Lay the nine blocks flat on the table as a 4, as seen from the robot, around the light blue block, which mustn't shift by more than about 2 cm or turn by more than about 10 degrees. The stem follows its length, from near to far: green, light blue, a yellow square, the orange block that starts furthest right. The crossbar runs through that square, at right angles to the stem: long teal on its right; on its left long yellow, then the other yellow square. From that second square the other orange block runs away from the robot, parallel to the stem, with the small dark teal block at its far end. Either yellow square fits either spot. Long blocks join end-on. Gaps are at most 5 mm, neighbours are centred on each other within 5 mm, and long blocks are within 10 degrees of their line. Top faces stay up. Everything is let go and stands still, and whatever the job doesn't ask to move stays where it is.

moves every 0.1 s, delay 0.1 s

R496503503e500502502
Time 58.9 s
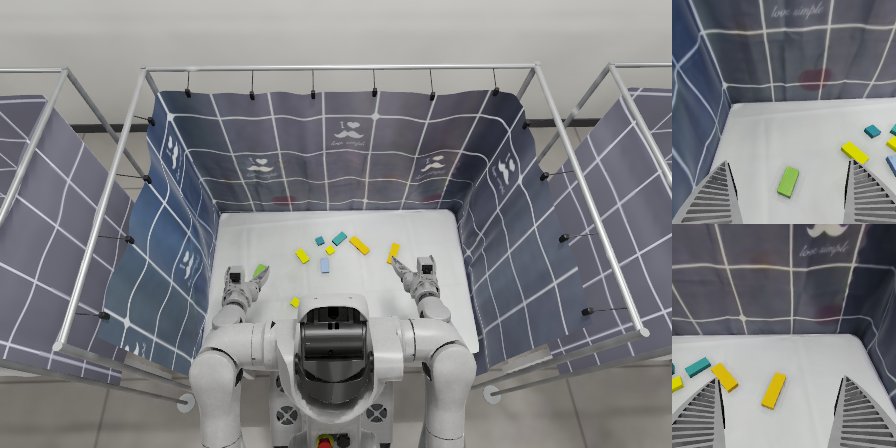C562 R566805382497558581600500504119e551760232 L428812372497565576600500503119e431755224

R486510510500497502500e502508508
R472519520501494504500e504515516
R456527530501492505500e505521524
R443532537501489506500e506526533
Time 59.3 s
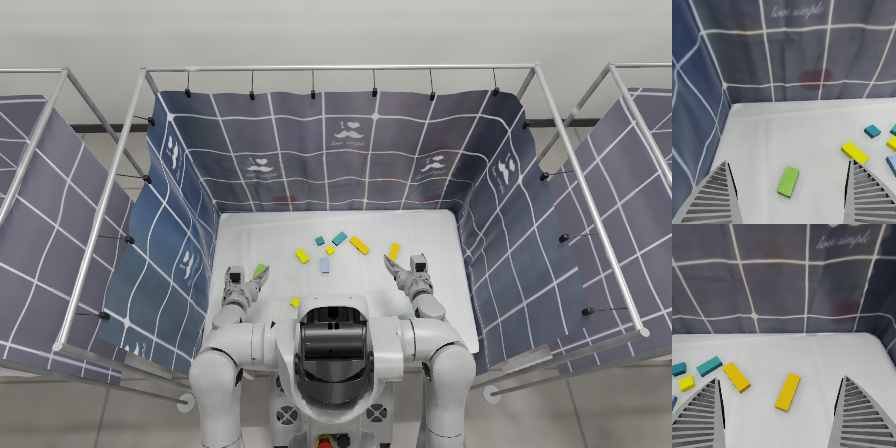C562 R557811387490558580599504510119e552763236 L428812372497565576600500503119e431755224

R435534542501487505500e508529540
R428535543501485503500e509529545
R427534541501483501500e510527548
R430534537501483498500e511524550
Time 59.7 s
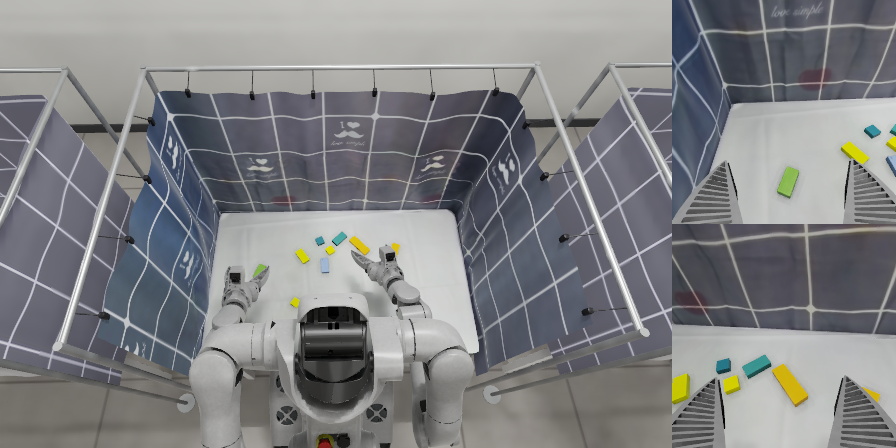C562 R528827400470558576595511529119e554773251 L428812372497565576600500503119e431755224

R437534532500483496500e511520550
R450533527500484494500e511516548
R462529524501486493500e511511543
R473525519501489493500e509508536
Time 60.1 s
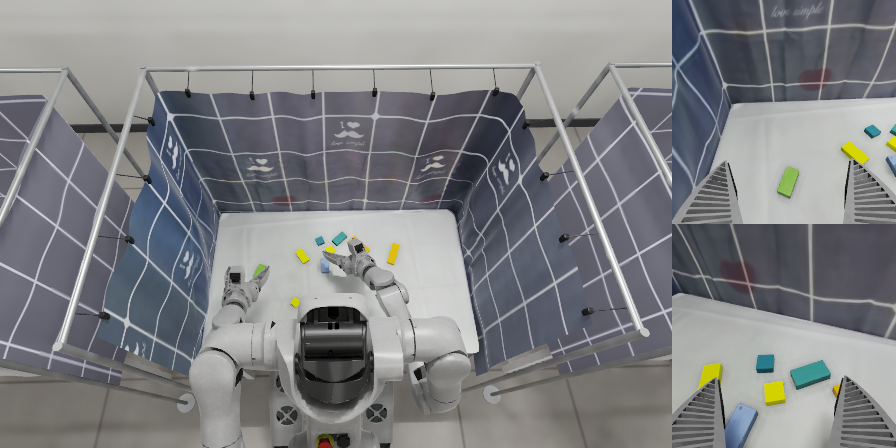C562 R501842409456560567586507550119e557780269 L428812372497565576600500503119e431755224

R484519515501492494500e507505528
R493511510501495496500e505502517
R499504506e502501508
R500500502
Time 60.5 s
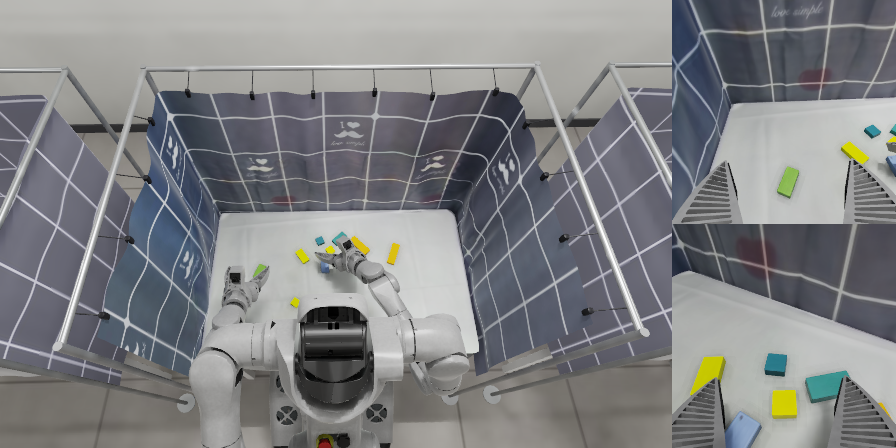C562 R495849413454563563581502559119e559782279 L428812372497565576600500503119e431755224

hold
hold
hold
R499501501500500500460
R499503501500500500460
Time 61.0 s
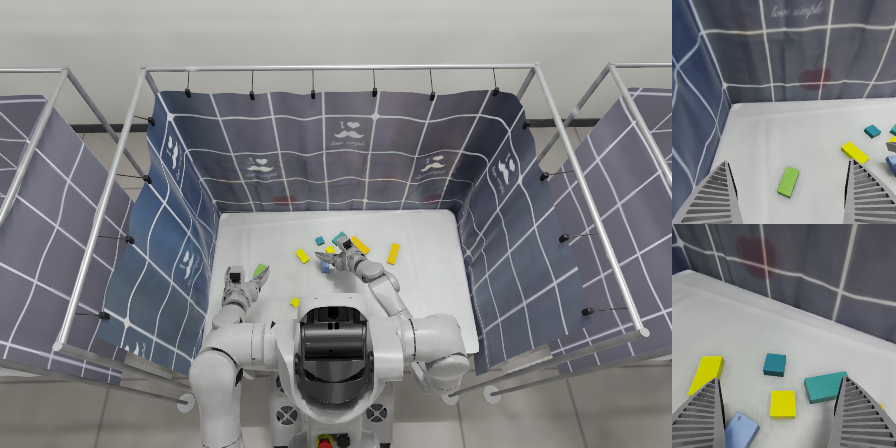C562 R495849413454563563581501559109e559782279 L428812372497565576600500503119e431755224

R499504500500500500460
R500504500500500500463
R500505500500500500472
R500505500500500500494
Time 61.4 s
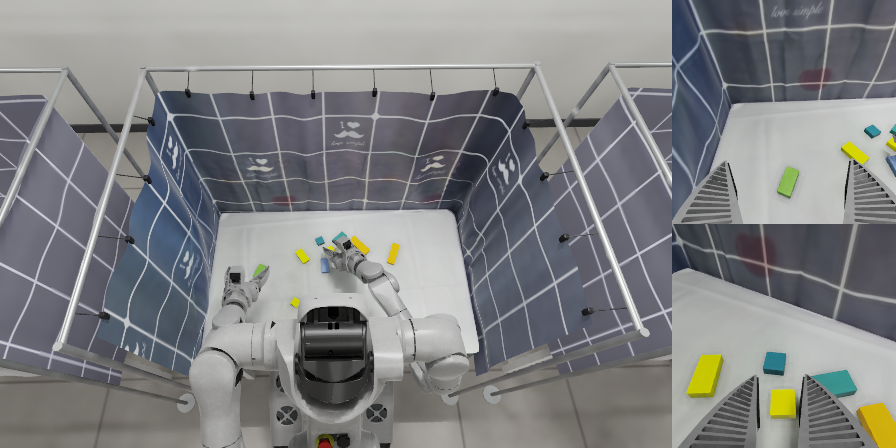C562 R495850413454563562581501559040e559782279 L428812372497565576600500503119e431755224

R500505501
R500504501
R499504500
R499504500
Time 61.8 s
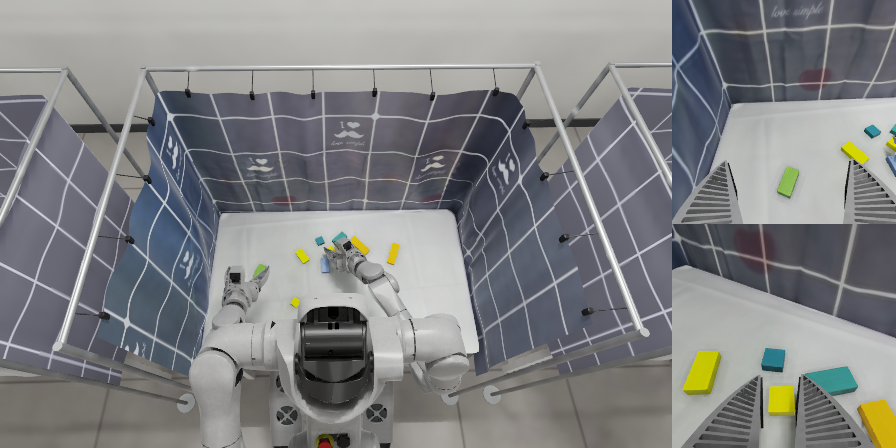C562 R495852413454563562581501559036e559782280 L428812372497565576600500503119e431755224

R500505500
R500505501
R500504501
R500504501
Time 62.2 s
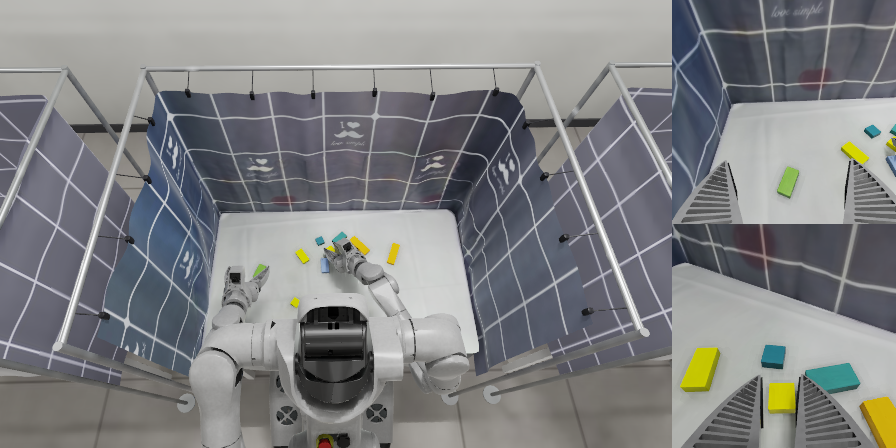C562 R495854413454563562581501559036e559782280 L428812372497565576600500503119e431755224

R500504500
R499504500
R499504500
R500504501
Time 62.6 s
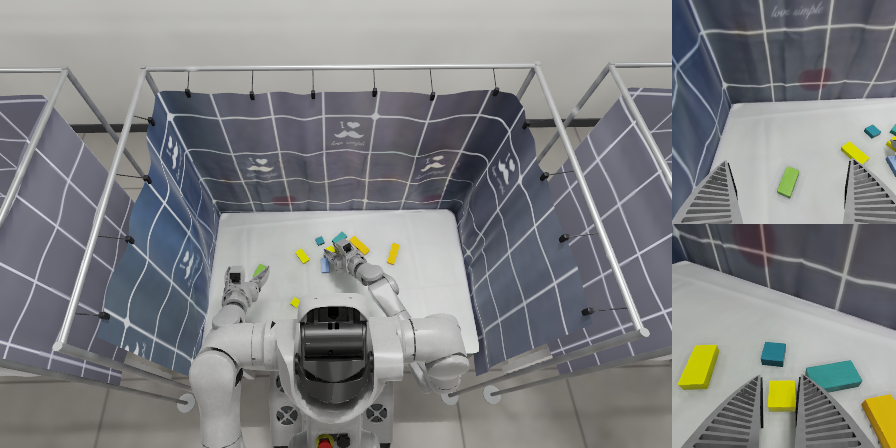C562 R495856413453563562581501559036e558782280 L428812372497565576600500503119e431755224

R500504501
R500504501
R500504501
R500504501
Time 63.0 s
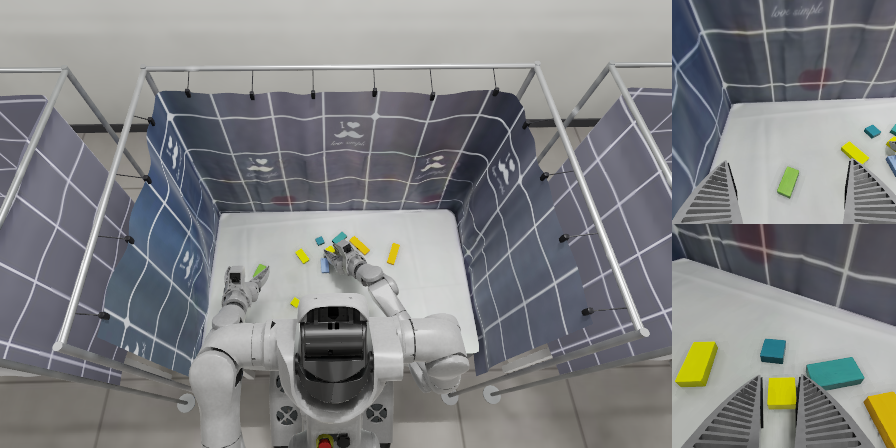C562 R495857413453563562581501559036e558782280 L428812372497565576600500503119e431755224

R500504501
R500505501
R500503501
hold
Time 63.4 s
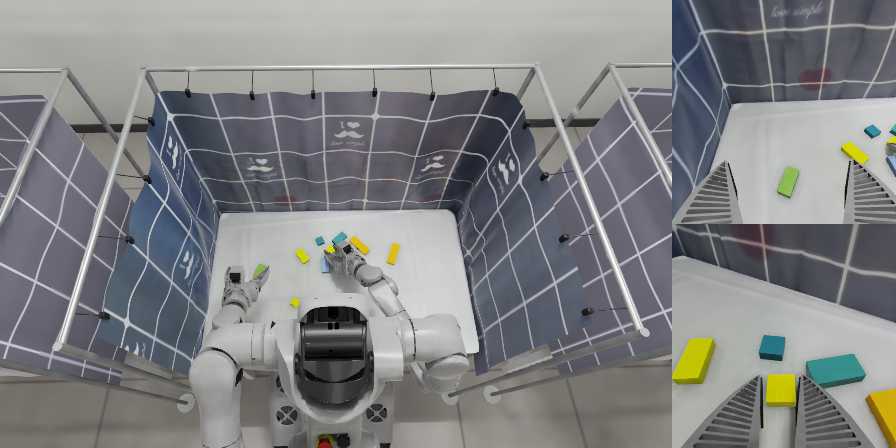C562 R495859413453563562581501559036e558782280 L428812372497565576600500503119e431755224

hold
hold
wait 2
R500500500500500500463
R500500500500500500463
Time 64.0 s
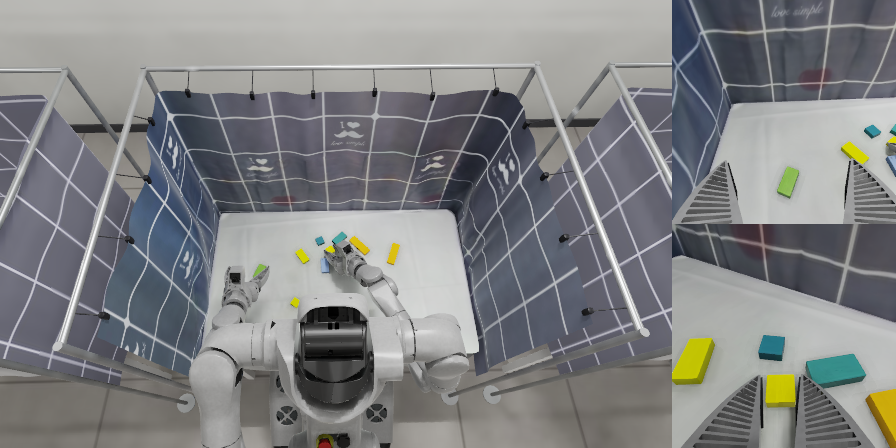C562 R495859413454563562581501559032e558782281 L428812372497565576600500503119e431755224

R500500500500500500471
R500500500500500500471
R500500500500500500471
R499483499
R499466499
R496471496500503500490
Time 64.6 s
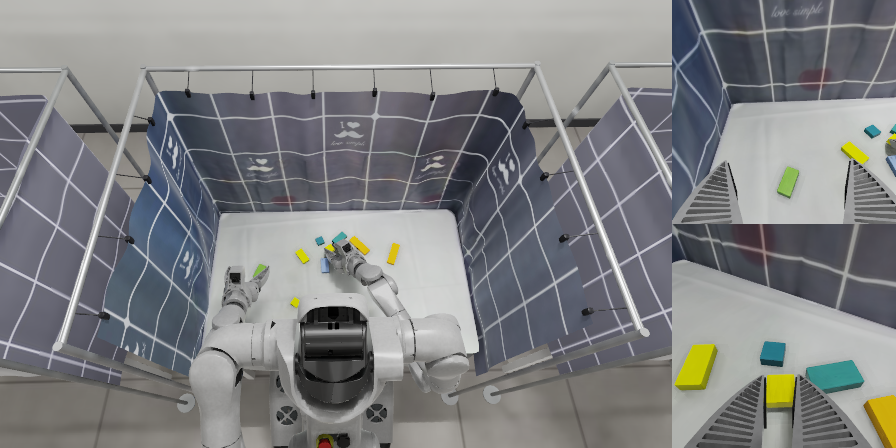C562 R494854414453563563581501559029e557782280 L428812372497565576600500503119e431755224

R493484493500505500490
R491495491499510500490
R493501492499514500490
R492503492499512501490
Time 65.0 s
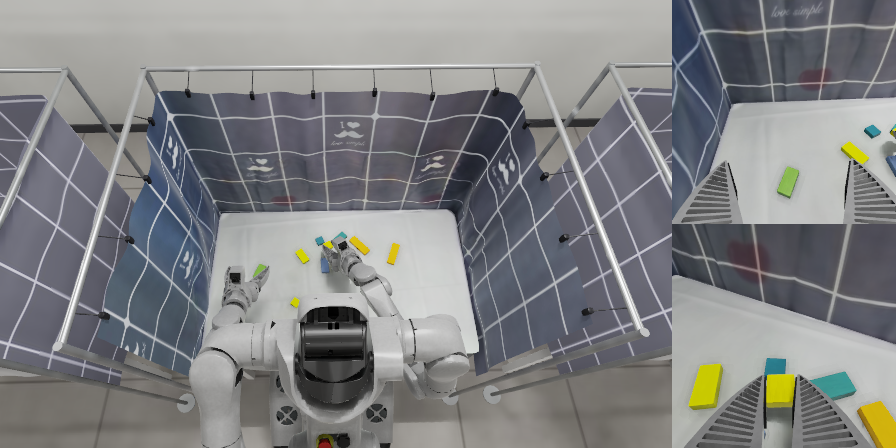C562 R493848413461562568587500550029e552781276 L428812372497565576600500503119e431755224

R493505493499513501490
R496506495499515501490
R494506494499512501490
R495506495499511501490
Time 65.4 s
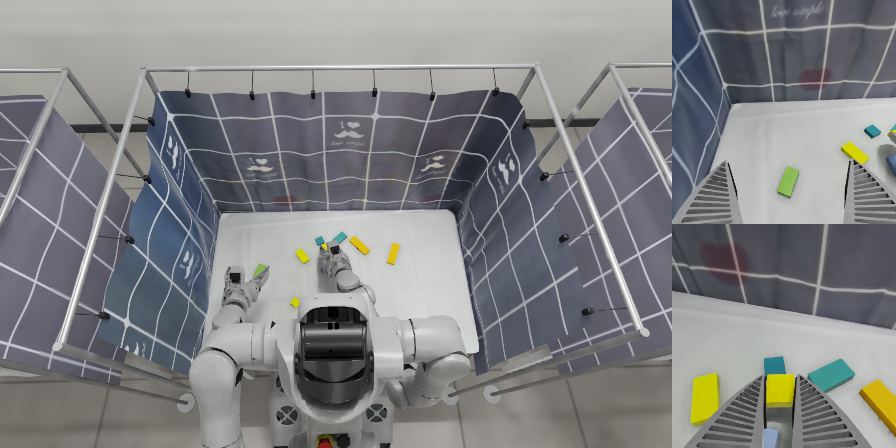C562 R492849412475562574595500532029e539778270 L428812372497565576600500503119e431755224

R497506495499512501490
R496506495499512501490
R497505496499508500490
R497504496500504500490e502501501
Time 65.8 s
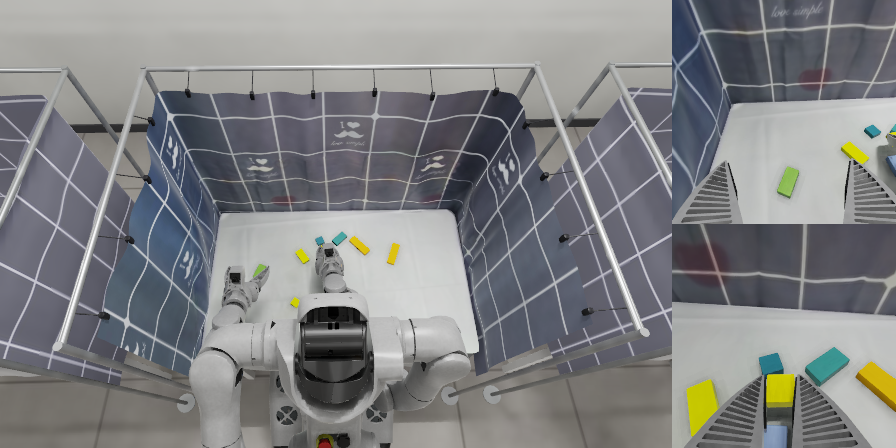C562 R491850411486563577599501517029e530775268 L428812372497565576600500503119e431755224

R498505497e509505502
R501506499500501500490
R500504500
R499504499500502500490
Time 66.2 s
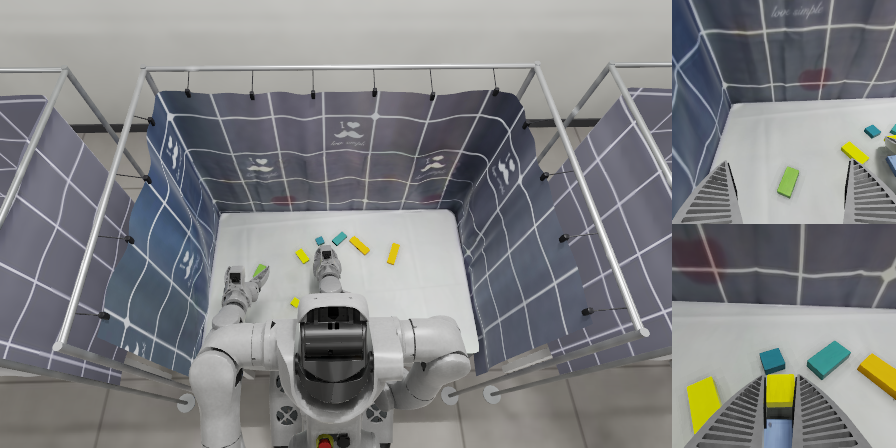C562 R491852410489562577599501514029e531775269 L428812372497565576600500503119e431755224

R499505499
R497505499e507504505
R499504500500502500490e509505505
R502502501
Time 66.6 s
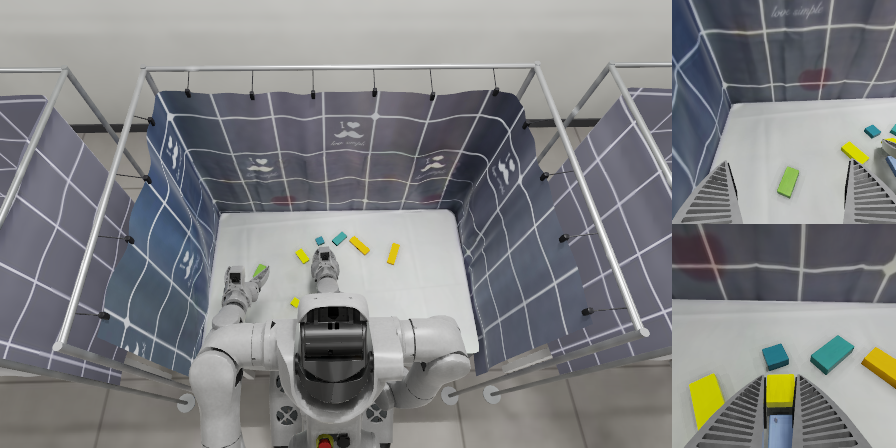C562 R490854410490563577599501511029e531775269 L428812372497565576600500503119e431755224

hold
hold
hold
R501502500
R502503500499499500490
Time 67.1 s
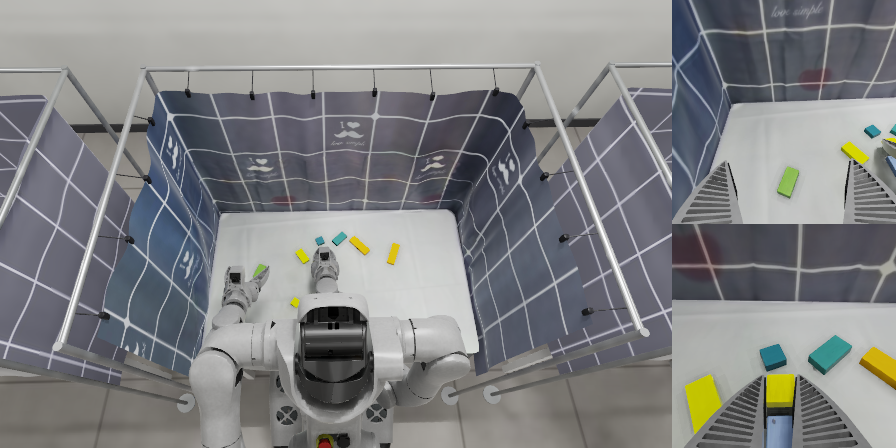C562 R490854410491562578599501510029e532776270 L428812372497565576600500503119e431755224

R502504500
R502505501
R501505501
R501505500e508504504
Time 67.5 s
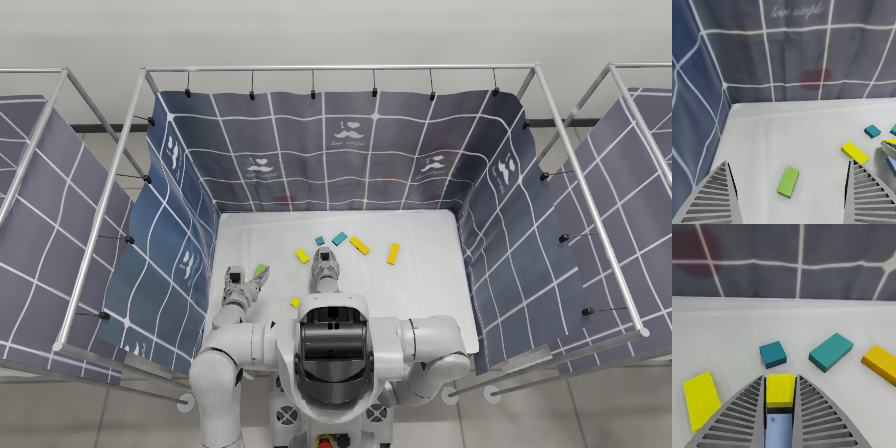C562 R490856410491563577599501511029e533776271 L428812372497565576600500503119e431755224

R501505500e509504504
R502504502
R501504501
R500505500
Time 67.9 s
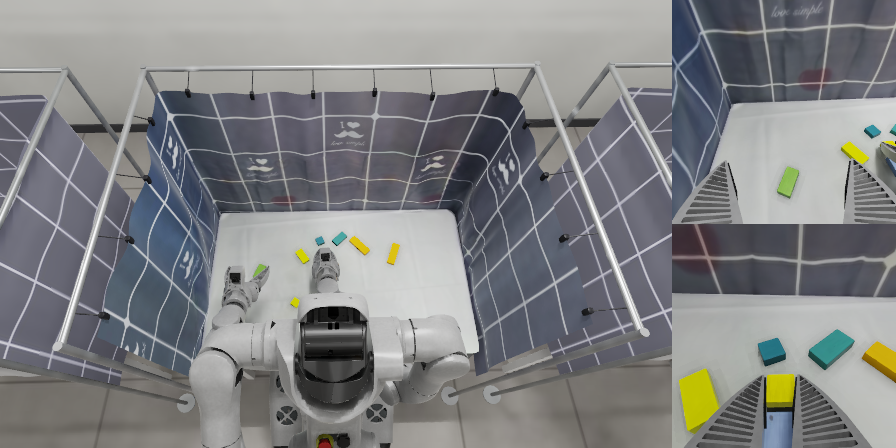C562 R490857410491563577599501511029e534777272 L428812372497565576600500503119e431755224

R500504500
R500502498
R499502497
R499503495
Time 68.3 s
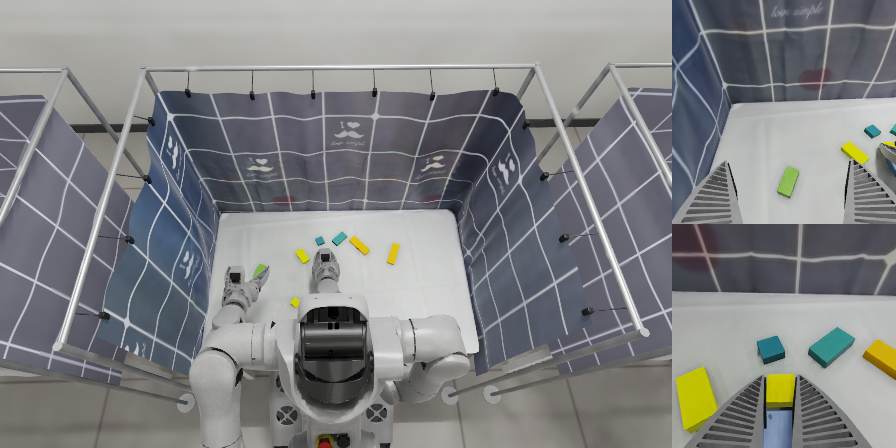C562 R490858410491563577599501511029e535777272 L428812372497565576600500503119e431755224

R499503495e506502499
R500503496e506502500
hold
hold
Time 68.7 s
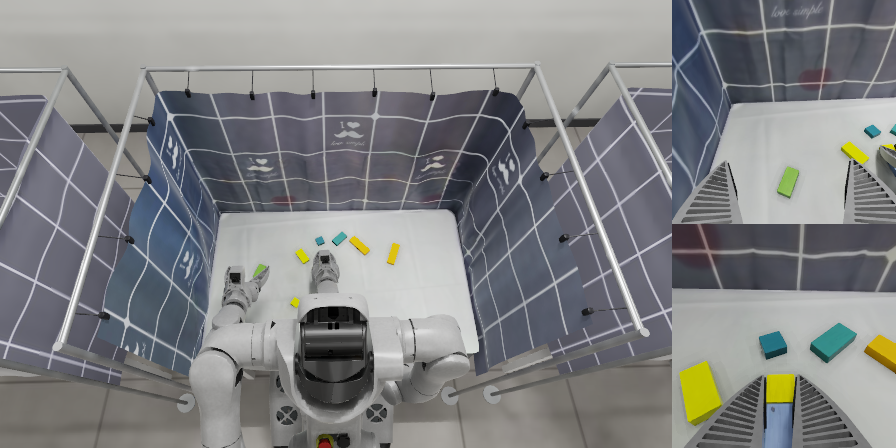C562 R490859409491563577599501511029e536778272 L428812372497565576600500503119e431755224

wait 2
R500500500500500500516
R500500500500500500516
R500500500500500500514
hold
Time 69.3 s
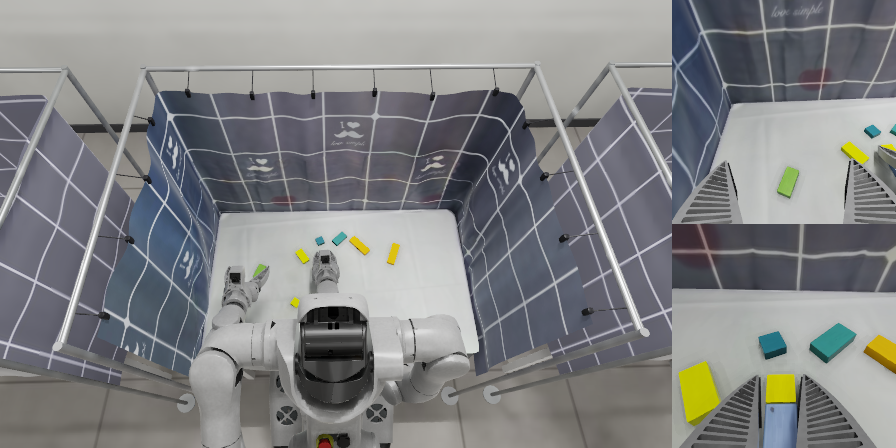C562 R490859409491563577599501511041e536778272 L428812372497565576600500503119e431755224

hold
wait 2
R500483500
R499466500
R491470497
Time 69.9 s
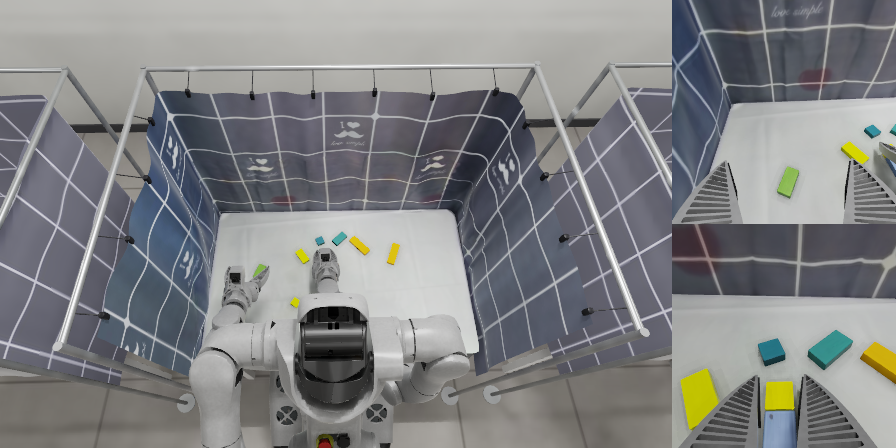C562 R490854410491563577599501511042e536778272 L428812372497565576600500503119e431755224

R485480496
R490491497
R497497499
hold
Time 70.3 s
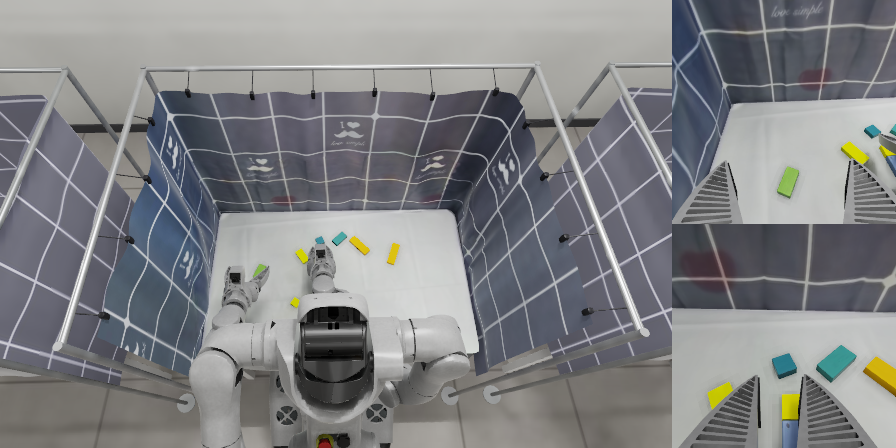C562 R486847409490563577599501511042e534777271 L428812372497565576600500503119e431755224

hold
R490501502500495500500e504503506
R468503507498483500500e516510523
R451507507494470499500e530516545
R459511502492466495500e538515559
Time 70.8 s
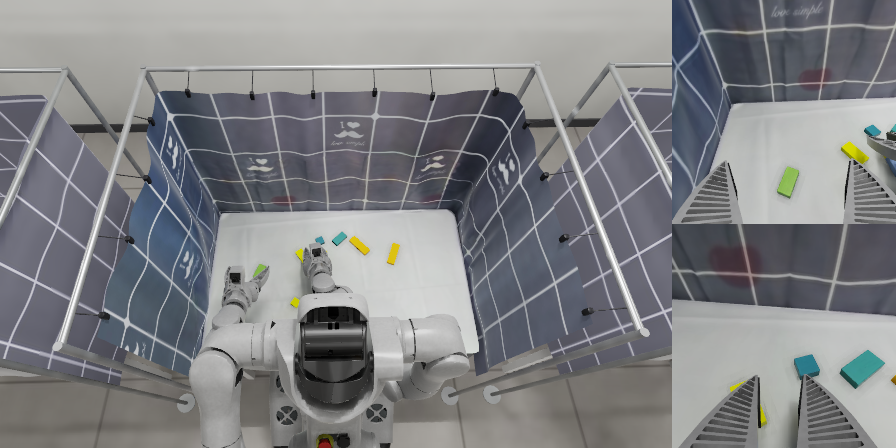C562 R476849408477565572596503528042e538779276 L428812372497565576600500503119e431755224

R480511498492470493500e537509558
R498509499494481494500e527503542
R506504502498492497500e513501520
R503501501
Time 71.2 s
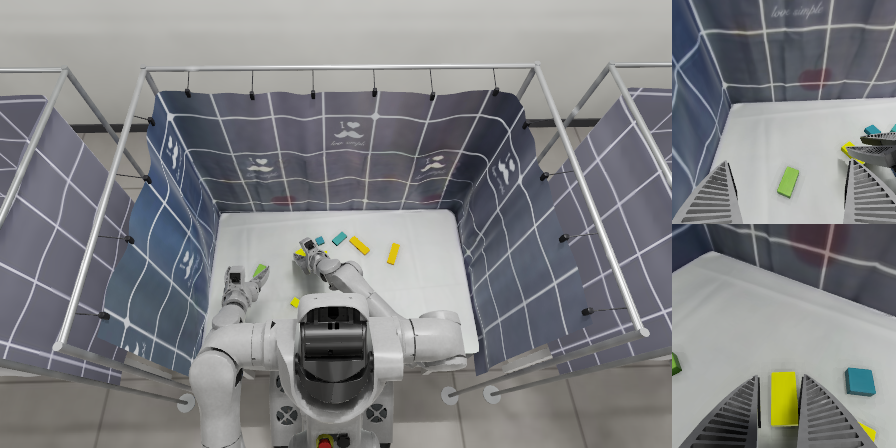C562 R466853406459574554581502559042e549782294 L428812372497565576600500503119e431755224

hold
hold
hold
R501502500
R501504500
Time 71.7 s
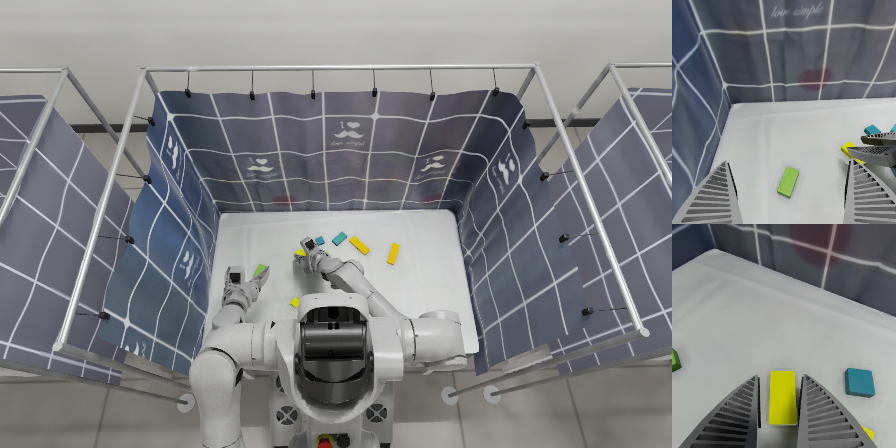C562 R467853406459574553580501560042e550782295 L428812372497565576600500503119e431755224

R501505500
R500506500
R500506499
R500505499
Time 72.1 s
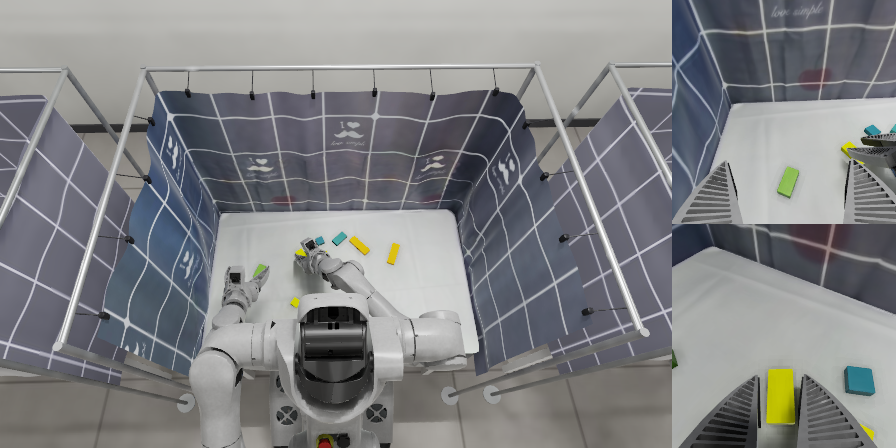C562 R467855407459574554580501560042e550782295 L428812372497565576600500503119e431755224

R500505499
R500505499
R499505499
R499505499
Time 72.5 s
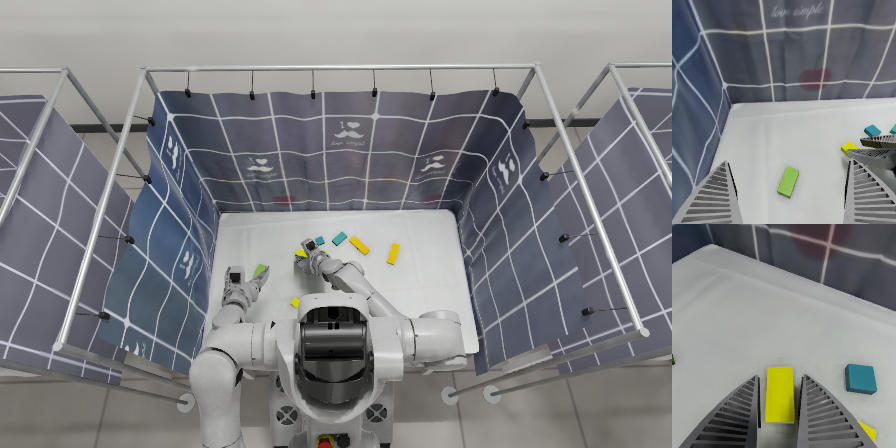C562 R467856407459574554580501560042e550782295 L428812372497565576600500503119e431755224

R499505499
R499505499
R499505499
R500506499
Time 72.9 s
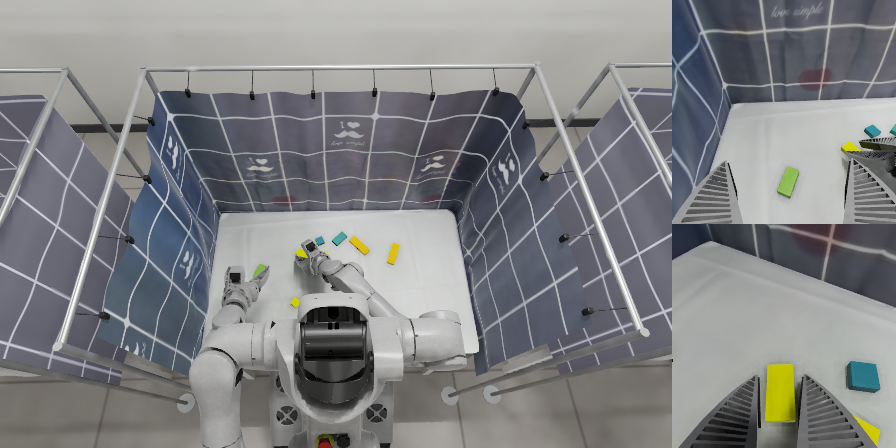C562 R467858407459574554580501560042e550782295 L428812372497565576600500503119e431755224

R500506499
R500505499
R499503499
R499502500
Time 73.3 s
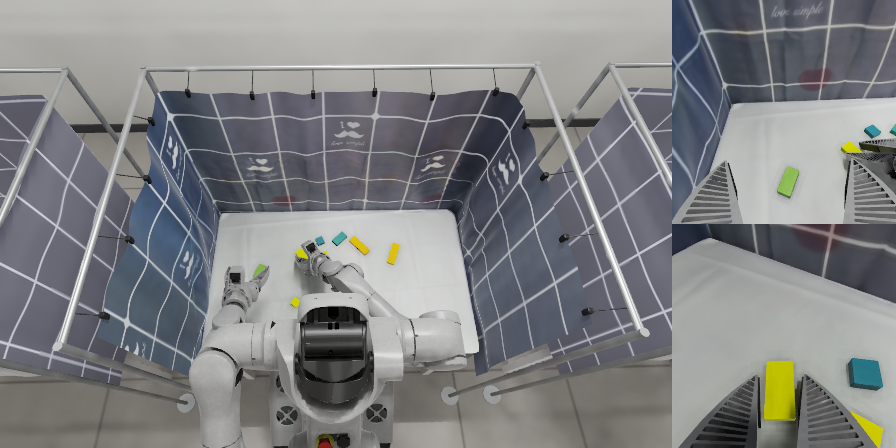C562 R467859406459574554580501560042e550782295 L428812372497565576600500503119e431755224

hold
hold
hold
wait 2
R499500500500500499460
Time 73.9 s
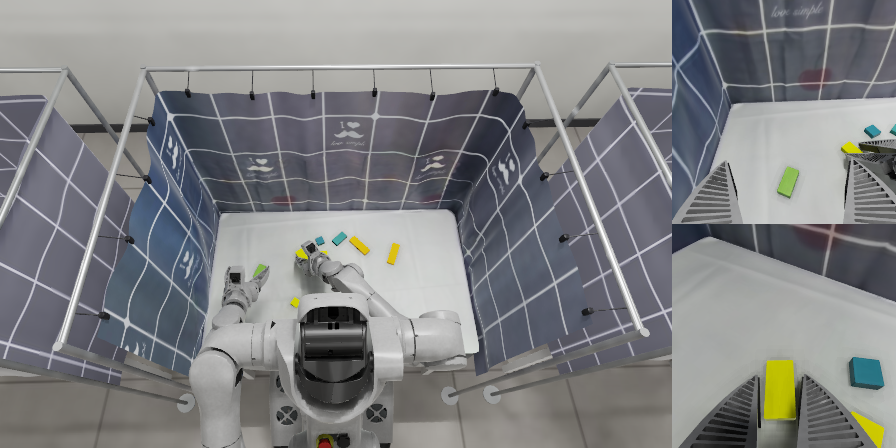C562 R467860406459574553580501560042e550782295 L428812372497565576600500503119e431755224

R500500500500500499460
R501500500499500500472
R502500500499500500472
R501500500500500500472
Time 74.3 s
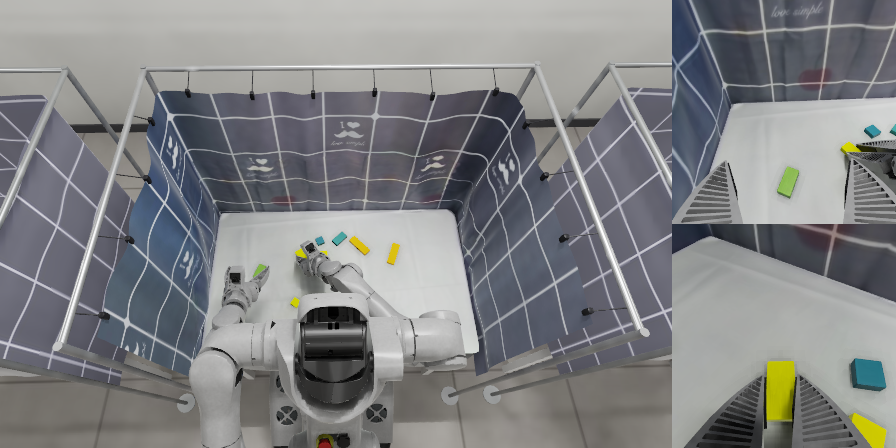C562 R467860406459574553580501560029e550782295 L428812372497565576600500503119e431755224

R501483499
R501466499
R506471500500496500490
R510483499499491500490
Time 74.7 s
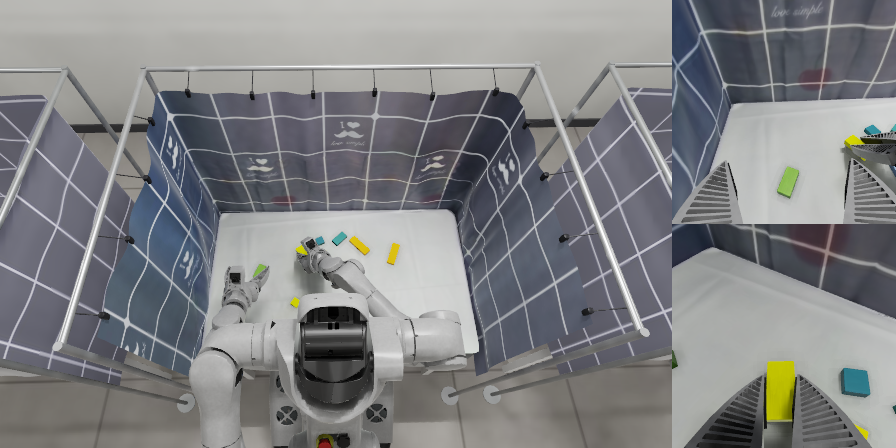C562 R468852406458574553579501561029e552782297 L428812372497565576600500503119e431755224

R513493502500486500490
R512497504501483500490
R510499504501481499490
R510500506501480499490
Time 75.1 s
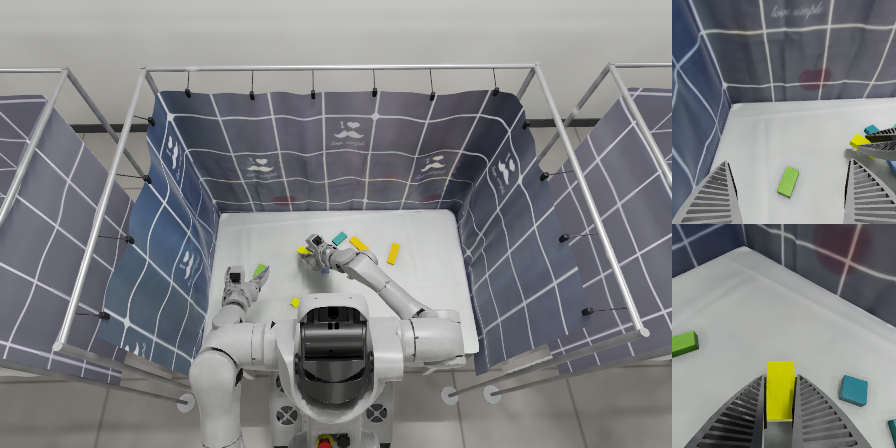C562 R470849405447574542564502576029e564781305 L428812372497565576600500503119e431755224

R510500507501481499490
R511500509502482499490
R509499509502481499490
R508500509501481500490
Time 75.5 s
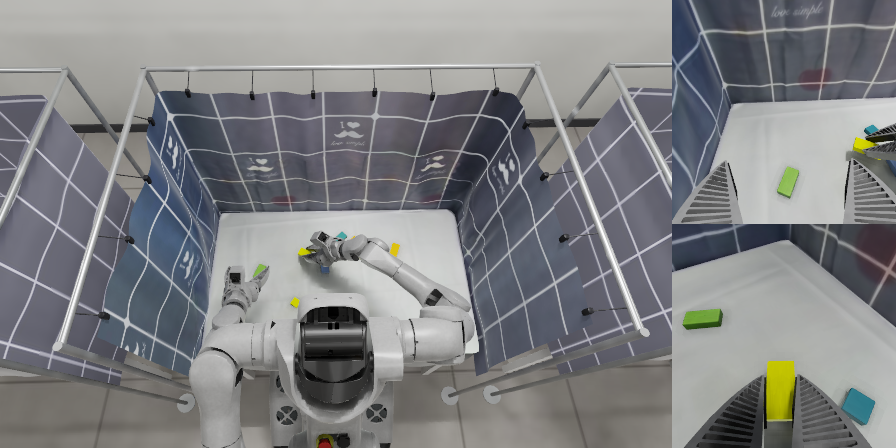C562 R471850403438574525540503592029e576775318 L428812372497565576600500503119e431755224

R508499510501481500490
R507499509502481500490
R505499508502481500490
R504499507501481500490
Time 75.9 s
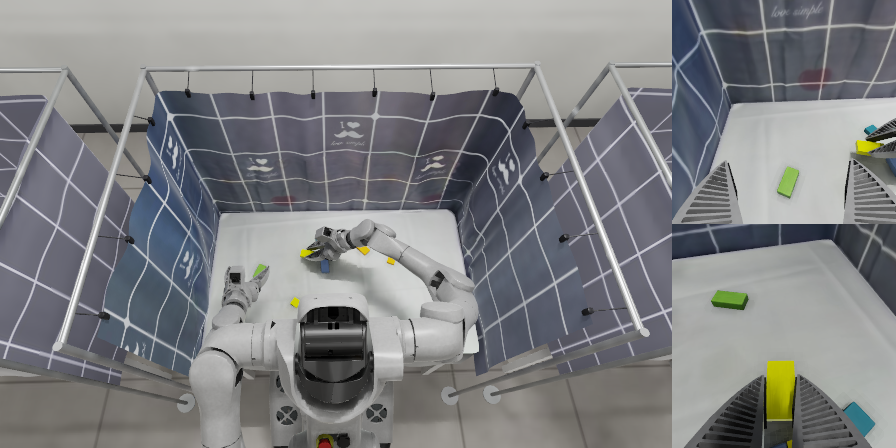C562 R473852403433574507513503599029e579769329 L428812372497565576600500503119e431755224

R502499507501488500490
R500499507502495500490
R500503501501496500490
R501504500500496500490
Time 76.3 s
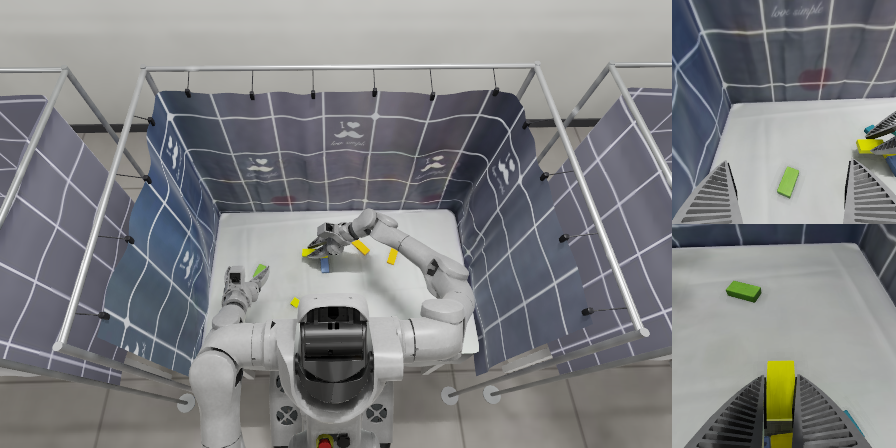C562 R474852404433574497498501600029e575766335 L428812372497565576600500503119e431755224

R501503501500496500490
R501503500500496500490
R501503500500496500490
R501504500500497500490
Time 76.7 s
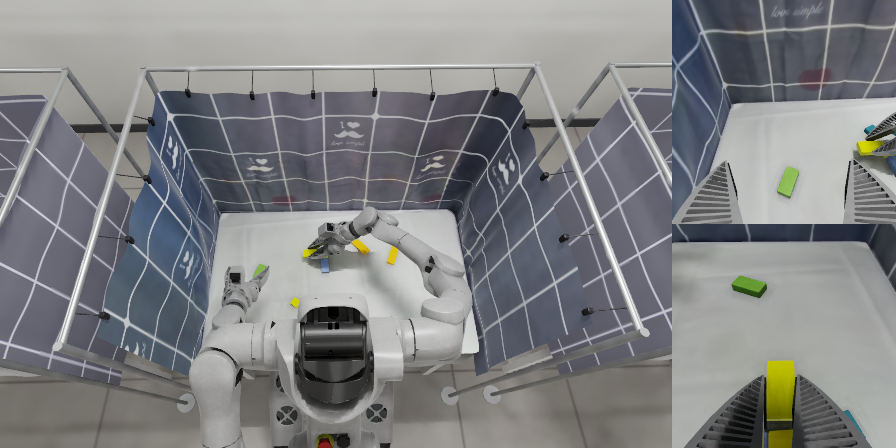C562 R475854404433574494492502600029e573765337 L428812372497565576600500503119e431755224

R500502500
hold
hold
hold
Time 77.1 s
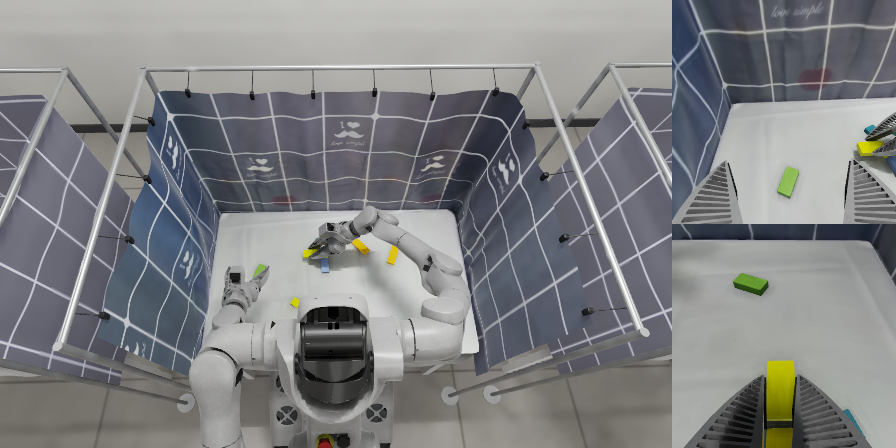C562 R475855404433574493491502600029e572765338 L428812372497565576600500503119e431755224

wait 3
R500502500
R500504500
R500505500
R500504500500499500490
R500504500
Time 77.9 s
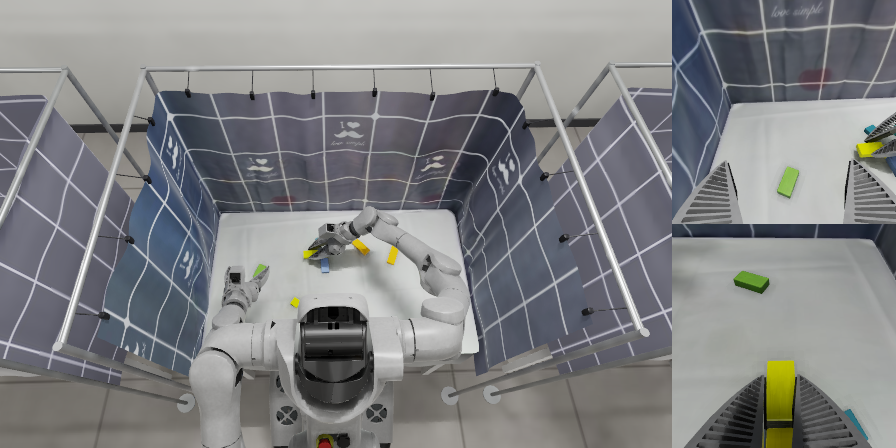C562 R475856404433574492490502599029e571765338 L428812372497565576600500503119e431755224

R499504500
R499505500
R500505500
R500504500
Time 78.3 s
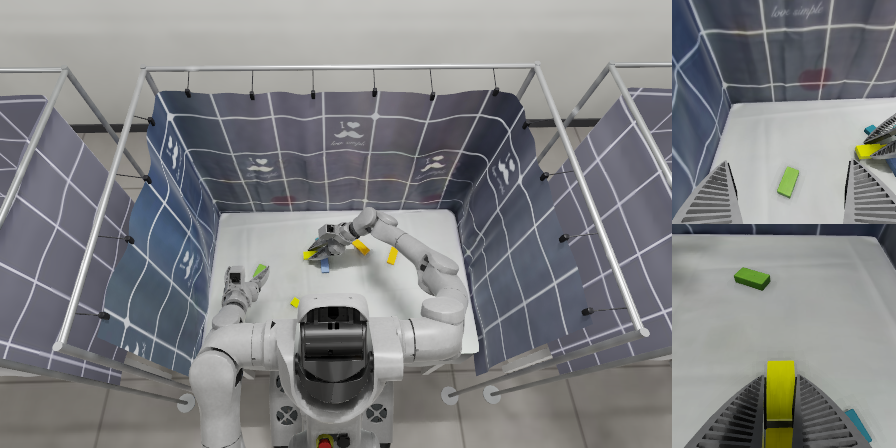C562 R475858404433574492489502599029e569765338 L428812372497565576600500503119e431755224

R500504500
R501504500
R503503501
R503503501
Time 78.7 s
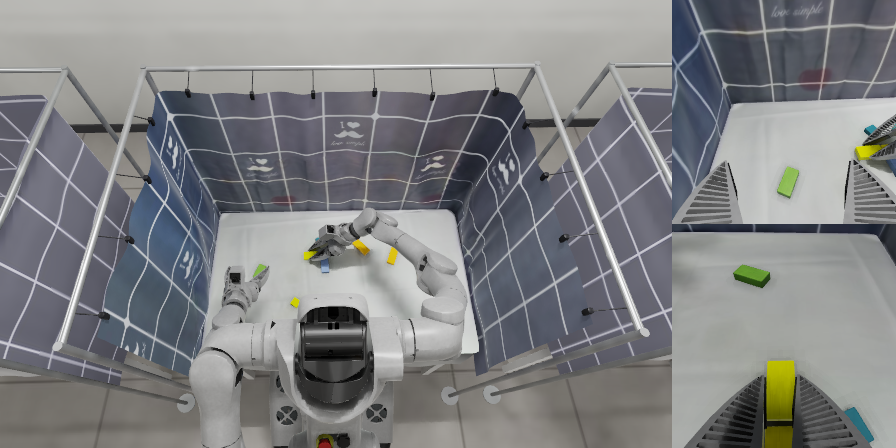C562 R475859404433574492489502599029e569765338 L428812372497565576600500503119e431755224

R502502500
hold
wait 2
R500501499500500499516
R500501500500500499516
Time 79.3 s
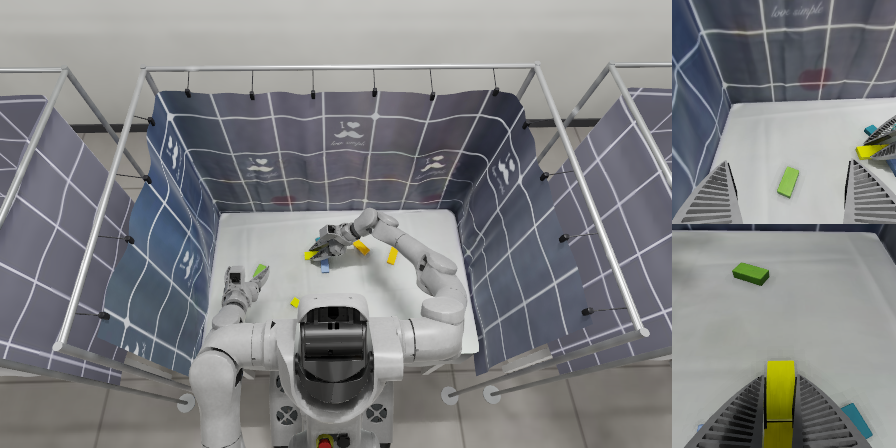C562 R476859404433574492489502599029e569765338 L428812372497565576600500503119e431755224

R500500500500500500515
hold
hold
hold
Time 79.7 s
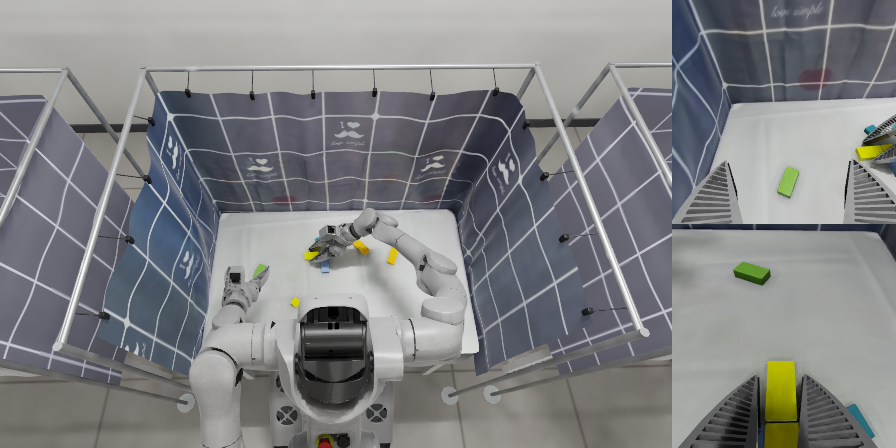C562 R476859404433574492489502599042e569765338 L428812372497565576600500503119e431755224

hold
R500483500
R500466500
R495455485
R491453471
R490456462
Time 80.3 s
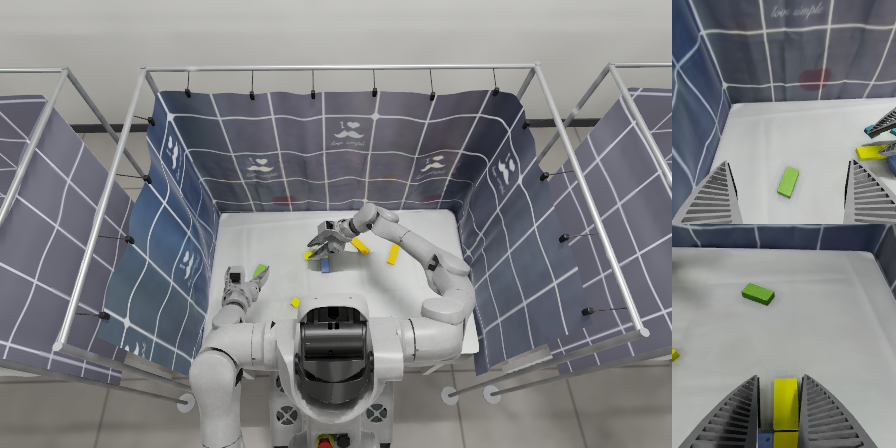C562 R474846401433574492489501599042e577763337 L428812372497565576600500503119e431755224

R491458462
R495475477
R499493491
hold
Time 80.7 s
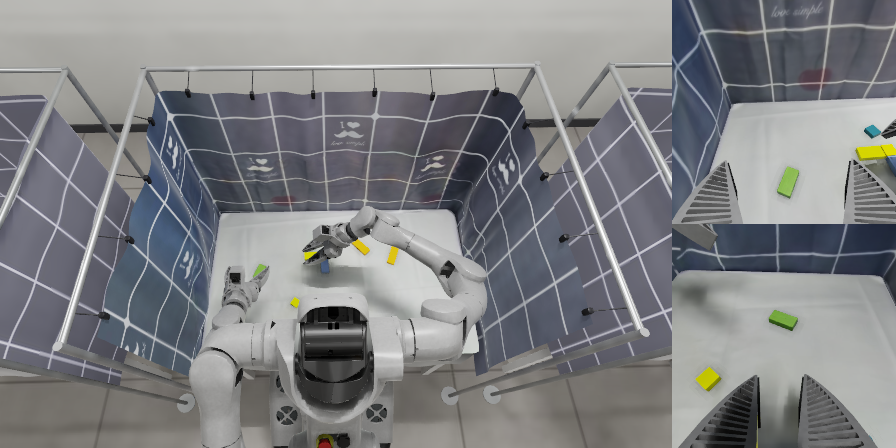C562 R472833390434574492489501599042e586762334 L428812372497565576600500503119e431755224

hold
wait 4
R498502498e500502498
R492507494501503501500e499506492
R484513488501506503500e498513483
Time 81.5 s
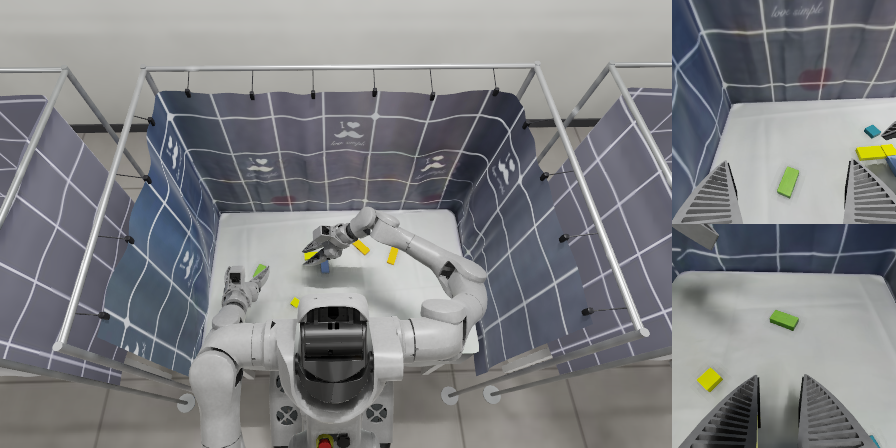C562 R471833389433574493490501600042e586763332 L428812372497565576600500503119e431755224

R478519479500508504500e496518474
R475523473500510504500e494522467
R473524467499512505500e493523459
R475524463499514505500e492523453
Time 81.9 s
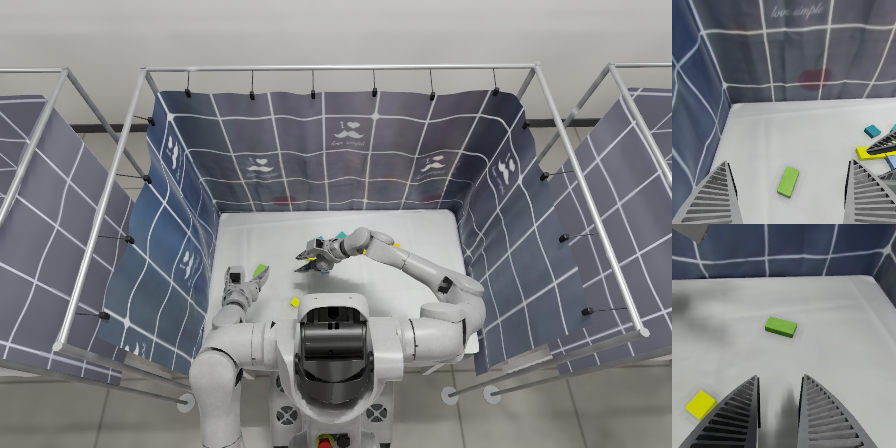C562 R463840384429570504504498600042e585770322 L428812372497565576600500503119e431755224

R479522460498515504500e492521448
R485519459498516503500e491517445
R491516460498517502500e492513444
R497513461497517501500e492508445
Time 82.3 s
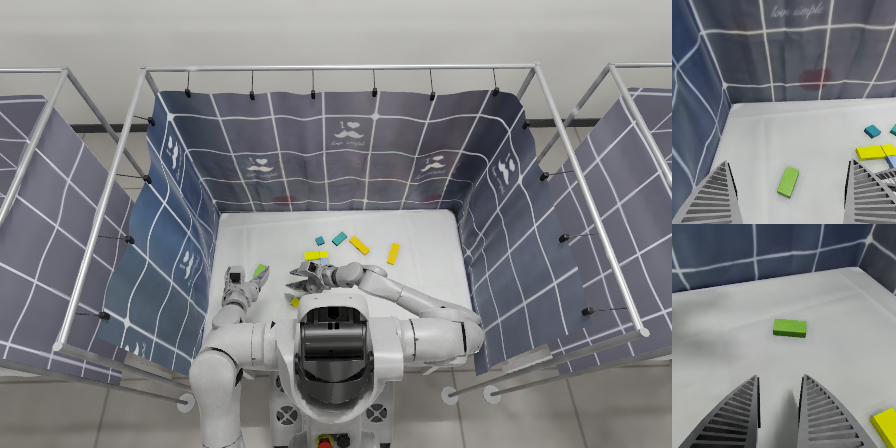C562 R457847373429567521528498596042e583777302 L428812372497565576600500503119e431755224

R503510464497516500500e493504448
R506507467497514499500e494501453
R508505472497512499500e495499461
R507503479498509499500e496498470
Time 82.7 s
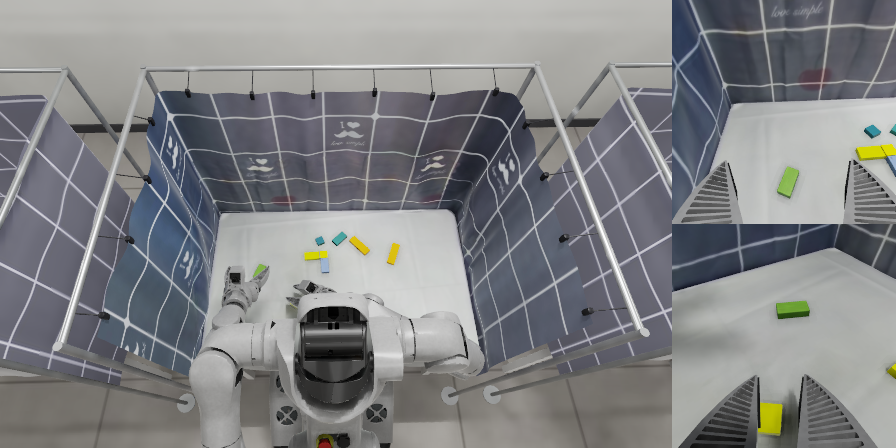C562 R460851362436568535548500588042e581779283 L428812372497565576600500503119e431755224

R504502486498505500500e498498481
R501501493e499499492
hold
hold
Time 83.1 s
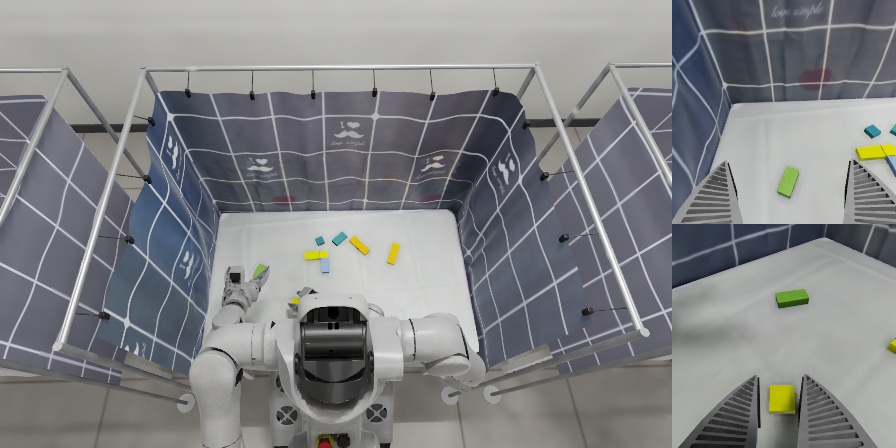C562 R462852357439569538554502584042e581778276 L428812372497565576600500503119e431755224

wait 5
R500501500
R500503500
R500505500
R501507500
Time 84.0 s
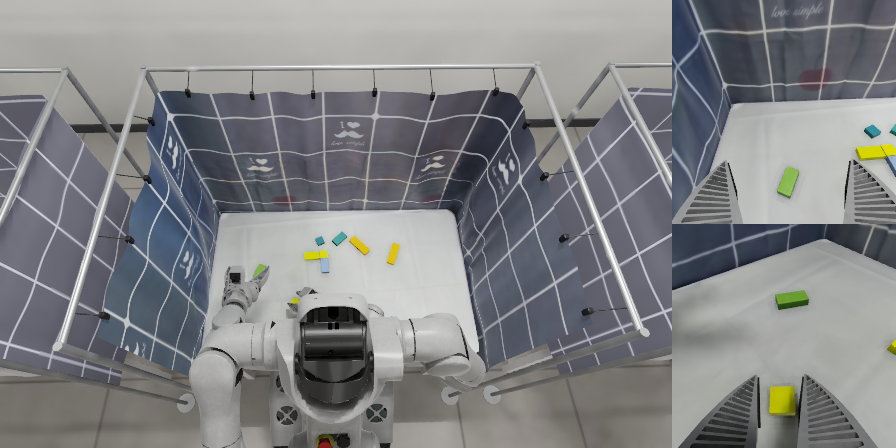C562 R462852358439569538554502584042e581778276 L428812372497565576600500503119e431755224

R500506499
R499505499
R499505499
R499505499
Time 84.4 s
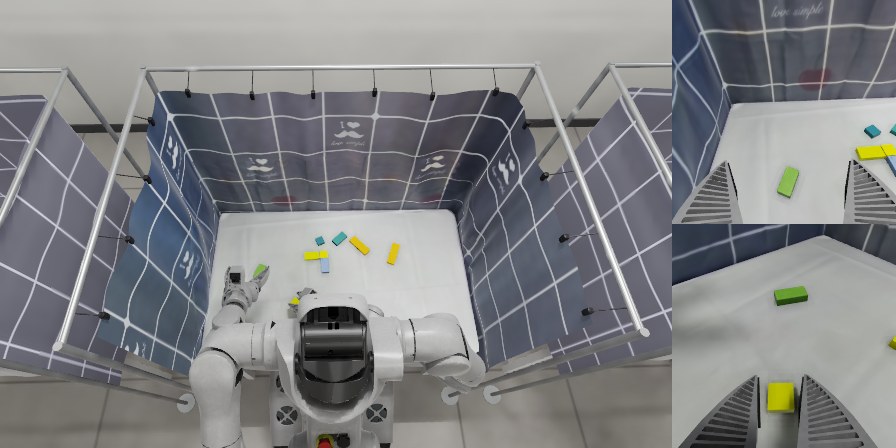C562 R462854358439569538554502584042e581778276 L428812372497565576600500503119e431755224

R499505499
R499505500
R499504500
R499504500
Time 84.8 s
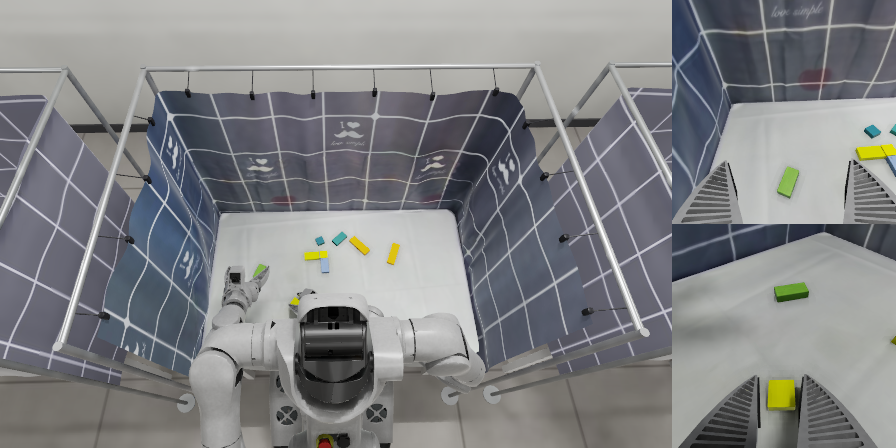C562 R462856358439569538555502584042e580778276 L428812372497565576600500503119e431755224

R499504500
R499504500
R499505500
R499505500
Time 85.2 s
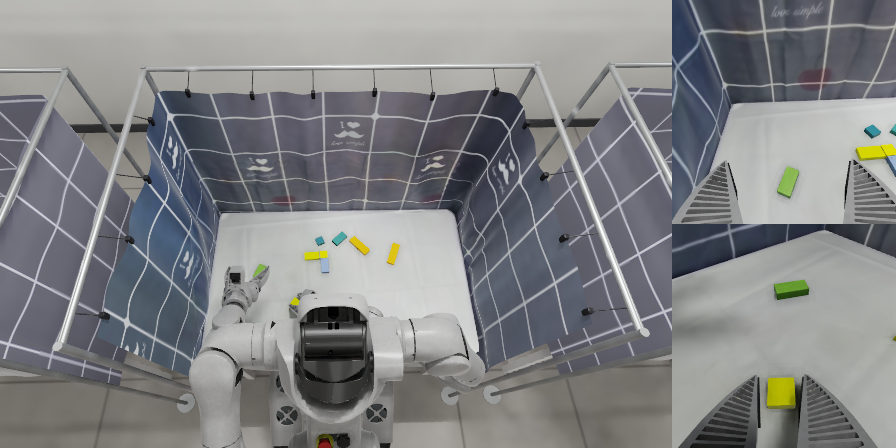C562 R463857358439569538555502584042e580778276 L428812372497565576600500503119e431755224

R499505501
R499504501
R499504500
R499503500
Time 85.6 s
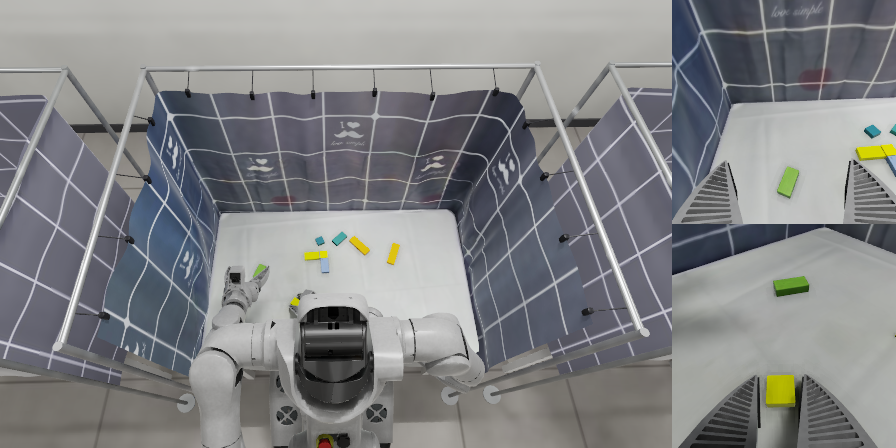C562 R463859358439569538555502584042e580778276 L428812372497565576600500503119e431755224

hold
hold
hold
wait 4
R500500500500500500460
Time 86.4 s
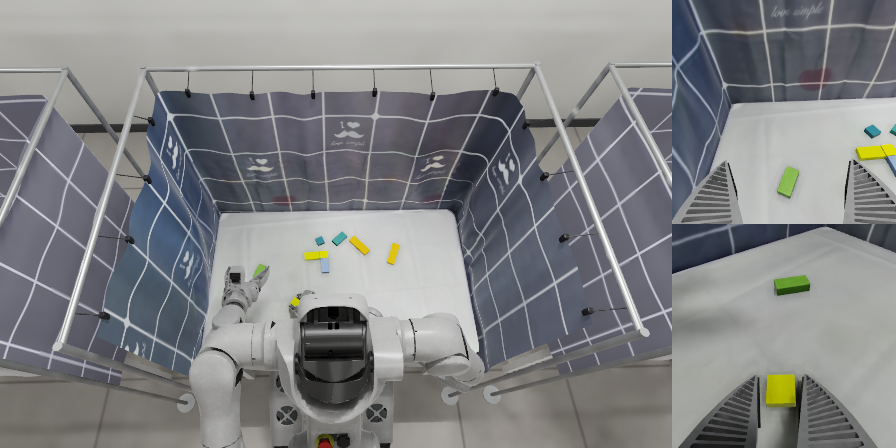C562 R462860358439569538554502584042e580778276 L428812372497565576600500503119e431755224

R500500500500500500460
R500500500500500500472
R500500500500500500472
R500500500500500500472
R500483500
R500466501
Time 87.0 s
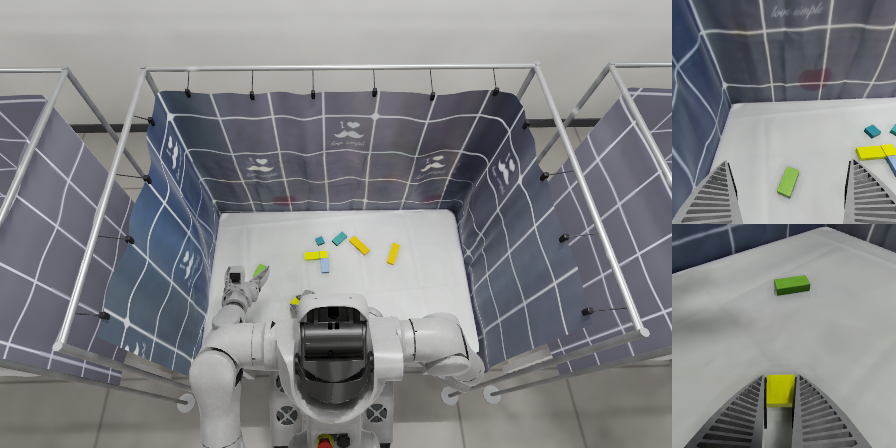C562 R462858358439569538554502584028e580778277 L428812372497565576600500503119e431755224

R502455516
R503454528
R502452536
R501453534
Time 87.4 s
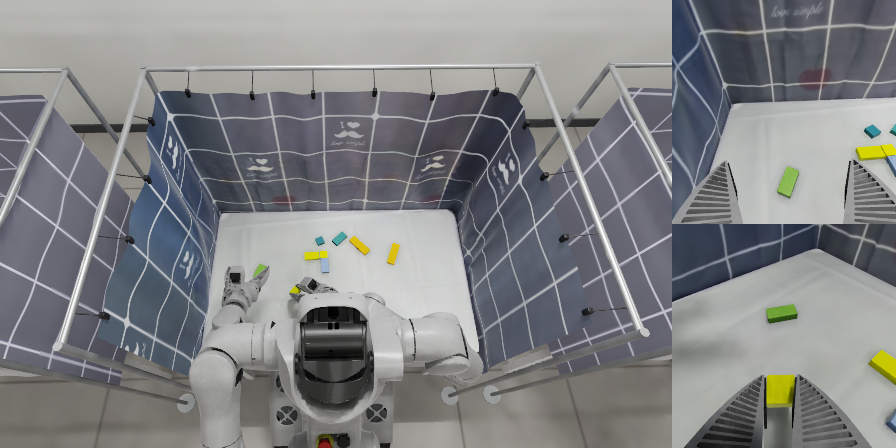C562 R463842365439570538554502584028e579779281 L428812372497565576600500503119e431755224

R500472520
R499489507
hold
hold
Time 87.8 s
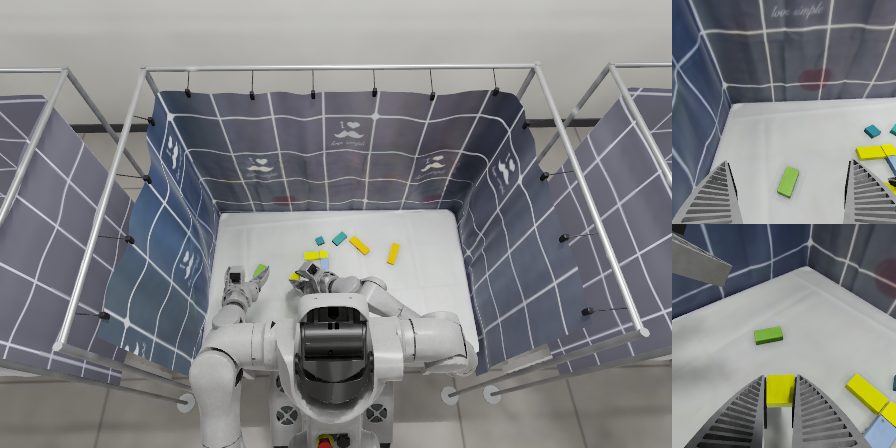C562 R463833372439569538554501584028e576781288 L428812372497565576600500503119e431755224

hold
R498500500e500500502
R493503505500498501490e499500507
R487508510500496502490e498500514
R481511515500494503490e497500520
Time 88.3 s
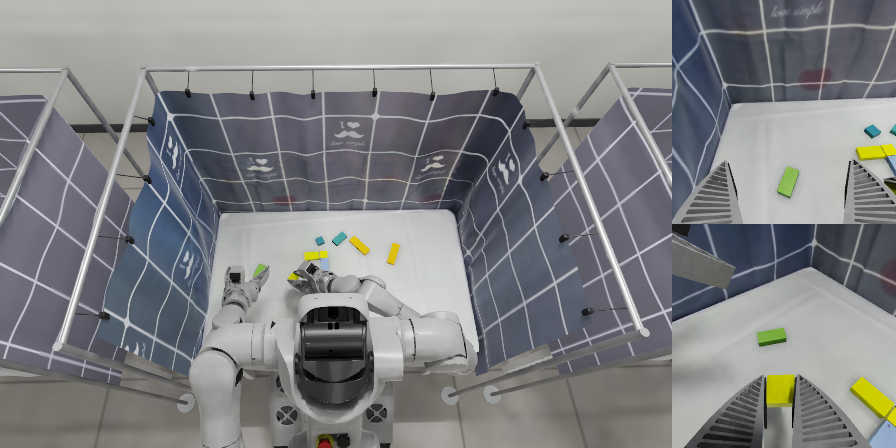C562 R460834372437569536552503585028e575781290 L428812372497565576600500503119e431755224

R478513521500493504490e496500527
R477514525500491504490e496498532
R479514529501490504490e495496537
R483513532502489503490e495494539
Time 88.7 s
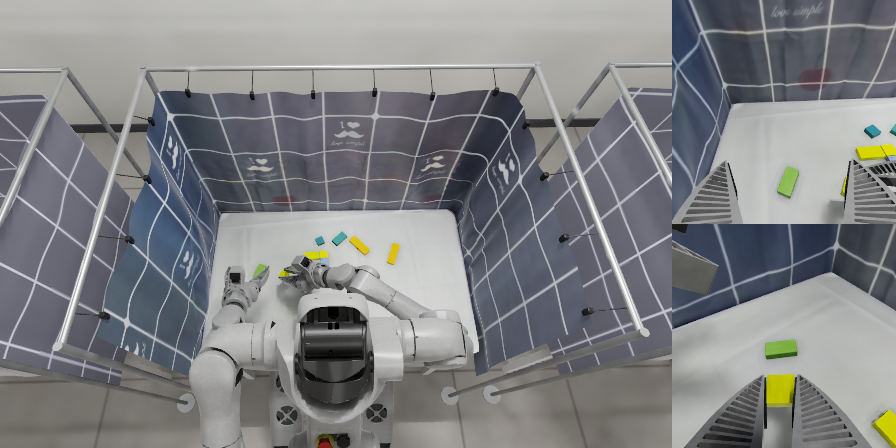C562 R451839378429565527541507591028e573780300 L428812372497565576600500503119e431755224

R489513533503487502490e495492541
R496512534503486501490e495489543
R504512534503486500490e495486543
R511510533504485499490e495484541
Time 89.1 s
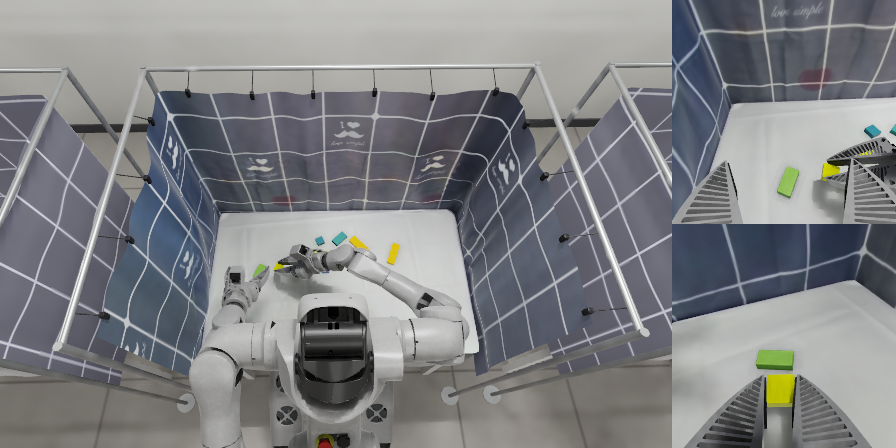C562 R446845387423563513522507597028e570777316 L428812372497565576600500503119e431755224

R519508532504485497490e495483539
R525505530504486496490e496482536
R528503527503488496490e497482531
R529502523503490496490e497484526
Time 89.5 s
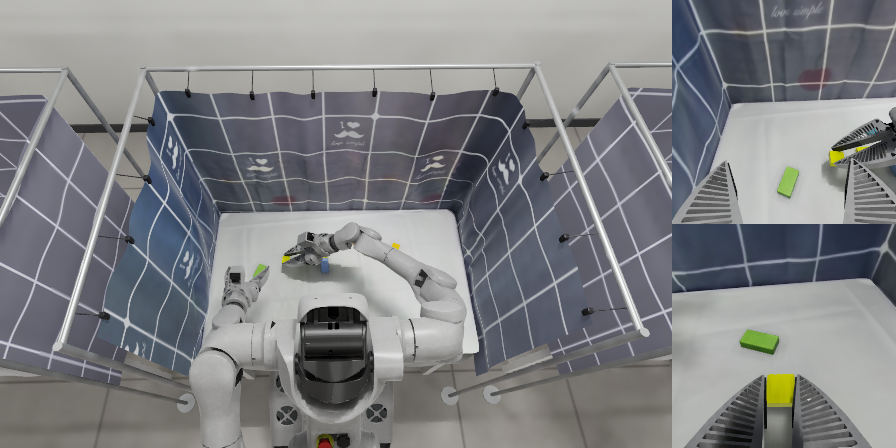C562 R453849396424565498501504600028e568771330 L428812372497565576600500503119e431755224

R527501519503491495490e497486521
R522501513502493496490e498489516
R514499509501496498490e498493510
R507500505e499497504
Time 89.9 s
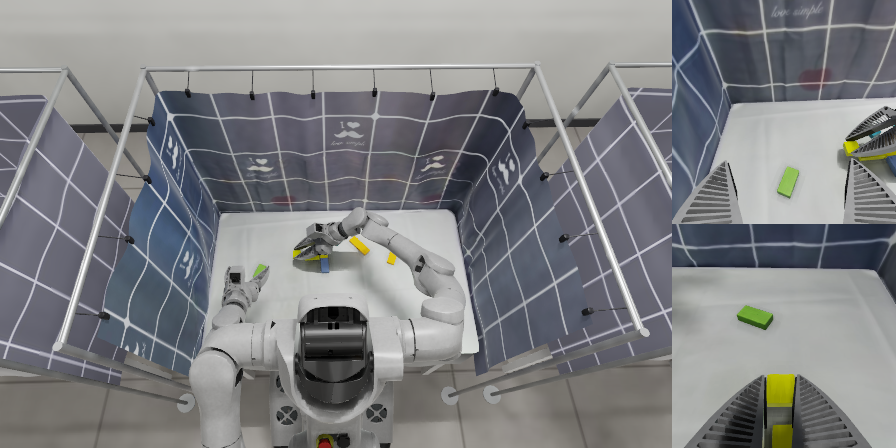C562 R462850402428569491489501599028e567766338 L428812372497565576600500503119e431755224

R502501502
hold
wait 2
R501503500
R500504500
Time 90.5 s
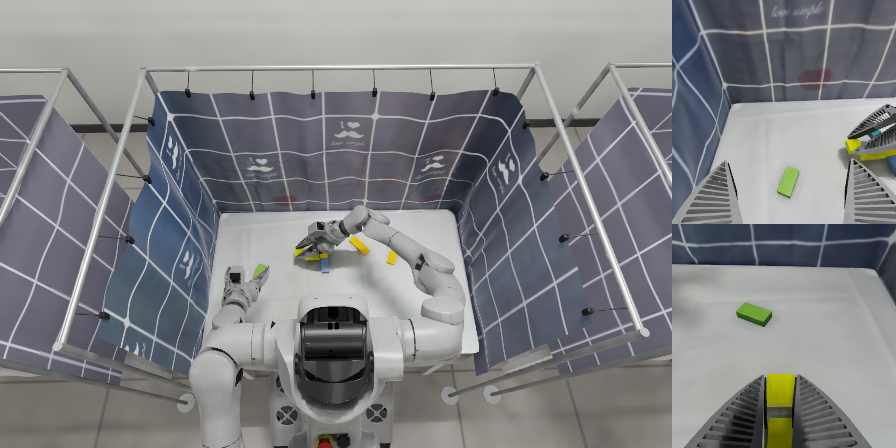C562 R463850403428569491489501599028e566765339 L428812372497565576600500503119e431755224

R500505500
R500505500
R500505500
R500505499
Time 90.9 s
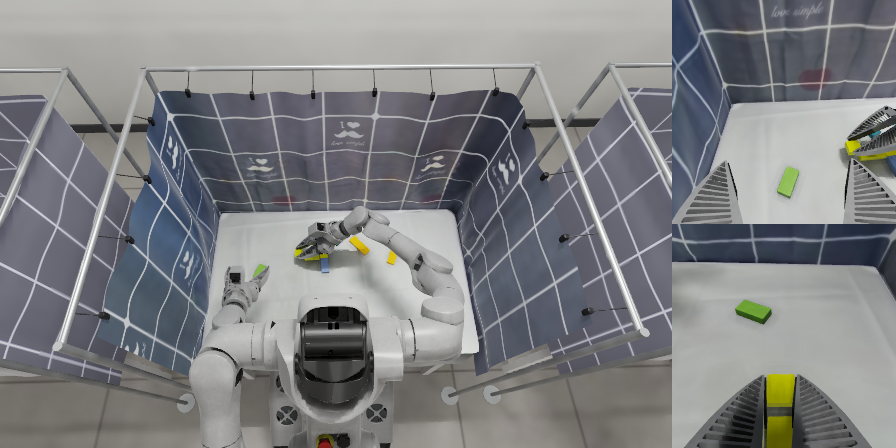C562 R463852403428569491488501599028e565765339 L428812372497565576600500503119e431755224

R500505499
R500506500
R499506500
R499505499
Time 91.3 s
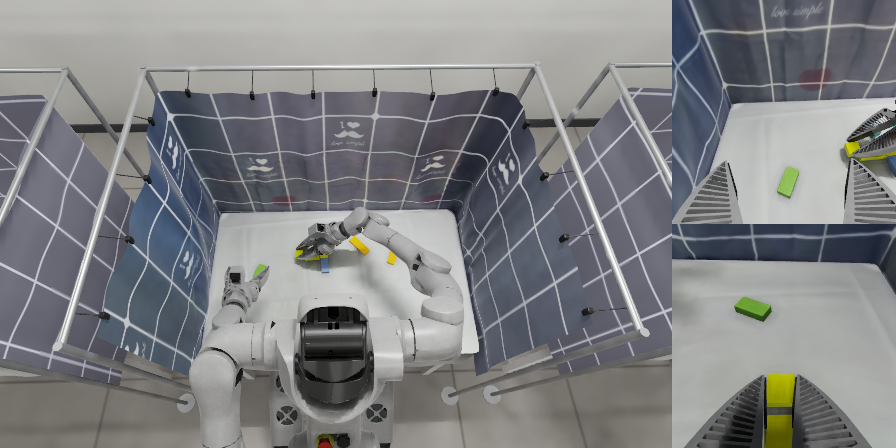C562 R463853403428569491488501599028e564765339 L428812372497565576600500503119e431755224

R500505500
R500506500
R500506499
R500505499
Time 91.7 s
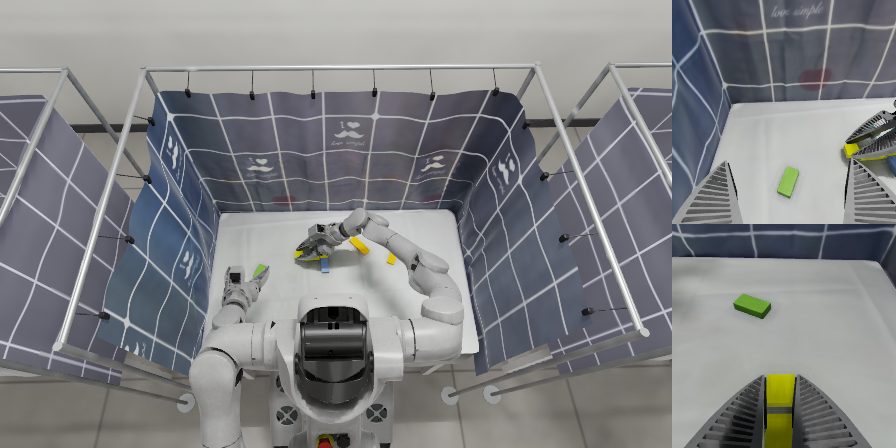C562 R463855403428569491488501599028e563766339 L428812372497565576600500503119e431755224

R500506499
R500506499
R499506499
R500506499
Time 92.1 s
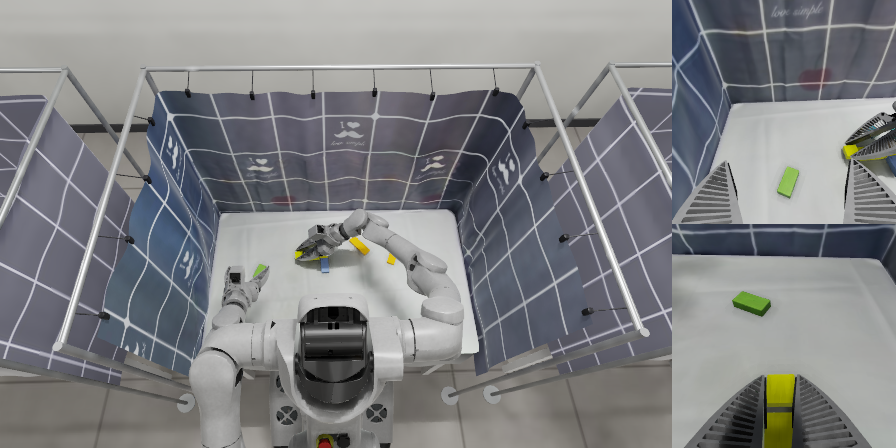C562 R463856403428569491488501599028e562766339 L428812372497565576600500503119e431755224

R500506499
R500506499
R501505500
R503504500
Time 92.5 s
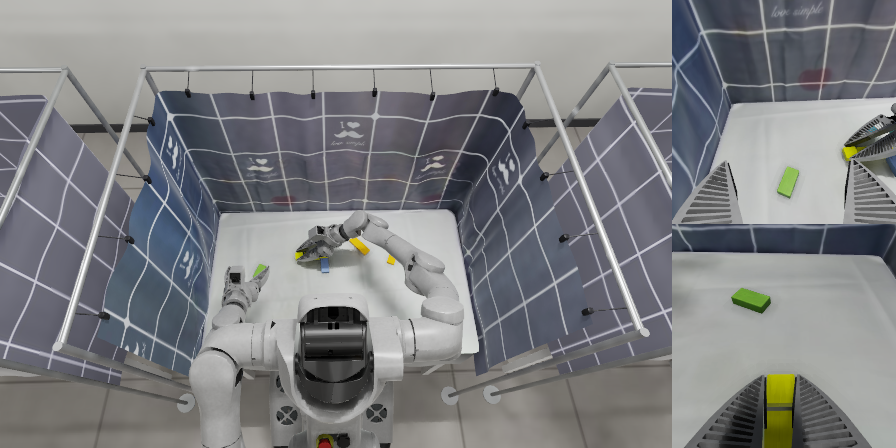C562 R463858403428569491488501599028e560766339 L428812372497565576600500503119e431755224

R504503500
R502502499
R502502499
R501502499
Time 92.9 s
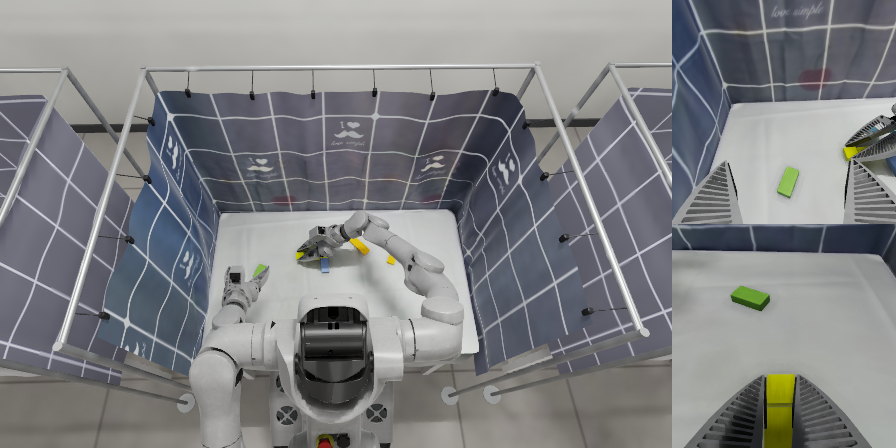C562 R464859403428569491489501599028e560766339 L428812372497565576600500503119e431755224

R501502499
R501502499
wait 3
R500500499500500500516
R500500499500500500516
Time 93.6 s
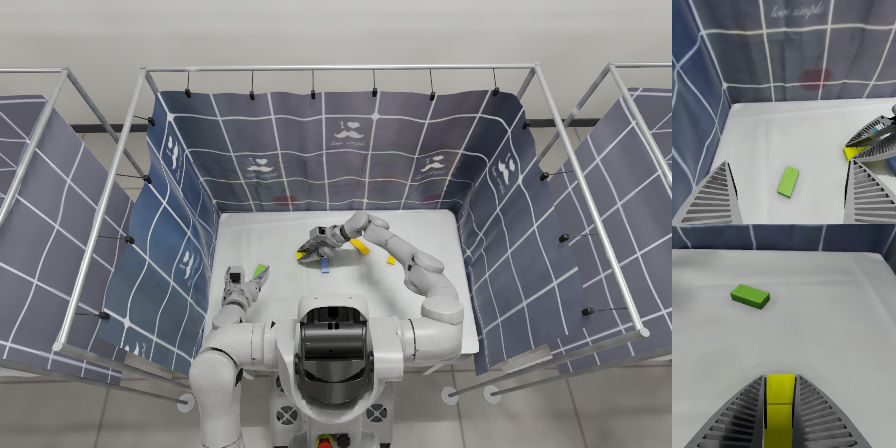C562 R464859403428569491488501599028e560766339 L428812372497565576600500503119e431755224

R500501499500500500515
hold
hold
hold
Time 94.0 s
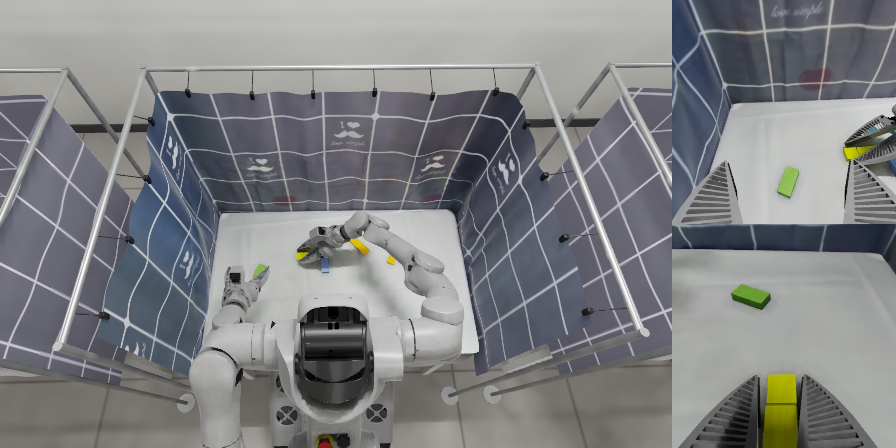C562 R464859403428569491488501599042e561766339 L428812372497565576600500503119e431755224

hold
R501483501
R501466501
R511464504
R521471505
R516483505
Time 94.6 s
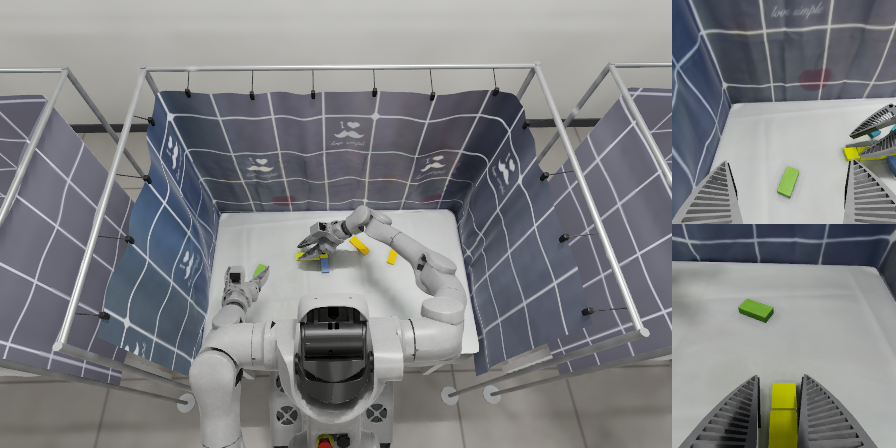C562 R466849403429569491488501599042e568765339 L428812372497565576600500503119e431755224

R506492504
R500495502
R499495502
R499495502
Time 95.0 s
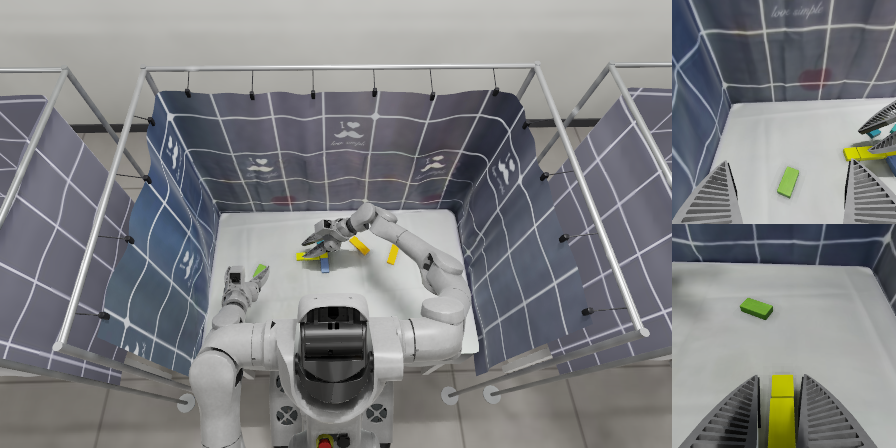C562 R469847403429570491488501599042e572764339 L428812372497565576600500503119e431755224

R500496503
R500498502
hold
hold
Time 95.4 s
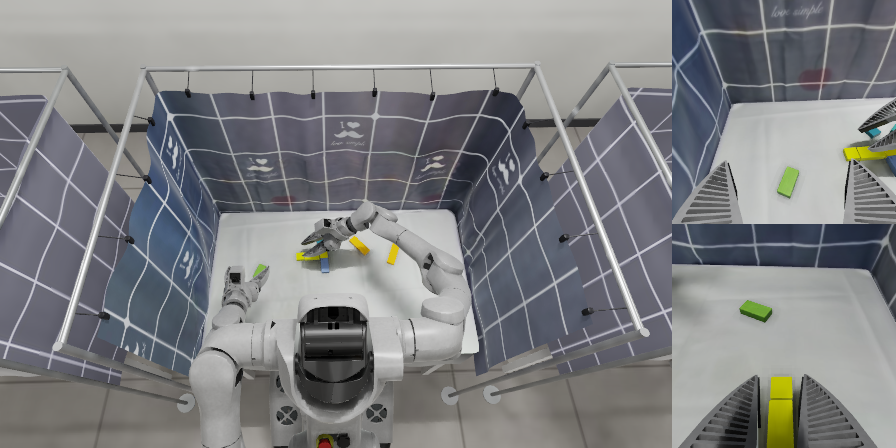C562 R469846404428569491488501599042e572764338 L428812372497565576600500503119e431755224

hold
R499500501500502500500e500502498
R497499503499506502500e501506491
R499501505498512504500e503513481
R506504508497518504500e505518471
R517509509496522503500e507521463
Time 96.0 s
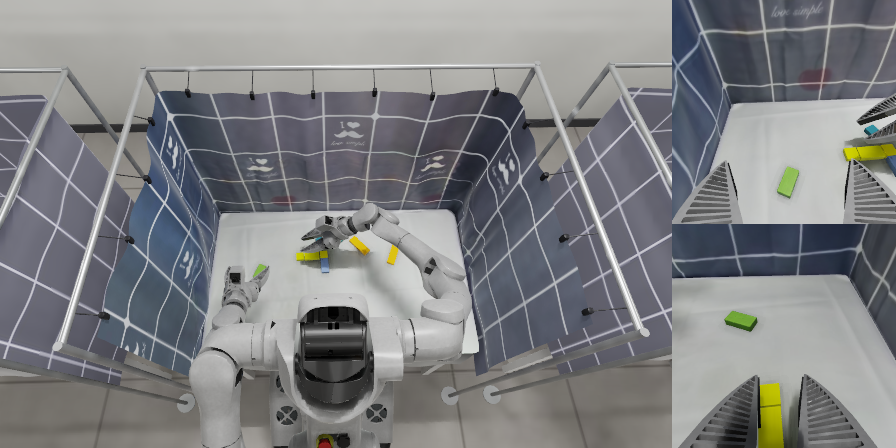C562 R468843409425566500501501600042e573767334 L428812372497565576600500503119e431755224

R534514509496525501500e509521456
R552518508495527498500e512519452
R569523503495528495500e513516450
R580524498496527493500e513513450
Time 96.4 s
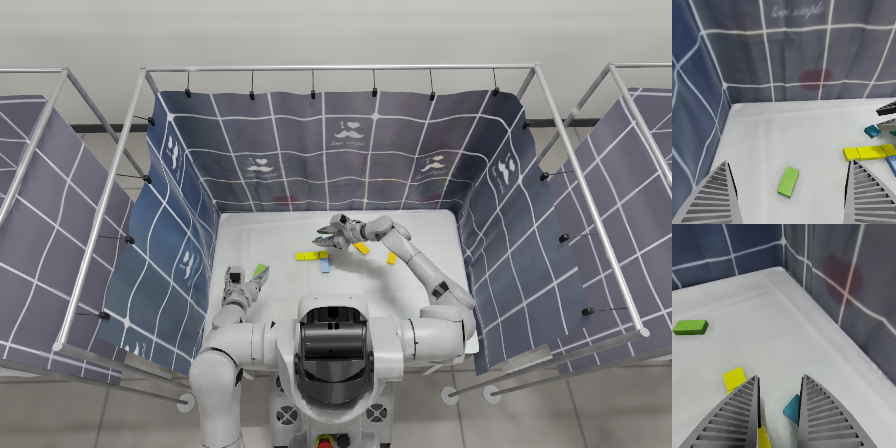C562 R485845419429565526538505592042e578774319 L428812372497565576600500503119e431755224

R584524490496524492500e513509453
R579521485496520491500e511505460
R565516484496515492500e509502469
R540511487497508495500e505501481
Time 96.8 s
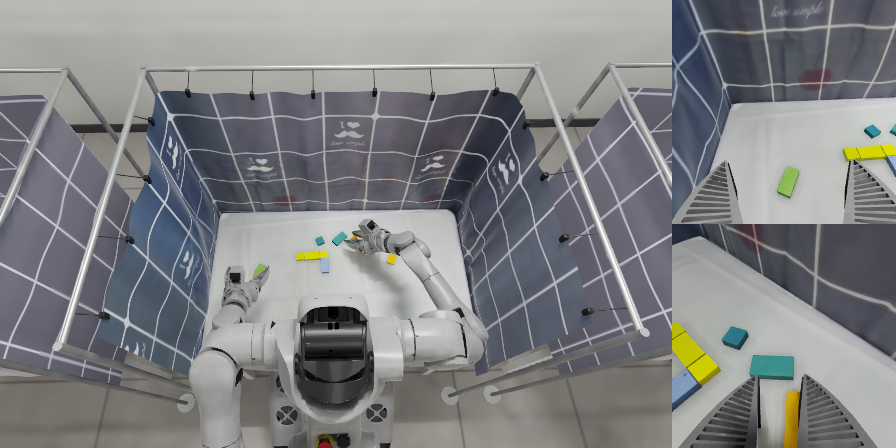C562 R517851421447573544566503575042e583777303 L428812372497565576600500503119e431755224

R517507492499503497500e502500491
R504503496
R502501498
R502502498
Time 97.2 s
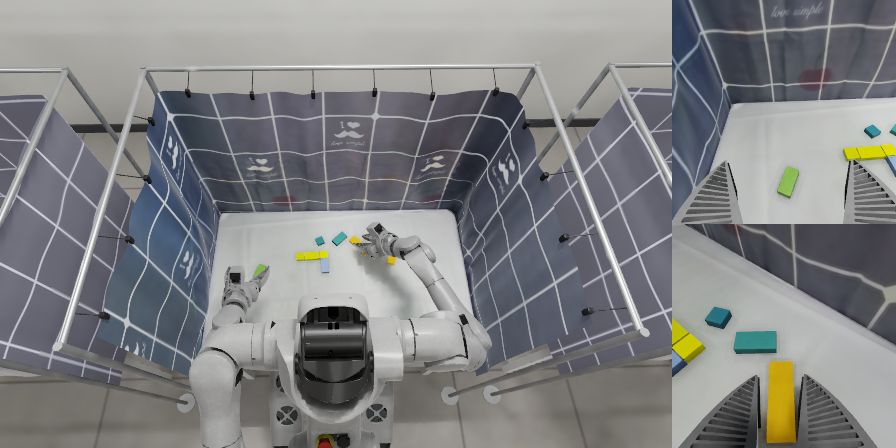C562 R524853419452575545570501572042e584777299 L428812372497565576600500503119e431755224

R502502498
R502502498
hold
hold
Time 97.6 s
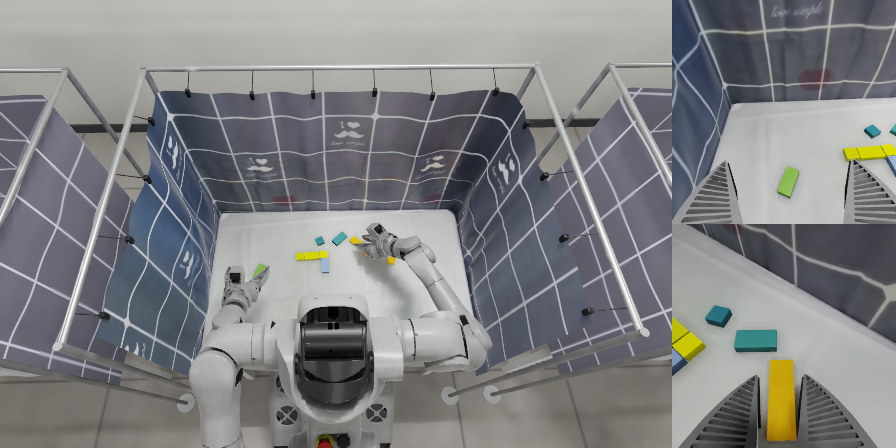C562 R524853419452575545570501571042e584777299 L428812372497565576600500503119e431755224

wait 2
R500502500
R500503500
R500505500
R499505500
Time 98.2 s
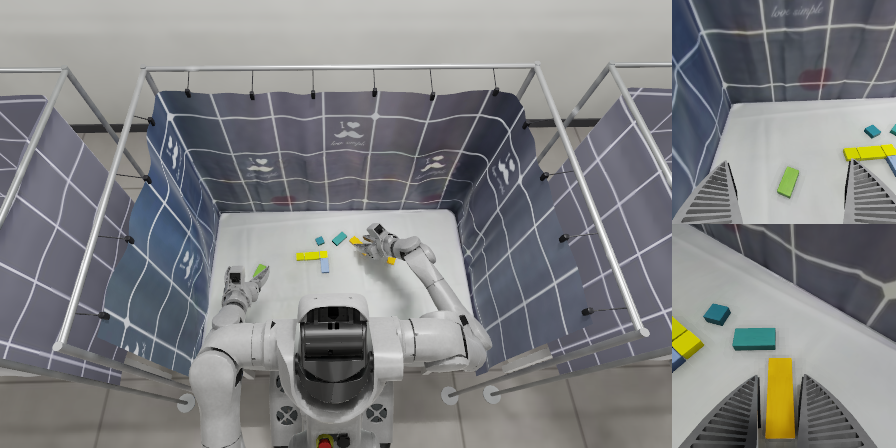C562 R525854419453575546570501571042e584777299 L428812372497565576600500503119e431755224

R499505500
R498505500
R498505500
R499505500
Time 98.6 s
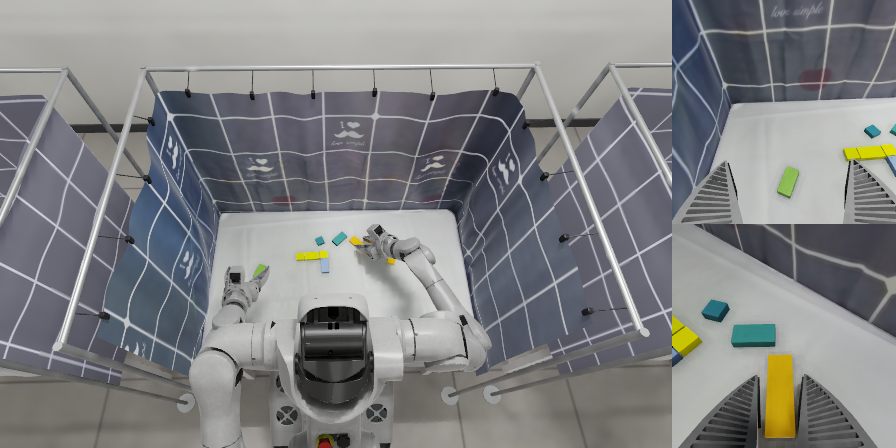C562 R525856419453576545570501571042e584777299 L428812372497565576600500503119e431755224

R499505500
R499505500
R498505500
R499505500
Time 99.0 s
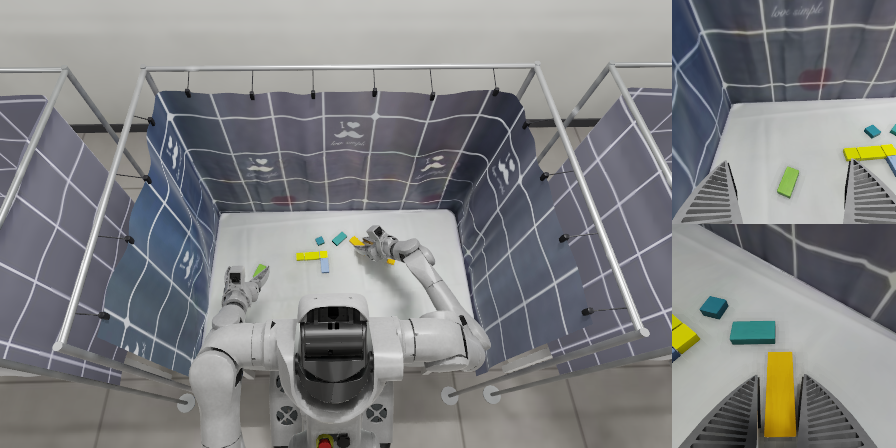C562 R525857419453576545570501571042e583778299 L428812372497565576600500503119e431755224

R499504501
R499504501
R498504501
R498501501
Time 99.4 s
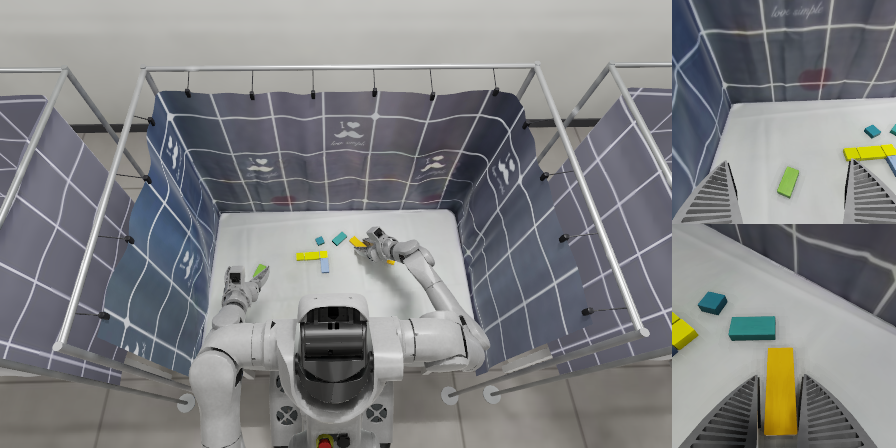C562 R525859418453576545570501571042e583778299 L428812372497565576600500503119e431755224

R498499502
R499499502
R499499502
R498499502
R499499502
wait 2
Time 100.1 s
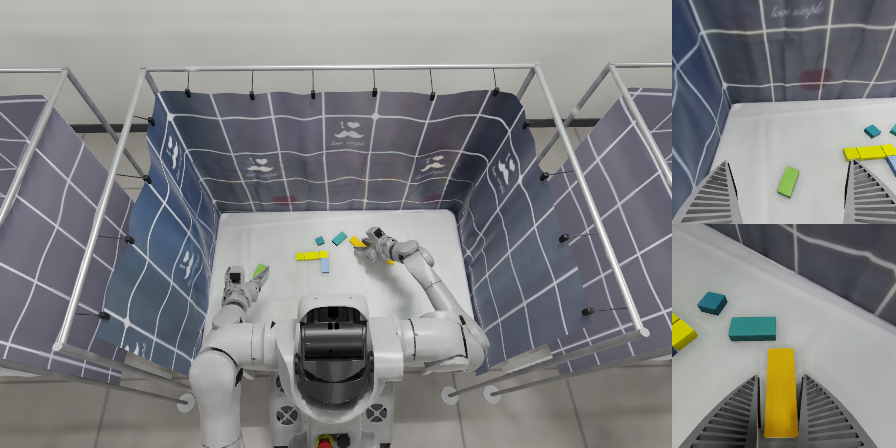C562 R525860419453575545570501571042e583778299 L428812372497565576600500503119e431755224

hold
hold
R500500500500500500460
R500500500500500500460
R500500499500500500472
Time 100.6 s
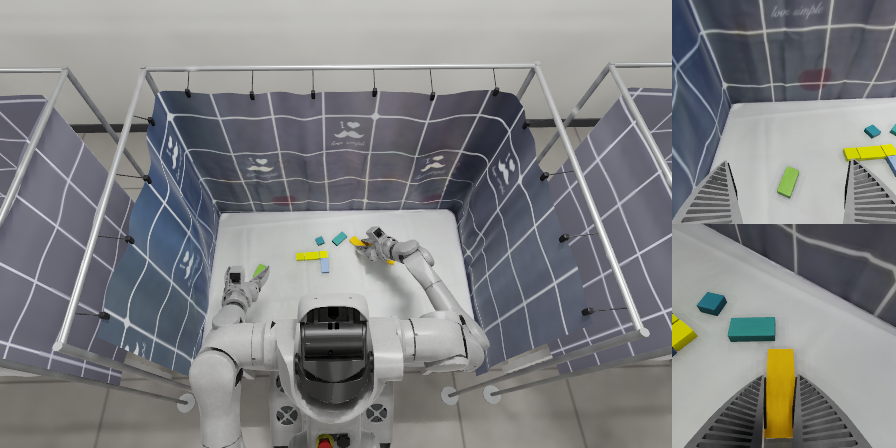C562 R525860419453575545570501571029e583778299 L428812372497565576600500503119e431755224

R500500499500500500472
R500500500500500500472
R499483500
R499466500
R482458500
R464459500
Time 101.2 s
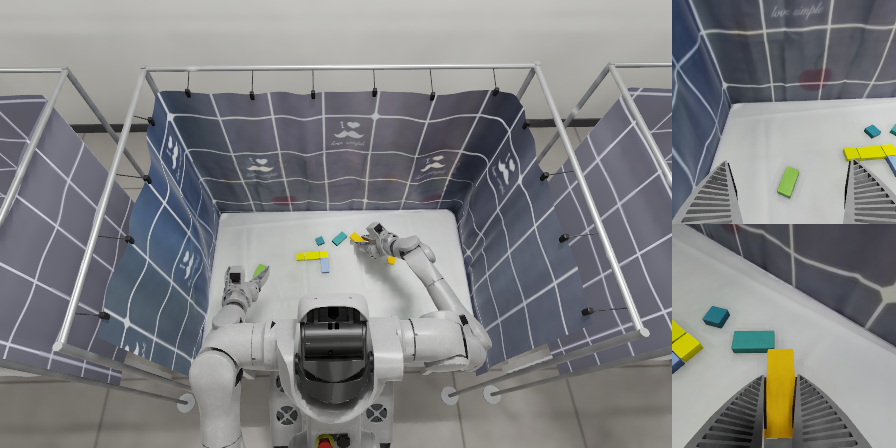C562 R524851419453576546570500571029e583777300 L428812372497565576600500503119e431755224

R454455503
R455453505
R470468504
R485483504
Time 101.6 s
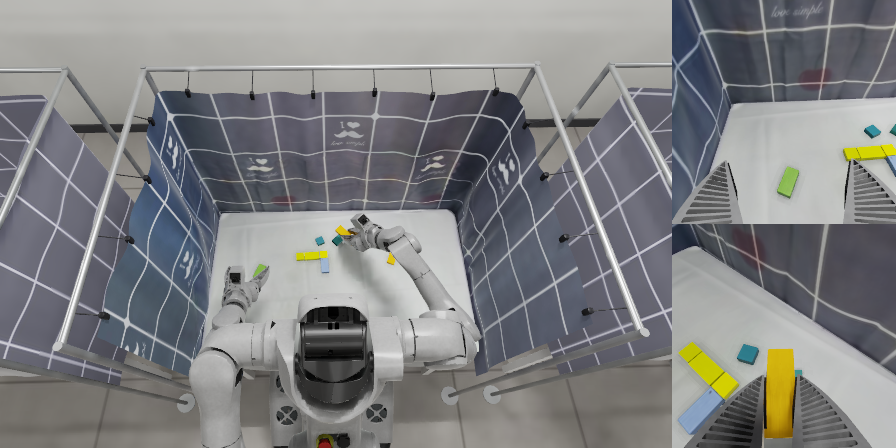C562 R509835419453576545570501571029e577778305 L428812372497565576600500503119e431755224

R495494501
R497497500
hold
hold
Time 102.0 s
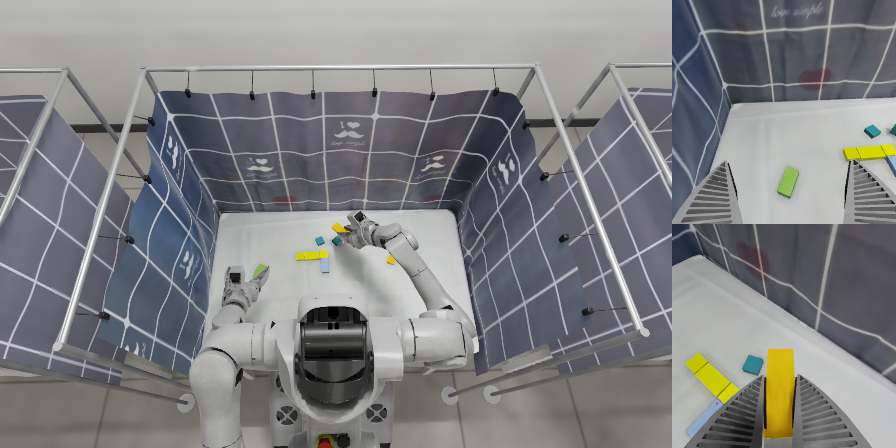C562 R506833420453575546570501571029e575779307 L428812372497565576600500503119e431755224

hold
R498500500e498500500
R494503504500502501490e494501500
R490507510501504502490e489503500
R485509514502505502490e483504499
R480511516502507503490e477505499
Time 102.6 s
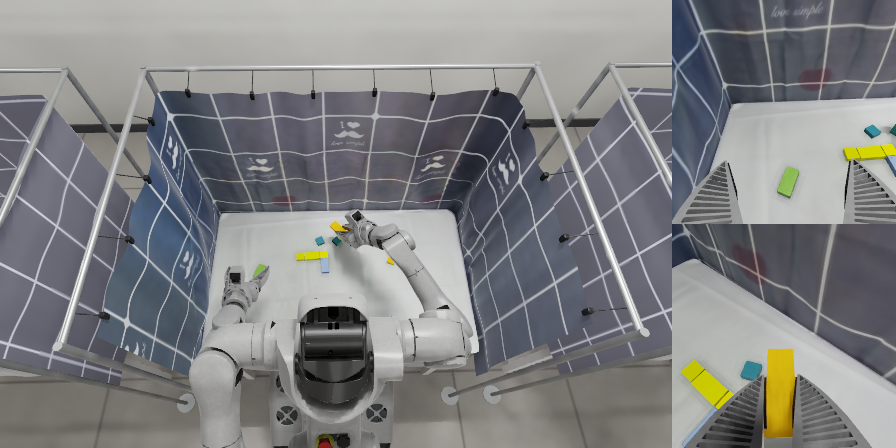C562 R504834422454574548573501569029e572779307 L428812372497565576600500503119e431755224

R475512518502509503490e473505499
R472514518502510503490e469504499
R469514518502511504490e466503499
R467514515502512504490e463501498
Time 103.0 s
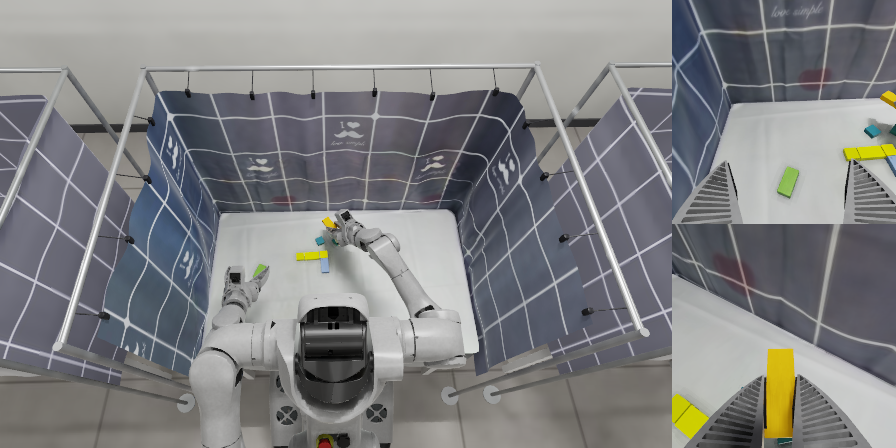C562 R495840430459571556581501558029e561781307 L428812372497565576600500503119e431755224

R465513511501513503490e461499498
R464513506500513502490e460497499
R465512502499513502490e460494499
R466510498498514502490e461492498
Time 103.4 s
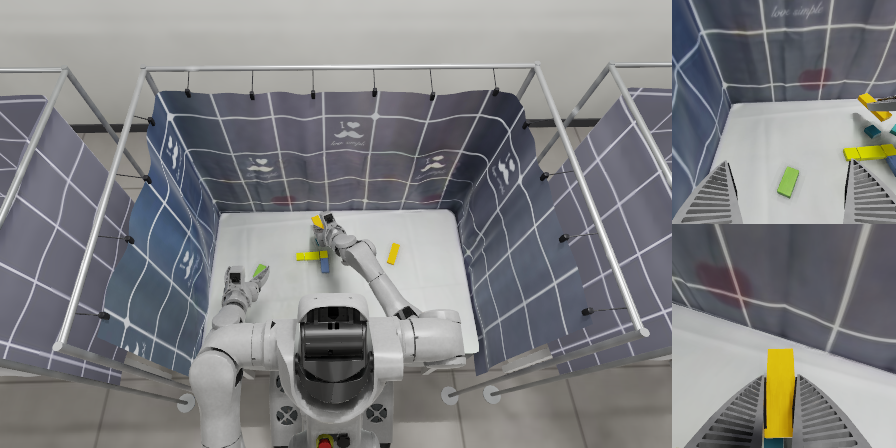C562 R483845433468570564591502542029e546780305 L428812372497565576600500503119e431755224

R467508493498513501490e462491498
R470506489497512500490e465489498
R473505486497511500490e468489498
R476503485497510499490e472489498
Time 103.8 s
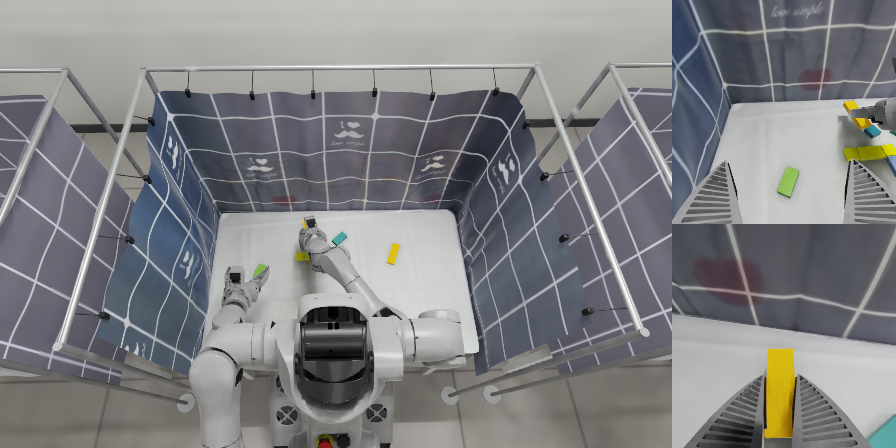C562 R472849430481572567597503524029e532777304 L428812372497565576600500503119e431755224

R480502484497509499490e476489498
R485500486497507499490e480490498
R489500489498505500490e486493499
R492500493498503500490e492496499
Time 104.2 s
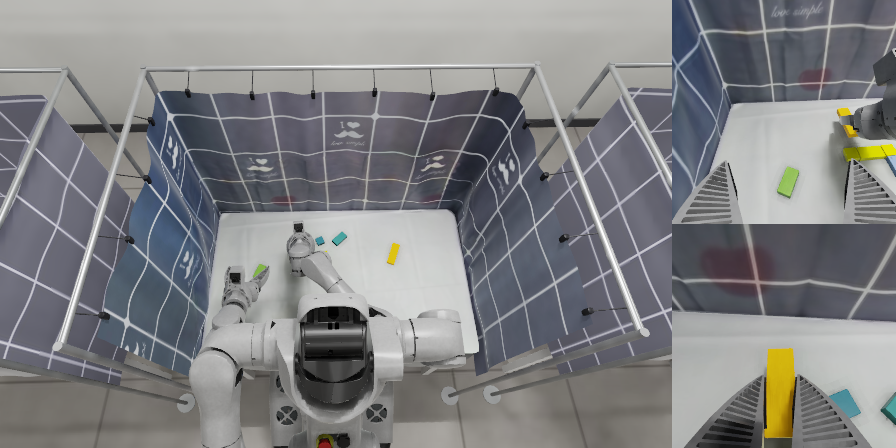C562 R466849424490575566599501513029e523773303 L428812372497565576600500503119e431755224

R497501496e496498500
hold
hold
hold
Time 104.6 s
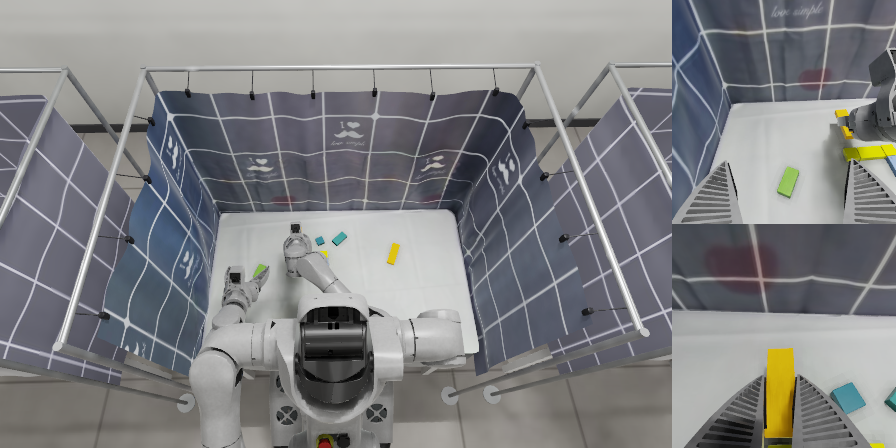C562 R465849423492576565599501511029e522772302 L428812372497565576600500503119e431755224

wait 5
R500503500
R500504500
R500503502
R499502502
R499503502
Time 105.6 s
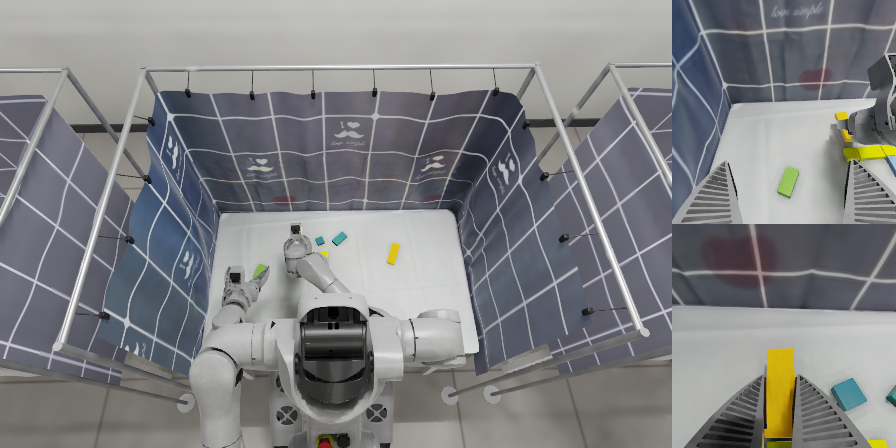C562 R465851422492576564599501511029e521772303 L428812372497565576600500503119e431755224

R500503502
R500503502
R500503502
R499502502
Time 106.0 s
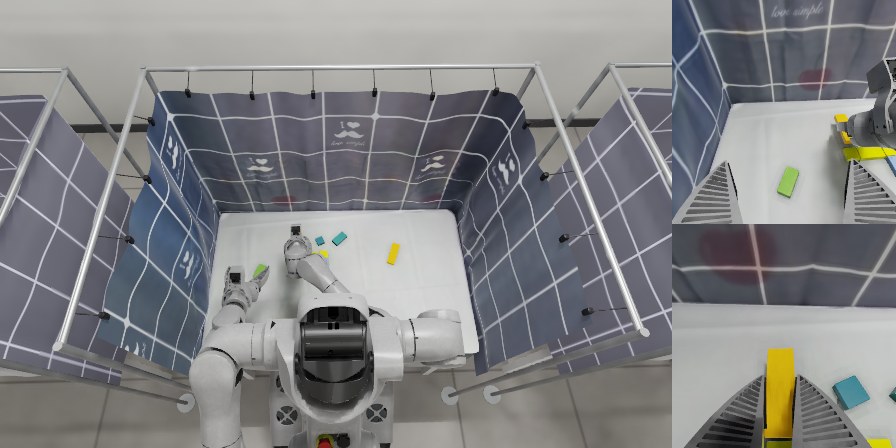C562 R465853422492576564599502511029e522772303 L428812372497565576600500503119e431755224

R499502503
R499502503
R499502502
R499502502
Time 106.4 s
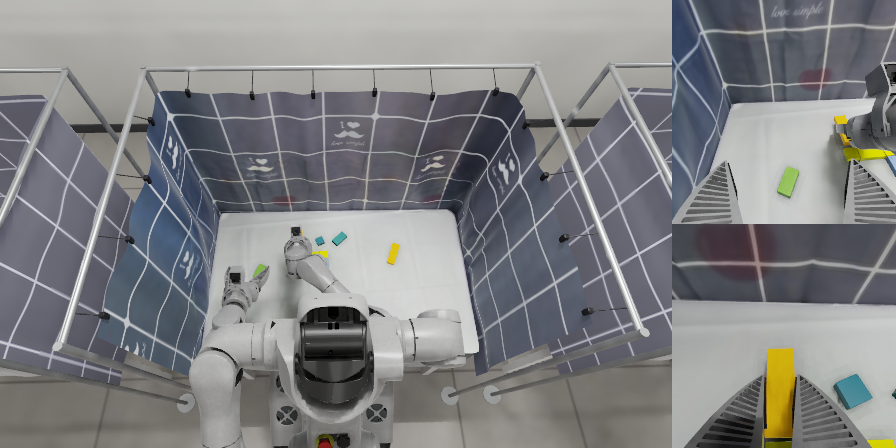C562 R465855422492576564599501511029e522772303 L428812372497565576600500503119e431755224

R499503502
R500503502
R500502502
R500502503
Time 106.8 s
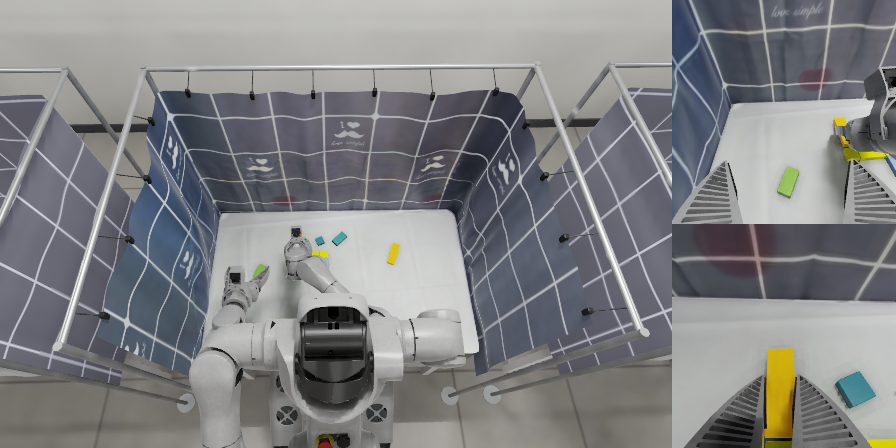C562 R465857422492576564599502511029e522772303 L428812372497565576600500503119e431755224

R499503503
R499503502
R499502502
R499502502
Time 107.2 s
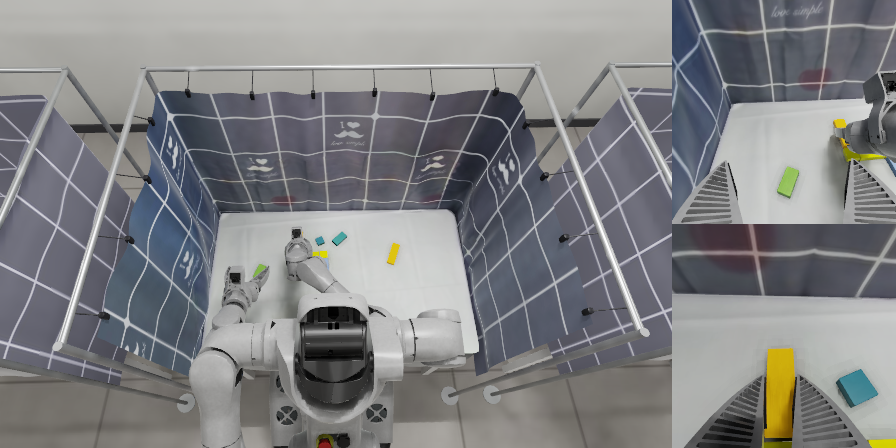C562 R465859422492576564599501511029e522772304 L428812372497565576600500503119e431755224

R499500502e505502504
R499500501e505502503
R502500501
R501501499
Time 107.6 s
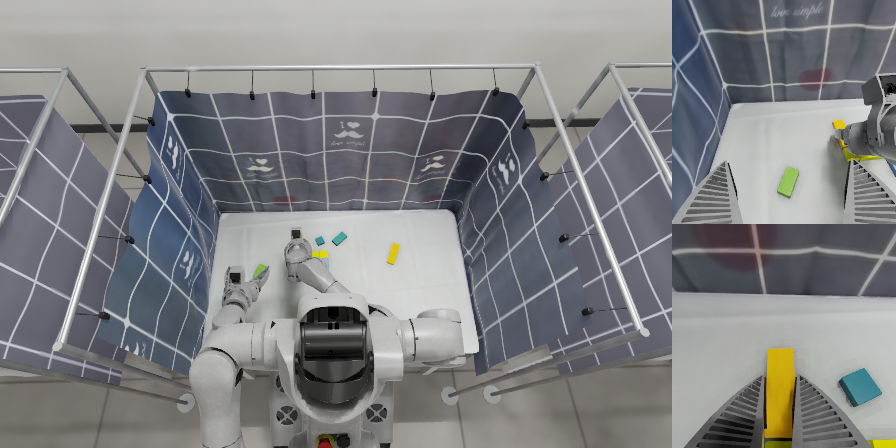C562 R465859422492576564599502511029e523772304 L428812372497565576600500503119e431755224

hold
hold
hold
hold
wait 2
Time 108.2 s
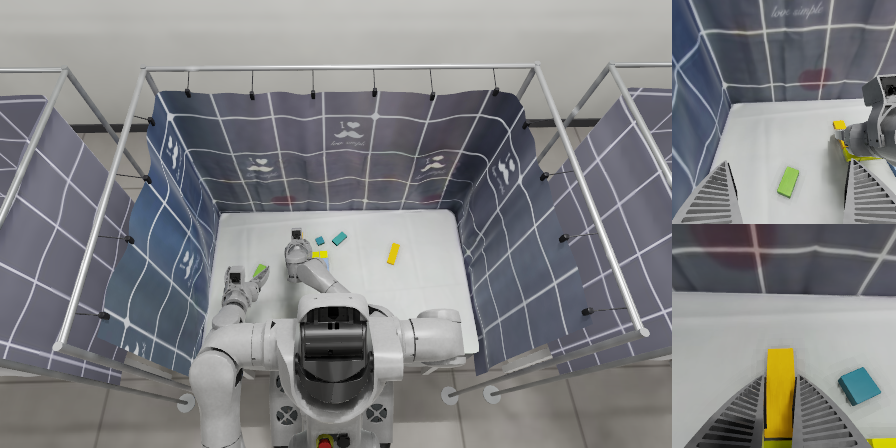C562 R465860422492576565599501511029e523772304 L428812372497565576600500503119e431755224

hold
R500500500500500500516
R500500500500500500516
R500500500500500500515
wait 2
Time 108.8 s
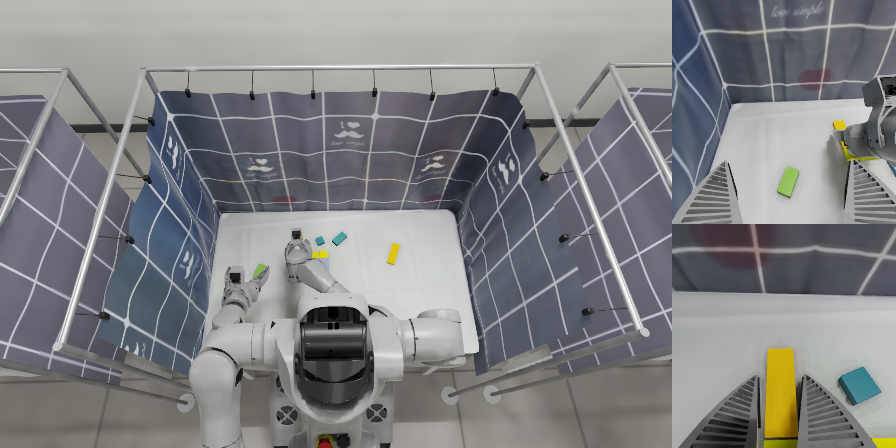C562 R465860422492576565599501511042e523772304 L428812372497565576600500503119e431755224

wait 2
R500483500
R501466500
R506474500
R511488500
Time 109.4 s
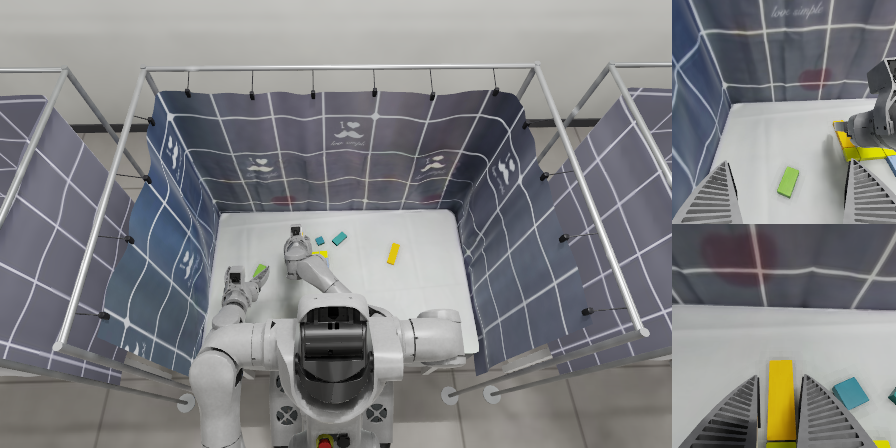C562 R465851422492575565599501511042e523773303 L428812372497565576600500503119e431755224

R515495499499499500500
R514495500
R514495500500499500500
R509497499
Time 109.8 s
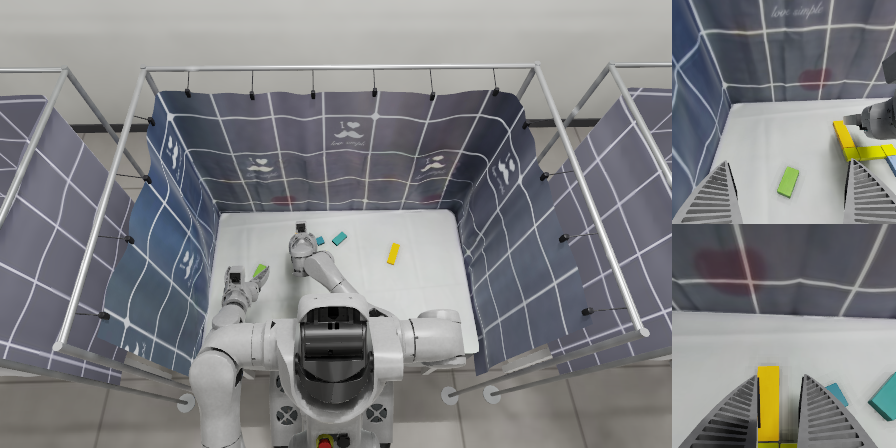C562 R470847423491575565599501512042e527775302 L428812372497565576600500503119e431755224

R510502499499496500500e506503495
R512505500499493500500e511505497
R515506499499493500500
R516505500500494499500
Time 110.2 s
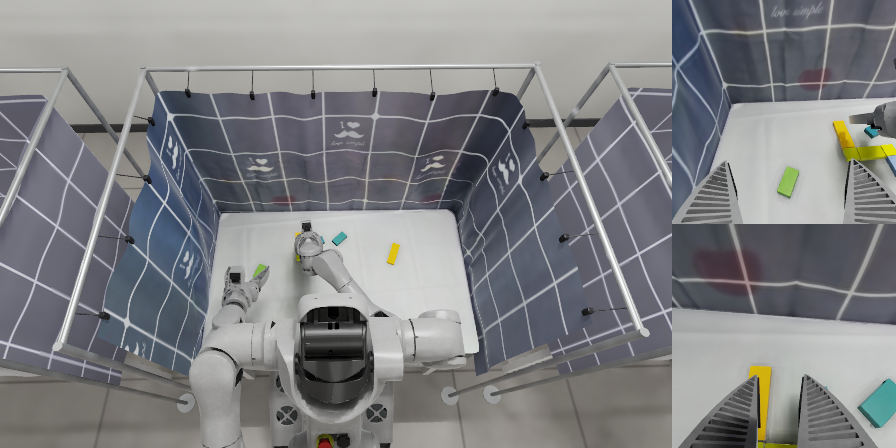C562 R474847423486575564598502519042e530777301 L428812372497565576600500503119e431755224

R513504500500495499500
R510505499499493500500
R508505500499492500500
R511504503500493500500
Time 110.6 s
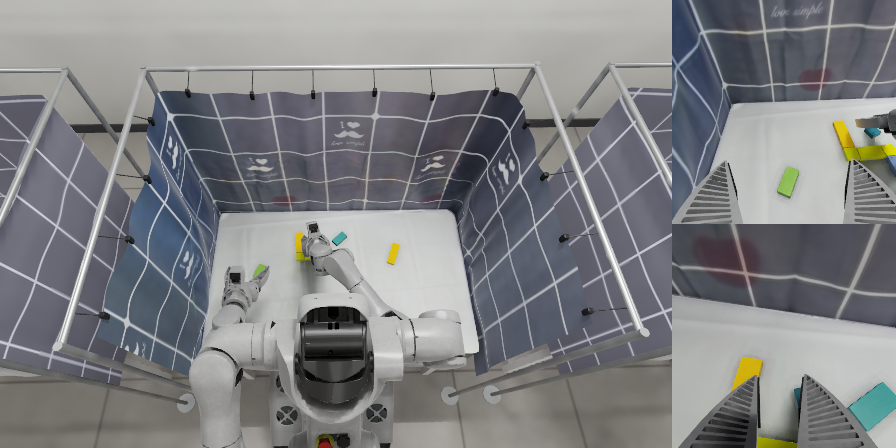C562 R478849423481576563596501528042e538779302 L428812372497565576600500503119e431755224

R509503503501493500500
R508503502501493500500
R506502502500495500500
R505502502500497500500
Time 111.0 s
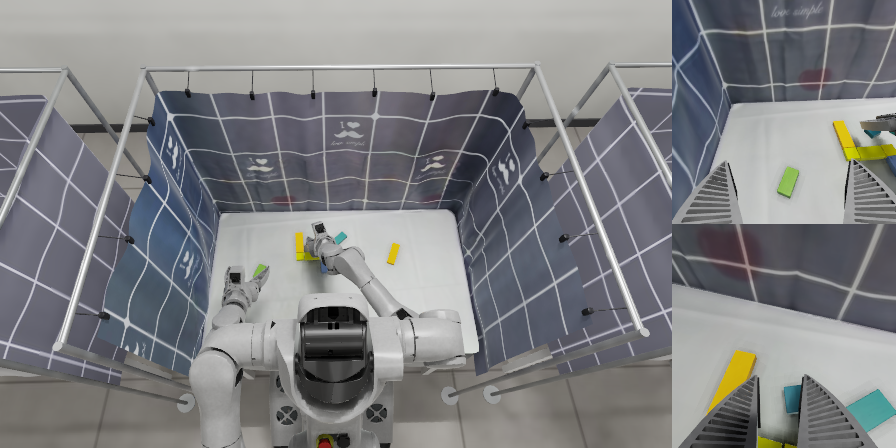C562 R481851423475575561593501537042e546781303 L428812372497565576600500503119e431755224

R503502501500497500500
R503502501
R502501502500498500500
R501501502
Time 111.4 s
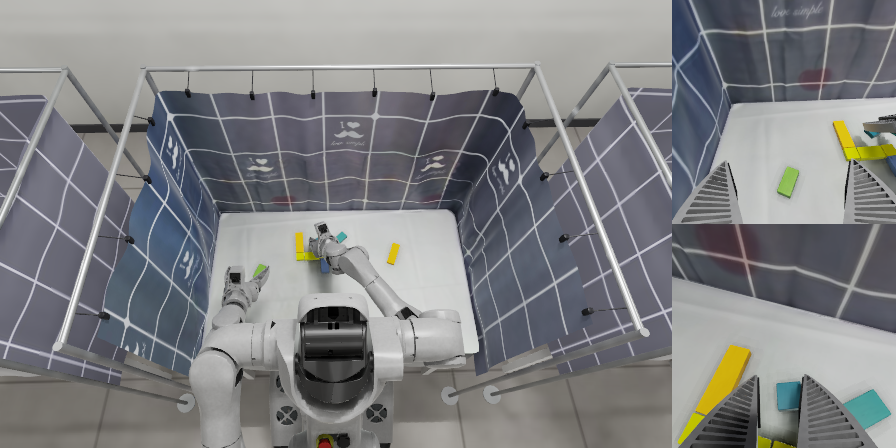C562 R482853423473575560592501540042e549781304 L428812372497565576600500503119e431755224

R502502502500498500500
R502503501500497500500
R503503501
R504502502500498500500
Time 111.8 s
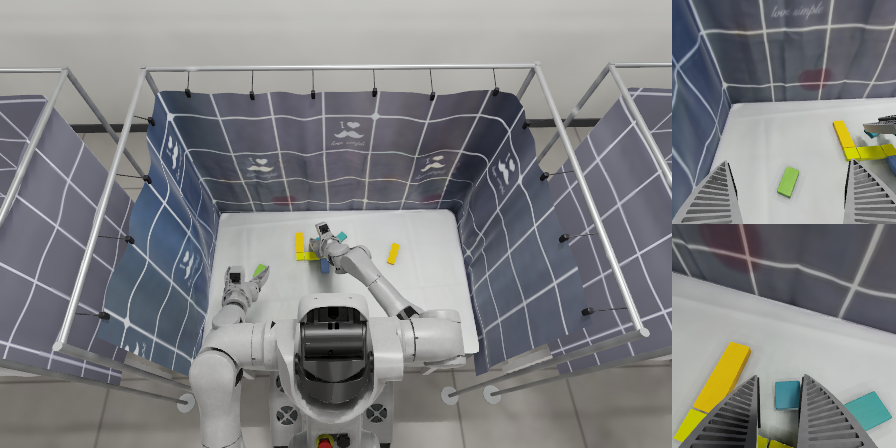C562 R483854423471575559590501543042e552781305 L428812372497565576600500503119e431755224

R502503502
R503503502500498500500
R503503501
R504502502500498500500
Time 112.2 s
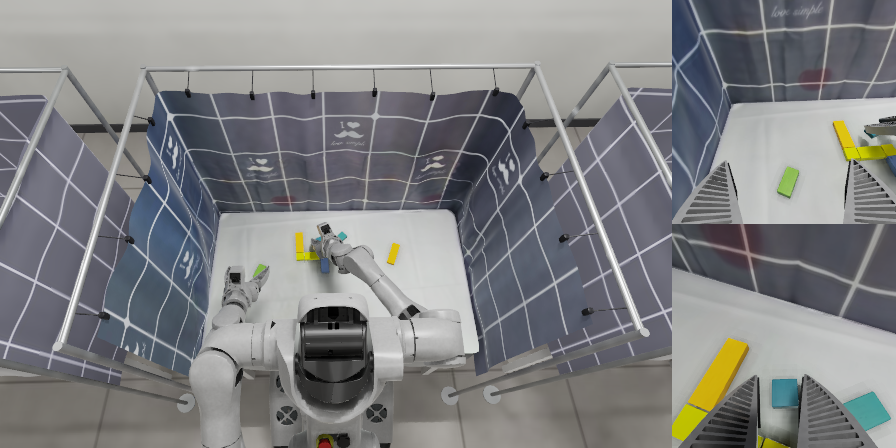C562 R484855424470575559589501545042e554781306 L428812372497565576600500503119e431755224

R501501502
R501500502
hold
hold
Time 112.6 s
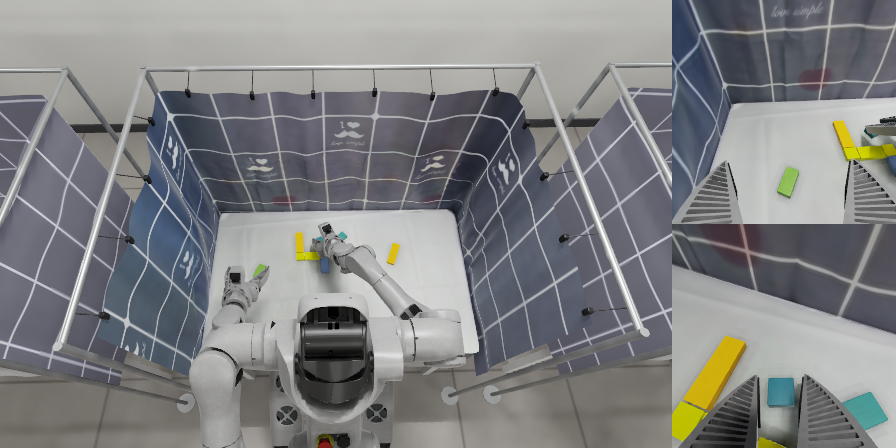C562 R485855424469575558589501546042e555781307 L428812372497565576600500503119e431755224

R499501501
R499503501
R500504500
R500504500
R500505500
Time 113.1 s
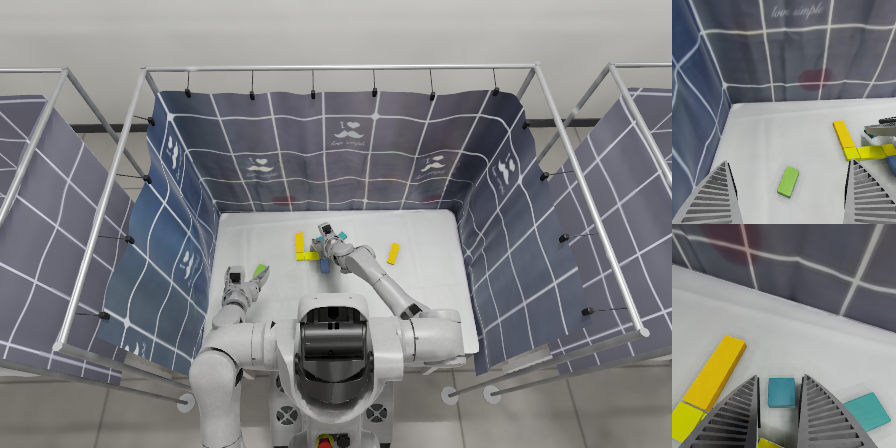C562 R484856424469575558589501546042e555781307 L428812372497565576600500503119e431755224

R501505501
R501504501
R501504501
R501505501
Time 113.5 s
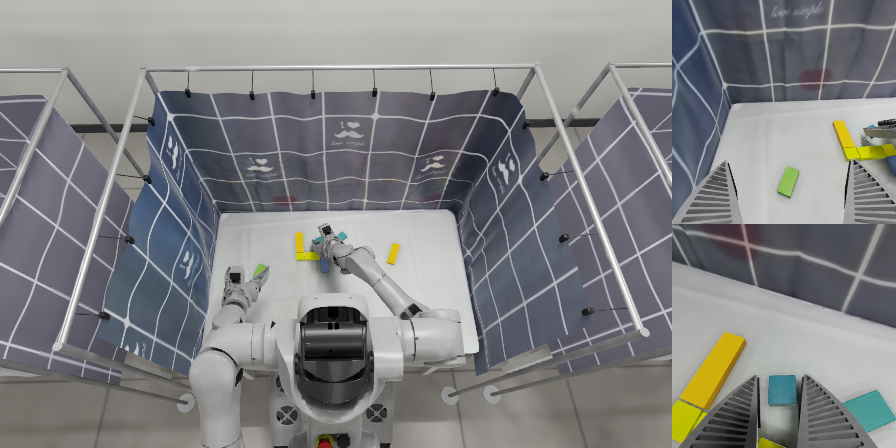C562 R484858424469575558589501546042e555781307 L428812372497565576600500503119e431755224

R501505501
R501502501
hold
hold
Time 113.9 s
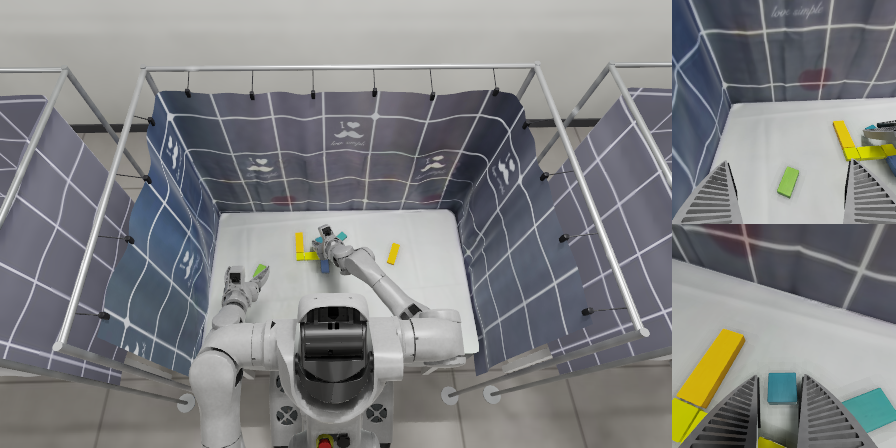C562 R484860424469575558589501546042e555781307 L428812372497565576600500503119e431755224

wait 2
R500500501500500500460
R500500501500500500460
R500500501500500500472
R500500500500500500472
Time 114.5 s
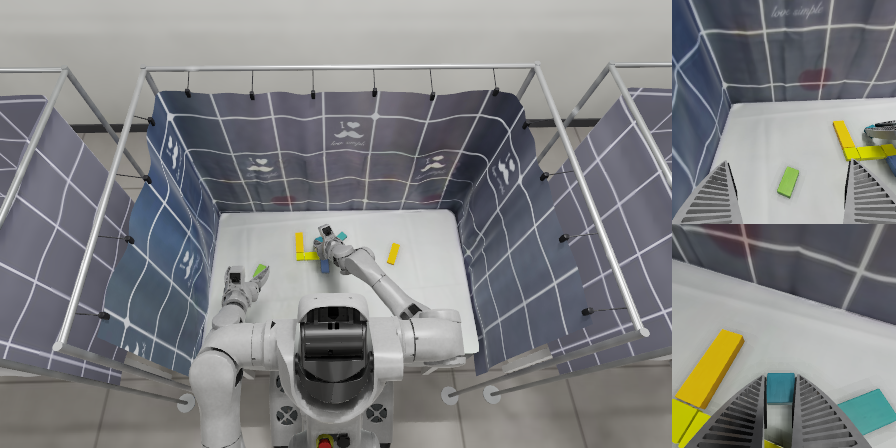C562 R485860424469575558589501546028e555781307 L428812372497565576600500503119e431755224

R500500500500500500472
R500483500
R499466500
R487454508
R475452513
R479465513
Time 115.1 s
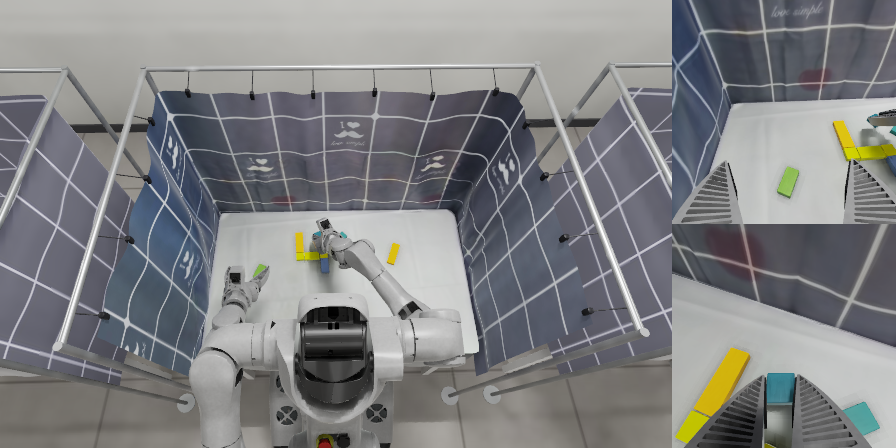C562 R482847426470576558589500546028e553780309 L428812372497565576600500503119e431755224

R489482507
R498495502
hold
hold
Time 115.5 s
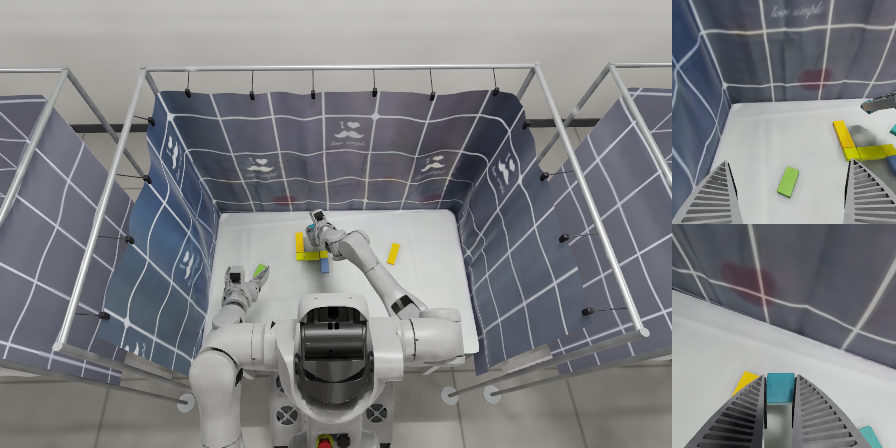C562 R478840428469575558588501547028e548779313 L428812372497565576600500503119e431755224

hold
hold
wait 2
R498501501500501501490e498500500
R492504506500503502490e492498502
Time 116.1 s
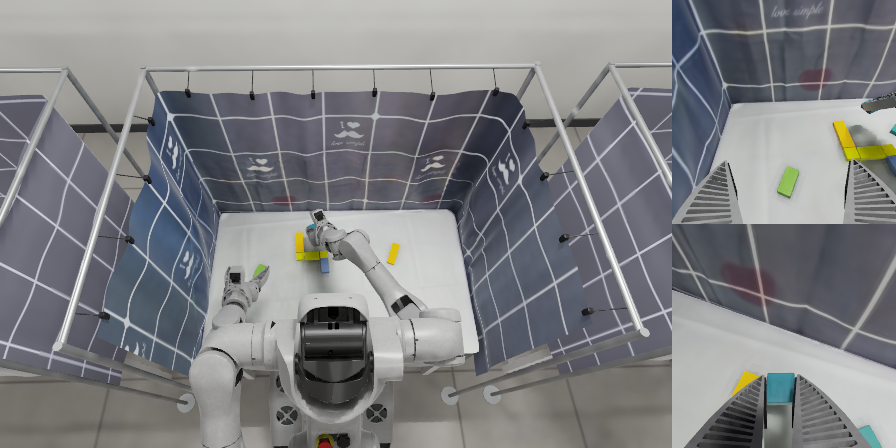C562 R478840428469575558589501546028e547778313 L428812372497565576600500503119e431755224

R484509512500506502490e485495506
R477512516500508502490e478492510
R473513517500510503490e473490512
R474514516500512502490e471487513
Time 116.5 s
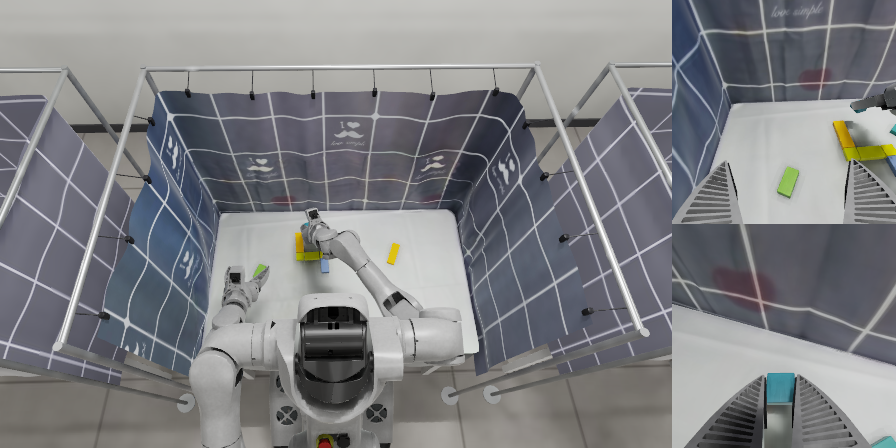C562 R472844433473575561593503537028e541776315 L428812372497565576600500503119e431755224

R477514513499512501490e469485513
R481512511500512500490e470483512
R485510507500511499490e472484510
R491508504500510498490e476485508
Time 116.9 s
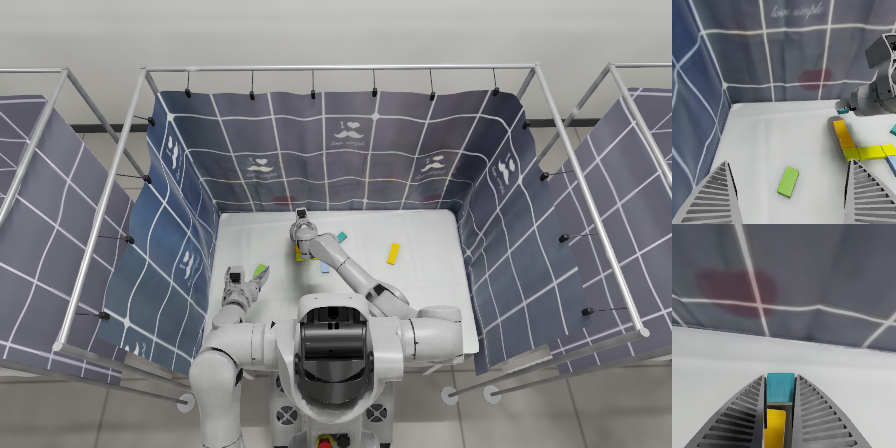C562 R465850438483575564598504521028e530771319 L428812372497565576600500503119e431755224

R495504502500508498490e482488506
R497501500501505498490e489492503
R498500500e496497501
hold
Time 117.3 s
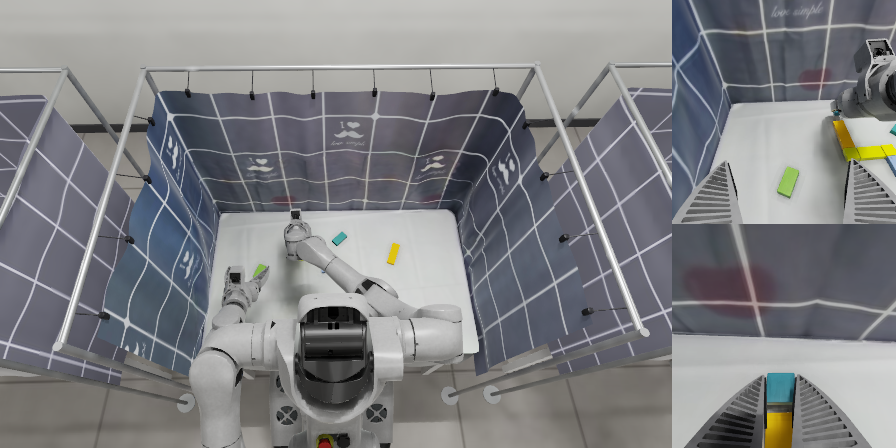C562 R464852438492575565599501511028e523767321 L428812372497565576600500503119e431755224

hold
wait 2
R500502500
R500504500
R499504500
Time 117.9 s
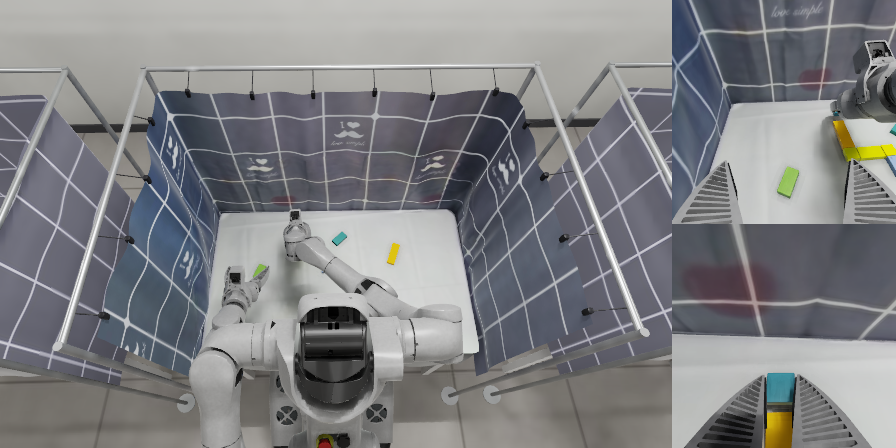C562 R464853438492575565599501511028e523767321 L428812372497565576600500503119e431755224

R499504501
R499504501
R499503501
R499503501
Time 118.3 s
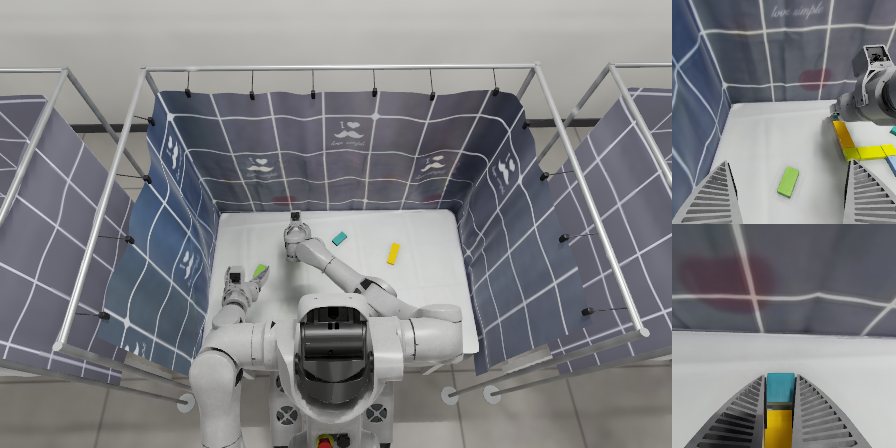C562 R464855438492575565599501510028e523766321 L428812372497565576600500503119e431755224

R499503501
R499504501
R499504501
R499503501e503501502
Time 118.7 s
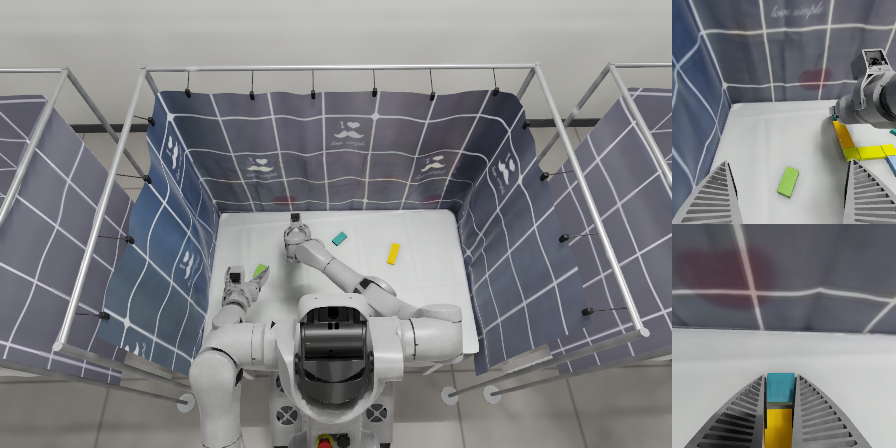C562 R463857438492575565599501510028e522766322 L428812372497565576600500503119e431755224

R499503502e504501503
R504503504
R503504502
R500505500
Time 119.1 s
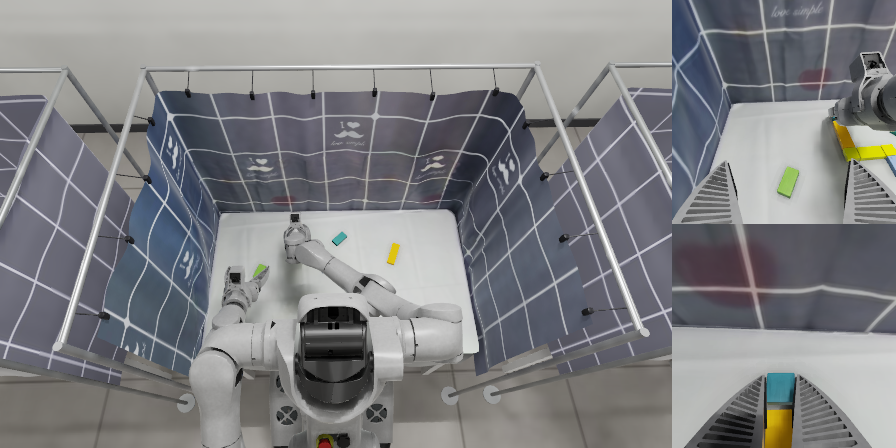C562 R463858438492575566599501511028e522765323 L428812372497565576600500503119e431755224

R499503500
R499501500
R499501498
R500502497
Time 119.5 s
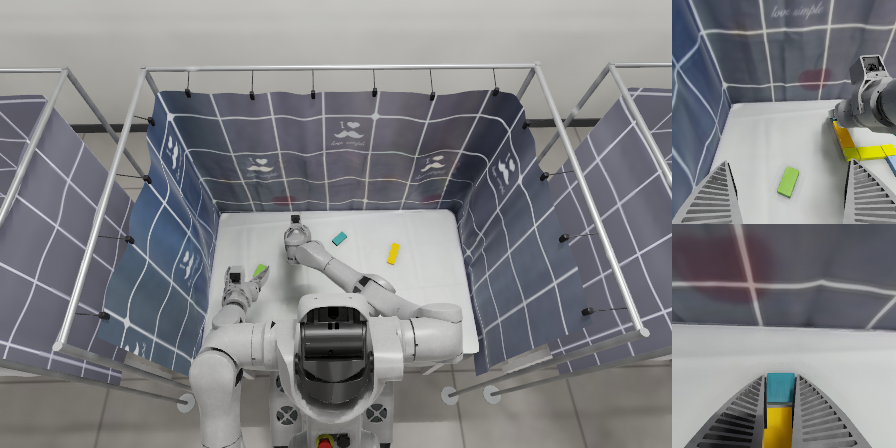C562 R463859438492575565599501511028e522765323 L428812372497565576600500503119e431755224

R500502497
R501502498
R500501499
hold
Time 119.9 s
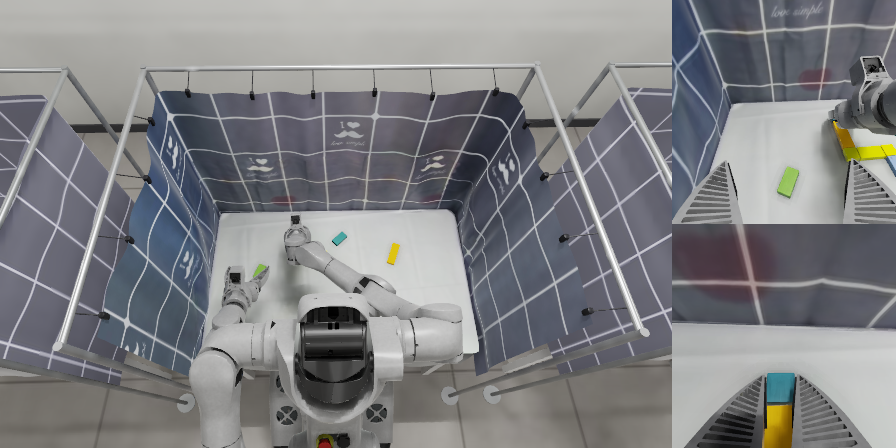C562 R463859437492575565599501511028e523766322 L428812372497565576600500503119e431755224

R500501499500499500516
R500501499500499500516
R500501499500499500515
hold
hold
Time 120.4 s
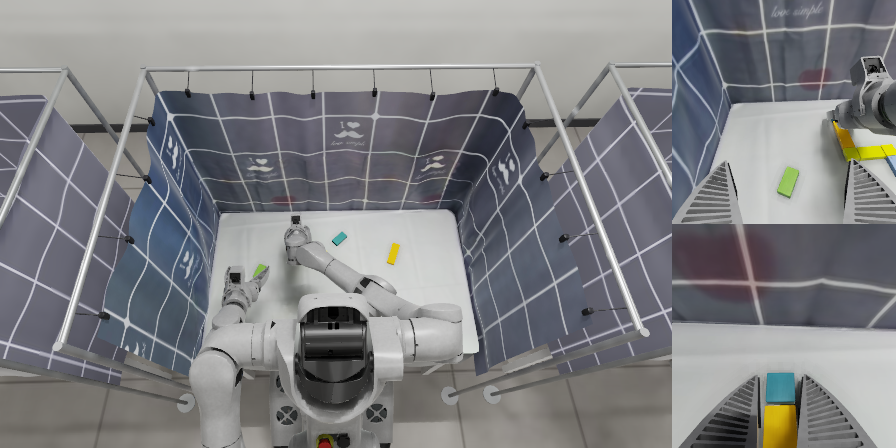C562 R463859437492575566599501511042e523766322 L428812372497565576600500503119e431755224

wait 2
R501492499
R501484498
R502481499
R502480501
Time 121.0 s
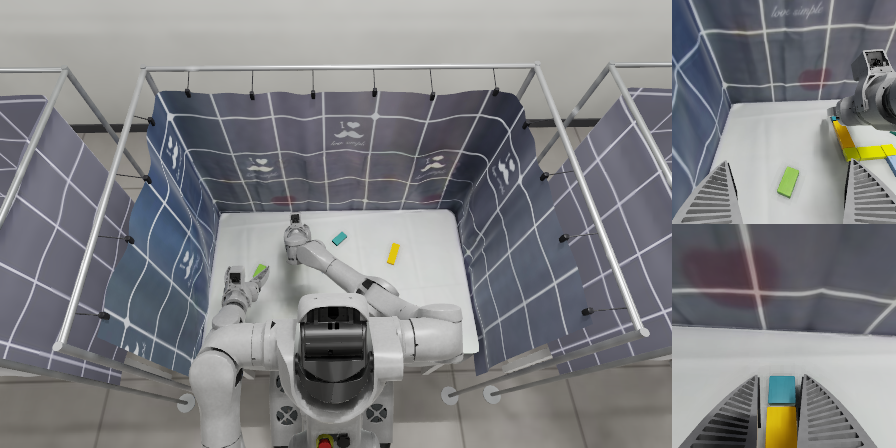C562 R463855437491575566599501512042e526768321 L428812372497565576600500503119e431755224

R518470496
R534462490
R531474491
R519488493e503507484
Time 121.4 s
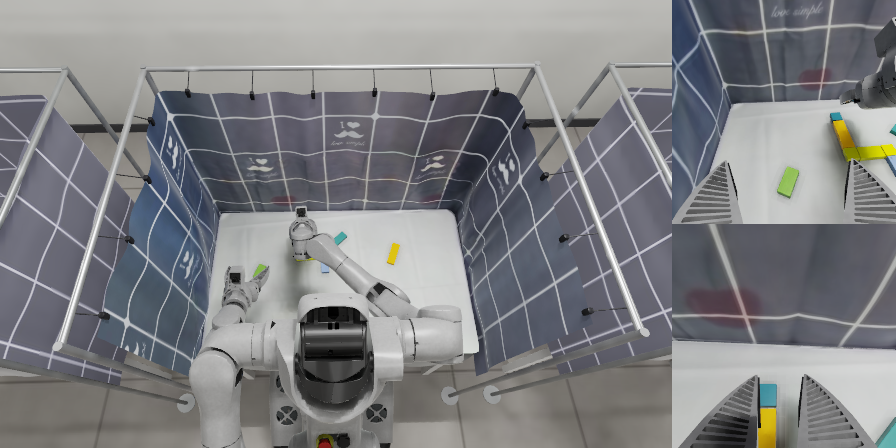C562 R471842436491575566599501512042e532772319 L428812372497565576600500503119e431755224

R508496496e494502488
R497501494
R498500499
hold
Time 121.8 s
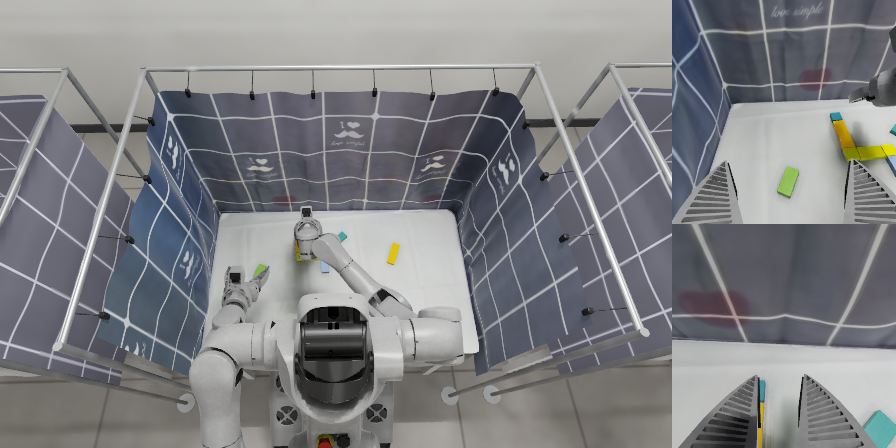C562 R474840434491575566599501512042e533774315 L428812372497565576600500503119e431755224

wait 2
R503500500500501501500e500501498
R512501499499503503500e501504491
R527504496498506506500e503507483
R544508491497509507500e505510474
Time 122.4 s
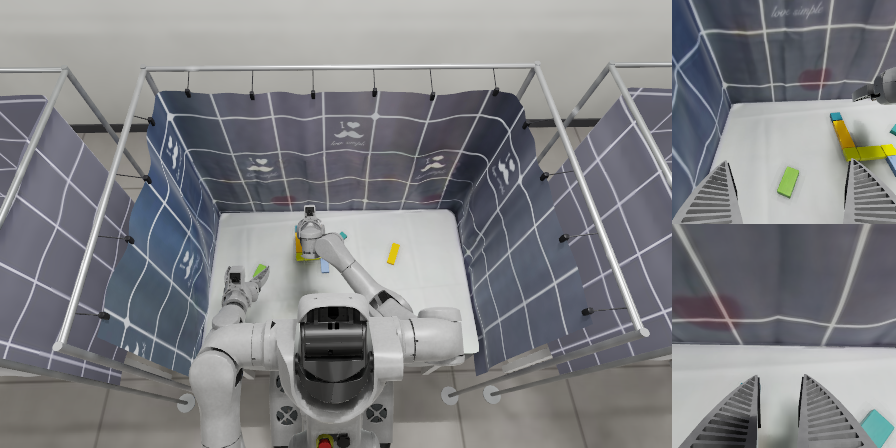C562 R478840435491575565600504508042e534775313 L428812372497565576600500503119e431755224

R565515485496511506500e507511468
R585520478496513503500e508511462
R601524468496514501500e510510458
R609525458496515498500e511508457
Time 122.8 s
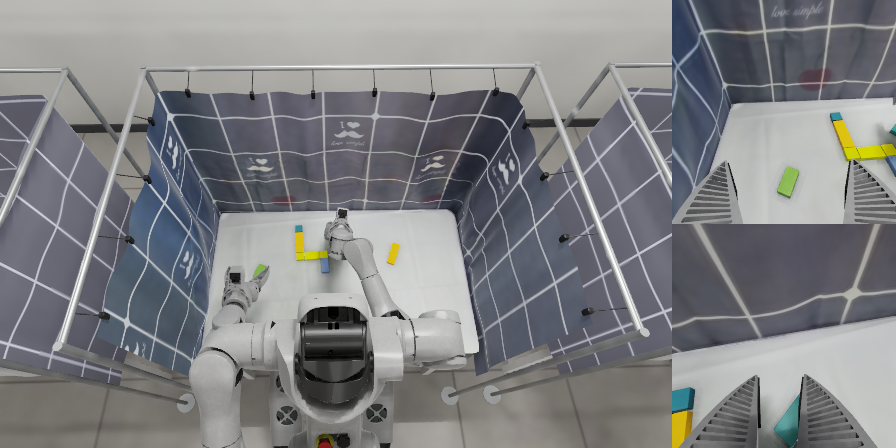C562 R509844432497577564599511490042e537779302 L428812372497565576600500503119e431755224

R611523450495514495500e511506459
R599519448495512495500e510504464
R578513454496509495500e508502471
R546507469497505496500e505501482
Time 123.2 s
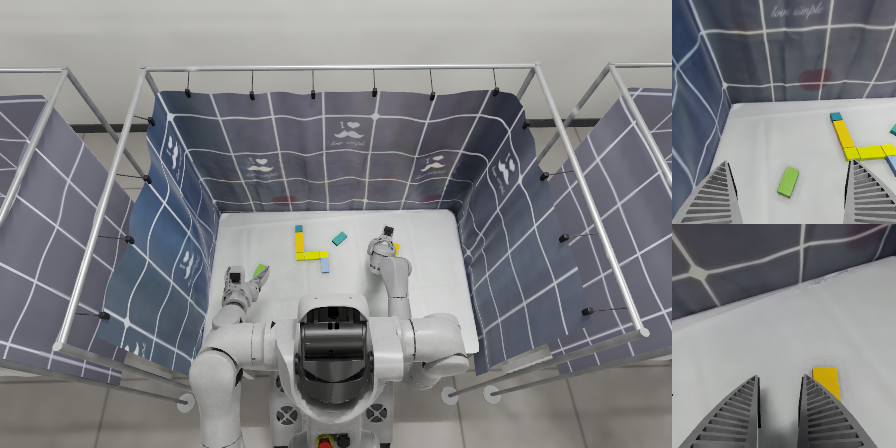C562 R554852416514580558596504471042e541781288 L428812372497565576600500503119e431755224

R517503486498502499500e502500493
R504501496
hold
hold
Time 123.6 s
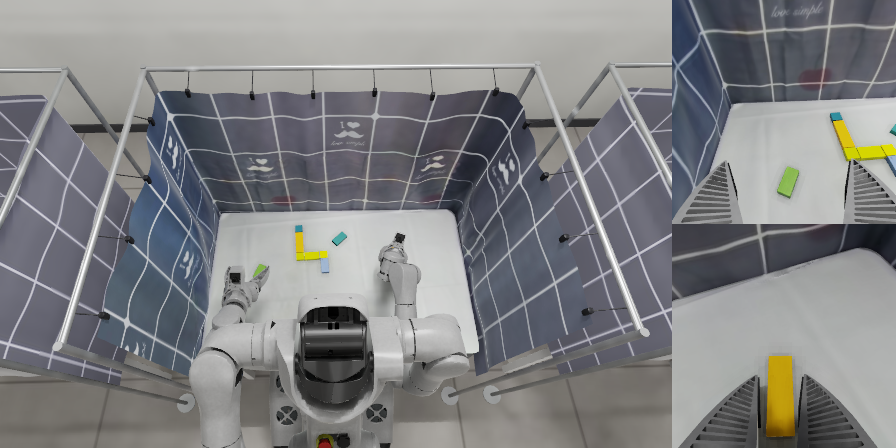C562 R562853411518581556595502468042e542781284 L428812372497565576600500503119e431755224

hold
R500502500
R500503500
R500505500
R499505500
R499505500
R498505500
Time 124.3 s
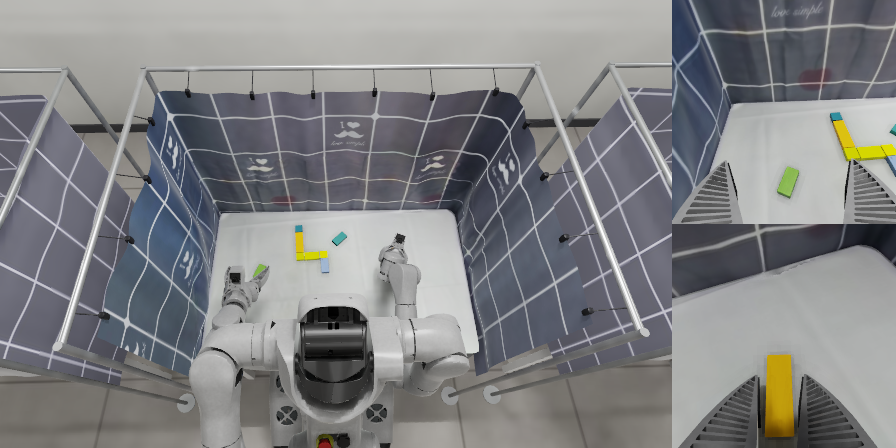C562 R562855411518581556595502467042e543781284 L428812372497565576600500503119e431755224

R499506500
R499506500
R499505500
R499505500
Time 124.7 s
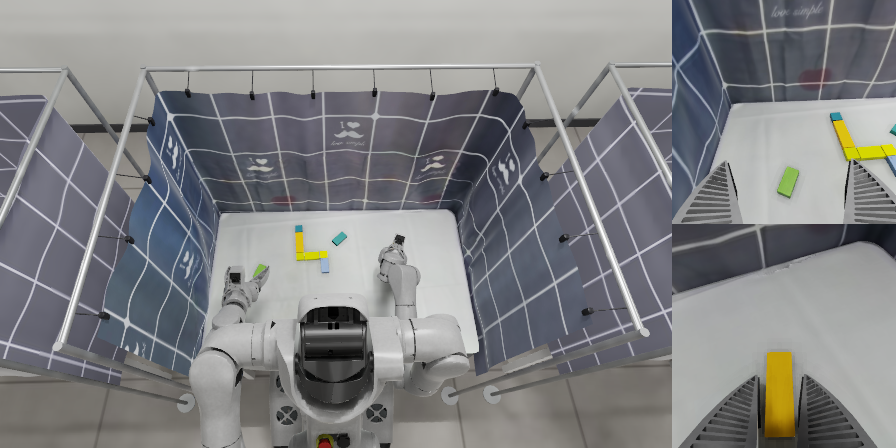C562 R562856411518581556595502467042e543781283 L428812372497565576600500503119e431755224

R499505501
R499505500
R499505501
R499505501
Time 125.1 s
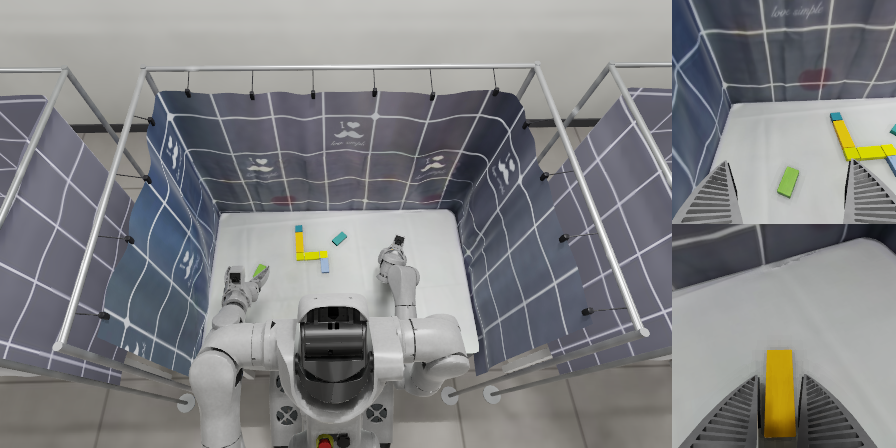C562 R562858411518581556595502467042e544781283 L428812372497565576600500503119e431755224

R499505500
R499503501
R499502500
hold
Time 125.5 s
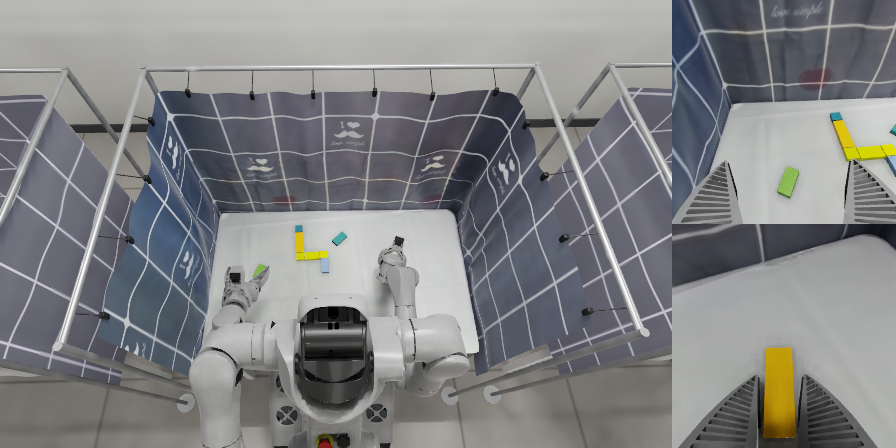C562 R562860411518581556595502467042e544781283 L428812372497565576600500503119e431755224

hold
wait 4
R500500500500499499460
R500500500500500500460
R500500500500500500472
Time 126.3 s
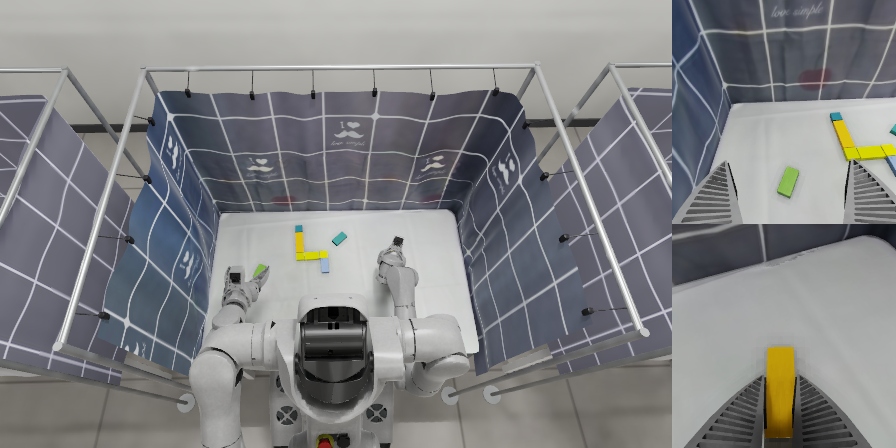C562 R562860411518581556595501468029e544781283 L428812372497565576600500503119e431755224

R500500500500500500472
R500500500500500500472
R500483501
R499466501
R481456506
R464454511
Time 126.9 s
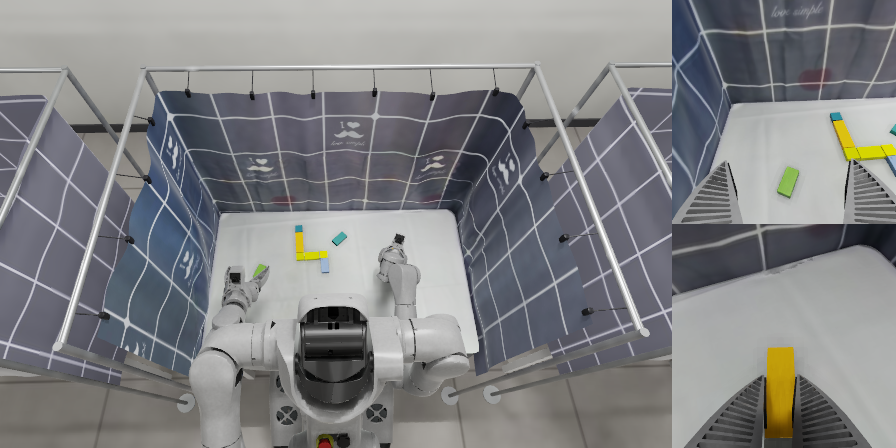C562 R561852410519581555595500468028e541781284 L428812372497565576600500503119e431755224

R468469511
R485483508
R496493503
R497495503
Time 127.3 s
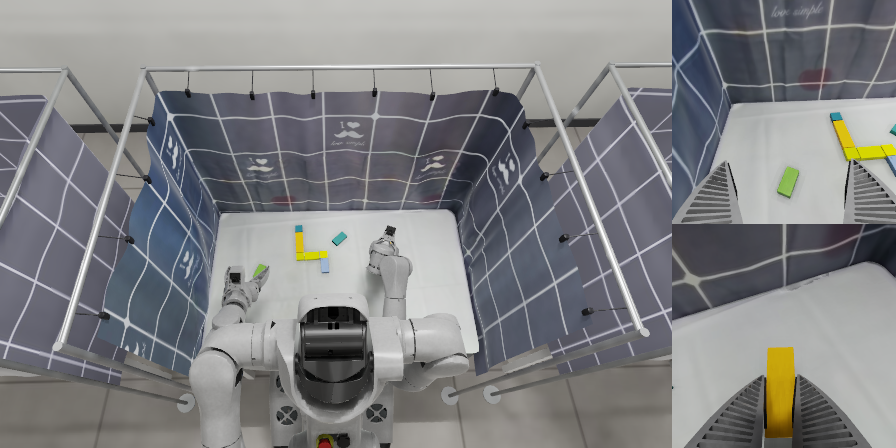C562 R553843412518581556595501468028e534779287 L428812372497565576600500503119e431755224

R499497502
R499497502
R499497502
R499497502
R499498502
R500499501
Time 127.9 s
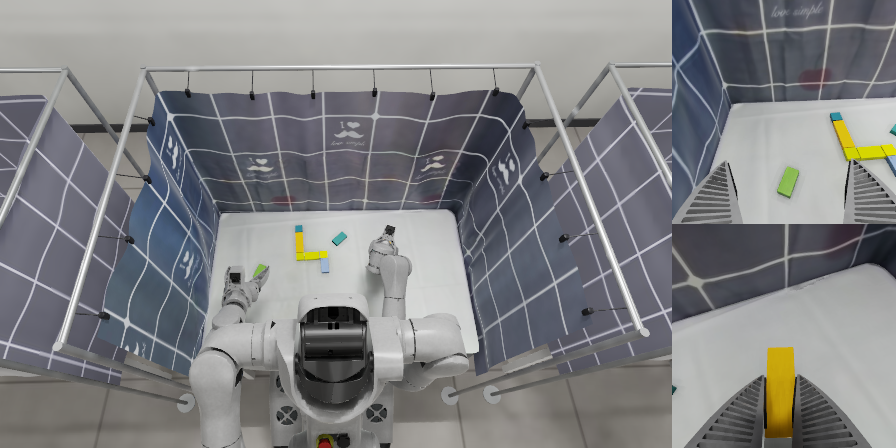C562 R552842413518581556595502468028e533779288 L428812372497565576600500503119e431755224

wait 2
R490501505500498500490e500500501
R463505516501494502490e499499508
R431511526501488504490e497499516
R409514531500484503490e496497523
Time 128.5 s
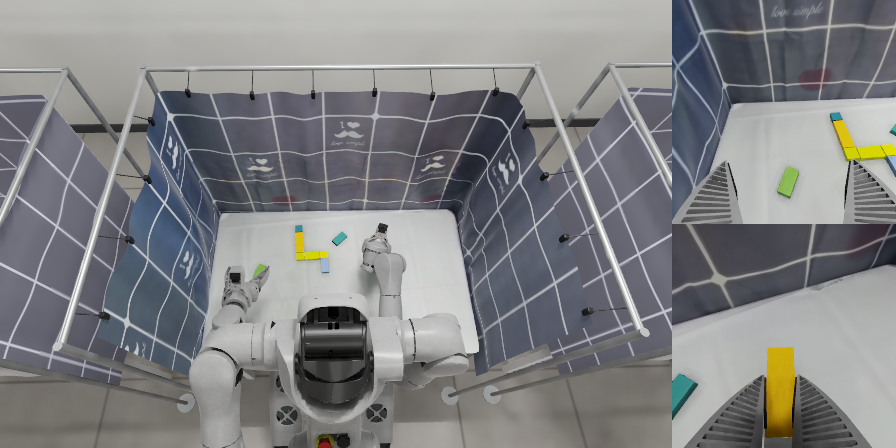C562 R540843416512581557597504475028e533778290 L428812372497565576600500503119e431755224

R401515529500481501490e496496528
R406515523501481499490e496496528
R424515515501483497490e497496525
R446513509500487497490e498496521
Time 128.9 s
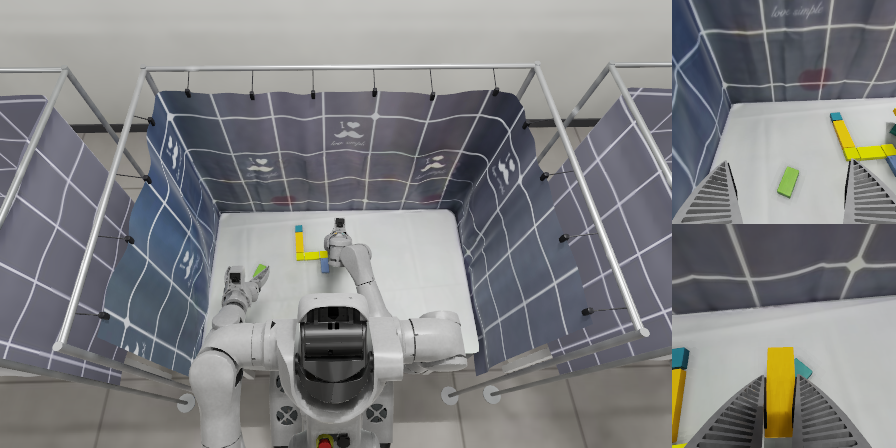C562 R500849424496581558600504501028e531777299 L428812372497565576600500503119e431755224

R471509506500492497490e500497514
R490504504500497499490e501499506
R498501502
hold
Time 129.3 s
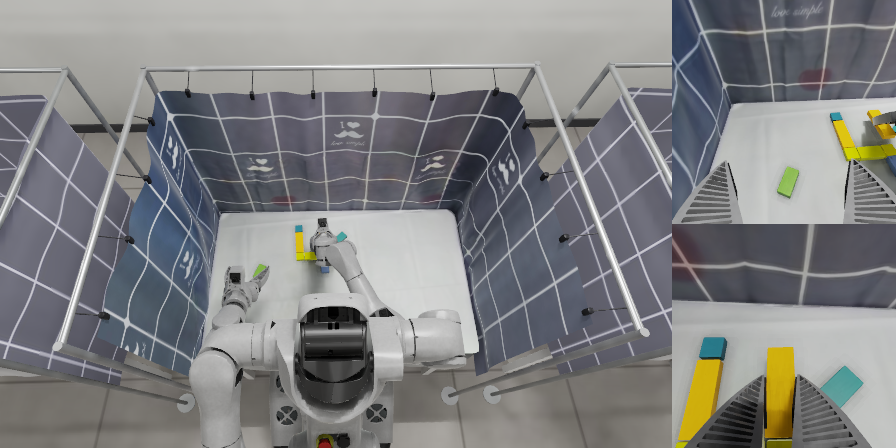C562 R489852425493581558599501511028e530776304 L428812372497565576600500503119e431755224

hold
R499502499
R499502499
hold
hold
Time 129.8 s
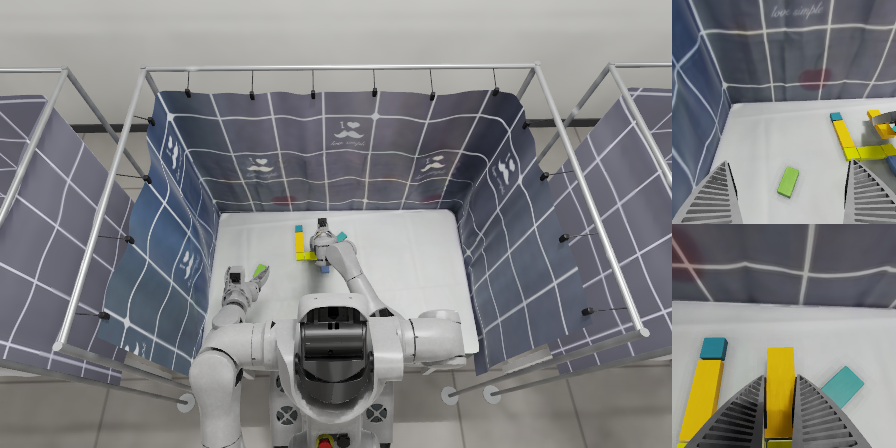C562 R488852425492581558599501511028e530776304 L428812372497565576600500503119e431755224

hold
R500502500
R500504500
R501505500
R501504500
R501504500
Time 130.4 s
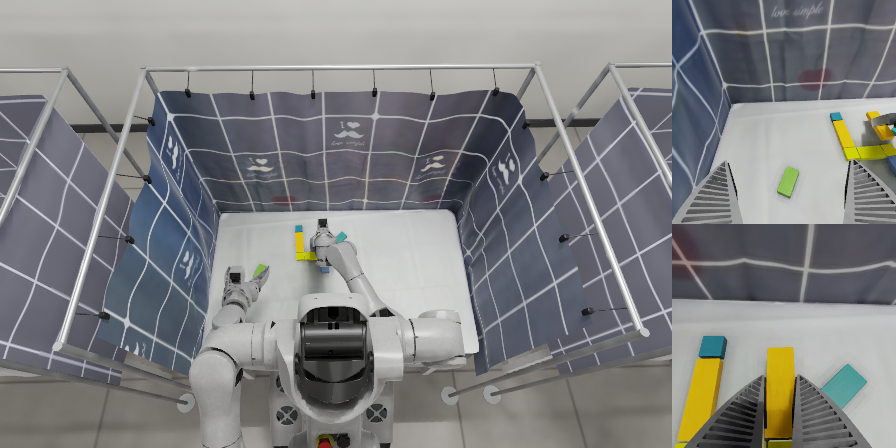C562 R488854425492581558599502511028e530776304 L428812372497565576600500503119e431755224

R500504500
R500505500
R500504501
R501504501
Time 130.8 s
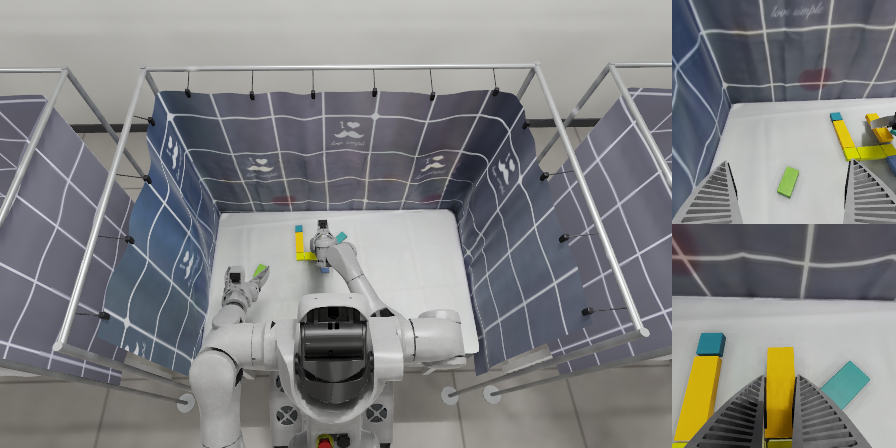C562 R488856425492581557599502511028e530776304 L428812372497565576600500503119e431755224

R501503501
R501504501
R500504501
R500504501
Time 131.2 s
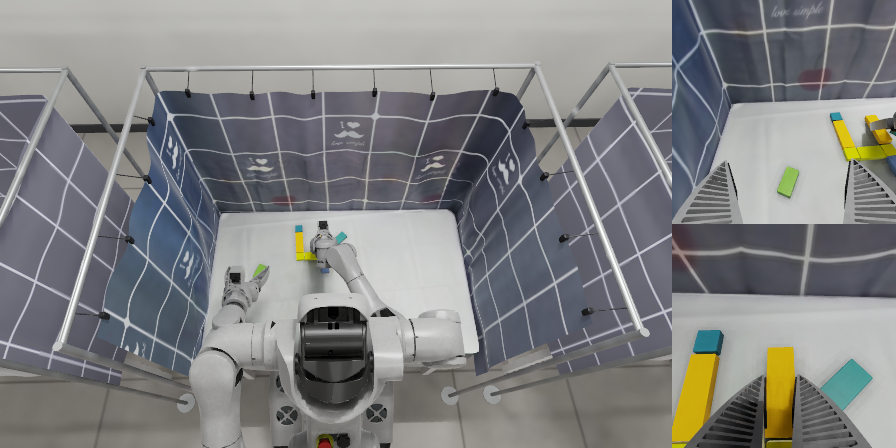C562 R488858425492581557599502511028e531776304 L428812372497565576600500503119e431755224

R501503501
R501503501
R501502500
R500502498
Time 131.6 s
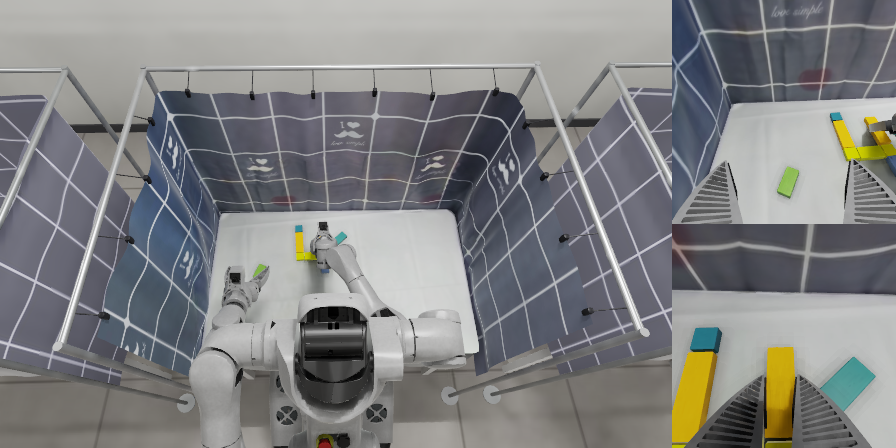C562 R488859425492581557599502511028e531776304 L428812372497565576600500503119e431755224

R500502497
R500502497
hold
hold
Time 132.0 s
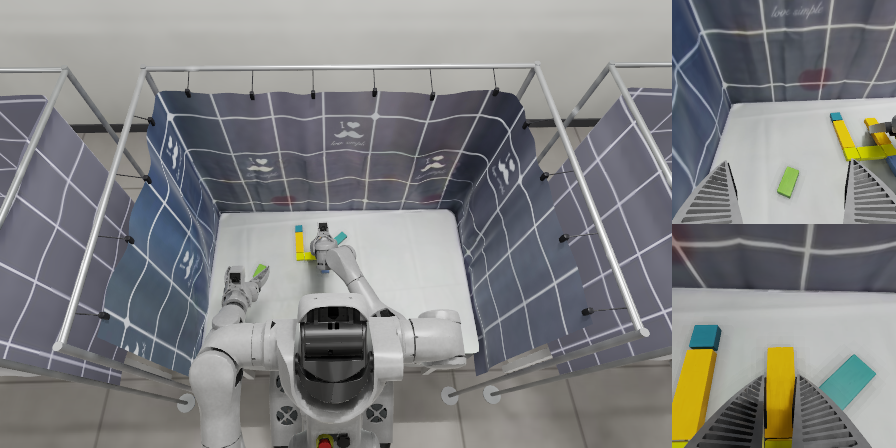C562 R488860424492581558599502511028e531777304 L428812372497565576600500503119e431755224

hold
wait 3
R500500500501500500516
R500500500501500500516
R501500500500501500515
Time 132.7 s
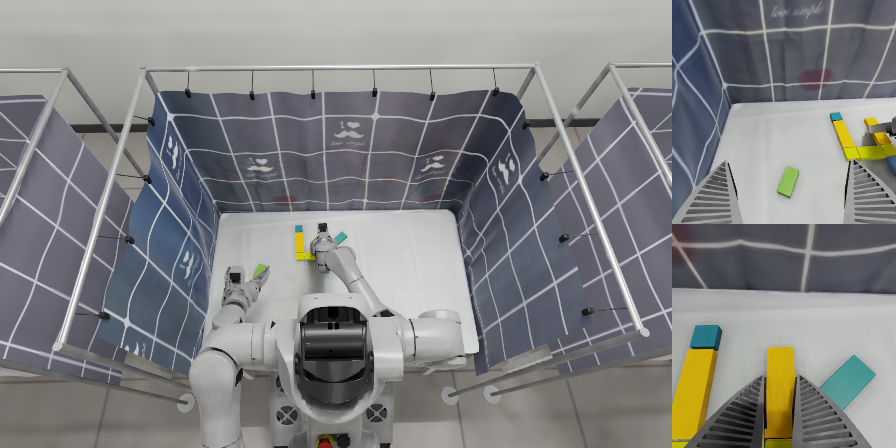C562 R488860424492581558599502511034e531777303 L428812372497565576600500503119e431755224

hold
hold
hold
hold
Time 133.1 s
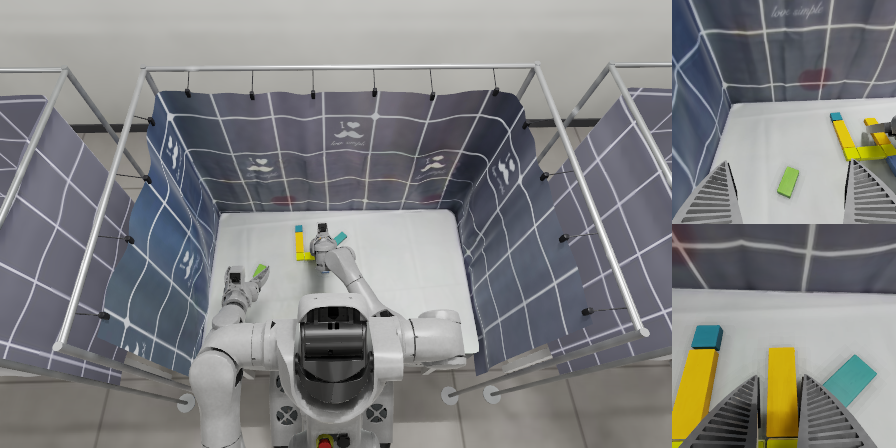C562 R488859424492581558599502511042e531777303 L428812372497565576600500503119e431755224

R502484500
R501466499
R509460491
R520463483
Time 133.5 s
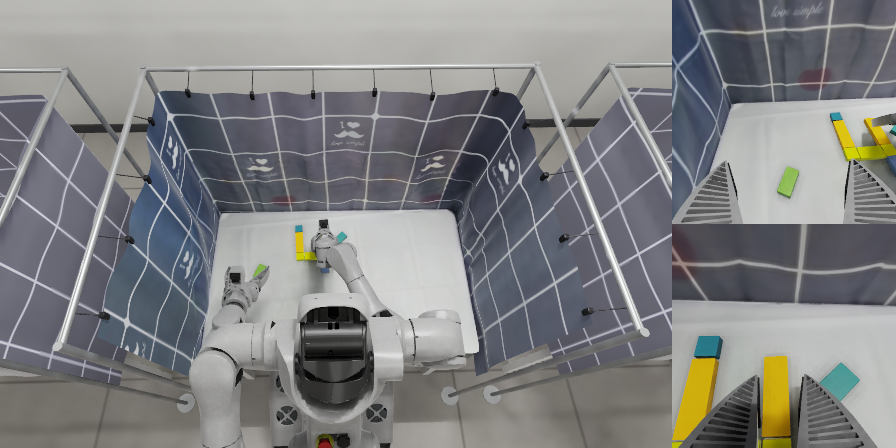C562 R490851424493581559599501510042e530776302 L428812372497565576600500503119e431755224

R516481486
R503496493
R499501497
R498500498
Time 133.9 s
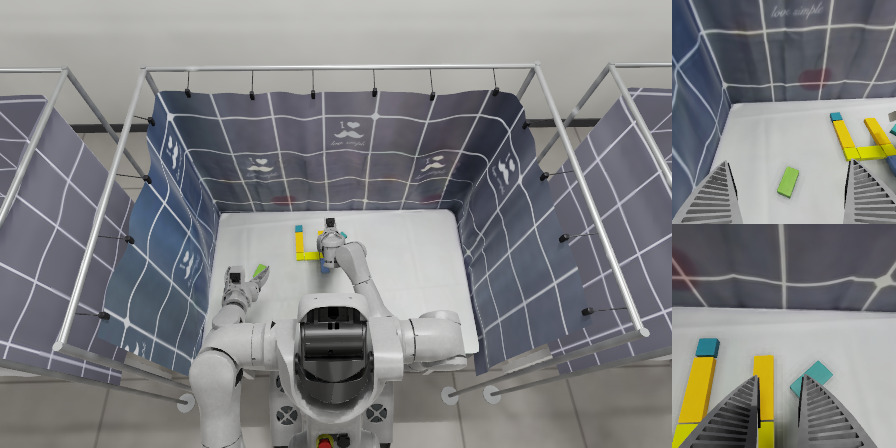C562 R495844421493581559599501510042e531777299 L428812372497565576600500503119e431755224

R498500498
R498500499
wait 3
R502500499e502501497
R508502495501502504500e503503489
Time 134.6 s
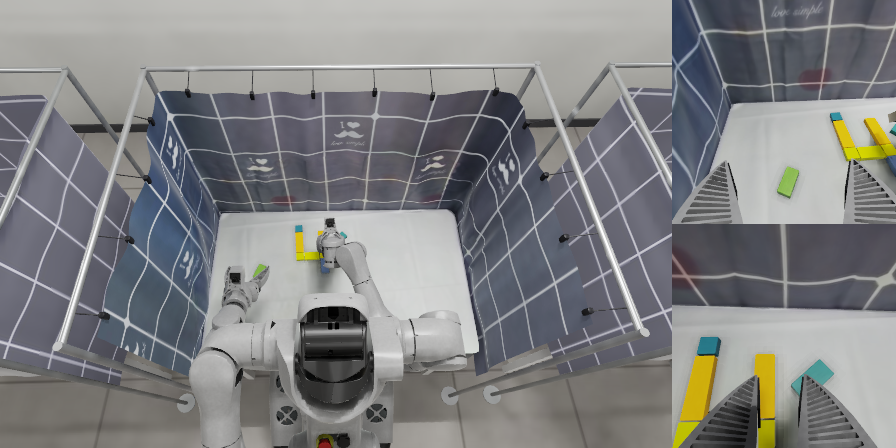C562 R495844421493581558599502510042e532778297 L428812372497565576600500503119e431755224

R518503490502505507500e506505476
R531504484503507508500e508505464
R544502479504508509500e510504454
R558498472505509508500e512501445
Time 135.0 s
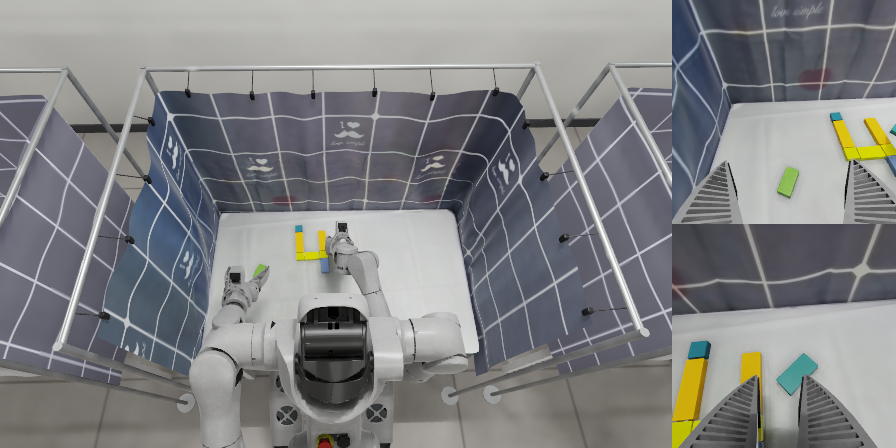C562 R505843418489578562599512503042e534779288 L428812372497565576600500503119e431755224

R569490466507509505500e513496438
R577481460508508502500e514490434
R579472455509506499500e516484432
R575462453509502495500e516478433
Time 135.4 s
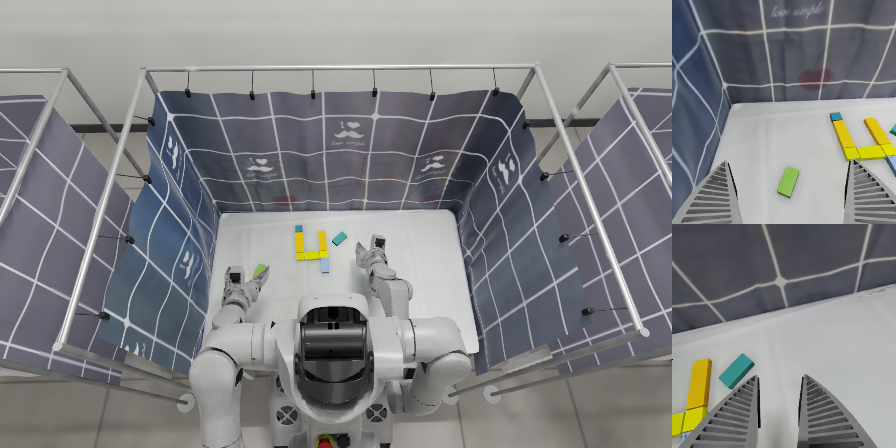C562 R535836407491569571598519493042e541777265 L428812372497565576600500503119e431755224

R566455452508499491500e516473438
R552451455507496490500e515470444
R537452461505494490500e513470452
R524457468503493491500e511472462
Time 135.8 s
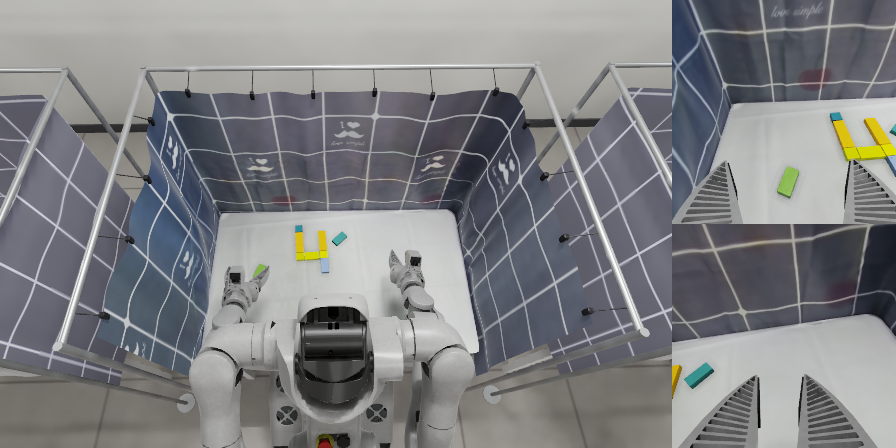C562 R561817390497561579600509497042e547767242 L428812372497565576600500503119e431755224

R514466476502494493500e509477472
R506480485502496495500e505484481
R502493494501498497500e502492491
R500499498
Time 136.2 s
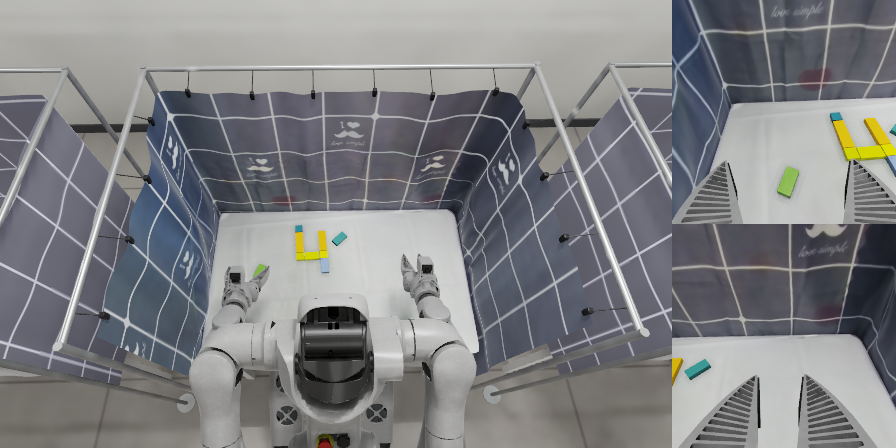C562 R566805382497558581600500504042e551759232 L428812372497565576600500503119e431755224

hold
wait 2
L500504503500501500500e499502502
L502515510500504501500e495508509
L502529520501508502500e489515517
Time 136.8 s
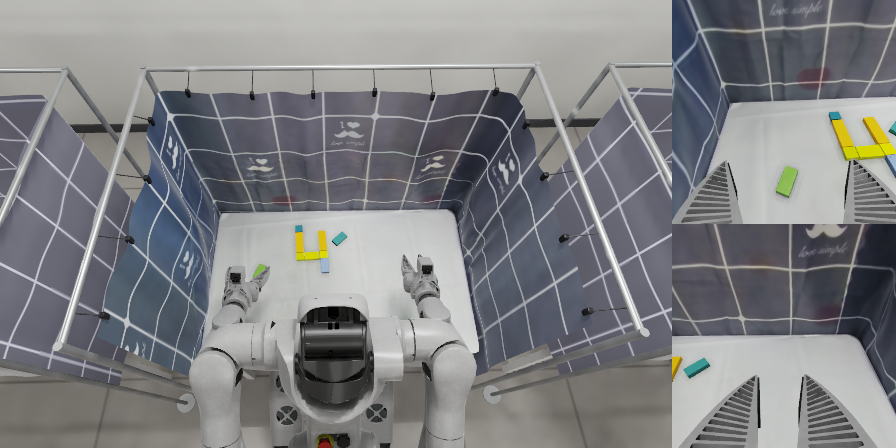C562 R566805382497558581600499504042e551759232 L429813373498565576600500502119e431756226

L504541527501512503500e485520525
L502549529500515504500e483523532
L501551529498516504500e481523536
L498550525498516505500e481520537
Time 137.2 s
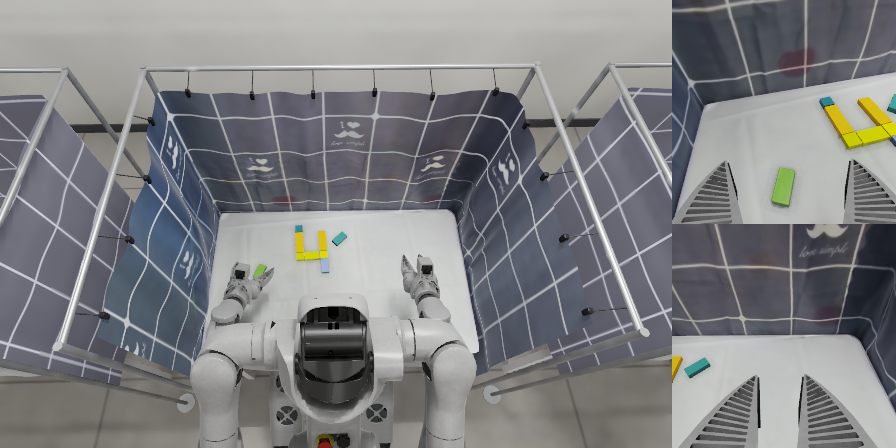C562 R566805382497558581600499504042e551759232 L430831382509566574599504484119e425762234

L496544520498515505500e483516534
L495535513497512504500e487512528
L495521509498507503500e492507519
L497507506500503502500e496503509
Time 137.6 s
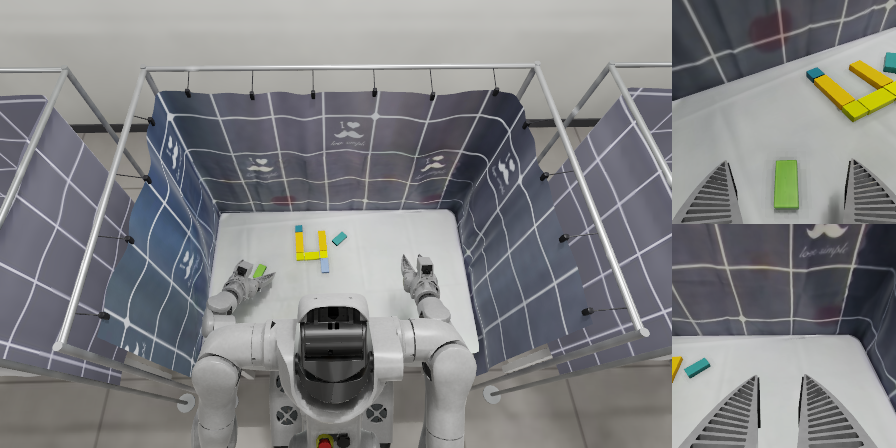C562 R566805382497558581600499504042e551759232 L429848387519570569594508466119e419768246

L499501503
hold
hold
hold
L501502501500500500460
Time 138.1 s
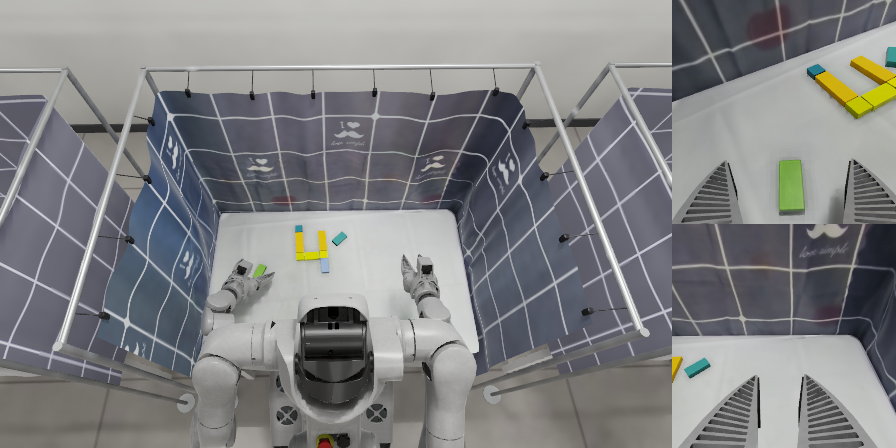C562 R566805382497558581600499504042e551759232 L429849388519570568593509464119e418769247

L500503500500500500460
L500504500500500500460
L499504500500500500469
L499504501500500500478
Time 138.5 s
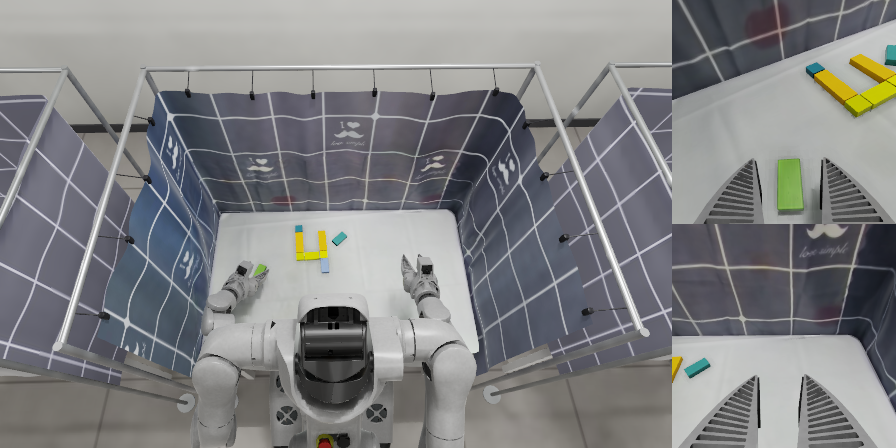C562 R566805382497558581600499504042e551759232 L429850388520570568593509464057e418769247

L499504501
L499504501
L500504501
L500504501
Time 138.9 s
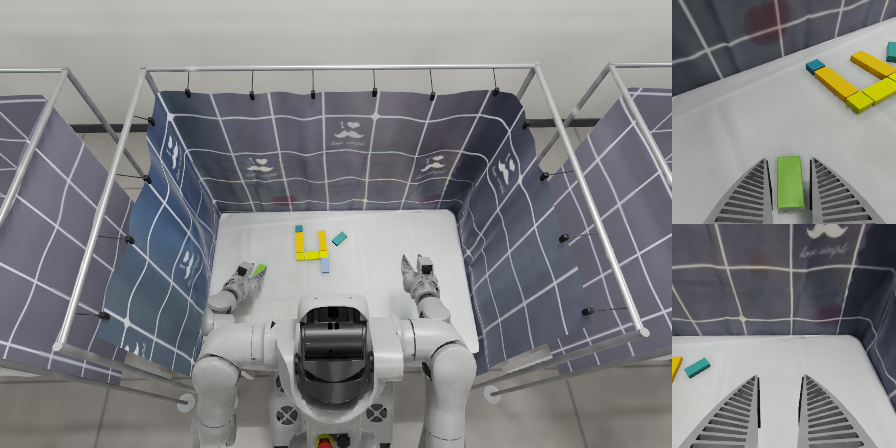C562 R566805382497558581600499504042e551759232 L429852388520570568593509464043e418769248

L500504501
L499504501
L499504501
L500503501
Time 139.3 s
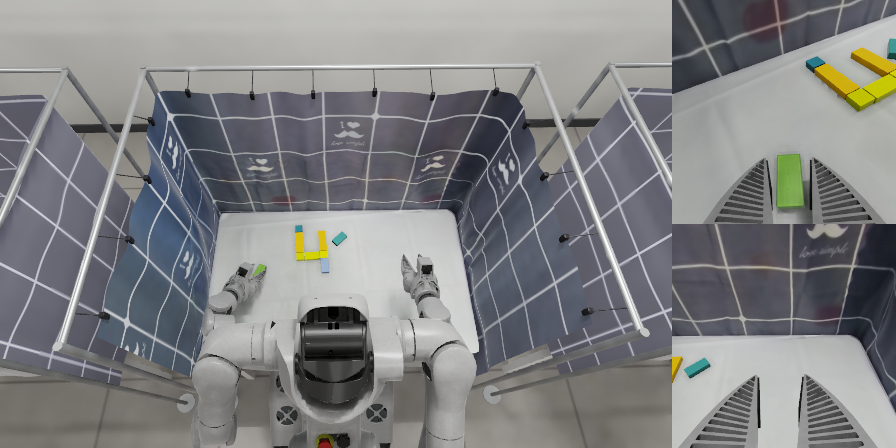C562 R566805382497558581600499504042e551759232 L429854388520570568593509464043e418769248

L500503501
L500504501
L500504501
L500504501
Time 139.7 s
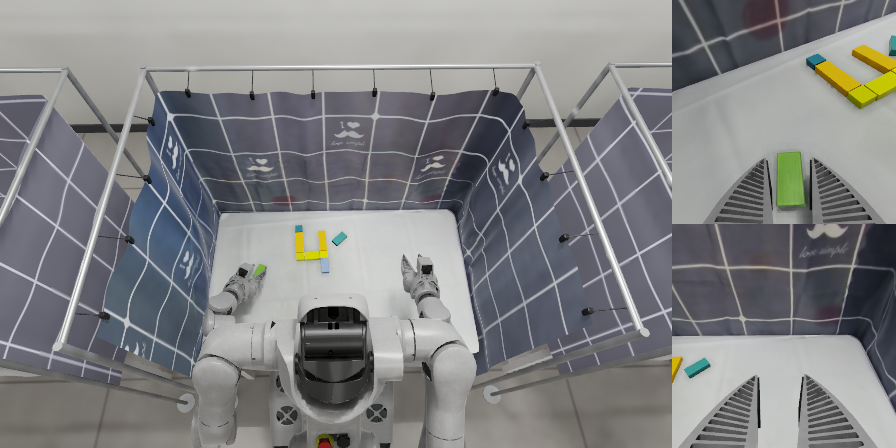C562 R566805382497558581600499504042e551759232 L429855389520571568593509464043e418769249

L500504501
L500503500
L500503500
L500504501
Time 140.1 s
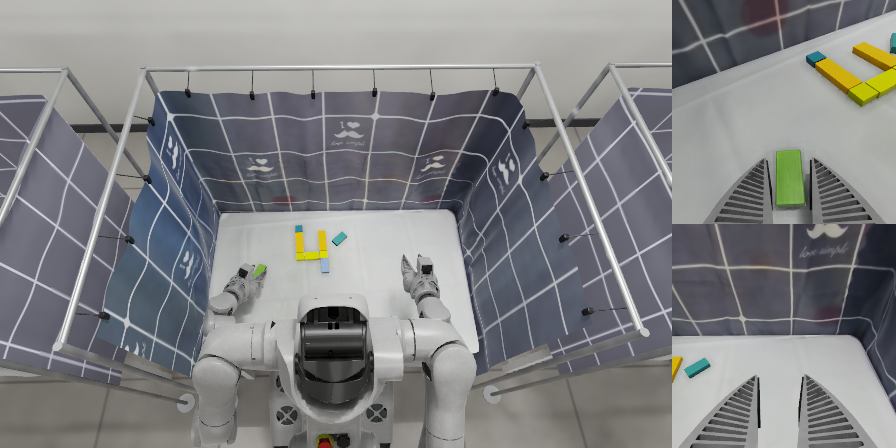C562 R566805382497558581600499504042e551759232 L428857389520570568593509464043e418770249

L500504501
L500503501
L500504501
L501504501
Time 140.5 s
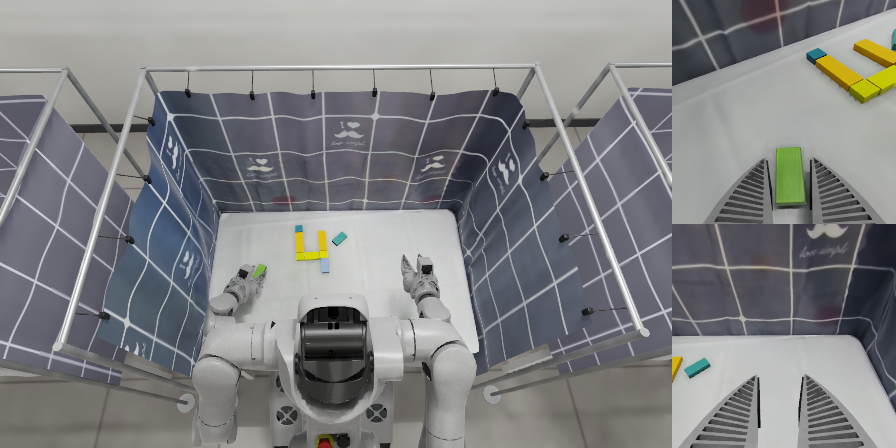C562 R566805382497558581600499504042e551759232 L428858389520571568593509464043e418770249

L501504501
L500502500
hold
hold
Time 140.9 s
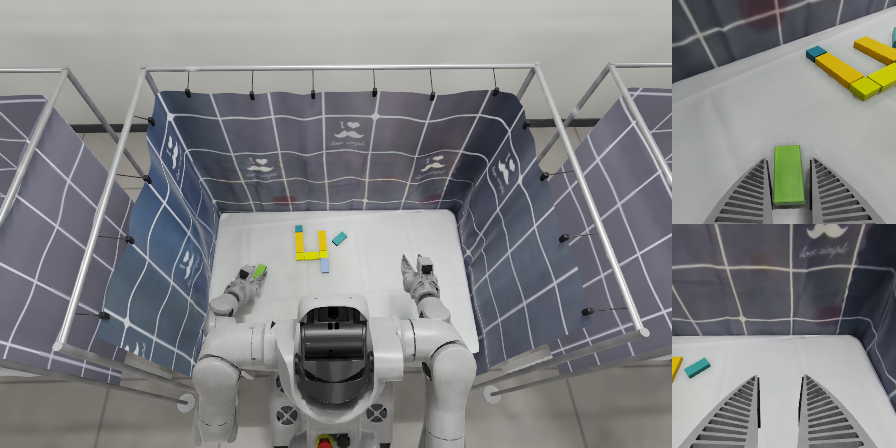C562 R566805382497558581600499504042e551759232 L429860389520570568593509464043e418770250

hold
hold
L500500500500500500460
L500500500500500500460
L500500500500500500473
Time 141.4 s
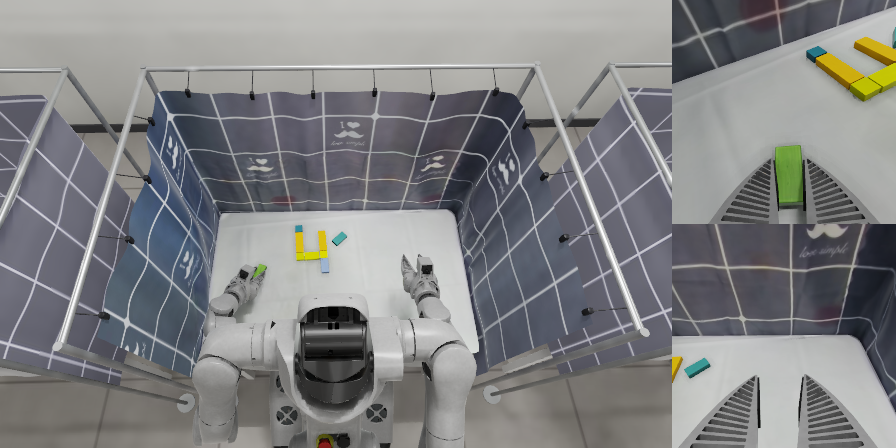C562 R566805382497558581600499504042e551759232 L429860389520570568593509464028e418770250

L500501500500500500473
L500501500500500500473
L501483500
L501466500
L517457497
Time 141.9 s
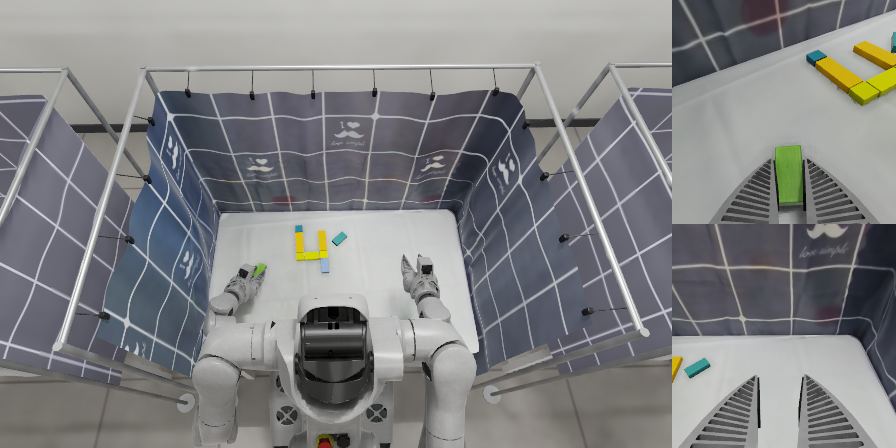C562 R566805382497558581600499504042e551759232 L429855389520570568593509464028e419770249

L534458493
L542458491
L538458492
L521475495
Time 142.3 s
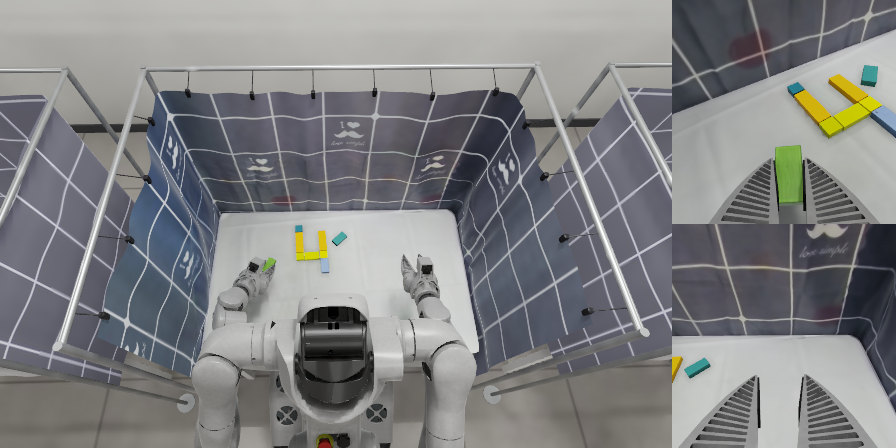C562 R566805382497558581600499504042e551759232 L443838387520570568593509463028e421769246

L504491499
L498500499
hold
hold
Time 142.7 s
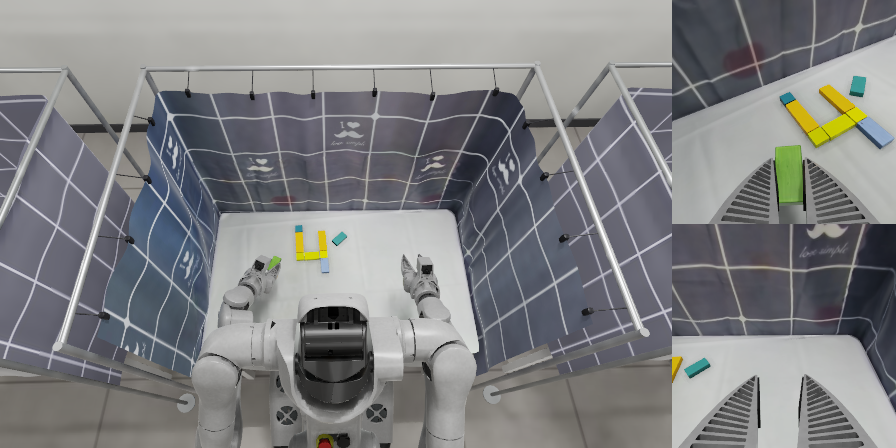C562 R566805382497558581600499504042e551759232 L446834387520570568593509464028e422769246

L500500501e501500500
L505502503501499499490e502502501
L510504506501497498490e505503502
L517508507501497498490e507504504
L521510509502496497490e509505505
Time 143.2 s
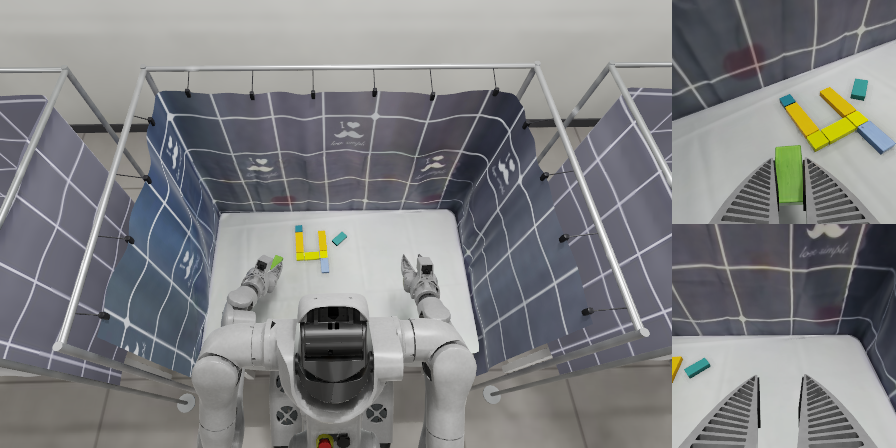C562 R566805382497558581600499504042e551759232 L449835388519569570594509466028e423770246

L525511511503494497490e511506505
L528511511503493497490e513507506
L531511509502493496490e514507507
L532512507502492496490e515507507
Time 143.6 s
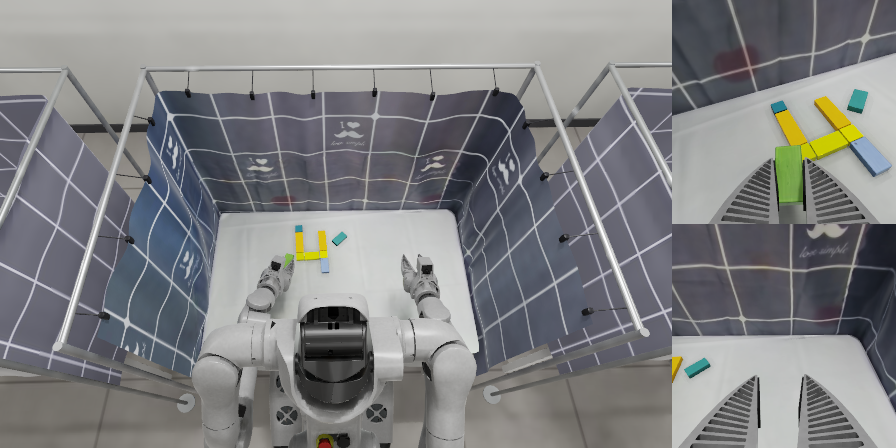C562 R566805382497558581600499504042e551759232 L459840392515566573597506475028e428772248

L533512504501491496490e516507507
L534512500500491496490e516507507
L533511497500491497490e516506508
L532511493499490498490e517505507
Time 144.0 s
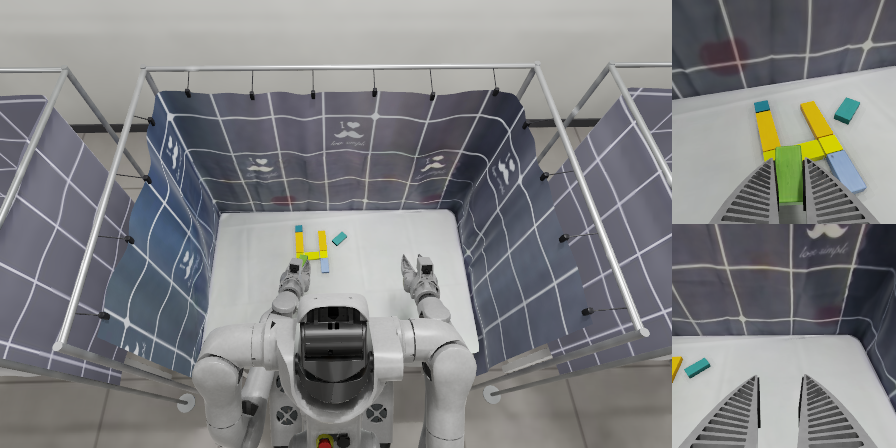C562 R566805382497558581600499504042e551759232 L472845393509565576599501487028e434775251

L531511489498490498490e517505507
L529510487497491498490e515504507
L525509485497492499490e514503506
L522507484497493499490e513503505
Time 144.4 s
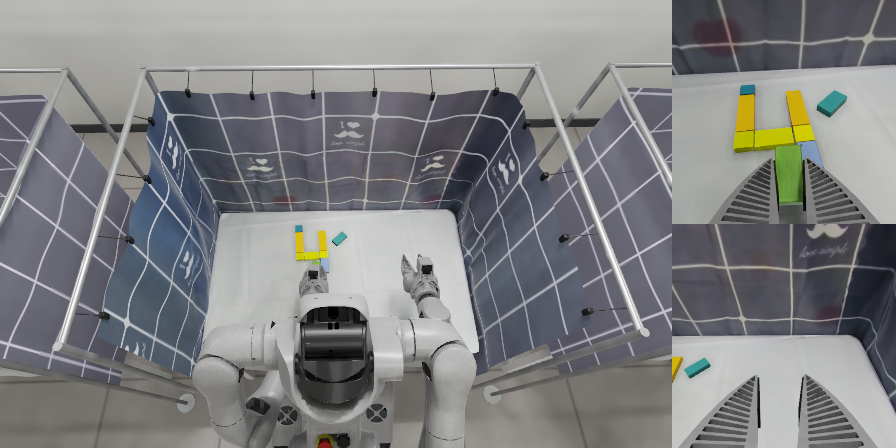C562 R566805382497558581600499504042e551759232 L485849387500567574600499501028e440776253

L519506484497494499490e511502504
L515505487497496500490e509502504
L512504490498497500490e507501504
L507502494e504501503
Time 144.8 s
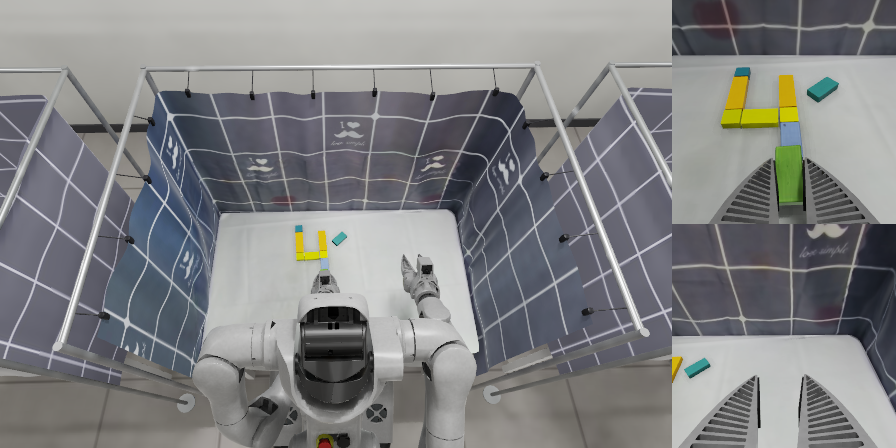C562 R566805382497558581600499504042e551759232 L492851381495570571600499509028e444777255

L503501498e502501502
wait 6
L500501501
L500503501
L500504501
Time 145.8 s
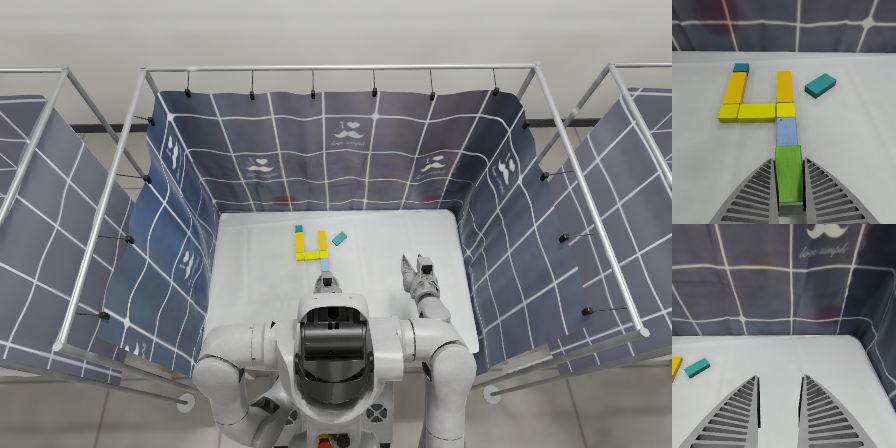C562 R566805382497558581600499504042e551759232 L493852380494571571600498510028e445777255

L500504501
L500504501
L500504501
L499504501501499500490
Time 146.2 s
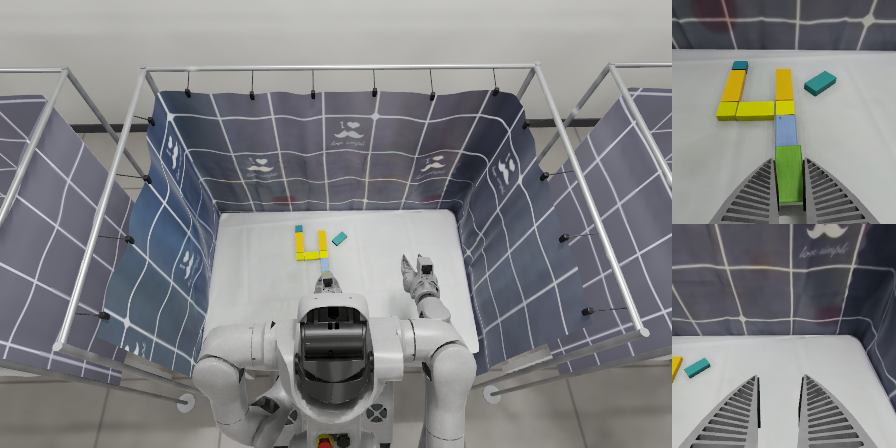C562 R566805382497558581600499504042e551759232 L493854380494571571600498510028e445777256

L499504502
L499505501
L499503502
L499503502
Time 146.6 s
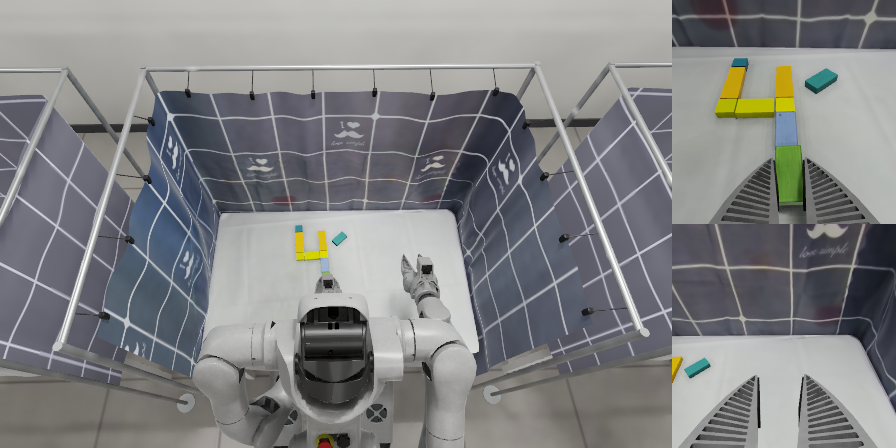C562 R566805382497558581600499504042e551759232 L493856380494570571599498510028e445777256

L499503502e504499498
L499504501e504499498
L500505499
L499505499
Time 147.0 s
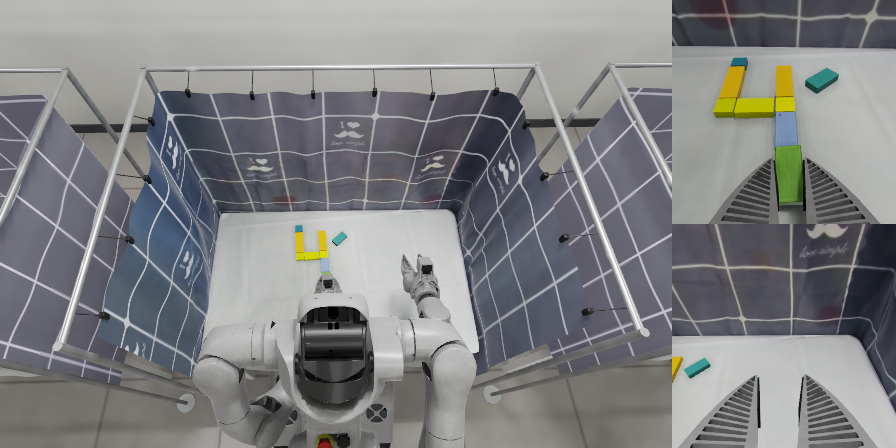C562 R566805382497558581600499504042e551759232 L493857381494570571599498510028e446777256

L499504500
L499504501
L499503503
L498502504
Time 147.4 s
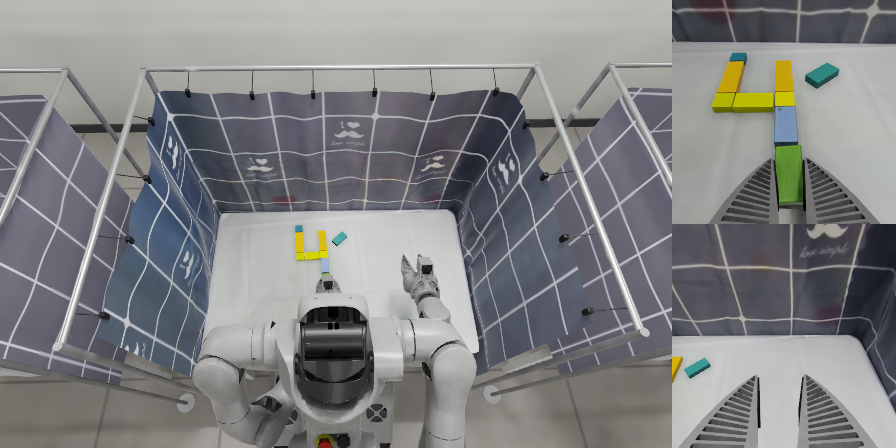C562 R566805382497558581600499504042e551759232 L493859380494570571599498510028e446777256

L499501504
L499500503
L499500502
hold
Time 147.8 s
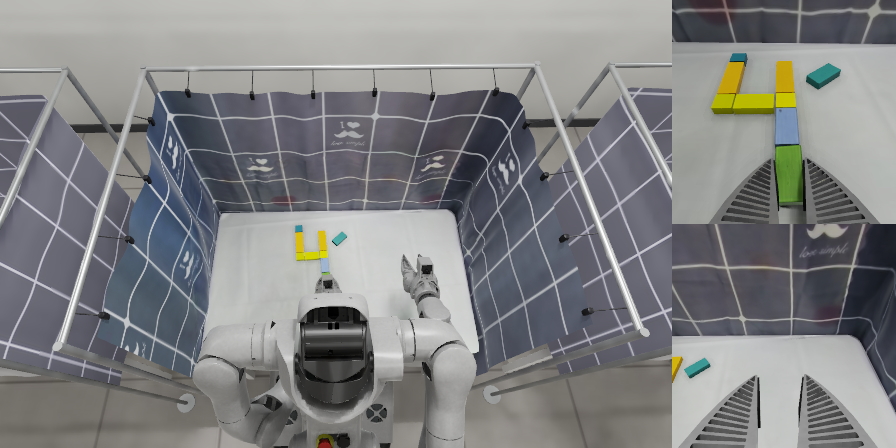C562 R566805382497558581600499504042e551759232 L493859381494570571599498510028e446778257

hold
L500501501500500500517
L500500501500500500517
L500500500500500500516
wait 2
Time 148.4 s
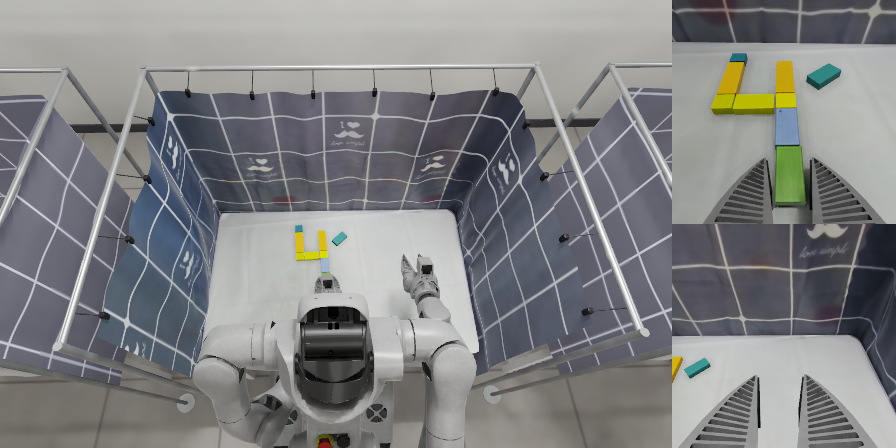C562 R566805382497558581600499504042e551759232 L493859382494570571599498510043e446778257

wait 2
L500483500
L500466501
L505458516
L510458532
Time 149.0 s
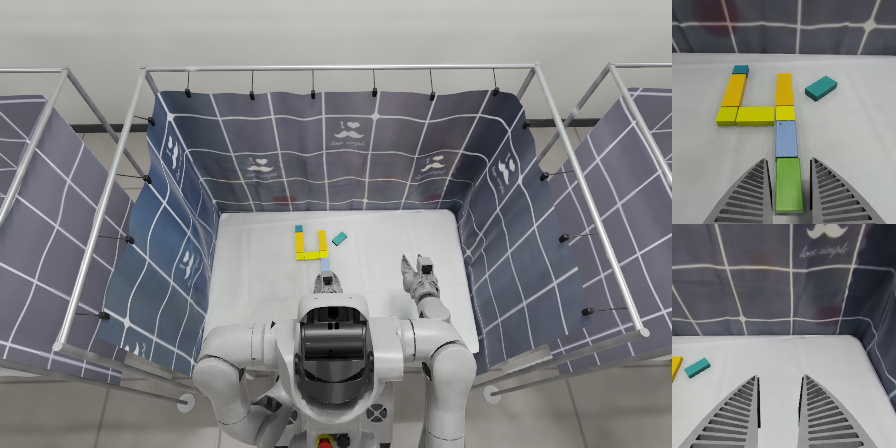C562 R566805382497558581600499504042e551759232 L493851383494570571599498510043e447778257

L511462536
L510467531
L505482517
L502492507
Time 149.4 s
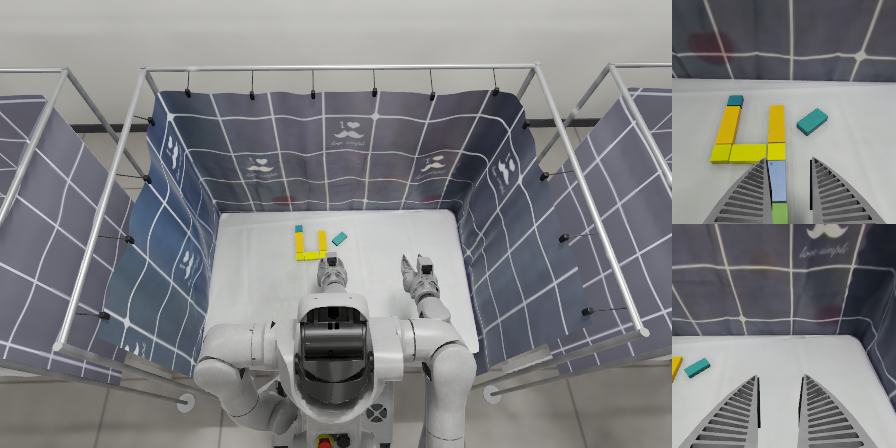C562 R566805382497558581600499504042e551759232 L497839394494570571599498510043e454779264

L500498501
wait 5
L503500502501501500500e499501502
L509502507502504500500e495502506
L518505514503509499500e489504513
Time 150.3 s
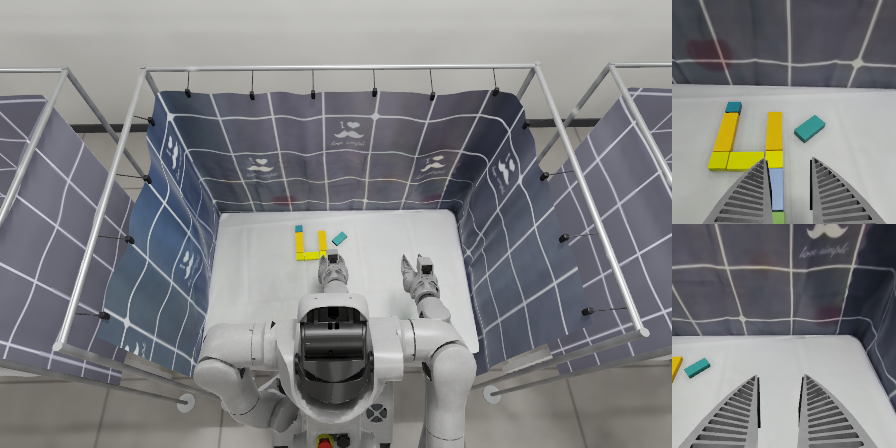C562 R566805382497558581600499504042e551759232 L498837396495569572600498509043e454780267

L525507520504513498500e484506519
L527510525505516498500e480506525
L528512527505518499500e476506531
L526514528505519500500e474504536
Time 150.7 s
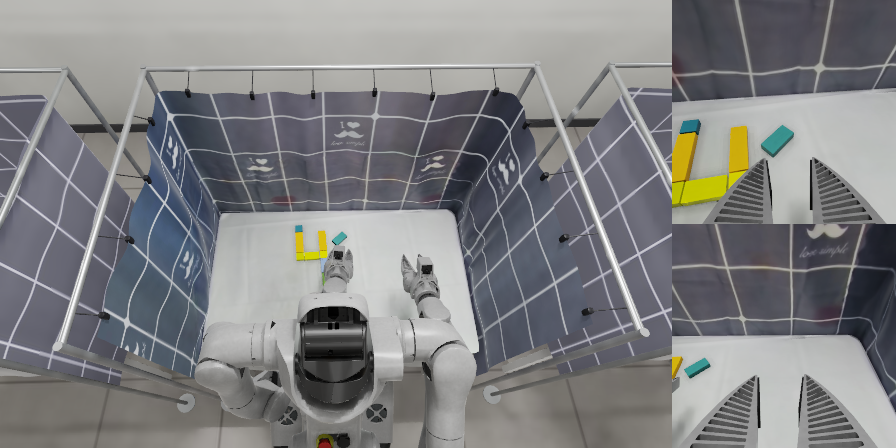C562 R566805382497558581600499504042e551759232 L509840404512565575599495489043e447782274

L523515528504520500500e471502539
L515516527504521500500e469499540
L506516527503521501500e468496540
L497517525502519503500e469492541
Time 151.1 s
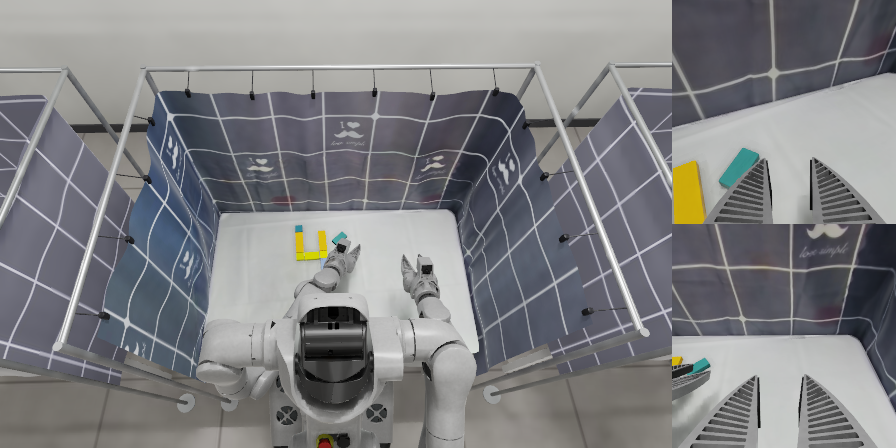C562 R566805382497558581600499504042e551759232 L520846413535561571591495460043e436782288

L488514525502517503500e470489539
L483511523500516503500e472487536
L477509521499514503500e475486532
L475505520500511503500e478486527
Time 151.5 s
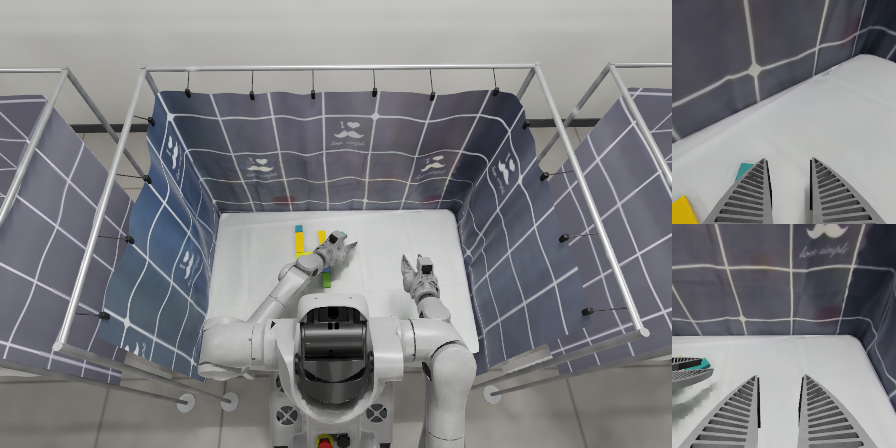C562 R566805382497558581600499504042e551759232 L517852420550562560579497438043e424778302

L475503517500508502500e481487522
L480501512500506502500e486489516
L486501508500504501500e491493510
L493501504e496497504
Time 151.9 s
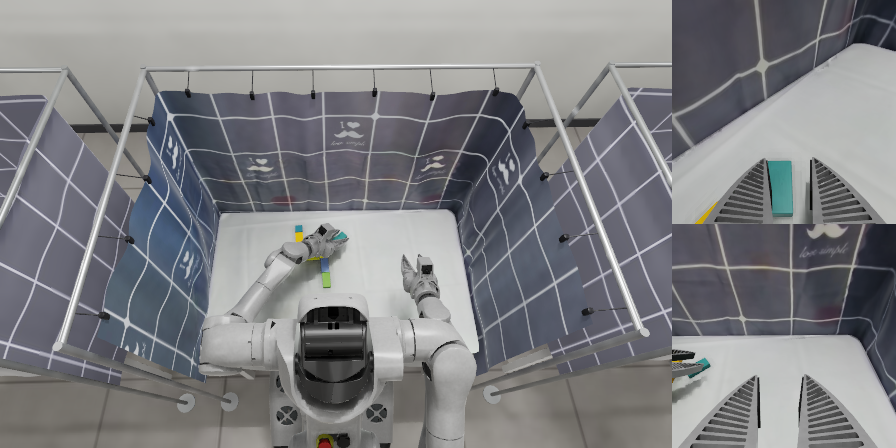C562 R566805382497558581600499504042e551759232 L509853425555564554571498430043e418774310

L496501502
L498501501
L498501501
L498501501
L498500501
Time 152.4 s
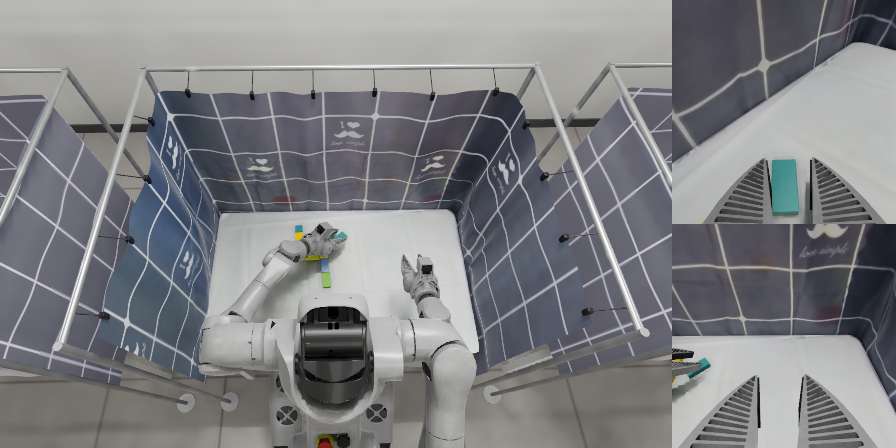C562 R566805382497558581600499504042e551759232 L508853426555564553570498429043e417773311

hold
hold
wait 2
L500502500
L499503500
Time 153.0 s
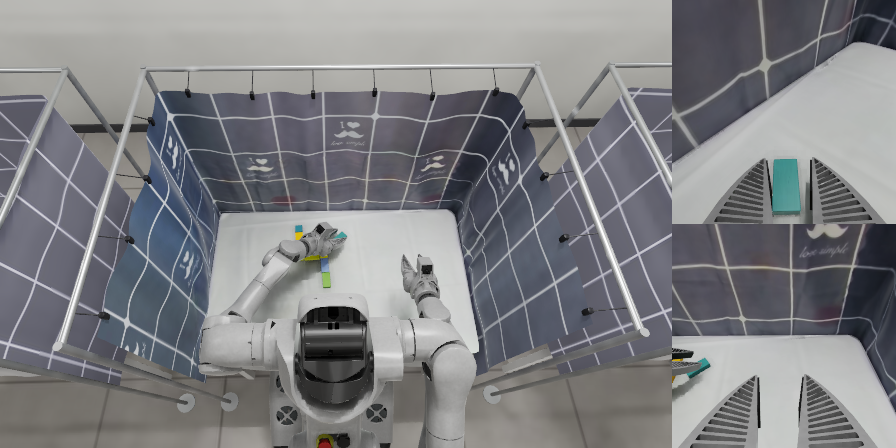C562 R566805382497558581600499504042e551759232 L508853426555564554571498429043e417773311

L500504500
L500504500
L501504499
L502504499
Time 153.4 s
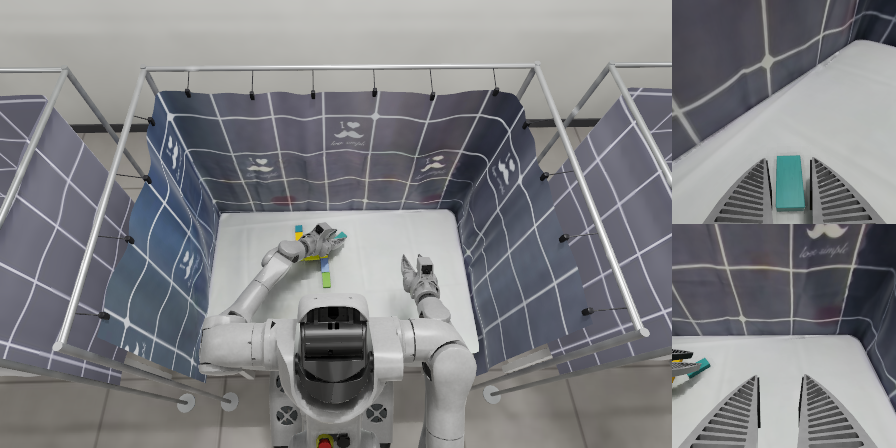C562 R566805382497558581600499504042e551759232 L507854426555564554571499429043e417773311

L502505499
L501504499
L502504499
L502504499
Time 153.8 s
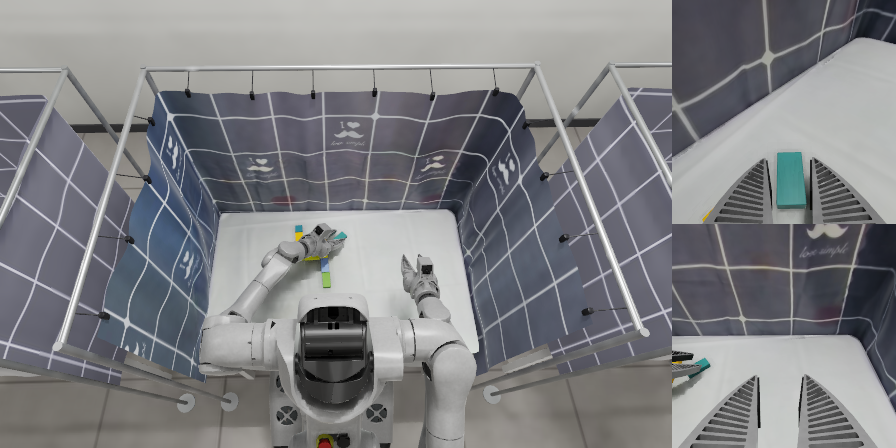C562 R566805382497558581600499504042e551759232 L507856426555564554571499429043e417773311

L502504499
L502504499
L503504499
L503504499
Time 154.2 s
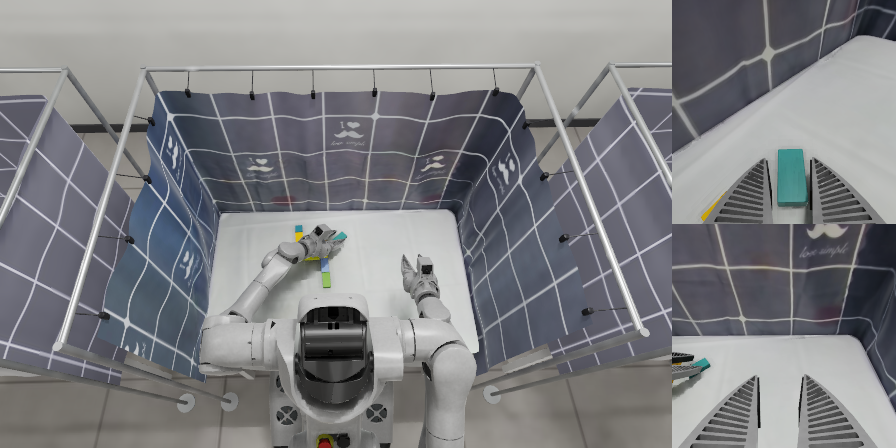C562 R566805382497558581600499504042e551759232 L506858426555564554571499429043e417773312

L503504499
L502504499500499500500
L502504499
L502504498
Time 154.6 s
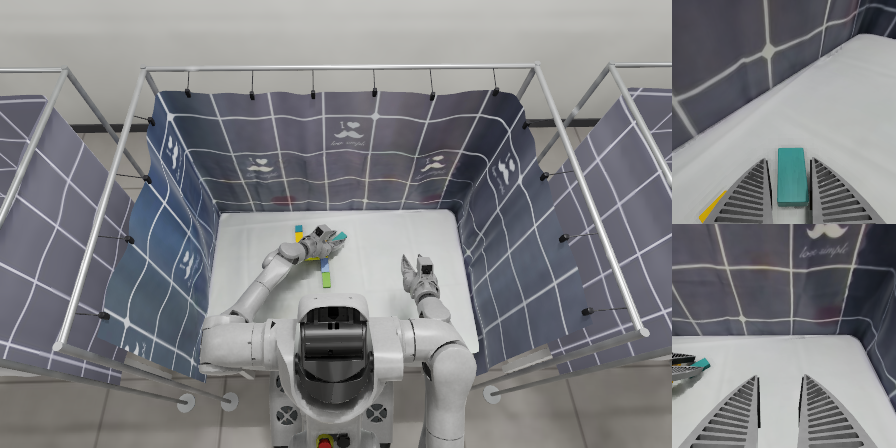C562 R566805382497558581600499504042e551759232 L507859427555564554571499430043e418773312

L502503497
L502502497
L502502497
L502502497
L502502497
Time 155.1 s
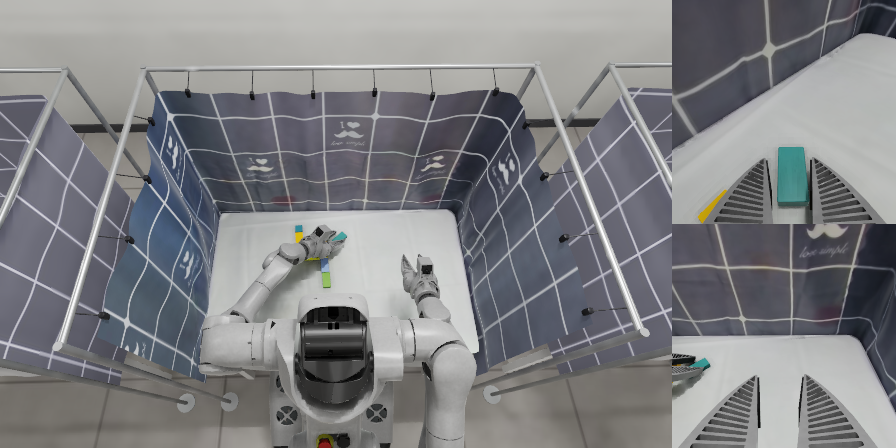C562 R566805382497558581600499504042e551759232 L507860427554564554571499430043e418774312

L501501498
hold
hold
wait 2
L501499500500501500460
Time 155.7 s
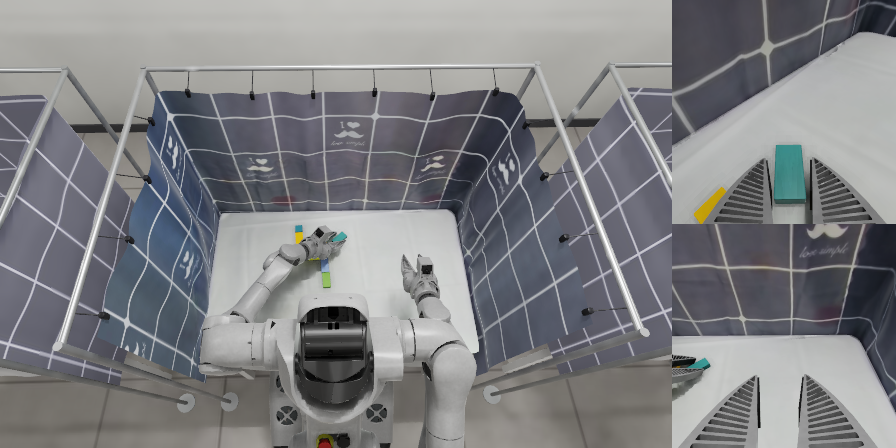C562 R566805382497558581600499504042e551759232 L507860426554564554571499430043e419774312

L501499501500501500460
L500499501500500500471
L499500501500500500471
L499501501500500500471
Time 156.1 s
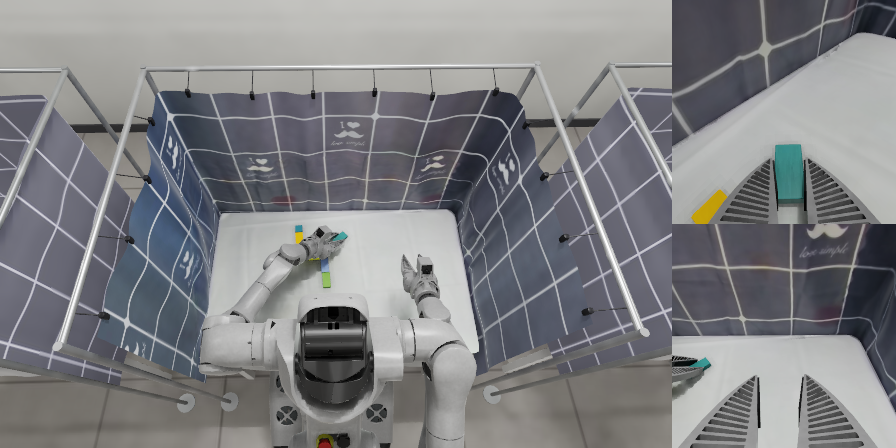C562 R566805382497558581600499504042e551759232 L507860426555564554571499429030e418774312

L499484500
L499466499
L498469488499503500490
L496482475499505500490
L494494476499509500490
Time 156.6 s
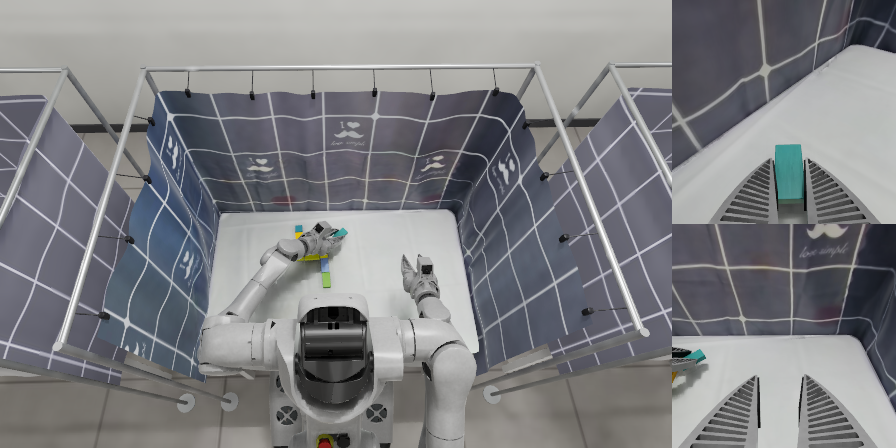C562 R566805382497558581600499504042e551759232 L507849424556564553569499428030e414772310

L497502480499513500490
L496502488500513500490
L495502492501514500490
L496502493500515500490
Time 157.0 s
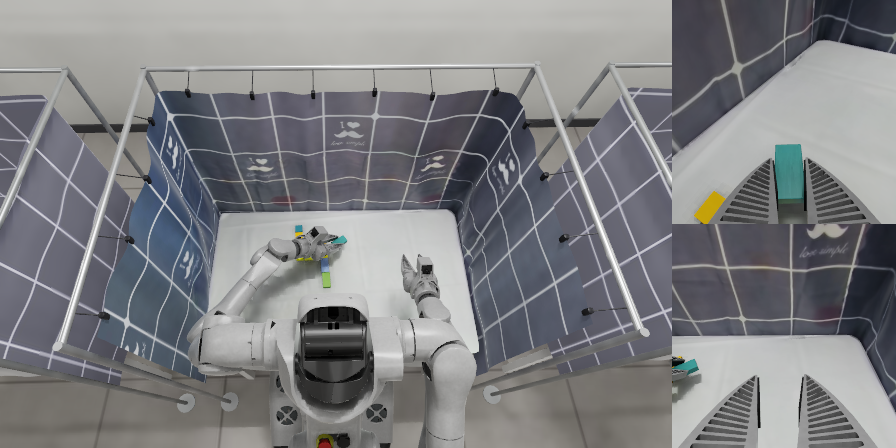C562 R566805382497558581600499504042e551759232 L507849416565564541555498417030e408769311

L495501497500511501490
L495501500501511501490
L497503496501514500490
L496502499501512500490
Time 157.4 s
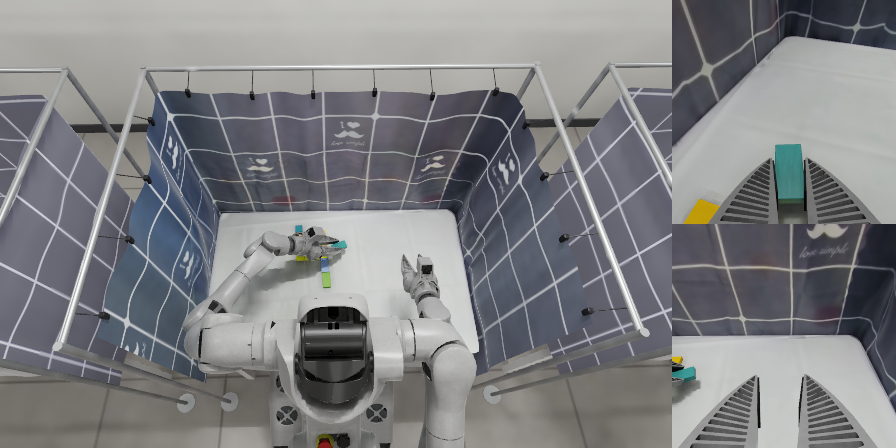C562 R566805382497558581600499504042e551759232 L506851412571564528538498408030e406764318

L496501501501511500490
L498501500500511500490
L499500501501510500490
L500499502501508500490
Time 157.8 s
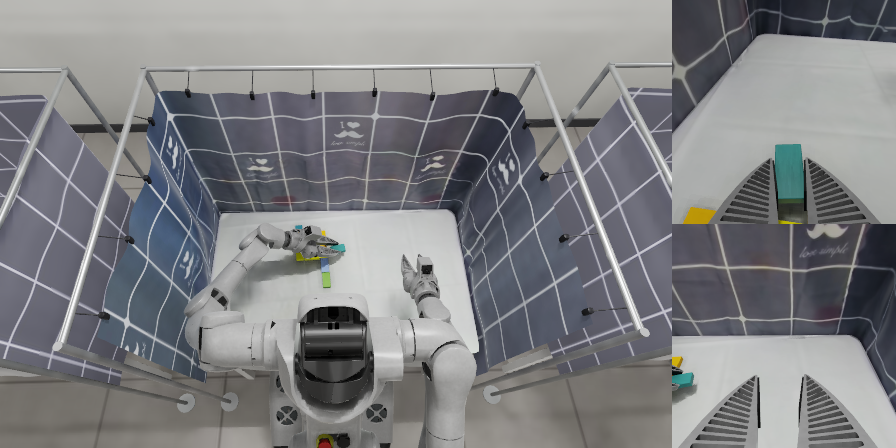C562 R566805382497558581600499504042e551759232 L505852410575564516523498403030e407761325

L500501500500505500490
L500501500500503500490
L500502498
L500502498500502500490
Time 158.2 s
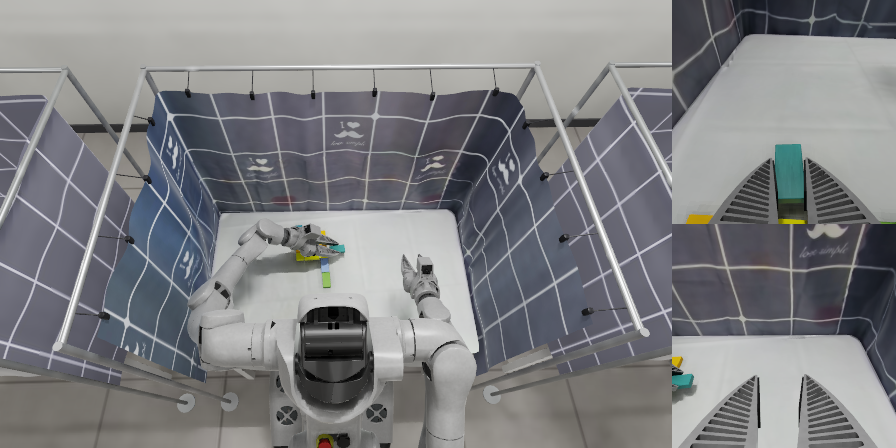C562 R566805382497558581600499504042e551759232 L505853409576564511516498401030e409759330

L501503497500503500490
L501503498
L500503498500502500490
L500503497500503500490
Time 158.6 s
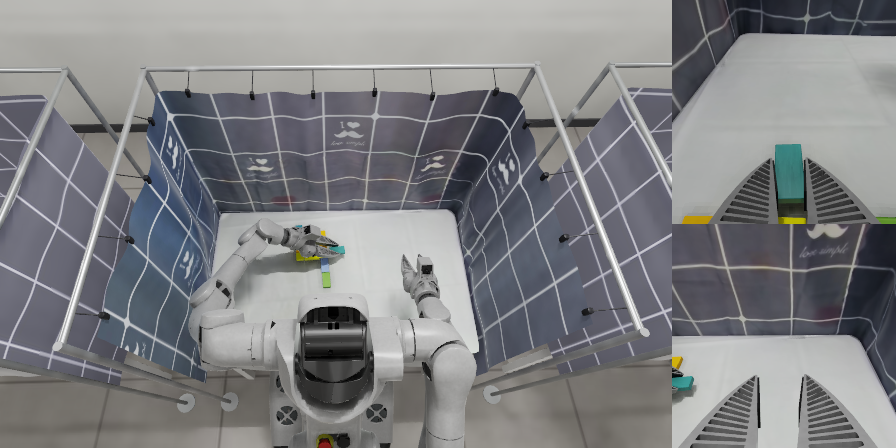C562 R566805382497558581600499504042e551759232 L505854408576564509513498401030e410759331

L500503498
L501502499500502500490
L501502499
L501500500
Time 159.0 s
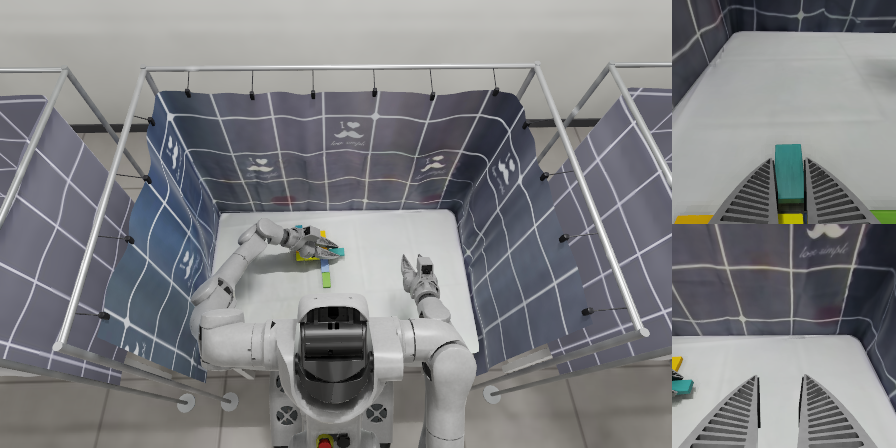C562 R566805382497558581600499504042e551759232 L505855407576564507510498401030e411758332

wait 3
L499500500
L498501502
L497502503
L499501502
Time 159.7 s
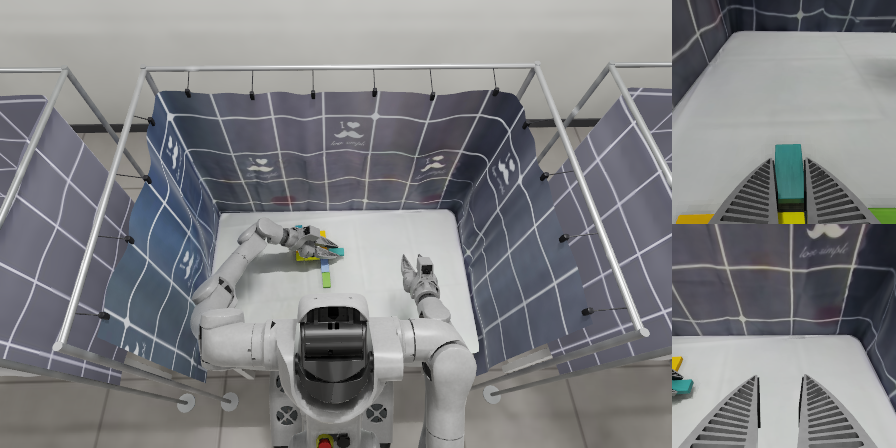C562 R566805382497558581600499504042e551759232 L504856408576564506510498401030e411758333

L500502501
L500503500
L500504501
L500504501
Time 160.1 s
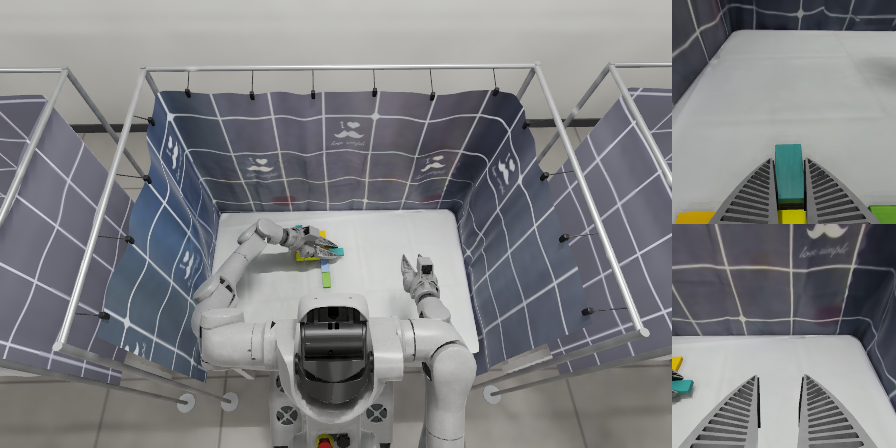C562 R566805382497558581600499504042e551759232 L504857408576564506510498401030e412758334

L501504501
L500504501
L500504502
L500504502
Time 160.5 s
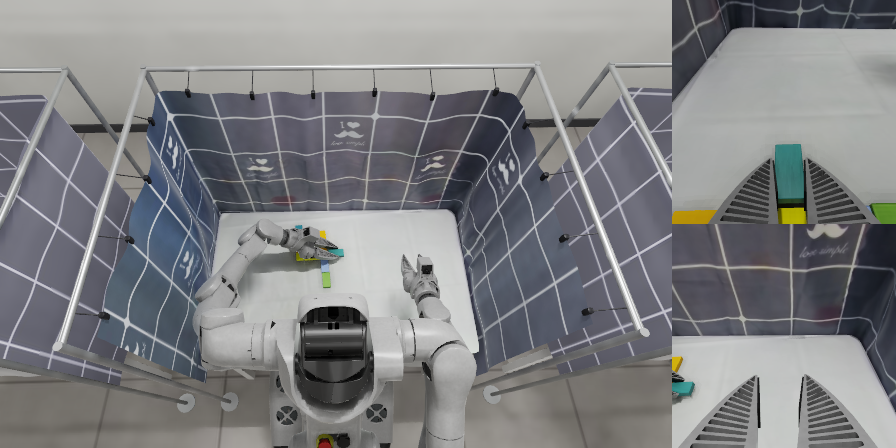C562 R566805382497558581600499504042e551759232 L504858408576564506510498400030e413758334

L501503501
L499502501
L497502501
L496502501
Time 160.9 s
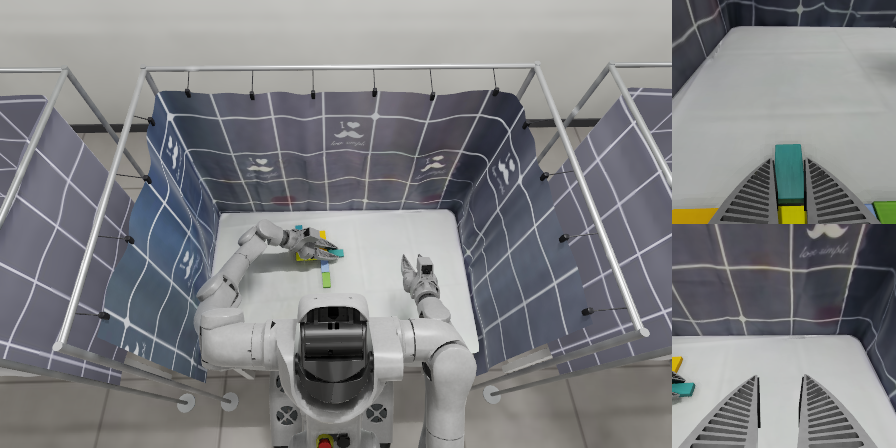C562 R566805382497558581600499504042e551759232 L504859408576564506510498400030e414758335

L498501500
hold
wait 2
L500500500501500500531
L500500500501500500531
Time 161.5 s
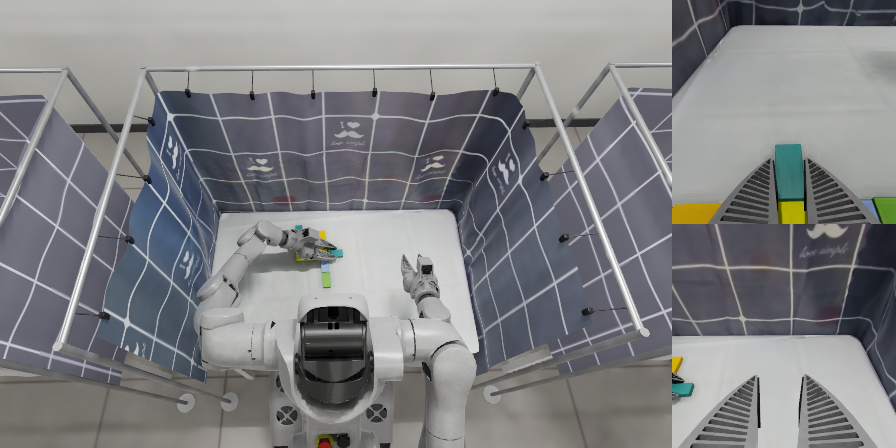C562 R566805382497558581600499504042e551759232 L503860408576564506510498400031e414758335

L499501500500500500527
L500501501500500500506
L500500501
hold
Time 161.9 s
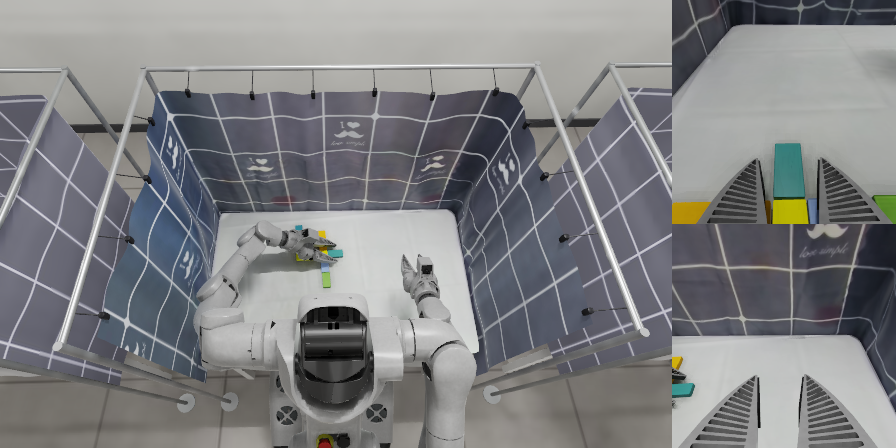C562 R566805382497558581600499504042e551759232 L503860408576564506510498401059e414758334

hold
L500482500
L499465500500500499500
L485466498500500491500
L472474497500500484500
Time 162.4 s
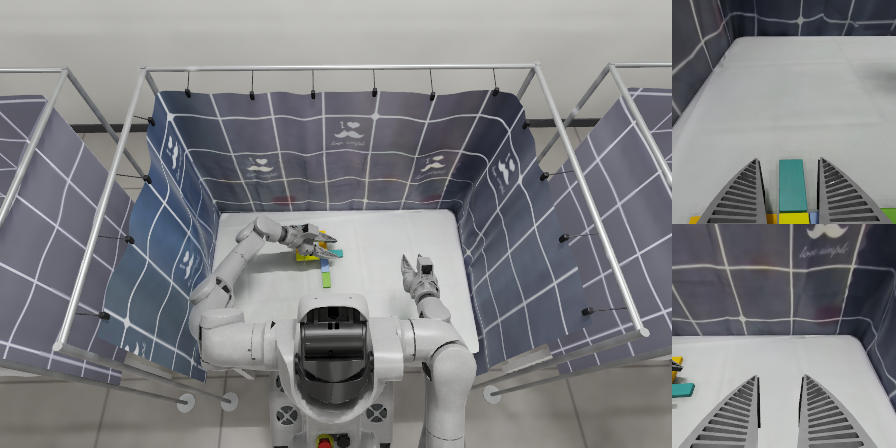C562 R566805382497558581600499504042e551759232 L503850409578562507509499400059e410757332

L471485498500499486500
L478490499500499490500
L491494500500500495500
L498497502
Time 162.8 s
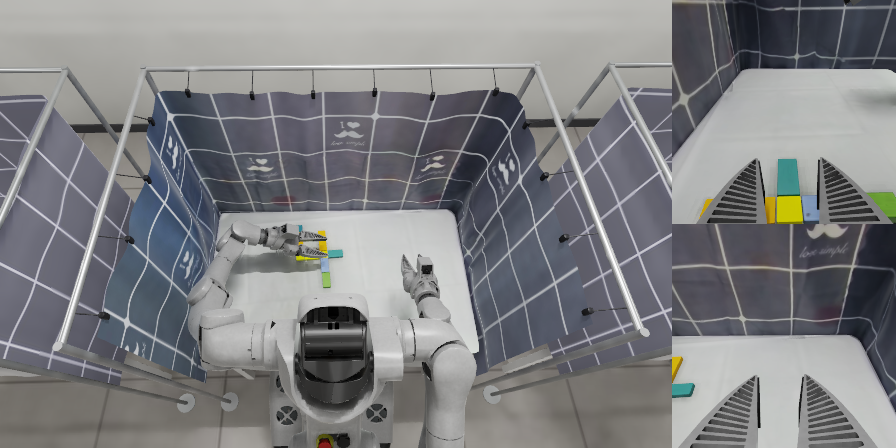C562 R566805382497558581600499504042e551759232 L493844407588548507509498400059e408756332

L501498502
hold
hold
hold
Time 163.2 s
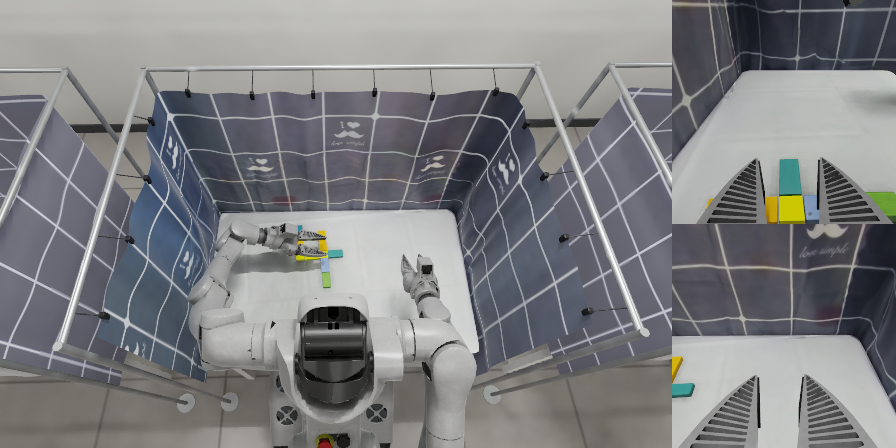C562 R566805382497558581600499504042e551759232 L493843407588547507509499400059e408756333

hold
hold
hold
hold
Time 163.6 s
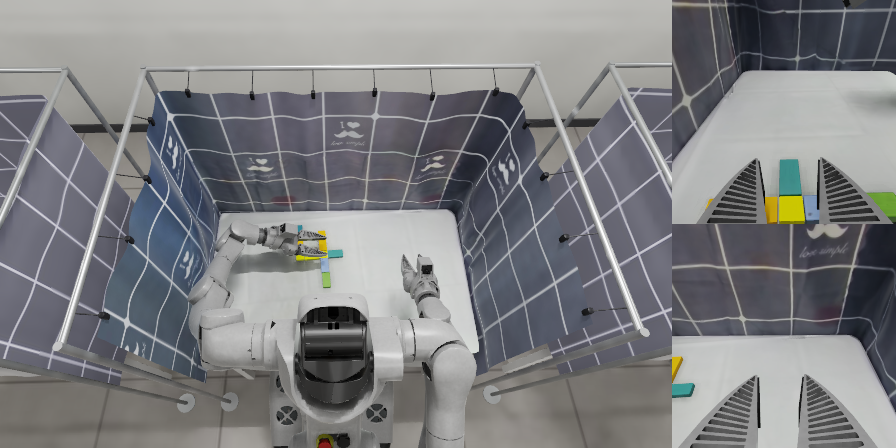C562 R566805382497558581600499504042e551759232 L493843407588547507509498400059e409756333

hold
hold
hold
hold
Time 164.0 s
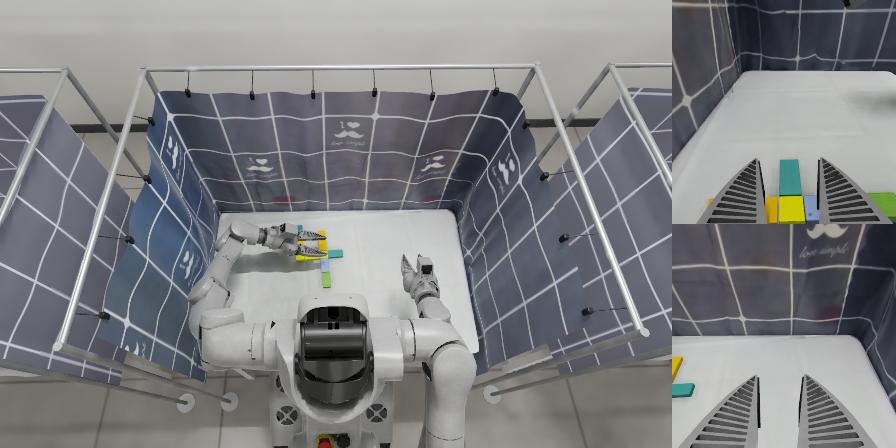C562 R566805382497558581600499504042e551759232 L493843408588547507509498400059e409756333

hold
hold
hold
hold
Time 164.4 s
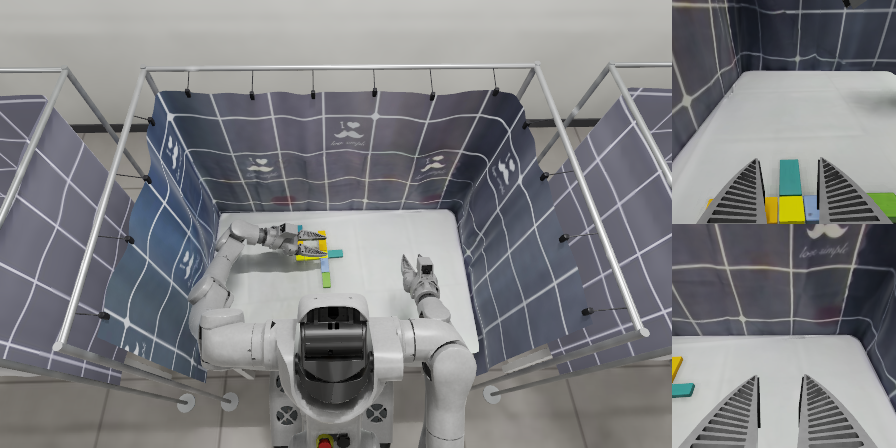C562 R566805382497558581600499504042e551759232 L493843408588547507509498400059e409756333

done
